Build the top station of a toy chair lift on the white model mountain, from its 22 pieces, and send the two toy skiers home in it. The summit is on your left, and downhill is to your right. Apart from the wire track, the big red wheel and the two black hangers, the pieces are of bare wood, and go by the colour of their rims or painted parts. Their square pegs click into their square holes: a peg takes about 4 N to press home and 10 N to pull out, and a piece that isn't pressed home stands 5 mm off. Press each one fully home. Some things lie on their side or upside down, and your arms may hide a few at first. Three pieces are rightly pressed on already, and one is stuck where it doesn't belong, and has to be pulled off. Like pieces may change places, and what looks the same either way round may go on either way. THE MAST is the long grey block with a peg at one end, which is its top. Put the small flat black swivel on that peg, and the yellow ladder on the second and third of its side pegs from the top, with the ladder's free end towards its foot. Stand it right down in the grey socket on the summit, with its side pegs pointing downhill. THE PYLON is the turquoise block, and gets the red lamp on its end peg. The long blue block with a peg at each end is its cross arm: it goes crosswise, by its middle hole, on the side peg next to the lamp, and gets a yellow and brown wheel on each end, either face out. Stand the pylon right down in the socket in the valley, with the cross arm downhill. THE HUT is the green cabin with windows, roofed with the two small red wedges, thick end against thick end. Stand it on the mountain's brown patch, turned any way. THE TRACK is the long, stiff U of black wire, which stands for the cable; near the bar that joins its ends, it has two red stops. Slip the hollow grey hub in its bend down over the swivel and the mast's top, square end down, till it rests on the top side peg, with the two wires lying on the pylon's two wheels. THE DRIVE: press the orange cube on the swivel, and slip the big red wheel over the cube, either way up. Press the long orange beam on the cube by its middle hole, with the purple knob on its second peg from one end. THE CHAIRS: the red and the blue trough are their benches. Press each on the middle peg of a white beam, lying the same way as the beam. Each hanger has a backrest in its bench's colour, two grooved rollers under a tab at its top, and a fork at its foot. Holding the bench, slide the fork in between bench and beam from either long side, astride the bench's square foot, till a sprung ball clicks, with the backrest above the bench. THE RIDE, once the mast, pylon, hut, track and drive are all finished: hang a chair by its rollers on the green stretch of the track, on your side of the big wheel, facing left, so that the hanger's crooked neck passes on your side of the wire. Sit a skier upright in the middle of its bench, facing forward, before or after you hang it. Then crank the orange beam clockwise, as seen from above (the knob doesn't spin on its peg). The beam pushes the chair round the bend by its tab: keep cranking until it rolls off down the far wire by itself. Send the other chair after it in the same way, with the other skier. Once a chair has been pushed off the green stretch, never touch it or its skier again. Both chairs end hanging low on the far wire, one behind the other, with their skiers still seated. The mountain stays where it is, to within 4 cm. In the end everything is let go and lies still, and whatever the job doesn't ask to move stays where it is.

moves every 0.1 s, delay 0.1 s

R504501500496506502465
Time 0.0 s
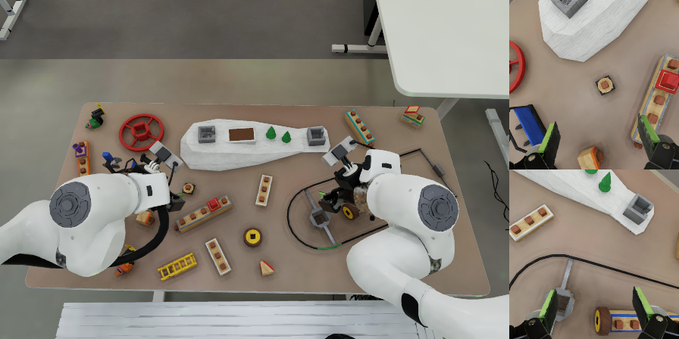C563 R552686337478583552577482561088e606585210 L445691337516586548583515446089e398584211

R507501500493513504466
R514501501488521506467
R517501500485527508477
R522503501484529508487
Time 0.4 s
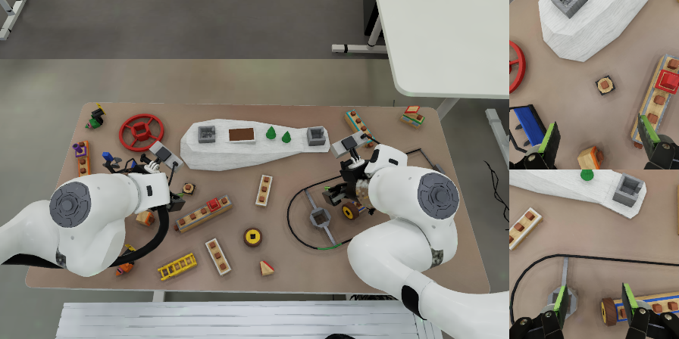C563 R557687337483588545590495543062e604585209 L445691337516586548583515446089e398584211

R521502501485529507500
R521505501486529506500
R521504501486530506500
R521505501486530505500
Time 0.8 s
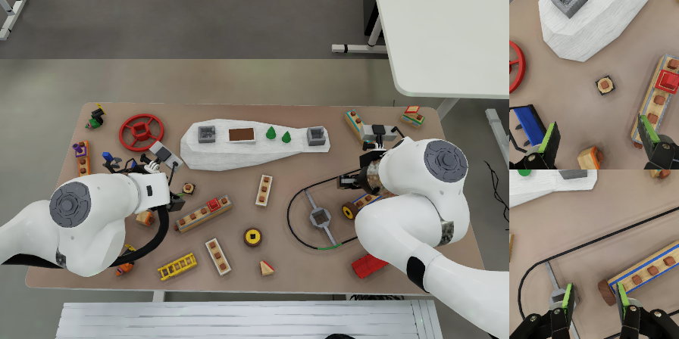C563 R566689337490595531599511499053e602585211 L445691337516586548583515446089e398584211

R522506501486530505500
R522507501487531504500
R522508501487531503500
R520509501487530501500
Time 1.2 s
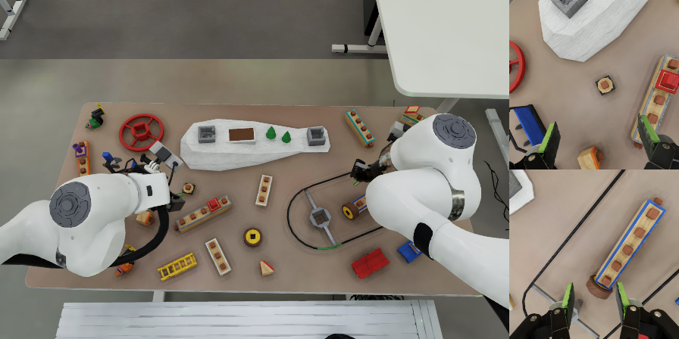C563 R575692337493598517590514458053e600585217 L445691337516586548583515446089e398584211

R520510502487529501500
R516512501489525500500
R513513501491521500500
R507512500495513499500
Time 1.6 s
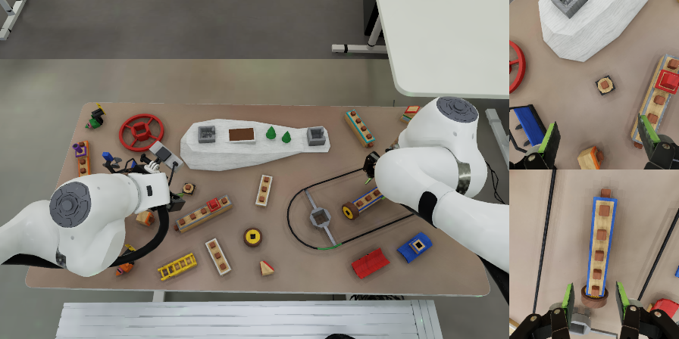C563 R583696337495600501564504423053e600585226 L445691337516586548583515446089e398584211

R504511501497506499500
R501506500
R500502501
hold
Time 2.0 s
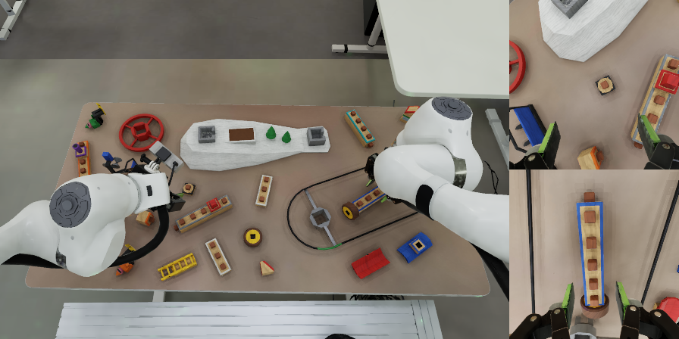C563 R585701337495600496554499416053e601586231 L445691337516586548583515446089e398584211

hold
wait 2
R499512500501500501500
R497524501
R496534501
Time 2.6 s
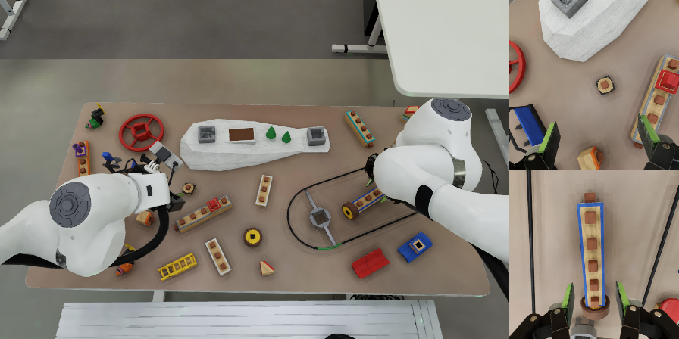C563 R585703337495600497553500415053e601586232 L445691337516586548583515446089e398584211

R496533501
R498521500
R499514500
R499506501
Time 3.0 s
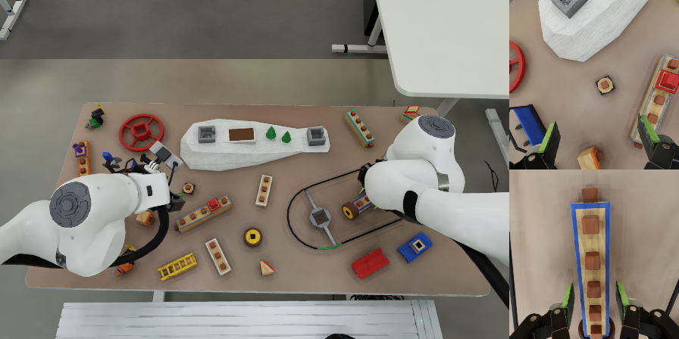C563 R584714337495600497554500416053e601587238 L445691337516586548583515446089e398584211

R500503501
hold
hold
hold
L511499495497503501485
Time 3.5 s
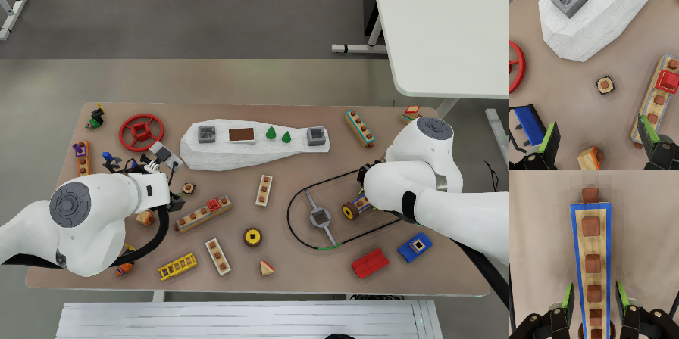C563 R584715337495600497554501416053e601587238 L445691337516586548583515446089e398584211

L521499490493505502485
L540497482489508504488
L549496478487509505500
L556498475486509505500
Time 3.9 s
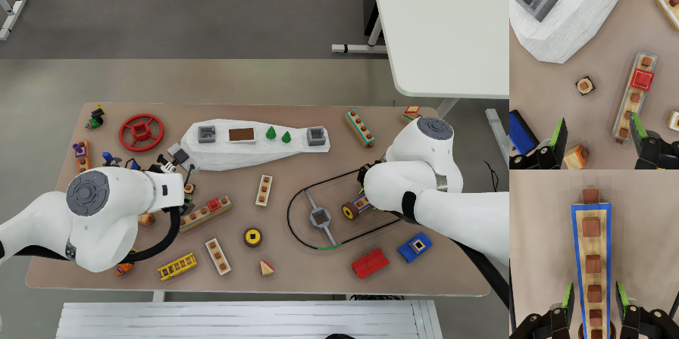C563 R584715337495600497554501416053e601587238 L456690331516591537577512437074e398584212

L555499476487509506500
L553503477488510507500
L555504476488509507500
L553509477488509507500
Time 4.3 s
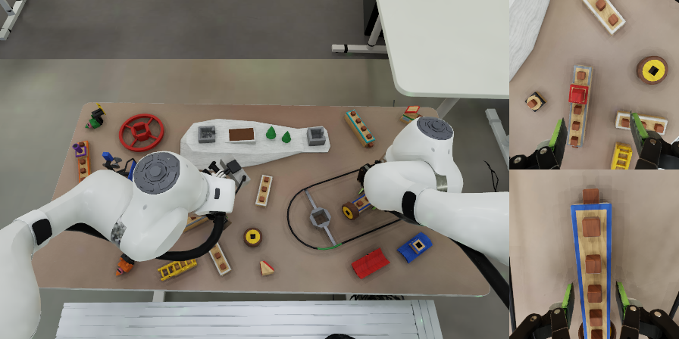C563 R584715337495600497554501416053e601587238 L476690321512597520567507426074e403584218

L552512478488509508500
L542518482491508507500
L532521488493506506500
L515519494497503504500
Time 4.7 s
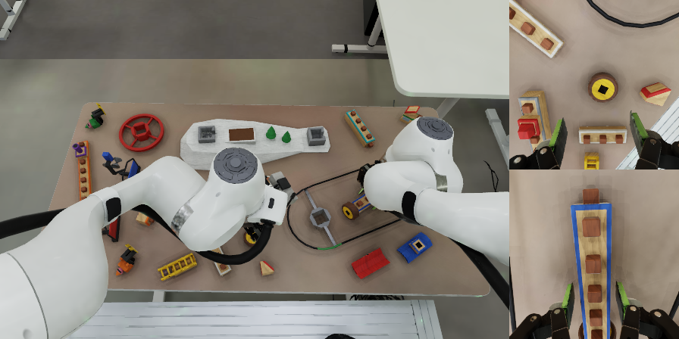C563 R584715337495600497554501416053e601587238 L498697310502600502555501416074e415587232

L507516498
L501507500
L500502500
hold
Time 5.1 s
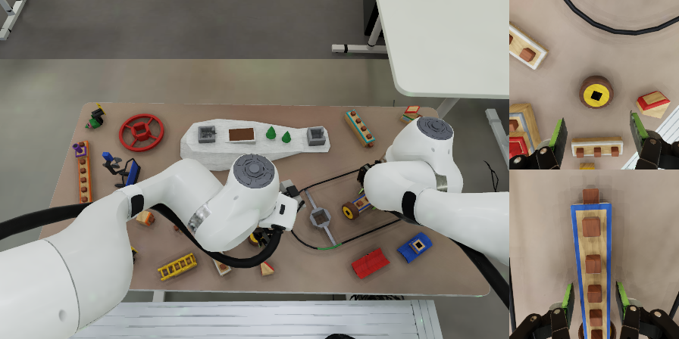C563 R584715337495600497554501416053e601587238 L501703309500600500553501415074e419588237

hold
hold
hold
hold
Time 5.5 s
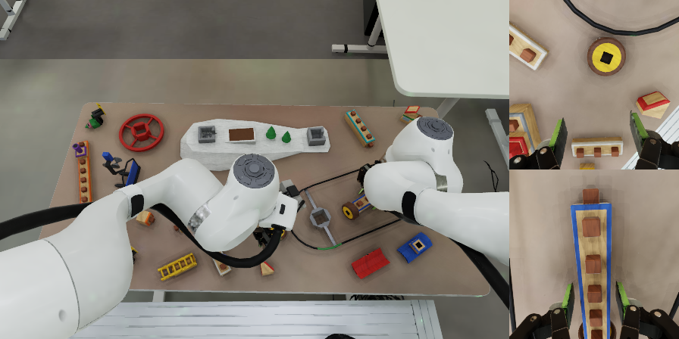C563 R584715337495600497554501416053e601587238 L501702309500600501553501415074e419588237

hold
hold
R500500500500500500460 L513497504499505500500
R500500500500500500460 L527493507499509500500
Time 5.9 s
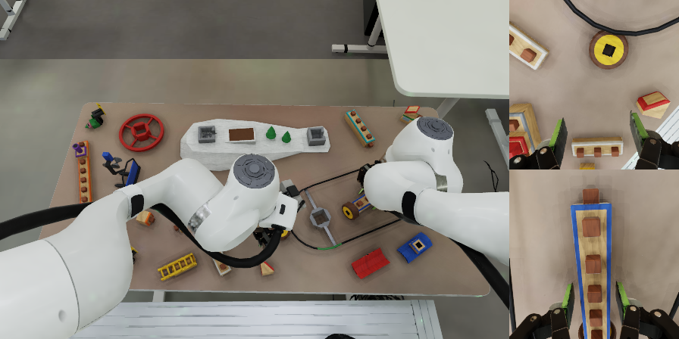C563 R584715337495600497554501416052e601587238 L502702309500600501552501415074e419589238

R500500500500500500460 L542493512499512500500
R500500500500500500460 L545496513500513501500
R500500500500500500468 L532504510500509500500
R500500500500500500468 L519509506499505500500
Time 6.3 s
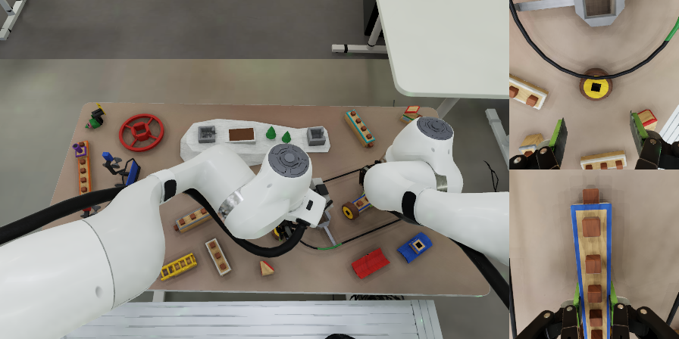C563 R584715337495600497554501416033e601587238 L515700313500600501539500408074e425593244

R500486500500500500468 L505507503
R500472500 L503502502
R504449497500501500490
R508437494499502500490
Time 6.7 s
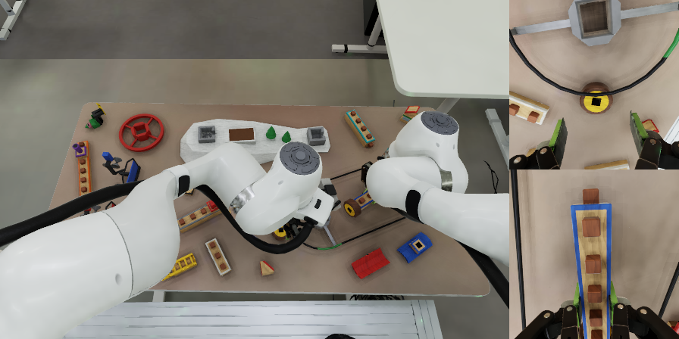C563 R584708337495600498553501415033e601586234 L520702314500600500535500406074e429595248

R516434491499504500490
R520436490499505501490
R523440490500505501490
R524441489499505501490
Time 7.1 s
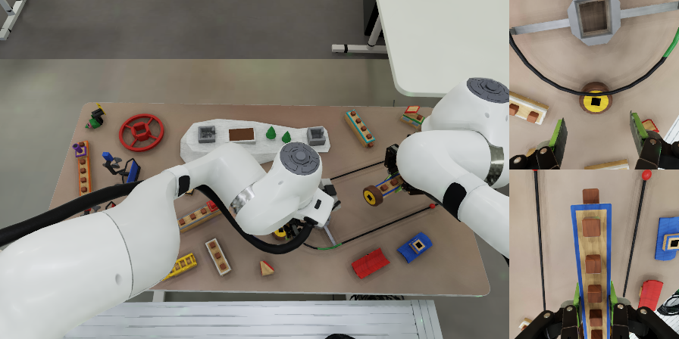C563 R591682334495600498548501412033e601585220 L520702314500600500535500406074e429595248

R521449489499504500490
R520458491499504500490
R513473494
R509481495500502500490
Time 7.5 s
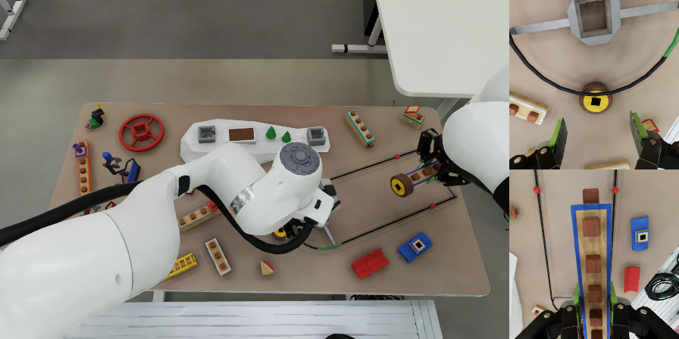C563 R600662331494600498542501409032e601585212 L520702314500600500535500406074e429595248

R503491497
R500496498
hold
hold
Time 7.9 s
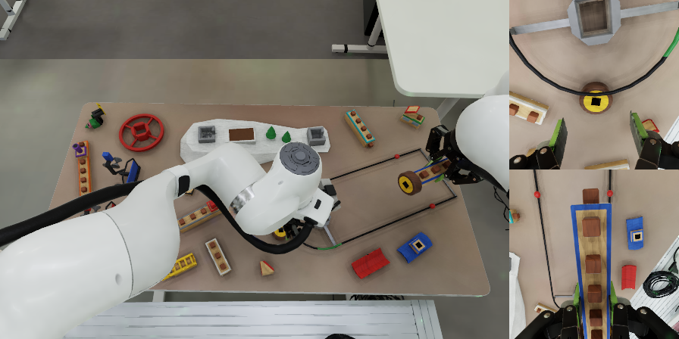C563 R602659330495600499541501409032e601585211 L520702314500600500535500406074e429595248

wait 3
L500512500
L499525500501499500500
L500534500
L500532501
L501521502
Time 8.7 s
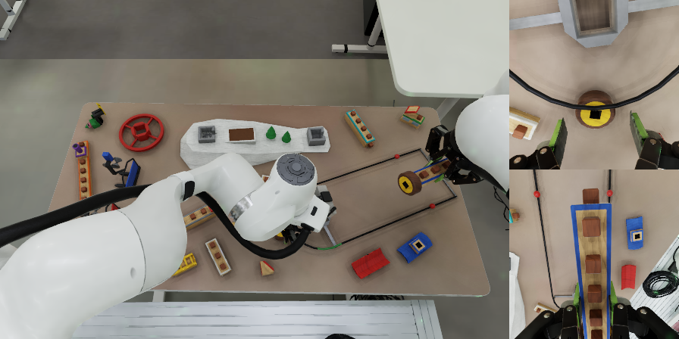C563 R601659330495600499541501409032e601585211 L520712313500600500536500407074e430597250

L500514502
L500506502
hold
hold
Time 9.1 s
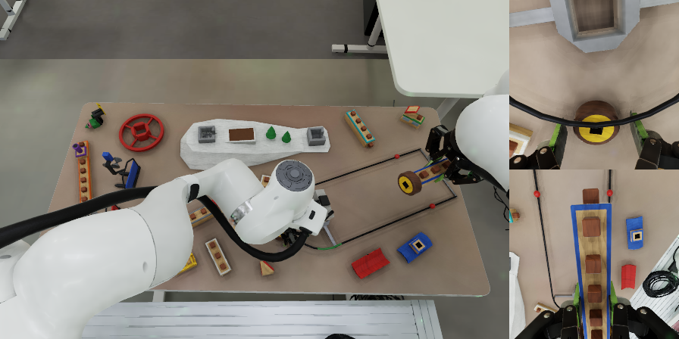C563 R601659330495600499541501409032e601585211 L520717314501600500536500407074e432599252

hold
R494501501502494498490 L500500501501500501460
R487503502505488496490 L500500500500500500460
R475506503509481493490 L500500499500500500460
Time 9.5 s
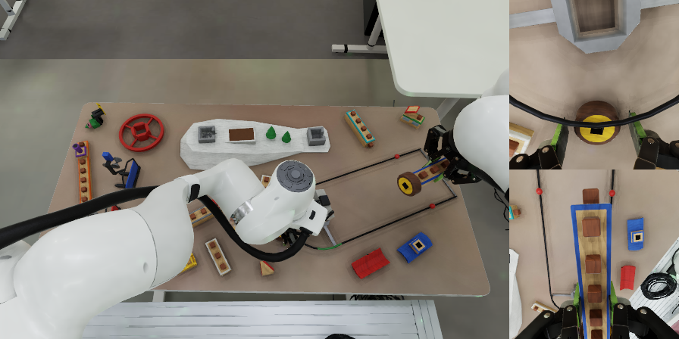C563 R600659330496600500547502412032e601585210 L520717314500600501535501407066e432599252

R468508503511476491490 L500500500500500500460
R463508504511474491490 L500488499500500500460
R463507505511474491490 L500475500500500500460
R464507506510474491490 L494457502496496497460
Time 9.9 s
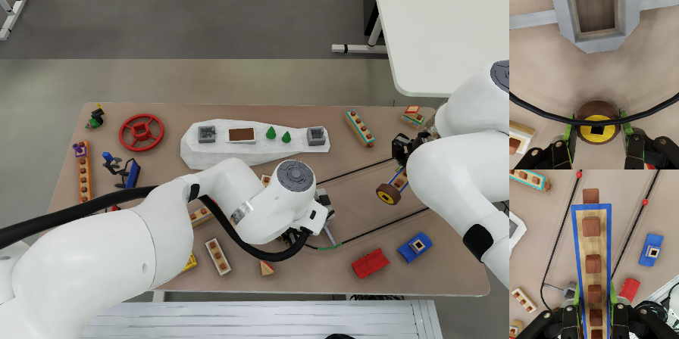C563 R586661332505599515575506434032e600586203 L520715314500600501536501407052e431598251

R463507505510474491490 L488450504492493494490
R462508504510474492490 L478451510490491490490
R463507505510474492490 L475456511489489488490
R463507504510474492490 L474462511489488487490
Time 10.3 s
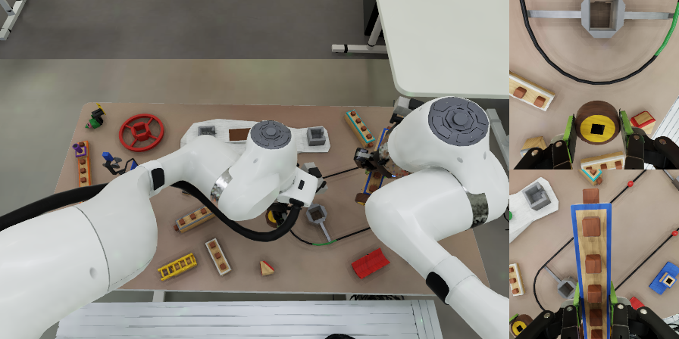C563 R572663334509595529593502464032e600587200 L516697317508599493544490411052e424593247

R462506505510474492490 L473463513489488486490
R462507505509474492490 L472463514490488485490
R461508505509473492490 L472464513490488484490
R461507506509473492490 L471466514492488484490
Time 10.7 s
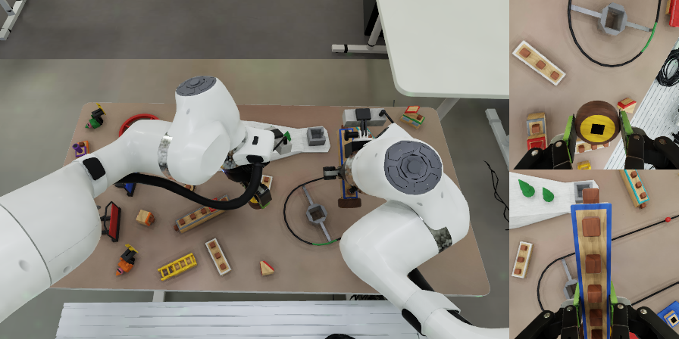C563 R554666335505588546599491508032e601587200 L503679324533592481556464426052e415589241

R462507506510473493490 L473466514492488483490
R461507505510473493490 L473467515493487482490
R460507505510473493490 L473468516493486482490
R461506505510473493490 L475470517494486481490
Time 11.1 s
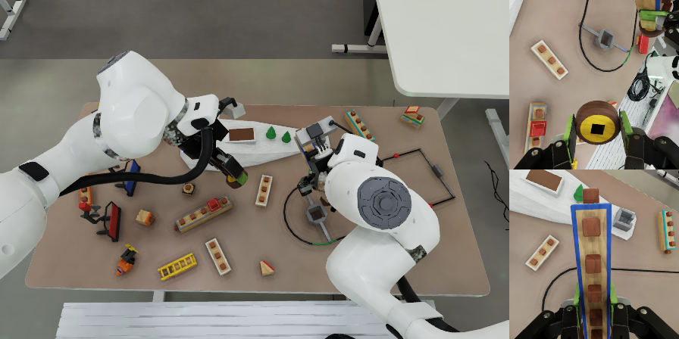C563 R539668337495582557589478540032e601586203 L493667331555581479558445440052e409587237

R462506505510472494490 L477470516495486480490
R462507504509472494490 L485478515497486480490
R463507504509473495490 L492484512498487482490
R468504504509476496490 L505496506499492489490
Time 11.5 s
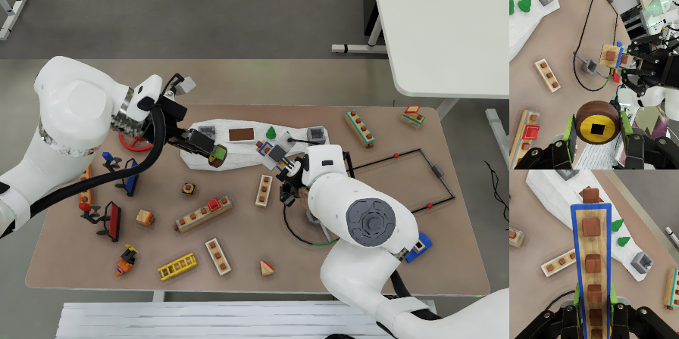C563 R522671339477574563560460570032e599585213 L483654339581558490550424458052e404585233

R474503503508479497490 L510503503500496495490
R482503502505486498490 L509503500
R486502501503491499490 L504501501
R493500501502496499490
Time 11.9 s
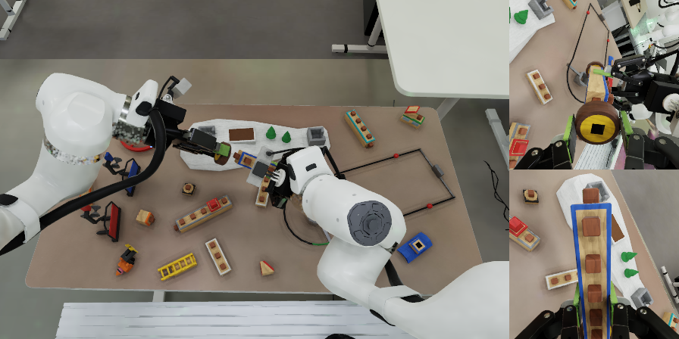C563 R513673340464570562539451578032e598585220 L485654340585552494546420462052e404585232

R497500499
hold
hold
hold
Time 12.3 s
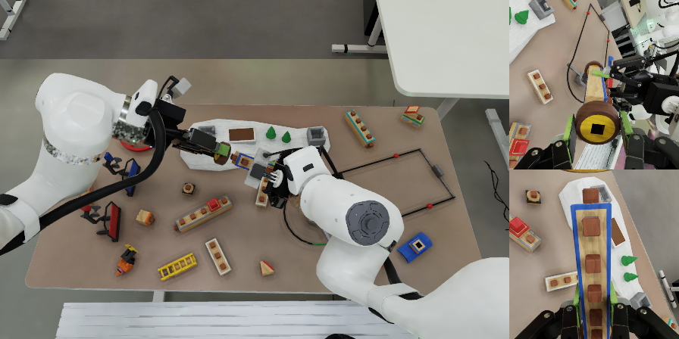C563 R511673340463569562536449578032e598585222 L485654340585552494546420462052e404585232

hold
L502502500500501500490
L504505500499502501490
L504506500
L504505501
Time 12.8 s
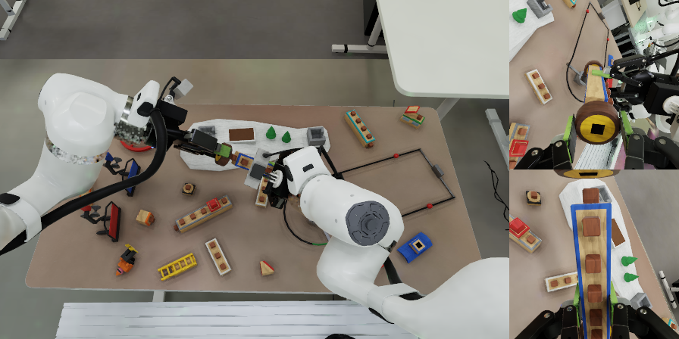C563 R511673340463569562536449578032e598585221 L486655340585552493546420461052e404585233

L504503500
L506503500
L507505500
L505503501
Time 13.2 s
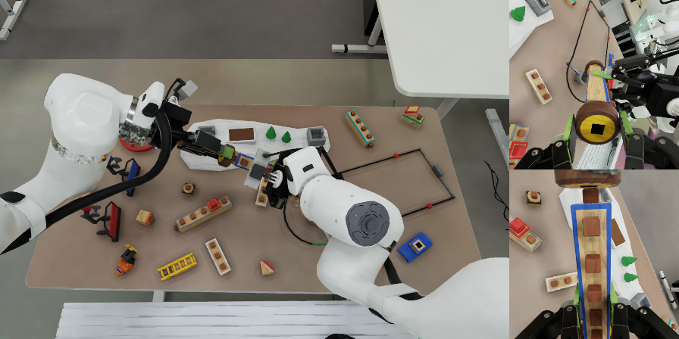C563 R511673340463569562536449578032e598585221 L488656340585553492546420461052e405586234

L506504500
L507504500
L505504500
L506504500
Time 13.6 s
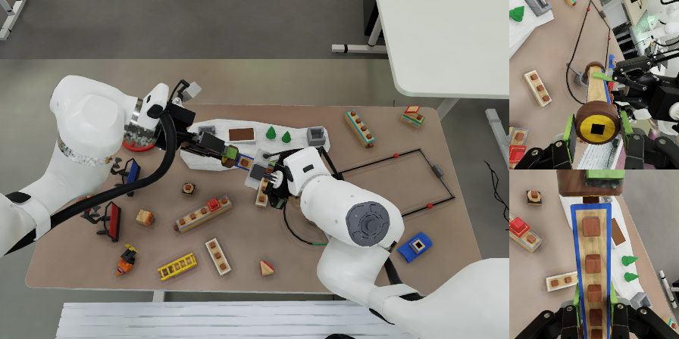C563 R511673340463569562536449578032e598585221 L489657340585553492546420461052e405586235

L508504499
L507504499
R498499501 L508505499
R497498500 L509506498
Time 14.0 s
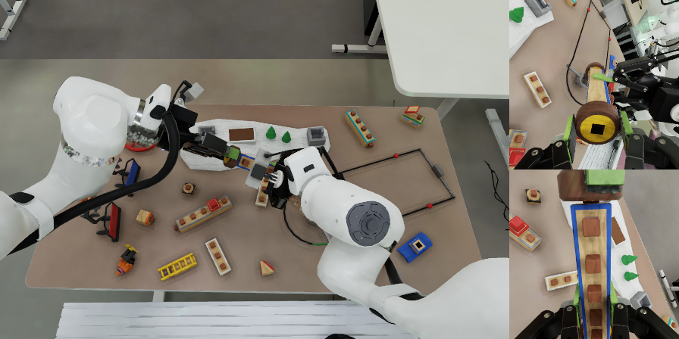C563 R512673340463569562536449578032e598585221 L490658340585553493546420461052e405586235

R497498500 L509506498
R496497500 L510506498
R495497500 L511506498
R495496500 L511506498
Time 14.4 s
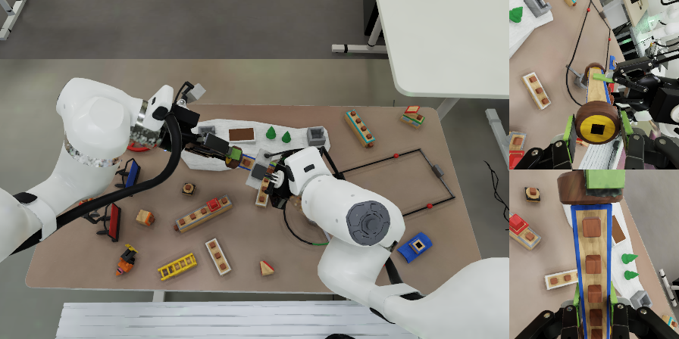C563 R512674340464570562536450578033e598585221 L491659340585553493546420461052e406586235

R494495500 L512507497
R492494499 L500500500
R492494499
R492495499
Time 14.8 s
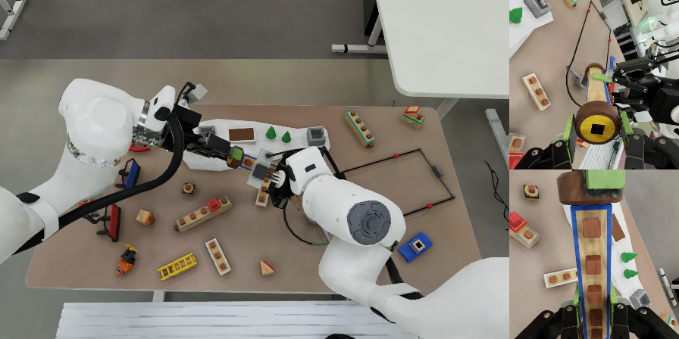C563 R513674341464570562536449578033e598585221 L492659340585552493546420461052e406586236

R495498499 L504503499
R496499499 L504504499
R496499499 L504504499
R496499499 L502503499500500501514
R497499499 L501501500500500501514
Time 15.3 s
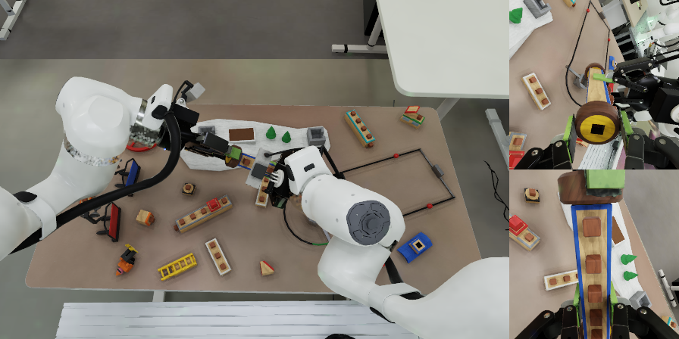C563 R512673341464569562536449578033e598585221 L491658341585552492546420461052e405586235

R497498499 L490495501500500501514
L478488502500499501507
R502503500 L459478501500501503500
L451474499500503505500
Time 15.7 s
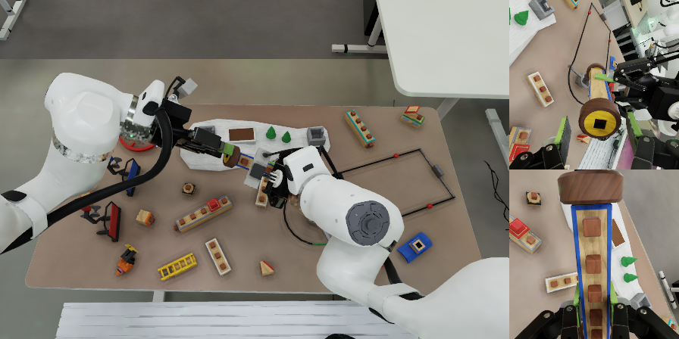C563 R511672340463569562536449578032e598585221 L485655341584553493547421461066e404586234

R506502503497507502490 L448479497501506512500
R512501507494513504490 L450487494502509518500
R521502513491521505490 L453492491502510522500
R526503516489527507490 L452492491503510521500
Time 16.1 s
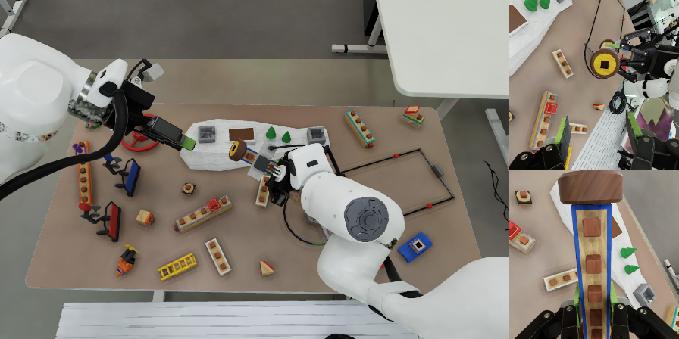C563 R515674343468571562549456575032e597585221 L464647340572568488557432454066e401585230

R531505519488529507490 L451495490504510522500
R530505520489528507490 L453496488505510522500
R530507520489528508490 L454497488507511522500
R531507521489528508490 L454498488508511522500
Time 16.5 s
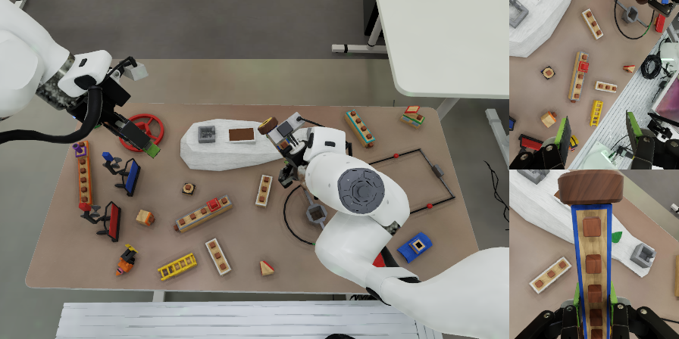C563 R526675349483578560577473557032e596585222 L447645336549586485566452442066e401585228

R532507520489527508490 L455499488509510523500
R531506520489527508490 L456499488510511522500
R532507521490528507490 L463500490510510519500
R532509521490528507490 L468502492509508516500
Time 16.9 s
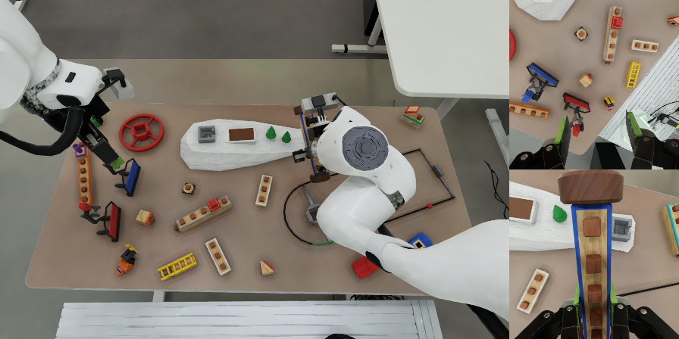C563 R542679358497587550598492518032e596586229 L426644331514599493565485425066e400584218

R532509522490527507490 L480503496506505511500
R532508521490527508490 L486502498504503507500
R532509521491527507490 L493500500502502503500
R532509521491527507490 L497500500
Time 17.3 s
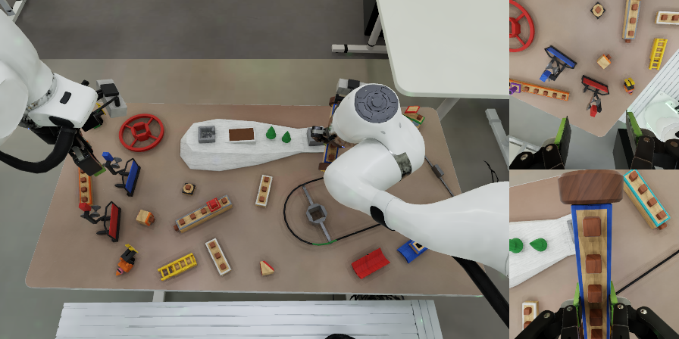C563 R556683367505593537597504477032e597588239 L419644329500600500560500420066e399584211

R532511521490527507490
R532511522490527507490
R531512522490527506490
R530514521490527506490
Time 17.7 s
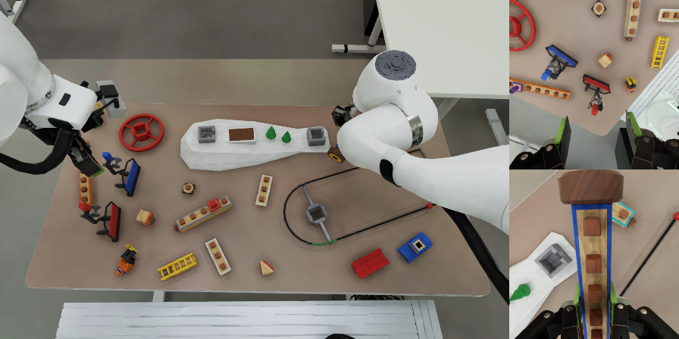C563 R570688376507598521579508440032e599592252 L418644329500600501560501420066e399584211

R531516520489526506490
R530517520490526506490
R523519516491522505490
R517519513493518504490
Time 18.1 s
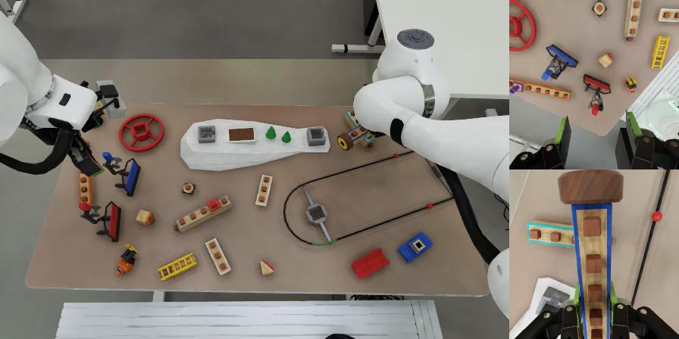C563 R582695383503600507553504416032e602598264 L418644329500600501560501420066e399584211

R509516507496510502490
R505514504498503501490
R501507500
R500502500
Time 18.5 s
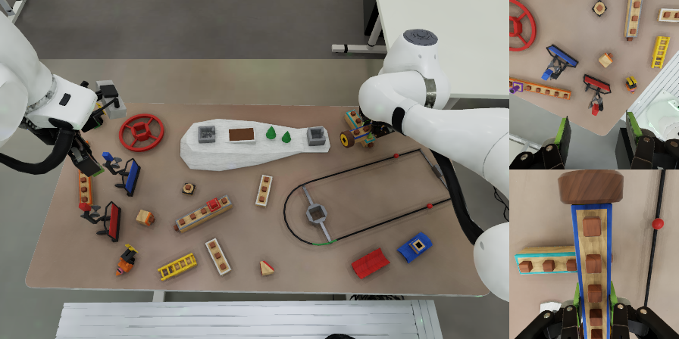C563 R587702386500600500539500408032e603604272 L418644329500600501560501420066e399584211

hold
R500498499
hold
hold
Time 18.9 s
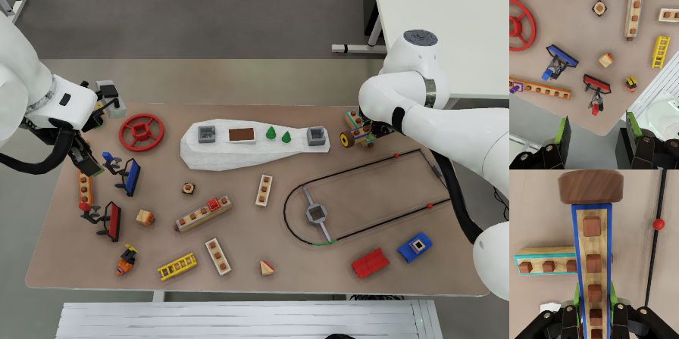C563 R587702386500600499539500408032e603604272 L418644329500600501560501420066e399584211

hold
R500503499
R499506499
R499506500
R499505502
R500505501
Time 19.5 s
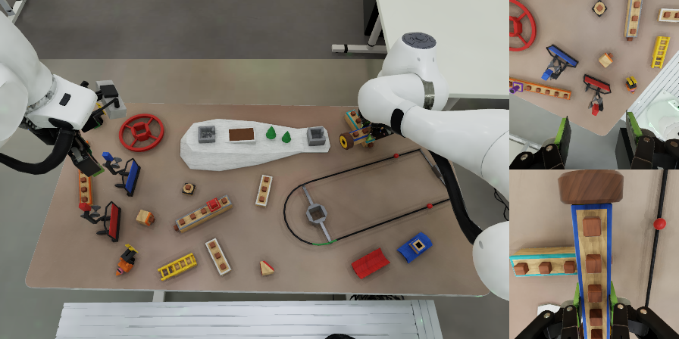C563 R587704386500600499539499408032e603604272 L418644329500600501560501420066e399584211

R500507501
R500509501
R500506501
R500506501
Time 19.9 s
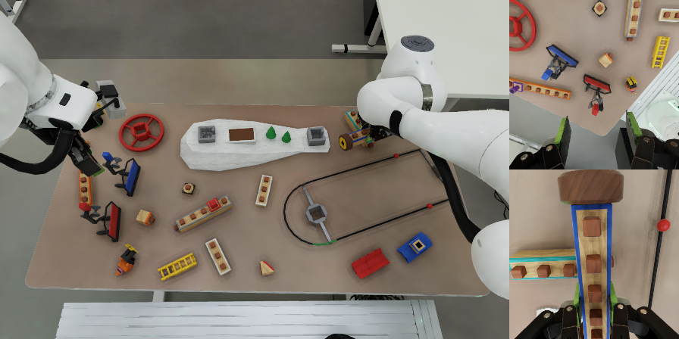C563 R587706386500600499539499408032e603605273 L418644329500600501560501420066e399584211

R500507501
R500508501
R500509501
R500511501
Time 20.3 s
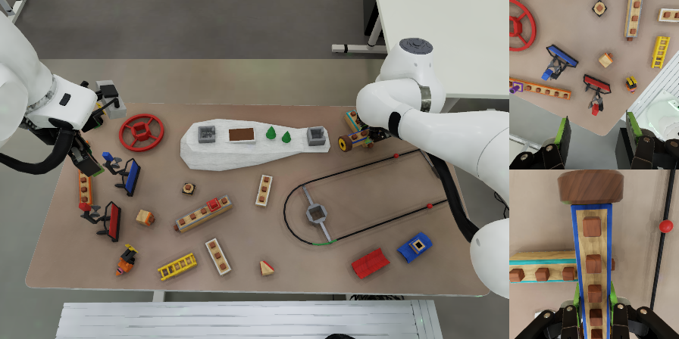C563 R587708386500600499539499408032e603605273 L418644329500600501560501420066e399584211

R500512501
R500513501
R500500500
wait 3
R500500500500500500521
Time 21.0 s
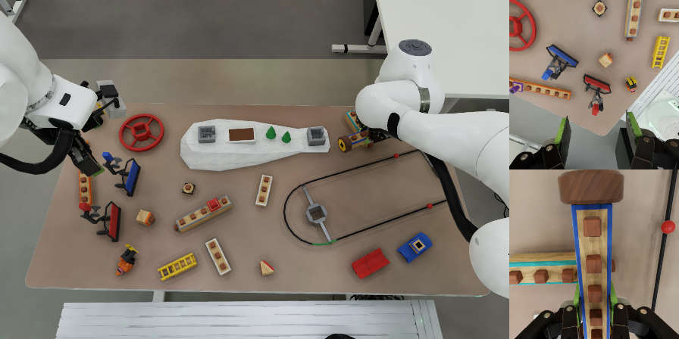C563 R587709386500600499539499408033e603605273 L418644329500600501560501420066e399584211

R500500500500500500521
R500486500500500500521
R500472500500500500515
R505459501500500500506
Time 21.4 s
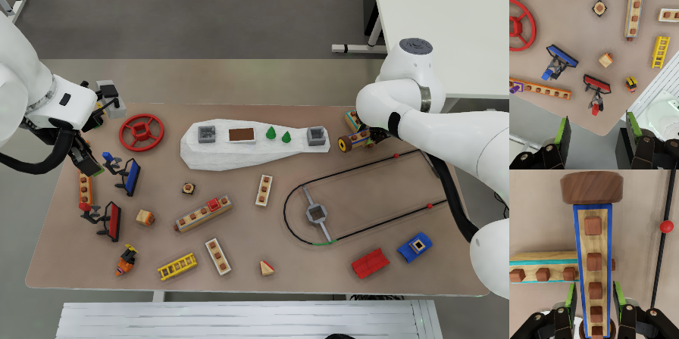C563 R587705386500600500539500408051e603605272 L418644329500600501560501420066e399584211

R510457503
R512474505
R510488505500501500500
R505500503
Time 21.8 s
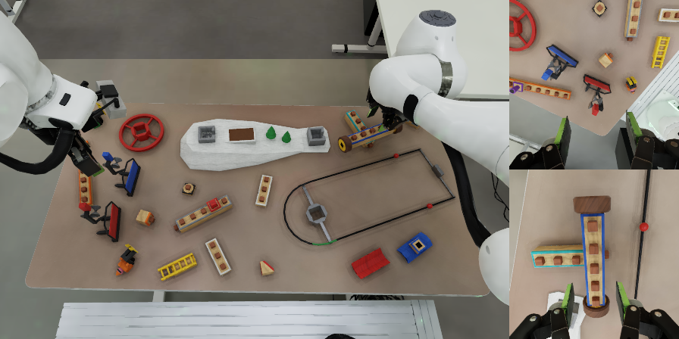C563 R590691387500600500539500408054e604602269 L418644329500600501560501420066e399584211

R502501502
hold
hold
R500513501
R500525501
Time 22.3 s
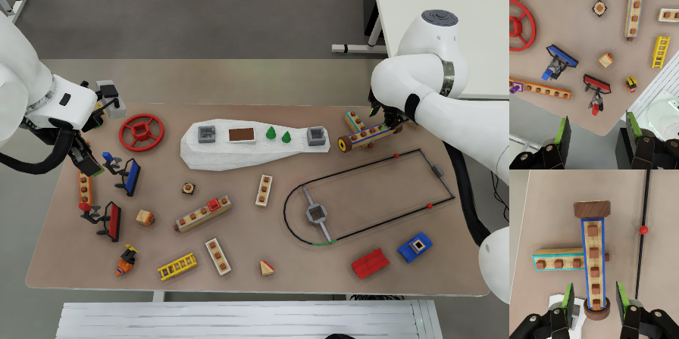C563 R592691387500600500538500407054e604603270 L418644329500600501560501420066e399584211

R500534502
R501532502
R501521501
R500515500
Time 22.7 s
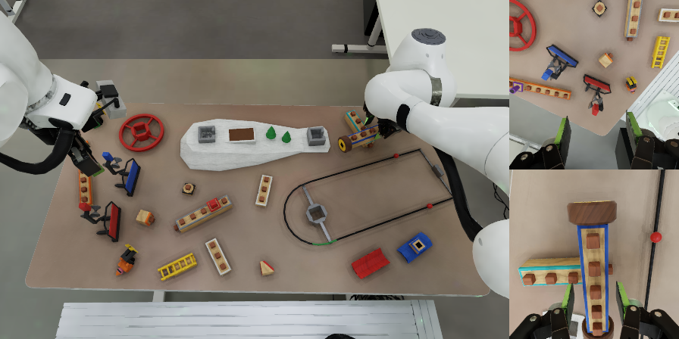C563 R592703388500600500538500408054e604605272 L418644329500600501560501420066e399584211

R500506500
R501502500
hold
hold
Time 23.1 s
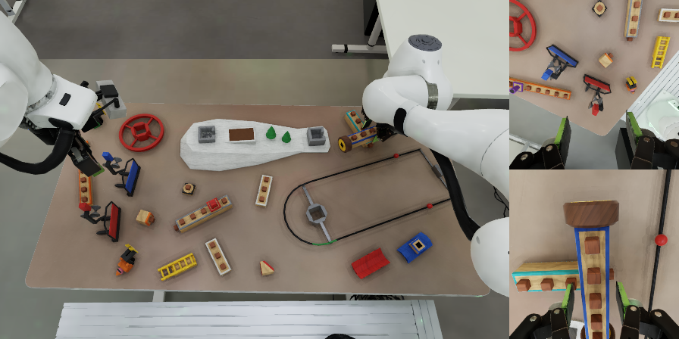C563 R592706388500600500538500408054e604605273 L418644329500600501560501420066e399584210

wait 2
R500500500500499500460 L505506499504501495480
R500500500500500500460 L509512498507502491480
R500500500500500500460 L517524494512503483483
R500500500500500500460 L521530493514504480494
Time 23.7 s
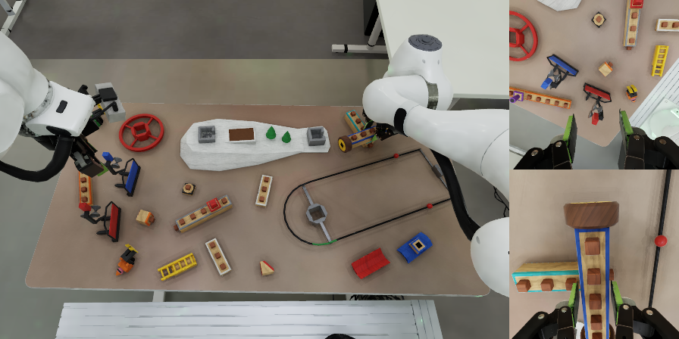C563 R592706388500600500538500408037e604605273 L421647329509599507558501419049e398585206

R500500500500500500468 L526535493515504478500
R500500500500500500468 L526536493514504479500
R500488500500500500468 L529536494513504480500
R500475500 L529537494512504481500
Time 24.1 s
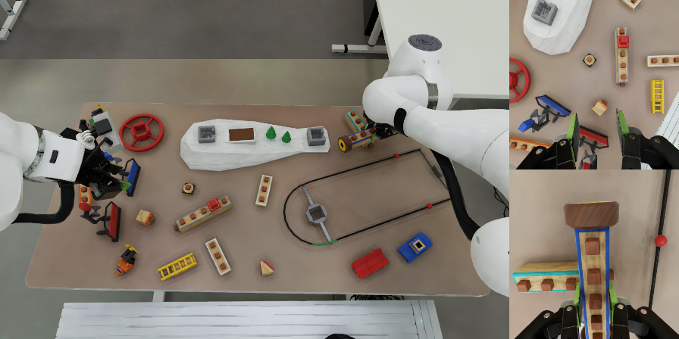C563 R592706388500600500538500408033e604605273 L431660326538589524554501416046e391589193

R497460499497507504490 L531538494511504482500
R493456499493514509490 L531540495510503483500
R490463501489520513490 L532543495506502489500
R488470503487524515490 L534544497504501493500
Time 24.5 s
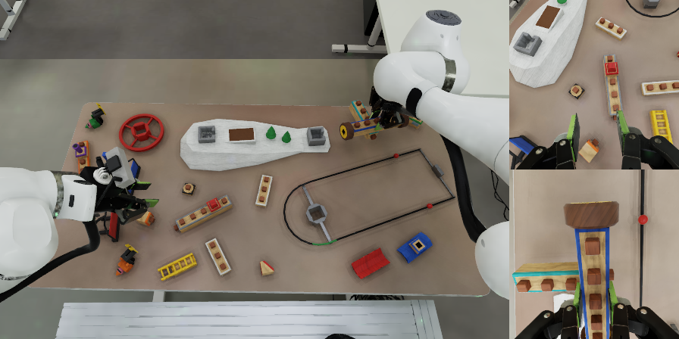C563 R590691387492600495524497403033e605605272 L443676323558574533549500413046e382590195

R484477503485525516490 L536544500502500497500
R483477503485525516490 L534545501
R483478502483525516490 L529539503
R483480502483525516490 L525531507
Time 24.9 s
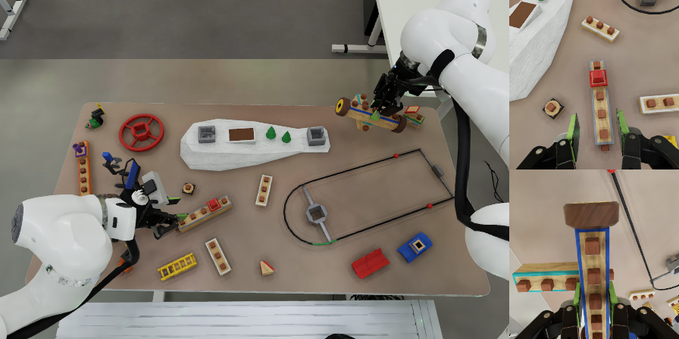C563 R584681388466592483490478403033e608612280 L457695322561571534549500413046e381586213

R482482503482523517490 L516520508
R481483503481523517490 L511515505
R481484502479522518490 L504505503
R481485503479522518490
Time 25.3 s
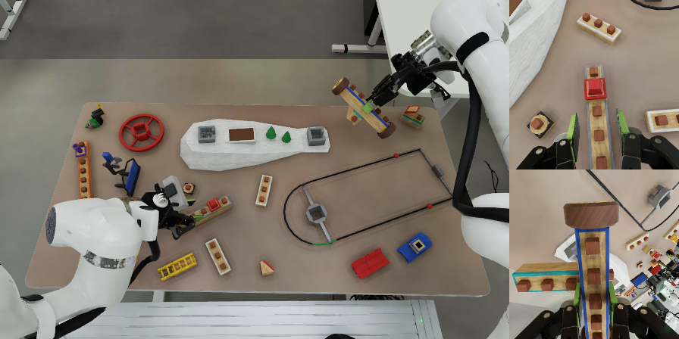C563 R576675389438575476467448421033e613620285 L464702325561571535549500413046e390585225

R481487502478521519490
R480488502478520520490
R480492502478518521490
R480494503477517522490
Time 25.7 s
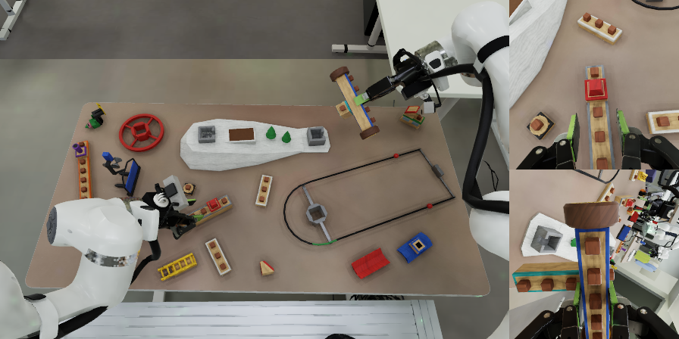C563 R569670390414547479466418454033e618622286 L464703325561571535549500413046e391585226

R480498502477515522490
R481502503478514523490
R486509502482510520490
R489514502486508517490
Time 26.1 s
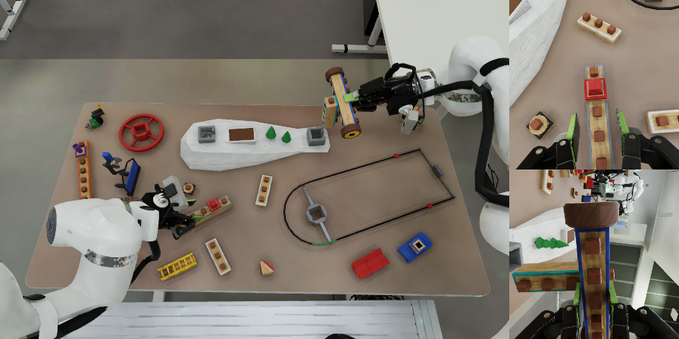C563 R561672391401512488489401490033e622623286 L464703325562571535549500413046e391585225

R495513502493504509490
R497511502498502503490
R500503501
hold
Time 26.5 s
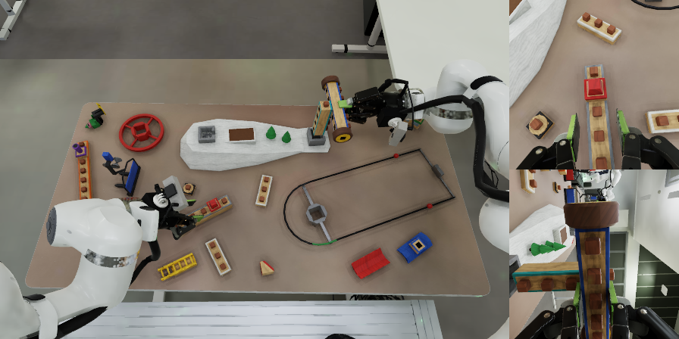C563 R559677391400500493500400499033e624626287 L464703325562571535549500413046e391585225

R500498500
R500498500
R500498500
R500498500
R500498500
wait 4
R500502500
R500505499499499501490
R500506499
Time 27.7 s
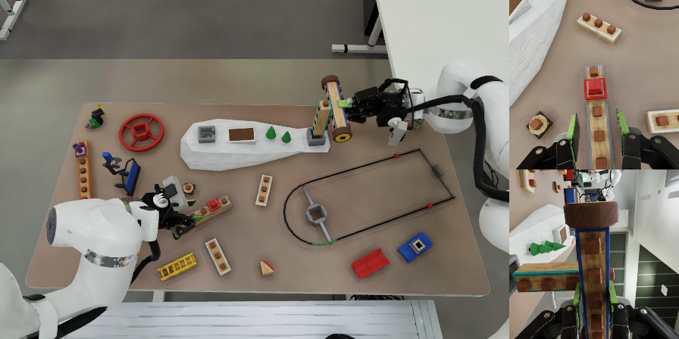C563 R559677391400500493500400499033e624626287 L464703325562571535549500413046e391585225

R500507500
R500505501
R500506500
R500509500
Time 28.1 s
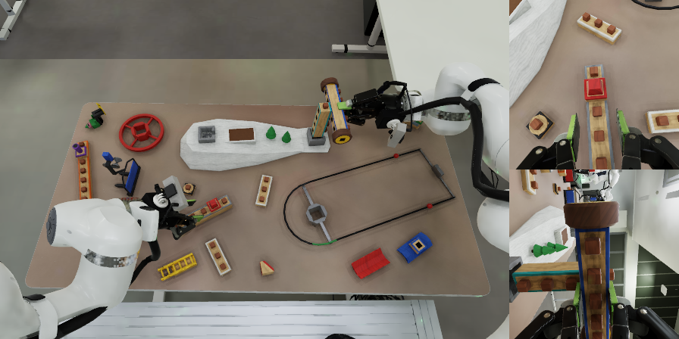C563 R559679391400499492501400500033e624628288 L464703325562571535549500413046e391585225

R500507500
R500506500
R500507500
R500507500
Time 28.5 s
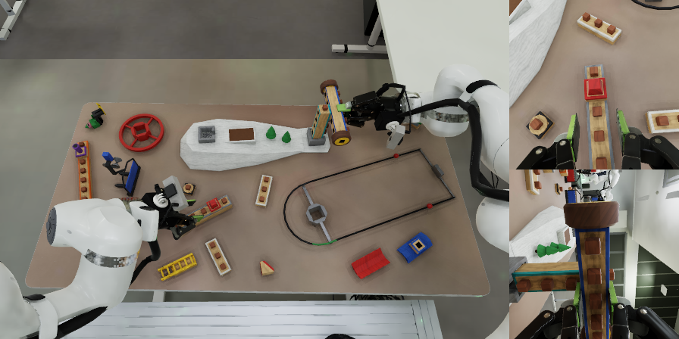C563 R559681391400499492501400500033e625629289 L464703325562571535549500413046e391585225

R499509500
R499508501
R499506501
R499507501
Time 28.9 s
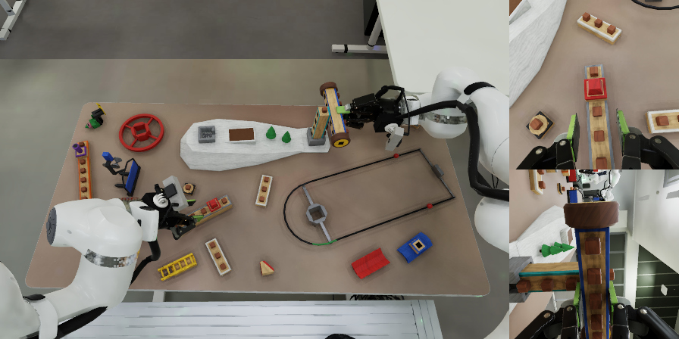C563 R559684391400499493501400500033e625630289 L464703325562571535549500413046e391585225

R499508500
R499507500
R499508500
R499508500
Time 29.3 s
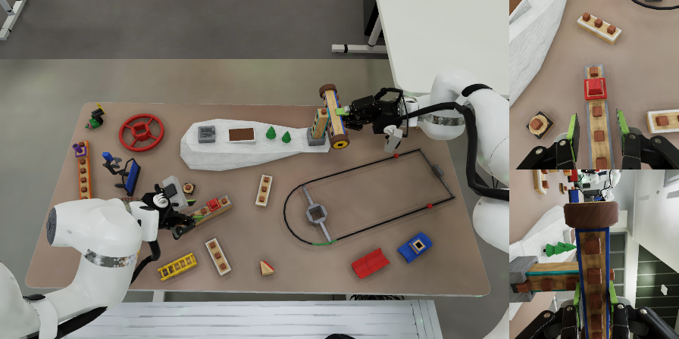C563 R559686391400499493501400500033e625631290 L464703325562571535549500413046e391585225

R499507500
R500507500
R499509500
R499509500
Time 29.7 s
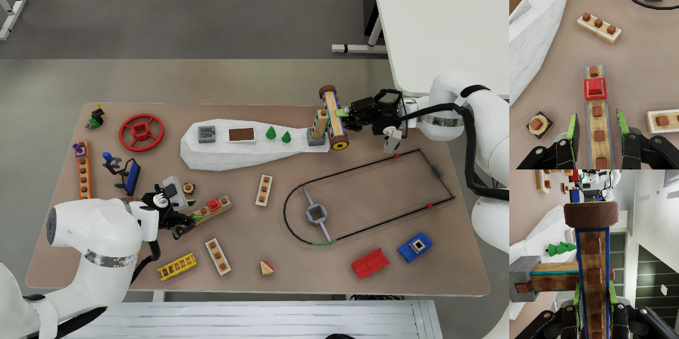C563 R559687391400499493501400500033e625632290 L464703325562571535549500413046e391585225

R499512500
R499515500
R500500500500500500490
hold
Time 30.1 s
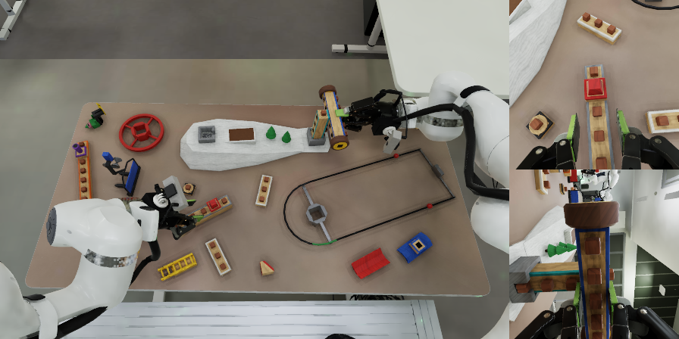C563 R559687391400497492503400500033e625633290 L464703325562571535549500413046e391585225

hold
hold
hold
hold
R500500500500500500521
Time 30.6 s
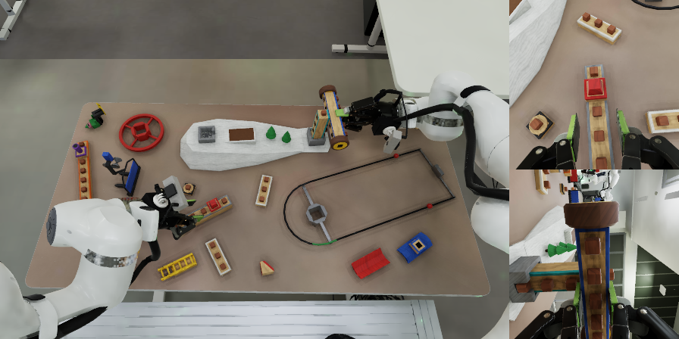C563 R559687391400498492502400500033e625632290 L464703325562571535549500413046e391585225

R500500500500500500521
R513501501500500500521
R526502502500500500515
R536487501501498499506
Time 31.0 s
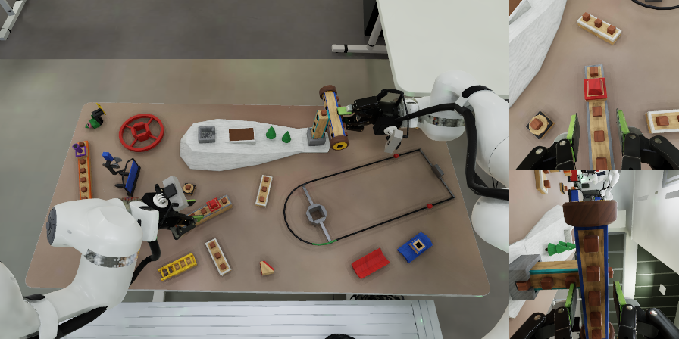C563 R562687391400498493502400500051e626632290 L464703325562571535549500413046e391585225

R534473499502496497500
R511462491507489490500
R492462483511484486500
R474474479513481484500
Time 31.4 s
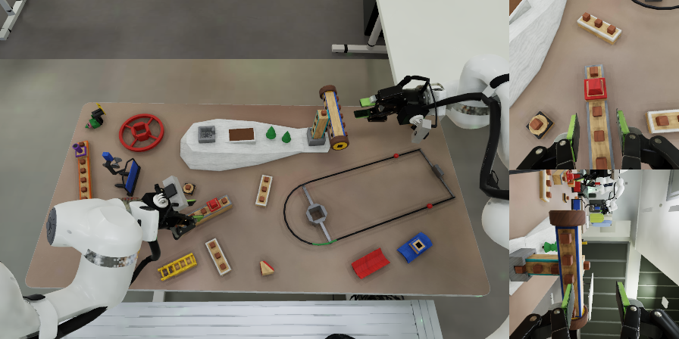C563 R571675388402506483495400492054e628631289 L464703325562571535549500413046e391585225

R470483478514481485500
R469493475516481487500
R467495475517481488500
R464499474517482489500
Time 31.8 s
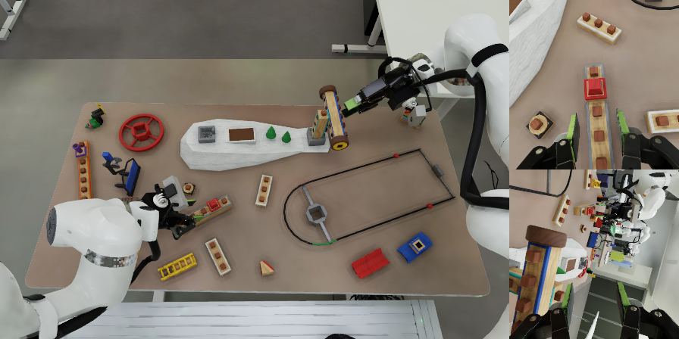C563 R558667379413532461481408467054e618626288 L464703325562571535549500413046e391585225

R463501475517482490500
R462505475518483492500
R462507475518483493500
R461509475518483494500
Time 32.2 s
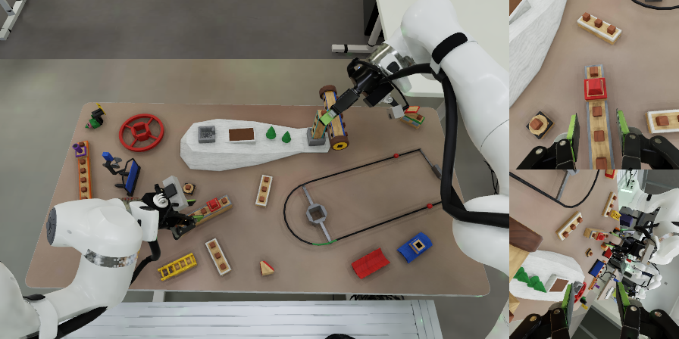C563 R542666368431554452482422440054e607618285 L464703325562571535549500413046e391585225

R462510476518483495500
R461511476518484497500
R461512476518484498500
R461514476518484499500
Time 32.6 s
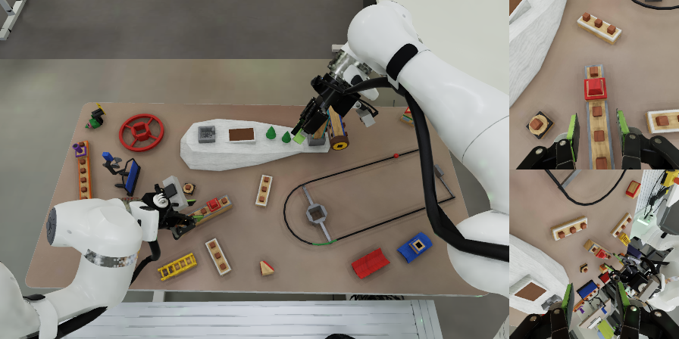C563 R525669358446570453496442419054e597610277 L464703325562571535549500413046e391585225

R461516477518484500500
R461517477517485502500
R461518477517485502500
R461520477517485503500
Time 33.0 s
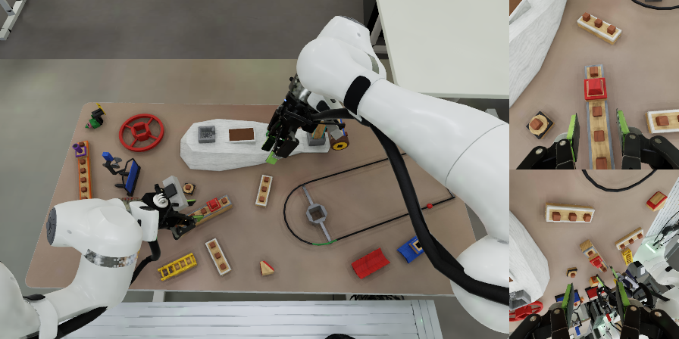C563 R509674349455580460514462409054e591603270 L464703325562571535549500413046e391585225

R460522478517485504500
R461525478516486505500
R463527480515487506500
R470527483512489505500
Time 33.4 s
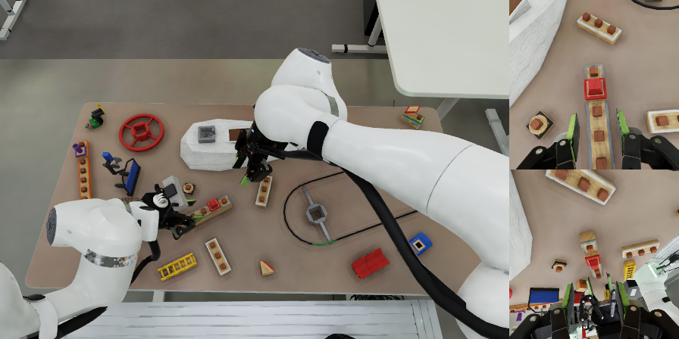C563 R490684339458586471539489409054e586600263 L464703325562571535549500413046e391585225

R476526487509491504500
R486520493504496502500
R490517497
R496509500
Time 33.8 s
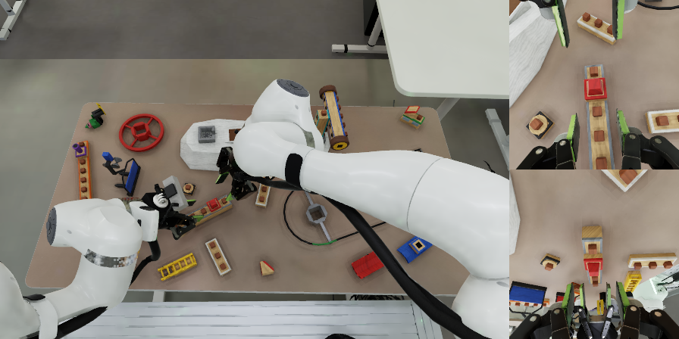C563 R481693334457587476548500412054e584600262 L464703325562571535549500413046e391585225

R498503501
hold
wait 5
R494511497500499500492 L508508504
R489521495501499501492 L516517508
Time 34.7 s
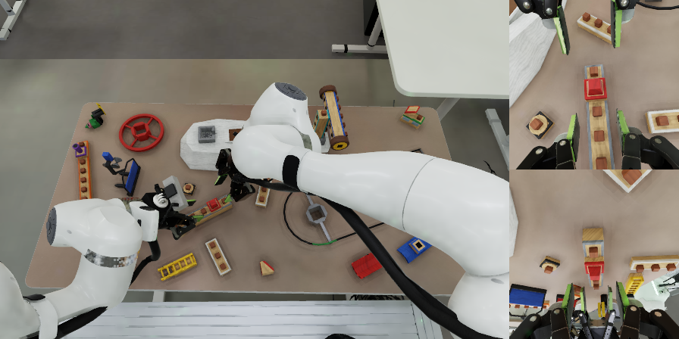C563 R480695333457587476548500412053e583601263 L464703325562571535549500413046e392585226

R485529494501500501493 L521524512
R487528494 L521524514
R490517495 L514515510
R493511497 L509510507
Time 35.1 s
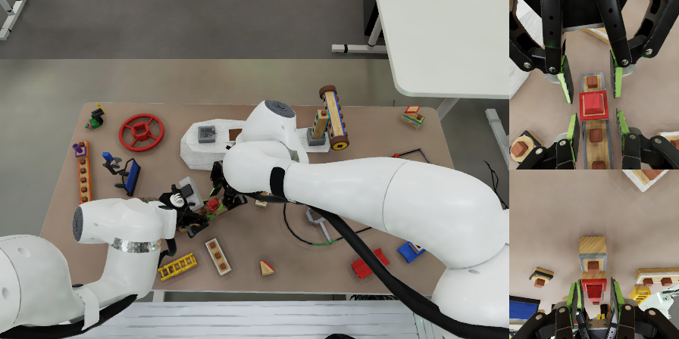C563 R475705331456587476549500413045e580604265 L471712328561571535549500413046e405586233

R497504499 L504504503
L501501502
hold
hold
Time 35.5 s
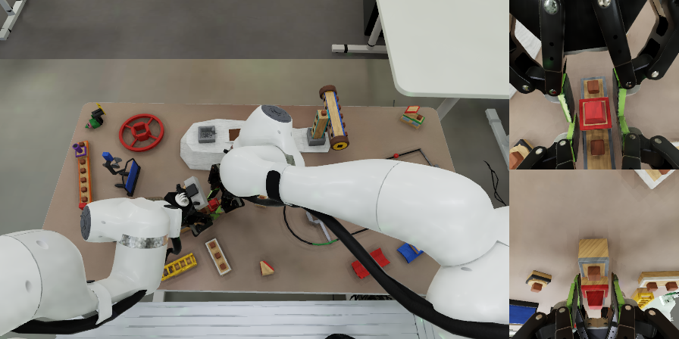C563 R474707330456587476549501413045e579605266 L473713329561571535549500413046e409586235

hold
R500500500500500500460 L500500500500501500460
R500500499500500500460 L500500500500501500460
R500500499500500500460 L500501500500500500460
R500501499500500500467 L500501499500500500468
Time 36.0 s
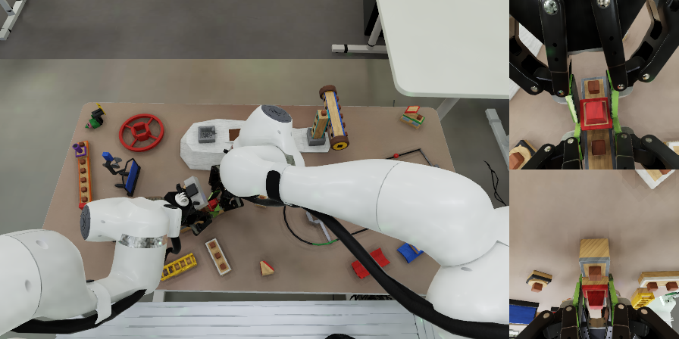C563 R474707330456587476548501413033e579605266 L473713330562571535548501413033e409586235

R500501499500500500469 L501501499500500500468
R500501499500500500469 L501501499500500500468
R500500500500500500469 L500503499
R500499500 L500506499
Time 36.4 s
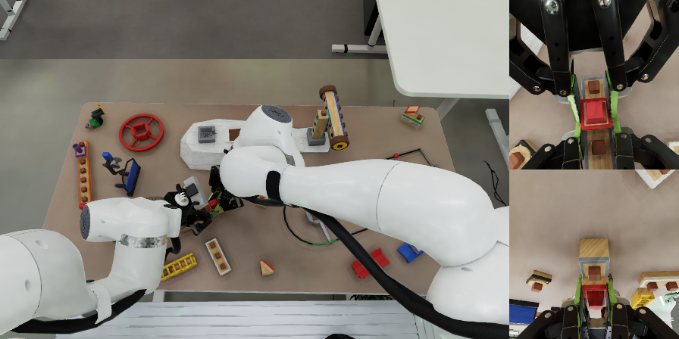C563 R474707330456587476548501412031e579605266 L473713330562571535549501413032e409586235

R500496500 L500508499
R500494500 L500510499
R500490499 L500510499
R500487499 L500510499
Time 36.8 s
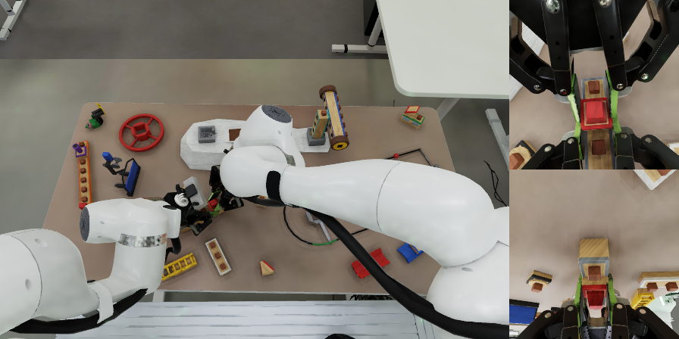C563 R474707330456587477548501412031e579604266 L473713330563569536549500413032e409586235

R499482499 L498510498
R500500500 L500500500500500500490
R500500500 L500500500
R499498500 L499497500
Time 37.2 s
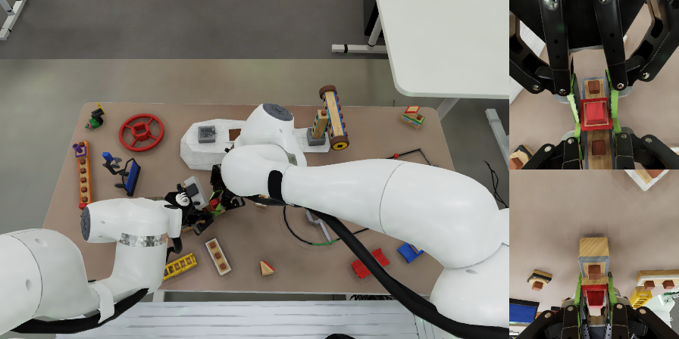C563 R475706330456587476548501412031e580604265 L474712330563569535549500413032e409586235

R500496500 L500496500
R500498500 L500498500
hold
hold
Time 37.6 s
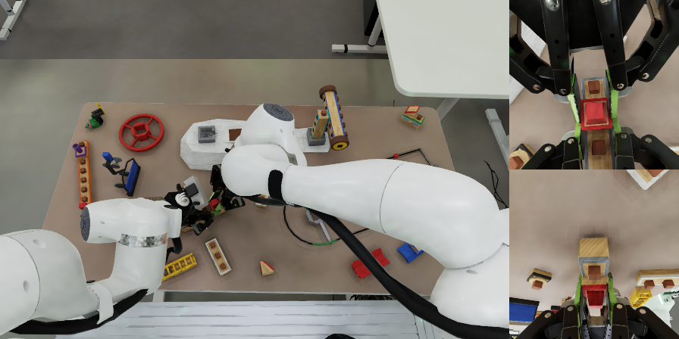C563 R475706330456587476548501412031e580604265 L474712330563569536549500413032e408586235

hold
R500500501 L500498501500500499514
R500502501 L500498501500500499510
R500503500 L497500499500500500510
R500504500 L494502497
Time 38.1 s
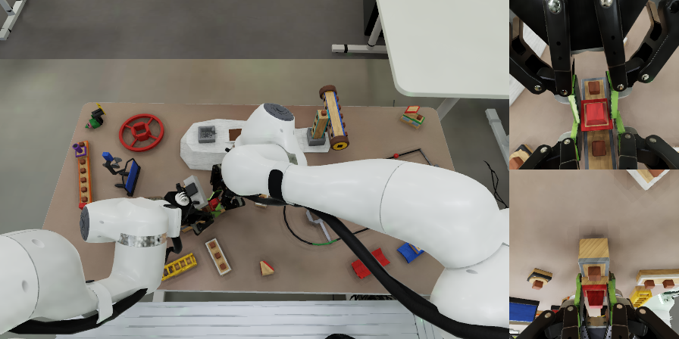C563 R475706330456587476548501413031e580604266 L474712330564569536549500413041e408586235

R500502500 L491504495
R500503500 L491503495499500501500
R500502500 L493502496
R500502500 L495501497
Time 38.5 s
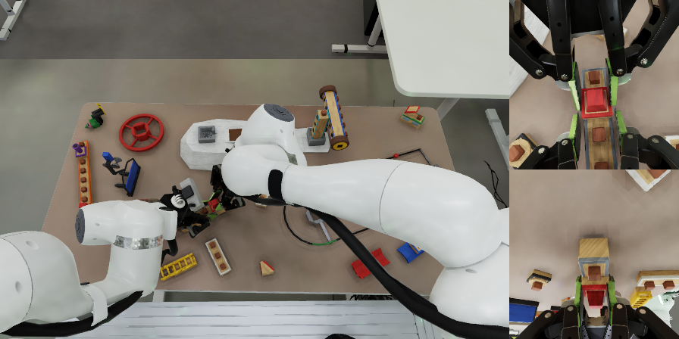C563 R475706330456587476548501413031e580604266 L471713328563570535549500413042e407586234

L497501498
L498501499
hold
hold
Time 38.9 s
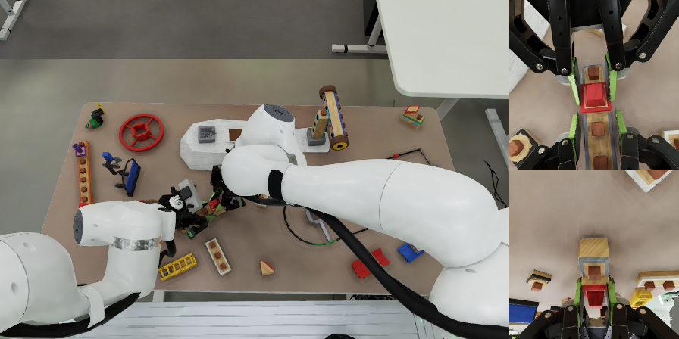C563 R475707330456587476548501413031e580604266 L470713328562570535549500413042e406586234

hold
hold
L499500500500500500460
L498500499500500500460
L499500499500500500462
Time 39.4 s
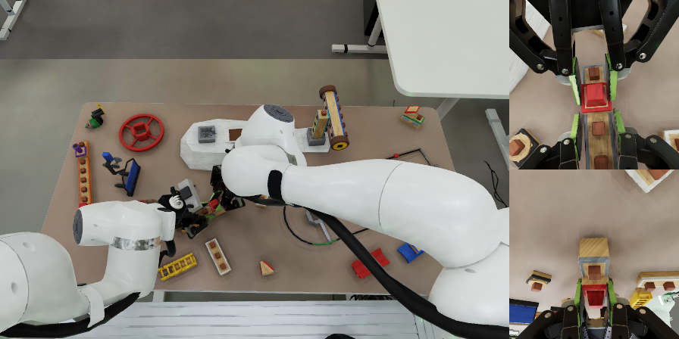C563 R475707330456587476548501412031e580604266 L470713328562570535549500413036e406586234

L499500499500500500468
L499500500500500500468
L499500500500500500468
R501498500 L499502500
R501497500 L499504500
R501495500 L499506500
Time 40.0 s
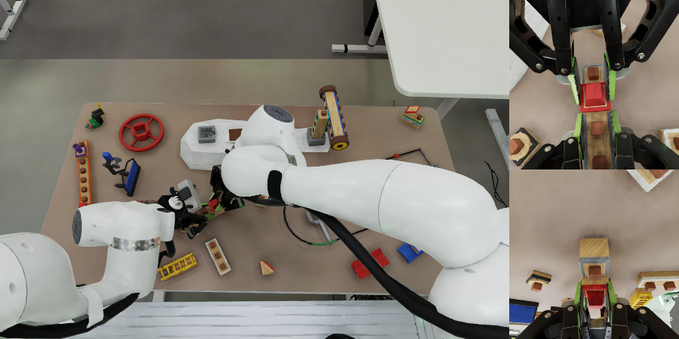C563 R475707330456587476548501413031e579604266 L470713328563570535549500413032e405586234

R501493500 L499508500
R500489500 L499508500
R499486500 L498508499
R498481499 L497509499
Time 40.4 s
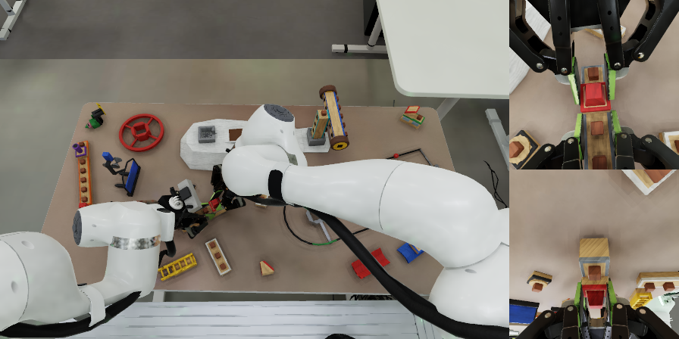C563 R475706331456587477548501413031e580604265 L471713328564569535549500413032e406586234

R498479499 L496509498
R500486499 L498506498
R500492500 L498504498
R500491500 L498502498
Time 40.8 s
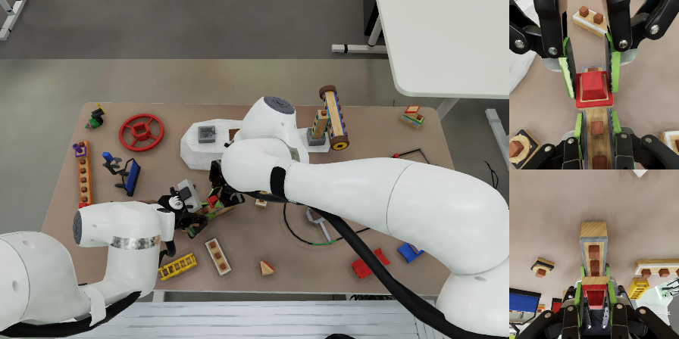C563 R475700331456587477549501413031e580602263 L471713328563569535549500413032e406586234

R500492499 L498499498
R500496499 L498499498
hold
hold
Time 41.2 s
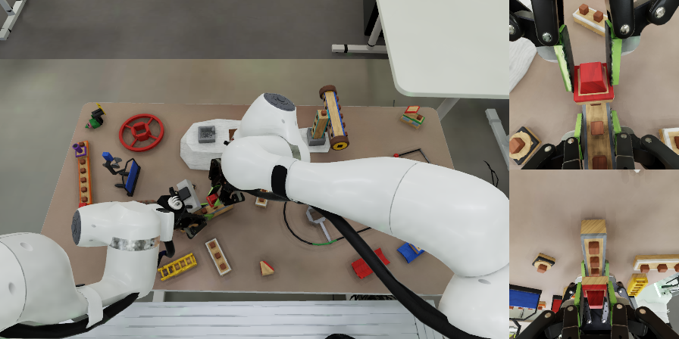C563 R475698330456587476549501413031e581602263 L470713328563570535549500413032e405586234

hold
hold
hold
hold
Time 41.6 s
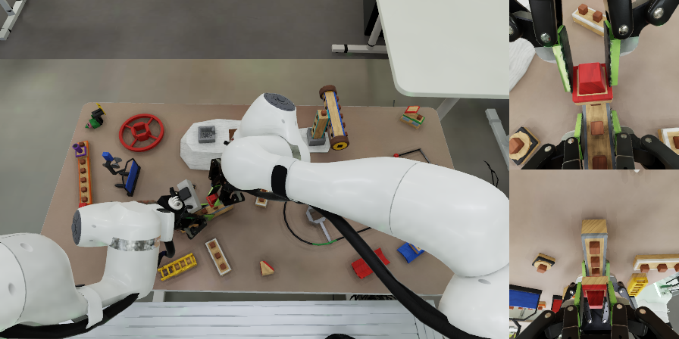C563 R475698330456587476548501413031e581601263 L470713327563570535549500413032e405586234

R509495507500502500490 L500500501500500500514
R518491514500504500490 L499499500500500500514
R533484525500506500490 L491491496500500500514
R540480530500506500490 L484482491500500500507
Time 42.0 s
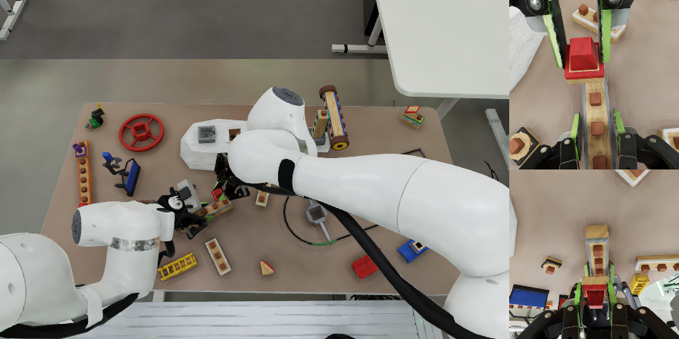C563 R478696334455587478546501411031e582601262 L470713327562570535549500413039e405586234

R544478534500506501490 L471467485
R543478533499506501490 L463460482
R542480533499506501490 L458456487
R543480534500506500490 L458456492
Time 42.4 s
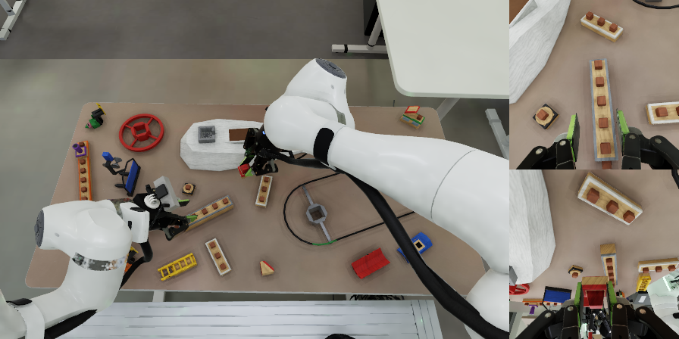C563 R496687347453586482536501407031e588598261 L460701324562570536550500413046e387585223

R543481534500506501490 L460460497496504506500
R543481534500506501490 L461462498493507511500
R543482535500506501490 L464466500490509517500
R543482536500506500490 L466465503490510519500
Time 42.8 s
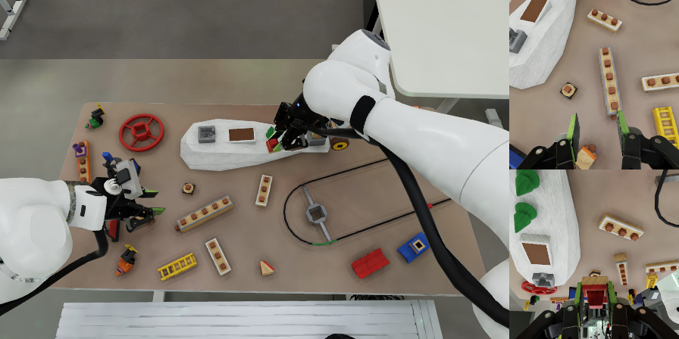C563 R515679361450586487527501404031e593597262 L443684323559575530545501411046e378589199

R543485535499506501490 L469468503490511521500
R544486536499506501490 L469470505491512522500
R544489537499506501490 L471472505492512523500
R543491537500506500490 L472472504492512524500
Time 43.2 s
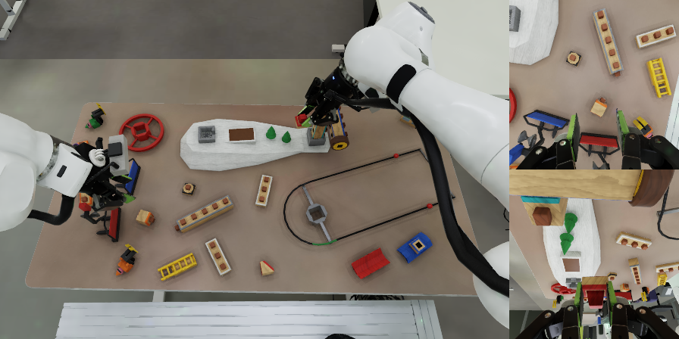C563 R536671378448585492516501401031e598600267 L428668325534594511528501404046e388587201

R536499531500506500490 L477478503494511522500
R531505526500505500490 L481481503495509519500
R517511515 L488490502497506513500
R507513508 L492493501498505509500
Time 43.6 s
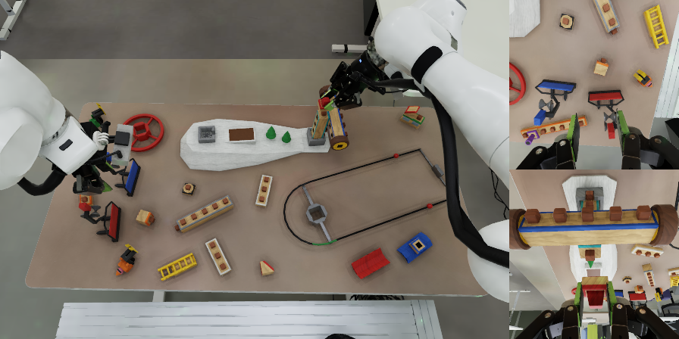C563 R550671389447585496509501400031e602605273 L420660326507600502514501401046e392585207

R500508502 L497498500499503503500
R500502502 L498500498
hold
hold
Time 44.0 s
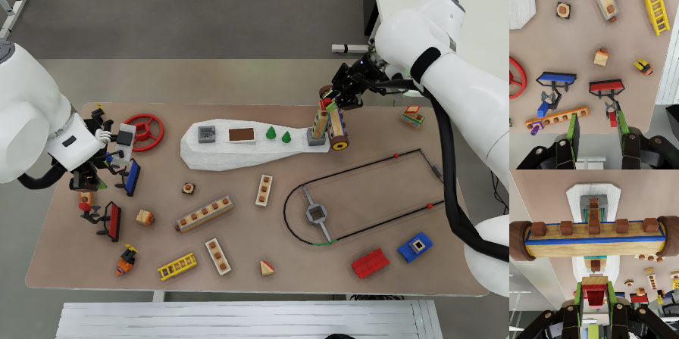C563 R552674391447585496508500400031e602606275 L418658327499600501510501401046e393585209

L501501498
L501501498
hold
hold
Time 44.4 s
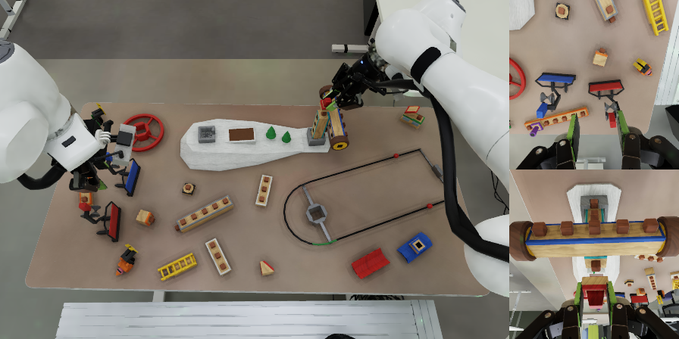C563 R552674391447585496508500400031e602606275 L418658327500600500510500400046e393585209

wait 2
R499502500500501500490
R500504500
R500505500
R500505499
R500505499
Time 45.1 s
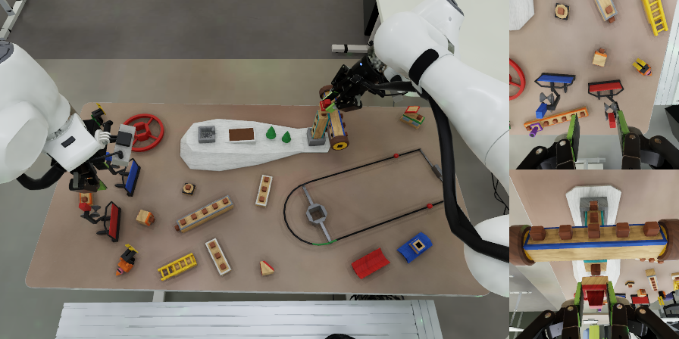C563 R552676391447585496508500400031e602606274 L418658326500600500510500400046e393585209

R500506500
R500507500
R499507501
R499505501
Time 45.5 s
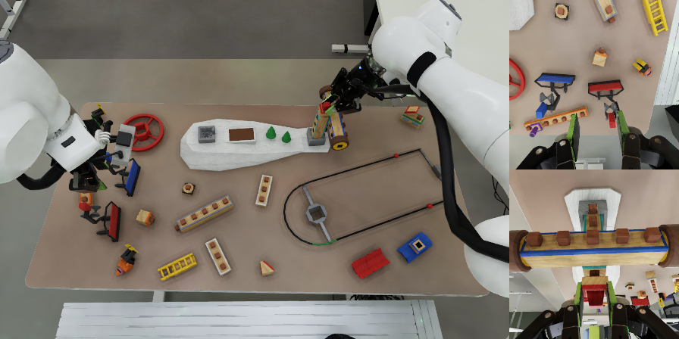C563 R552678390447585496508500400031e602606274 L418658326500600500510500400046e393585209

R500505501
R500506500
R500505500
R500506500
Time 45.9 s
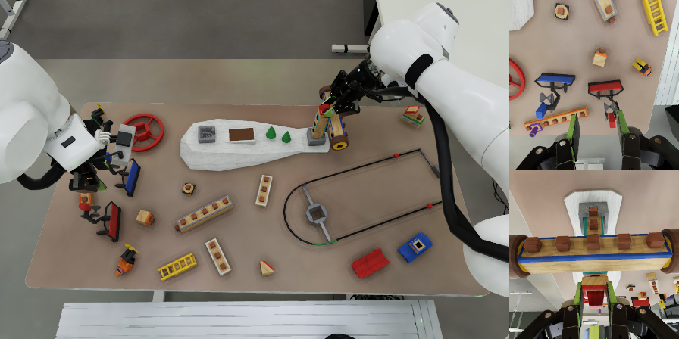C563 R552680390447585496507500400031e602607275 L418658326500600500510500400046e393585209

R500508500
R500507500
R500508501
R501510501
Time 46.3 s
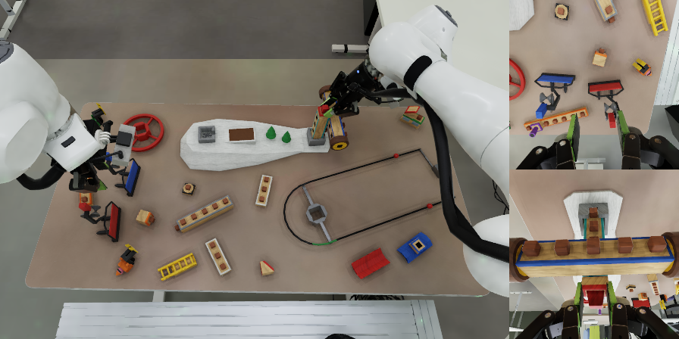C563 R551681390447584497507501400031e602607275 L418658326500600500510500400046e393585209

R501510501
R500500500
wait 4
R500500500500500500540
R500500500500500500540
R508489501500500500540
R515478501500500501540
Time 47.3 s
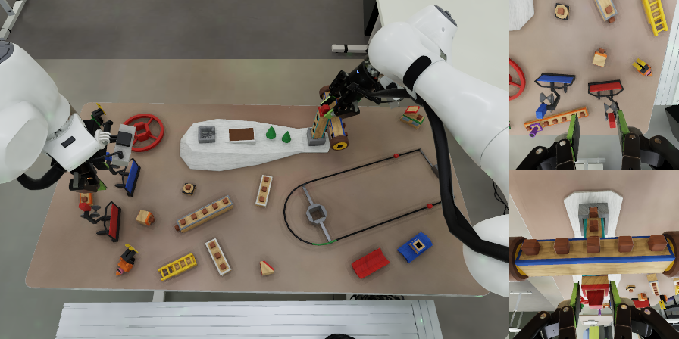C563 R552681390447585497507501400043e602607275 L418658326500600500510500400046e393585209

R530467502500496497538
R540466502500492492529
R547481506502487486520
R549497508503484484511
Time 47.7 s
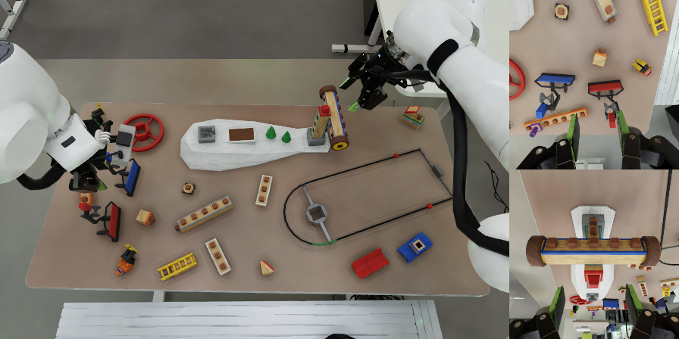C563 R565669391455589494515501401079e604607276 L418658326500600500510500400046e393585209

R549510509504483483500
R548511509505483483500
R548512508507484483500
R548516508508484484500
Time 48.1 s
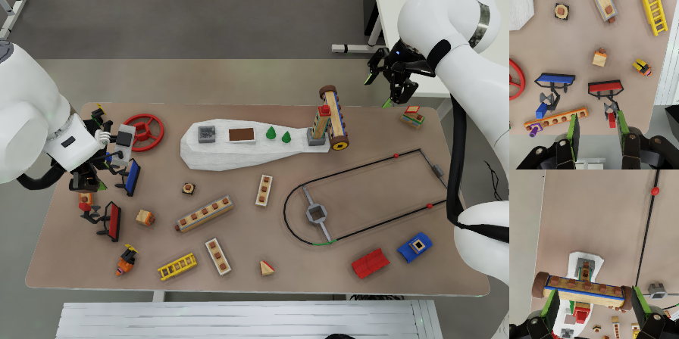C563 R586672394480598492539500408086e605612280 L418658326500600500510500400046e393585209

R547521508509484485500
R546523508510483485500
R545525508511483486500
R544527508511484487500
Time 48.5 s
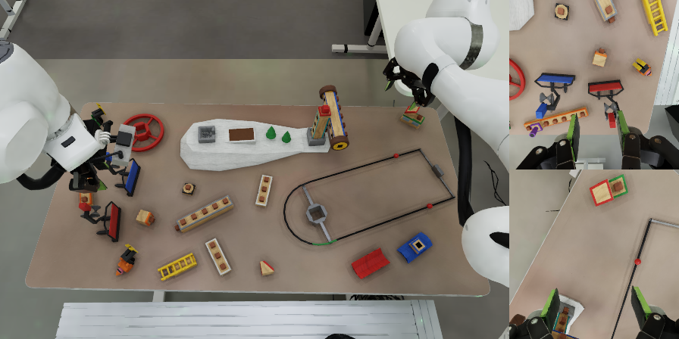C563 R604679398501600501558500418086e605609277 L418658326500600500510500400046e393585209

R543530509512485488500
R541532510512485489500
R532532509510488492500
R525529508508491494500
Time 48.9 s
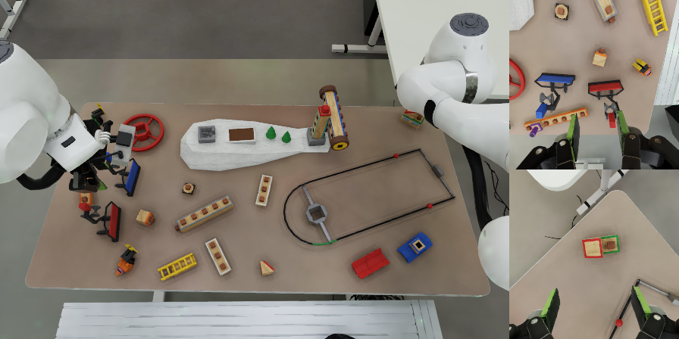C563 R624692402518596521576500435086e607604272 L418658326500600500510500400046e393585209

R514521507505495497500
R507517505502498499500
R502507503
R501501502
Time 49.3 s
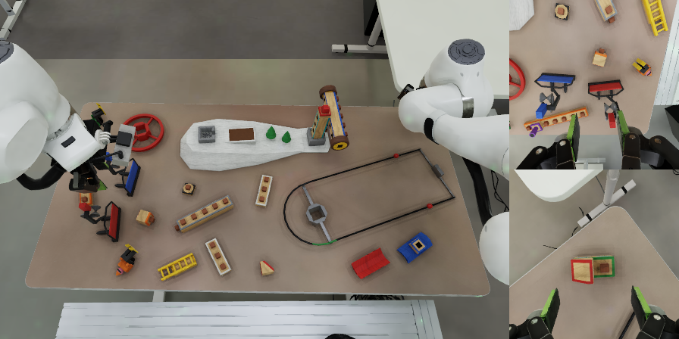C563 R630701404521594527580500440086e608605273 L418658326500600500510500400046e393585209

hold
hold
hold
R501512503500499501500
R503523506501498501500
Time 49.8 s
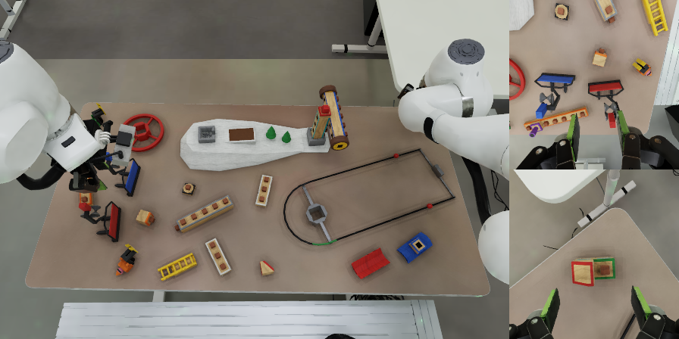C563 R630702405521594527580500440086e609606274 L418658326500600500510500400046e393585209

R505532511
R506530511
R504519508
R502512506
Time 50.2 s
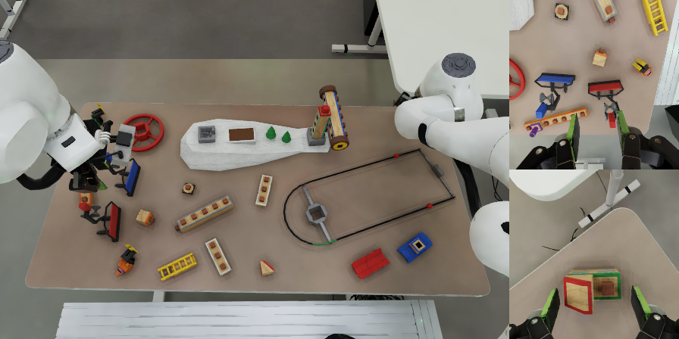C563 R632713408520594528581501441086e610611279 L418658326500600500510500400046e393585209

R501505503
R500501502
hold
hold
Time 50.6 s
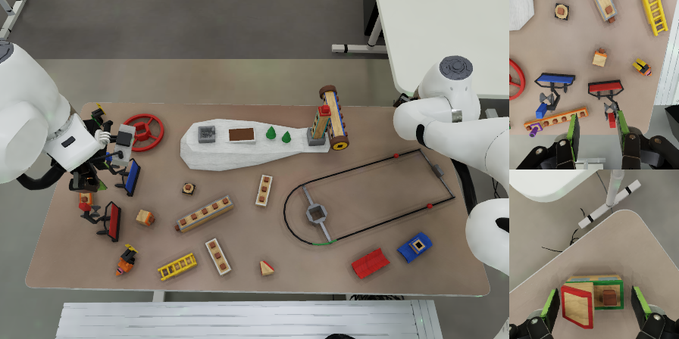C563 R633715409520594529581501441086e610613280 L418658326500600500510500400046e393585209

hold
hold
R500500500500500500460
R500500500500500500460
R500500500500500500460
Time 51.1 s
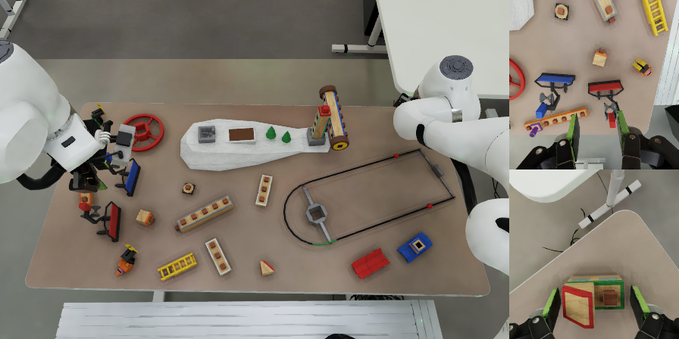C563 R633715409520594529581501441079e610613280 L418658326500600500510500400046e393585209

R500500500500500500460
R500487500500500500460
R500474500500500500460
R497454510499499500460
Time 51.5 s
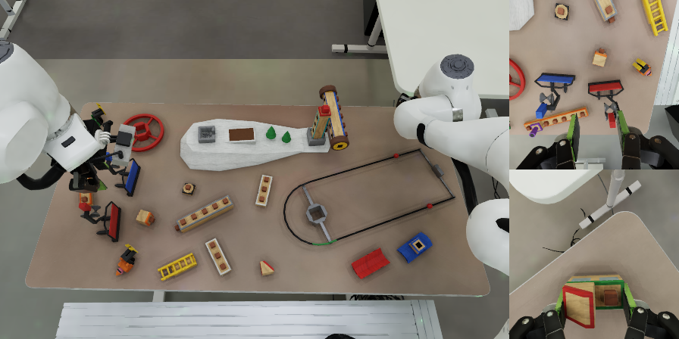C563 R633714409520594529581501442064e610612280 L418658326500600500510500400046e393585209

R494446521
R484445527499498500490
R478448525500496500490
R466453517500494500490
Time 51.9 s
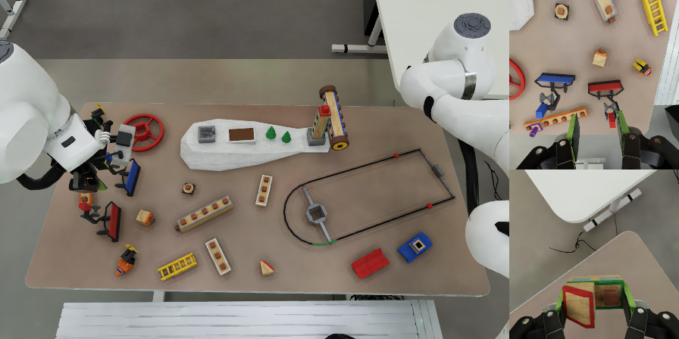C563 R628690417519594529583501444064e608612280 L418658326500600500510500400046e393585209

R461455512499494500490
R452463505499493500490
R448469503500493500490
R445477497500493500490
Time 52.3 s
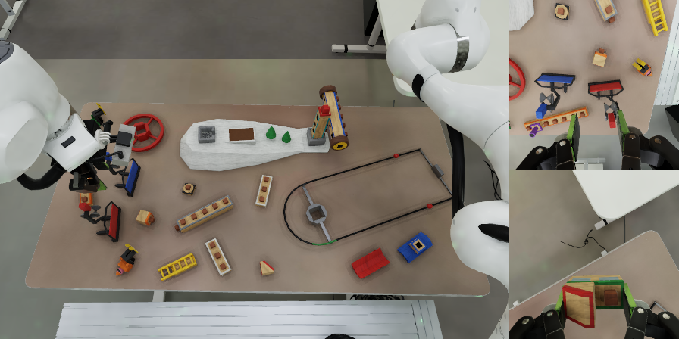C563 R613674421516594530587501452064e604613281 L418658326500600500510500400046e393585209

R444480492500493499490
R443485489500492499490
R443489487500493500490
R443495485500493500490
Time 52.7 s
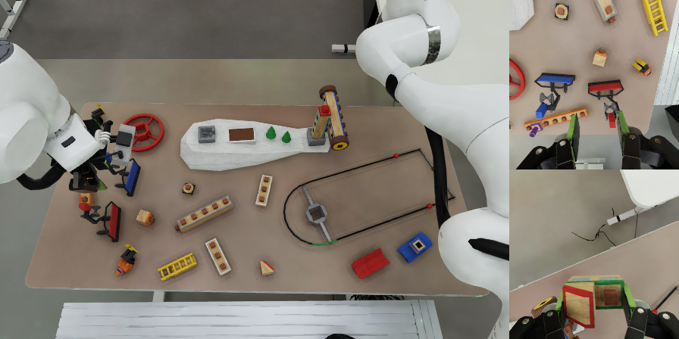C563 R585665418512594532593501464064e596611278 L418658326500600500510500400046e393585209

R443496484500493499490
R442499483500493499490
R443501483501493500490
R445505482501493500490
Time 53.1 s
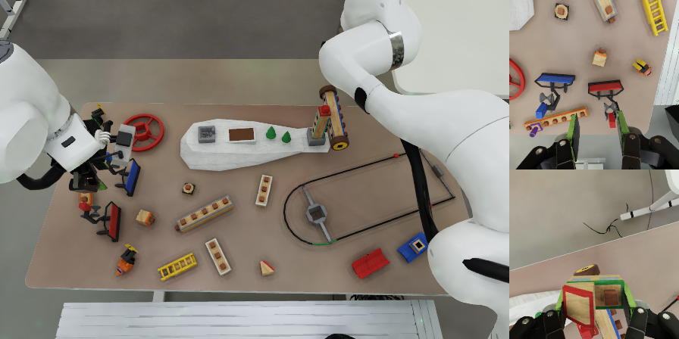C563 R559664411508594533597501475064e590609275 L418658326500600500510500400046e393585209

R445507481501493499490
R444510480500493499490
R443511481500493500490
R445514482501493500490
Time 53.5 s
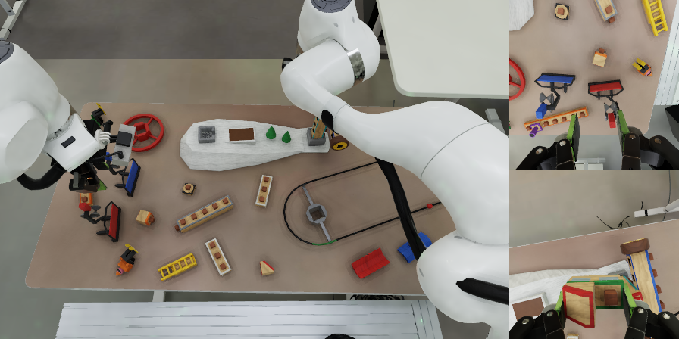C563 R535667403504594534599500487064e583608272 L418658326500600500510500400046e393585209

R447516482501493500490
R447521481501494500490
R448523481501494500490
R451529482501494499490
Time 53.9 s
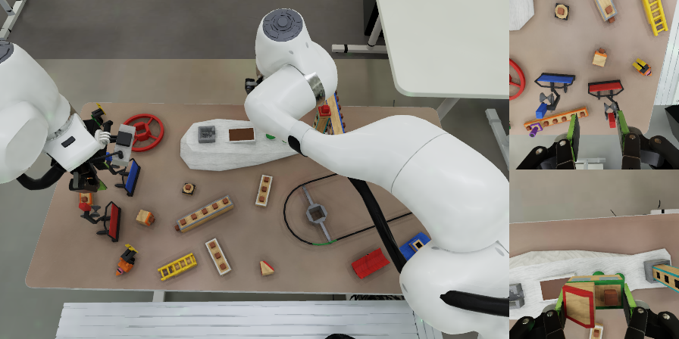C563 R512675394500594534600501497064e577610271 L418658326500600500510500400046e393585209

R453533483501493500490
R466534488501495500490
R477534493501497500490
R491525497
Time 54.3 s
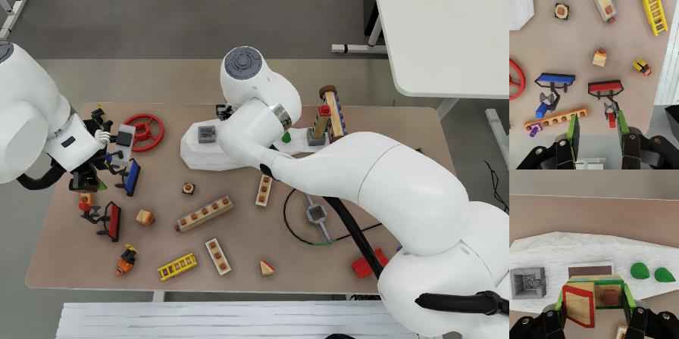C563 R494689388498594534600500507064e570614272 L418658326500600500510500400046e393585209

R494518499
R500507501
R501501502
R500499502
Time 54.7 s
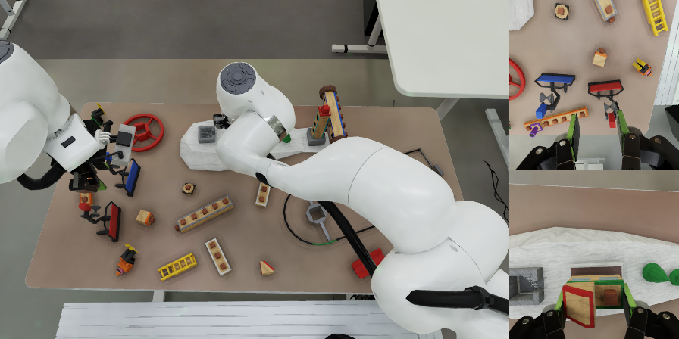C563 R492695387498594534600500507064e569616273 L418658326500600500510500400046e393585209

hold
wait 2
R500508501
R500516500500500501490
R500518500
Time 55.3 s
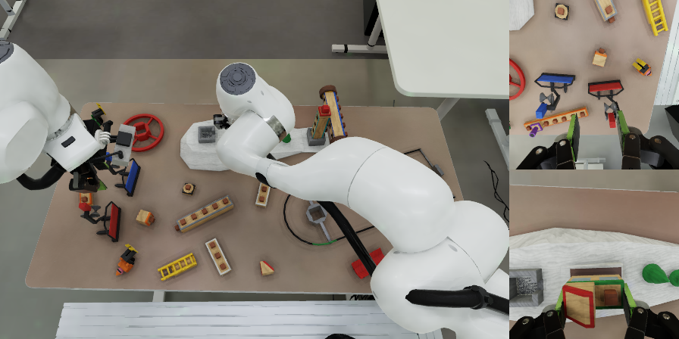C563 R492697387498594534600500507064e569616273 L418658326500600500510500400046e393585209

R500512500500501502490
R500503500
R500503500
R500503500
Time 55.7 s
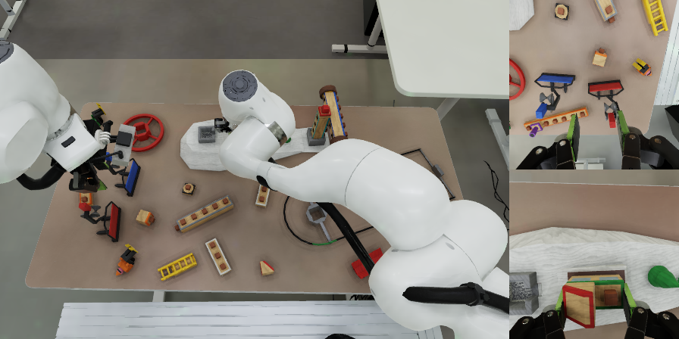C563 R492700387497594535600501506064e569617274 L418658326500600500510500400046e393585209

R500503500
R500503500
R500503500
R500503499
R500503499
R500501500500500500522 L512503496500499501508
R500500500500500500522 L523506491500499501508
R501487495500500500522 L542512483500499500507
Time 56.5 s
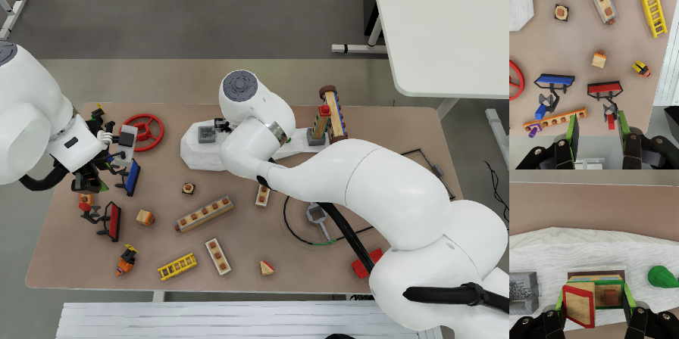C563 R492700387497594535600501506067e569617273 L421659325500600500510500401051e393585209

R501474491500500500515 L550515480
R512458479498503500506 L556517477500498499500
R521454472496505499500 L556517477
R537462468495508499500 L555518478501498500500
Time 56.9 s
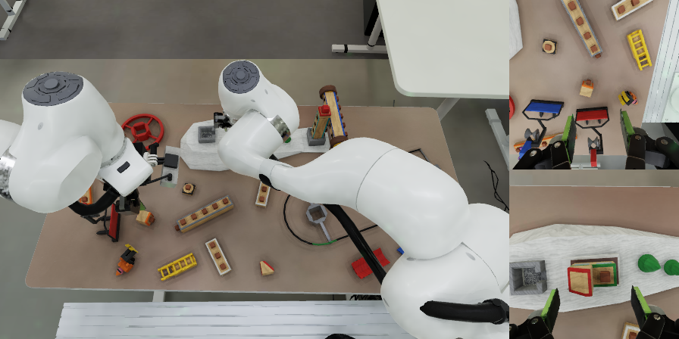C563 R494688382497594534600502503085e572611269 L441665316500600500512500401054e394585207

R545472467494509500500 L554520479
R552481467494509500500 L555521479500498500500
R552481468495510501500 L555521479
R552482467495510501500 L555521479
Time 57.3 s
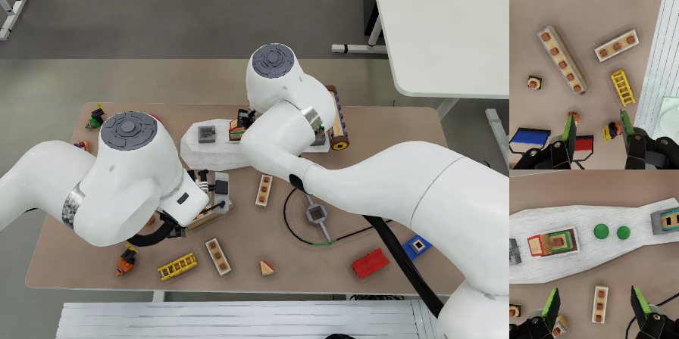C563 R513676370502596526599501490085e582598256 L464673307499600501514501401054e398585209

R552484467494509501500 L555521479500498499500
R553485468494509501500 L553523480
R552485469494509501500 L553525480
R553487468495509501500 L552528481499498500500
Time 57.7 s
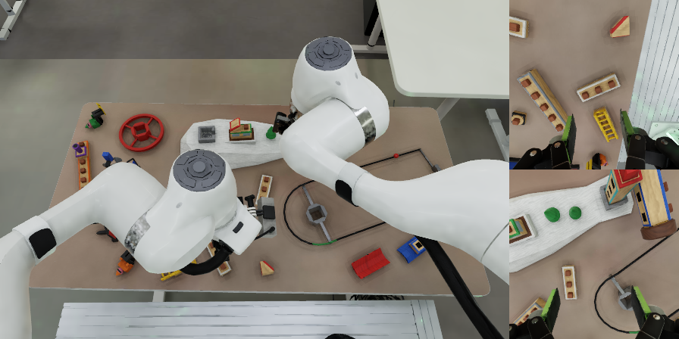C563 R532670359504598519597501477085e591590244 L483680298500600501516501401054e403584214

R554488468495509501500 L551529482
R553488468495509502500 L540529487
R553488469494510502500 L531529489501499500500
R553489470494510502500 L516522495
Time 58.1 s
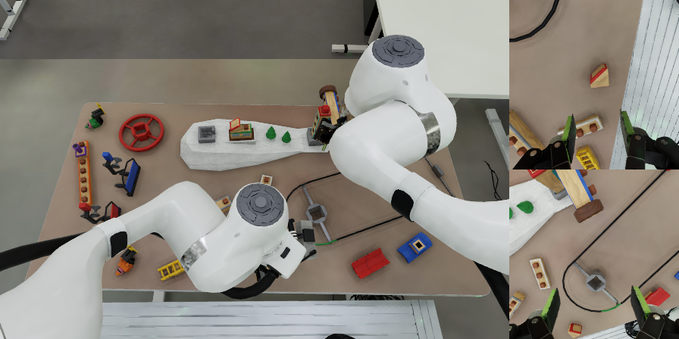C563 R557664344504599510592500461085e600585227 L504694289500600500517500402054e413585224

R552489470495509502500 L509517498
R544491474496508503500 L502508501
R537493477496507503500 L501503501
R524497485497504502500
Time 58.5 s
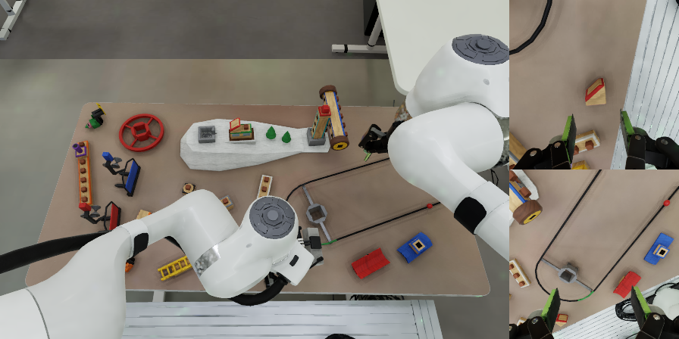C563 R577660333501600503586500448085e606585216 L508700288500600501518501402054e416586228

R516498490498503501500
R506498495
R502499497
hold
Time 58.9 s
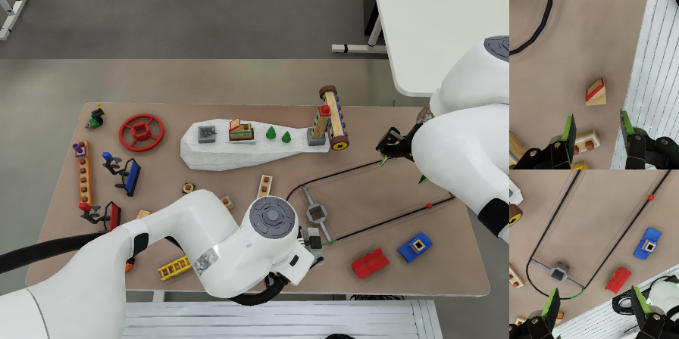C563 R583659330500600501583500445085e608585212 L508700288500600501518501402054e416586228

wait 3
L500513500
L500525500499499499500
L500534500
L500532501
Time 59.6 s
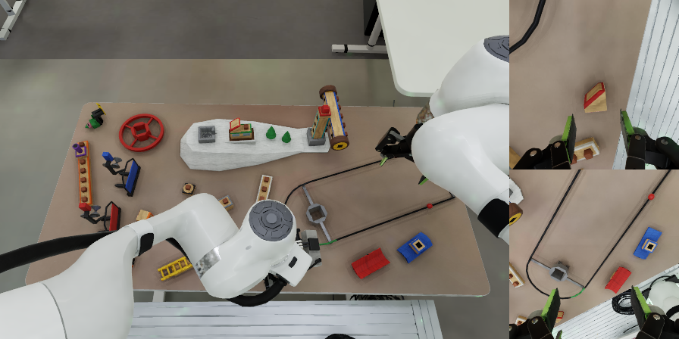C563 R583659330500600501584500445085e608585212 L508706288500600500519500402054e417587230

L500522501
L500515500
L500506500
hold
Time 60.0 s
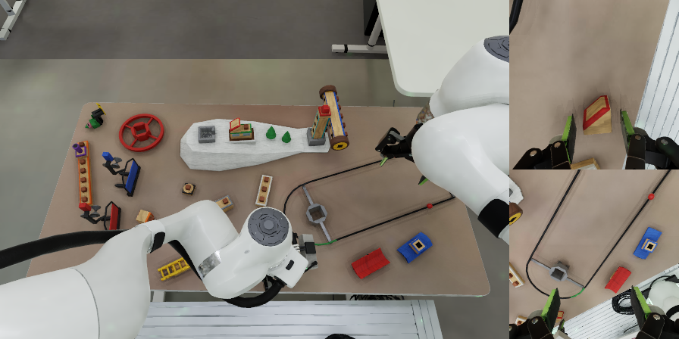C563 R583659330500600501584500445085e608585212 L508715288501600500519499402054e420588234

hold
hold
R500500501500500500461 L500500500500500500460
R500500501500500500461 L500500500500500500460
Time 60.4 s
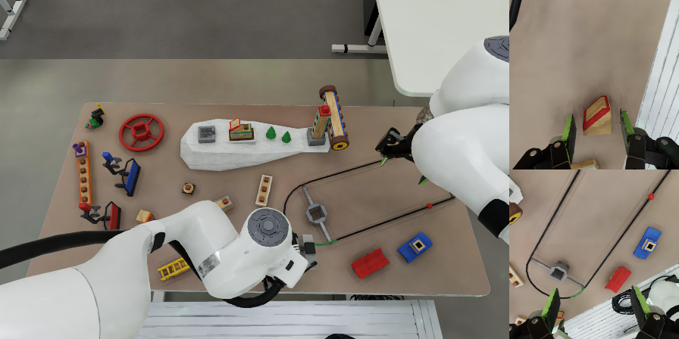C563 R583659330500600500584500445085e608585212 L508715289501600500519500402054e420588234

R500500501500500500462 L500500500500500500460
R500500501500500500472 L500500500500500500460
R495493502497498503482 L500488500500500500469
R489486504494495507491 L500475500500500500469
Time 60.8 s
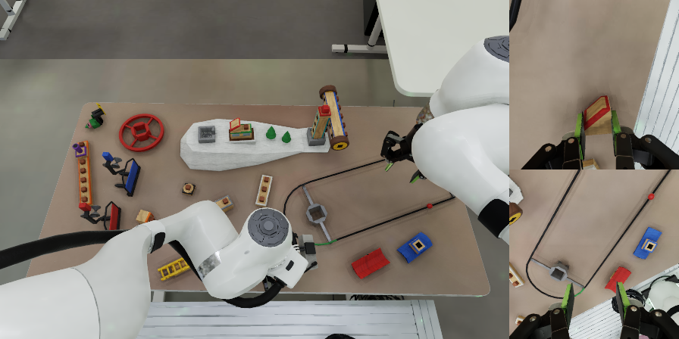C563 R583659330499600500584501446050e608585213 L508714289501600500519500402032e420588233

R480474506491492512500 L501456503500500497469
R475467507490490514500 L503447506500500493490
R471463506491488516500 L505446513500500489490
R471463506491487516500 L507449516500500488490
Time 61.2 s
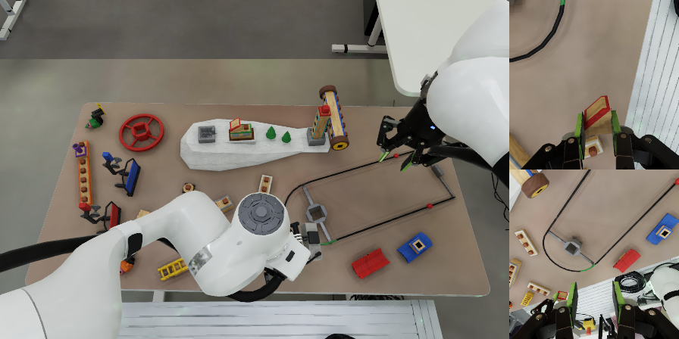C563 R575650331485598490588509454045e606585221 L509699290506600501519500402032e415586227

R471465506492486516500 L510452519500499486490
R470465506493486516500 L510452519500499486490
R469466506495486516500 L510452521500500485490
R470466504495485516500 L511453521500500486490
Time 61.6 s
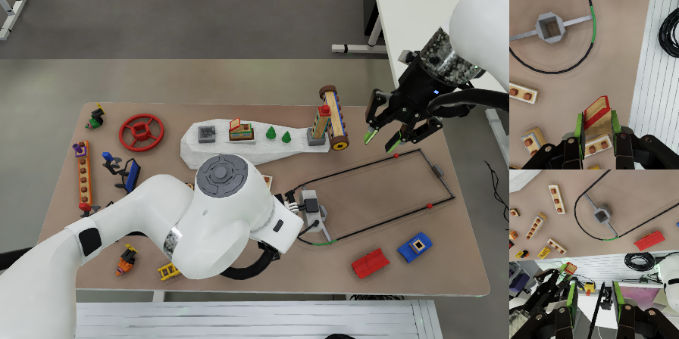C563 R561634334464589473592529473045e603587237 L513676300527596503521497402032e408585221

R470468503496484516500 L511454522500500485490
R470470503497484517500 L512453522501500485490
R469473501498484517500 L511453523501500484490
R468475498498483517500 L513454523501499485490
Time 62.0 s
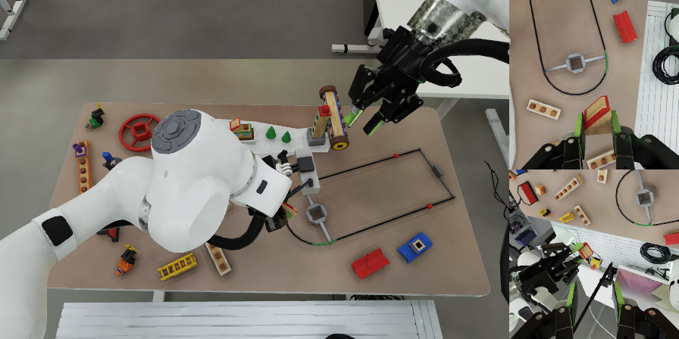C563 R549623335452579461587548490045e600591249 L517658308545589504521494402032e406584220

R470485496499485514500 L513455524501499484490
R474493494499488511500 L514455524502500484490
R482501492500494506500 L512463521502500486490
R488504492 L510469517501500488490
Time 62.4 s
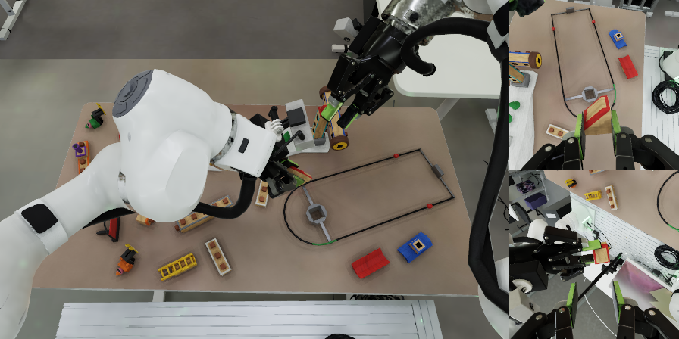C563 R537616333446567449574566507045e597596259 L522639318564577508521492403032e405584221

R495505496 L508479511501500491490
R498503497 L505486508501501494490
L503494503
L503497501
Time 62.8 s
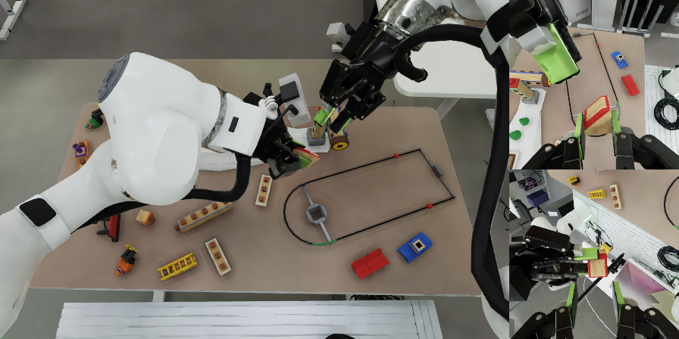C563 R533617331445565448573568508045e596595257 L525629324573568509520491403032e406584223

hold
hold
hold
hold
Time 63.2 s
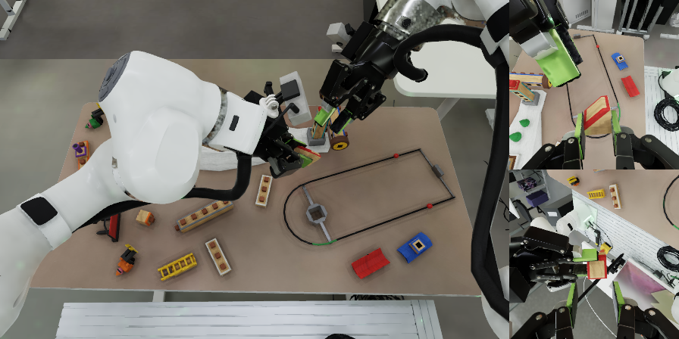C563 R534617331445566448573568508045e596594257 L525629324573568509520491402032e406584223

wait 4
R494509494
R489518487501500501500
R483523483
R483521483
R488515488
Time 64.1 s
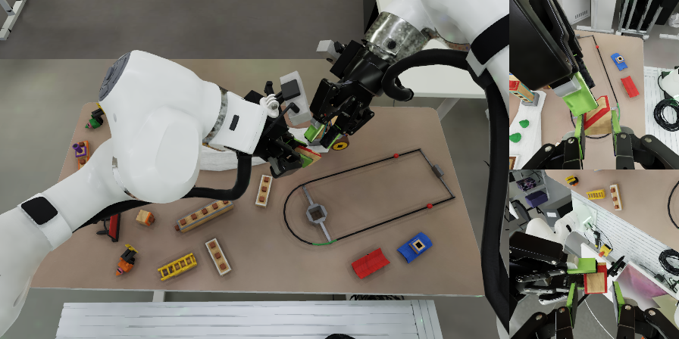C563 R529623327445566449573568509045e596592251 L525629324573567509520491402032e406584223

R492511492
R498504497
hold
hold
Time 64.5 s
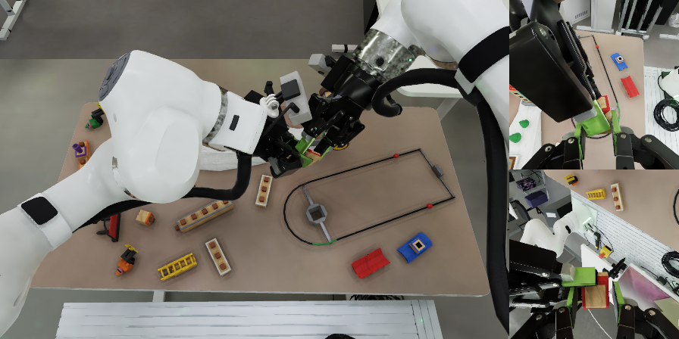C563 R526627324445566449573568509045e597590247 L525629324573567509520491402032e406584223

hold
R500500500500500500460
R500500500500500500460
R500500500500500500460
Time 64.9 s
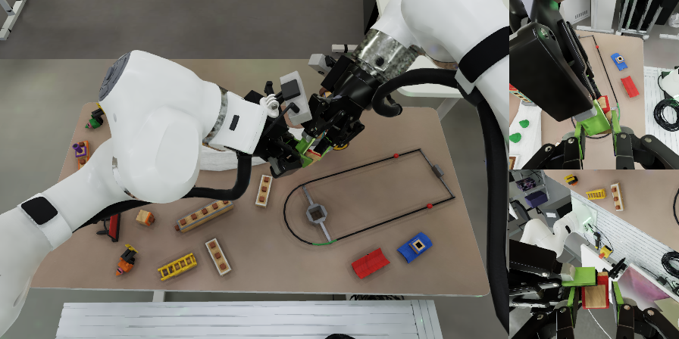C563 R526627324445566449573568509043e597590247 L525629324573567509520491402032e406584223

R500500500500500500467
R500500500500500500469
R500500500500500500469
R500500500500500500469 L500500500500500500514
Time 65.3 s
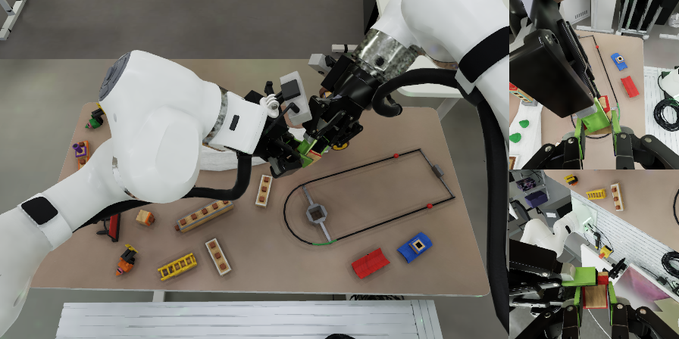C563 R526627324445566449573568509031e597590247 L525629324573567509520491402032e406584223

L499500500500499500513
L490492499500500500513
L481483498500500500506
L463474495499500502500
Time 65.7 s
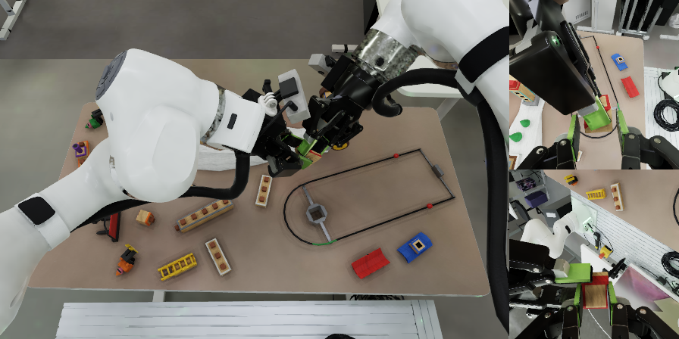C563 R526627324445566449573568509031e597590247 L525628324574567509520491402045e406584223

L452472494499499504500
R497504506501506497490 L444485495499499509500
R493508512501512495490 L442499497499498513500
R487515521502520491490 L442511499498498515500
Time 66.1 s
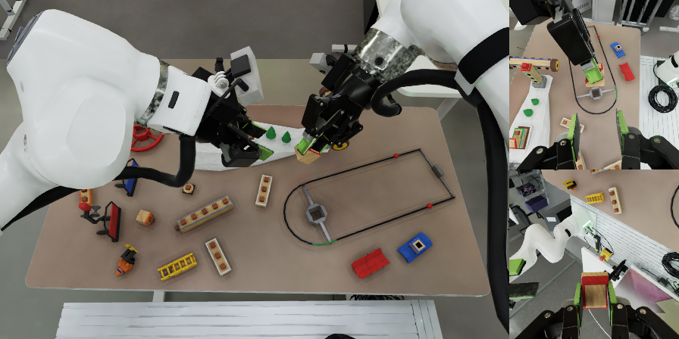C563 R525628326444568452575566505031e597590246 L503618323568573509521492403045e398584215

R484519528501525489490 L442511499498498514500
R482523533501526488490 L442513498497498513500
R482524532499525489490 L443515499498498514500
R482524534498525489490 L444518499498498514500
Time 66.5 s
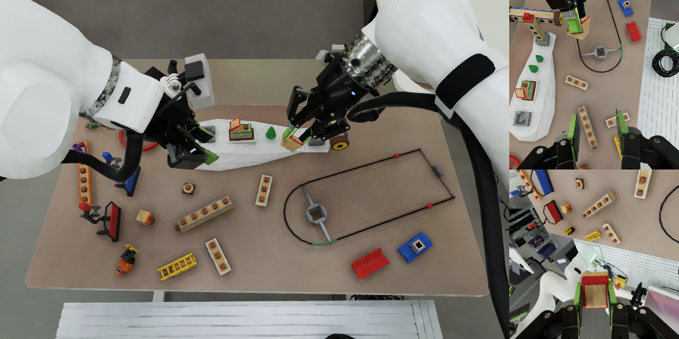C563 R519636338442577473581553477031e596589244 L480622323552585508525493404045e395585210

R481524535497525489490 L444517499498498514500
R482525535496525489490 L443518499498498514500
R482525535495524490490 L443519500498498514500
R482525535494524490490 L444520500497498514500
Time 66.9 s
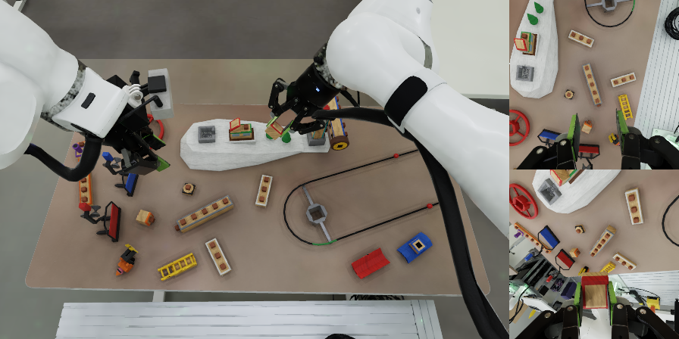C563 R513645351447584488576541449031e592591247 L459629323536593506529495404045e394585208

R482525535494524491490 L445520500497498514500
R482526535493524491490 L446520500497499514500
R483527534492524492490 L447520500498499514500
R483528535491524493490 L453518500498498512500
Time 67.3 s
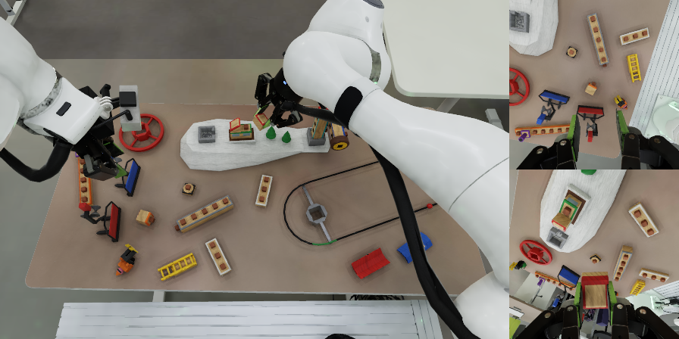C563 R505658366457590497554523419031e584598259 L433638323515599503532498405045e394585207

R483529534491524494490 L461515501498498511500
R484531532491523494490 L474510500498499508500
R485532530491522495490 L482507501499500506500
R487529524492518497490 L492503500
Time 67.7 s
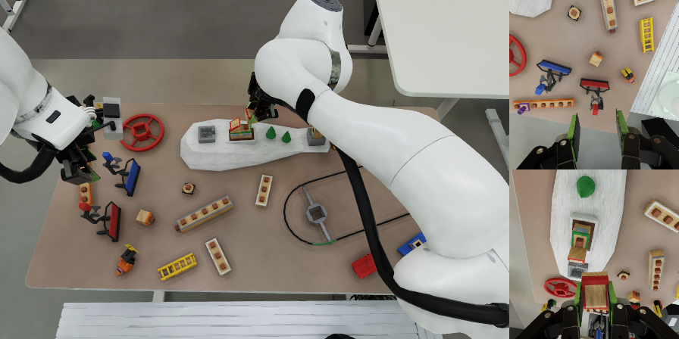C563 R499672380464593499523508403031e575611271 L420643324502600500534499406045e394585207

R490527519494514498490 L496501499
R494519510496508499490
R497515504498503499490
R499507500
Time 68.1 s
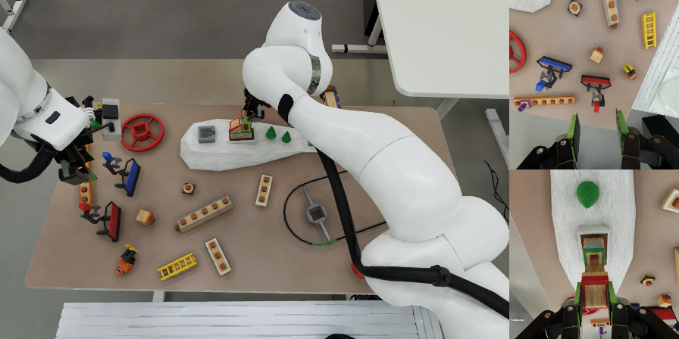C563 R496682386466594498507500400031e570623279 L418644324500600500534500406045e394585207

hold
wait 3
R499502500
R499506500501500500490
R499507501
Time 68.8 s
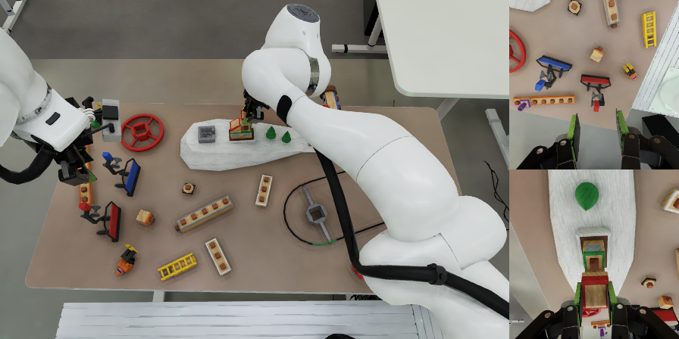C563 R495684387466594498506500400031e570623280 L418644324500600500534500406045e394585207

R499506500
R500504499
R500506500
R500508500
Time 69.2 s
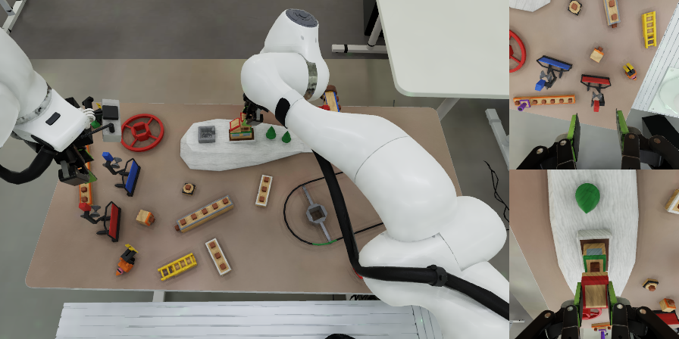C563 R495687387466594498506500400031e570623279 L418644324500600500534500406045e394585207

R500505500
R500505500
R500506500
R499505500
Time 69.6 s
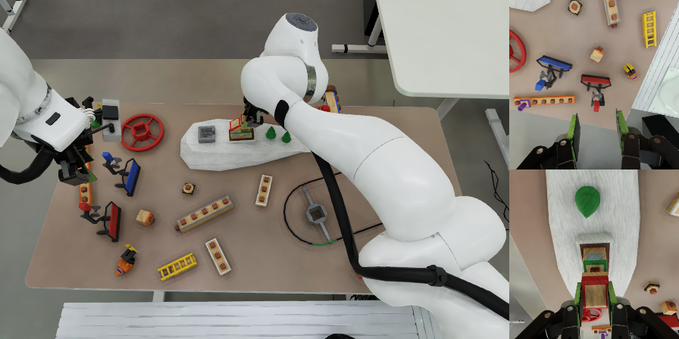C563 R495689387466594498506500400031e570623279 L418644324500600500534500406045e394585207

R499505500
R500507499
R500506500
R499506500
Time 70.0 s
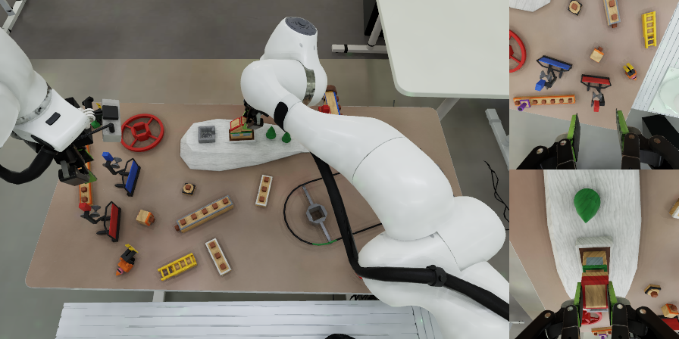C563 R495691387466594498506500400031e569623279 L418644324500600500534500406045e394585207

R499507500
R499507500
R499509500
R500509500
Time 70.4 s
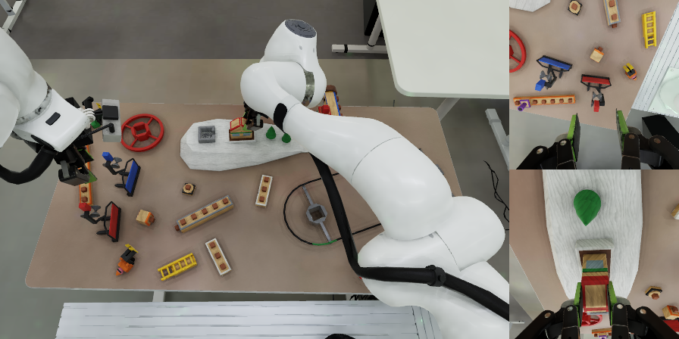C563 R495692387466594498506500400031e569623279 L418644324500600500534500406045e394585207

R500509500
R500512500
R500500500
hold
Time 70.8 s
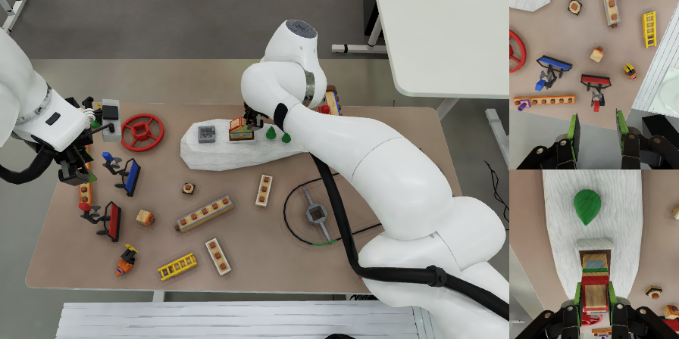C563 R495692387466594498506500400032e569623279 L418644324500600500534500406045e394585207

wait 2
R500500500500500500522 L509507496499499503509
R500500500500500500522 L517515491498498506509
R504489500500500500522 L531528484496498509508
R509477500500500500516 L537535482496498510500
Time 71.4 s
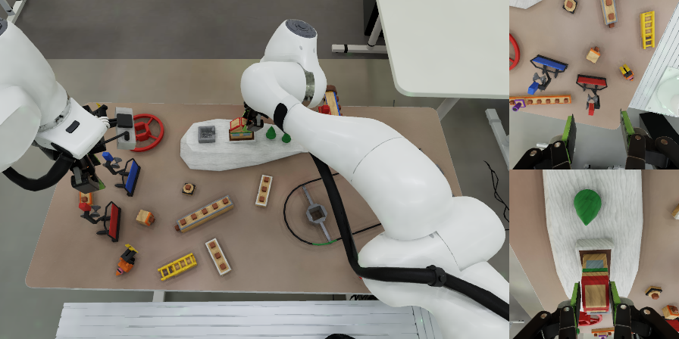C563 R495692387466594498506501400042e570623279 L423648321494600498535500406054e395585207

R522461495500499499507 L540540480496497511500
R531456489500497498500 L540540480496497511500
R541465479500495496500 L538540480496497511500
R545476472500494495500 L538541480496497511500
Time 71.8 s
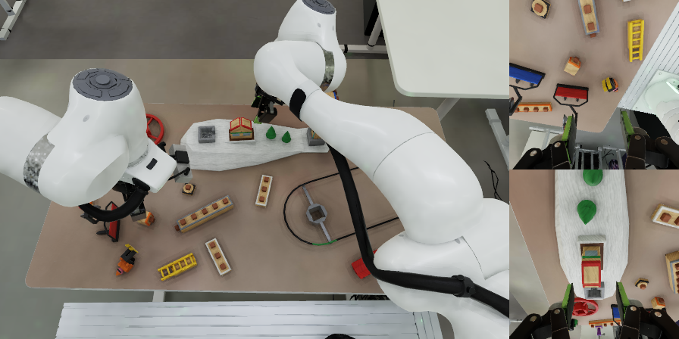C563 R505677384468595498509501400054e574615275 L439664311479597491539500408054e400584212

R548485467500494494500 L537543479495498510500
R548485466501494495500 L536543479495498510500
R549487465501494495500 L531545481496497510500
R549490466502494495500 L530546480496497510500
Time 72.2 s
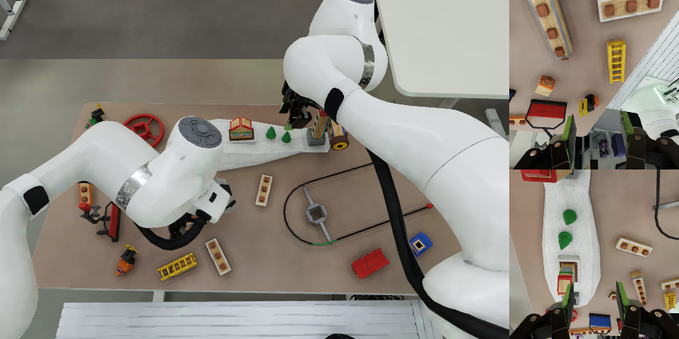C563 R524669372476597495518500402054e583601262 L453683302465592484542500409054e407585222

R548492466502494494500 L520542483496498507500
R547492465502493495500 L513537487497499506500
R548492464501493495500 L502524493499499503500
R550493464502494495500 L499518494
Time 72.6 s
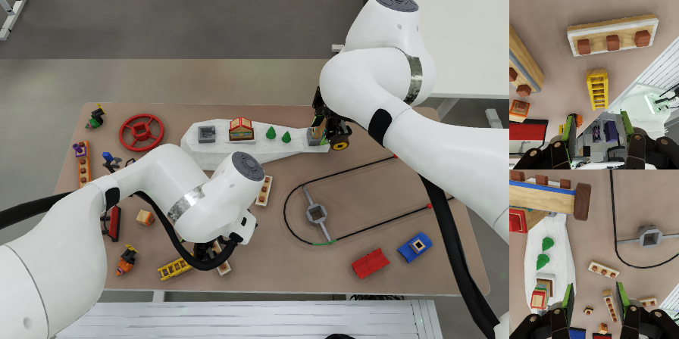C563 R544664358485599496527500404054e593591247 L461699295456587478544500410054e414587233

R549494464502494495500 L498507498
R548495464502494495500 L499502499
R548495465502493495500
R547496465502493495500
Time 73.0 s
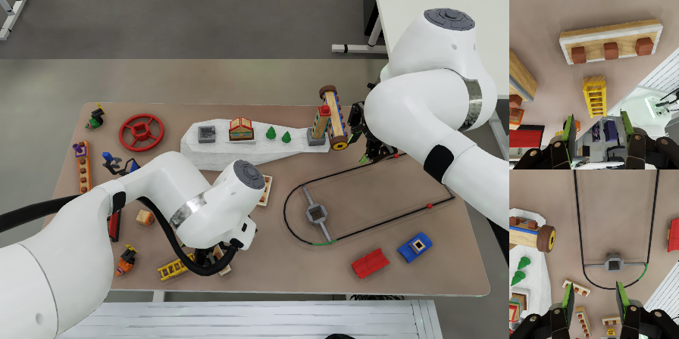C563 R565661343493600497536500407054e603586230 L460703294455587479545501411054e415587234

R540497469502494496500
R534498474502495496500
R522500483501496497500
R515500488
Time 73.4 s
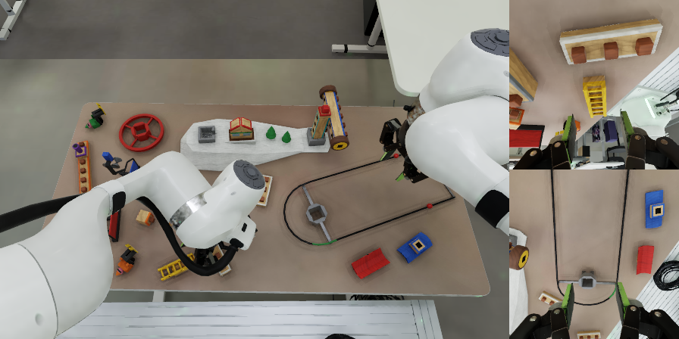C563 R580659332500600500543500410054e611585217 L460703294455587479545501411054e415587234

R506501494
R503501497
hold
hold
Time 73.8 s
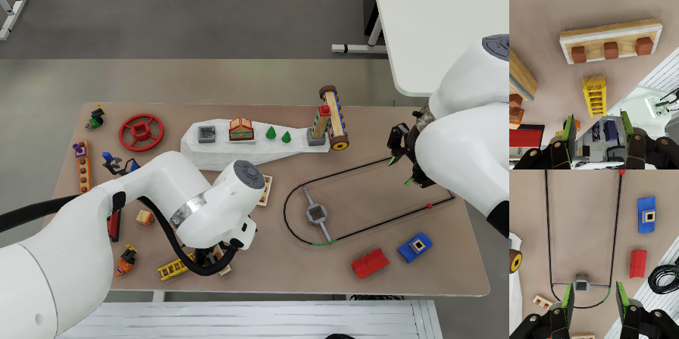C563 R583659330501600499544499410054e613585214 L460702294455587478545501411054e415587234

hold
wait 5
L494511497
L489521495
L485530493
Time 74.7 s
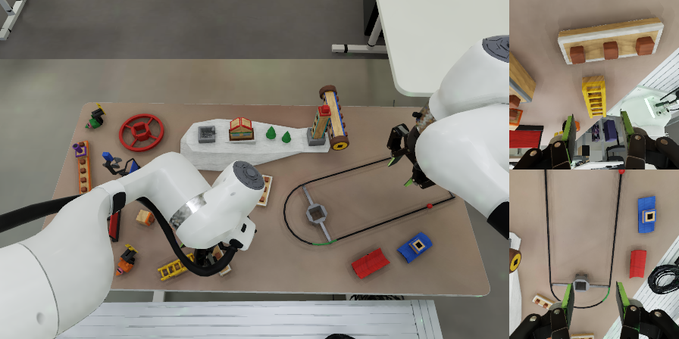C563 R583659329500600499544499410054e613585214 L459705293455587478545500411054e415587234

L485529495
L489520496
L493514498
L497505500
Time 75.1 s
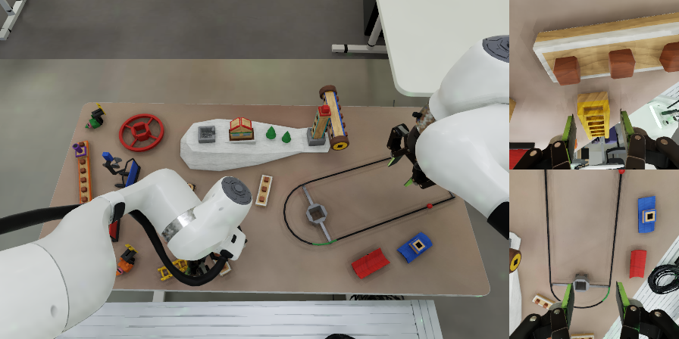C563 R583659329500600499544499410054e613585214 L454715290456587478545500411054e415587235

L498502501
hold
hold
hold
hold
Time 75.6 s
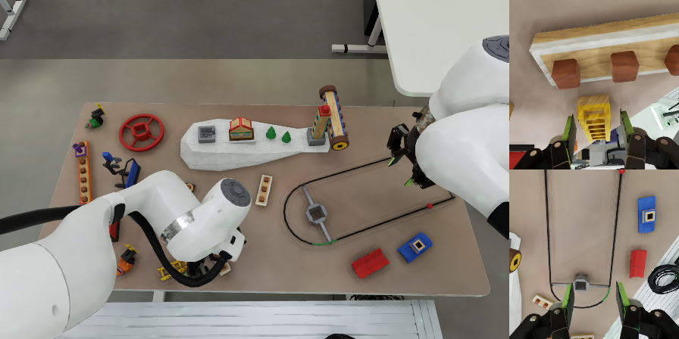C563 R583659329500600499544499410054e613585214 L454716290455587478545500411054e415587235

hold
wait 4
L500500500499500500460
L501500500499500500460
L501500500500500500460
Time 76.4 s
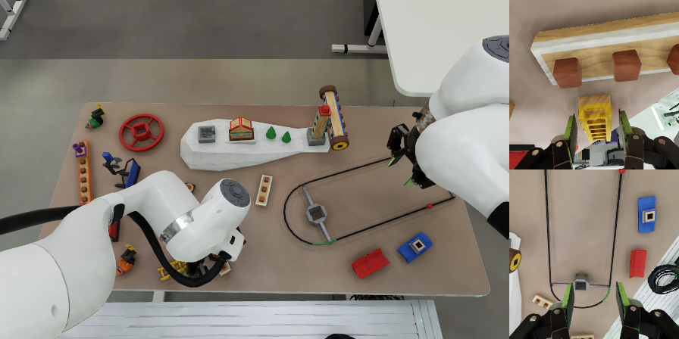C563 R583659329500600499544499410054e613585214 L453716290455587478545501411046e415587235

L501499500500500500460
L500487500500500500469
L500474500500500500469
L501467502500487500469
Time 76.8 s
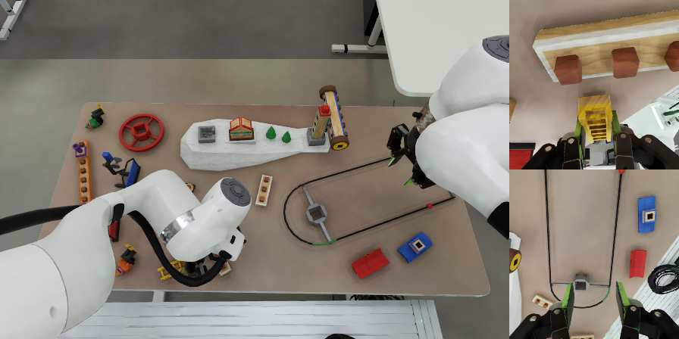C563 R583659329500600499544499410054e613585214 L453715291455587478545501410032e415587235

L503471504499475500490
L503483511498467499490
L505488513499465500490
L506491511499464500490
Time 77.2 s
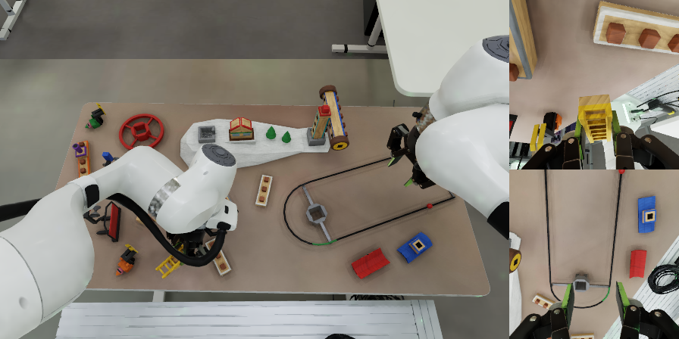C563 R583659329500600499544499410054e613585214 L454703294467587463575501434032e412587234

L507491511499464500490
L507492513500464499490
L506493513500464499490
L507495513500464499490
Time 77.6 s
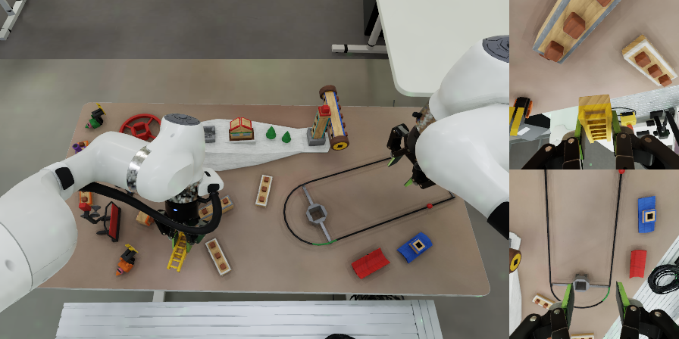C563 R583659329500600499544499410054e613585214 L457699299490587451598501482032e411587238

L506495513500463500490
L507496513500463500490
L506496513500464499490
L506497513501464499490
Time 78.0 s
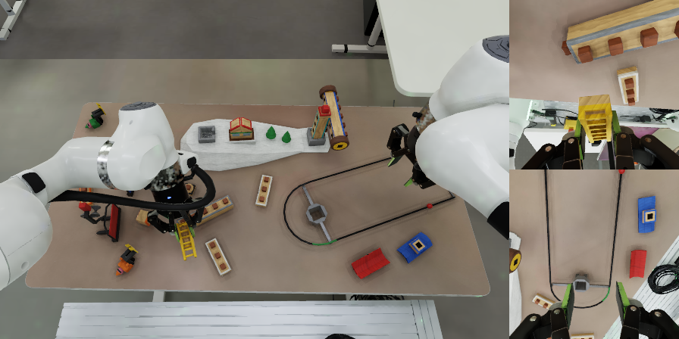C563 R583659329500600499544499410054e613585214 L459697305517587453593501536032e407586236

L506498514501463500490
L507498514501463500490
L506499514500464499490
L505501514500464499490
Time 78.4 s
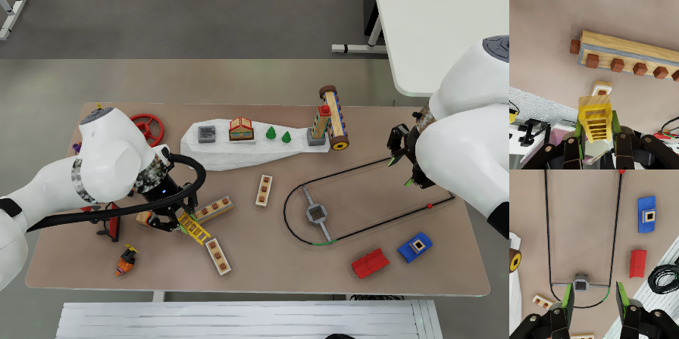C563 R583659329500600499544499410054e613585214 L462696312539587469561501579032e404585228

L505501514501463500490
L505501514501463500490
L506502513501463500490
L505505514501464500490
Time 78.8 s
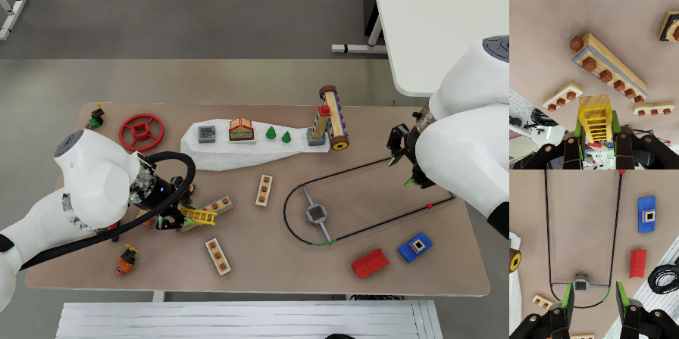C563 R583659329500600499544499410054e613585214 L463696318550587494510501599032e403584220

L506506514501464500490
L504507511501469500490
L503507508501475500490
L502509505500484500490
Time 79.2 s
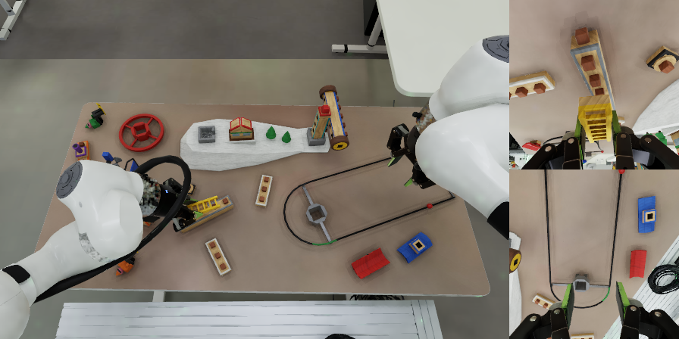C563 R583659329500600499544499410054e613585214 L465698324547587518463501593032e404584216

L502510503500492500490
L500507503
L500501502
L501498501
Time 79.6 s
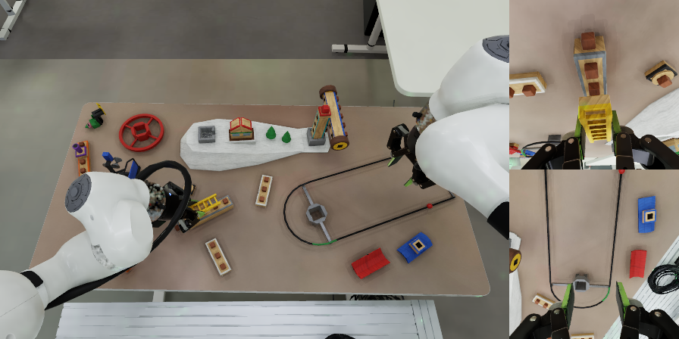C563 R583659329500600499544499410054e613585214 L465701325544587523453501588032e405584217

hold
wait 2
L500503499
L500506499
L500507500
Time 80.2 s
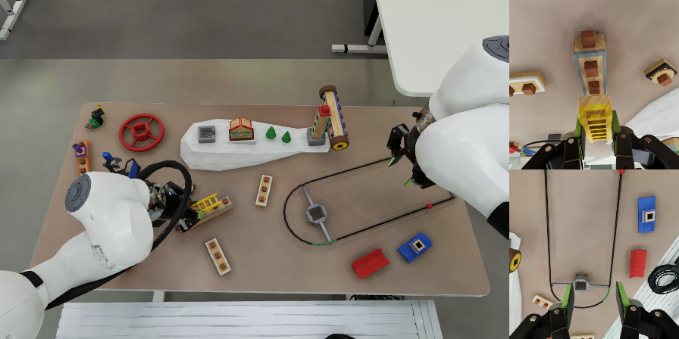C563 R583659329500600499544499410054e613585214 L465702325544587523453501588032e405584217

L500506501
L500505501
L500506501
L499508501
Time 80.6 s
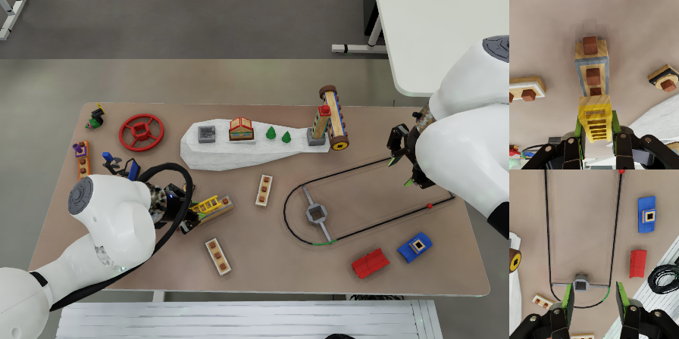C563 R583659329500600499544499410054e613585214 L465704325544587523453501588032e406584219

L500508501
L500509501
L500509501
L500509500
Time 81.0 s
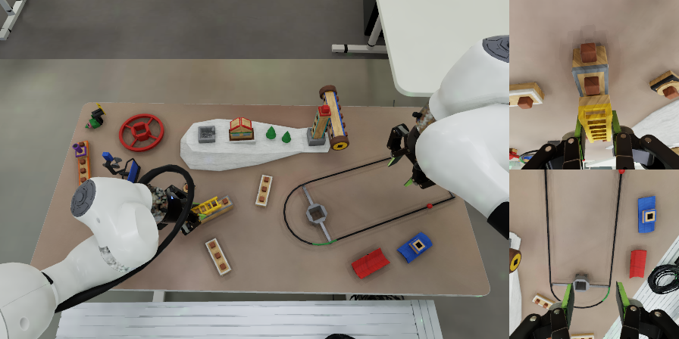C563 R583659329500600499544499410054e613585214 L465706325545586523453501588032e406584221

L500511500
L500512500
L499510500
L500500500500500500490
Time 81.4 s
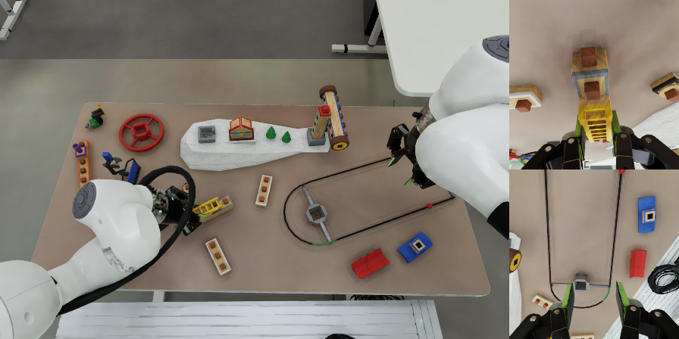C563 R583659329500600499544499410054e613585214 L465708325545586524453500588032e407584223

hold
hold
hold
R493501500500493500500 L500500500500500500523
R486502499500486501500 L500500500500500500523
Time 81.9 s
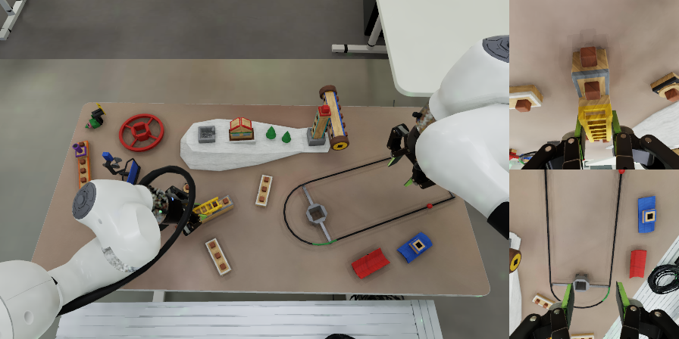C563 R583659329500600499546499411054e613585214 L465708325545586524453500588032e406584222

R473505498499479502500 L494489497500500500523
R466507497499473502500 L488477494500500500515
R460508497498471501500 L476459490499502502505
R460508497498472501500 L470452488498504504500
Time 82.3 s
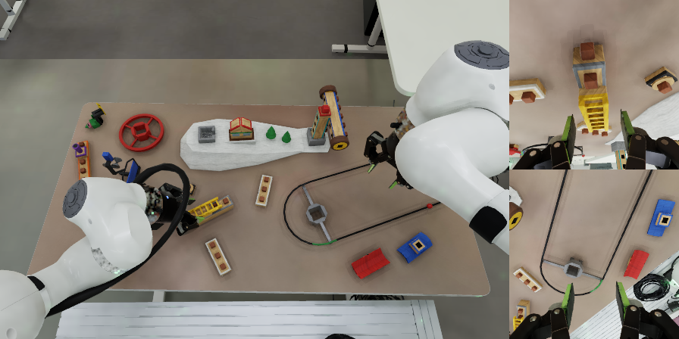C563 R573661328498600499569500428054e612585216 L463703324545586524452500588055e405584218

R460507497497472501500 L460454492495507508500
R459508497498472501500 L456461495494509511500
R458507497498473501500 L451467500494510513500
R458508496497473501500 L451468500495511512500
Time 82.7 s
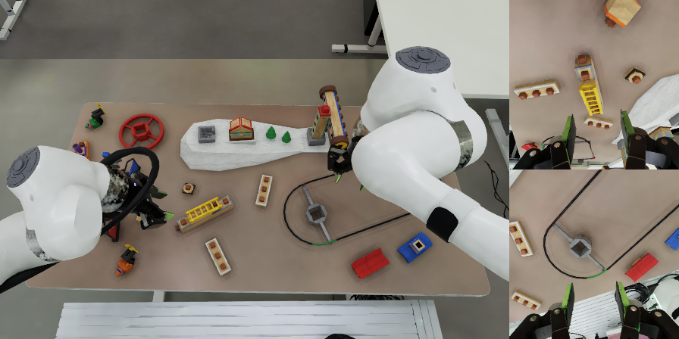C563 R554665326498600495595500468054e607585223 L446684321536592515463500593055e402586200

R458508497497473500500 L450471499495511512500
R457509497497473500500 L448473500496511512500
R457509497497473500500 L447476502497511513500
R459509496497473500500 L446477502497511512500
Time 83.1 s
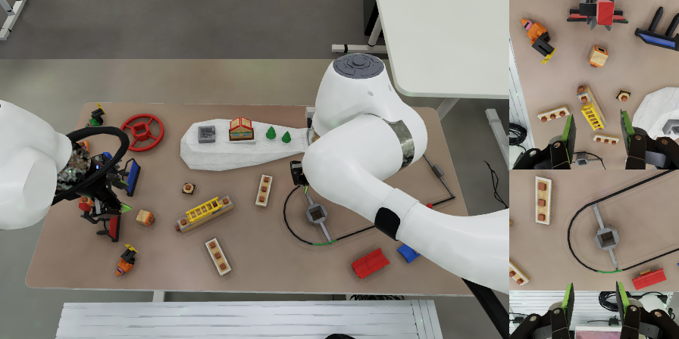C563 R538668325500600492600500504054e600585229 L427673321522597506476500597055e402586199

R458508497498473499500 L444479503497510511500
R457508496498473499500 L444479503498509510500
R458509497498473498500 L443481503499507509500
R459510498498473498500 L443482503499506507500
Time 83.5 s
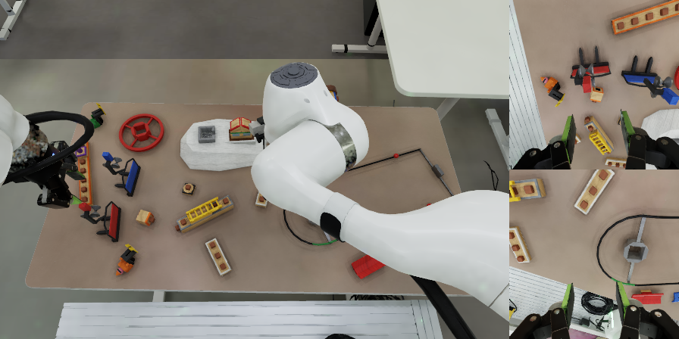C563 R518673322505599489588501548054e589588238 L401663322504600500491500600055e402586202

R458510498498473498500 L441484504499504503500
R458510498498473498500 L440487505
R459510498498473497500 L447492504
R459511498499474497500 L456497503
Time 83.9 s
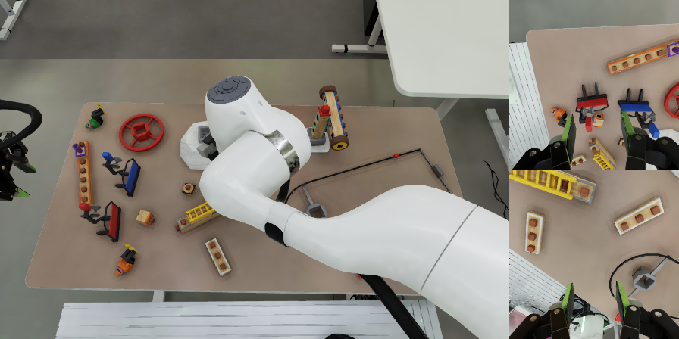C563 R502677321511599490565501576054e578593244 L379658323500600500495500600055e401585205

R458511498499474497500 L475503503
R458512498499473497500 L485508503
R459512498499473497500 L496506503
R459513499499473497500 L498502502
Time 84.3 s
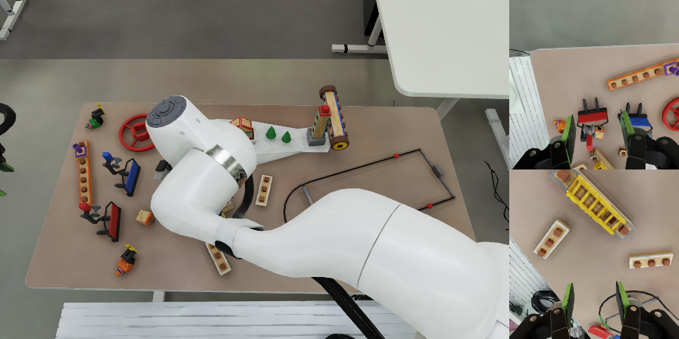C563 R482683319518598495525500597054e564602250 L366659324500600499496501600055e399585209

R460514499500473497500
R460515499500473497500
R462517499500473498500
R464518500500473497500
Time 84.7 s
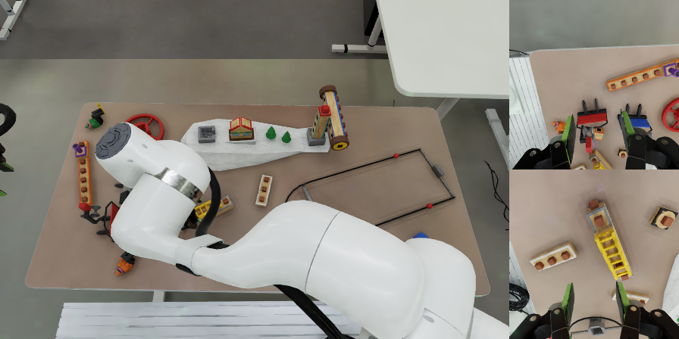C563 R465689318522598503484500599054e552614254 L365659324500600499496501600055e399585209

R471518502501476498500
R477518501501480498500
R488515502500489499500
R495514504500497500500
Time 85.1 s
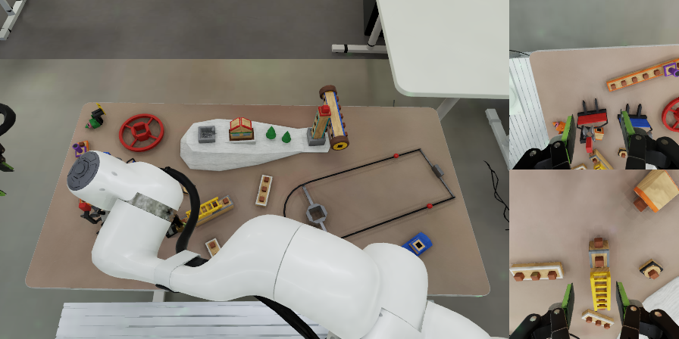C563 R455696317522597511455501589054e545623255 L365659324500600499496501600055e399585209

R499509503
R500503502
hold
hold
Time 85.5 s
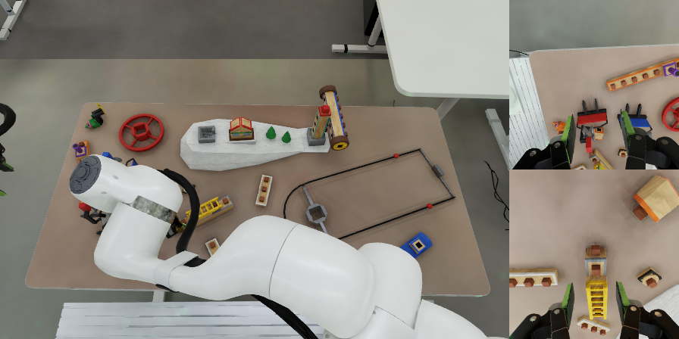C563 R453700318522597512452500588054e544625255 L365659324500600499496501600055e399585209

hold
hold
hold
hold
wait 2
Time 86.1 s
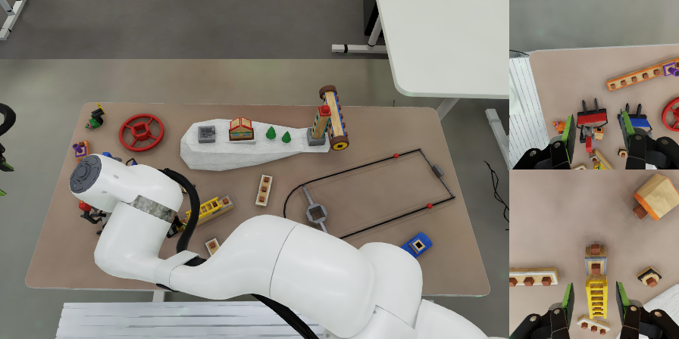C563 R454700318522597511452500588054e544625255 L365659324500600499496501600055e399585209

R503512502
R506523505
R508532506
R507530505
R505520502
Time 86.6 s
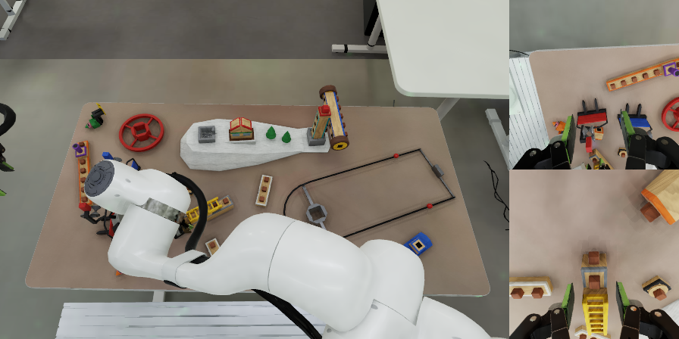C563 R456709320522597511452501588054e545625257 L365659324500600499496501600055e399585209

R503513501
R502505501
hold
hold
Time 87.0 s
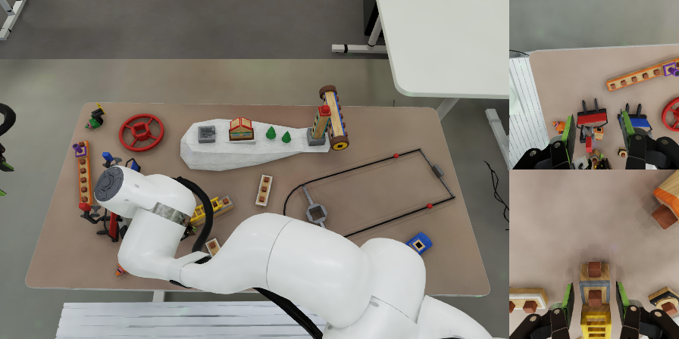C563 R457714320522597511452501588054e545625257 L365659324500600499496501600055e399585209

hold
hold
hold
hold
hold
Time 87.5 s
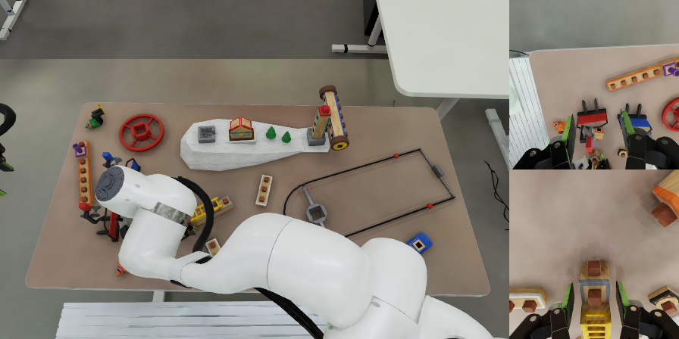C563 R457714321522597511452501588054e545624257 L365659324500600499496501600055e399585209

hold
R500500500501500500460
R499500500500500500460
R500500500500500499460
R500500500500500499460
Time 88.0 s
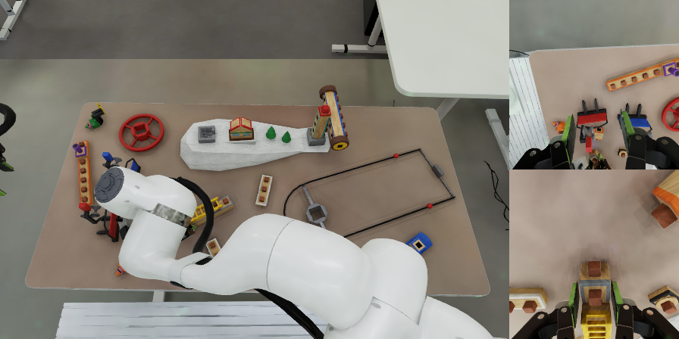C563 R457714321522597512452500588042e545624257 L365659324500600499496501600055e399585209

R499501500500500500468
R499501500500500500468
R500488500500500500468
R500474500
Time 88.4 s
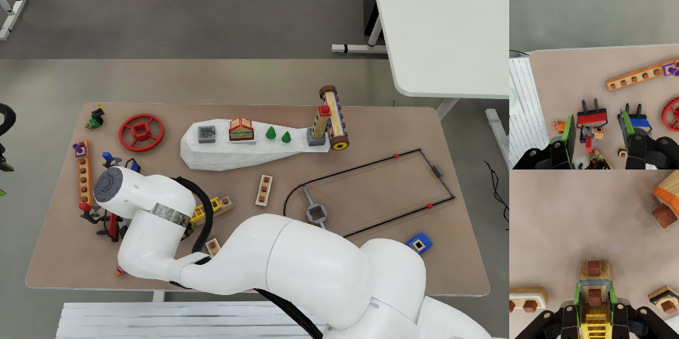C563 R457714321522597512452500588032e546624257 L365659324500600499496501600055e399585209

R501457507497502506490
R502450513493504512490
R506456525490505518490
R507463529489505520490
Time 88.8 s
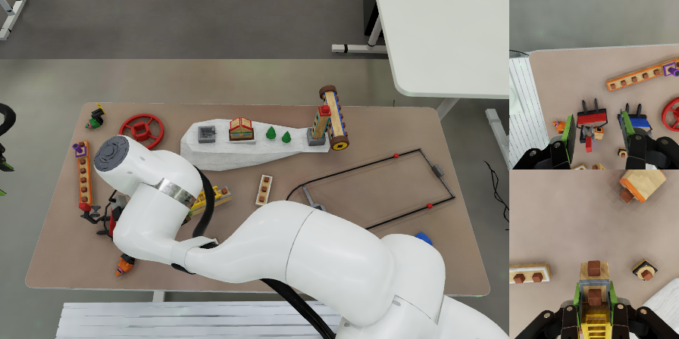C563 R457697325511599506456500590032e551619258 L365659324500600499496501600055e399585209

R504469530490506522490
R504468531490506522490
R505469532490506523490
R505470532491506523490
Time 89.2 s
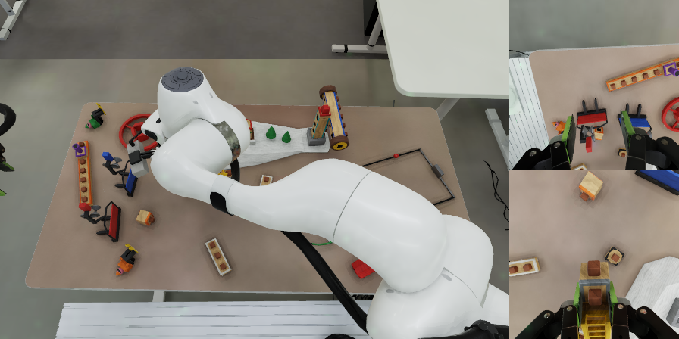C563 R459683339479598493465500594032e563613265 L365659324500600499496501600055e399585209

R504472534492506524490
R503472533492506524490
R504474535493506525490
R505475537493506525490
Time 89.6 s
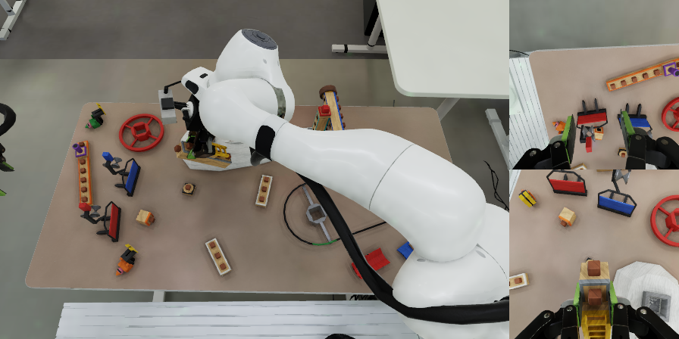C563 R462671355446583486475500597032e573612271 L365659324500600499496501600055e399585209

R504477537494506526490
R503478537495506526490
R503482538496507527490
R503484537496506527490
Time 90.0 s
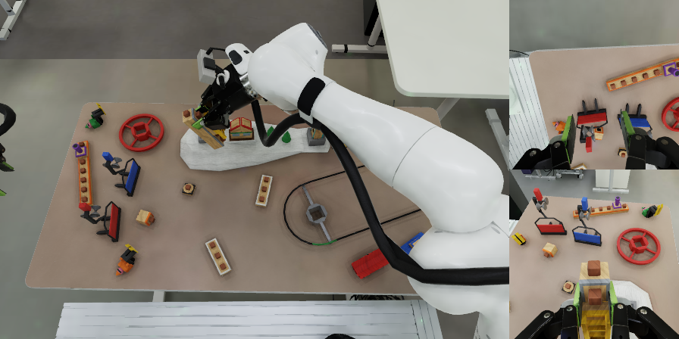C563 R464663369422561487483500599032e581614278 L365659324500600499496501600055e399585209

R503492532497505524490
R502499527498505521490
R499506514499503513490
R498509506500501506490
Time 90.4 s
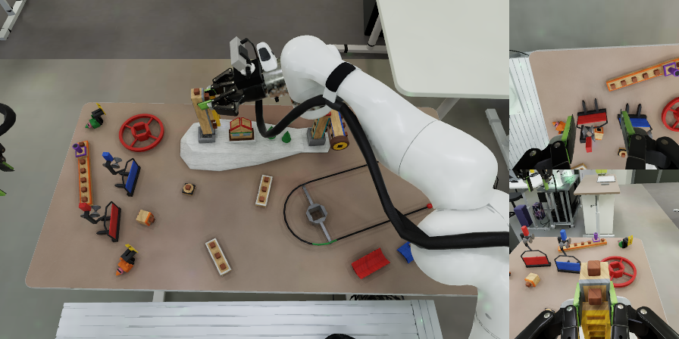C563 R466661384404528493493500600032e587623286 L365659324500600499496501600055e399585209

R499503500
R499496500
R499496500
R499497499
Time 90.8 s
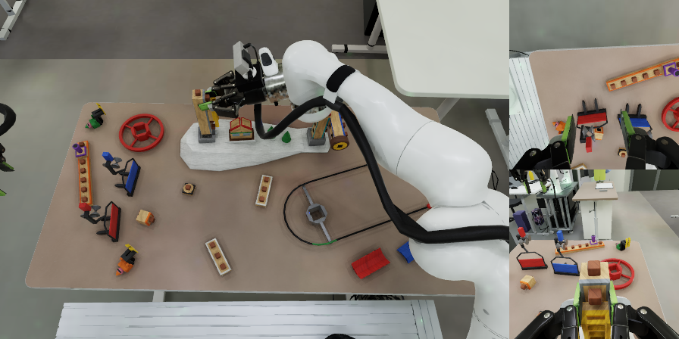C563 R466663385404526493493500600032e587625287 L365659324500600499496501600055e399585209

hold
hold
hold
hold
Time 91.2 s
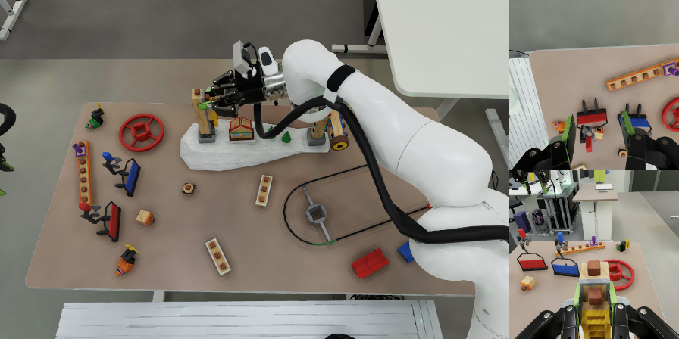C563 R466662385404526493493500600032e588625287 L365659324500600499496501600055e399585209

hold
R500503500
R500506500
R500507500
R500507500
R500506500
R500507500
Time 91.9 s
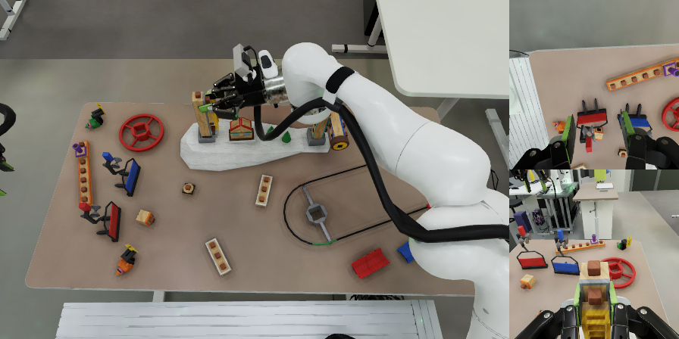C563 R466664385404526493493500600032e588625288 L365659324500600499496501600055e399585209

R499507501
R499505501
R500505501
R500507501
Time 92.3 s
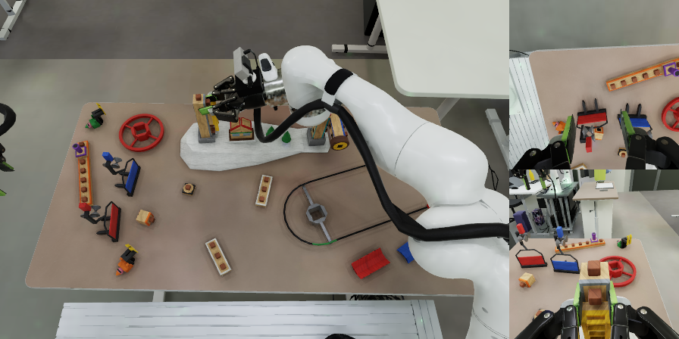C563 R466667384404525493493500600032e588626288 L365659324500600499496501600055e399585209

R500505501
R500506501
R500506500
R500505500
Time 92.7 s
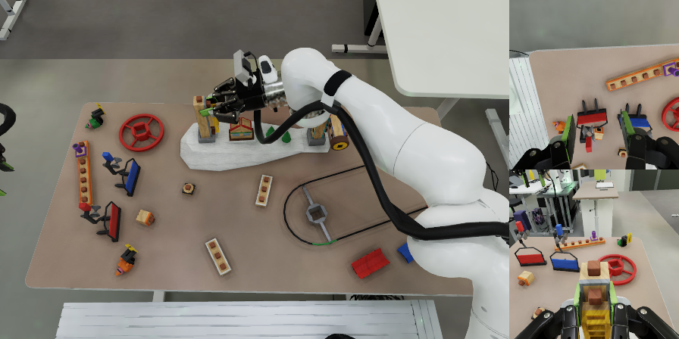C563 R466669385404526493493500600032e588626288 L365659324500600499496501600055e399585209

R500506500
R499505501
R499505501
R499506501
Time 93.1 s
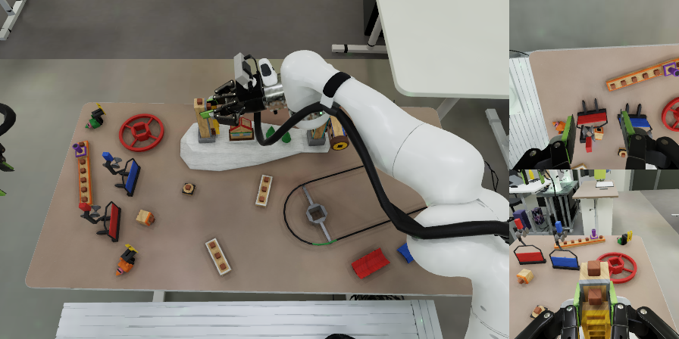C563 R466671384404526493493500600032e588627289 L365659324500600499496501600055e399585209

R500506501
R499505501
R500507500
R500510500
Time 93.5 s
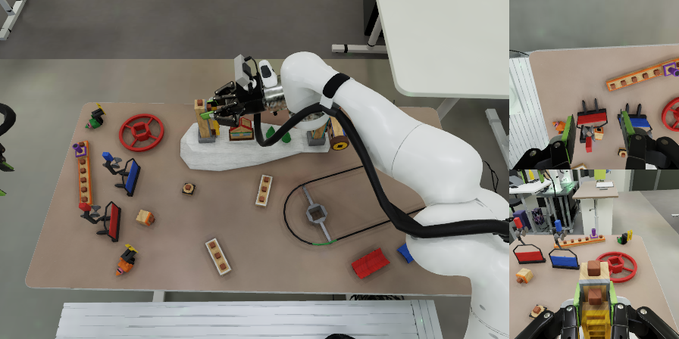C563 R466672385403525493493500600032e588628289 L365659324500600499496501600055e399585209

R500510500
R500500500
R500500500500500500490
hold
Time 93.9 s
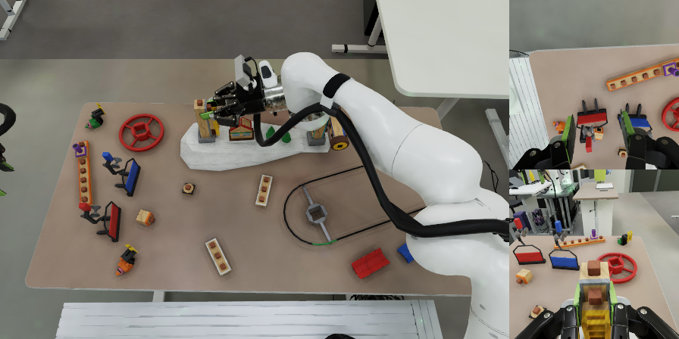C563 R466672384403525493493500600032e588628289 L365659324500600499496501600055e399585209

hold
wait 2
R500501500500500500522 L508502502500506500500
R500500500500500500522 L515505504500512500500
R512497501500500500522 L529510507500519500500
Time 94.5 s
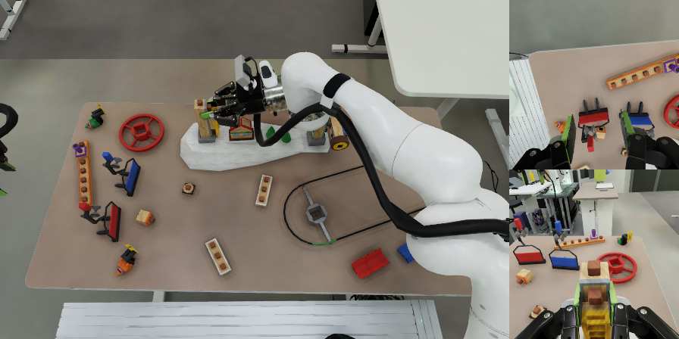C563 R466672385403524493493500600032e588628289 L366659325500600499499501600055e399585209

R525494502500500500515 L536513509501524500500
R545489499500500497506 L542515511501525500500
R554487495500500494500 L542515511501525500500
R555488486501501488500 L542515511500524500500
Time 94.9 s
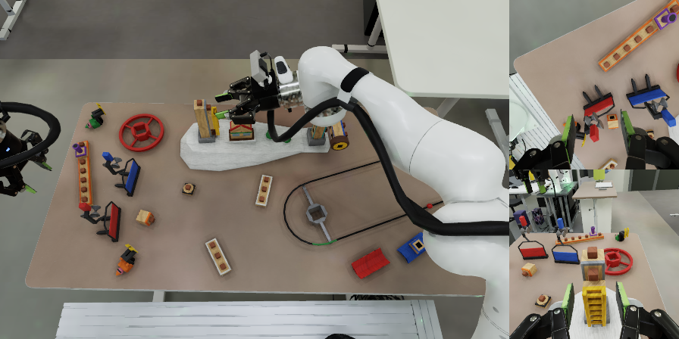C563 R478669385404527494494500600053e594622286 L383664329500600500536500593055e399584210

R552490479501501485500 L543515511500524500500
R549492474501502482500 L542516511500524500500
R550491474500502482500 L542516511500524499500
R551492475500502483500 L542517511500523499500
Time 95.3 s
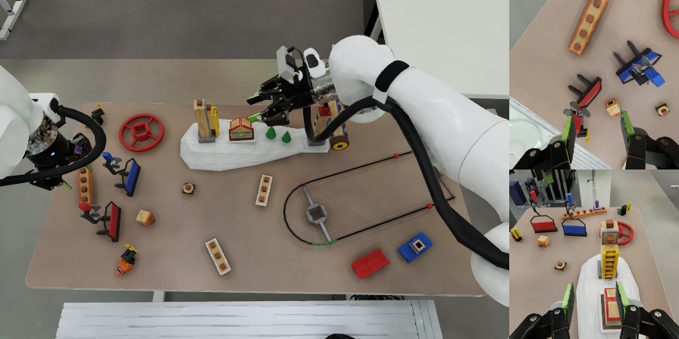C563 R497665379410544496495499600053e600606274 L398670332499600500564501577055e399584213

R550492474500502483500 L543517512500523499500
R550493473500502483500 L543518512501523500500
R549492472500502482500 L542518512500523500500
R549491472500503483500 L542519512500523500500
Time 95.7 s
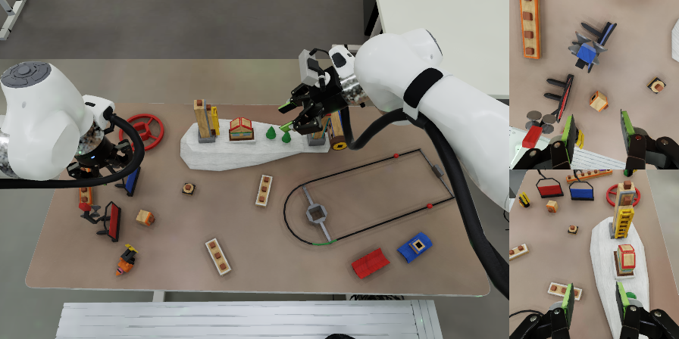C563 R520660367425567499498499600053e601593255 L419678337500600500589500546055e401584221

R550491473500503483500 L542519512500523500500
R549491472500502482500 L541521512500523499500
R549492472499502482500 L540521511500523499500
R548491472499503482500 L539523512500523500500
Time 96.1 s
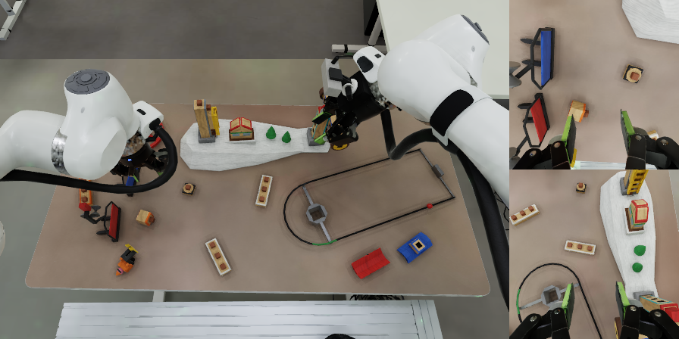C563 R538657357442581501501499600053e600587240 L434685341500600500599500517055e404585230

R549491471499503483500 L539525511501522500500
R548490471499502482500 L530526509501519500500
R548491471499502482500 L521525507500515500500
R547491472499503482500 L510519504500508501500
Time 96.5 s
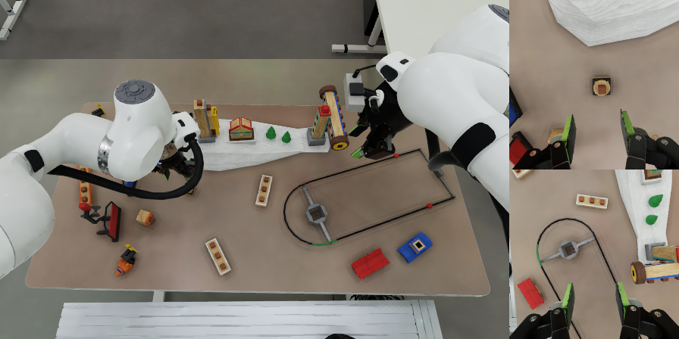C563 R560653344468595501504500600053e597585224 L451697345500600500598500482055e409588241

R547491472499503482500 L507515503
R540492476499502484500 L502507501
R533493480499502486500 L500502500
R522495486500502491500
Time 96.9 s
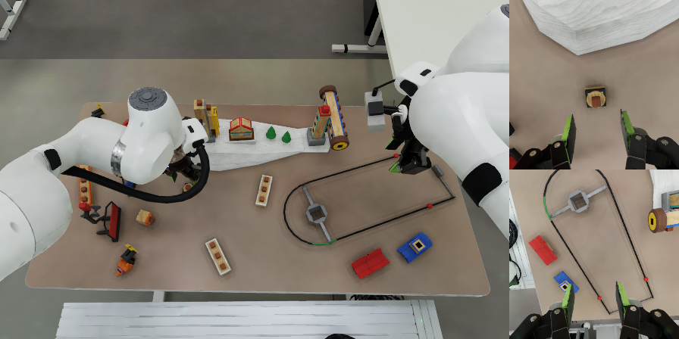C563 R576650334490599500506500600053e595585215 L453703346500600500598500478055e410589245

R516496490500501494500
R507498496
R504500499
hold
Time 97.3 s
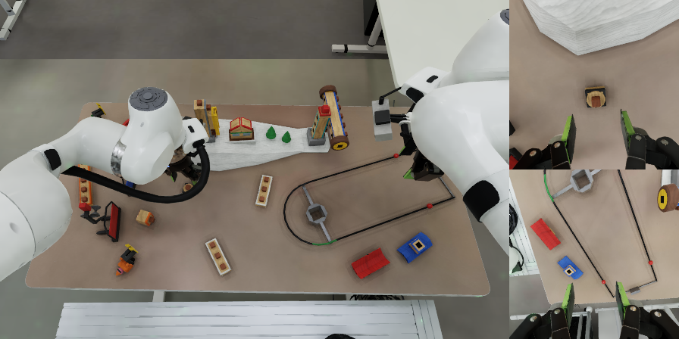C563 R582649330499600500507500600053e594586211 L453702346500600500598500478055e410589245

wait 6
L500512500
L500525500
L501534501
L501533502
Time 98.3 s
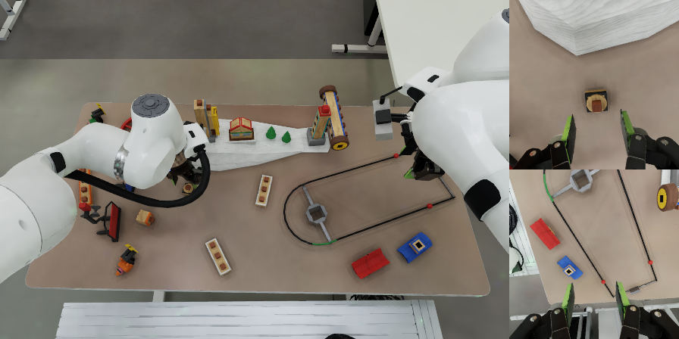C563 R583649330499600500508500600053e594586211 L453709346500600500598500478055e411590247

L500521501
L500515501
L500506501
L501502501
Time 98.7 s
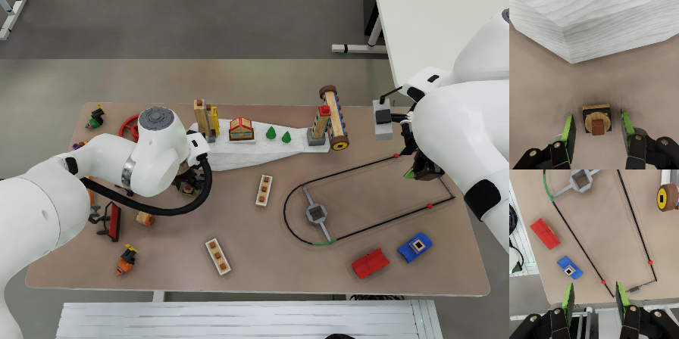C563 R583649330499600500508500600053e594586211 L453717346500600500598500478055e412592251

hold
hold
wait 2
L500500500500501500460
L500501500500501500460
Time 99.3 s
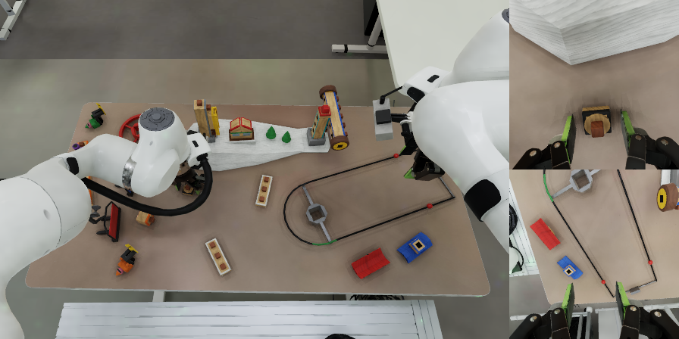C563 R583649330499600500508500600053e594586211 L453717346500600500598500478055e412592251

L500501500500500500460
L500500500500500500460
L500487500500500500470
L500475500500500500470
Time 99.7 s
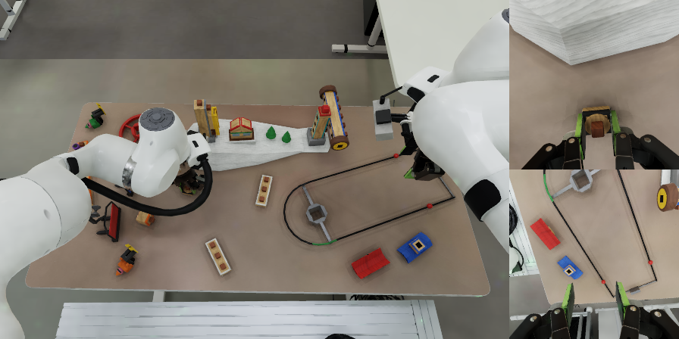C563 R583649330499600500508500600053e594586211 L453717346500600500597501478031e412592251

L501458484500499500470
L502453469
L505447466499497499490
L506444476499496499490
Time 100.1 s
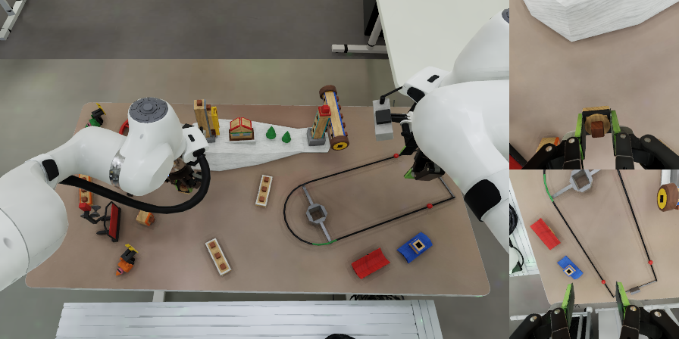C563 R583649330499600500508500600053e594586211 L454700339500600501598501479031e409587239

L508442494499495500490
L511442503499494501490
L513444515499493501490
L511447523499493501490
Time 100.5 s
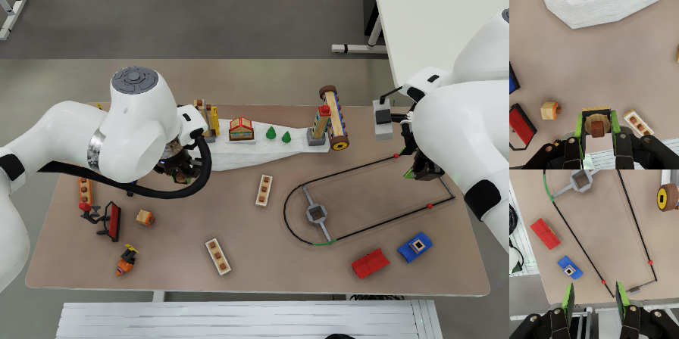C563 R583649330499600500508500600053e594586211 L457676337500600501599500487031e407585231

L512453534499493501490
L512457539499493501490
L511465547499493501490
L511471552499494500490
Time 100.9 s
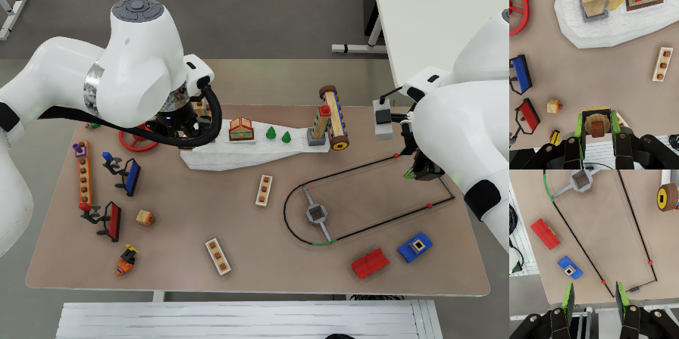C563 R583649330499600500508500600053e594586211 L462659349499600501600501496031e410588240

L509486557499495500490
L508496559499495501490
L505508550500496501490
L504512541
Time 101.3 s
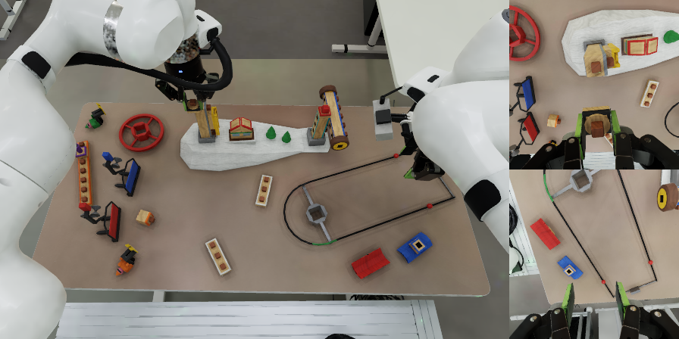C563 R583649330499600500508500600053e594586211 L466653374499600500600501506031e418601265

L501511524
L499507515
L500502506
hold
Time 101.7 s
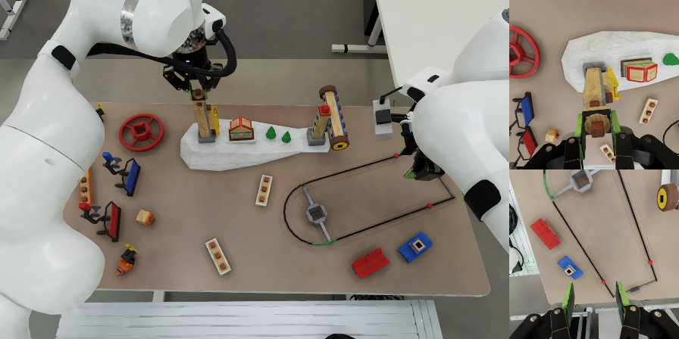C563 R583649330499600500508500600053e594586211 L467658384499600500600501507031e421612275

hold
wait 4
L499502500
L499504500499500499490
L499506500
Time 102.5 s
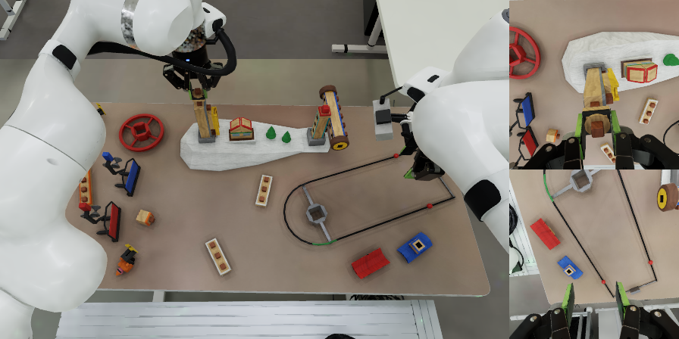C563 R583649330499600500508500600053e594586211 L466658384498600500600502506031e421612276

L499506500
L500506500
L501506499
L501507500
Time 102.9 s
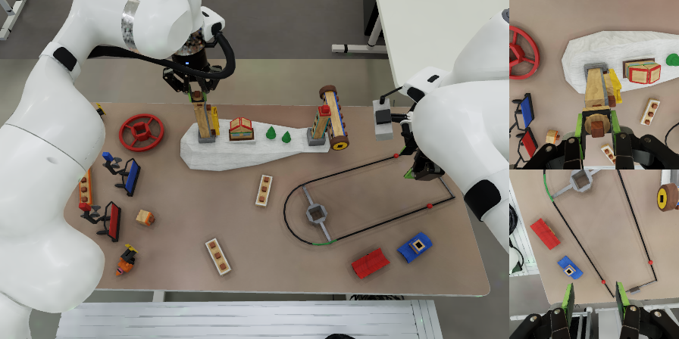C563 R583649330499600500508500600053e594586211 L466660384499600499600501506031e421612276

L500508500
L500505500
L500504500
L501505500
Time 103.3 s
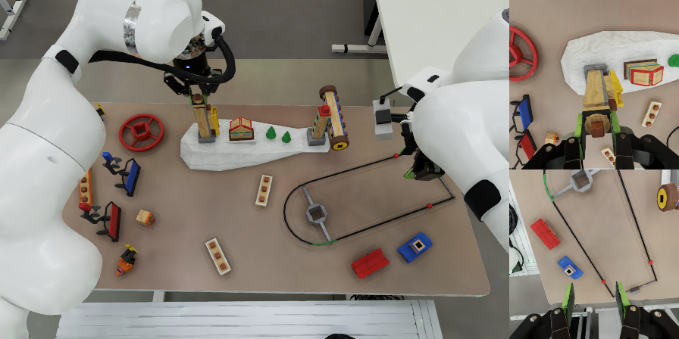C563 R583649330499600500508500600053e594586211 L466663384499600499600501506031e421611275

L501505500
L501506500
L500508500
L500511500
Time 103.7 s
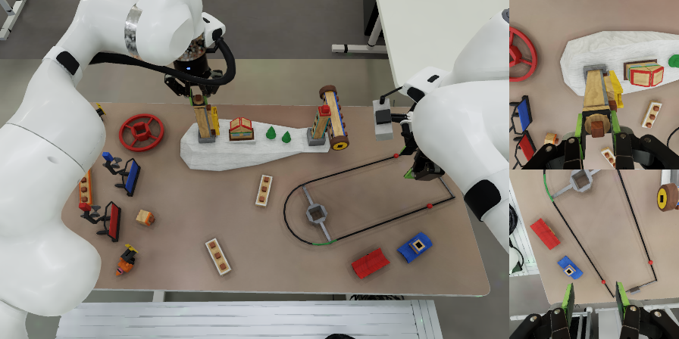C563 R583649330499600500508500600053e594586211 L466664384499600500600501506031e420611275

L500510500
L500510500
L500500500
hold
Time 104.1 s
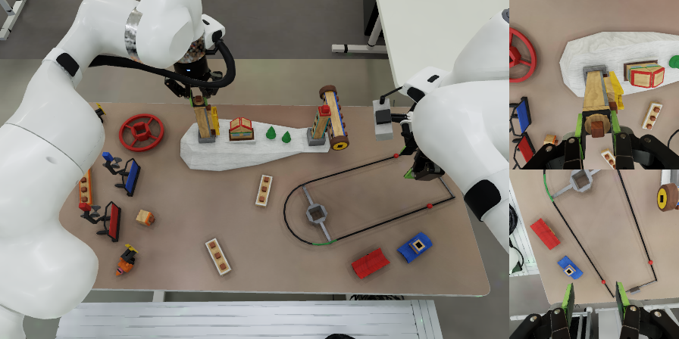C563 R583649330499600500508500600053e594586211 L466665384499600500600501506031e420610274

hold
hold
hold
hold
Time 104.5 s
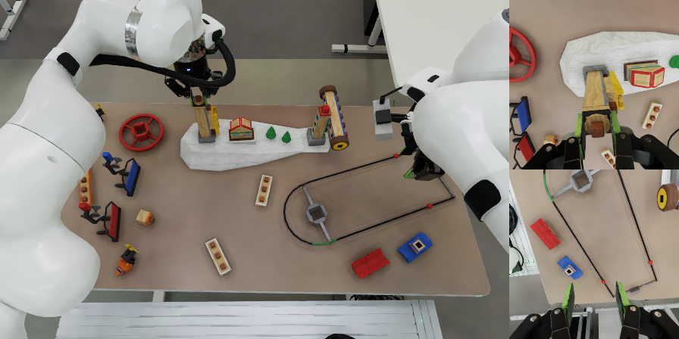C563 R583649330499600500508500600053e594586211 L466665384499600500600501506031e420610274

R510499500500504500500 L500500500501500500540
R520498500500507500500 L500500500501500500540
R537495500500510500500 L500488500501500500540
R545494500500512500500 L500475500500500500535
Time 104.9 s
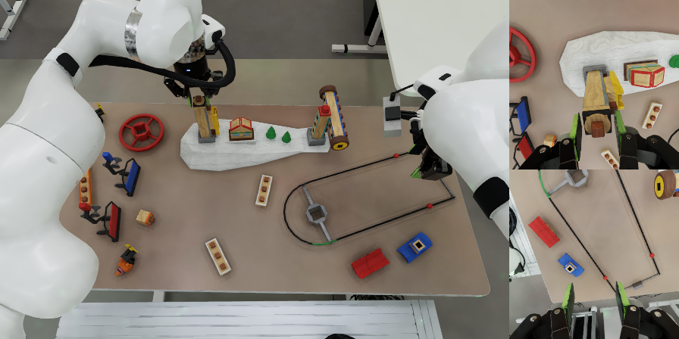C563 R589648330499600500515500599053e594586210 L466664384499600500600501506045e420610274

R550492500500513500500 L510464492501499500525
R549493501500513499500 L520463485502497499515
R541493501499511499500 L536483473503496499505
R535494501499509500500 L541500466503495499500
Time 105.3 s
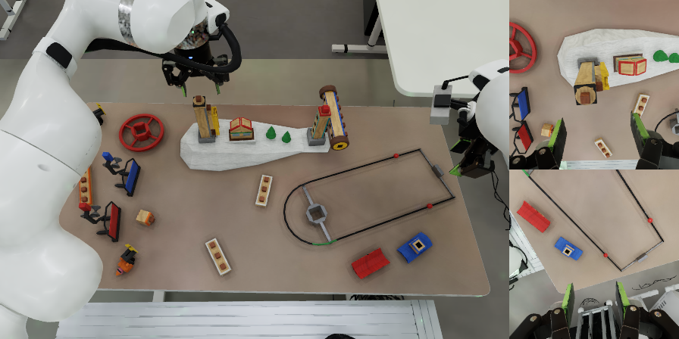C563 R609645329499600501534499594053e595586211 L471651380500600502600499509076e422609272

R523496501499506500500 L546517463503495498500
R517497501500504500500 L544519465504495498500
R506499500 L541519466504495498500
R503499501 L541521466504495499500
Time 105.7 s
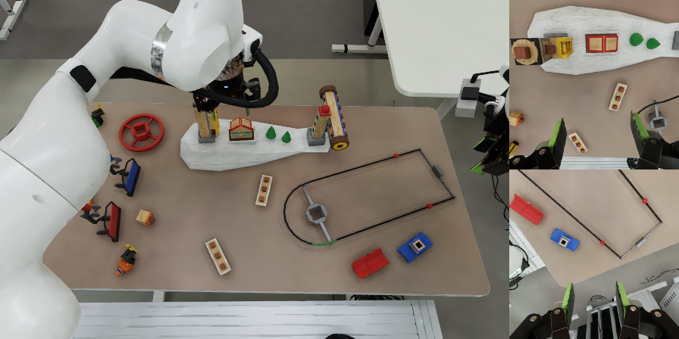C563 R617644330499600500541500591053e596585212 L487655366502600505599497515075e423600261

L542523466504495499500
L542523467504495499500
L540524468504496499500
L540525468504496499500
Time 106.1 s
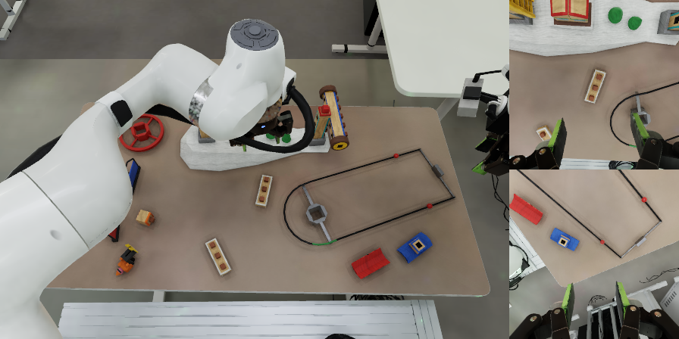C563 R618644330499600500542500591053e596585212 L507665350504599510597494522075e425596253

L540527469504496499500
L540527469504496499500
L540529471504495499500
L540530472504495499500
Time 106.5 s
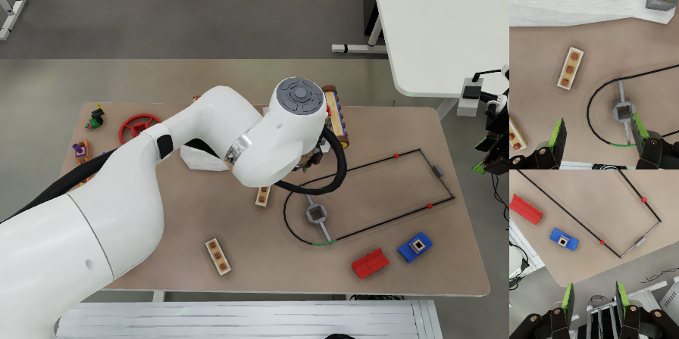C563 R618644330499600500542500591053e597585213 L524677336504599514596492528075e429596249

L538533474504496499500
L537534475503496499500
L530533481503497499500
L524531487503497500500
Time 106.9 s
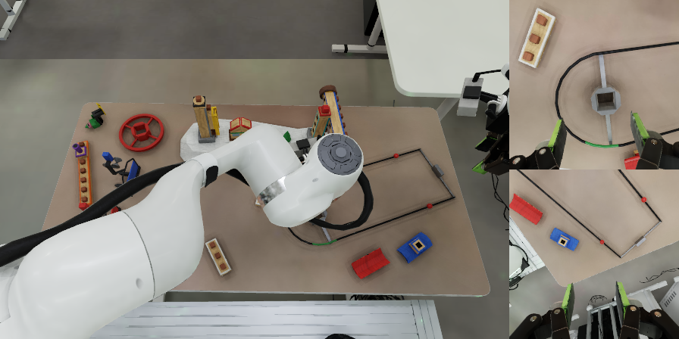C563 R618644330499600500542500591053e596585213 L539691324504598518594490533075e436600249

L514522496
L508516500
L503505503
hold
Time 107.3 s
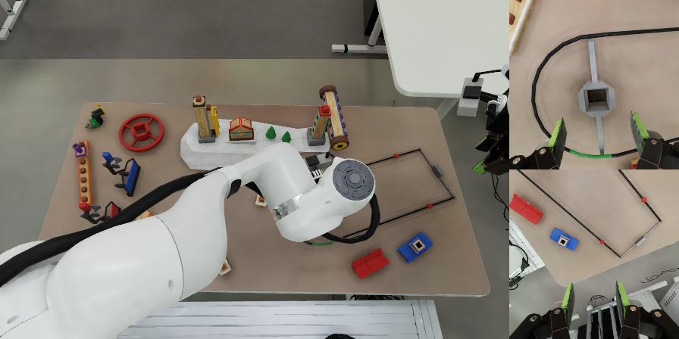C563 R618644330499600500542500591053e596585213 L544699322504598520593490535075e441603251

L501498500
hold
hold
hold
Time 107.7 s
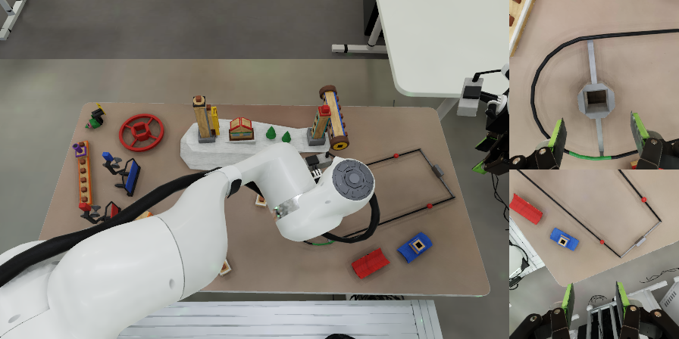C563 R618644330499600500542500591053e596585213 L544700322504598520593489535075e441604251

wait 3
L501512503
L501524506500501499500
L502533508
L502531507
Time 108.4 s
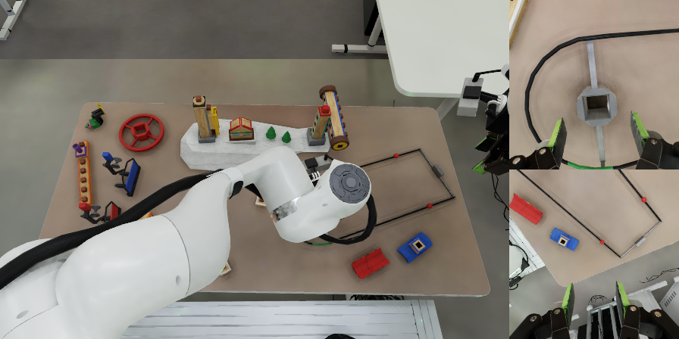C563 R618644330499600500542500591053e596585213 L544704323504598520593489535075e442605252

L502519505
L502513503
L501505503
L501502502
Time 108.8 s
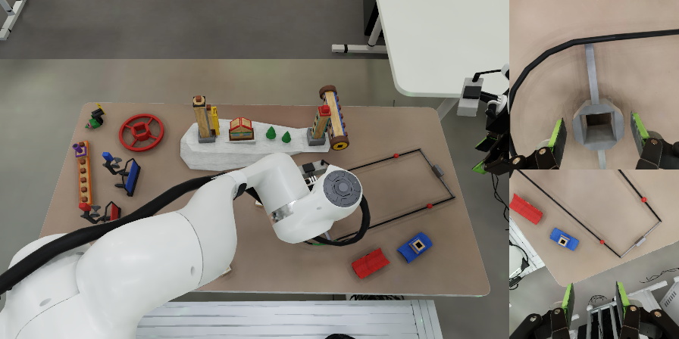C563 R618644330499600500542500591053e596585213 L545714325505598520593488534075e444608255

hold
hold
hold
L500500500500500500460
L500500500500500500460
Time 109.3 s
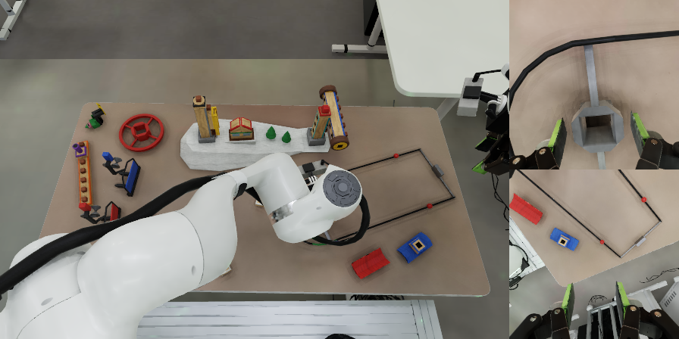C563 R618644330499600500542500591053e596585213 L545714325505598520593488534074e445608255

L500500500500500500460
L500500500500500500460
L500500500500500500460
L500500500500500500460
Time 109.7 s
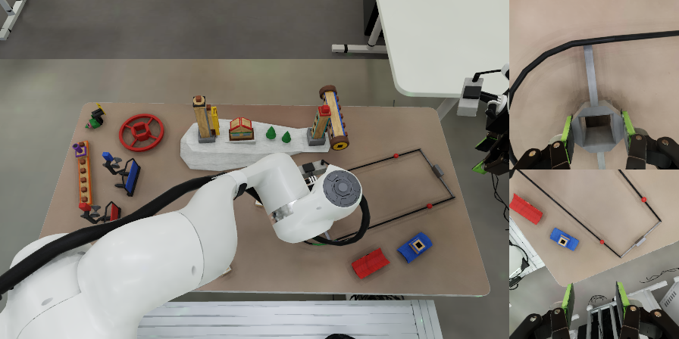C563 R618644330499600500542500591053e596585213 L545714325505598520593488534055e445608255

L500494500500500500460
L500487500
L500473500
L501463499
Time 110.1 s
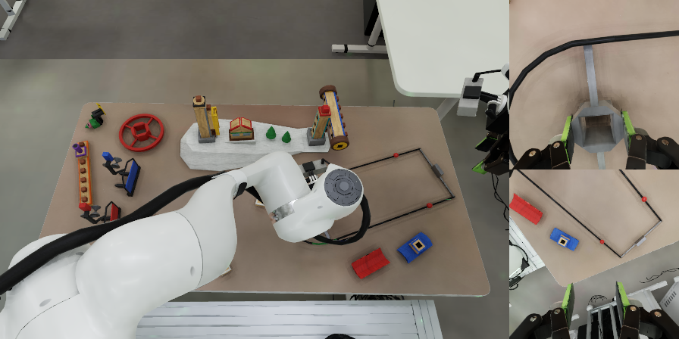C563 R618644330499600500542500591053e596585213 L544711325504598521593489534055e444608254

L500456499
L499456500
L497456503
L494456505500501500490
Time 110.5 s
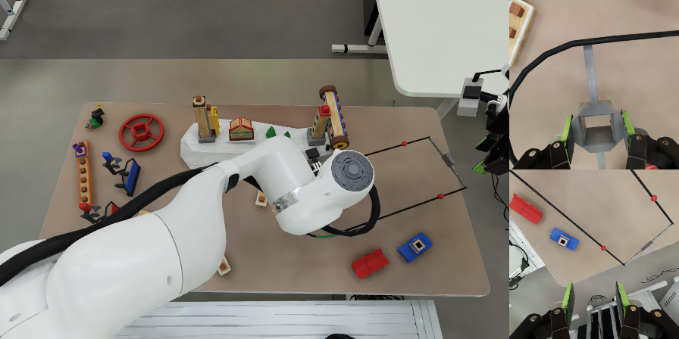C563 R618644330499600500542500591053e596585213 L544694326504598521593488534055e441603251

L490457508499502500490
L488458509
L484461512499502500490
L482462513500503500490
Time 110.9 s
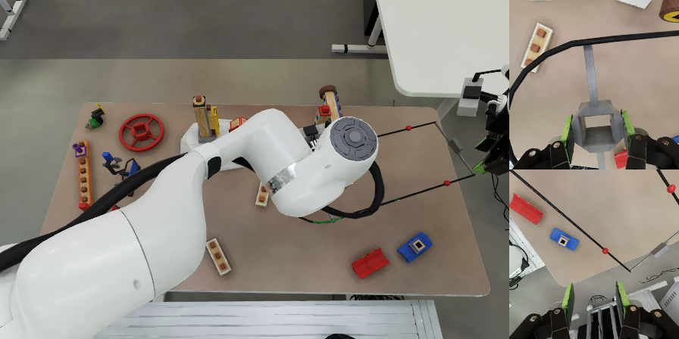C563 R618644330499600500542500591053e596585213 L539678330504598520594489532055e437600249

L480464514499503500490
L478465516499502500490
L476469518499503501490
L476470518500503500490
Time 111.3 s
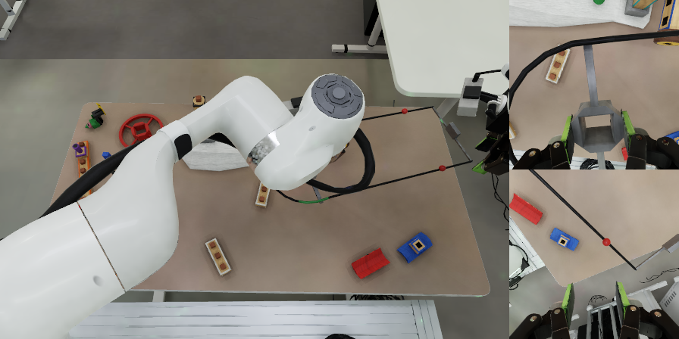C563 R618644330499600500542500591053e596585213 L530664336503598520595491529055e432598249

L474472519499503500490
L472473520499503500490
L472476521499503501490
L473478521500503500490
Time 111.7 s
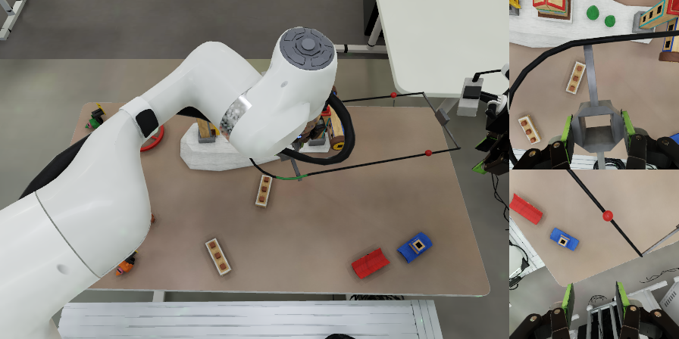C563 R618644330499600500542500591053e596585213 L518653345502598519597493525055e429596250

L471479521500503500490
L470480523499503500490
L469482523499503501490
L471484524499504500490
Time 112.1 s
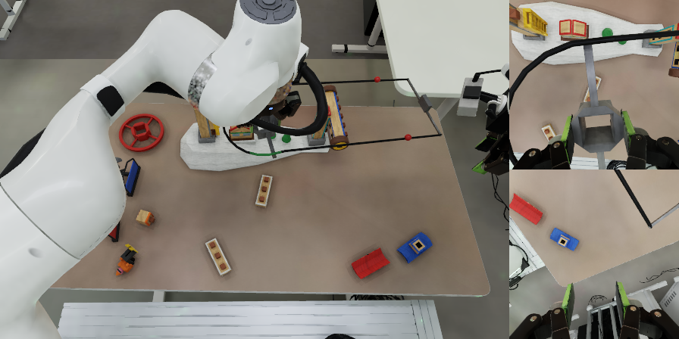C563 R618644330499600500542500591053e596585213 L505646355501598519598495521055e426596252

L470487524500504500490
L468488524500503500490
L468490524500503500490
L469491524499504500490
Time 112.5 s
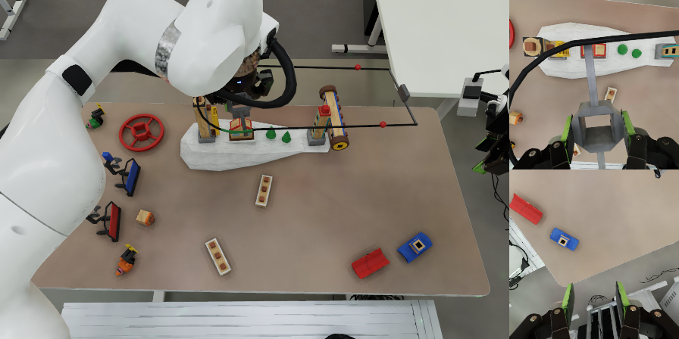C563 R618644330499600500542500591053e596585213 L492641365500598519599497517055e424597256

L468495525499504500490
L468497526500503501490
L470501525500503500490
L470504524500504500490
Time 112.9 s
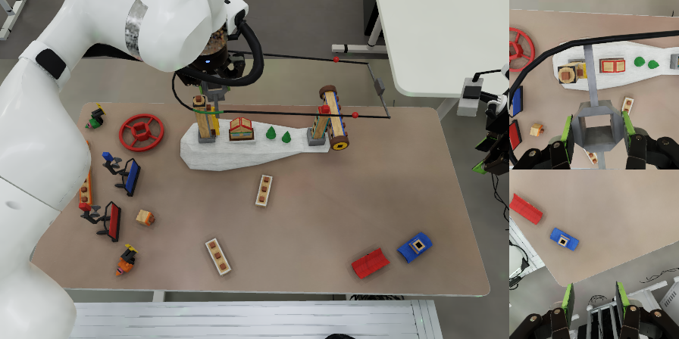C563 R618644330499600500542500591053e596585213 L478640376499598518599499512055e422599260

L474510520499503500490
L479514518500503500490
L490515511
L494515507
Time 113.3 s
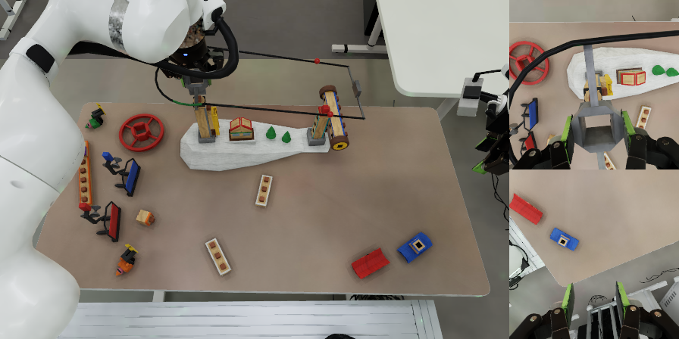C563 R618644330499600500542500591053e596585213 L467646384498598517600501508055e420601264

L497510502
L500507501
L501501500
hold
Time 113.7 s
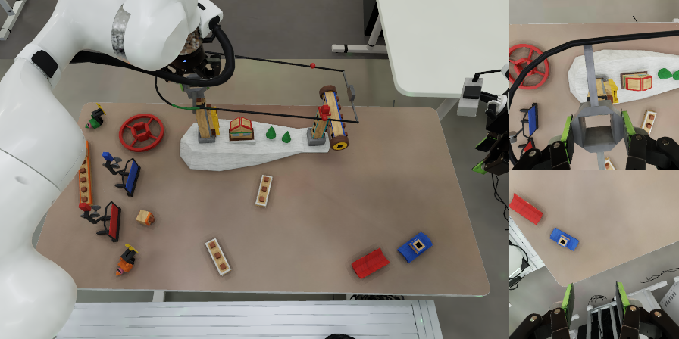C563 R618644330499600500542500591053e596585213 L466651385498598518600501508055e419601264

L501497499
L501497499
hold
hold
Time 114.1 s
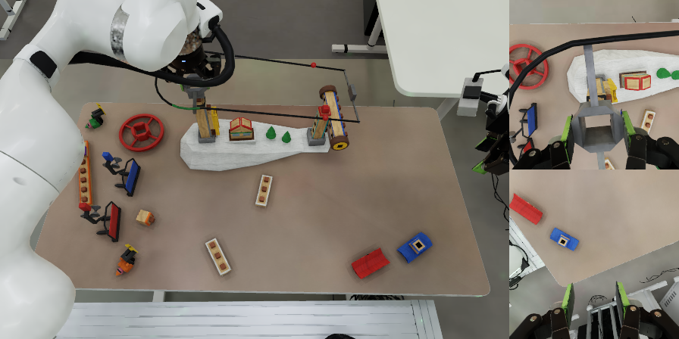C563 R618644330499600500542500591053e596585213 L466650385498598518600500508055e419601264

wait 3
L500503500
L500506500
L500507499
L501506499
L501506499501501500490
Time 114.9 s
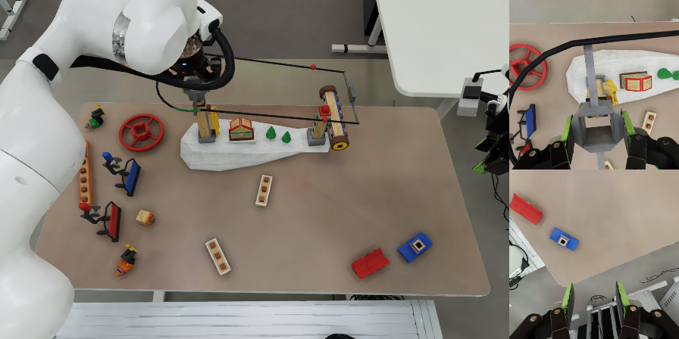C563 R618644330499600500542500591053e596585213 L466652385499598518600500507055e419600263

L501506500
L500507499
L499505500
L499506500
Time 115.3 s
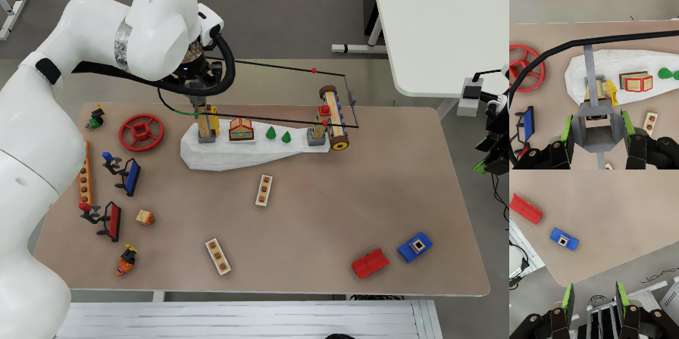C563 R618644330499600500542500591053e596585213 L466655385499598518600500506055e418600262

L499506500
L500507500
L500507500
L500505500
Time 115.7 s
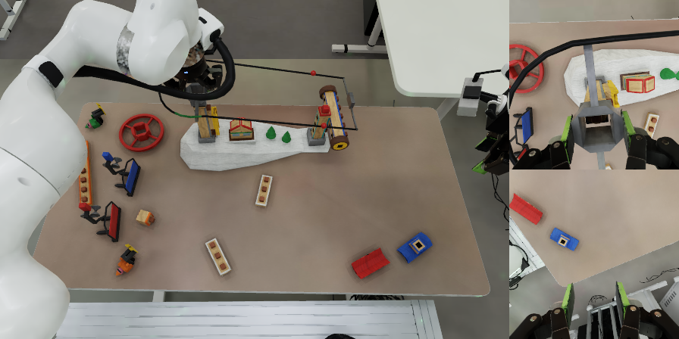C563 R618644330499600500542500591053e596585213 L466657385499598518600500506055e418599262

L499505500
L499505500
L499506500
L500506500
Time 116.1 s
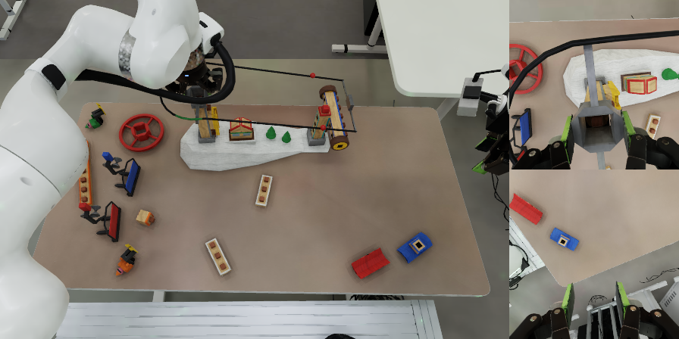C563 R618644330499600500542500591053e596585213 L466660385499598518600500506055e418599262

L500506500
L500505500
L500506500
L499505500
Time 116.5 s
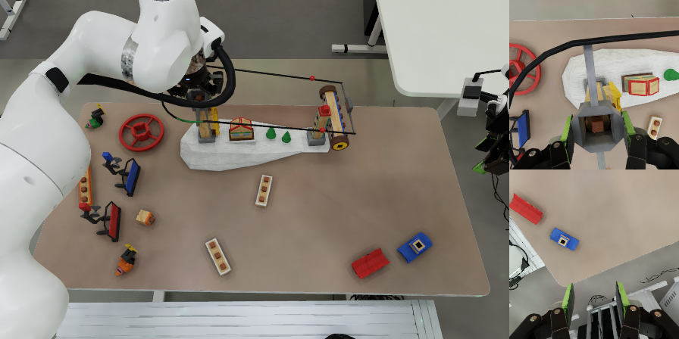C563 R618644330499600500542500591053e596585213 L466662385499598518600499506055e418599262

L499505500
L499505500
L499506500
L499506500
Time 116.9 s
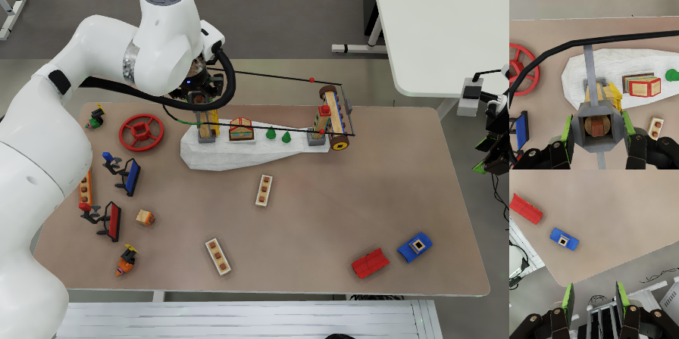C563 R618644330499600500542500591053e596585213 L466664385499598518600499506055e418599262

L499506500
L499505500
L499505500
L499506501
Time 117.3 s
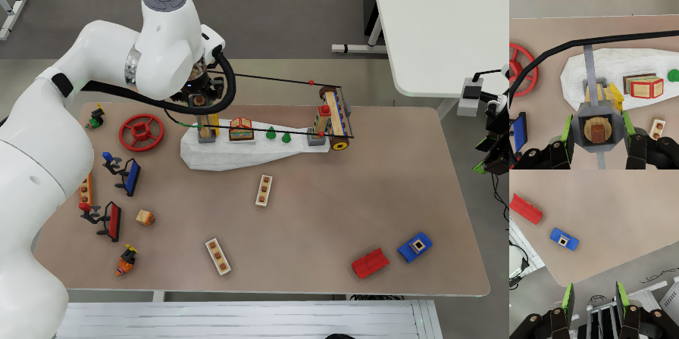C563 R618644330499600500542500591053e596585213 L466667385500598518600499506055e418599262

L499507500
L499508500
L500500500
L500500500500500500490
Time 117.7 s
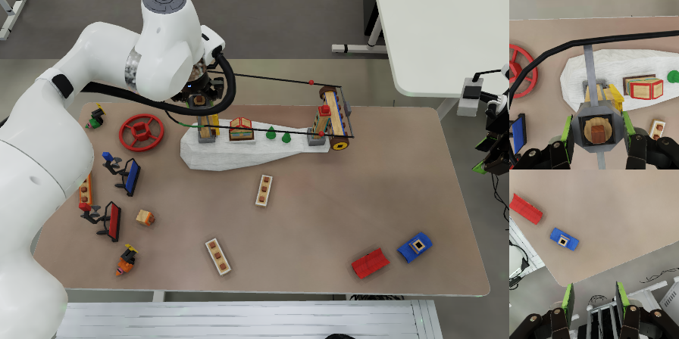C563 R618644330499600500542500591053e596585213 L466667385500598519600499506055e418599262

hold
hold
hold
hold
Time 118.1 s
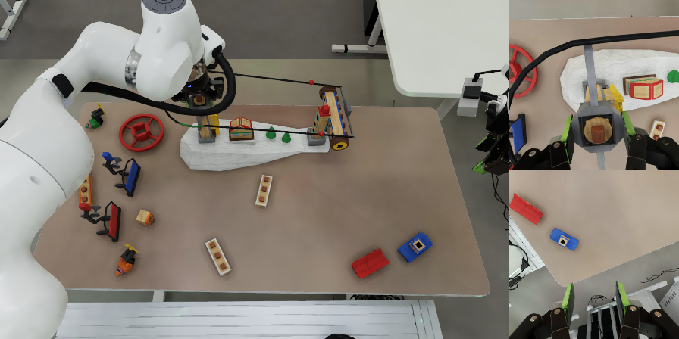C563 R618644330499600500542500591053e596585213 L466667385500598519600499506055e418599262

L500500500500500500520
L500500500500500500520
L500487497500500500520
L499475494500500501513
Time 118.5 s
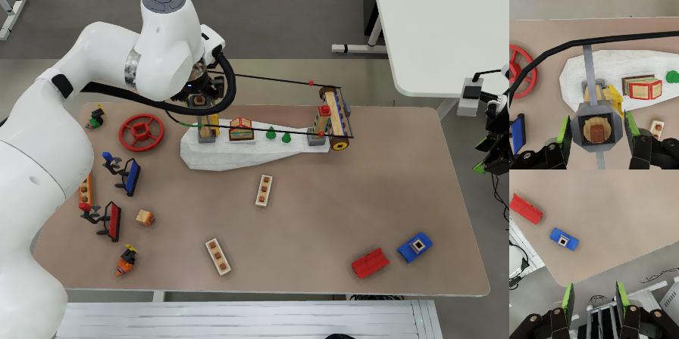C563 R618644330499600500542500591053e596585213 L467666385500598519600498506067e418599261

L498457488499503503500
L497450484498507505500
L492466475496515511500
L488485467494523516500
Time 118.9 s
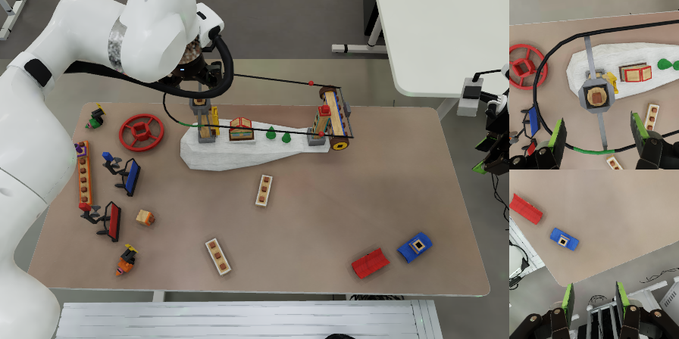C563 R618644330499600500542500591053e596585213 L465649379497598518600503498075e417597258

L487506463493526517500
L486511464493525516500
L483517465493525515500
L485520465493525515500
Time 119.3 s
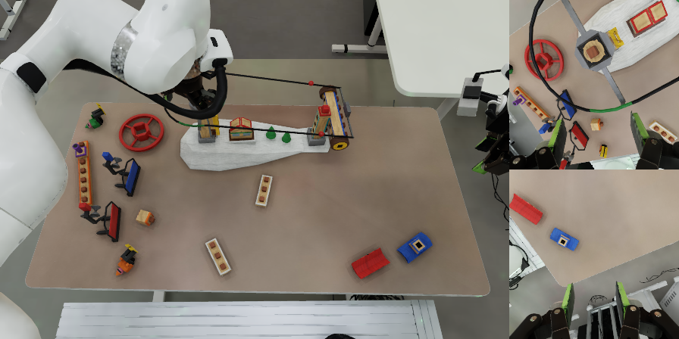C563 R618644330499600500542500591053e596585213 L460650365481597513589523460075e416593251

L485523466492524514500
L484525467492524514500
L484527469492524513500
L484528469492524513500
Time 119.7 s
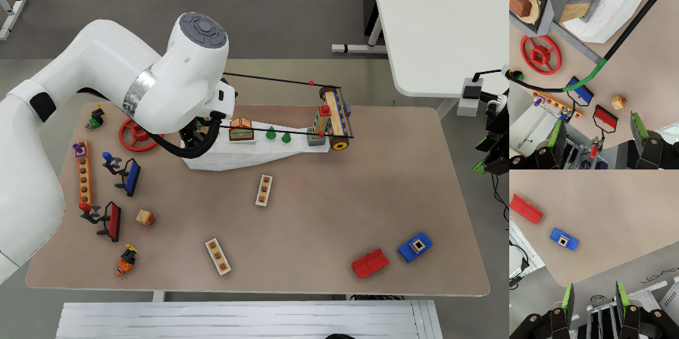C563 R618644330499600500542500591053e596585213 L455659350466593510562531428075e414589242

L484529469491523512500
L483530470490523512500
L483532472490523512500
L483533472490523512500
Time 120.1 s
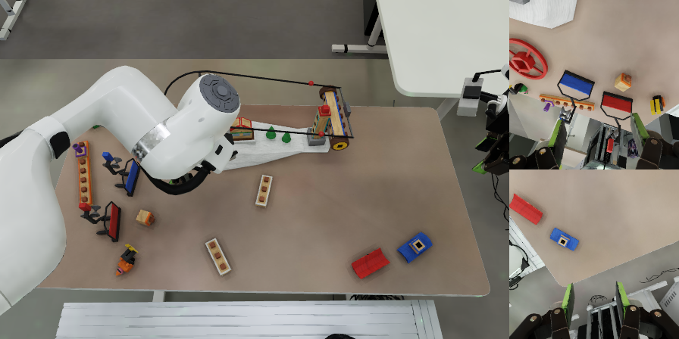C563 R618644330499600500542500591053e596585213 L449670339455589511533528410075e412587235

L483535474490522511500
L482536475490521511500
L482538478490520511500
L482539480491520510500
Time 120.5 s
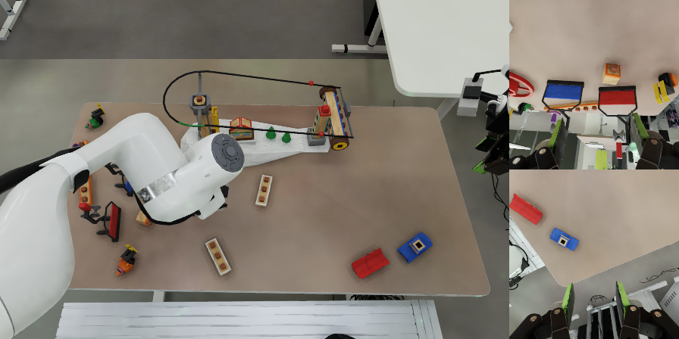C563 R618644330499600500542500591053e596585213 L441686326444581514494513401075e410586230

L483537487493515508500
L483533492494511506500
L488523498497506503500
L491518502
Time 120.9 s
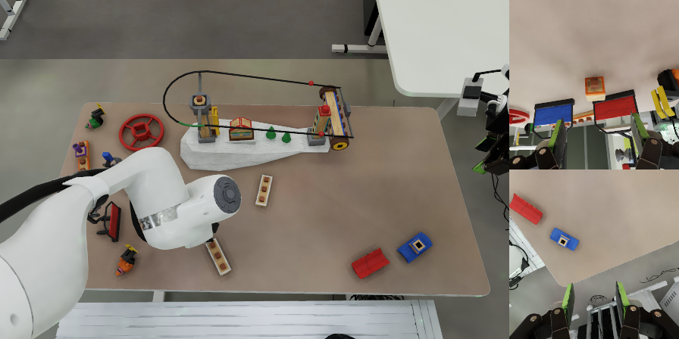C563 R618644330499600500542500591053e596585213 L435700320438577517474500404075e410586230

L495508502
L498503502
hold
hold
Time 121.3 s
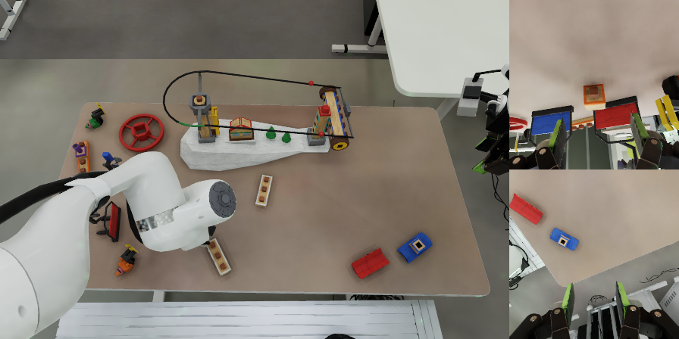C563 R618644330499600500542500591053e596585213 L433704320439577517473500404075e411586231

hold
hold
hold
hold
hold
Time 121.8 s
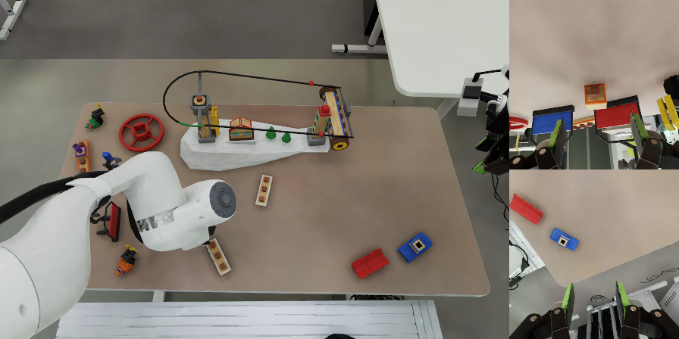C563 R618644330499600500542500591053e596585213 L433704321439577518473501404075e411586232

hold
L493509502500500501479
L485519504501500501479
L480527506500500500481
L480526506500501499492
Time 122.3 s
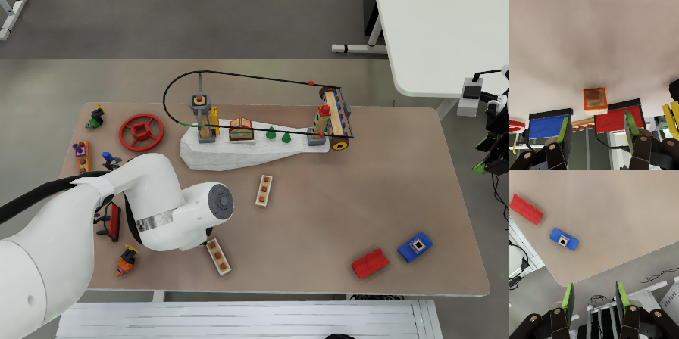C563 R618644330499600500542500591053e596585213 L430707321437576518473500404062e411586233

L486516505
L491512503
L496505501
L498502501
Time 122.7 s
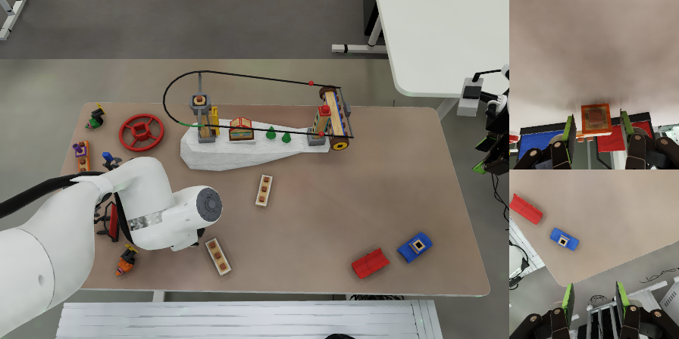C563 R618644330499600500542500591053e596585213 L424715323438576518472500404054e412587237

hold
hold
hold
L500500500500500500460
L500500500500500500460
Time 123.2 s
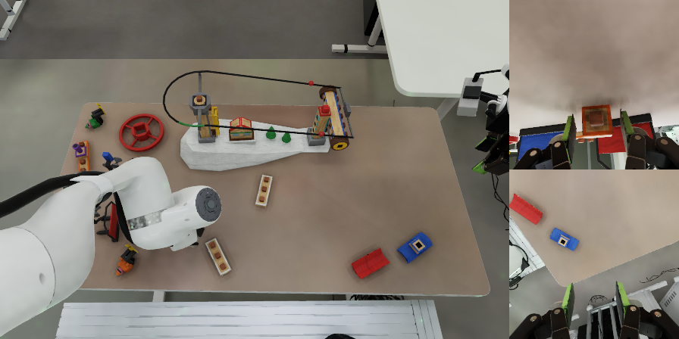C563 R618644330499600500542500591053e596585213 L424715323438576518472501404054e412587237

L499500500500500500460
L499500500500500500461
L500488500500500500469
L500475500500500500469
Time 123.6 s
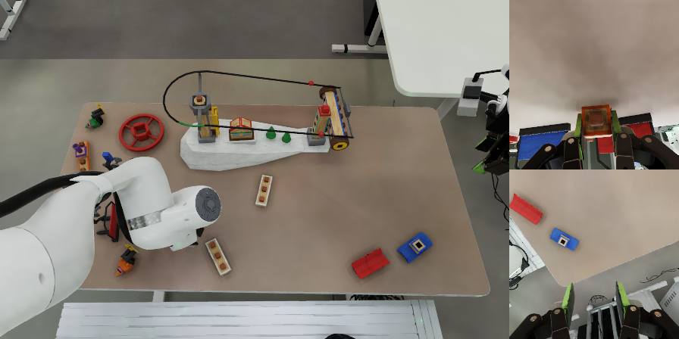C563 R618644330499600500542500591053e596585213 L424715324438576519472501404032e411587236

L501454500502498499469
L503444501503497498490
L507443505507495496490
L508447508510492494490
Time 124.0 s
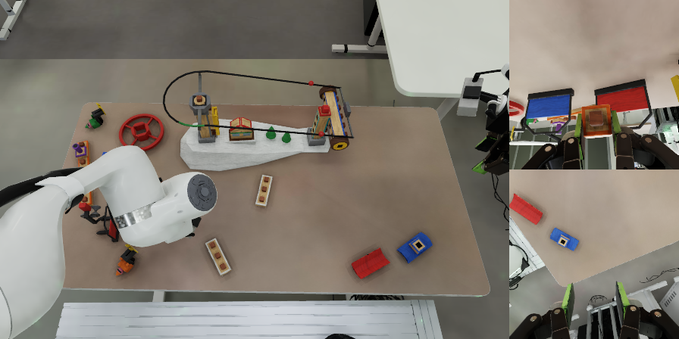C563 R618644330499600500542500591053e596585213 L424696325439577521475507403032e406585226

L511453512513490492490
L512455515514488491490
L514459518515487490490
L514462520515487489490
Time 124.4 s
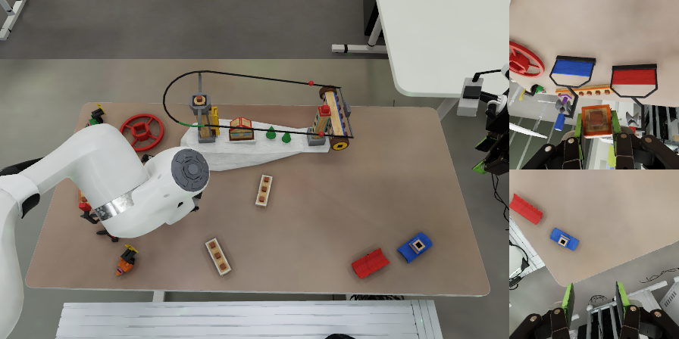C563 R618644330499600500542500591053e596585213 L429676331445579528492529404032e402584218

L516465521516487488490
L517467523517486487490
L518471524517485486490
L519474525516485485490
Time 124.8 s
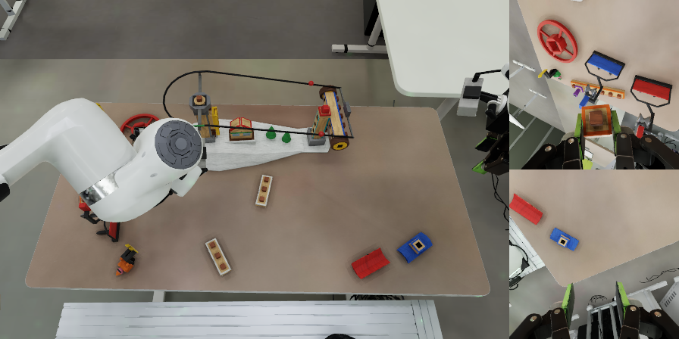C563 R618644330499600500542500591053e596585213 L435661340454580538518550416032e402584217

L520477527516485484490
L520478528516485484490
L521481528516485483490
L520482529516485482490
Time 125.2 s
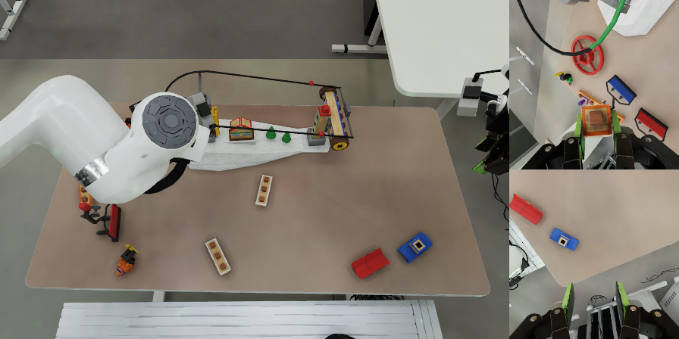C563 R618644330499600500542500591053e596585213 L442652350462580547545560434032e403584218

L520484530515485481490
L521486530515485481490
L522489531514485480490
L522491531514485479490
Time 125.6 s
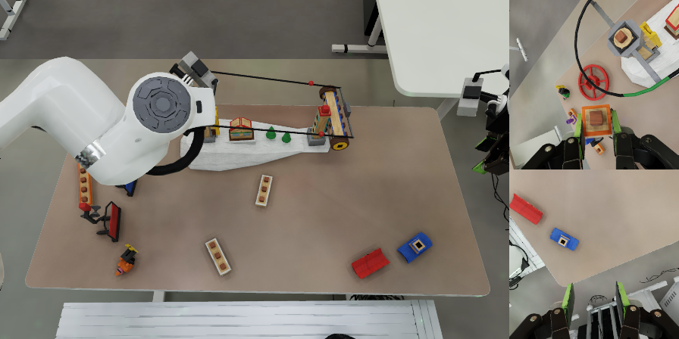C563 R618644330499600500542500591053e596585213 L450645362473577557574555461032e405584223

L520495532514485478490
L521497532514486478490
L521504530513486477490
L520508530512487477490
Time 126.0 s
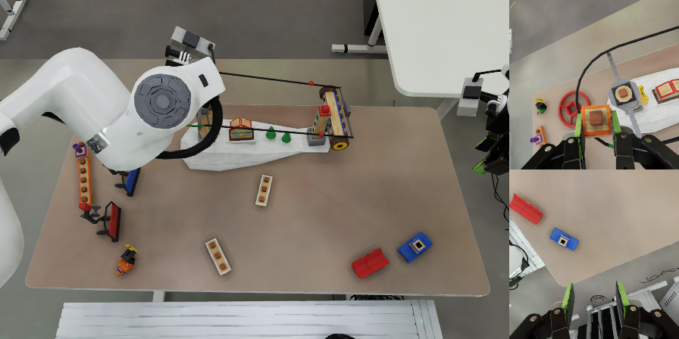C563 R618644330499600500542500591053e596585213 L459642375484572568594532489032e407585230

L515516524510490481490
L513520518508492484490
L507519509504496492490
L503515504
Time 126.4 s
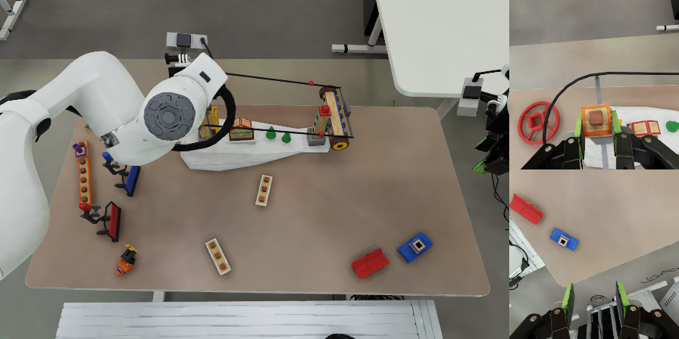C563 R618644330499600500542500591053e596585213 L466649385493565576600502508032e409587238

L500507501
L501502501
hold
hold
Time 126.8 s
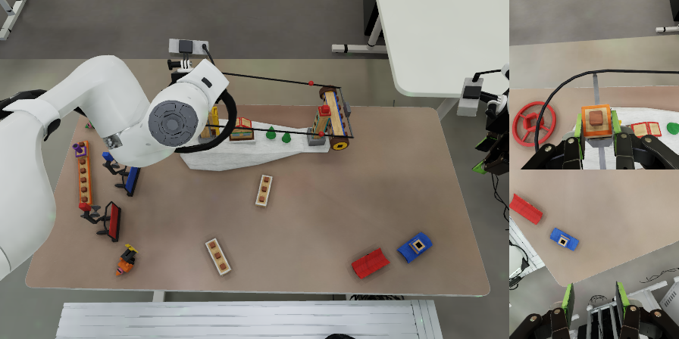C563 R618644330499600500542500591053e596585213 L466652385493565576600502508032e410587240

L501503501
L502506501499499500490
L502506501
L502505500
L501504500
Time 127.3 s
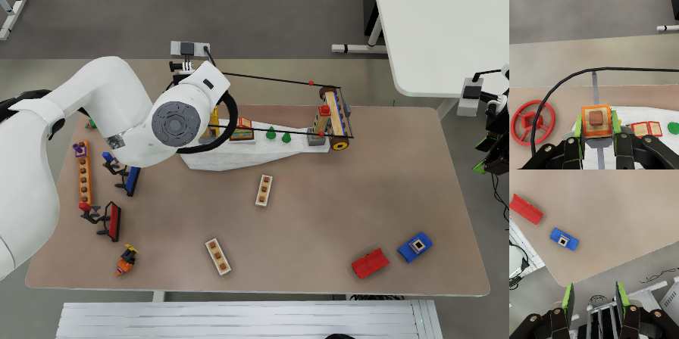C563 R618644330499600500542500591053e596585213 L466654386493565576600502508032e410588241

L500507500
L500508500
L501505500
L501504500
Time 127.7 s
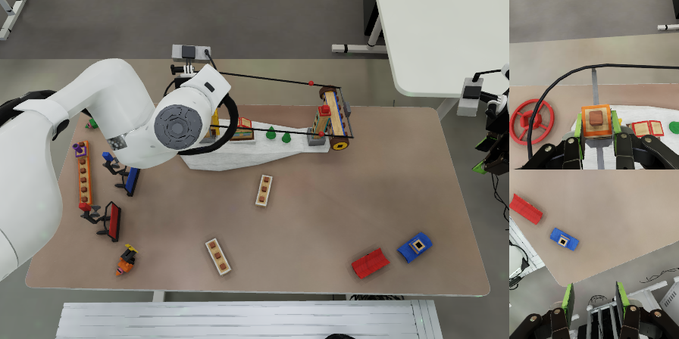C563 R618644330499600500542500591053e596585213 L466656385492565575600502509032e410588241

L500506500
L500508500
L501509500
L501508500
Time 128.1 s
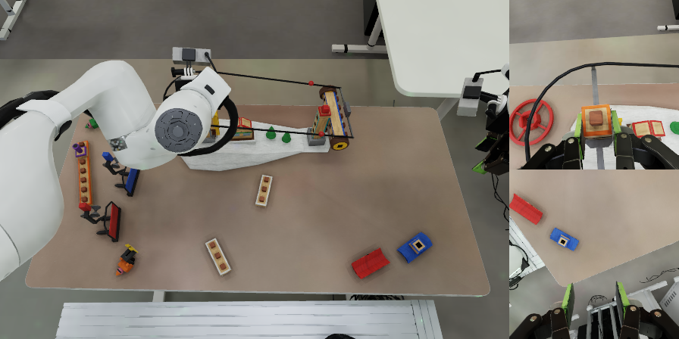C563 R618644330499600500542500591053e596585213 L466657386492565576600502508032e410588242

L500509500
L500510500
L500510500
L501513499
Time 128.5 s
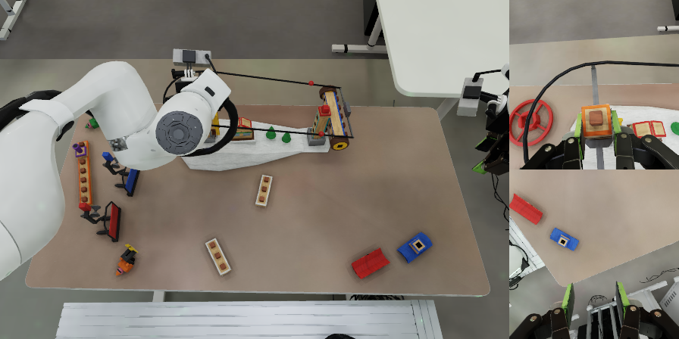C563 R618644330499600500542500591053e596585213 L466658386492564576600502508032e410588242

L501516499
L500500500500500500490
hold
hold
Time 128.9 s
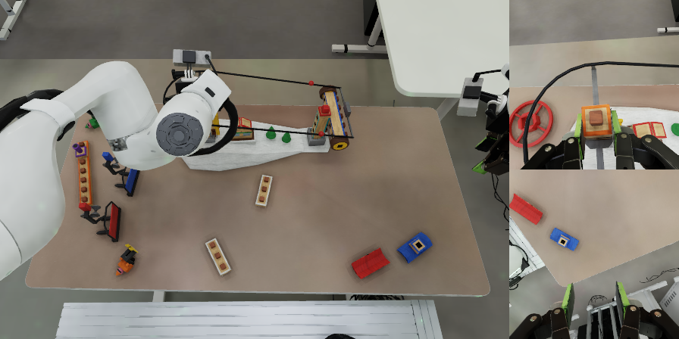C563 R618644330499600500542500591053e596585213 L466658386492564577600502508032e410588242

hold
hold
L500500500500500500540
L500500500500500500540
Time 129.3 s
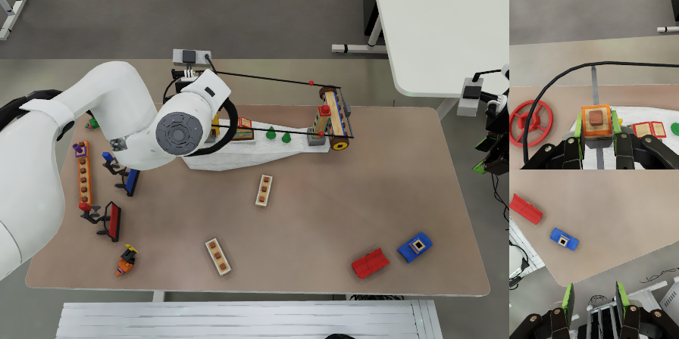C563 R618644330499600500542500591053e596585213 L466658386493564577600502508032e410588242

L501492490500500500540
L502484480500500500535
L498466474498499500525
L493455475496498500515
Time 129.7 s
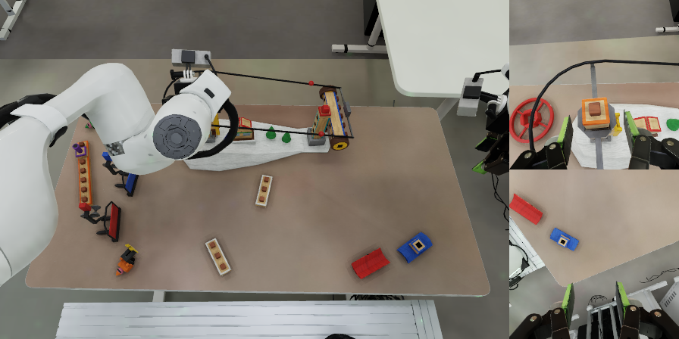C563 R618644330499600500542500591053e596585213 L467653381493564577600501508066e409587238

L478460497490496499505
L466473515485494498500
L458491533483494497500
L460499536484495497500
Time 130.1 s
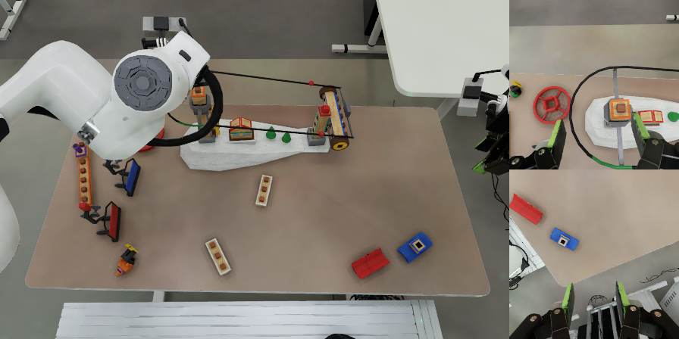C563 R618644330499600500542500591053e596585213 L456639381489575565599501515077e407586234

L460509533485495497500
L460513532486495497500
L460521530486495497500
L462527528487495496500
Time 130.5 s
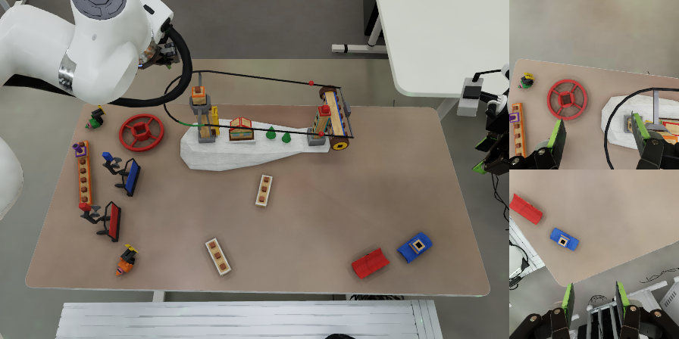C563 R618644330499600500542500591053e596585213 L438644394488587547597501523077e408591249

L465533524488495496500
L465538520489496496500
L470544511489496496500
L472547507491496496500
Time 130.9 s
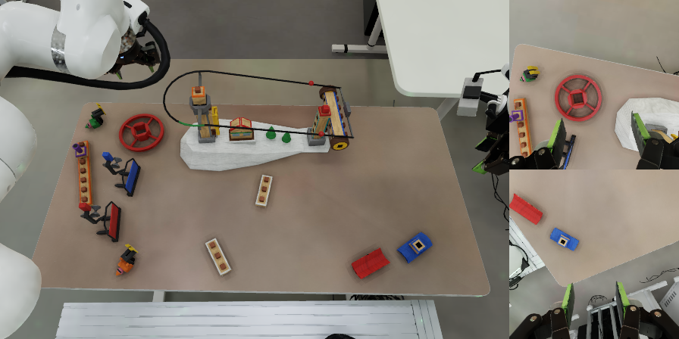C563 R618644330499600500542500591053e596585213 L425657403490594532596501529077e408598263

L478552499492497497500
L482554495494497498500
L487555488496498498500
L489555485497498498500
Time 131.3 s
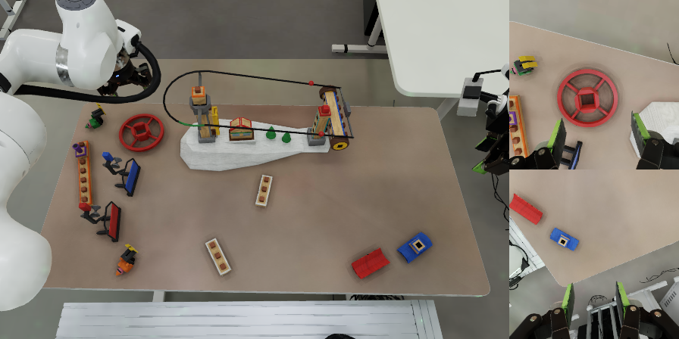C563 R618644330499600500542500591053e596585213 L415679403492598519594501533077e406603271

L493547482
L496538483
L499524487
L499516491
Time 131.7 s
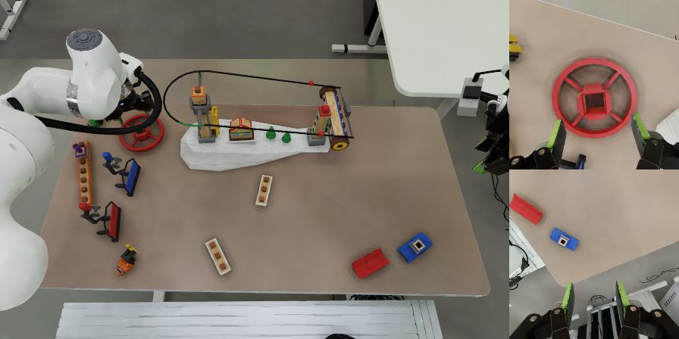C563 R618644330499600500542500591053e596585213 L411700396494599516594500535077e405603270

L499506497
hold
hold
hold
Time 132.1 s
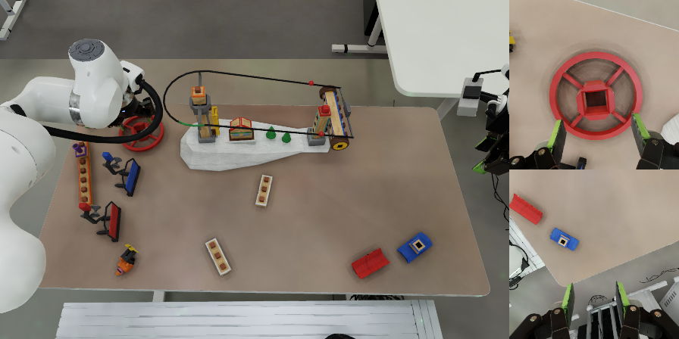C563 R618644330499600500542500591053e596585213 L411703394494599516594500534077e404602270

hold
hold
hold
hold
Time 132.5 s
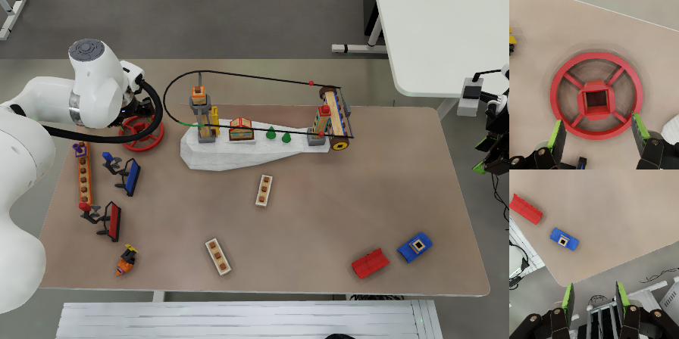C563 R618644330499600500542500591053e596585213 L411703394494598516594500535077e405603270

L499512502
L499524504
L498534507
L498532507
L498520505
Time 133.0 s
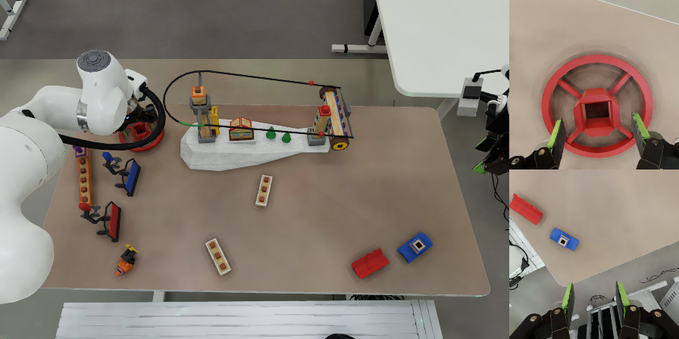C563 R618644330499600500542500591053e596585213 L411711395494599516594500535077e405605273

L499512504
L500505503
L500502502
hold
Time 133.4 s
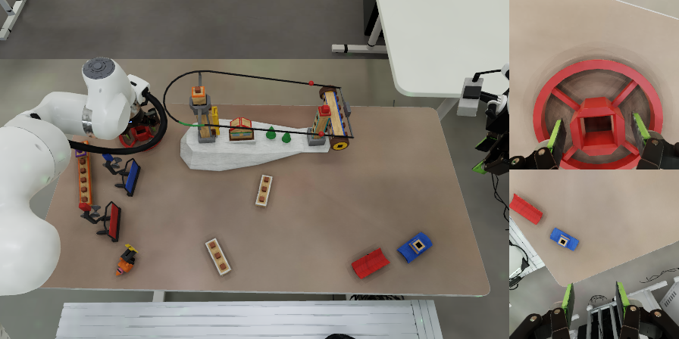C563 R618644330499600500542500591053e596585213 L410717396494598516594500535077e405608276

hold
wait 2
L500500500500500501460
L500501500500500501460
L500500500500500500460
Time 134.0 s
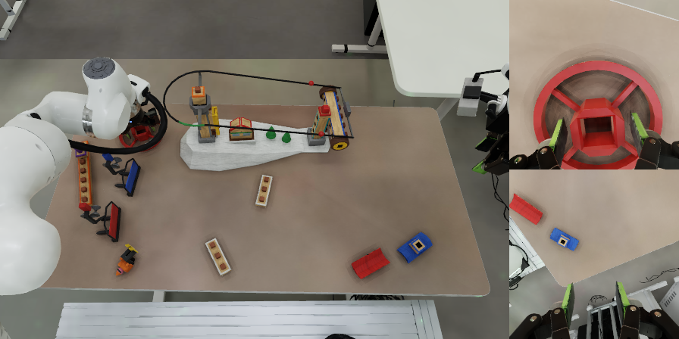C563 R618644330499600500542500591053e596585213 L410717396494598516594500535074e405608276

L499500500500500500460
L499486500500500500460
L501473500500500500460
L487454498499501500460
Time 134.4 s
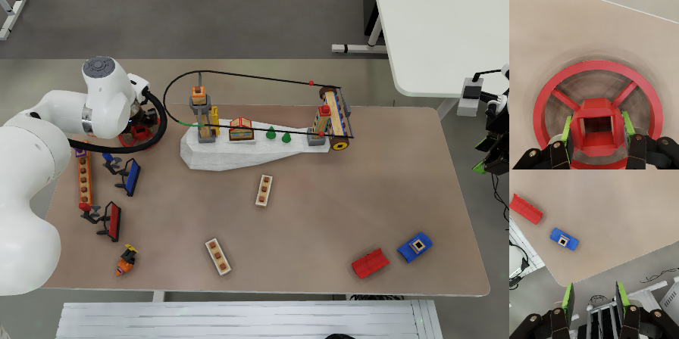C563 R618644330499600500542500591053e596585213 L410715397493598517594501535055e405607275

L472448497
L467443496500502499490
L476441496500503500490
L493438494499504500490
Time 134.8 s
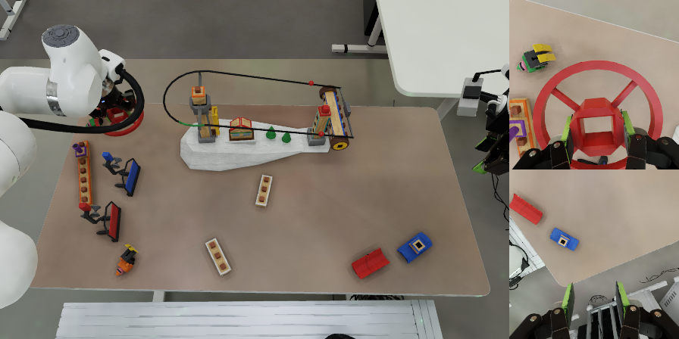C563 R618644330499600500542500591053e596585213 L400693396493598517594501533055e402601268

L498437494499504500490
L507438493499504500490
L514440491499505500490
L528443491499506501490
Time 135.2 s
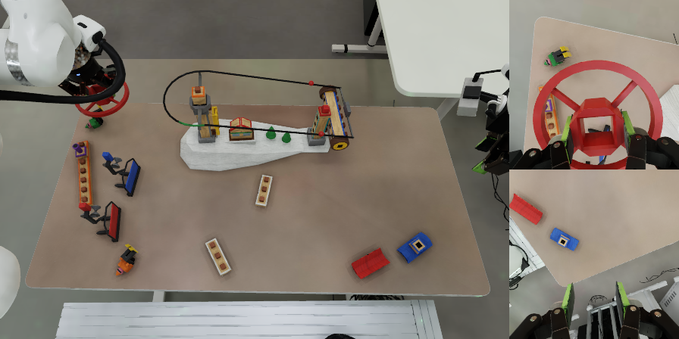C563 R618644330499600500542500591053e596585213 L400666394494598517596501527055e401597262

L534446491500506501490
L541453491500505501490
L545458491500505501490
L552469492499505501490
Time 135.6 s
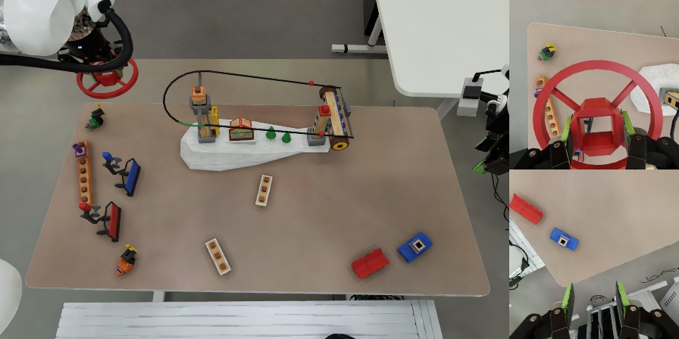C563 R618644330499600500542500591053e596585213 L415645390495598517598502518055e405596260

L557476493499505501490
L560490495499504501490
L561498495500503501490
L559514496500503500490
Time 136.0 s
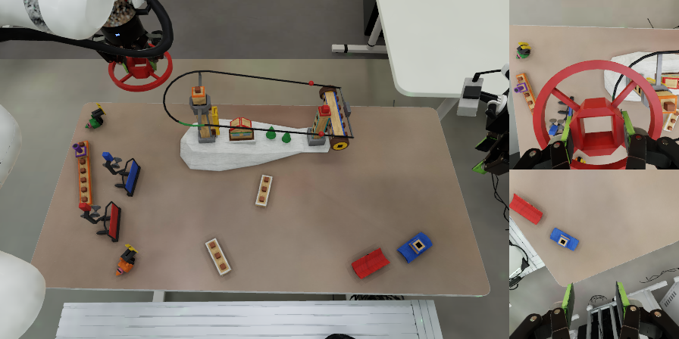C563 R618644330499600500542500591053e596585213 L437637386495599517599503512055e410598262

L556522498500503500490
L543527501
L535527501
L521519500
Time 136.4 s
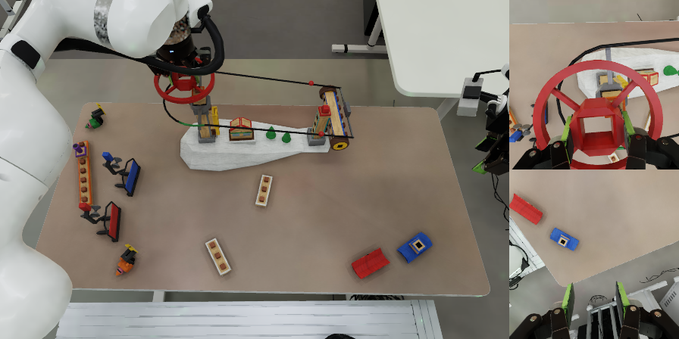C563 R618644330499600500542500591053e596585213 L462646385496599516600503508055e417601265

L513514500
L504505501
hold
hold
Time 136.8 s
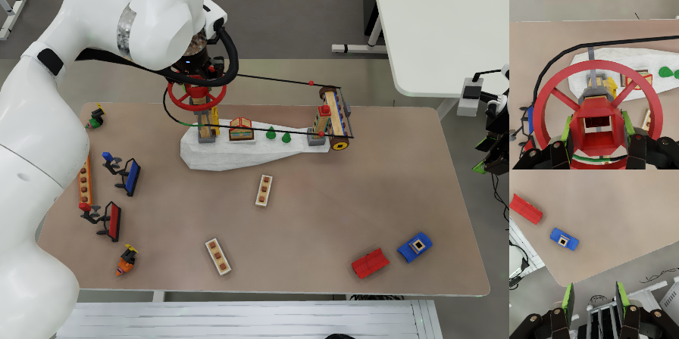C563 R618644330499600500542500591053e596585213 L467652385496599516600503508055e419602266

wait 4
L500503500
L500506500
L499508500501500500490
L499506500
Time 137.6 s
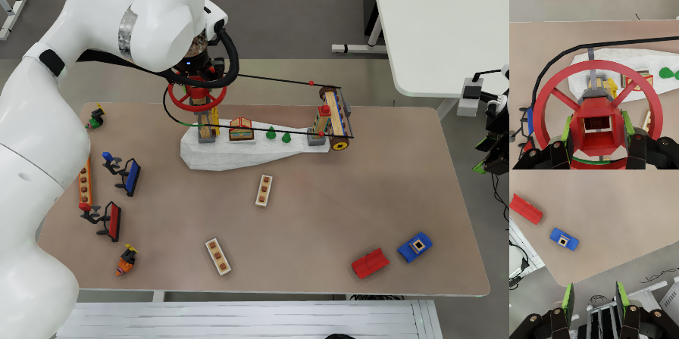C563 R618644330499600500542500591053e596585213 L467653385496599517600503508055e419602266

L499506499
L500507500
L500508500
L500505500
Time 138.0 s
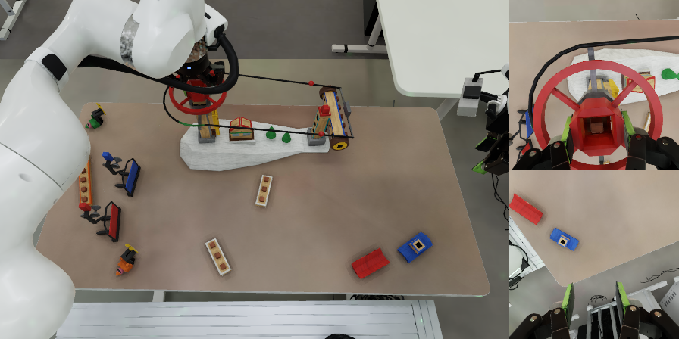C563 R618644330499600500542500591053e596585213 L467655385496598517600503508055e418601265

L500505500
L500506500
L500507500
L500507500
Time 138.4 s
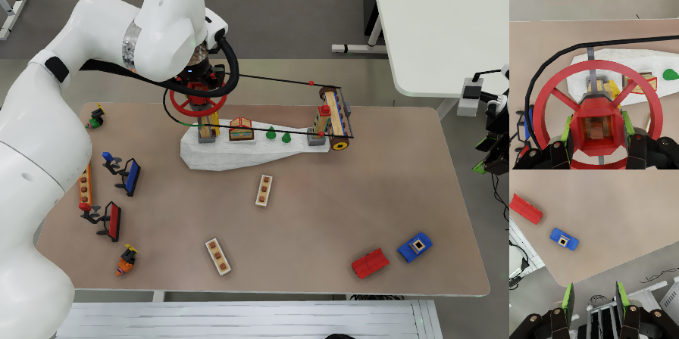C563 R618644330499600500542500591053e596585213 L467658385496598517600503508055e418601265

L500506499
L500505499
L500506500
L499506500
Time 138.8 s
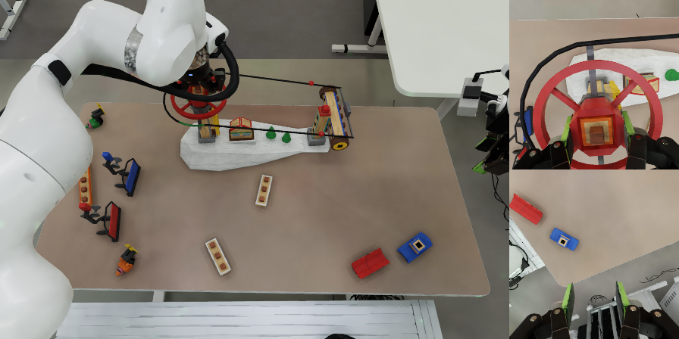C563 R618644330499600500542500591053e596585213 L467660385496598517600503508055e418601264

L499506500
L499506500
L500508499
L500509499
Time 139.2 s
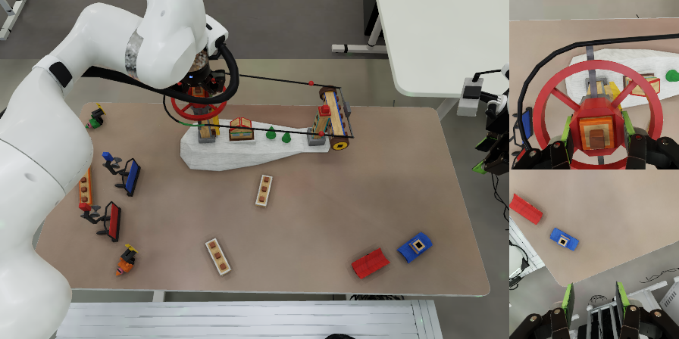C563 R618644330499600500542500591053e596585213 L467661385496598518600503508055e418601264

L500500500
hold
hold
hold
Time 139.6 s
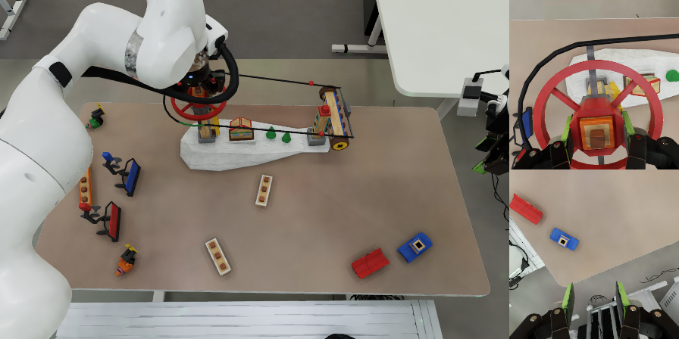C563 R618644330499600500542500591053e596585213 L466661385496598518600503508055e418601264

hold
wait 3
L500500500501500500522
L500500500501500500522
L500487498501500500522
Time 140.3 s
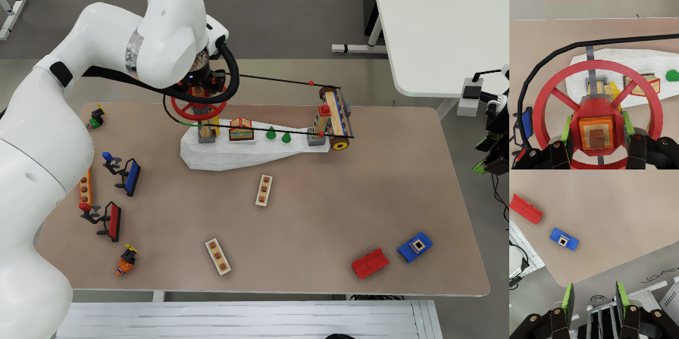C563 R618644330499600500542500591053e596585213 L467661385496598518600503508059e418601264

L501475495500500500514
L491458490498499500500
L482452488496498499500
L461470487494497498500
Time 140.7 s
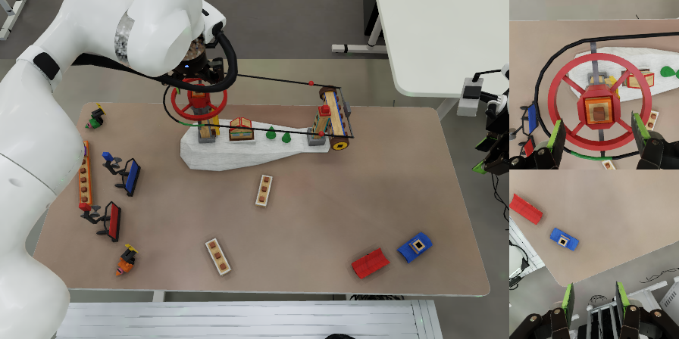C563 R618644330499600500542500591053e596585213 L465649382496598517600503509077e417600263

L447492487492497498500
L440514488491497498500
L443517488492497498500
L447520487493497498500
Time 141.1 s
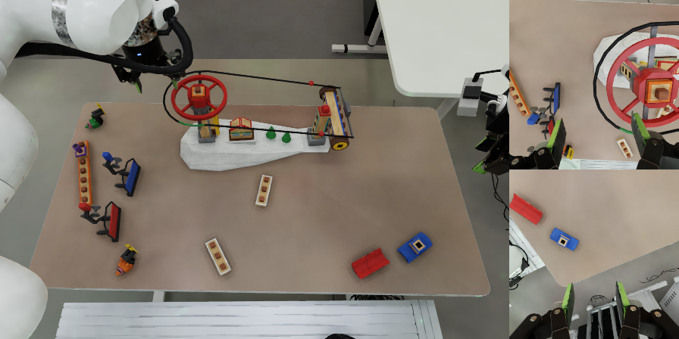C563 R618644330499600500542500591053e596585213 L442646378497600505599502514077e411597261

L447523487494497498500
L447527489494497498500
L448529490494497498500
L450530490494497497500
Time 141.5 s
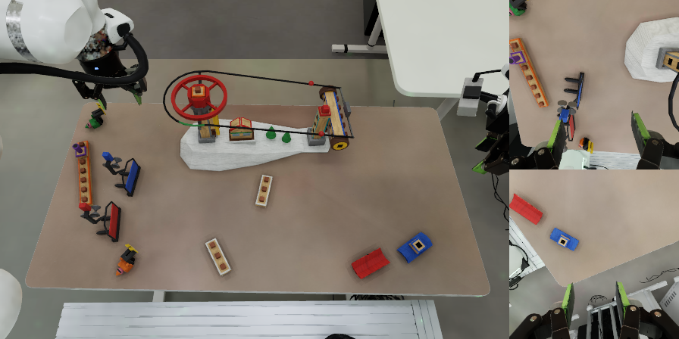C563 R618644330499600500542500591053e596585213 L422655374499600496598502518077e406594258

L450531490495497497500
L451534490495497498500
L453536490495497498500
L456538491495498498500
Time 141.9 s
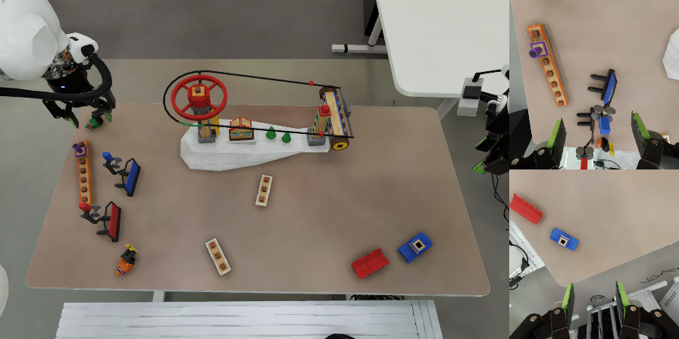C563 R618644330499600500542500591053e596585213 L398670369502599486597501523077e400595259

L455539491495498498500
L459543491495497498500
L463545491495497497500
L474543493497498498500
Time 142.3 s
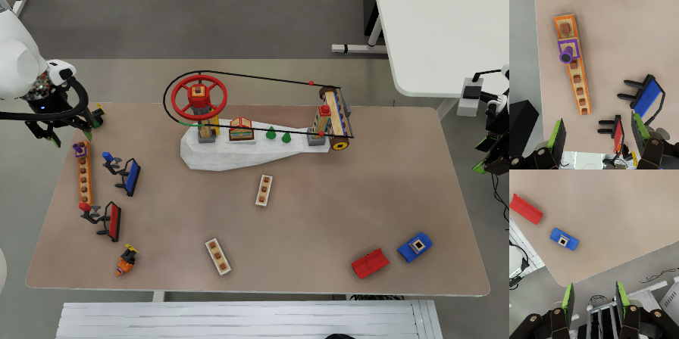C563 R618644330499600500542500591053e596585213 L379687365505597478596501527077e396597263

L482538494498499499500
L494526496
L497519497
L499508499
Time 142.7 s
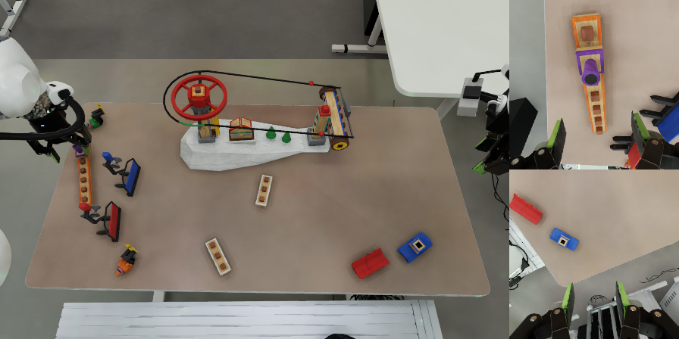C563 R618644330499600500542500591053e596585213 L373700362507597475596501528077e393600267

L500503499
hold
hold
L502512498501500499477
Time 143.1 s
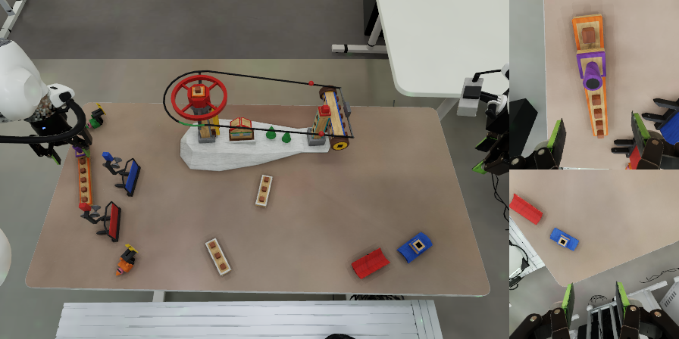C563 R618644330499600500542500591053e596585213 L372702362507597475596501528077e393600267

L502524495501500499477
L503532492500500499480
L503531493500500500491
L503521496
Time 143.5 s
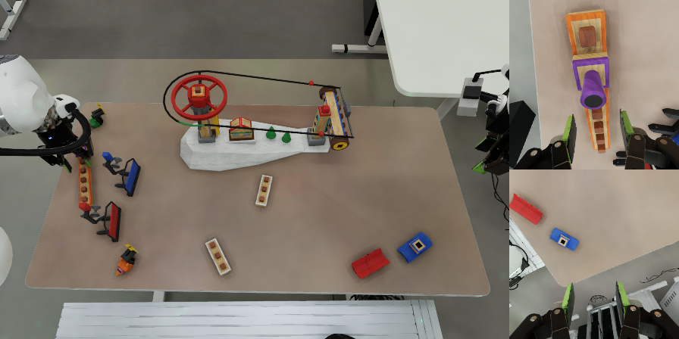C563 R618644330499600500542500591053e596585213 L373712360508597475596500528053e393601268

L502515497
L501505499
hold
hold
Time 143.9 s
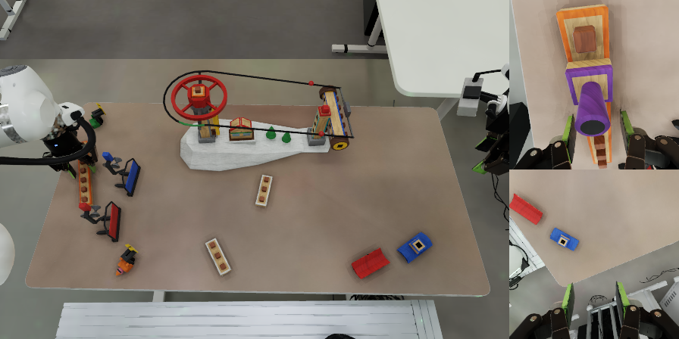C563 R618644330499600500542500591053e596585213 L374717359507597476596500528053e393601268

hold
R497509497496505498500 L501500500500500500460
R494517494493509497500 L500500500500500500460
R488533491489513494500 L500500500500500500460
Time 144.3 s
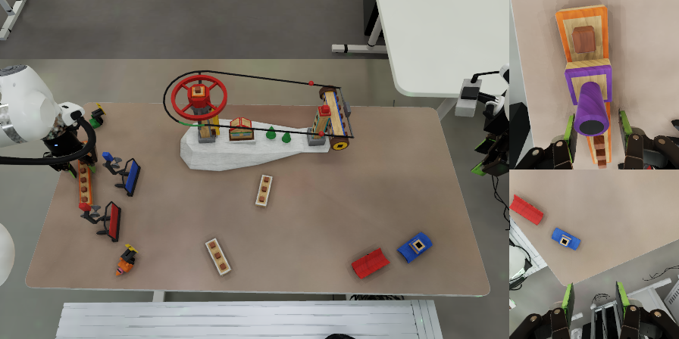C563 R618645329500600499544501590053e596585213 L374717359507597476596500528051e393601268

R486541488488517493500 L500500500500500500461
R485548485488517490500 L500500500500500500469
R486547486489516489500 L500500500500500500469
R487548485490514488500 L500487500500500500469
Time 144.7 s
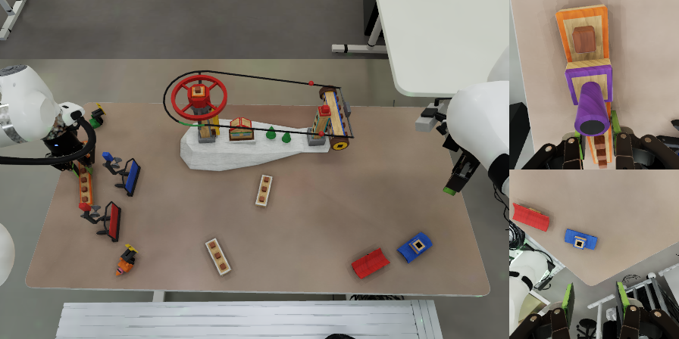C563 R612664323509597479566510574053e597585220 L374717359507597476596500528031e393601268

R487550485491513488500 L500473500
R491551484493512487500 L503450500
R492551483494511487500 L505439500
R496545484496508489500 L513436502
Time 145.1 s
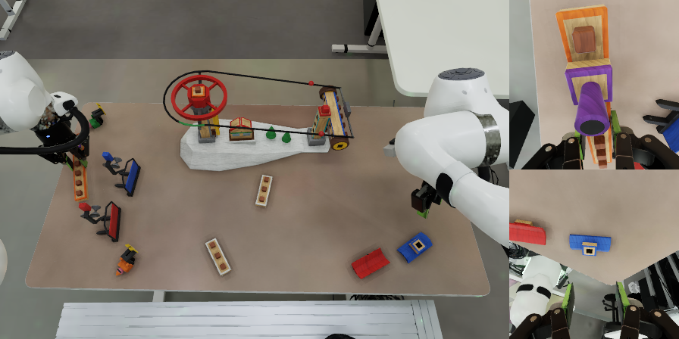C563 R607684316521591463580506559053e598585228 L375703359508597476596499528031e394599264

R499539486497505492500 L520439504
R503525490499503496500 L528444507
R503517493 L532446509
R502507498 L537450511500499500490
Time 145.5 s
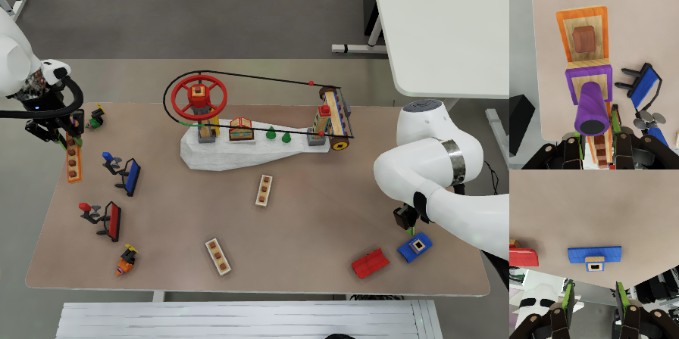C563 R607699311526587458584500554053e599586233 L384678362508597476596499528031e396596260

R501502499 L541452512500498500490
L544458513500493502490
L545461513500488503490
L546466513502484503490
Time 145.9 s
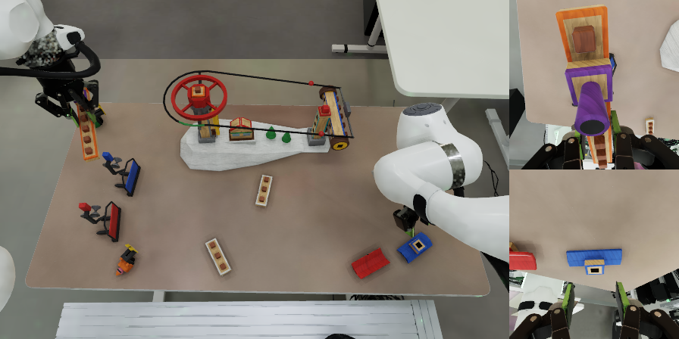C563 R607700310526587459584500554053e599586233 L402659366507597478594501535031e400597263

L545469513502481503490
L545473513502480503490
L547476514502479502490
L546479514503477502490
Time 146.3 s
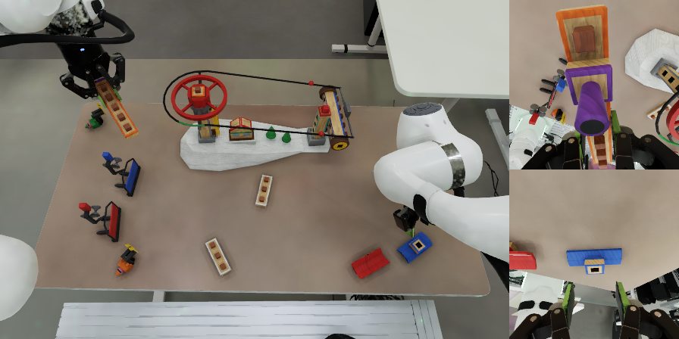C563 R607700310527587459585500553053e599586233 L418648371508598483582503557031e404600266

L545480513502476501490
L546483513502475500490
L546486514502474499490
L545490513501474499490
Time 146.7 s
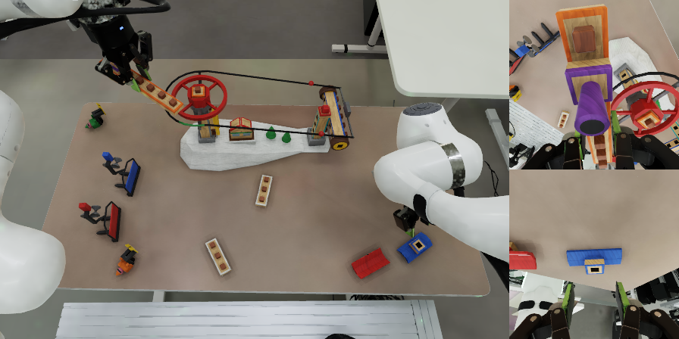C563 R607700310527587458585500553053e599586233 L440639377512599492553501585031e411605272

L545492513501473498490
L544500513500473496490
L543504512499473495490
L533511509498477495490
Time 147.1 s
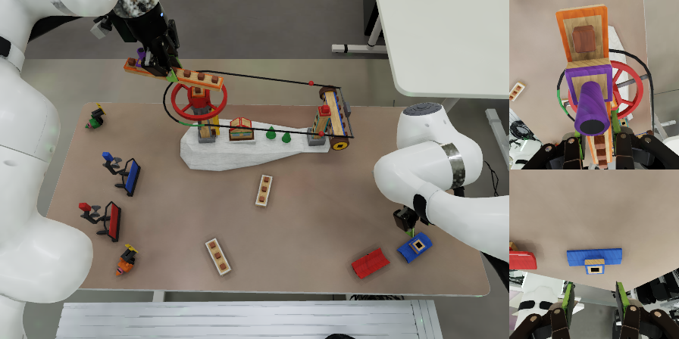C563 R607700310526587458585500553053e599586233 L459637382519598498515499599031e416610276

L525517508498481496490
L513519505499489498490
L506516501500496499490
L500507499
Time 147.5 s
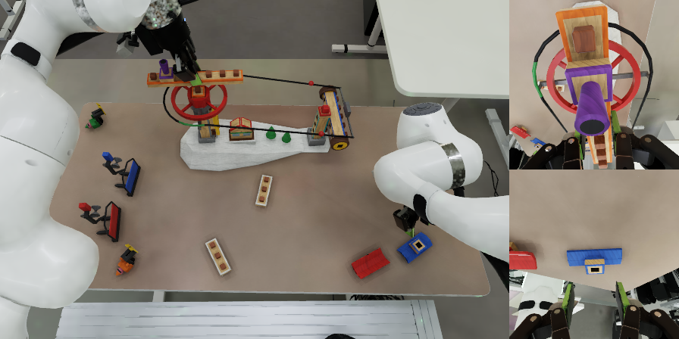C563 R607700310526587458585500553053e599586233 L468643385523597500493501600031e418610275

L499502499
hold
hold
hold
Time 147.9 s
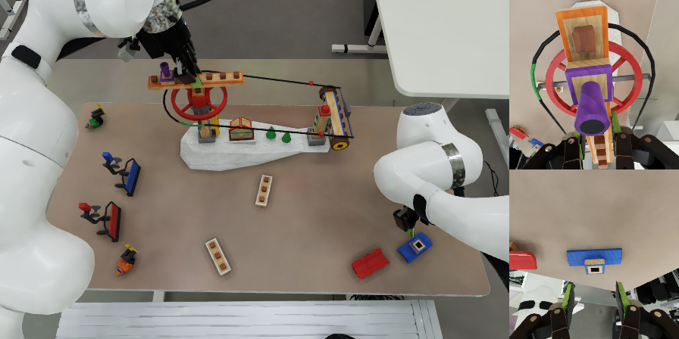C563 R607700310526587458585500553053e599586233 L468645385524597501492501600031e418608273

hold
L500503499
L500506499500501499490
L500506499
L499505499
L499504499
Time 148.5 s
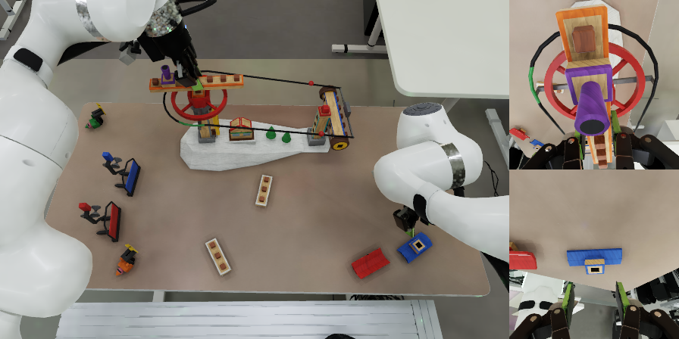C563 R607700310526587458585500553053e599586233 L468647385524597501493501600031e418607272

L500506500
L500507500
L500504500
L500504500
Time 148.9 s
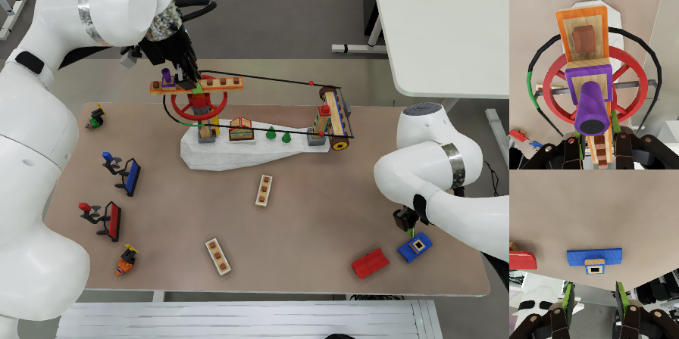C563 R607700310526587458585500553053e599586233 L468650385524597501493501600031e418606271

L501505500
L500505500
L500505500
L500508500
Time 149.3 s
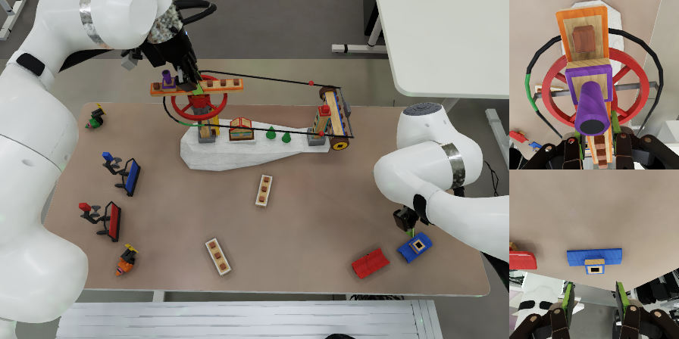C563 R607700310526587458585500553053e599586233 L468651385525597501493501600031e418606271

L500507500
L500507500
L500510499
L500510499
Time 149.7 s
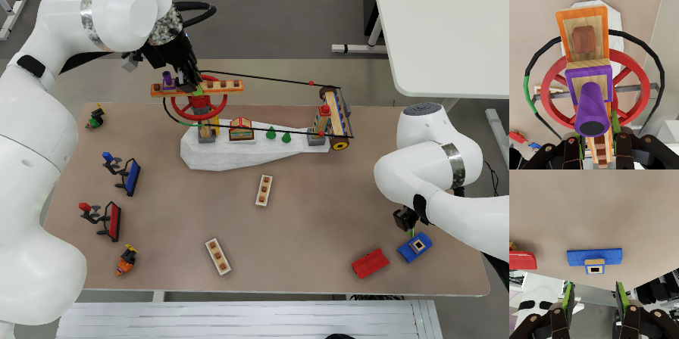C563 R607700310526587458585500553053e599586233 L468652385525597501493501600031e417605270

L500500500
L500500500500500500490
hold
hold
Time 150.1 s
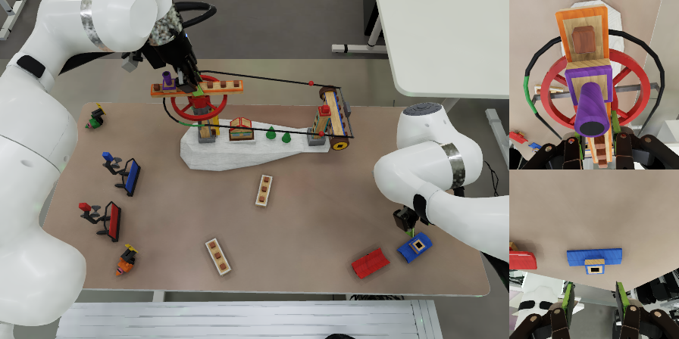C563 R607700310526587458585500553053e599586233 L468652385525597501493501600031e417605270

hold
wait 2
R503511495
R506522490
R508531487
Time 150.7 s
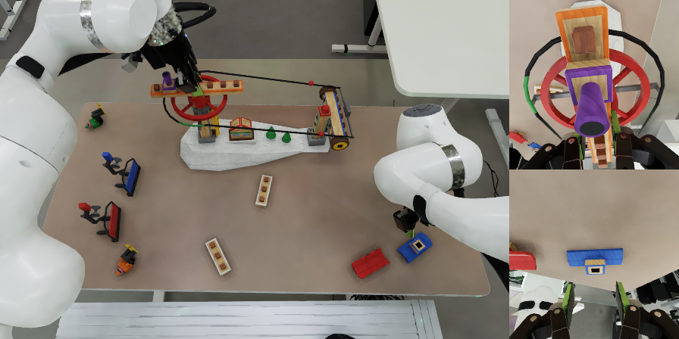C563 R607701310526587458585500553053e599586233 L468652385525597502493500600031e417605269

R509530488
R507521492
R506514495
R503506499
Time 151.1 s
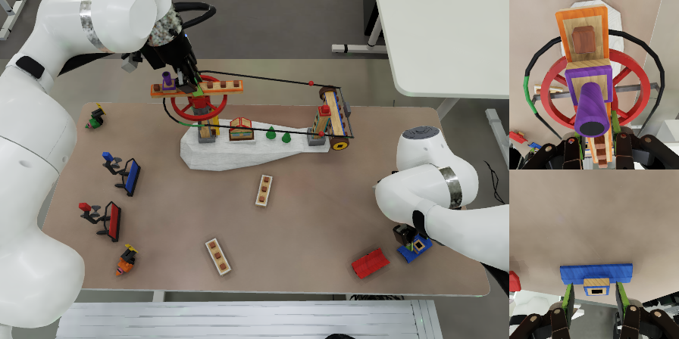C563 R610712304526587458585500553053e600586234 L468652385525597502493500600031e417605269

R501503500
hold
hold
hold
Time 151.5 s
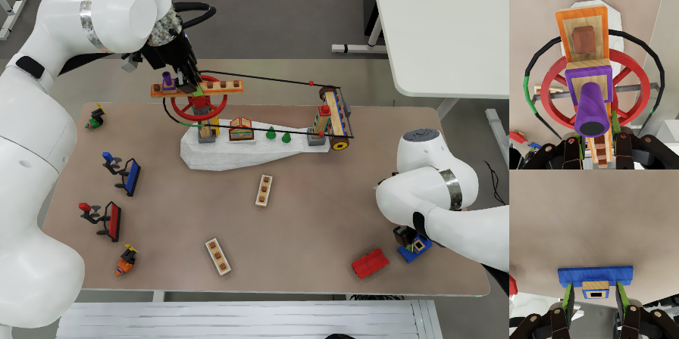C563 R611713304526587458585500553053e600586234 L468652385525597502493500600031e417604269

hold
hold
hold
R500500500500500500460 L500500500500500500527
R500499499500500500460 L500500500500500500527
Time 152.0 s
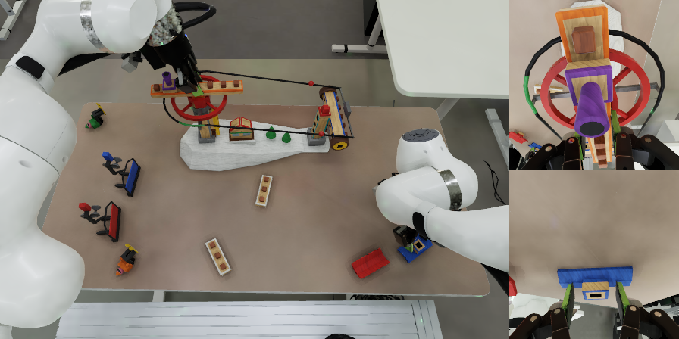C563 R611713304526587458585500553053e600586234 L468652385525597502493500600031e417604269

R500499499500500500460 L497488500500500500527
R500499499500500500460 L494475500500500500519
R500487500500500500468 L493457494502502499509
R500474500500500500469 L496451489504503499500
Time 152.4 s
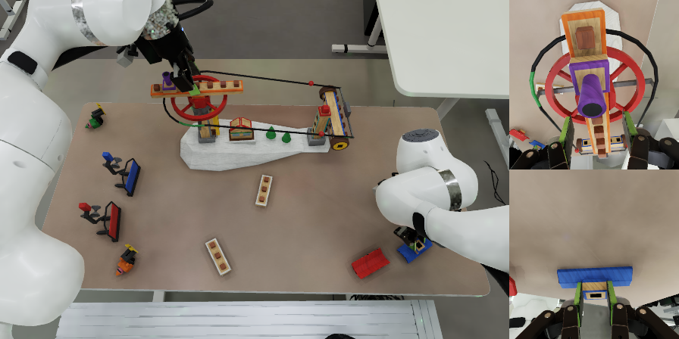C563 R611713304527587459585500553031e600586233 L466645384525597502493499600059e417604268

R491458503500499507469 L509455476508506497500
R482453505501499515490 L518462467510508497500
R475456509502499521490 L526473462512509496500
R471461510502498523490 L526477462512509496500
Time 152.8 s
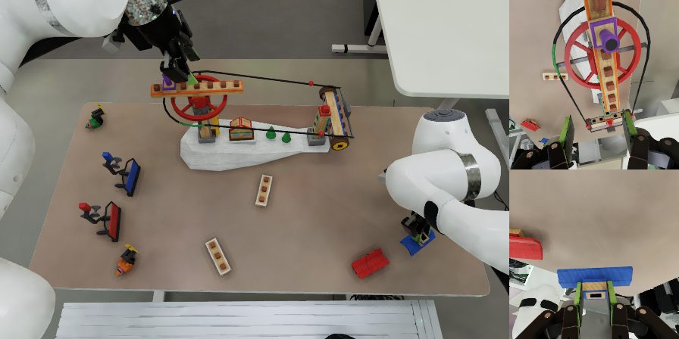C563 R606697306515591461583510555031e598585225 L471627374530595511503487599059e414596257

R466466512501498523490 L527481463511508495500
R465465513501498523490 L528482463511508494500
R465465514502498523490 L532483463511508493500
R464466514502498524490 L532485463511508493500
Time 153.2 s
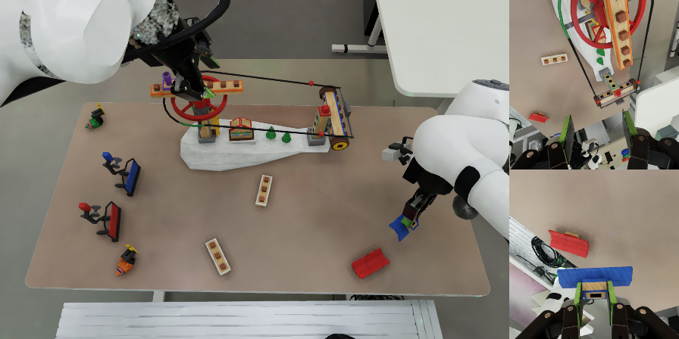C563 R593682311486592464574534558031e598585222 L483619359539589522514470594059e409587237

R464468514501498524490 L534488463511509493500
R464468515501498524490 L536489464511509492500
R464468516501498523490 L537493466510509492500
R463467515501498523490 L538495469510508492500
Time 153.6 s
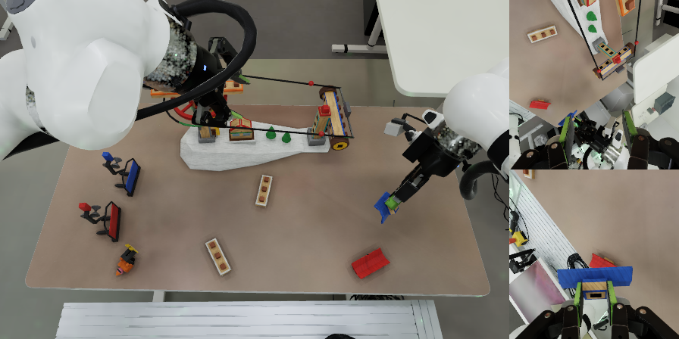C563 R580670317460585466560553560031e601585225 L496614345549582529522456587059e404584224

R462467515500498524490 L536501477508507493500
R463469516500498524490 L531506485506506493500
R463469516501498524490 L521508496503503496500
R463468516501498524490 L514507501
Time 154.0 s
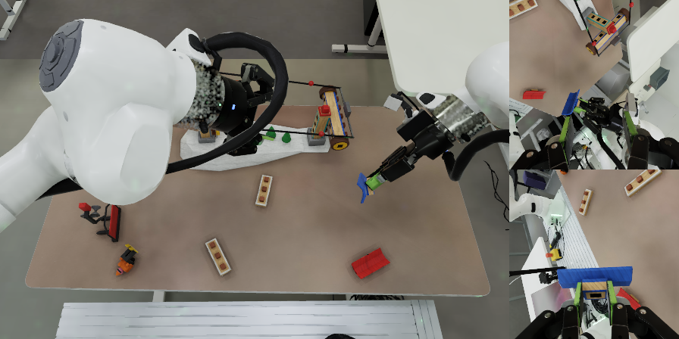C563 R562656324432564465534570563031e604586232 L512615334560573533526443578059e402584218

R463468515500498524490 L506502503
R464470516500498524490 L502499502
R463470516500498524490 L500496501
R463468515500498524490 L499497501
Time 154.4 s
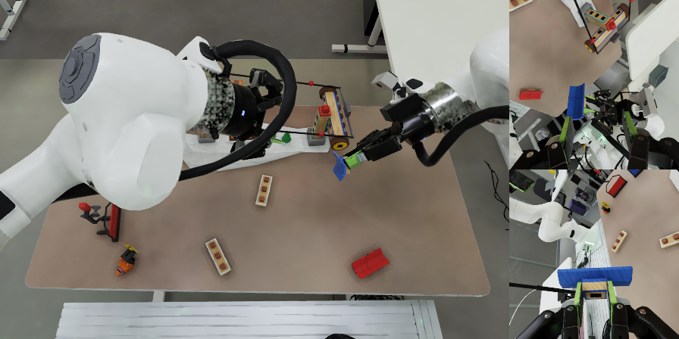C563 R549645329416541464510576564031e605587240 L515617334561572533526442578059e403584219

R464469515500498524490 L499497501
R465471516500498525490 L499497501
R471475514500498522490
R476478512500498519490
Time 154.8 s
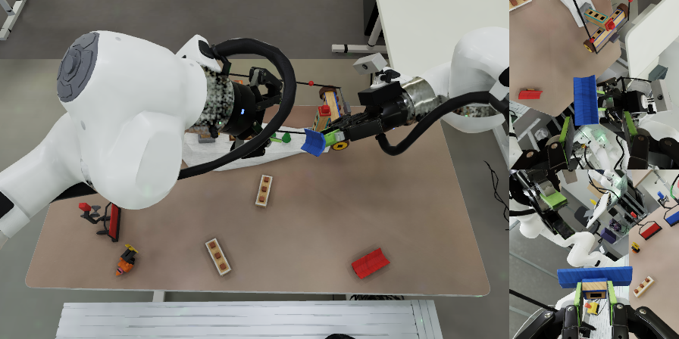C563 R532632336408507462479574564031e606591250 L514616334561572533526442578059e403584219

R485484508500499512490
R489489505500500508490
R495494502501500503490
R498496501
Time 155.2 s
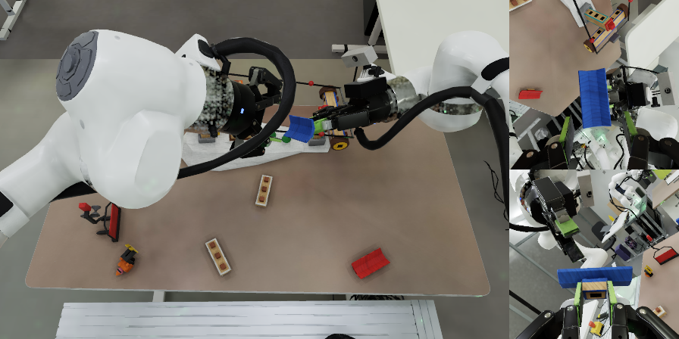C563 R526627339408492460467570563031e606594256 L514616334561572533526443578059e403584219

R500498501
hold
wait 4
L508510504
L515519508
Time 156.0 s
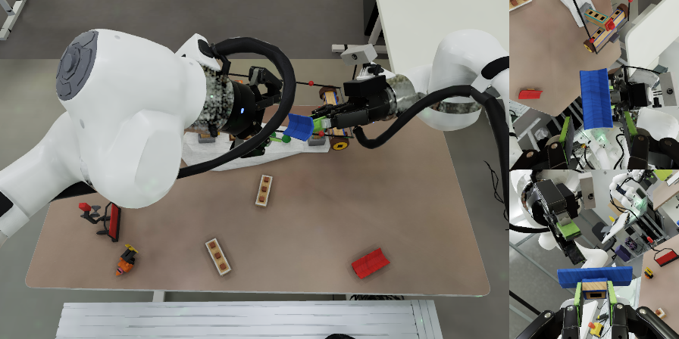C563 R526626339409492460466569564031e606594256 L514617335561572533526443578059e403584220

L521524512
L521521512
L514513508
L510509505
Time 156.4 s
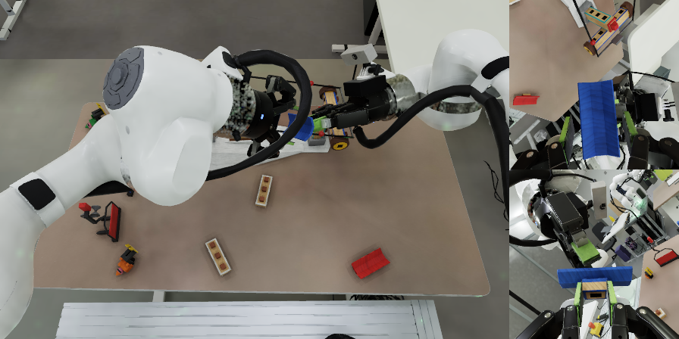C563 R526626339409492460466569564031e606594256 L522626339561572533526443578059e407585225

L504503501
hold
hold
hold
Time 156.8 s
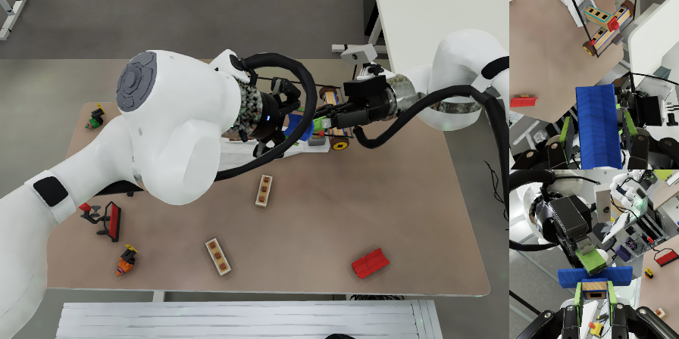C563 R526626339409492460466569564031e606594256 L523627339561572533526443578059e409585227

L500500500501500499460
L500500500501500499460
L500501499500500500460
L500500499500500500460
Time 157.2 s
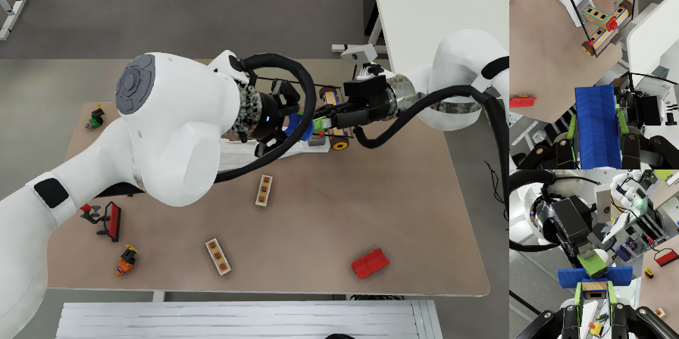C563 R526626339409492460466569564031e606594256 L523627340561571533525442578045e409585226

L500500499500500500460
L500501500500500500460
L500501500500500500460
R500501500500500500514 L500500500
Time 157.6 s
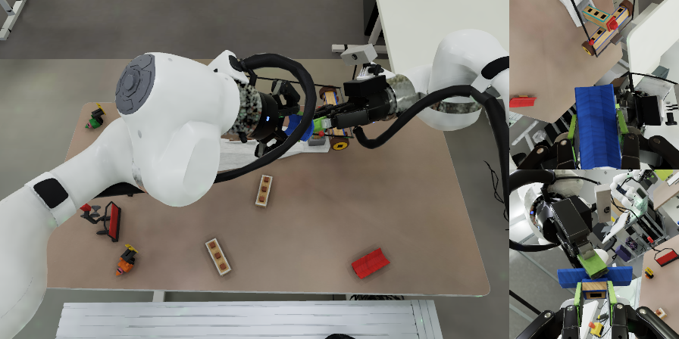C563 R526626339409492460466569564031e606594256 L523627340561571533525442578044e409585226

R500501500500500500513
R511502505500500500513
R522503510500500500507
R540505515502499497500
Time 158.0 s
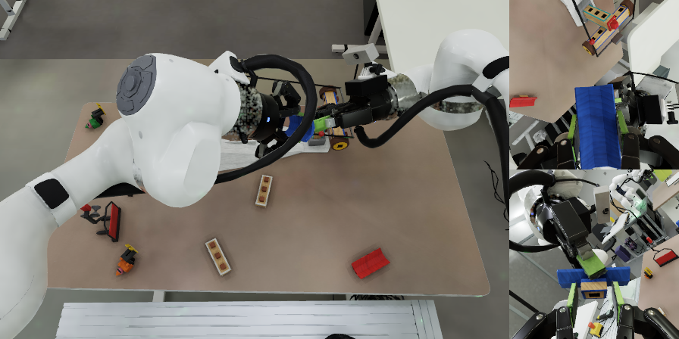C563 R528626341408492461466569564044e607594257 L524628339561572533525442578044e409585226

R547506516503498493500
R544508507508497483500 L499507501500505505490
R537510498511495476500 L497514501500510509490
R530511490514495472500 L494525504501515516490
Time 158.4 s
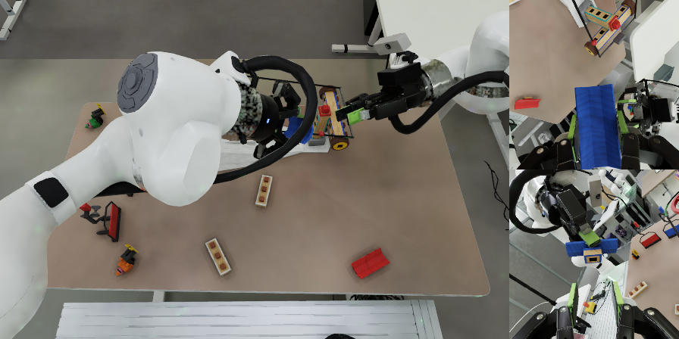C563 R545629346409503459473569567044e611597261 L523628339561573532529442576044e409585227

R530511490514496472500 L492533506502519519490
R530515489514496472500 L492539505503520521490
R529514488515495472500 L492539507505519519490
R527513487516495473500 L491539506507518519490
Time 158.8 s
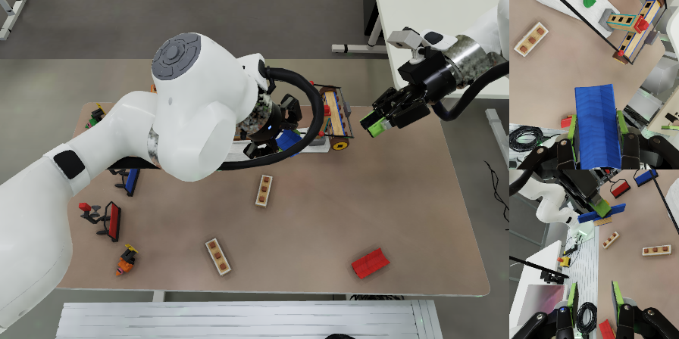C563 R559634341425552460498559581044e609592252 L520644341545587520565453560044e414587235

R528513487516495473500 L491540504507519518490
R528514486516495473500 L491541505508519518490
R527514486517495473500 L492542506510518517490
R526514485518496473500 L492543505512518515490
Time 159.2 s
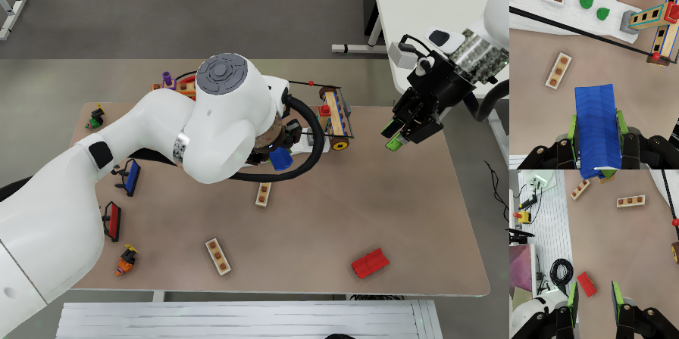C563 R571638337455585472511537592044e604587238 L516661342526594520589469533044e418589240

R526513484518496474500 L492544504512518514490
R521512486516496478500 L491545506513517513490
R518511490514496481500 L492545507514517512490
R513508494509498487500 L494546505514516510490
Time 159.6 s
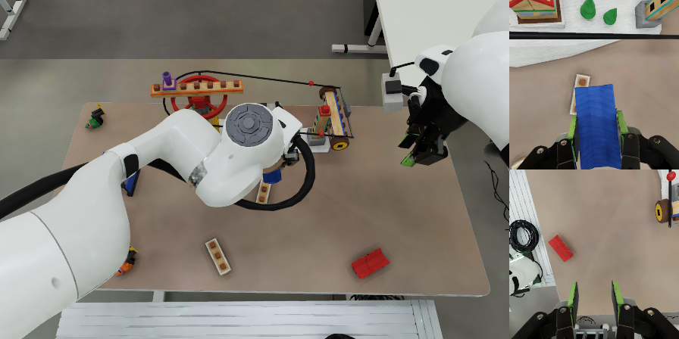C563 R580642331488599493514509599044e600585219 L512680344513594532599485504044e421591242

R509505495506499491500 L492546505514516509490
R505502498502500497500 L495541505512513507490
R503501499 L496536504510510505490
L498524503506505503490
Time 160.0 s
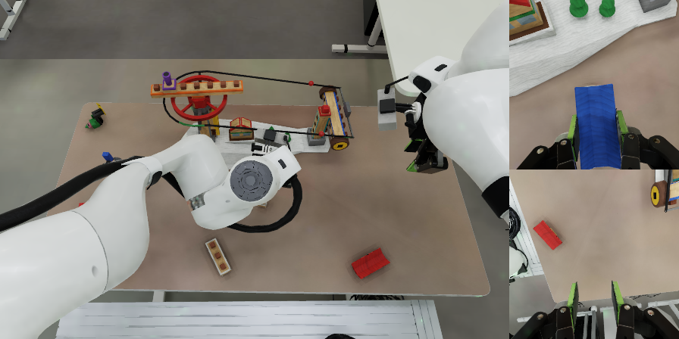C563 R583644330499600500513500599044e598585212 L510698345511588545598498481044e423592245

L499517502
L500507501
L501502502
hold
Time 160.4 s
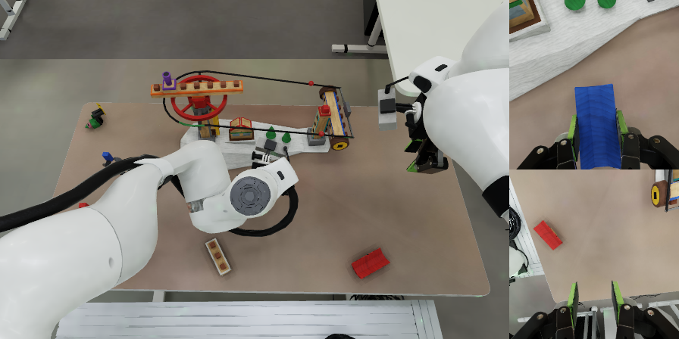C563 R583644330499600500513501599044e598585212 L509704346510587548598500478044e425594247

hold
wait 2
L500503500
L500504500
L501505501
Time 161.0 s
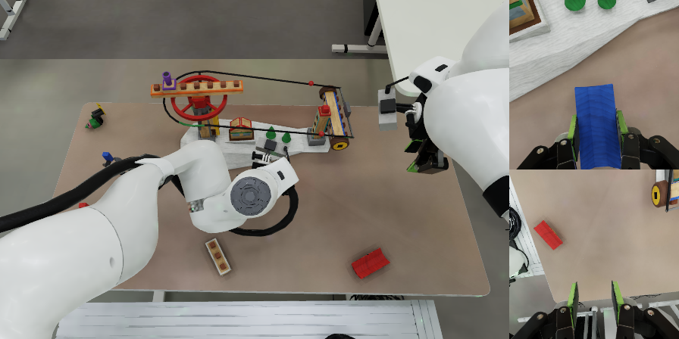C563 R583644330499600499513501599044e598585212 L509704346510587548598501478044e425594247

L501505501500499499490
L500506501
L500506500
L500507500
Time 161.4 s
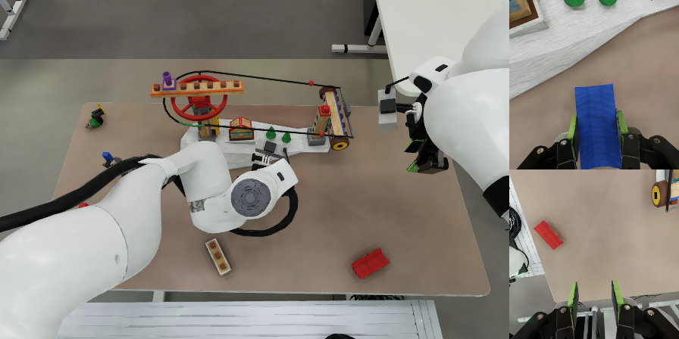C563 R583644330499600499513501599044e598585212 L509707346510587548598500479044e426595248

L500507500
L500505500
L500504500
L500505500
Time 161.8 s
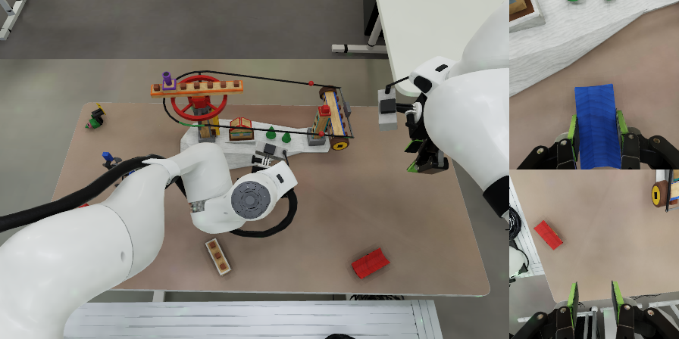C563 R583644330499600499513501599044e598585212 L509709346510587548598500479044e427595249

L500508500
L500509500
L500510499
L500511499
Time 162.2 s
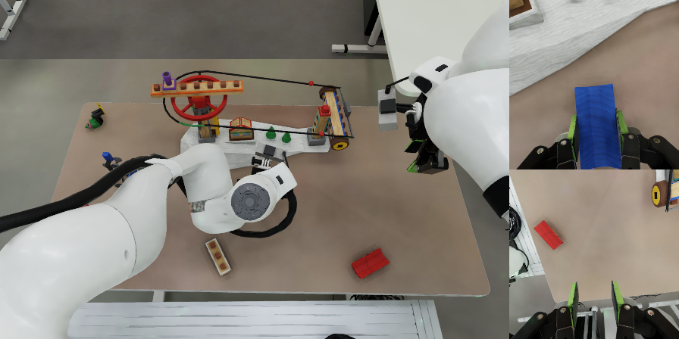C563 R583644330499600499513501599044e598585212 L509711346511587549598500479044e428596250

L500513499
L500500500
L500500500500500500490
hold
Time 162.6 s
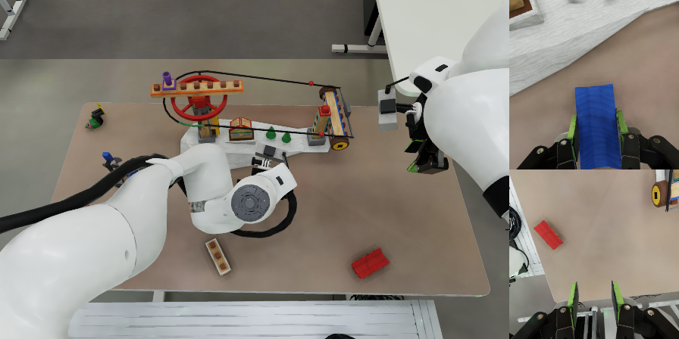C563 R583644330499600499513501599044e598585212 L509710346511586549598500479044e428596250

hold
hold
hold
L500487500
L500474500
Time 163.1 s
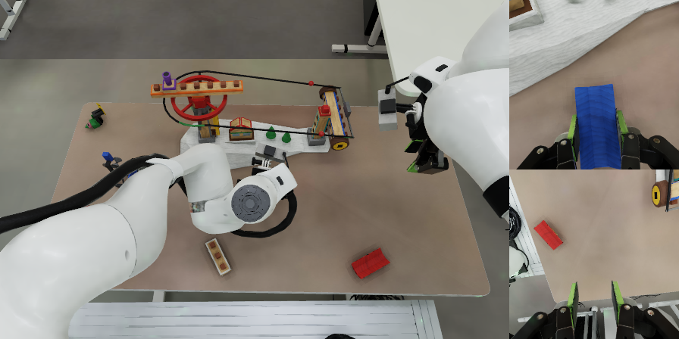C563 R583644330499600499513501599044e598585212 L509710346511586550598500479044e427595249

L494465482500495500490
L488467464500491501490
L484485448499489501490
L483496449500488500490
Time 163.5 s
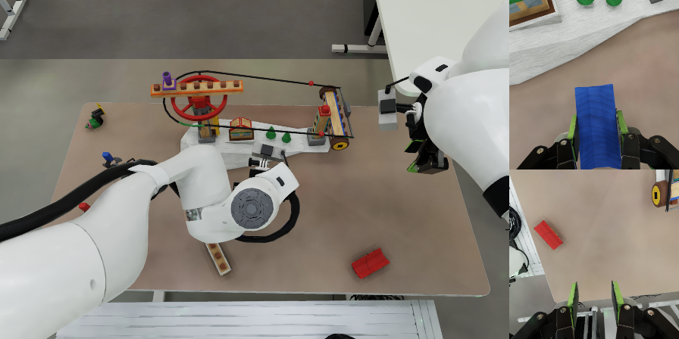C563 R583644330499600499513501599044e598585212 L507698337507586550599500487044e422591241

L485514459500490500490
L489521467501492500490
L494524485501496500490
L498525496
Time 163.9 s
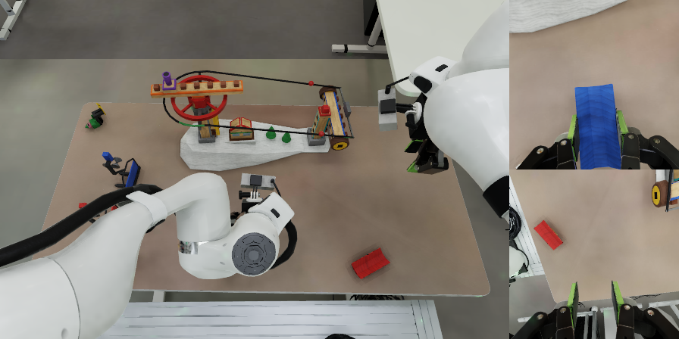C563 R583644330499600499513501599044e598585212 L501704321500586550600500501044e418588234

L501519503
L501513502
L501502501
hold
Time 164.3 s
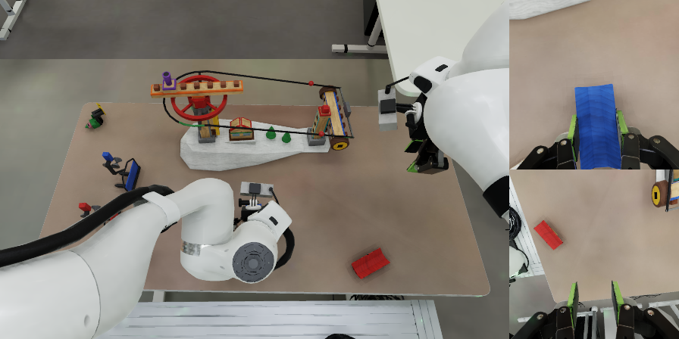C563 R583644330499600499513501599044e598585212 L501710321500586551600500501044e420589236

hold
hold
R499499488500500501473 L500501500500500500523
R497497476499501503473 L500500500500500500523
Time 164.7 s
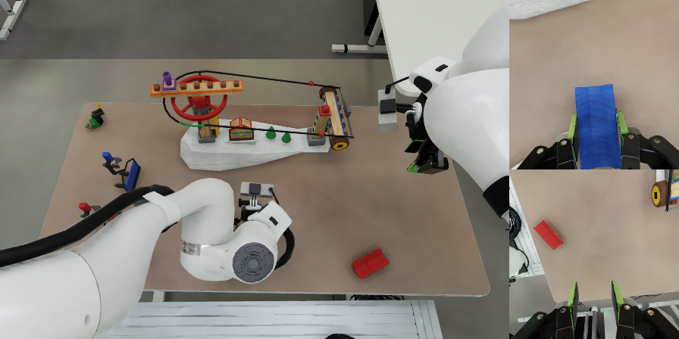C563 R583644329499600499513501599043e598585211 L501711321500586551600500501044e420589236

R489501462495505509475 L500490493500500500523
R481507458491509514485 L500478487500500500515
R474518465488512517494 L490460483497500501505
R471521472488513516500 L480452484494500501500
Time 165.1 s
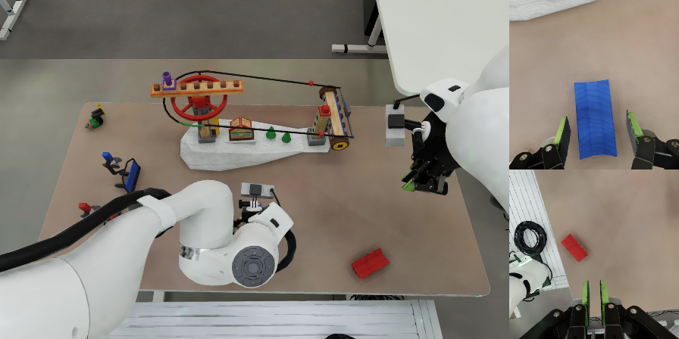C563 R577645315483598491521512597016e598587203 L501705318500586551600499501067e417587233

R468524479487515515500 L465456498491501500500
R467525483487516515500 L456465508489502500500
R466527488486516514500 L450474517488502500500
R466529492486517513500 L453474516489502500500
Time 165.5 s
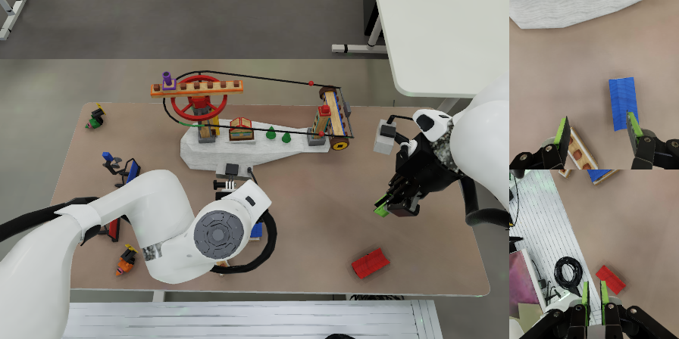C563 R564655306458589480536536586016e599587201 L487688320500592540600500500067e403584222

R466530497485517511500 L453474516489502500500
R466530499485518510500 L453475518489502500500
R466530501484518508500 L451477520489502500500
R466530503484518508500 L453479520489502500500
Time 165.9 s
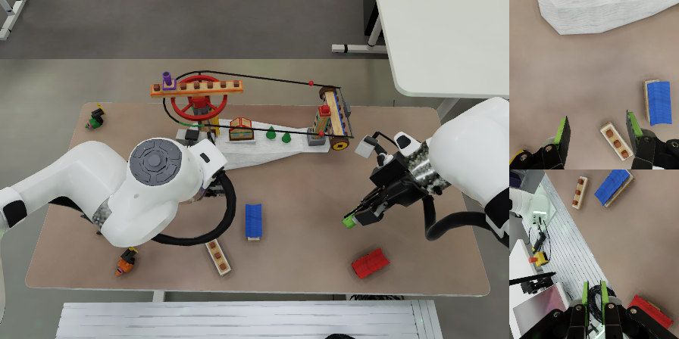C563 R552666304441577475547558567016e600586205 L469679327501596528600500498067e396584219

R466530507485517507500 L453480520489502500500
R466531510485517506500 L452480522489502500500
R465532513485517504500 L452482522489502500500
R465532515485516504500 L453483522489502500500
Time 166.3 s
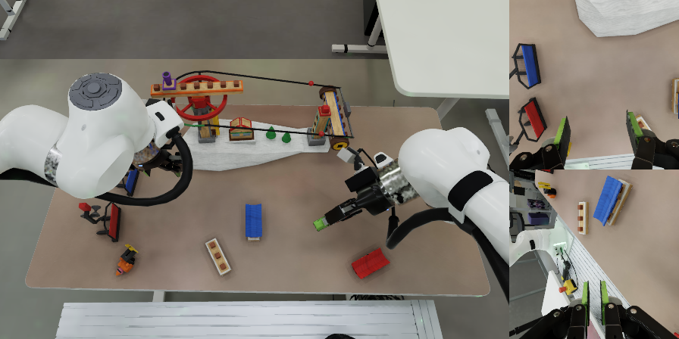C563 R538679306427564476554575538016e600585215 L448671336500599514600501496067e394584221

R466532520486515503500 L453484523489503500500
R467531524487514503500 L452485523489503500500
R472526527491510501500 L452489523488502500500
R476522526494506501500 L452491522488502500500
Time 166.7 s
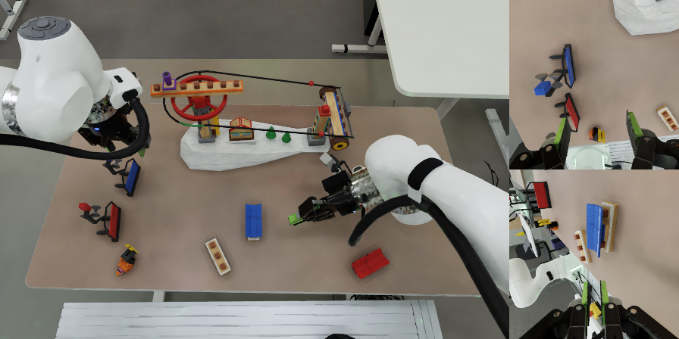C563 R525693314419556481555583508016e599586231 L427665346499600499600501494067e398585231

R484513521497503500500 L461498519490502500500
R489509515 L467503515491502500500
R495502507 L483509506494502499500
R497499503 L492510502497501499500
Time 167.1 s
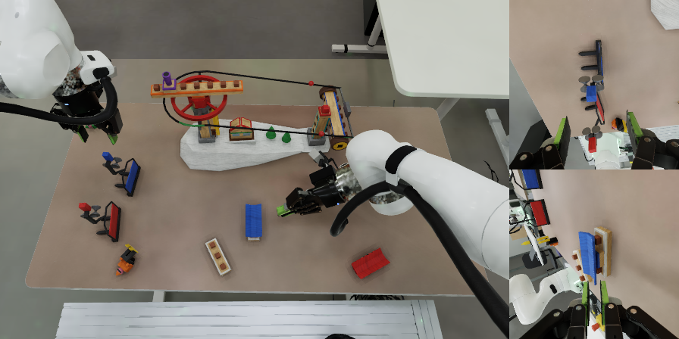C563 R518700322418555483555583501016e597589244 L407665355497599484600502492067e405589246

L501505499
L501501498
L502498499
L502499498
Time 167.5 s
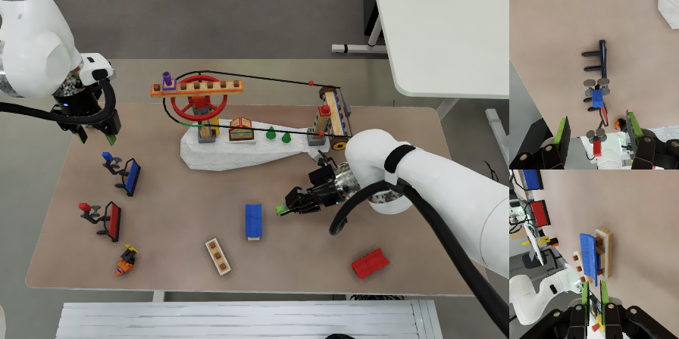C563 R518700323418555483555583501016e597589245 L406668356497598483600502491067e406590248

L502499498
L502499498
L501499499
hold
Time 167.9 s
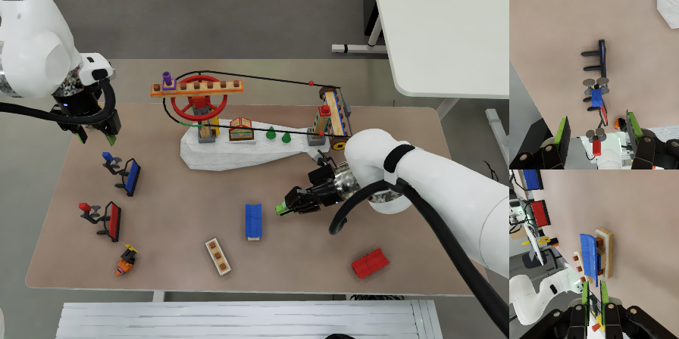C563 R517700323418555483555583501016e597589245 L406667355497598483600501491067e406590248

hold
hold
L500512498500500499471
L500524496500500499471
L500533495501500499474
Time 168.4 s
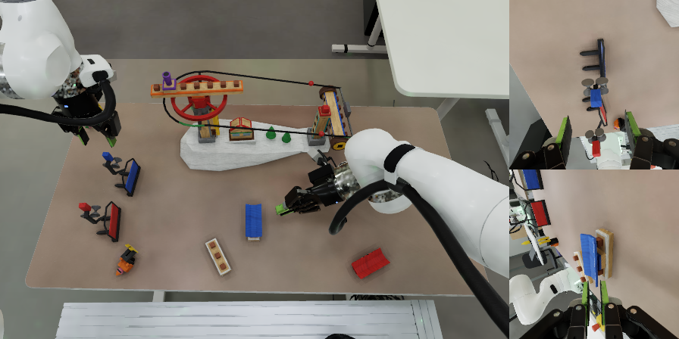C563 R517700323418555483555583501016e597589245 L406670355498598482600500491059e406590248

L500531496501500500485
L501521497
L500515498
L500506500
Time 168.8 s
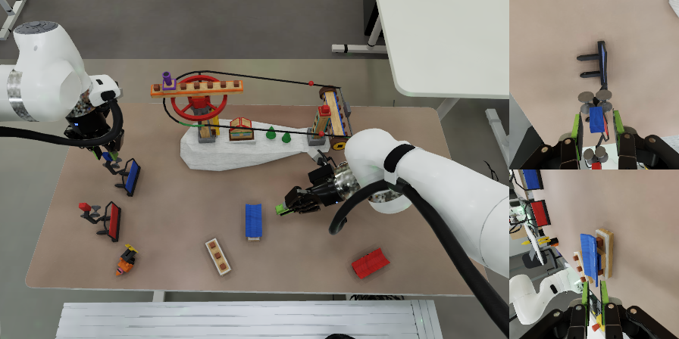C563 R517700323418555483555583501016e597589245 L406681353498598482600500491038e405589247

hold
hold
hold
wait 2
L500500500500500500463
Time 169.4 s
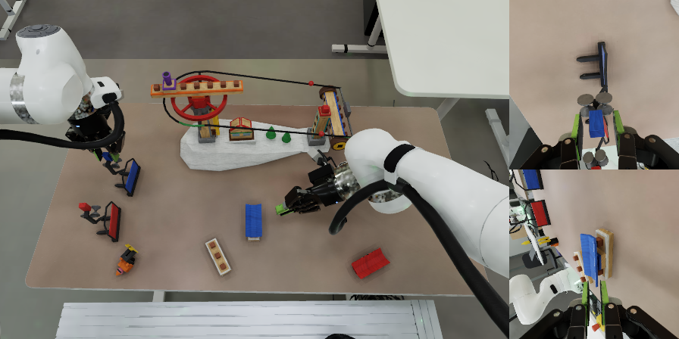C563 R517700323418555483555583501016e597589245 L406682353498598483600500491038e405589247

L500500500500500500463
L500500500500500500466
L500500500500500500477
L500500500500500500484
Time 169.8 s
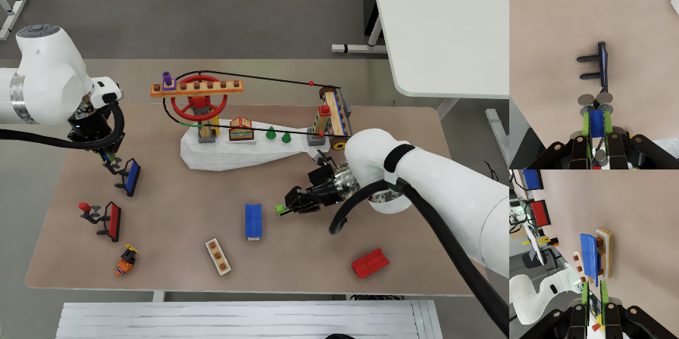C563 R517700323418555483555583501016e597589245 L406682353498598483600500491017e405589247

L500500500500500500484
L500487500500500500484
L500473500
L505459496500510500490
L510456493499519500490
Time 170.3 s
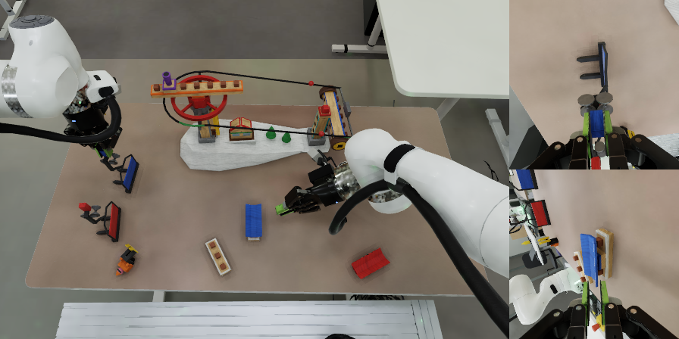C563 R517700323418555483555583501016e597589245 L407677353498599483600500491017e405589246

L518466490499528500490
L521476489499532500490
L524486487500534500490
L525489486500534500490
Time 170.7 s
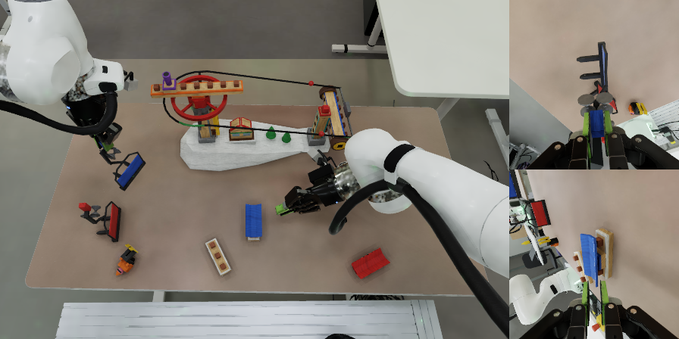C563 R517700323418555483555583501016e597589245 L413663350493599485589500454017e404588241

L525492486500534500490
L526495487500534500490
L527498487500534500490
L528499486501534500490
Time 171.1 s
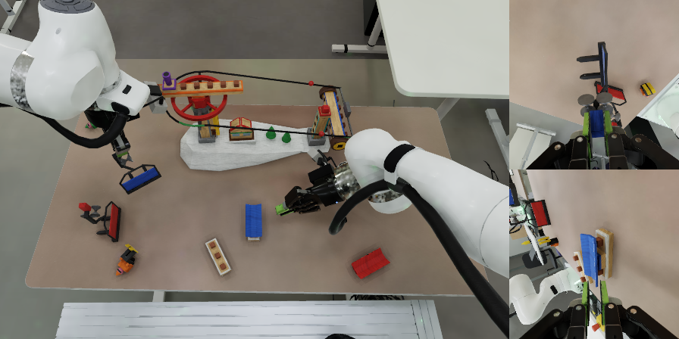C563 R517700323418555483555583501016e597589245 L424659344486599490555500416017e403586235

L528500486501534500490
L528501486500534500490
L528503487500534500490
L529504487500534500490
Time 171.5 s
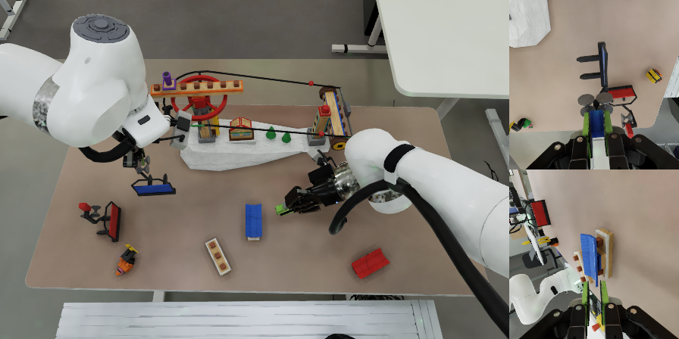C563 R517700323418555483555583501016e597589245 L438658337483599500500500400017e400585229

L529506486500534500490
L529506486500533500490
L530508487500533500490
L531509487500533500490
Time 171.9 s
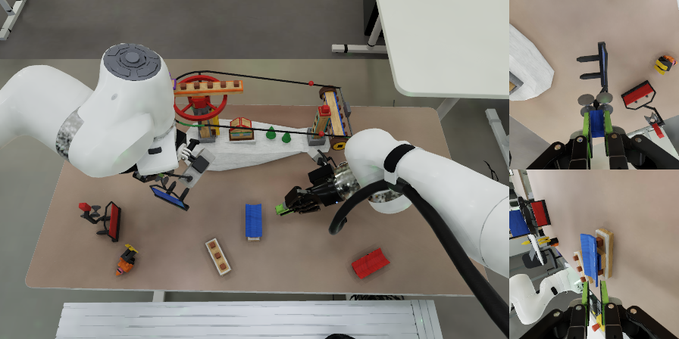C563 R517700323418555483555583501016e597589245 L451660332485598508452500413017e398584225

L531510487500532499490
L531511488500532499490
L531513487500532499490
L533514488500532500490
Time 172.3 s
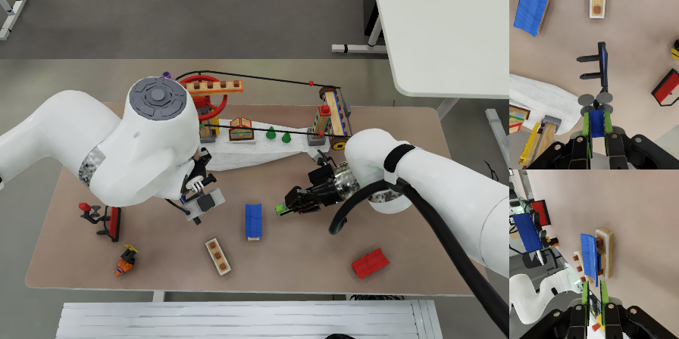C563 R517700323418555483555583501016e597589245 L464664326490598515416500446017e397584223

L534517488500531499490
L535519489499529499490
L531521492499524499490
L527521495499519500490
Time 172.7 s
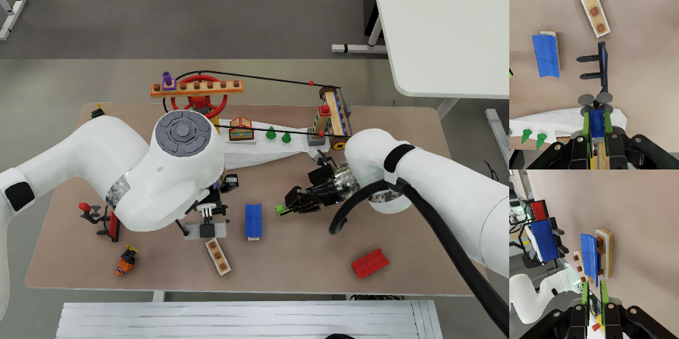C563 R517700323418555483555583501016e597589245 L478671321498598518401500487017e398584223

L519517498500509499490
L513514499
L506507500
L503503499
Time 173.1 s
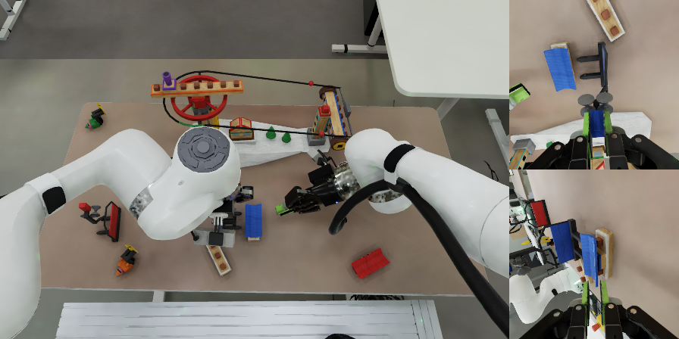C563 R517700323418555483555583501016e597589245 L485677321500598518400501499017e402584226

hold
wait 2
R490507497
R481514495
R473520495
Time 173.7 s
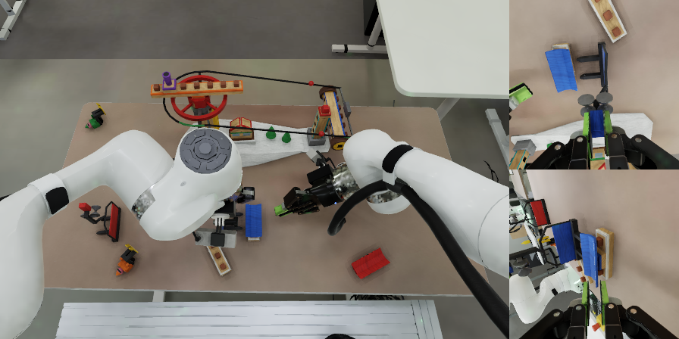C563 R515701322418555482555583501016e597590246 L485677320501598518400501499017e402584226

R474518496
R481512498
R487508499
R495503500
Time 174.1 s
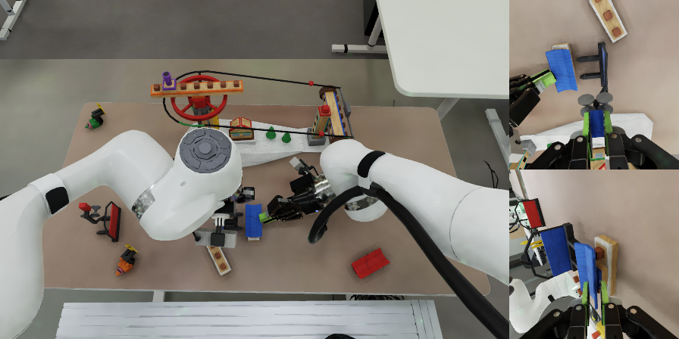C563 R507707320418555482555583501016e594592251 L485677320501598518400501499017e402584226

hold
hold
hold
R500500500500501501484 L503501500499500501490
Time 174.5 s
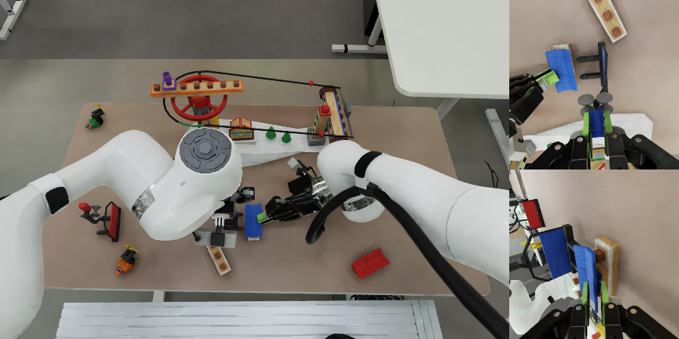C563 R505708320418555482555583501016e594592251 L485677320501598518400501499017e403584226

R500500500500500501484 L506502500
R500500499500500500486 L507502500
R500500500500500500495 L506501500
L506499500
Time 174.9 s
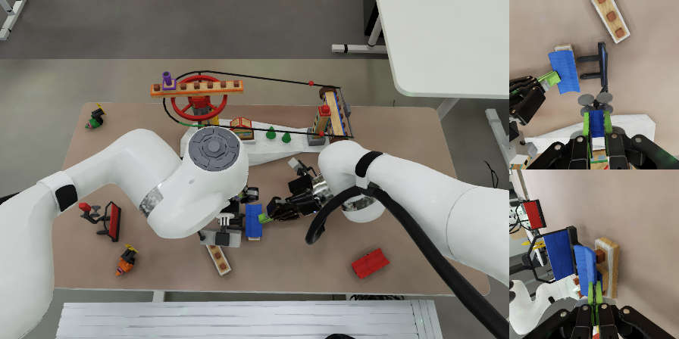C563 R505708320418554483555584501004e594592251 L487678320500599517400500499017e405585227

L506499500
L506501500
L506501500
L507500500
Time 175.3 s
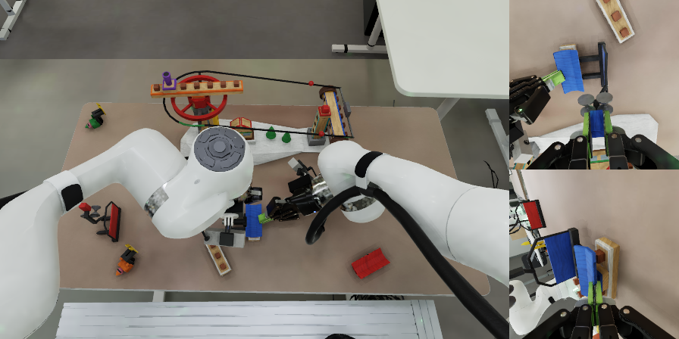C563 R505708320418554483555584501004e594592251 L489678320500599517400500499017e406585228

L508500500
L507500500
L506500500
L507500499
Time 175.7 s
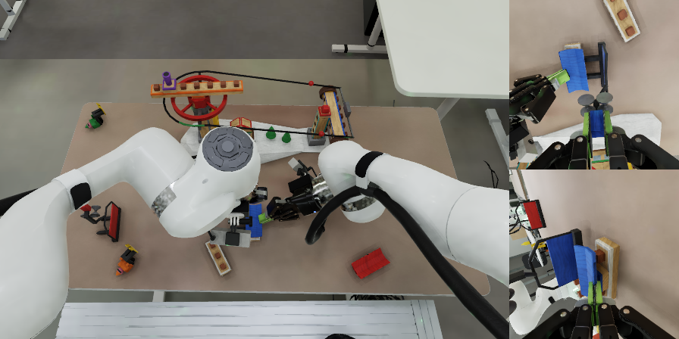C563 R505708320418554483555584501004e594592251 L492678320500599517400500499017e408585229

L509500499
L510500499500500498490
L510500500
L510500500
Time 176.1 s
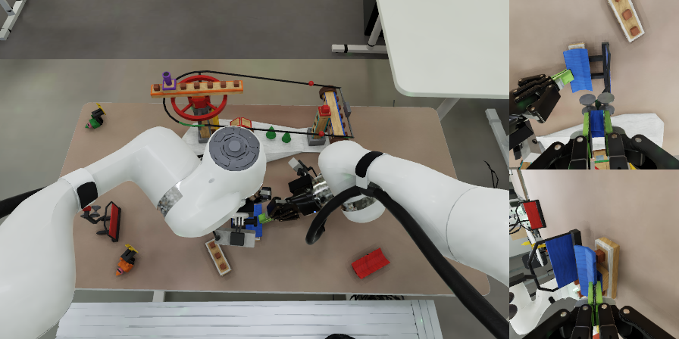C563 R505708320418554483555584500004e594592251 L494678320500599517400500499017e409585230

L509500500
L510500500
L509500500
L508500501
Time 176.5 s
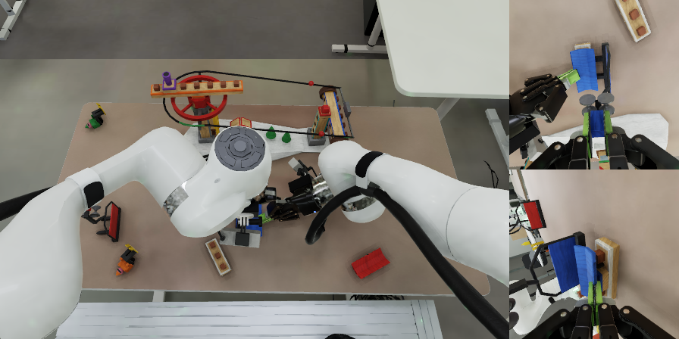C563 R505708320418554483555584501004e594592251 L497678320500599516400501499017e410586230

L508500501500500498490
L508500501
L508500500501500496490
L508500501501500494490
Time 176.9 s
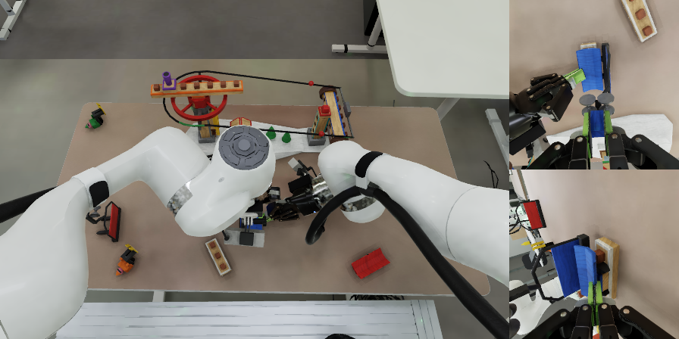C563 R505708320418554483555584501004e594592251 L499678320502599516400502499017e412586231

L506500500501500494490
L502500500500500496490
L503499500
L504500500
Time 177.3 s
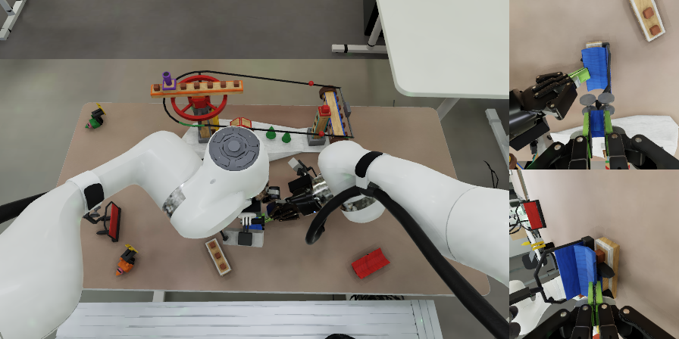C563 R505708320418554483555584501004e594592251 L500678320507598516400507499017e410586230

L504500500501500502490
L503500500501500506490
L502499500501500505490
hold
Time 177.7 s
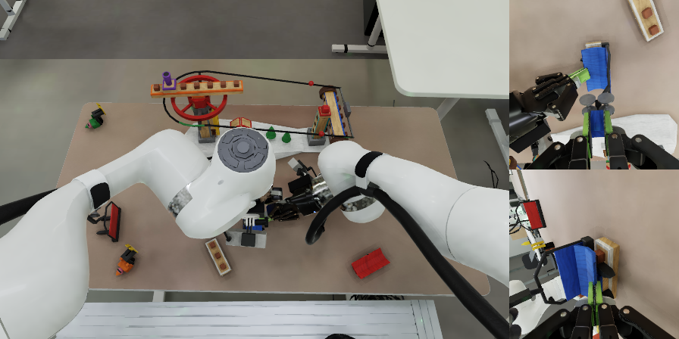C563 R505708320418554483555584501004e594592251 L501678320503599517400503500017e412586231

L497500501
L498500501
hold
hold
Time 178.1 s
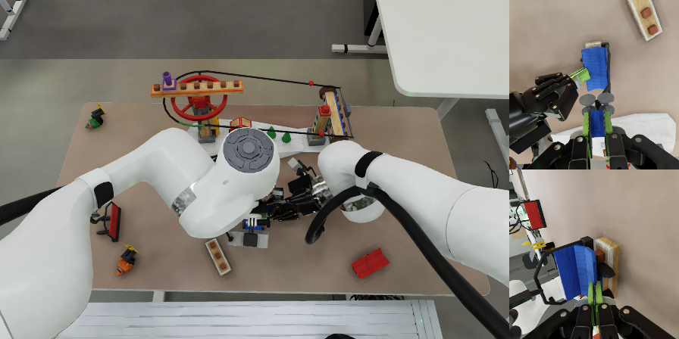C563 R505708320417554483555584501004e594592251 L501678320502599517400502500017e412586231

hold
R501500500500500500514
R500500500500500500512 L500500500
R511493502500500500512
R523486505
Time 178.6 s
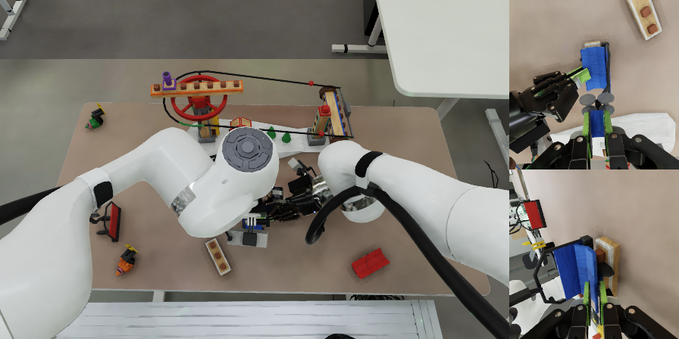C563 R505708320417554483555584500013e594592251 L501678320502599517400502500017e412586231

R535474491501498498500
R537468475501497496500
R537466464502494491500 L500487499
R539466466503491488500 L500474499
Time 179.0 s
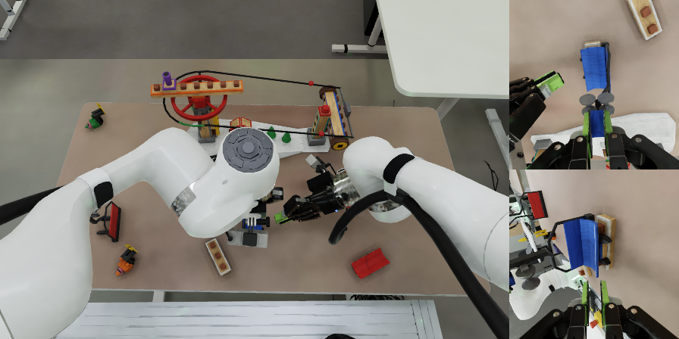C563 R517699317419556482556583502017e597588240 L501678320502598517400502500017e412586231

R542468472504489486500 L495463501499488500490
R543468477505489485500 L490464502499476501490
R544469481506488484500 L486474504499469501490
R544469484506487484500 L484481504500466501490
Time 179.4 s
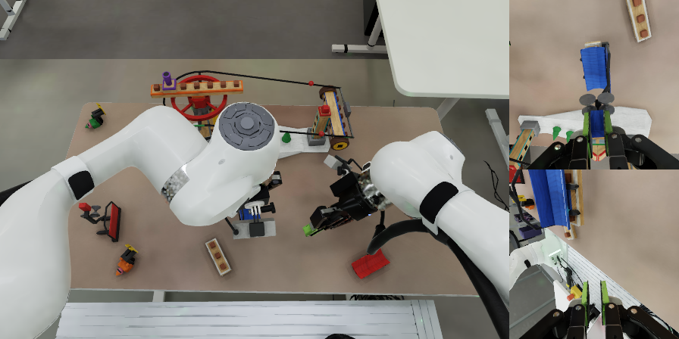C563 R535684304437574475571568520017e599585215 L498664321499599517403503476017e410586230

R545470491508487484500 L481487506500464500490
R546471494509486484500 L481487506500464500490
R545471498511486484500 L482488505500464500490
R545472501511486484500 L481489506500464501490
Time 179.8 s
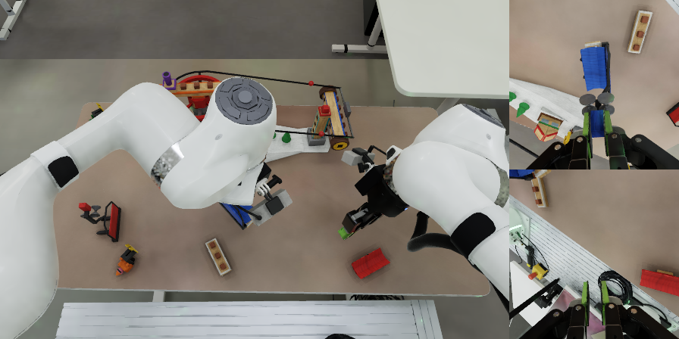C563 R554672300462589475578546542017e599587202 L490658323491599514429504429017e410586230

R546474508512485485500 L481491507500464501490
R545476512513485485500 L481491507499464500490
R542480523514486487500 L482492507499464500490
R538483529514486488500 L481492507499464500490
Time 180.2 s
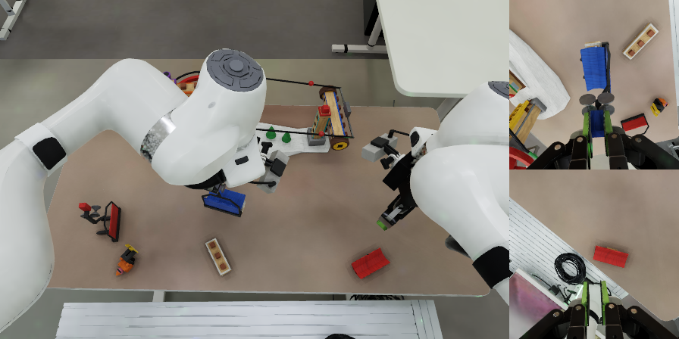C563 R570662302484597484575522562017e599588195 L482655326485598509470504405017e411586232

R527492535511489491500 L482493508500464500490
R518498537508493494500 L482493508500465499490
R507503530504496497500 L482494508499465500490
R504503522 L483495509499464500490
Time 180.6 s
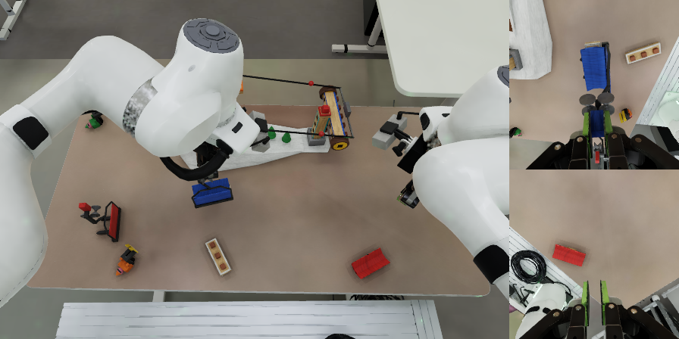C563 R582659317499600500566501575017e599588198 L473652330483599499530504405017e412587235

R500500509 L484495511499464500490
R500499504 L483495512500464499490
L483495513500465499490
L485496514500465500490
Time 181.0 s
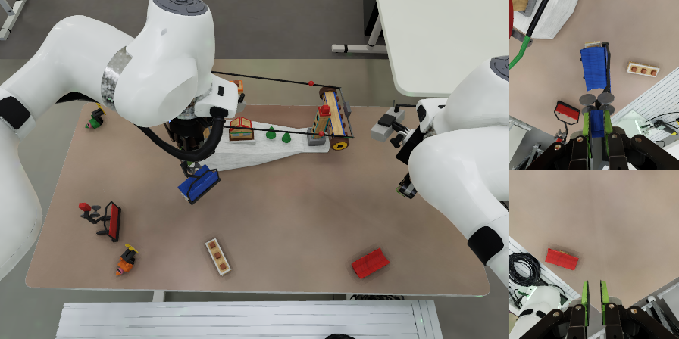C563 R583659321500600500565500576017e599587202 L466651334485599492571505429017e413588239

L488496518499465500490
L489496522499466500490
L496497529499479499490
L503498533499491499490
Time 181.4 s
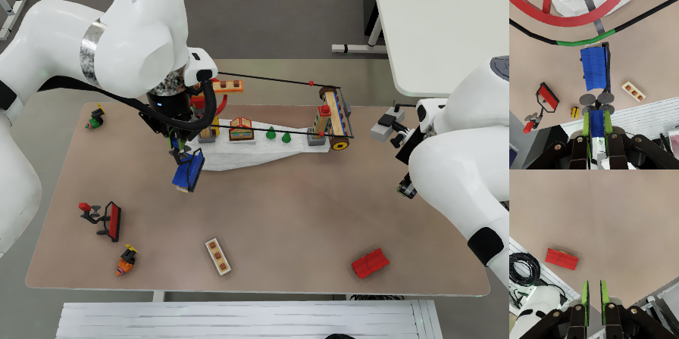C563 R583659321500600501565500576017e599587202 L459649344492599486597505477017e415590245

L508499528
L505499520
L502497507
L501496501
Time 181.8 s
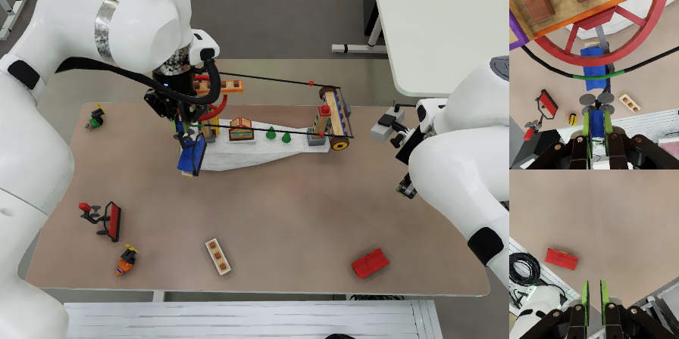C563 R583659321500600501565500576017e599587202 L460650353493599485598505483017e421596254

L502499498
L502499499
hold
hold
hold
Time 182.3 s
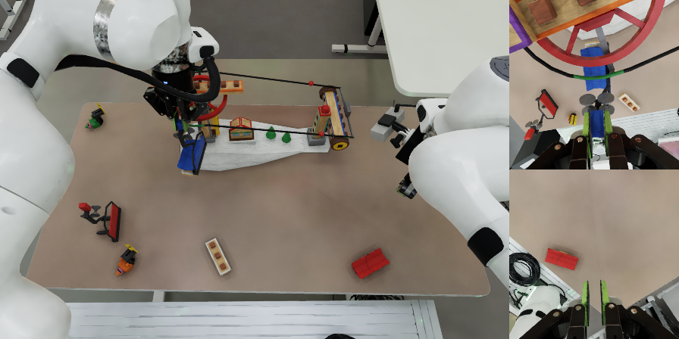C563 R583659321500600501565500576017e599587202 L460649354493599485598504483017e421596255

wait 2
L501500504
L501500507
L502500512
L503500514499501500490
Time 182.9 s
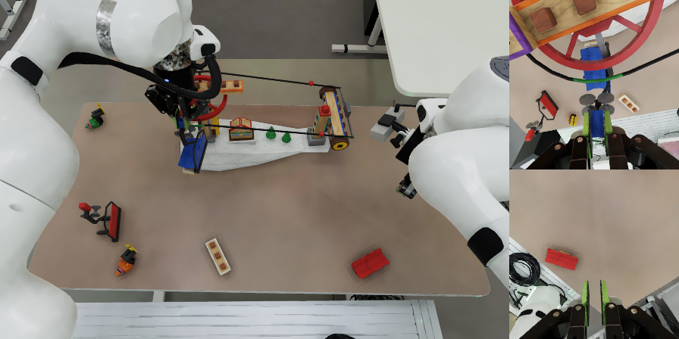C563 R583659321500600501565500576017e599587202 L461649356493599485598504482017e422598257

L503500515
L503501514
L502503510
L501505505
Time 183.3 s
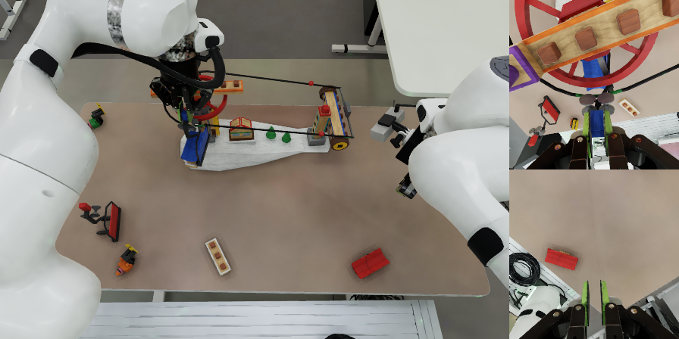C563 R583659321500600501565500576017e599587202 L462650361493598484598504481017e425603263

L500506502
L500505501
L500503500
hold
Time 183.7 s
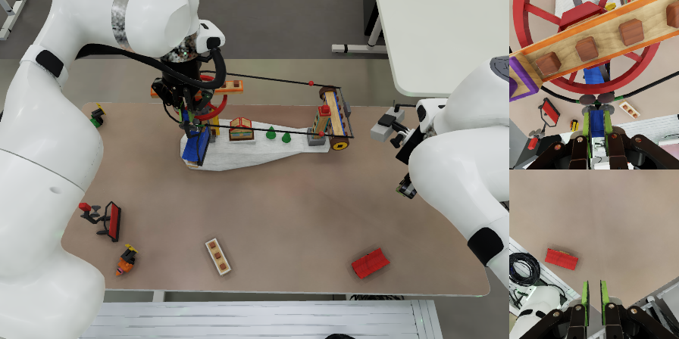C563 R583659321500600501565500576017e599587202 L462652362493598484598504481017e425604265

hold
hold
hold
hold
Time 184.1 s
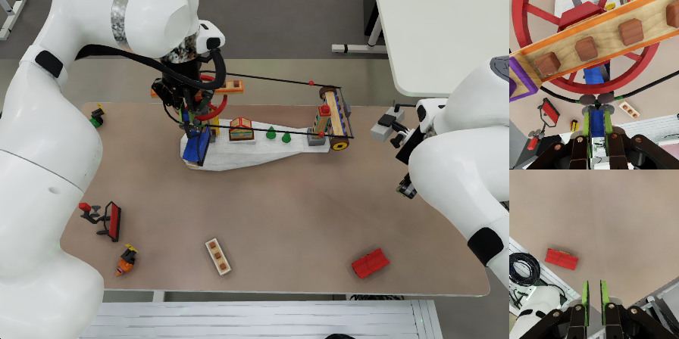C563 R583659321500600501565500576017e599587202 L462652362493598484598504481017e425603264

hold
hold
L499500501500500500536
L499500501500500500536
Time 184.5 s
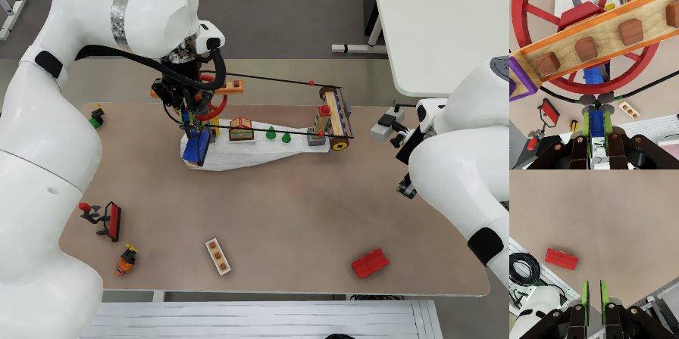C563 R583659321500600501565500576017e599587202 L462652362493598484598504481017e425603264

L501488503500500500536
L502475504500500500525
L499460493500501500516
L496456482500502500506
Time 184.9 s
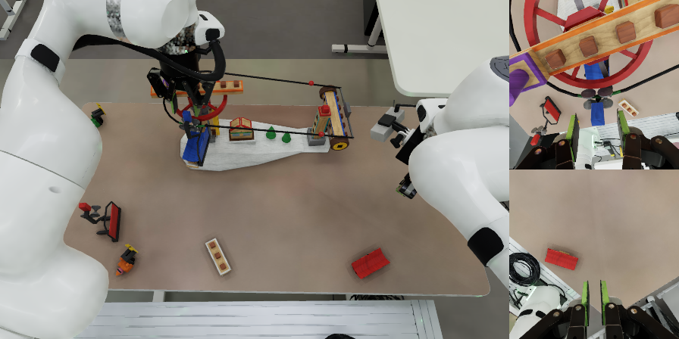C563 R583659321500600501565500576017e599587202 L462647363493599485598504481047e426605267

L476471477501508499500
L457490480502513499500
L445514491502514498500
L446521500502513498500
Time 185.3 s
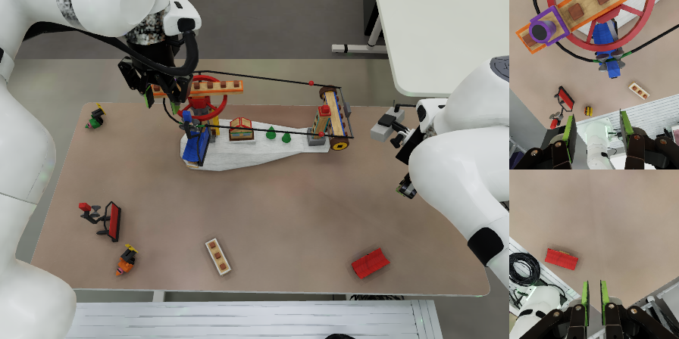C563 R583659321500600501565500576017e599587202 L451635355492599487595503469053e419597258

L449526509502512499500
L450528512502512499500
L451527514503512498500
L452528515502511498500
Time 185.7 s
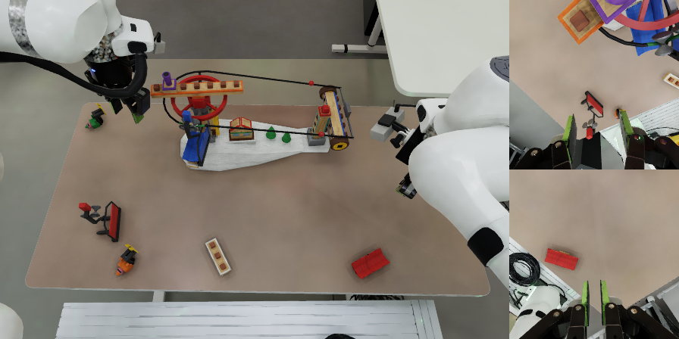C563 R583659321500600501565500576017e599587202 L429645359492599492588503452053e410591249

L453530518502510498500
L455531520502510498500
L457531522502510498500
L458532523501510497500
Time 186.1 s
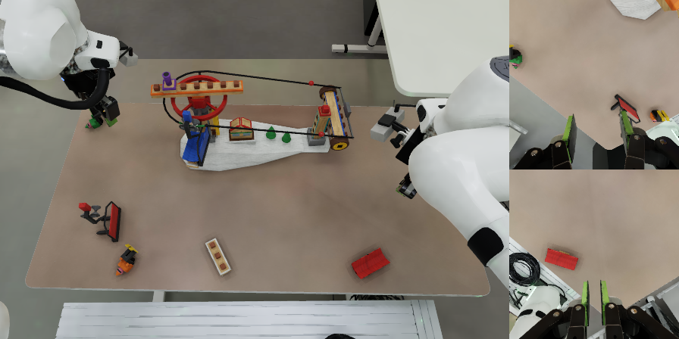C563 R583659321500600501565500576017e599587202 L410658366494600496579503439053e406591250

L459533525501509497500
L459534527501509497500
L461534529501509498500
L463534530501509498500
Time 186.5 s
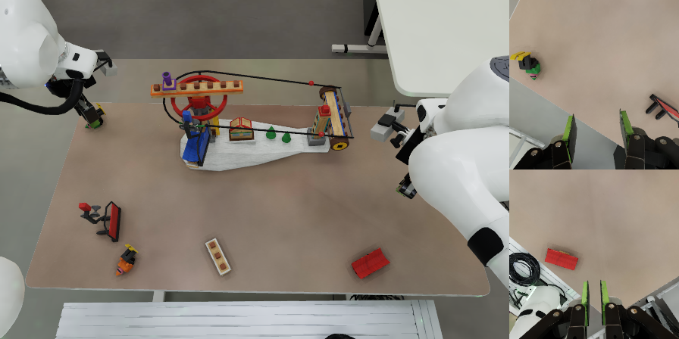C563 R583659321500600501565500576017e599587202 L394670375496600497571501430053e405594257

L466534532501508498500
L467535533501508498500
L471536536501507498500
L475537538501507498500
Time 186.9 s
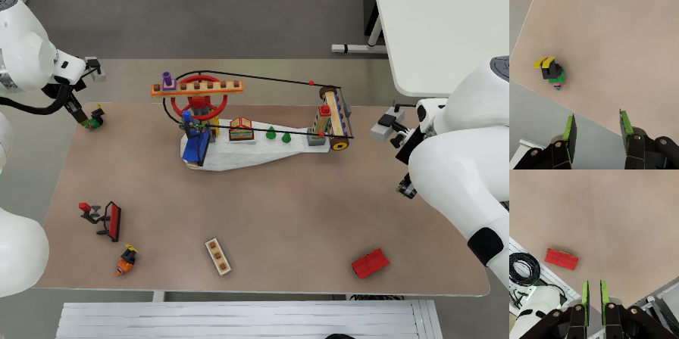C563 R583659321500600501565500576017e599587202 L378687389498600499561501421053e402605273

L483531536501505498500
L489526532500503499500
L496515523
L498509516
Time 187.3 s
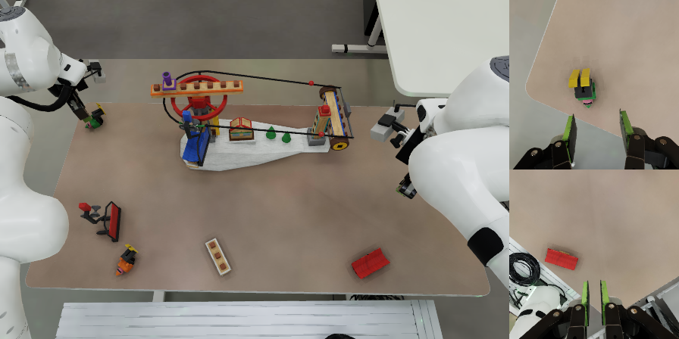C563 R583659321500600501565500576017e599587202 L371701402499600500556500417053e398619285

L499503507
L500500502
hold
hold
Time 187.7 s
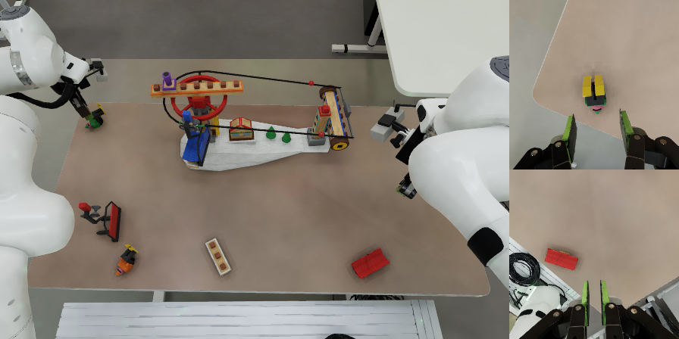C563 R583659321500600501565500576017e599587202 L371702405499600500555500417053e397624289

hold
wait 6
L500512500
L500525501501500499500
L500534501
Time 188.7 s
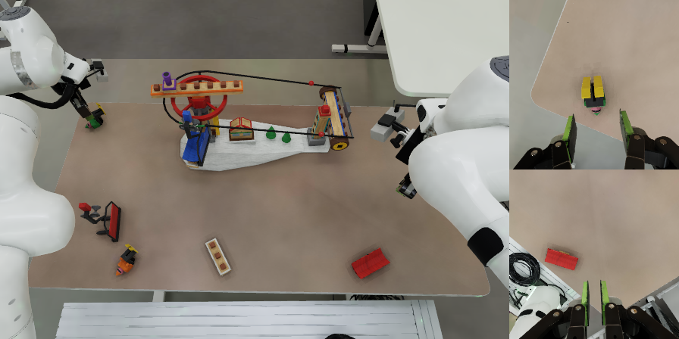C563 R583659321500600501565500576017e599587202 L371705405500600499556500417053e397625289

L500532501
L501520500
L501513501
L500505500
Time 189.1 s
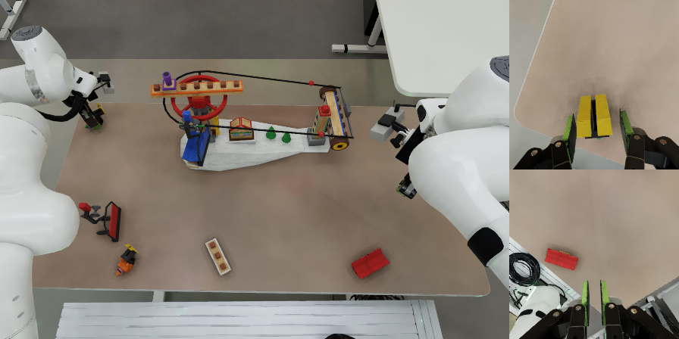C563 R583659321500600501565500576017e599587202 L371716405500600500556500417053e397627290

L500502500
hold
hold
hold
L501500500500500500460
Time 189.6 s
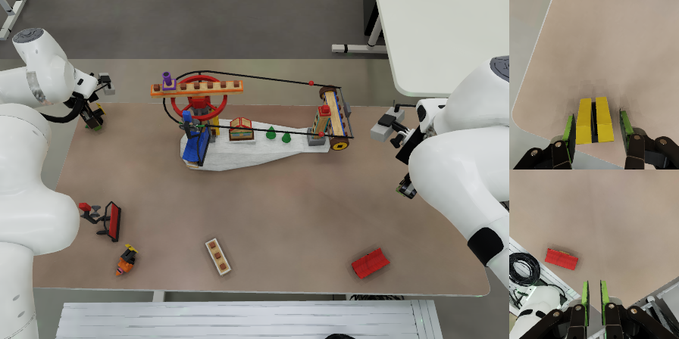C563 R583659321500600501565500576017e599587202 L371717405500600500556500417053e397627290

L500500500500500500460
L500499500500500500460
L500499500500500500462
L500487500500500500470
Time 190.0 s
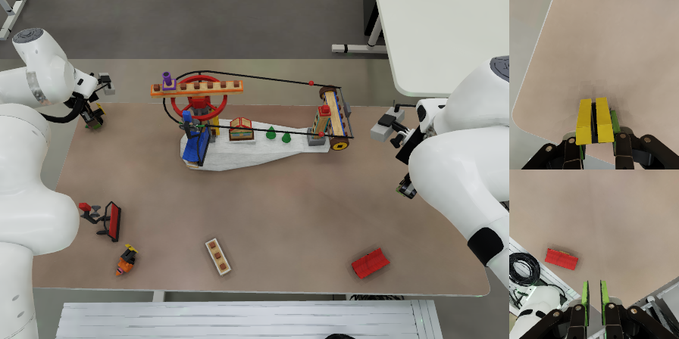C563 R583659321500600501565500576017e599587202 L371717405501600500556500417031e397627290

L499474500500500500470
L510457493499500500470
L520451486
L536458478499498500490
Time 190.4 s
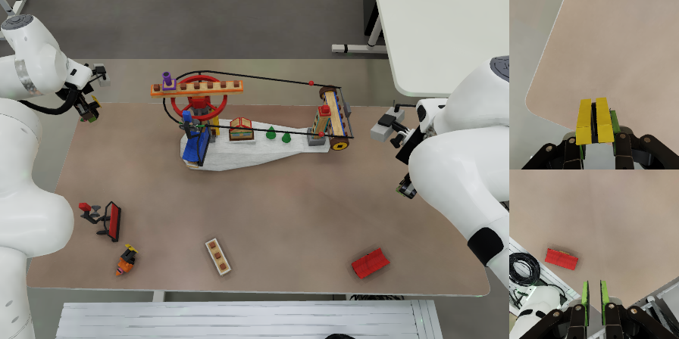C563 R583659321500600501565500576017e599587202 L373705404501600501555500417030e398622287

L541467474499497499490
L538480475495487494490
L531484480493478489490
L526488484490475486490
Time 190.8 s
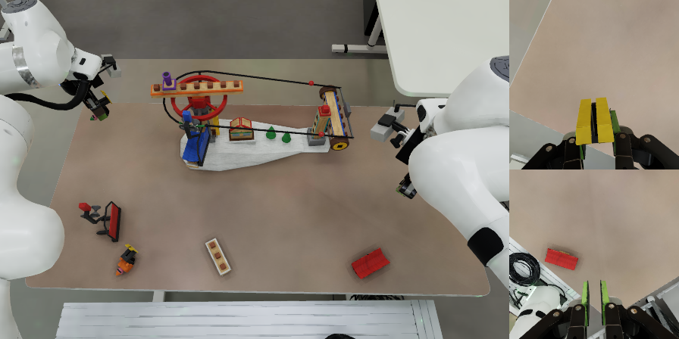C563 R583659321500600501565500576017e599587202 L389691394507600497566493425030e402611279

L527488485489474485490
L529487486486474486490
L527489487485474486490
L525490488483474486490
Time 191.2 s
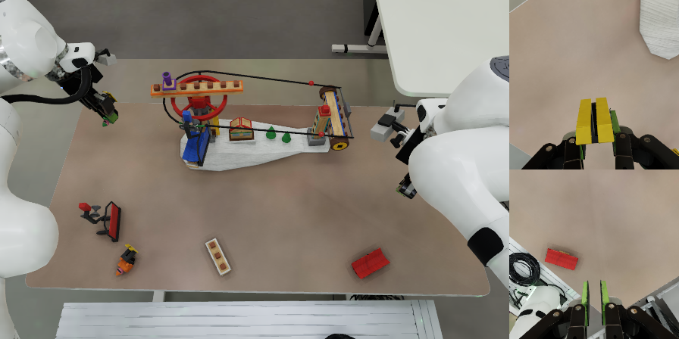C563 R583659321500600501565500576017e599587202 L400687387531594486585466459030e400611279

L526490488483474486490
L525490489481476487490
L525491489480476487490
L525492489478477487490
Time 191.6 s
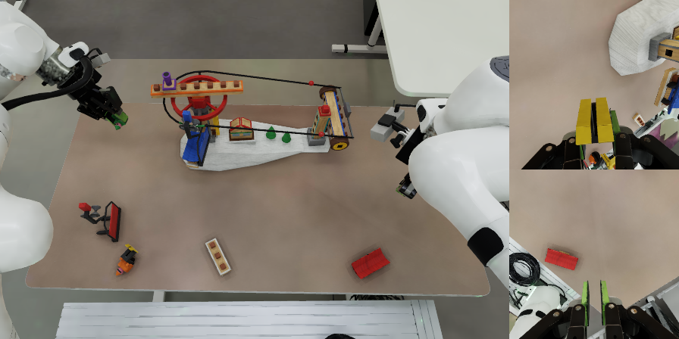C563 R583659321500600501565500576017e599587202 L411683382554581478584445504030e396613280

L524491489478478487490
L525491488476480487490
L526492489475480487490
L525492489474481487490
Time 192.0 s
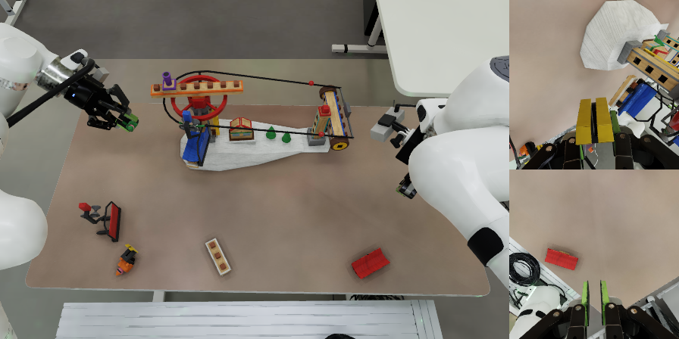C563 R583659321500600501565500576017e599587202 L421679377575561474565442549030e394613281

L525491489474482487490
L525491489473485486490
L526492489472486486490
L526493490471488486490
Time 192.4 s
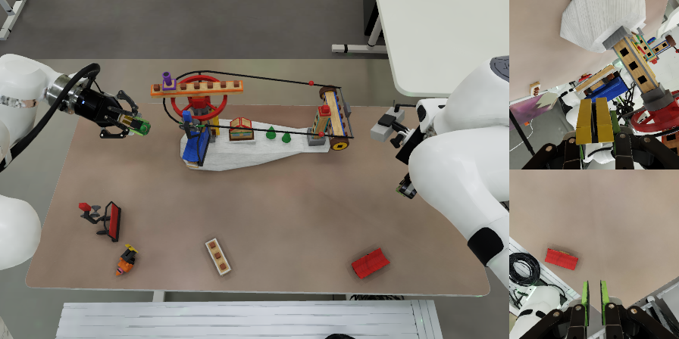C563 R583659321500600501565500576017e599587202 L431676372590535475539459583031e392612279

L527492490472489486490
L530492490473491486490
L531493490473492486490
L535496492485496491490
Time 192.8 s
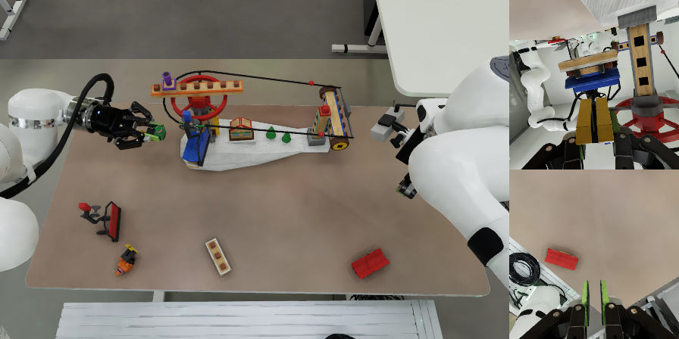C563 R583659321500600501565500576017e599587202 L443674367598507480521493598031e393611279

L537497494496498497490
L530497497
L521498498
L505501500
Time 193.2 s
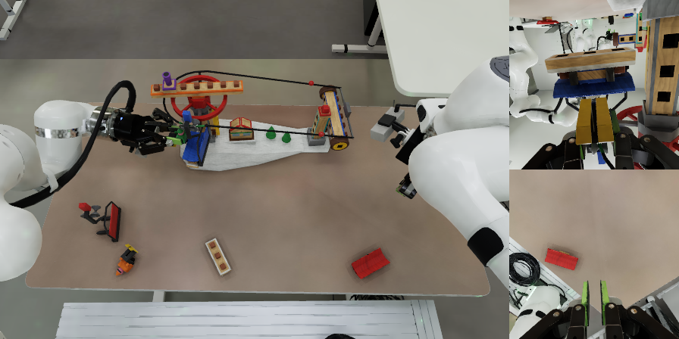C563 R583659321500600501565500576017e599587202 L457673364598501482518500598031e396608276

hold
L499499502
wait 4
L503500500
L506500499500500499490
L511500498
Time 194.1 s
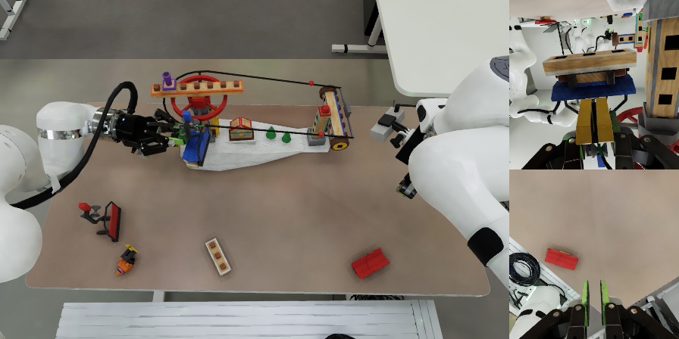C563 R583659321500600501565500576017e599587202 L458673364598500482518500598031e397608276

L513500497499500498490
L513502497
L512503497
L508506499
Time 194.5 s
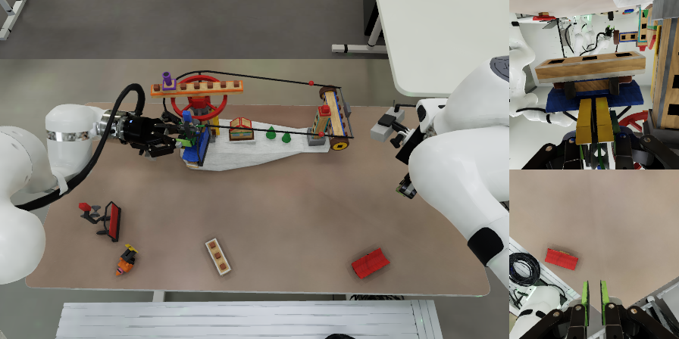C563 R583659321500600501565500576017e599587202 L463673363598498482518501598031e398608276

L506506499
L502506500
L501504499
hold
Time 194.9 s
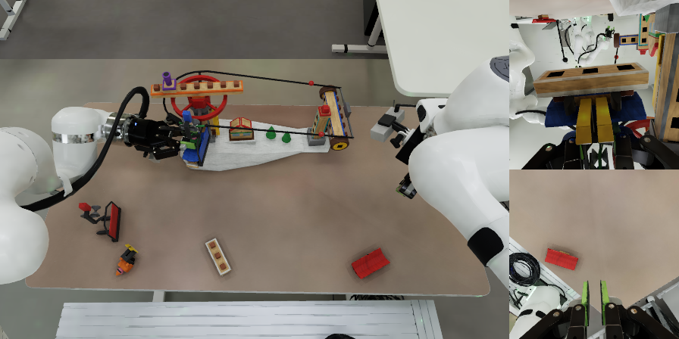C563 R583659321500600501565500576017e599587202 L465676363598498482518501598031e399609277

hold
hold
hold
L501500500500500500516
L500500500500500500516
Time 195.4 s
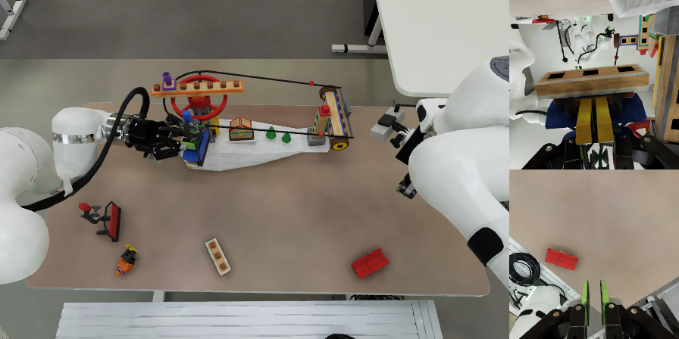C563 R583659321500600501565500576017e599587202 L465676363598498482518501598031e399609277

L500500500500500500516
L500500501500500500509
L485500503
L471500505
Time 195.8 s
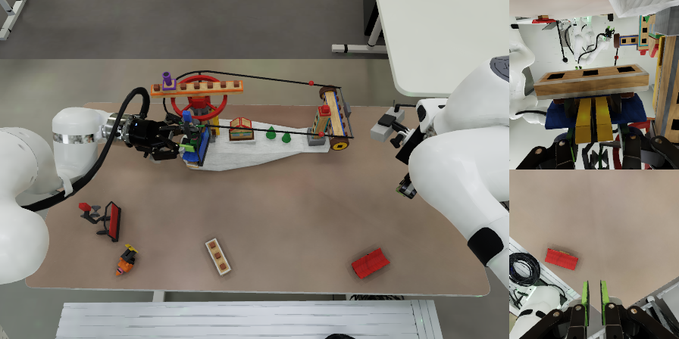C563 R583659321500600501565500576017e599587202 L464676363598498482518501598046e398609277

L459501506
L460502505
L473502504
L481501503
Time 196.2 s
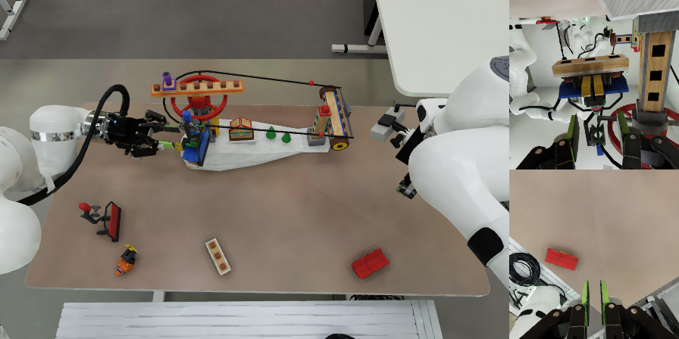C563 R583659321500600501565500576017e599587202 L450676366599498483517501599047e394611279

L493500501
L498500500
hold
hold
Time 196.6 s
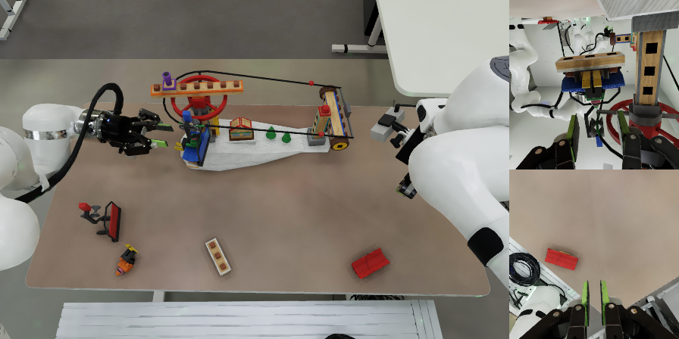C563 R583659321500600501565500576017e599587202 L446676366598498482518501598047e392612280

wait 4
R497504495498496497540 L500496489502501502460
R495508490496491493540 L501491478503502504460
R490517481495485487540 L502480466510505510460
R487522477495481485538 L503475464516508515468
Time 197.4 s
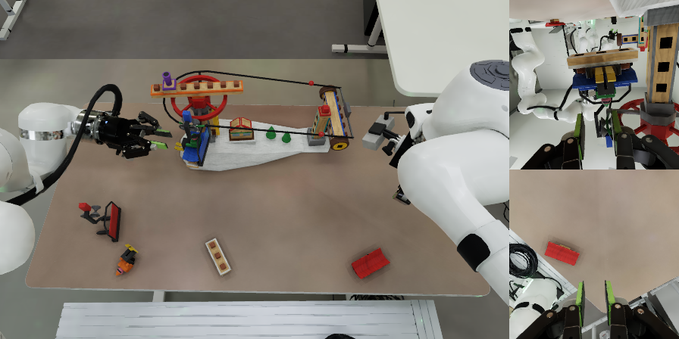C563 R581661317507600497557499582032e598587202 L446674360598503479521497598028e393608275

R485526473495480484529 L504471470520511518478
R487524474496480484520 L504471477522513518489
R488524475497480484511 L503474484523514518500
R488526475498480484500 L503472488523514518500
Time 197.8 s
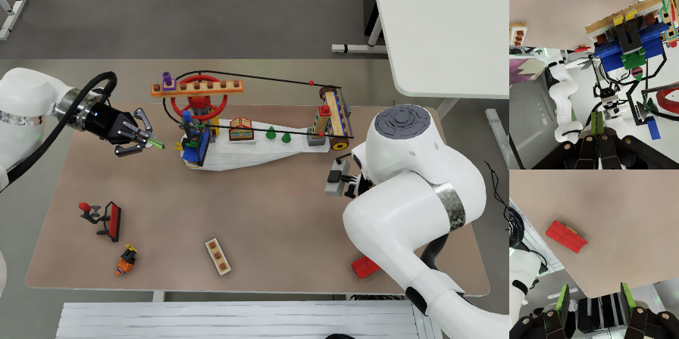C563 R576670308528596495533496594064e598587200 L447663350590530470537479590000e397596261

R488527476499479485500 L503473493524515517500
R489528477499478486500 L503474495525516517500
R490528478500478486500 L503475499526517516500
R491529479501478486500 L502474501526517516500
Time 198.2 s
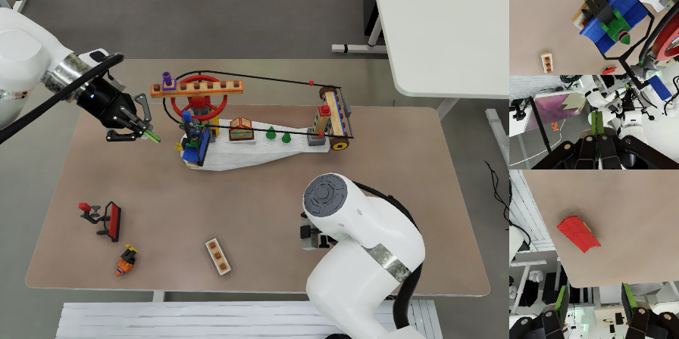C563 R570683296551586505497495600066e597588197 L449649346569566469567461563000e400590249

R493531481501478487500 L502476504526518516500
R496532483501478487500 L502477507526518515500
R501530490502481490500 L503479510526519515500
R503529494502484492500 L502479512526519515500
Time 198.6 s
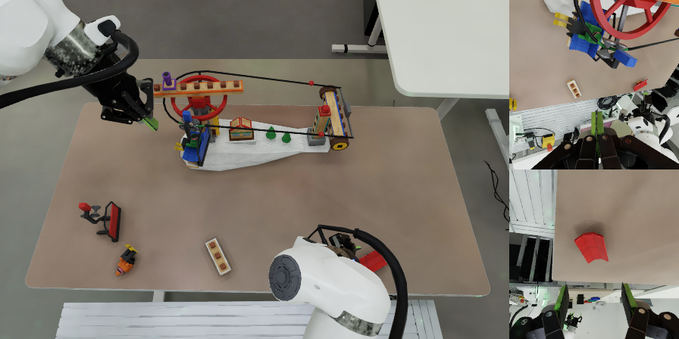C563 R568695288562575524465498594066e598589194 L450638348545588484588460526000e403587241

R506521501501492496500 L503482516526519515500
R506515503500497498500 L503484518526519515500
R502505504 L501490525525519515500
R500502502 L502494529524519515500
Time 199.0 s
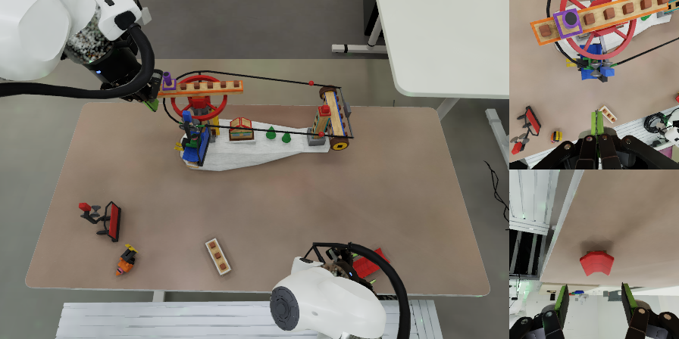C563 R570703287563571531456500590066e597589195 L451630355524597510597478486000e404586235

L501506538520515512500
L501515543516512509500
L500528534508507505500
L501535520502502501500
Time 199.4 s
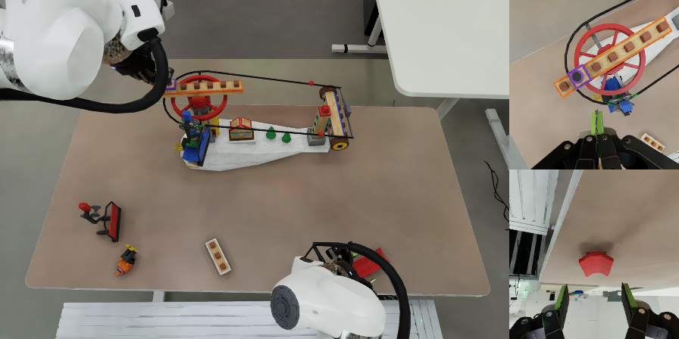C563 R570704288563571531456500590066e597588196 L451633371513594531593499463000e406586236

L500526509
L499513510
L500503506
L501501503
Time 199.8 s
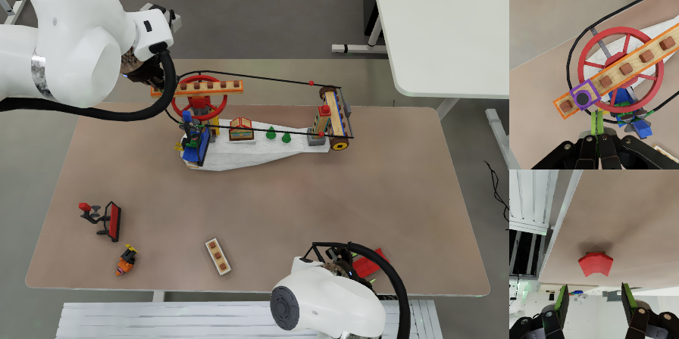C563 R570704288563571531455500589066e597588196 L451642376512594532593500463000e407587240

hold
L502499499
hold
hold
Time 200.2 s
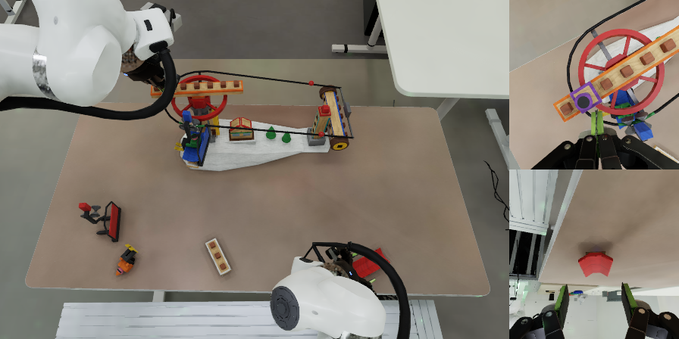C563 R570704288563571531455500589066e597588196 L451642376513594532593500463000e407587241

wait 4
L499500504
L498500509
L496500519
L495500526
L497500528
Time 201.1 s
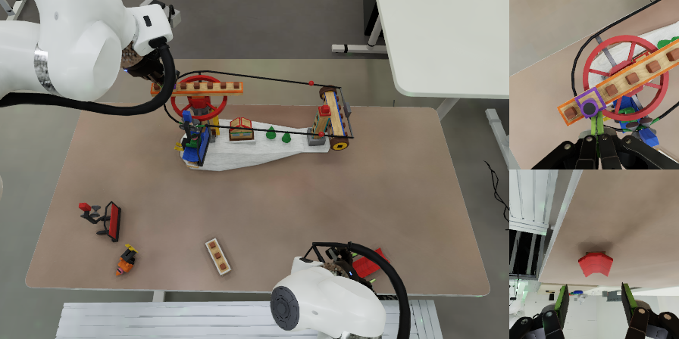C563 R570704288563571531455500589066e597588196 L450642381513594532593500463000e407589244

L500499527
L506499525
L507499525
L511499522
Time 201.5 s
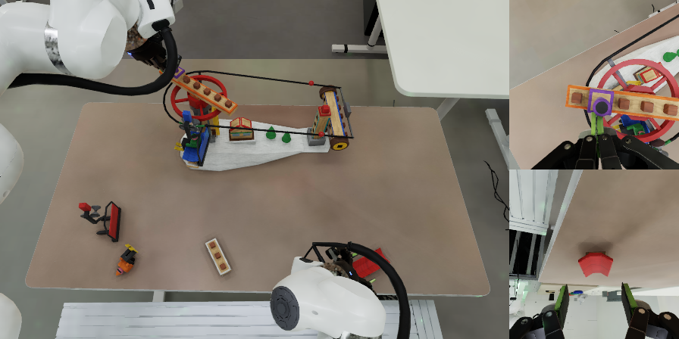C563 R570704288563571531455500589066e597588196 L451643391513594532593500462000e409593254

L513499519
L514499515
L513499512
L513499509
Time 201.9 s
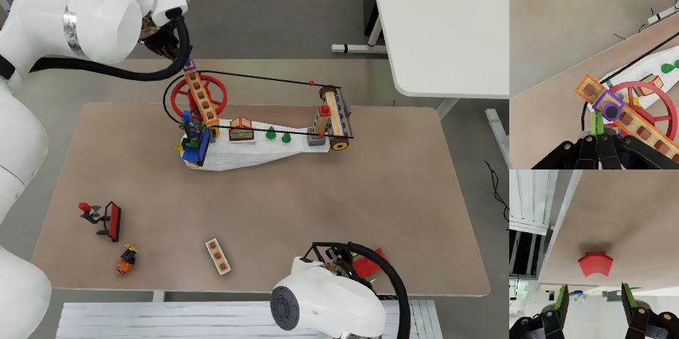C563 R570704288563571531455500589066e597588196 L456643398514594532593499462000e412599263

L513499507
L514500506
L514500506
L519500504
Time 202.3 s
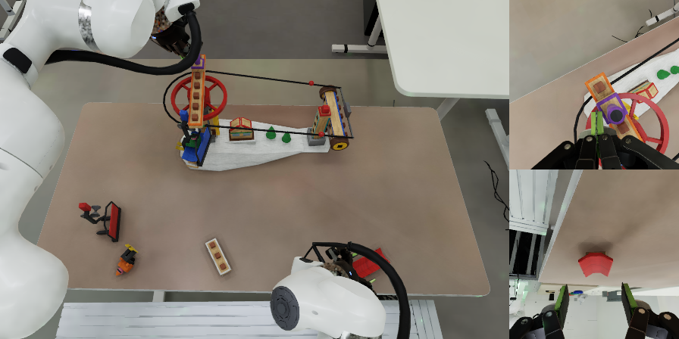C563 R570704288563571531455500589066e597588196 L461642401514594532593499462000e415602267

L522500502
L523500499
L521500498
L520500495
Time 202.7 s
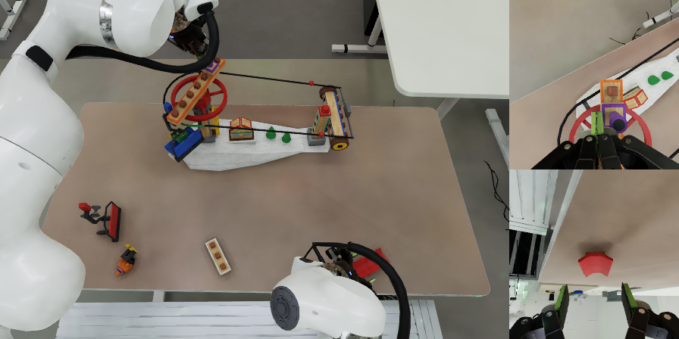C563 R570704288563571531455500589066e597588196 L469643401514594532593499462000e418605270

L521500492
L521500487
L520500483
L516500478
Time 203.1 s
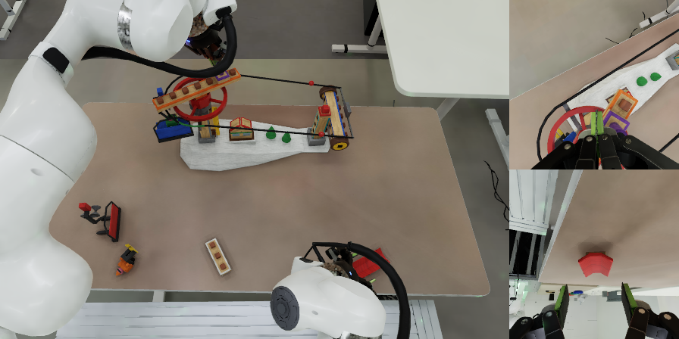C563 R570704288563571531455500589066e597588196 L478643398514594532593499462000e421606270

L513500476
L507501473
L504501471
L499502472
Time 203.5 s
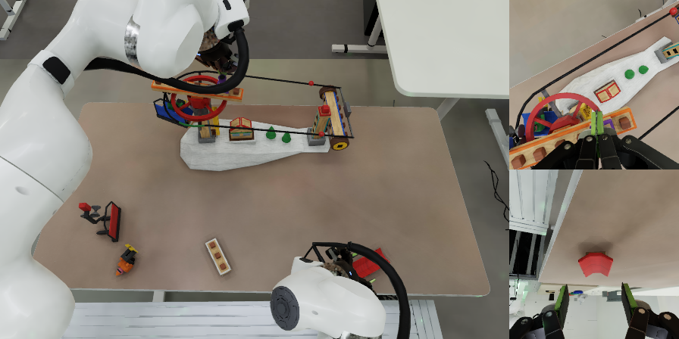C563 R570704288563571531455500589066e597588196 L484642387514594532593499462000e420599261

L497501474
L492501476
L489501476
L483502478
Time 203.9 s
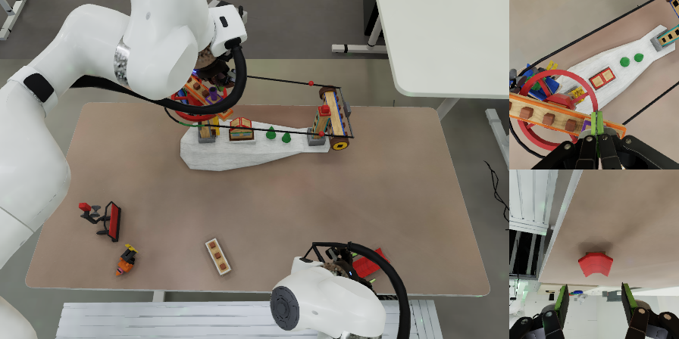C563 R570704288563571531455500589066e597588196 L482642376513594532593500462000e416592250

L479502480
L475502485
L473501487
L471500494
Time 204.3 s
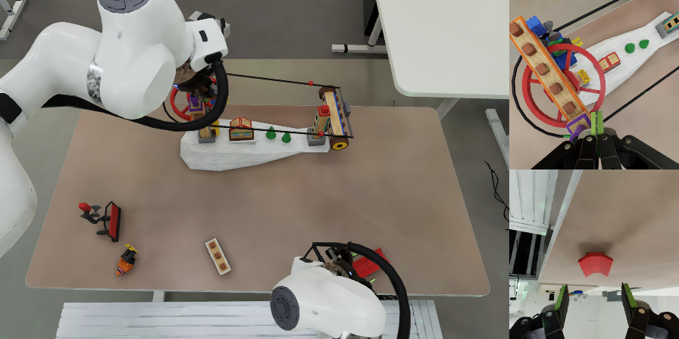C563 R570704288563571531455500589066e597588196 L473642369513594532593500463000e411588241

L471500498
L474501502
L478501504
L482500506
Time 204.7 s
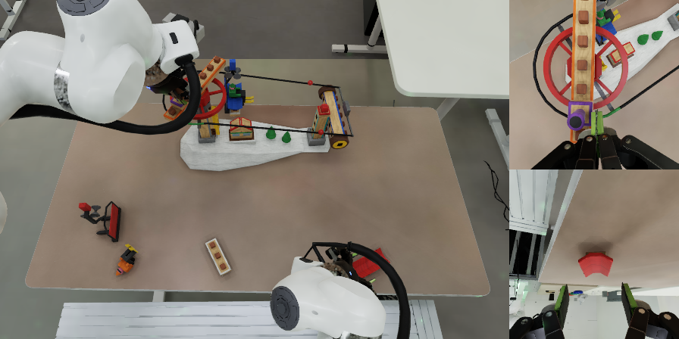C563 R570704288563571531455500589066e597588196 L462642369513594532593500463000e407586236

L483500508
L489500507
L493500506
L499494502
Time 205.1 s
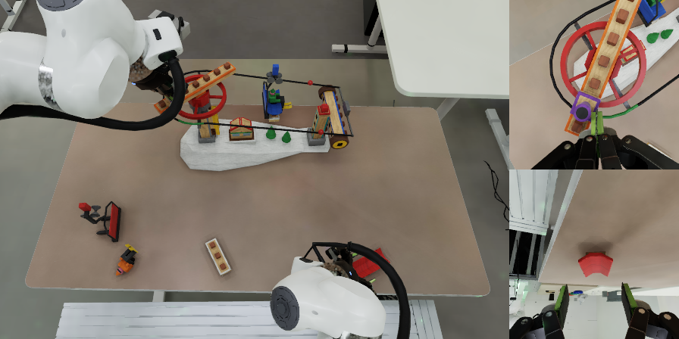C563 R570704288563571531455500589066e597588196 L456642371513594532593500463000e406586236

L501488499
L502481497
L502478496
L501487498
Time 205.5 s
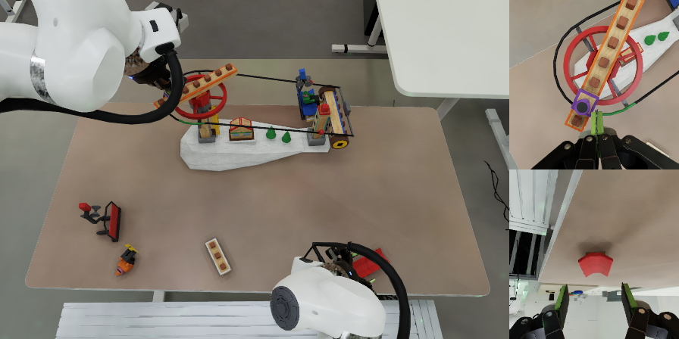C563 R570704288563571531455500589066e597588196 L456637371513594532593500462000e406586236

L500496499
L500502501
hold
hold
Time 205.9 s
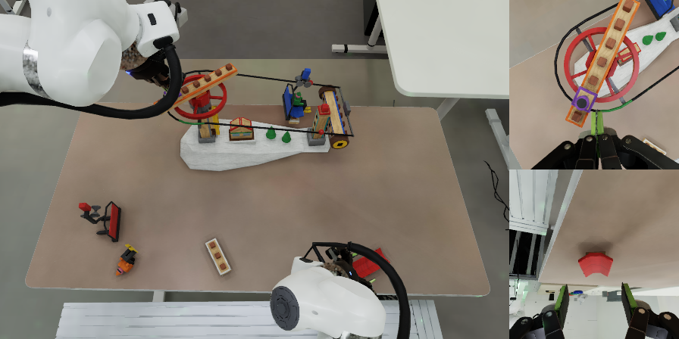C563 R570704288563571531455500589066e597588196 L456635370513594532593500462000e406586236

hold
hold
hold
hold
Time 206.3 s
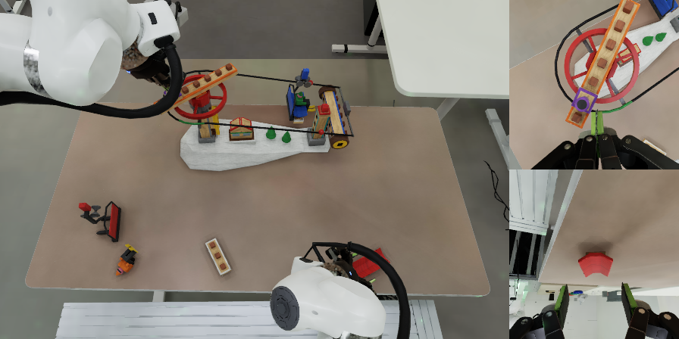C563 R570704288563571531455500589066e597588196 L456635370513594532593500463000e407586237

hold
hold
hold
hold
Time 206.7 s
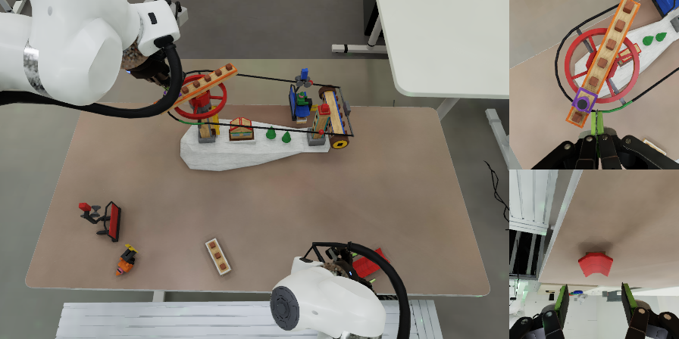C563 R570704288563571531455500589066e597588196 L456635370513594532593500463000e407586237

hold
hold
R508508505
R516517509
R521525512
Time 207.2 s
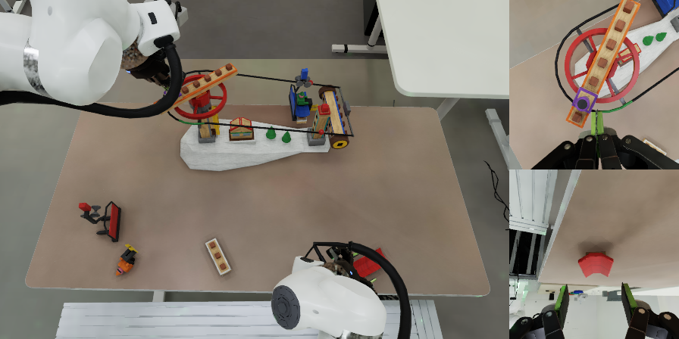C563 R572705289563571531455500590066e596588197 L456635370513594532593500463000e407586237

R519524512
R513516509
R509511506
R504505502
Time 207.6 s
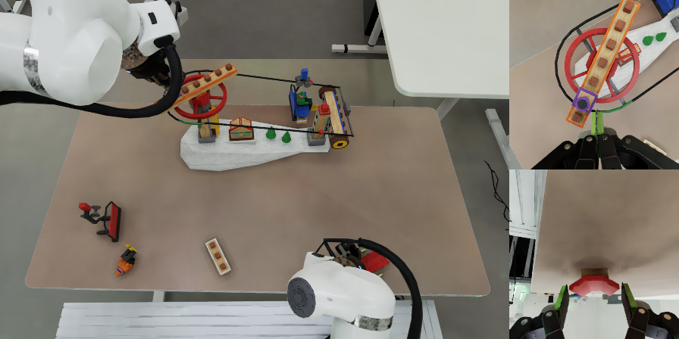C563 R579713292563571531455500590066e594587202 L456635370513594532593500463000e407586237

R502502500
hold
hold
R500500500501500501460 L497488497500499500538
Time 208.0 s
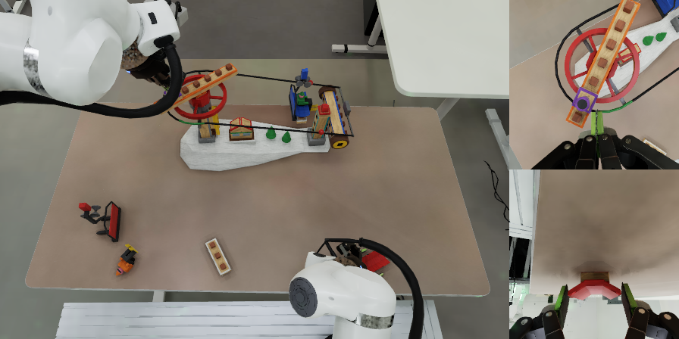C563 R579714293563571531455500589066e594587203 L456635370513594532593500463000e407586237

R500500500501500501460 L495476495499498500538
R501500500500500500460 L478479478496494501534
R500500500500500500460 L463492464492490502524
R500486500500500500460 L455509457492489502514
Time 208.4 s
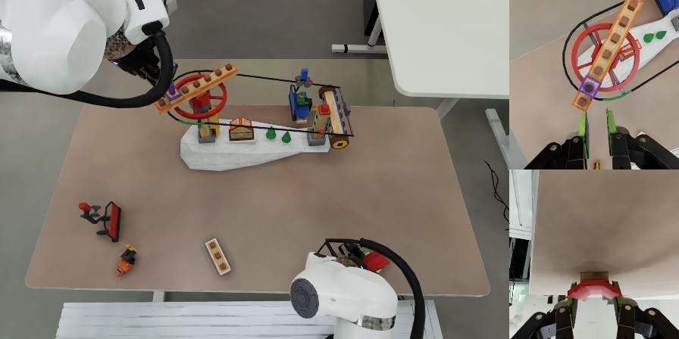C563 R580714293563571532455499589045e594587202 L450628365510595529595499469028e405586234

R500473500500500500460 L457514458493490502505
R492459512500495500460 L459522459493490501500
R483458524500490500490 L459524460493490501500
R471465529500485500490 L459525461494491501500
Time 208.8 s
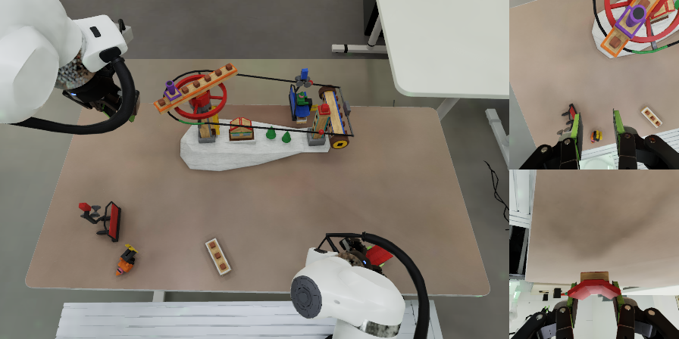C563 R577703296561571535451499587045e597589194 L432634348504598518599499484038e400584220

R463472525500481499490 L461528461494491501500
R454480517500479500490 L462531461494491501500
R453483515500479500490 L461532462494492501500
R451487514500479500490 L464535465495492500500
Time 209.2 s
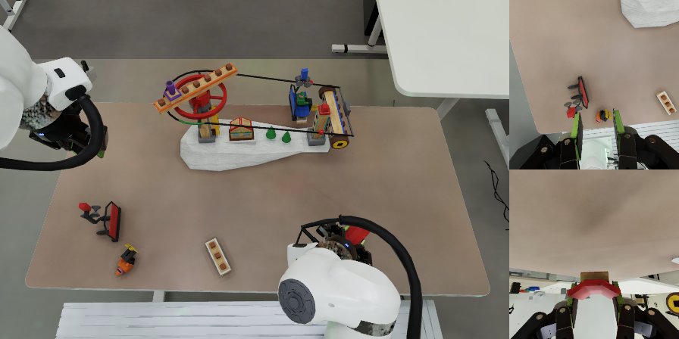C563 R563692305551571549431499573045e599589193 L417644334501599510600500497038e396585209

R450490512500478500490 L466537466495492500500
R449493509500478500490 L474537474496493500500
R448493508500478500490 L480535481497495501500
R447496505500478500490 L490526491499497500500
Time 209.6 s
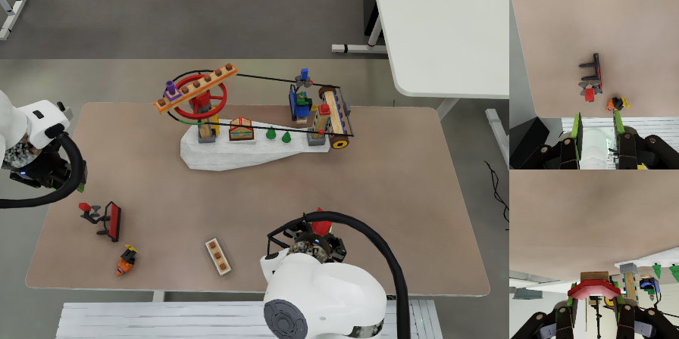C563 R539687310530571564410500543045e599588197 L402660320499600501600501509038e394586200

R447498505500479501490 L495520495
R448500503500479500490 L499508499
R447501502500478500490 L500503499
R446504499501478500490
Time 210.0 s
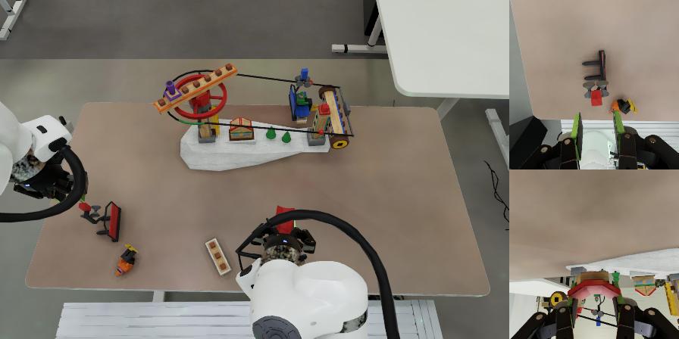C563 R517686311508571570401500512045e596587205 L400667318499600500599501511038e394587199

R447506498501478501490
R448510495500478501490
R449511495500478501490
R452517490500479500490
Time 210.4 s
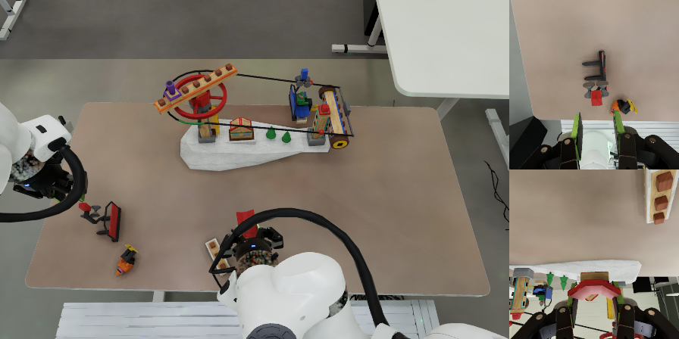C563 R495689309485571569402499479044e592586216 L400667318499600500599501511038e394587198

R453521486500480500490
R465525482500485501490
R476525482500490501490
R489520484501495501490
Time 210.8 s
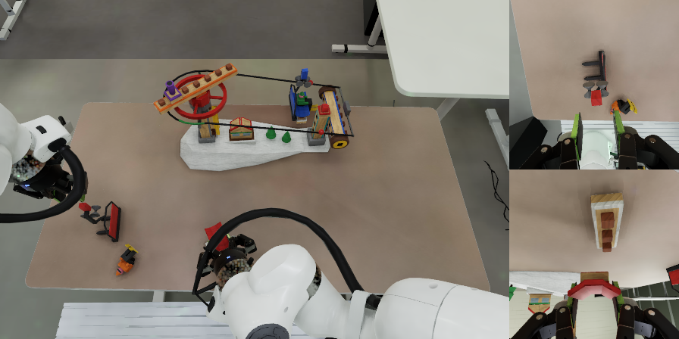C563 R479697304469572563410499457044e587587230 L400667318499600501599501511038e394587198

R494513488
R498505496
R500502499
hold
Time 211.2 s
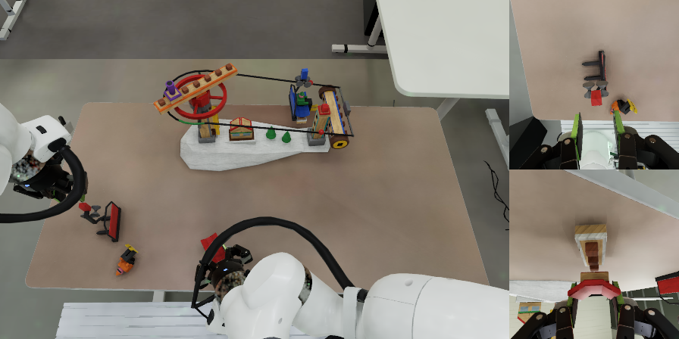C563 R476704299466571562412499453044e585589234 L400667318499600501599501511038e394587198

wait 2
R500503501500500499490
R500506501
R500507501
R499506500
R499505500
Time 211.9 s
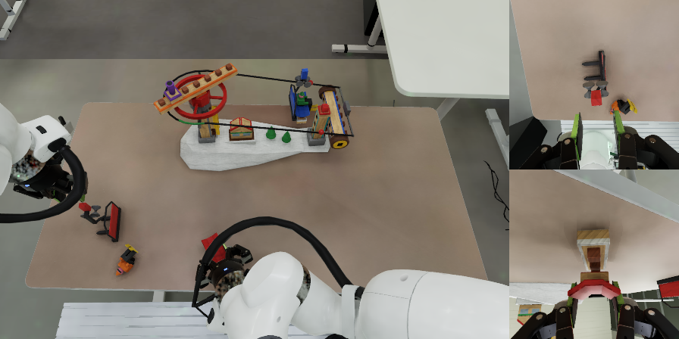C563 R476705299467571562412499453044e584589236 L400667318499600501599501511038e394587198

R499507500
R499507500
R499507500
R500508500
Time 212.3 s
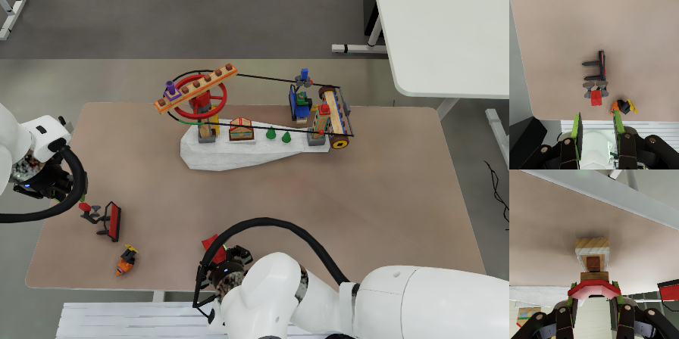C563 R476708299467571562412499453044e583590238 L400667318499600501599501511038e394587198

R499505501
R500506500
R500508500
R500510499
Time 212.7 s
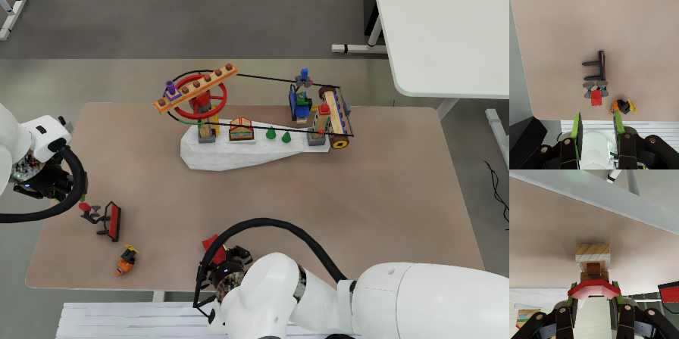C563 R476710299466571562412499453045e583590240 L400667318499600501599501511038e394587198

R500511500
R501514499
R500500500500500500490
R500500500
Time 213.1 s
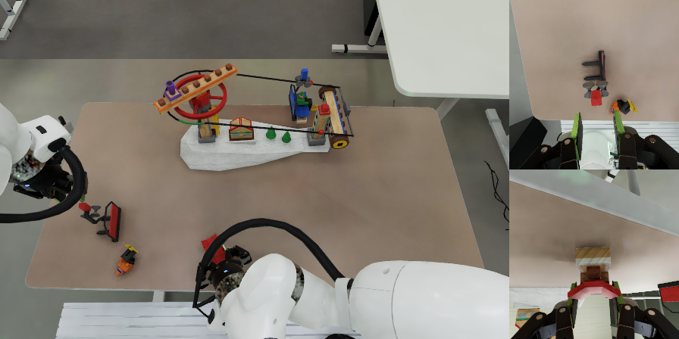C563 R476710300466570563412499453045e582591241 L400667318499600501599501511038e394587198

hold
hold
hold
L500512500
L500525500
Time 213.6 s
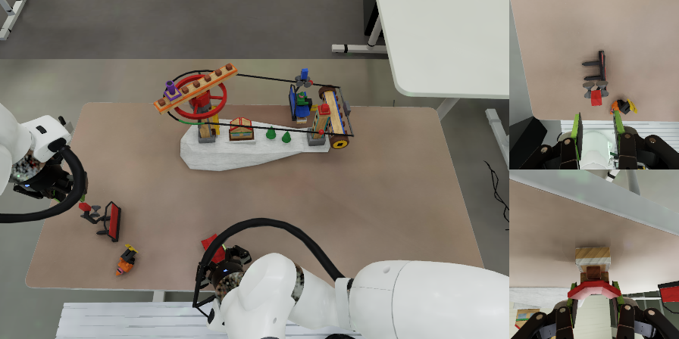C563 R476710300466570563412499453045e582591241 L400667318499600501599501511038e394587198

L500534501
L500532502
L500521502
L499515501
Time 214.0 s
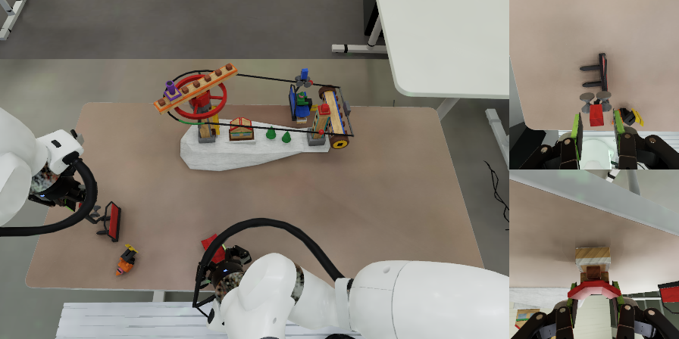C563 R476710300466570563412499453045e582591241 L400680318499600501599501511038e395586200

L499506501
L499502501
hold
hold
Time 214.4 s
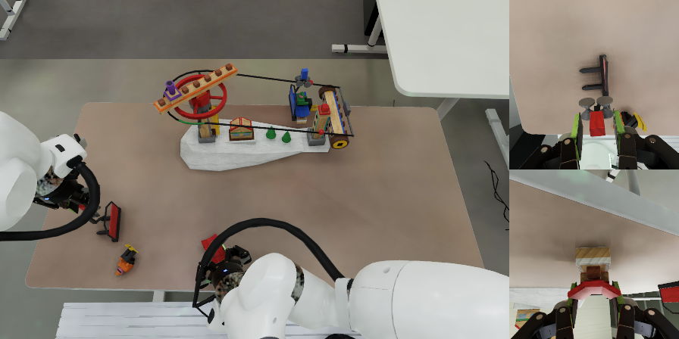C563 R476710300466570563412499453045e582591241 L400682318499600501599500511038e395586201

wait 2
R500500500501500500522 L500500500499500500462
R500500500501500500522 L500500500499500500462
R505491492501500500522 L500500500500500500465
R509481484500500501516 L500500500500500500476
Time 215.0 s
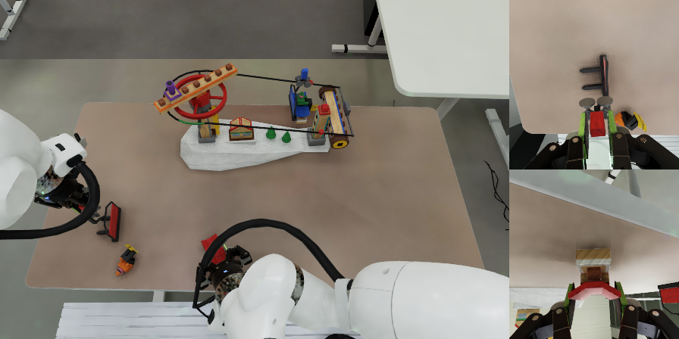C563 R476710299466570563412500453055e583590239 L400682318499600500599500511021e395586202

R519471489499503502507 L500500499500500500484
R528471499498507502500 L500500499500500500484
R523483509494520504500 L500487499500500500484
R512494509490532506500 L500474499
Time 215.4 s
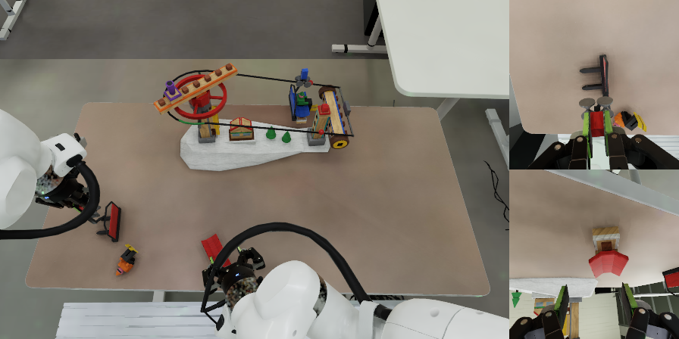C563 R484700297469570564408495462066e588587225 L400682318500600500599500511017e394586201

R504501506489536506500 L504459497500509500490
R503499507488536507500 L508455494499517500490
R505498508488536507500 L514461491499524500490
R503499505487536506500 L516467489500528500490
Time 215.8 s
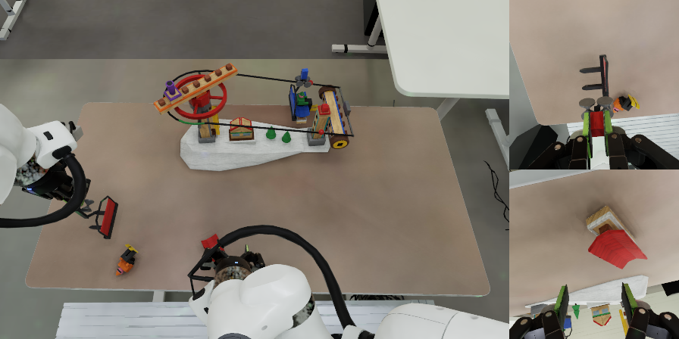C563 R488699301494579561403482515066e586587227 L402666317500600501600500493017e393587197

R502499504487535505500 L519475487500531500490
R503498506486535505500 L520478485500532500490
R502499505485535505500 L521481485499532500490
R501499504484535506500 L522483486500532500490
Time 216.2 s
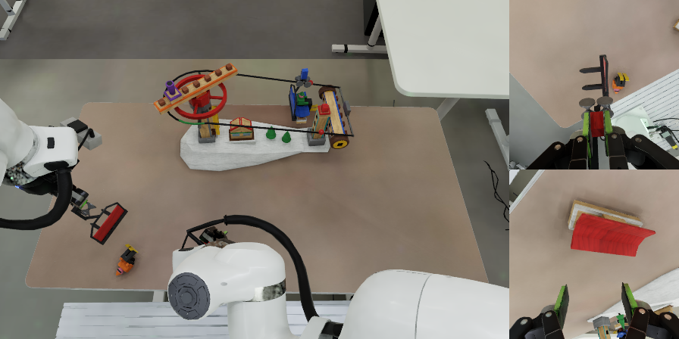C563 R490699303515590542427482565066e582590237 L411656311500600501586500449017e388589193

R502499504483535506500 L522485486500532501490
R502498505483534506500 L522487485500532500490
R502498504482533506500 L523490485499532500490
R500499503481533506500 L524491486500532500490
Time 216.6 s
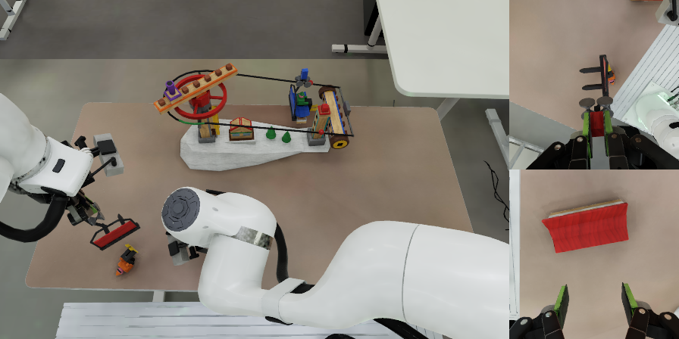C563 R491700304519597513465494594066e580593247 L419651306500600501557501418017e384590191

R501499503480533507500 L525494486500532500490
R500498503480532508500 L525495485500533500490
R500498503479531509500 L525499486500533500490
R500498502478531510500 L526501486500532500490
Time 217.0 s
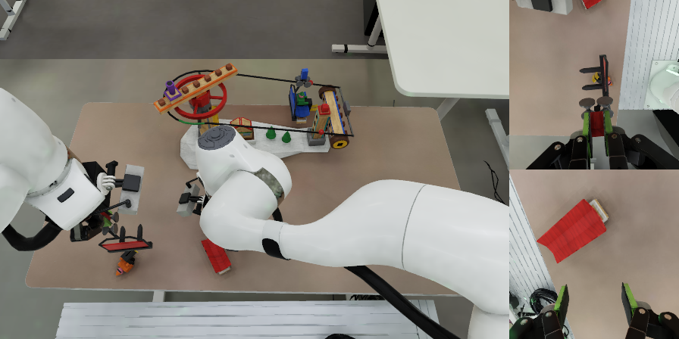C563 R492700306503597474518525595066e582597256 L431648299500600501505501400017e378591192

R499499502477530512500 L526505487500532500490
R499500502478529513500 L527506488500532500490
R498500501478528514500 L527511489500532500490
R498500501478527515500 L528514490500531500490
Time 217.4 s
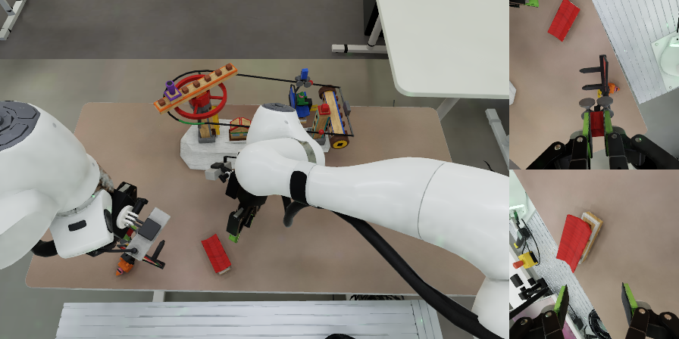C563 R492699307470581450548558566066e588598261 L442650293500600500458500409017e373592196

R498500501481522514500 L528521492500530500490
R497501500484518513500 L528525494501529500490
R494500497490512509500 L527533496501525500490
R495500497494508506500 L526538499500522500490
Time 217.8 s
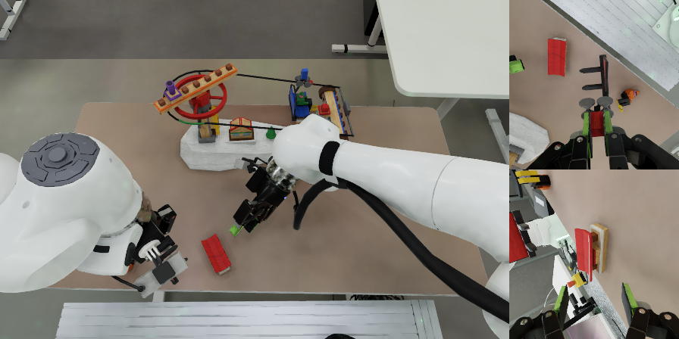C563 R491700308440559445550581532066e594599264 L454659289500600500423500436017e372591201

R497499498498503502500 L521539502500515500490
R498498499 L517536504500508500490
L510525504500503499490
L506518503
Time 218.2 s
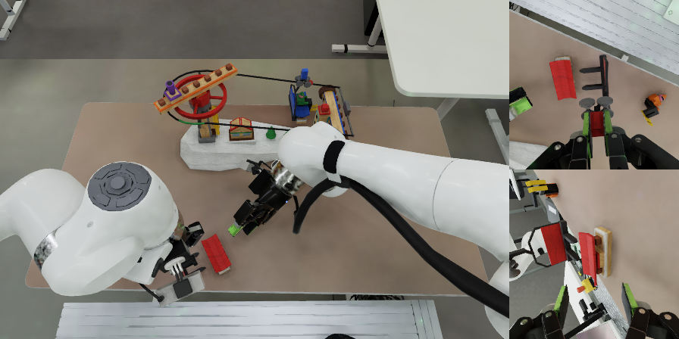C563 R490700307436555446549583526066e595599264 L461673289500600500412500452017e375589207

L503507502
L502502500
hold
hold
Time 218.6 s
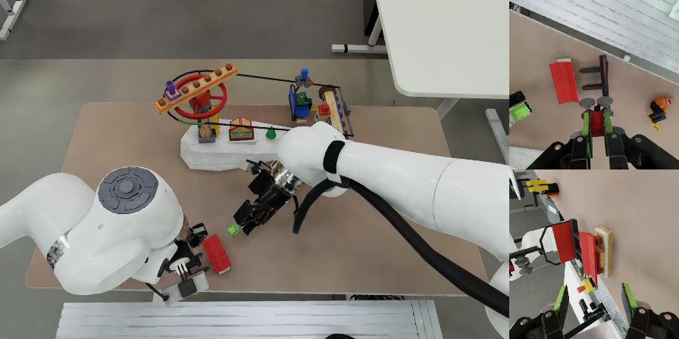C563 R490700307436555446549583526066e595599264 L462678290501600500412501452017e377588208

hold
hold
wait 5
R491507494500500501460
R483514489500500501460
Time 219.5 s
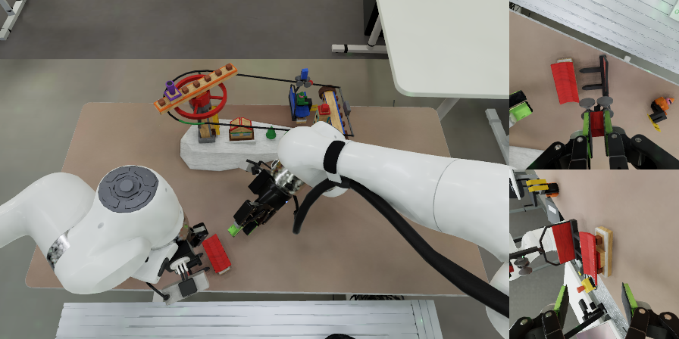C563 R490700307436555446549583527065e595599264 L463677290501600500412501452017e377588209

R477520485500500501460
R478519485500501500462
R484512489500501500472
R489508493500501500481
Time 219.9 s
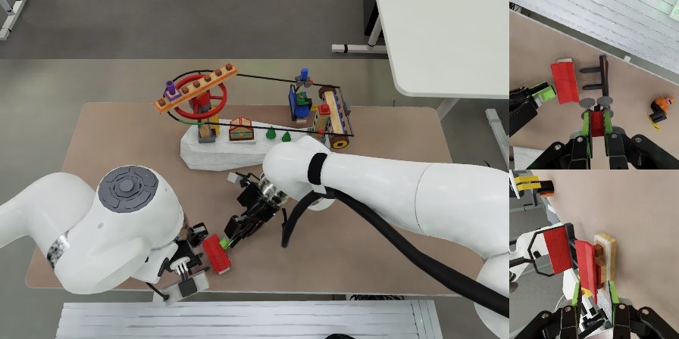C563 R482707301436554446548583526031e592601267 L463677290501600500412501452017e377588209

R495503498500500501491
R498502501
hold
hold
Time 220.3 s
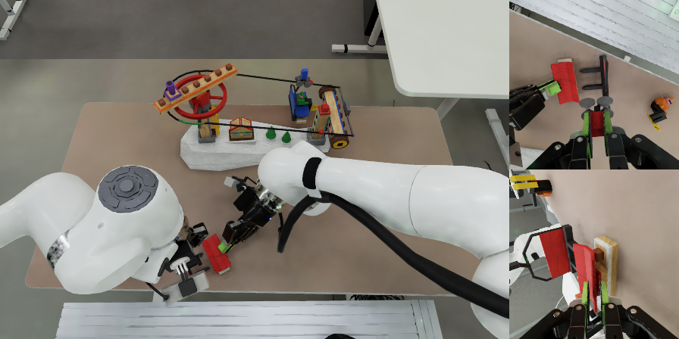C563 R481708299436554446548584527016e592602267 L463677290501600500412501452017e377588208

hold
hold
R499500500500500500484 L502501502
R500500500500500500484 L504502503
R501500500500500500486 L505502504
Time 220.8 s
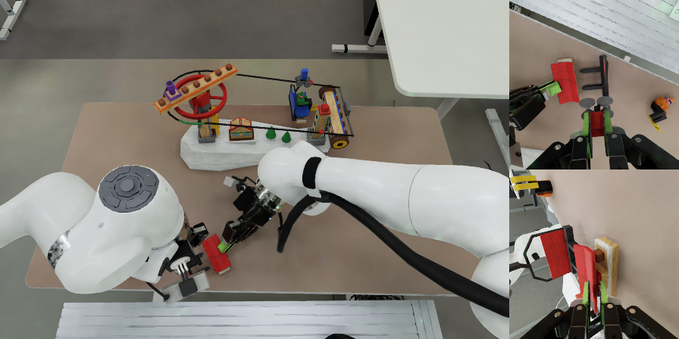C563 R480708300435554446548584526010e592602268 L463678290501600500412500452017e377588209

R501500500500500500495 L506501504
L507500503
L506500502
L506501502
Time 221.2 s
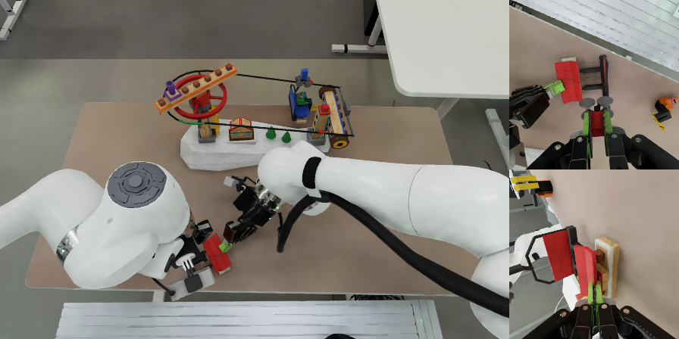C563 R480708300435554446548584526004e592602268 L465678291501600500412500452017e380587210

L506500504
L507500504
L507500503
L507500503
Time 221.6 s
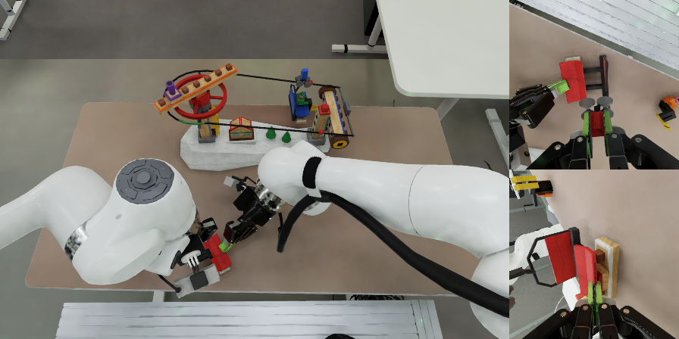C563 R481708300435554446548584526004e592602268 L467678293501600500412500452017e382586212

L506500503501499499490
L507500503
L508500503
L509500504
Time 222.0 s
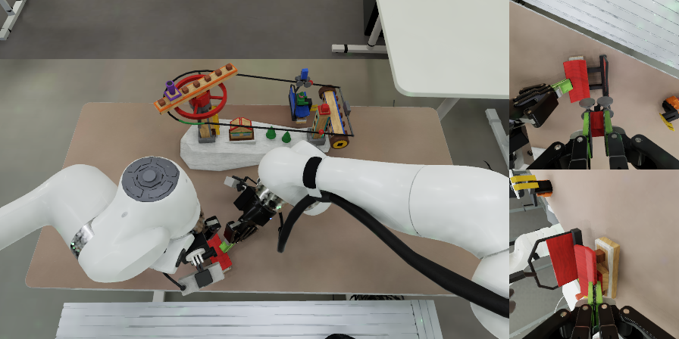C563 R481708300435554446548584526004e592602267 L469678294501600500412501452017e383586213

L509500505
L509500505
L509500505501500498490
L510500505
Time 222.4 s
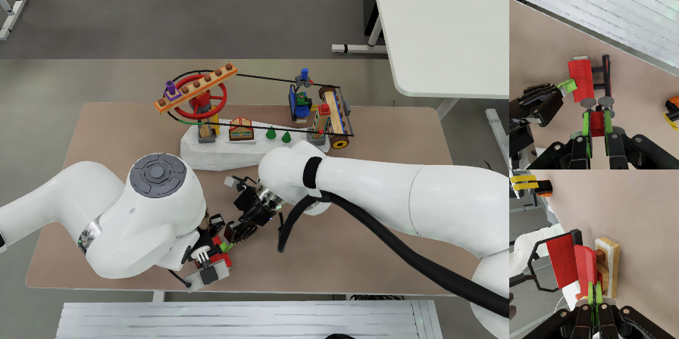C563 R481708300435554446548584526004e592602267 L471678295501600500412501452017e386585214

L508500504
L507500504
L508500504502500498490
L508500505502500498490
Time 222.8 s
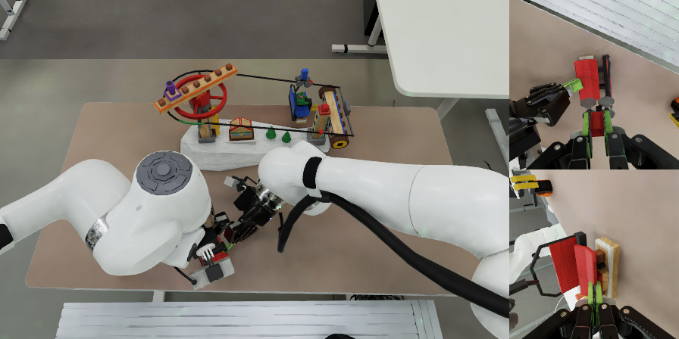C563 R481708300435554446548584527004e592602267 L474678296502600500412501452017e387585216

L508500504503500496490
L507500504503500495490
L505500503503500495490
L501500501502500497490
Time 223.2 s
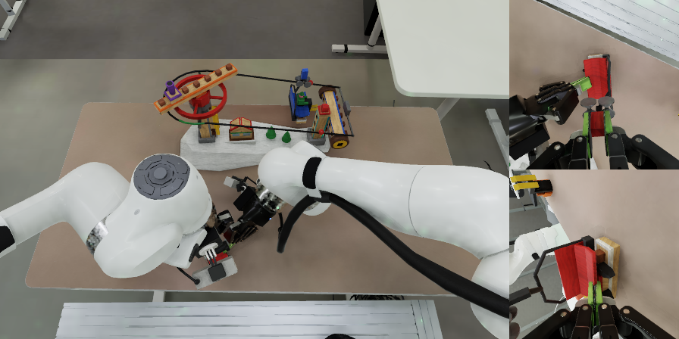C563 R481708299435554446548584527004e592602267 L476678297506600503412506452017e387585215

L502500501
L503500502
L502500502499500501490
L502500501497500505490
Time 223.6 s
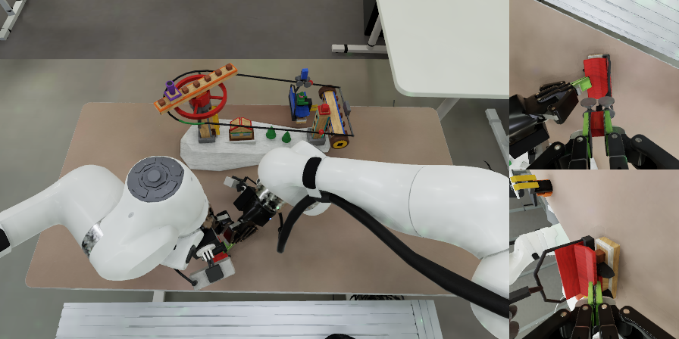C563 R481708299435554446548584527004e592602267 L476678297507600504412508452017e386585215

L501500501498500505490
hold
L497500499
L497500499
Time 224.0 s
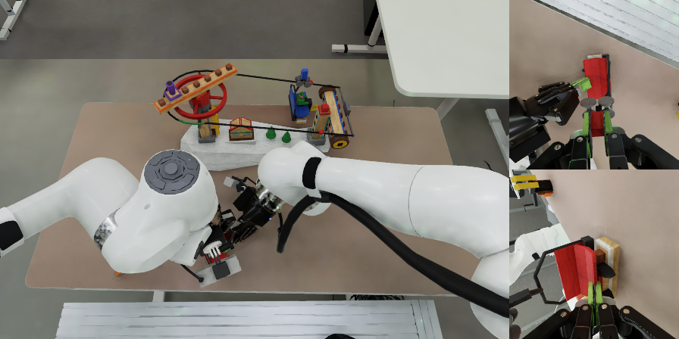C563 R480708299435554446548584526004e591602268 L477678297502600501412503452017e389585217

hold
hold
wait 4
R500500500500500500514 L500500500
R500500500500500500512
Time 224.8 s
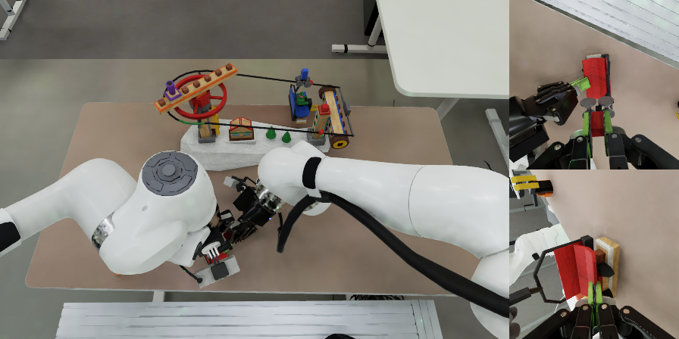C563 R480708299435554446548584526004e591602268 L476678297502600502412503452017e389585217

R508494507500500500512
R515486513
R529476520502499497500
R537472521505498494500
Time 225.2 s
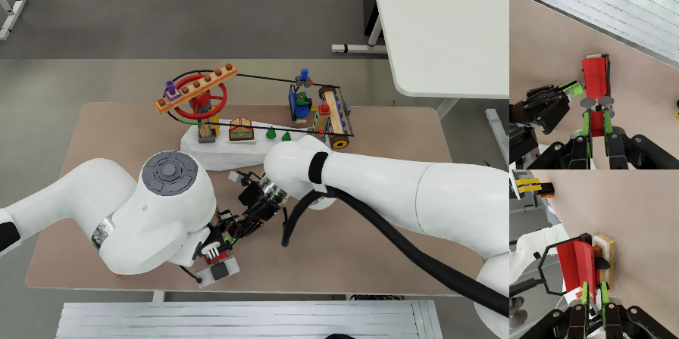C563 R485705304436555447548583527017e593600265 L476678297502600502412503452017e388585217

R541473515510496488500 L501487500
R541476510513495485500 L501474500
R542479505515495484500 L498462503500490499490
R543480504514495485500 L496461507500479499490
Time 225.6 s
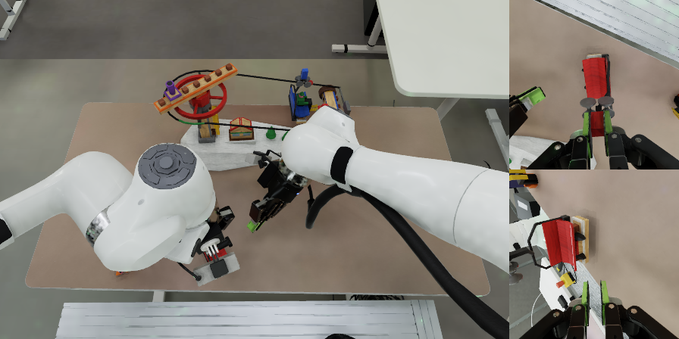C563 R502694310450573453560568542017e595593252 L476671298502600502414503450017e388585216

R545481504514495485500 L493471512500471500490
R544481504515495486500 L493478514499468500490
R545480503515495487500 L492485517499467500490
R546480501515495487500 L492486519500466500490
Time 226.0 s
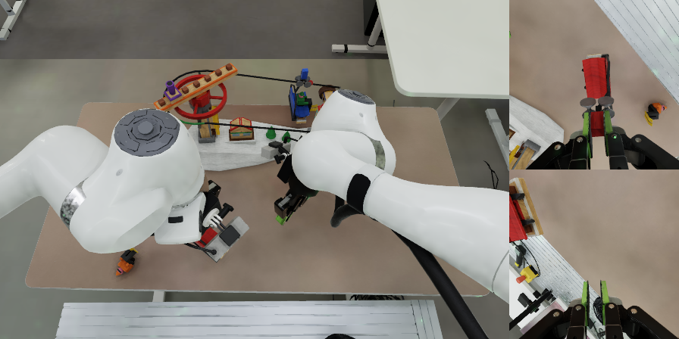C563 R518687313468588466567547557017e594587236 L473661302502600503438503422017e388585214

R546480502514495488500 L491487519500466500490
R547481502514495488500 L492489519500466500490
R549481502513495489500 L491490520500466500490
R549480501512496491500 L492491521500466500490
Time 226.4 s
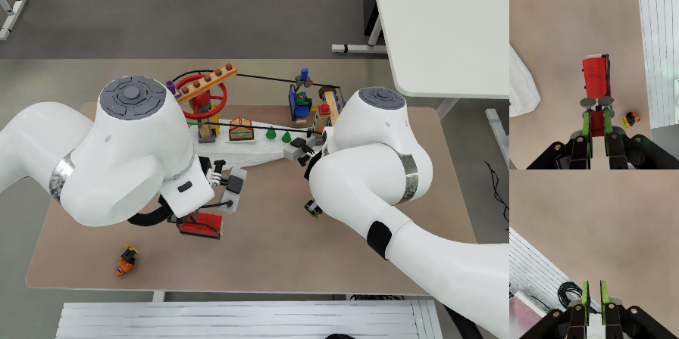C563 R541677314489599487569517570017e593586215 L468655311500600504491504400017e392584216

R550479501510497493500 L492492521500466500490
R552478501508497494500 L492492522500466500490
R552478500504498497500 L492493523500467500490
R552478500 L493493523500467500490
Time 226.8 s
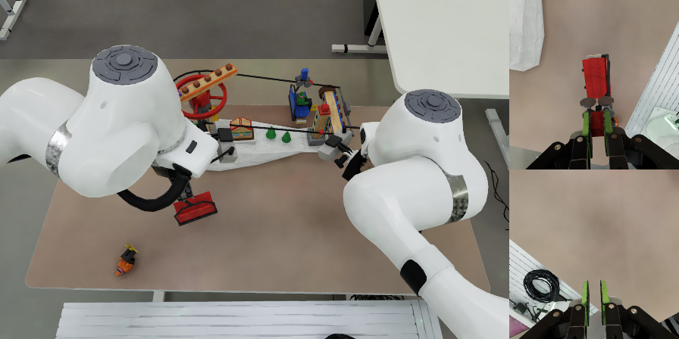C563 R562668315500600501567499574017e593588200 L464652320498600504542504409017e397584219

R546481500 L492495525500467500490
R538484500 L493494526500467500490
R523489499 L494495528500467500490
R516492499 L495495529500468500490
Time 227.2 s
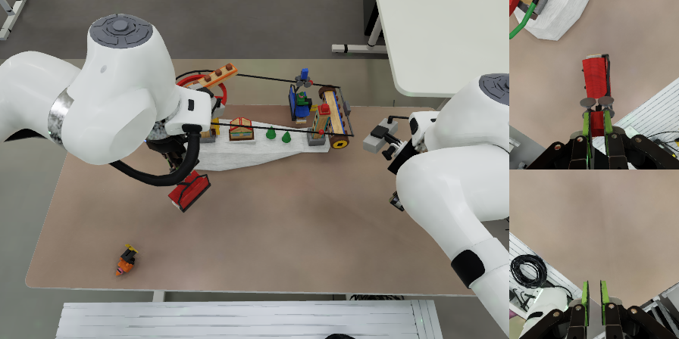C563 R580660315500600501567499574017e594589196 L460650331496600503580505441017e402584226

R506497499 L497496532500469500490
R502499499 L498496534499471499490
L502497537499483499490
L505498538499493500490
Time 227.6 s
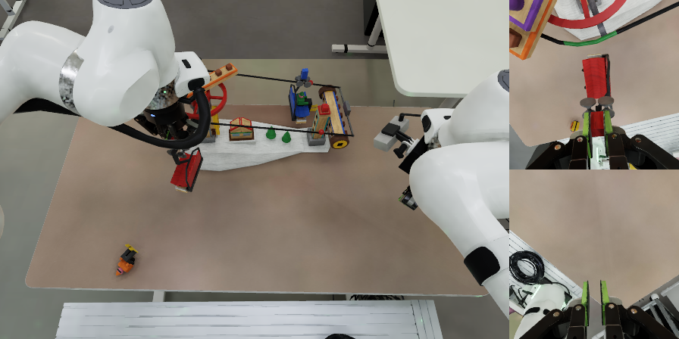C563 R583659315500600501567499574017e594589195 L458649345495600501598505479017e408587236

L507499529
L505499520
L502498508
L500498502
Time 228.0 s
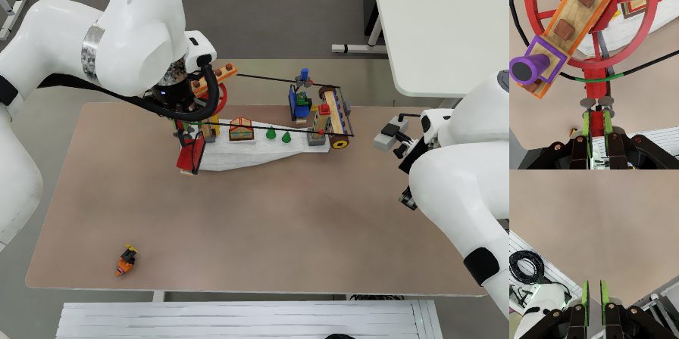C563 R583659315500600501567499574017e594589195 L460649355494600501598506483017e414590246

hold
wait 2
L502500503
L502500507500501498490
L503499513
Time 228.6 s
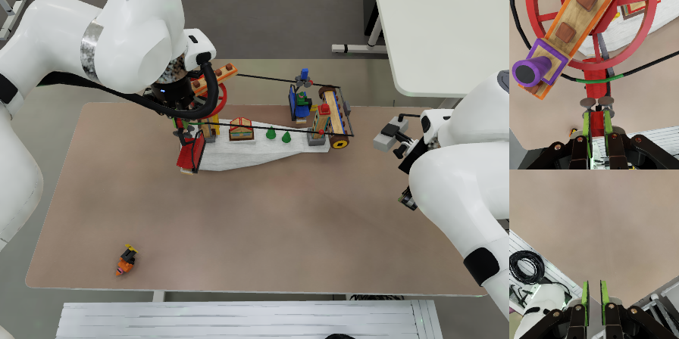C563 R583659315500600501567500575017e594589195 L461648356495600500598505483017e414591247

L504499515
L504500515
L504501514
L501504510
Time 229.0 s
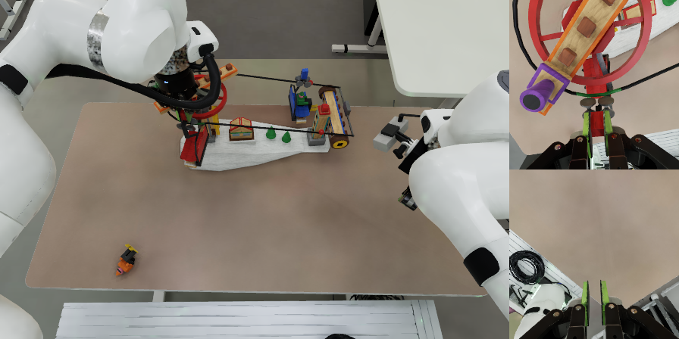C563 R583659315500600501567500575017e594589195 L462648361496600501598504483017e416593251

L501507506
L501506502
L501505502
L501502501
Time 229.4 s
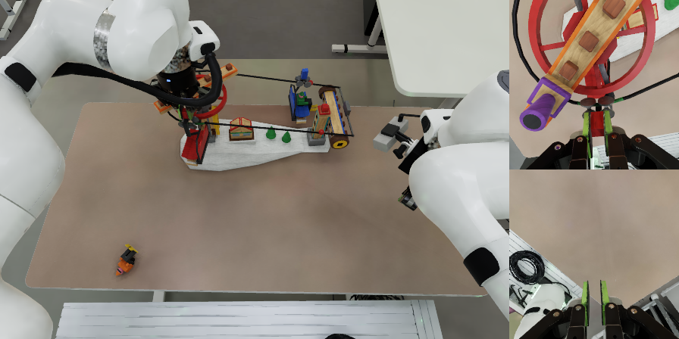C563 R583659315500600501567500575017e594589195 L462650363496600500598504483017e417594254

hold
hold
hold
L500500500500500499536
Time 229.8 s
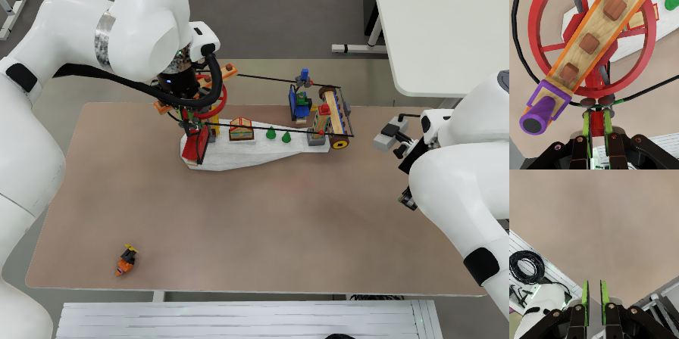C563 R583659315500600501567500575017e594589195 L462651364496600500598504483017e418594254

L500500500500500499536
L500487500500500499536
L501474500500500500526
L495464488499503500516
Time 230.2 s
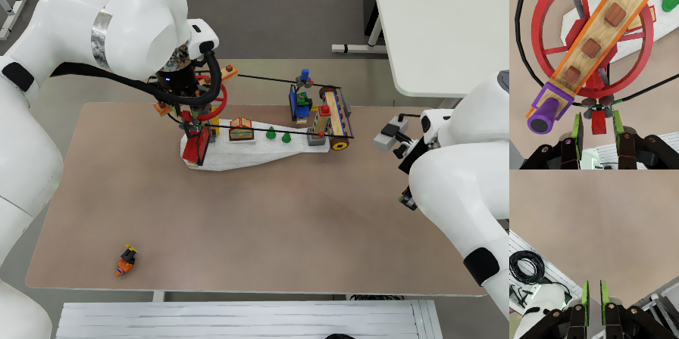C563 R583659315500600501567500575017e594589195 L462648364497600501598503483042e417594253

L488465478497506500506
L478492463496508500500
L473516455496509500500
L471537451497509500500
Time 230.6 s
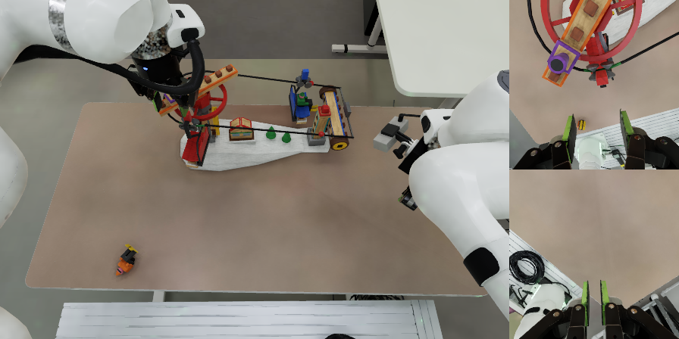C563 R583659315500600501567500575017e594589195 L458636356497600498597502475053e415592249

L471536454498509500500
L472535456498508501500
L473538457498508501500
L473540458499508501500
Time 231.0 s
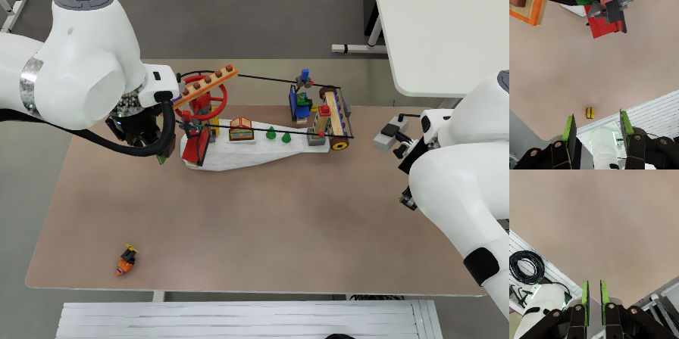C563 R583659315500600501567500575017e594589195 L446651336496600493593501463053e403585230

L472540457499508500500
L473540459498508500500
L474541460498507501500
L475542462498507501500
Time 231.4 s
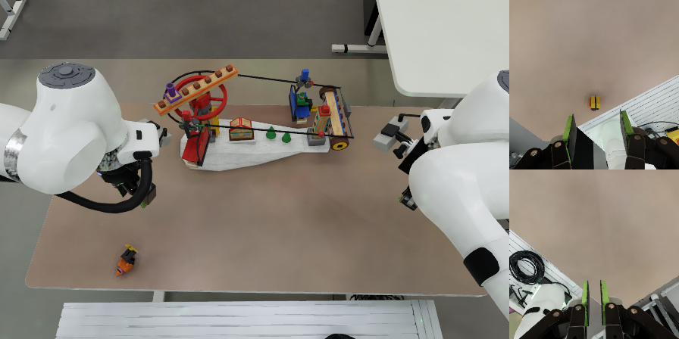C563 R583659315500600501567500575017e594589195 L434669316494599489587500450053e393585213

L475543461499507501500
L475545463499507501500
L476546465499507501500
L482541472499505501500
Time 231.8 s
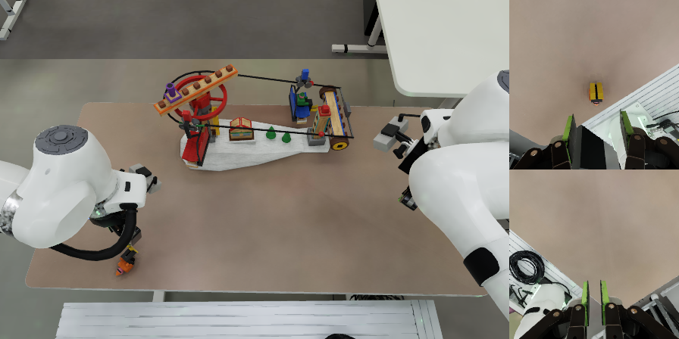C563 R583659315500600501567500575017e594589195 L424687300492599487581499442053e387587202

L485536479499504500500
L491525489
L494519494
L497508499
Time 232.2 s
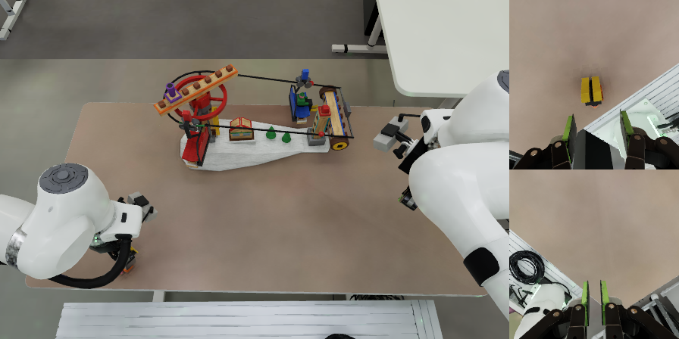C563 R583659315500600501567500575017e594589195 L419700292491599486578498438053e385588198

L498503500
L498500502
hold
hold
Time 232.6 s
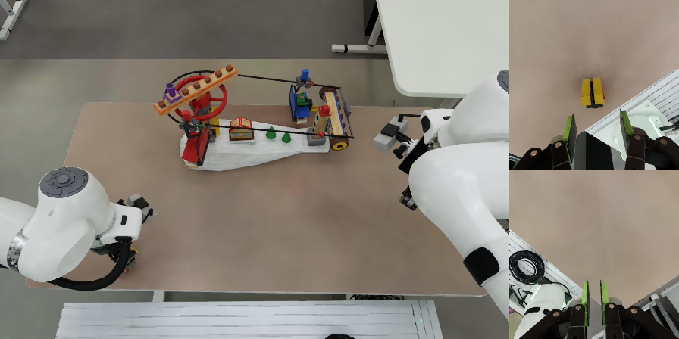C563 R583659315500600501567500575017e594589195 L418702292491599486578498438053e385588198

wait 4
L499512499500500501500
L497524498501500502500
L497534496
L497532496
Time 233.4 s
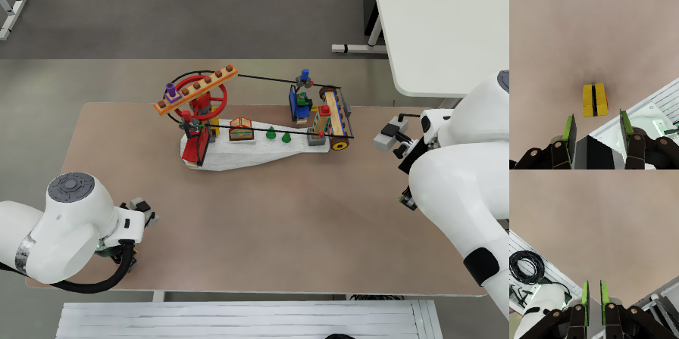C563 R583659315500600501567500575017e594589195 L417708292489598486578500438053e387587201

L498522497
L498515498
L499506499
hold
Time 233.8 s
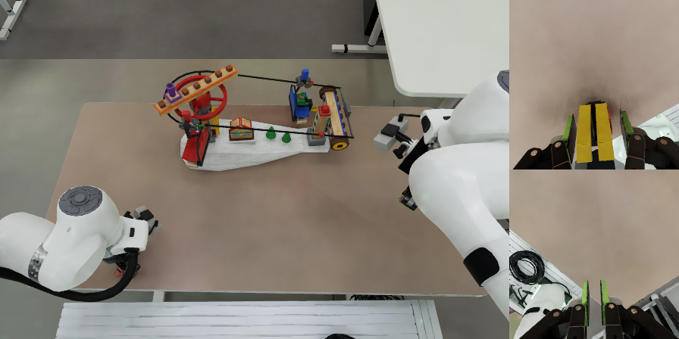C563 R583659315500600501567500575017e594589195 L416717290489599487578500438053e389586205

hold
hold
hold
L500500500500500500460
L500500500500500500460
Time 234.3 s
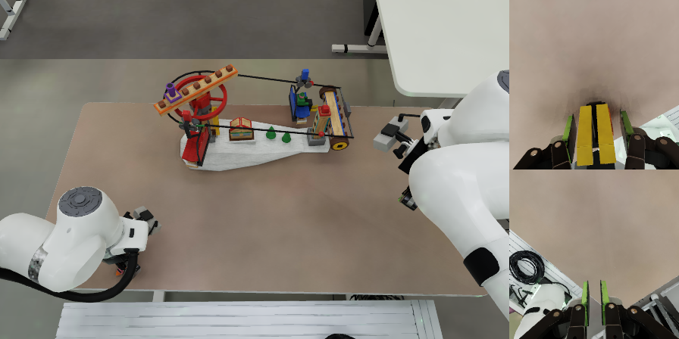C563 R583659315500600501567500575017e594589195 L416717290489599487578500438052e389586205

L500500500500500500460
L500500500500500500462
L500487500500500500470
L500475500500500500470
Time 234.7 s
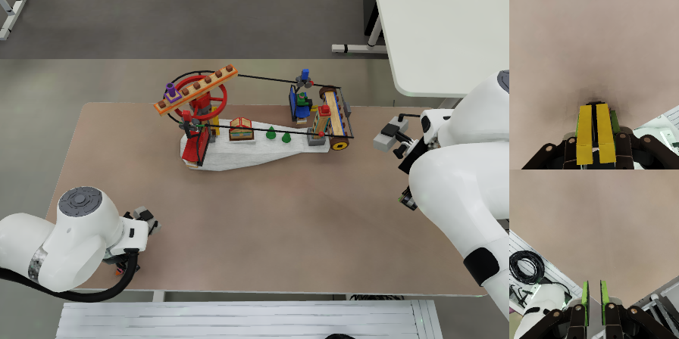C563 R583659315500600501567500575017e594589195 L416717291489599487578501438030e389586205

L501462506495493503470
L503461512490485507490
L506468524484480509490
L508475529483478508490
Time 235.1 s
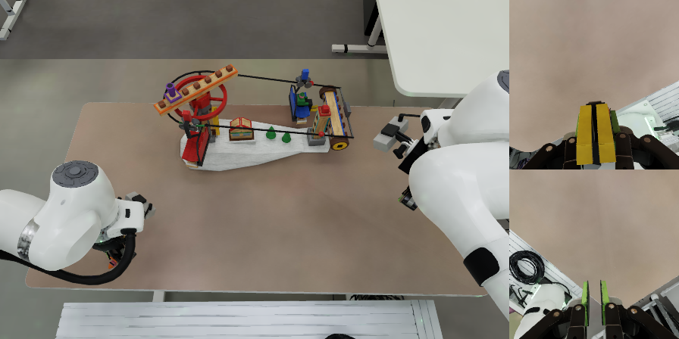C563 R583659315500600501567500575017e594589195 L416704292487597480585501447030e389586204

L507480531482477506490
L507479531482476504490
L509480532480476502490
L510482534480477501490
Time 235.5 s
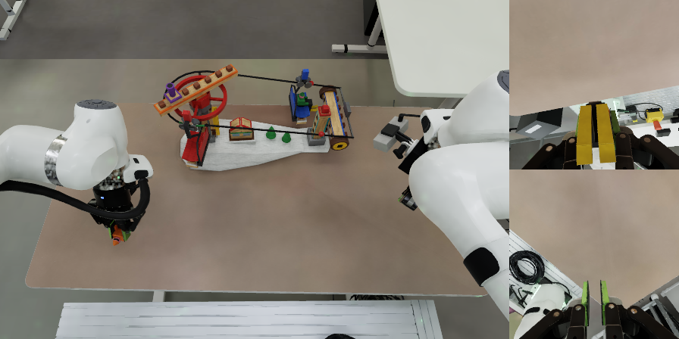C563 R583659315500600501567500575017e594589195 L418694306490586449599501483030e402586234

L511484535481477499490
L512483535481476498490
L511483534481476496490
L512484536481477494490
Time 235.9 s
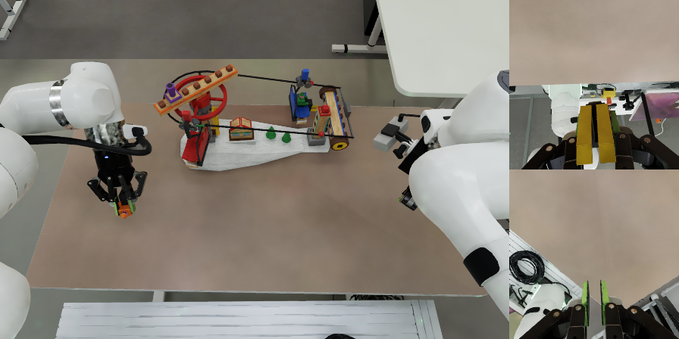C563 R583659315500600501567500575017e594589195 L422688319513569428598501518030e407596260

L514486536483477492490
L513485536483476491490
L513485536484476490490
L514486537484476489490
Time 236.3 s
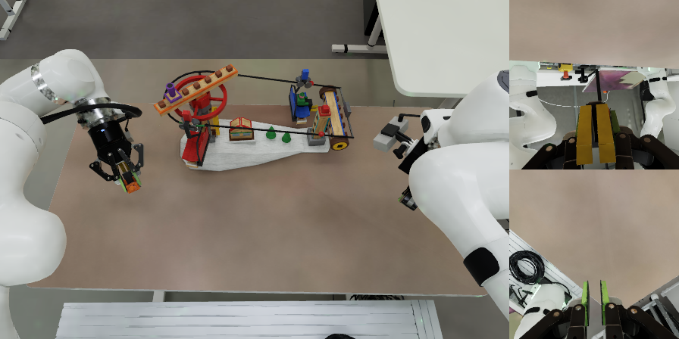C563 R583659315500600501567500575017e594589195 L426684331541550423588501547030e405609277

L515487537486476487490
L516487536487476485490
L516487535488476485490
L518488535489476484490
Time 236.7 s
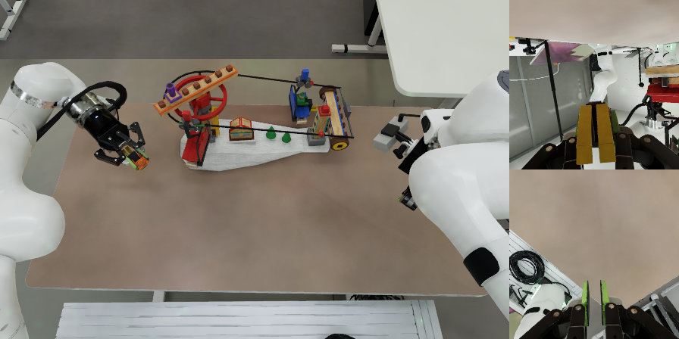C563 R583659315500600501567500575017e594589195 L431678348576521438563501578030e395620286

L521489534491475483490
L522489533492475482490
L527489528494476483490
L531490525496478483490
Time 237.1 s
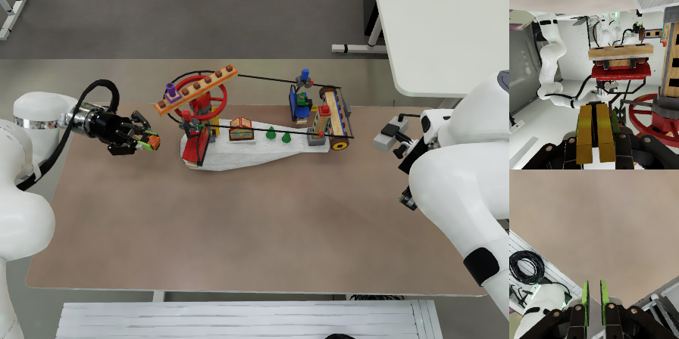C563 R583659315500600501567500575017e594589195 L439674362594494467533501594030e392619285

L538494511498487490490
L541498500499496497490
L531498497
L519497500
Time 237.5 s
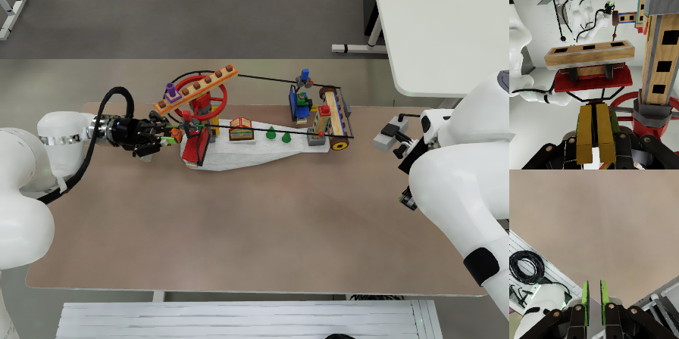C563 R583659315500600501567500575017e594589195 L454672365597483481519501598030e396615282

L505500500
L503499500
L501499501
hold
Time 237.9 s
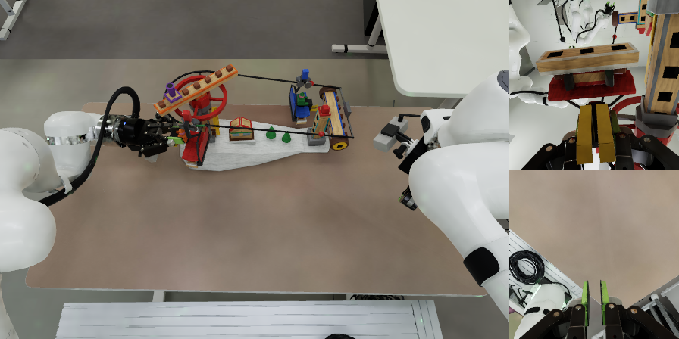C563 R583659315500600501567500575017e594589195 L457672365597483482519501598030e397614282

hold
hold
hold
hold
hold
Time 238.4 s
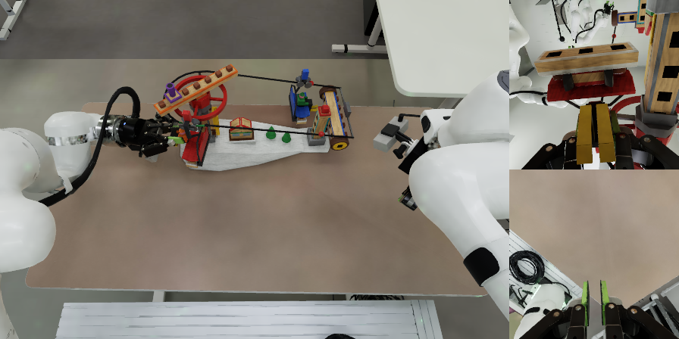C563 R583659315500600501567500575017e594589195 L457672365597483482518501598030e397614281

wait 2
L503499499
L506499497
L511500496
L513500496500499501490
L513501497
L512502497
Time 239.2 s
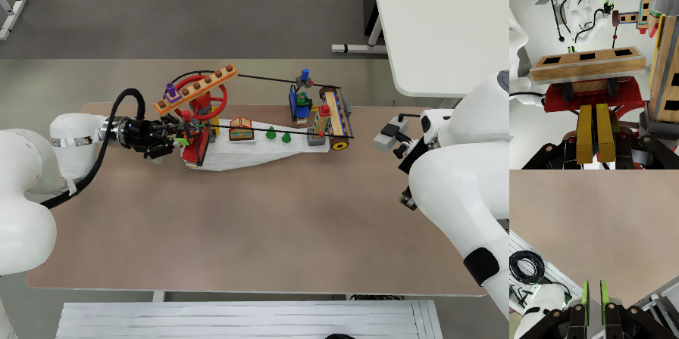C563 R583659315500600501567500575017e594589195 L461672364597483482518501598030e398613281

L509505498
L506507499
L503506500
L501505500
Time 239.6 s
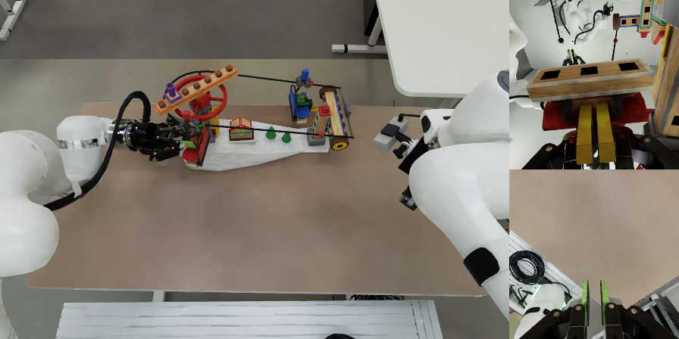C563 R583659315500600501567500575017e594589195 L465674363597483483518501598030e399613280

hold
hold
hold
hold
L500500500500500500516
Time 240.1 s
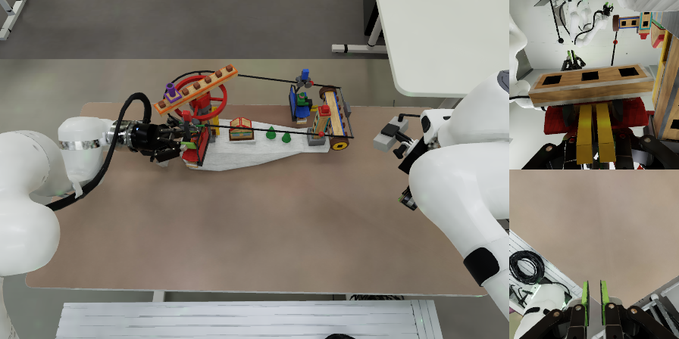C563 R583659315500600501567500575017e594589195 L465675363597483483517501598030e399613281

L500500500500500500516
L500500500500500500516
L500500500500500500509
L486502503
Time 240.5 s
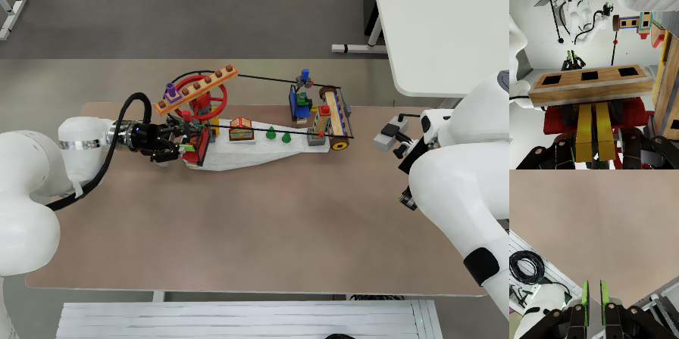C563 R583659315500600501567500575017e594589195 L465675363597483483518501598047e399613281

L472504505
L459506505
L459507504
L472505504
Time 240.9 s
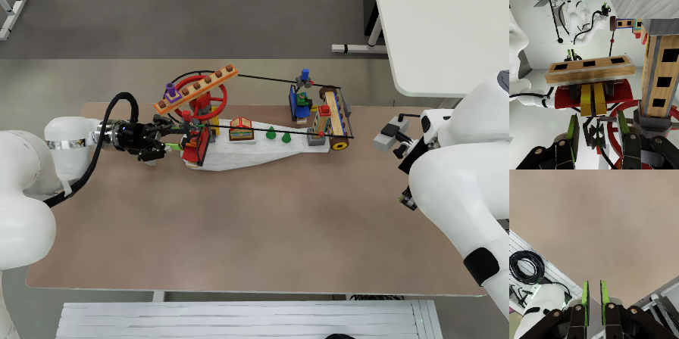C563 R583659315500600501567500575017e594589195 L455676365597483484517501599047e396615283

L482503502
L494501500
L498500499
hold
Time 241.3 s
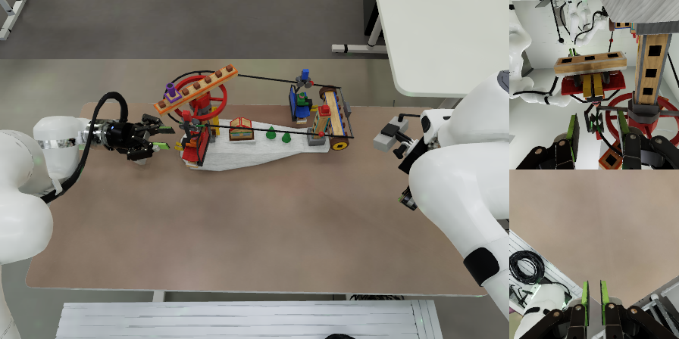C563 R583659315500600501567500575017e594589195 L447678366597483483517500599047e392618285

hold
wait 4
L490492500501500501460
L480484500502501502460
L470473499508506510460
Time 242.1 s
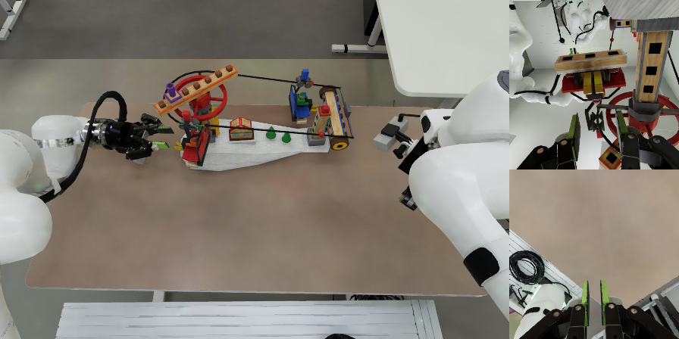C563 R583659315500600501567500575017e594589195 L445676366597484483518500598038e392618284

L468469498514510516468
L474468499519513521478
L478471499521514520489
L484476499523516520500
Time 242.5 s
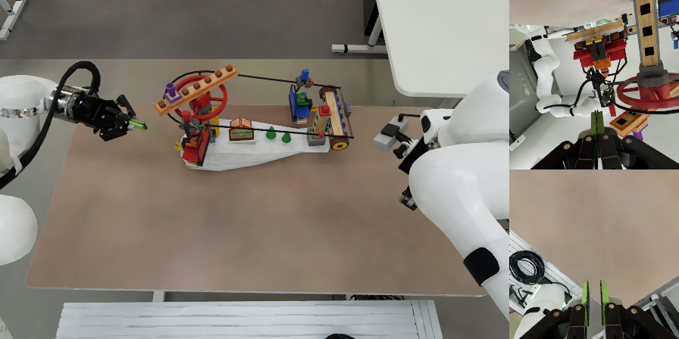C563 R583659315500600501567500575017e594589195 L432663366594512468533484593001e390614281

L486475499524516520500
L489475499525516520500
L490476499526516519500
L492478499527518518500
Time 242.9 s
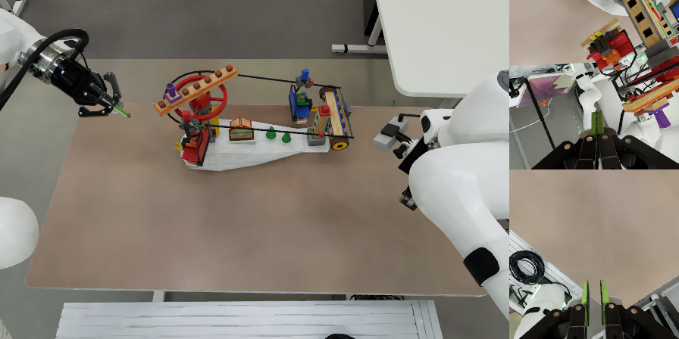C563 R583659315500600501567500575017e594589195 L427652366577550460560466573000e392611278

L494479500528518517500
L496478501528518517500
L497478500528518516500
L499480500528519515500
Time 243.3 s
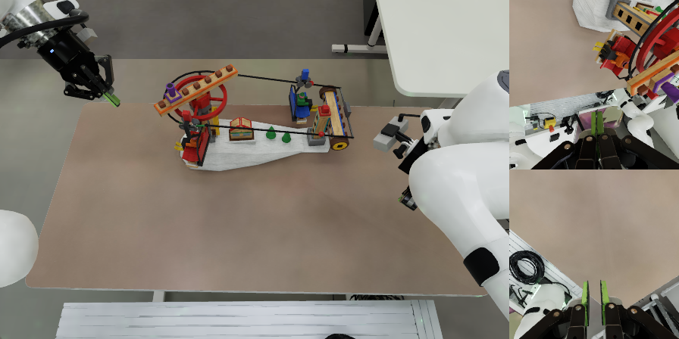C563 R583659315500600501567500575017e594589195 L424642366551581470584461537000e398603271

L500482500529519514500
L502481499529519514500
L504481498529519514500
L508481499528519514500
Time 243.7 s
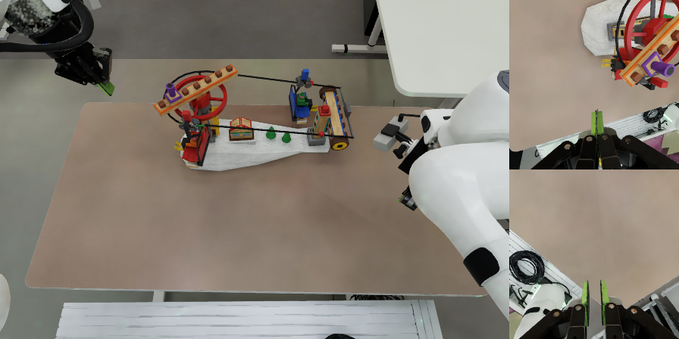C563 R583659315500600501567500575017e594589195 L425632367527596498596473496000e403592252

L511481500528519514500
L523479500522515511500
L533478500517511508500
L548494501508506504500
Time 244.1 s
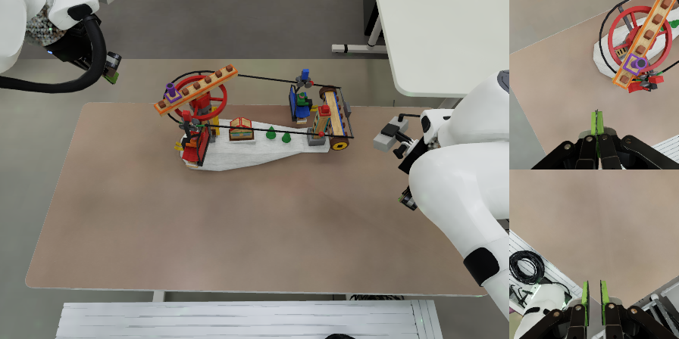C563 R583659315500600501567500575017e594589195 L432622367514595528594497466000e402585233

L558510501
L557530501
L551536504
L528540502
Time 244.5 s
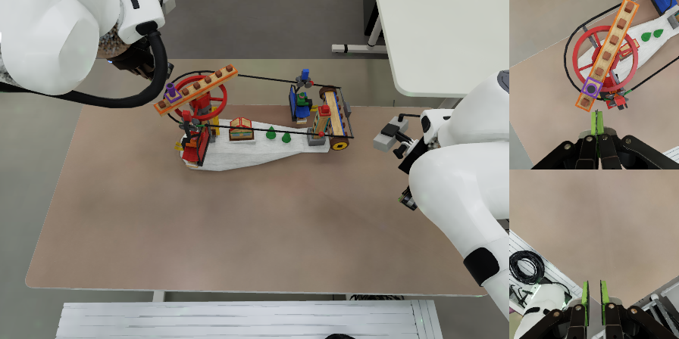C563 R583659315500600501567500575017e594589195 L455628367512594531593500462000e405586234

L512539502
L496526505
L495515507
L497504505
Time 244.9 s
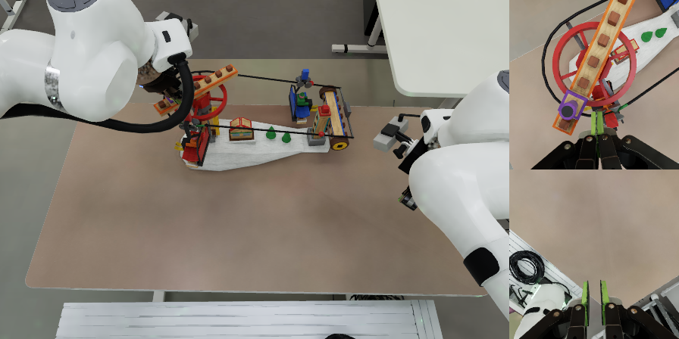C563 R583659315500600501567500575017e594589195 L459642368512594532593501463000e407586236

L500502501
hold
hold
hold
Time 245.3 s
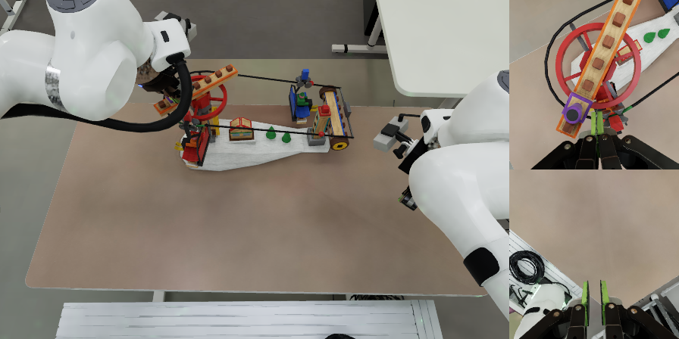C563 R583659315500600501567500575017e594589195 L459642369512594532593501463000e407586236

hold
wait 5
L497500503
L494500505
L487500511
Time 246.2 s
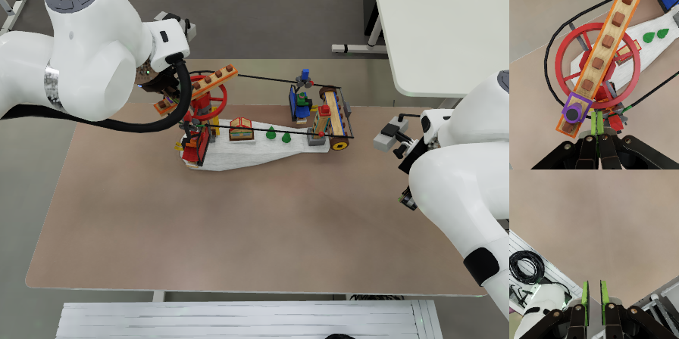C563 R583659315500600501567500575017e594589195 L458642369512594532593500463000e407586236

L484500515
L483500521
L486500524
L491500528
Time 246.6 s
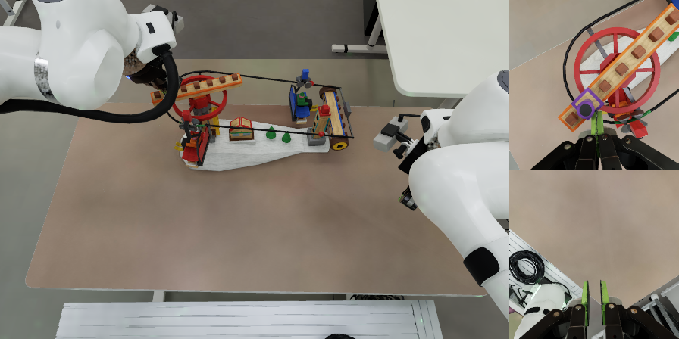C563 R583659315500600501567500575017e594589195 L452642375513594532593500463000e407587239

L494500530
L499499528
L501498526
L505498524
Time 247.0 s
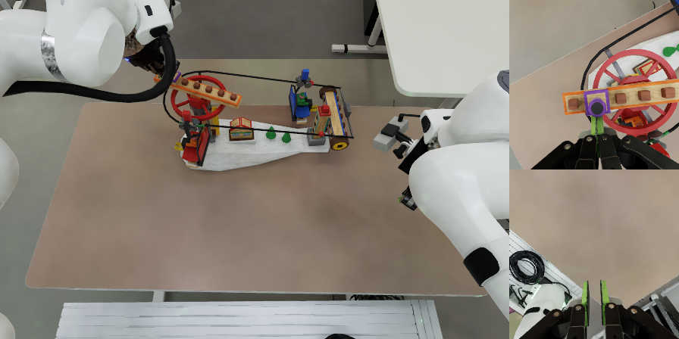C563 R583659315500600501567500575017e594589195 L450643387513594532593500463000e410591250

L508499524
L512500521
L514500518
L514499514
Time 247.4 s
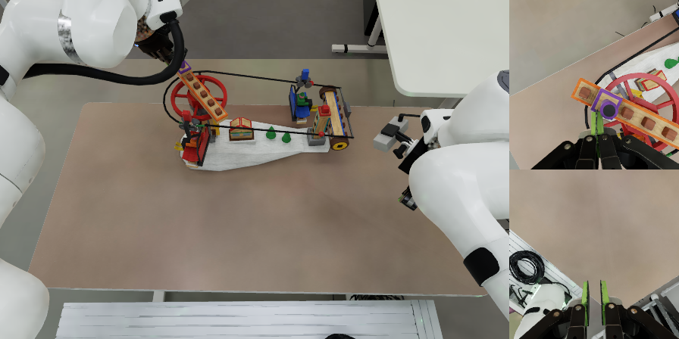C563 R583659315500600501567500575017e594589195 L454643396513594532593500462000e413597260

L514499511
L512499508
L512500507
L513500506
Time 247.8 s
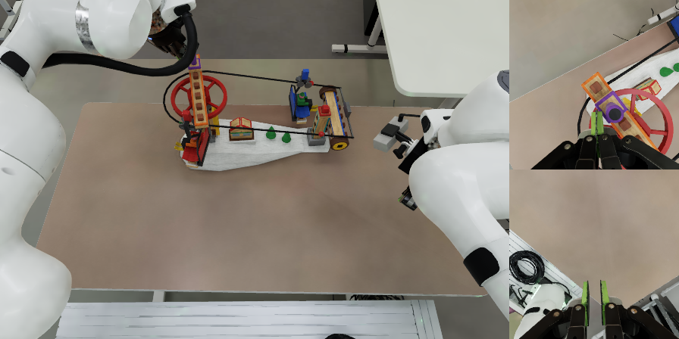C563 R583659315500600501567500575017e594589195 L459642400513594532593500462000e416601265

L514500505
L519500503
L521499501
L522500500
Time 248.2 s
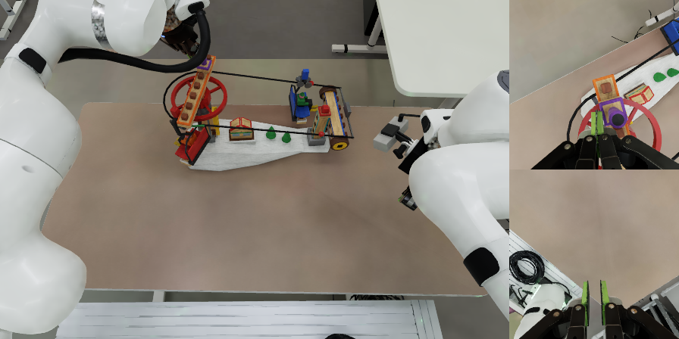C563 R583659315500600501567500575017e594589195 L466642401513594532593500462000e419604268

L520500499
L519500495
L519500492
L519500487
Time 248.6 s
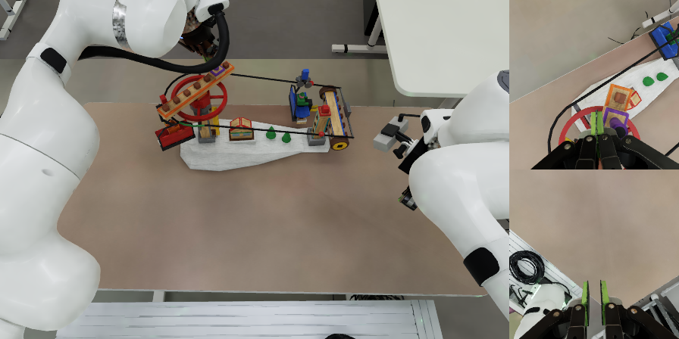C563 R583659315500600501567500575017e594589195 L475642400513594532593500462000e422606269

L518500483
L515500478
L512501476
L506502473
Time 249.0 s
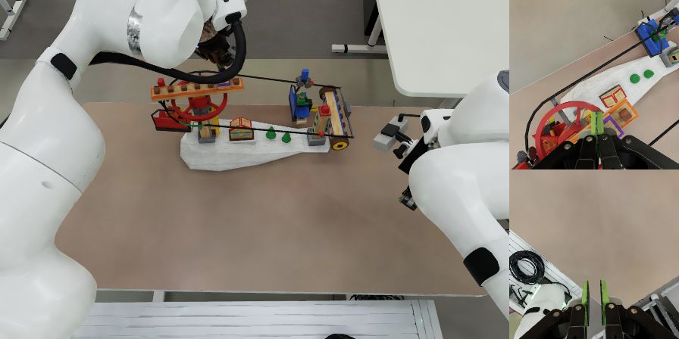C563 R583659315500600501567500575017e594589195 L482642394513594532593500462000e424604266

L502501471
L498501472
L496501475
L492502478
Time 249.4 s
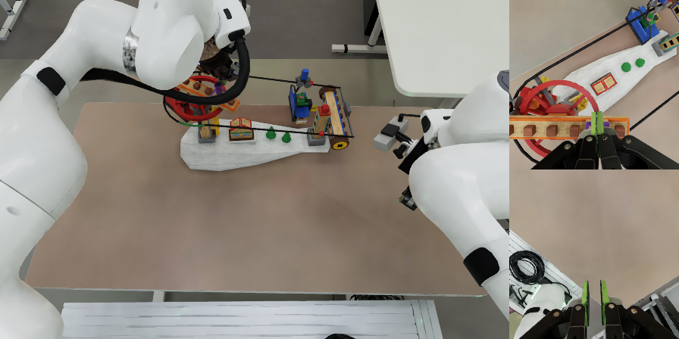C563 R583659315500600501567500575017e594589195 L484642381513594532593500462000e420595254

L489502477
L483501478
L479501479
L475502485
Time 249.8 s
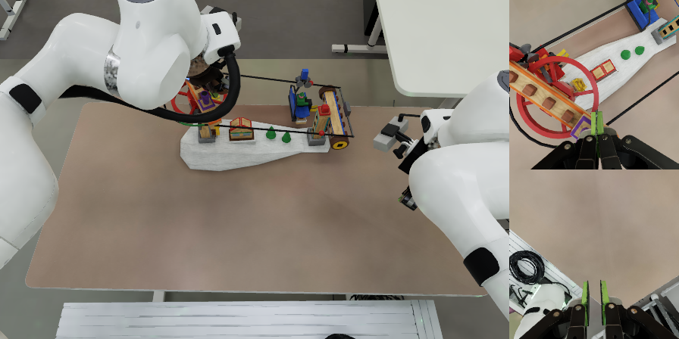C563 R583659315500600501567500575017e594589195 L479642372513594532593500462000e414590245

L472501488
L473501494
L476501497
L485501500
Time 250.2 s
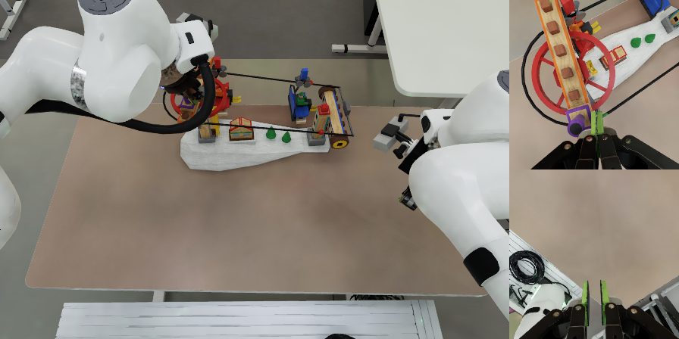C563 R583659315500600501567500575017e594589195 L469642368512594532593500463000e409587238

L491501501
L499494500
L502488499
L503480498
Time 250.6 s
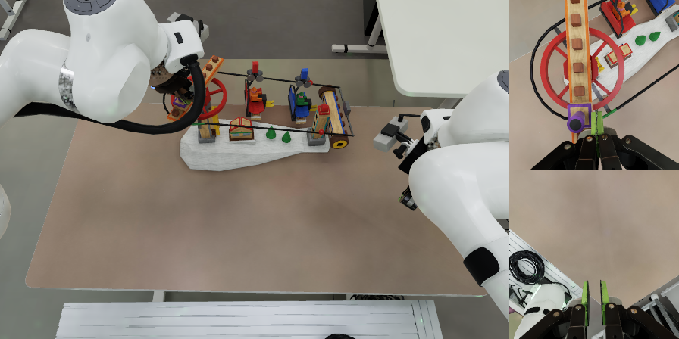C563 R583659315500600501567500575017e594589195 L465641368513594532593500463000e408587237

L503478497
L501487499
L500497500
L501503501
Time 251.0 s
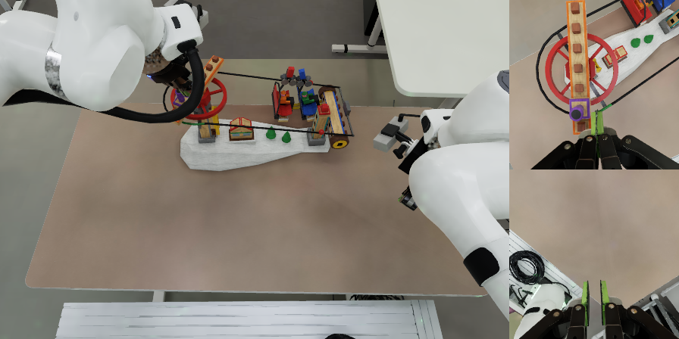C563 R583659315500600501567500575017e594589195 L466634367513594532593500462000e408587237

hold
hold
hold
hold
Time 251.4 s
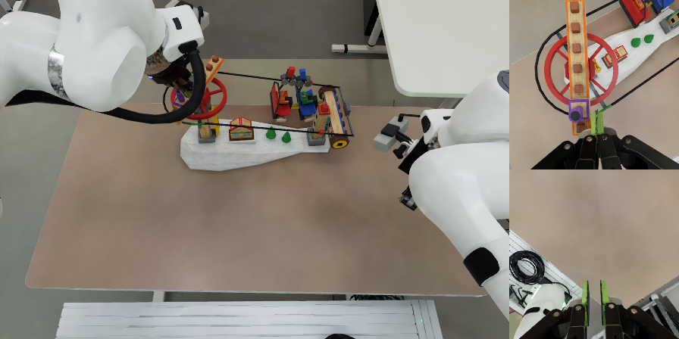C563 R583659315500600501567500575017e594589195 L466635367513594532593500462000e408587237

hold
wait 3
R500500500500500500540 L497488498499499500540
R500500500500500500540 L495476496499499500540
R500500500500500500540 L478476481495497501540
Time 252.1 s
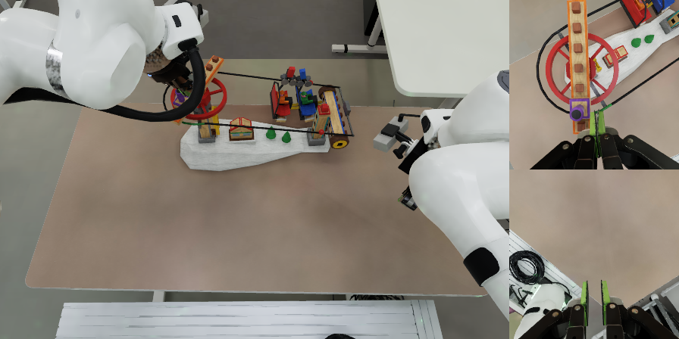C563 R583659315500600501567500575023e594589195 L465632367512594531593500463008e408587237

R500500500500500500532 L462488467491495503540
R500500500500500500523 L451504460490494503537
R500500500500500500514 L453511461491495503527
R500500500500500500505 L455520462492495502517
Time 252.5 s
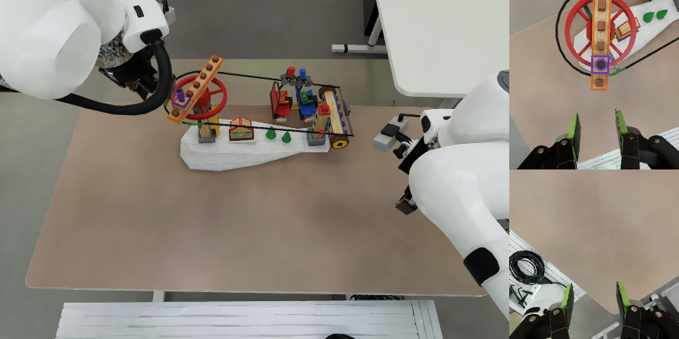C563 R583659315500600501567500575057e594589195 L450628355506598521596500470048e403585230

L455520463492495502507
L455521462492495502500
L456523463492496502500
L464521470493496501500
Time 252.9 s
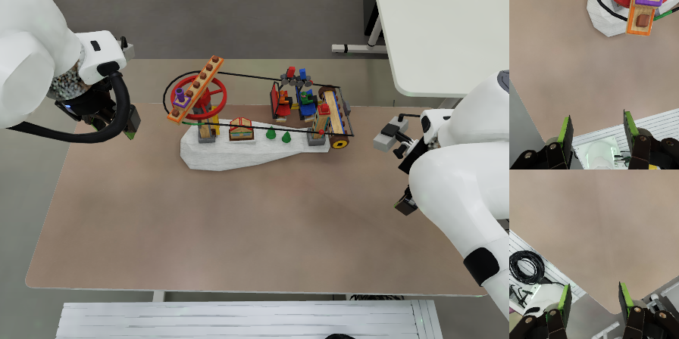C563 R583659315500600501567500575060e594589195 L430636339502600509598500478061e397584219

L469519474494497500500
L480512482496498500500
L486509487497499500500
L495504494
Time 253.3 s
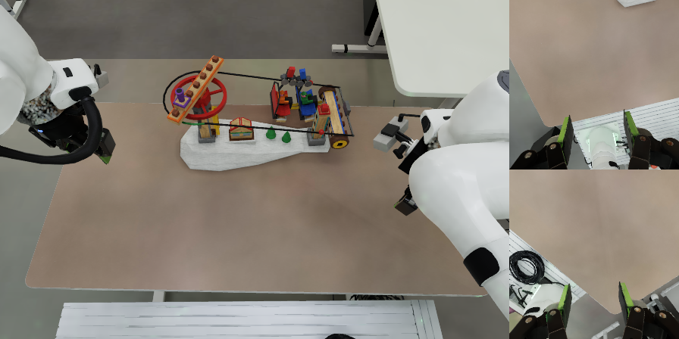C563 R583659315500600501567500575060e594589195 L419643330500600501599500483061e394584213

L499502498
hold
hold
hold
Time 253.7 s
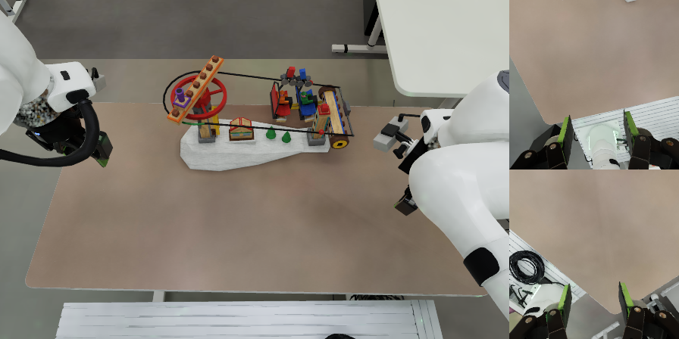C563 R583659315500600501567500575060e594589195 L418643329500600500599500483061e393584212

hold
hold
hold
hold
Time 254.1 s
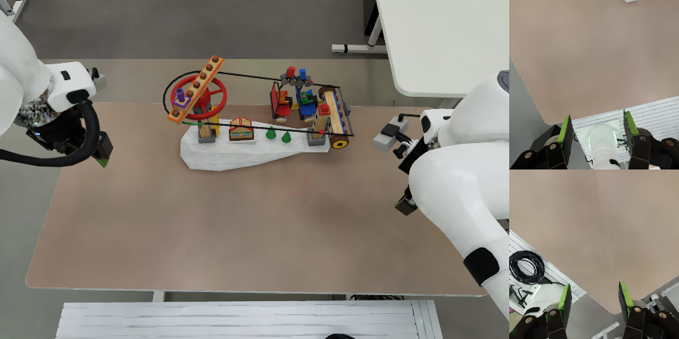C563 R583659315500600501567500575060e594589195 L418643329500600500598500483061e393584212

hold
hold
hold
hold
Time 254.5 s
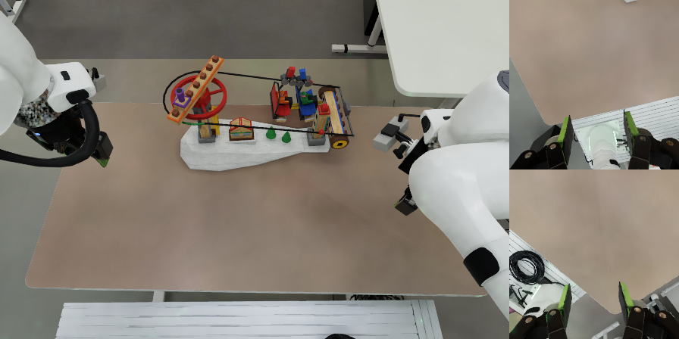C563 R583659315500600501567500575060e594589195 L418644329500600500598500483061e393584212

hold
hold
hold
hold
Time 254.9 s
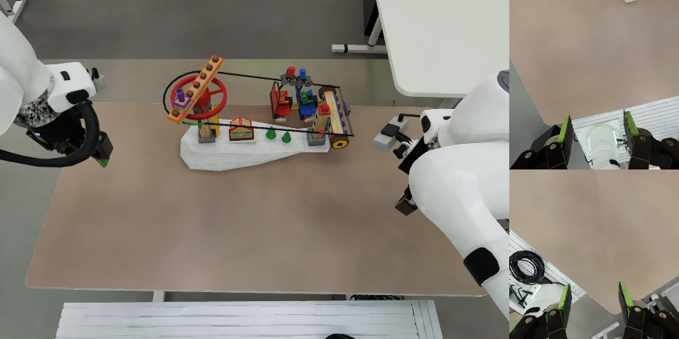C563 R583659315500600501567500575060e594589195 L418644329500600500598500483061e393584212

done
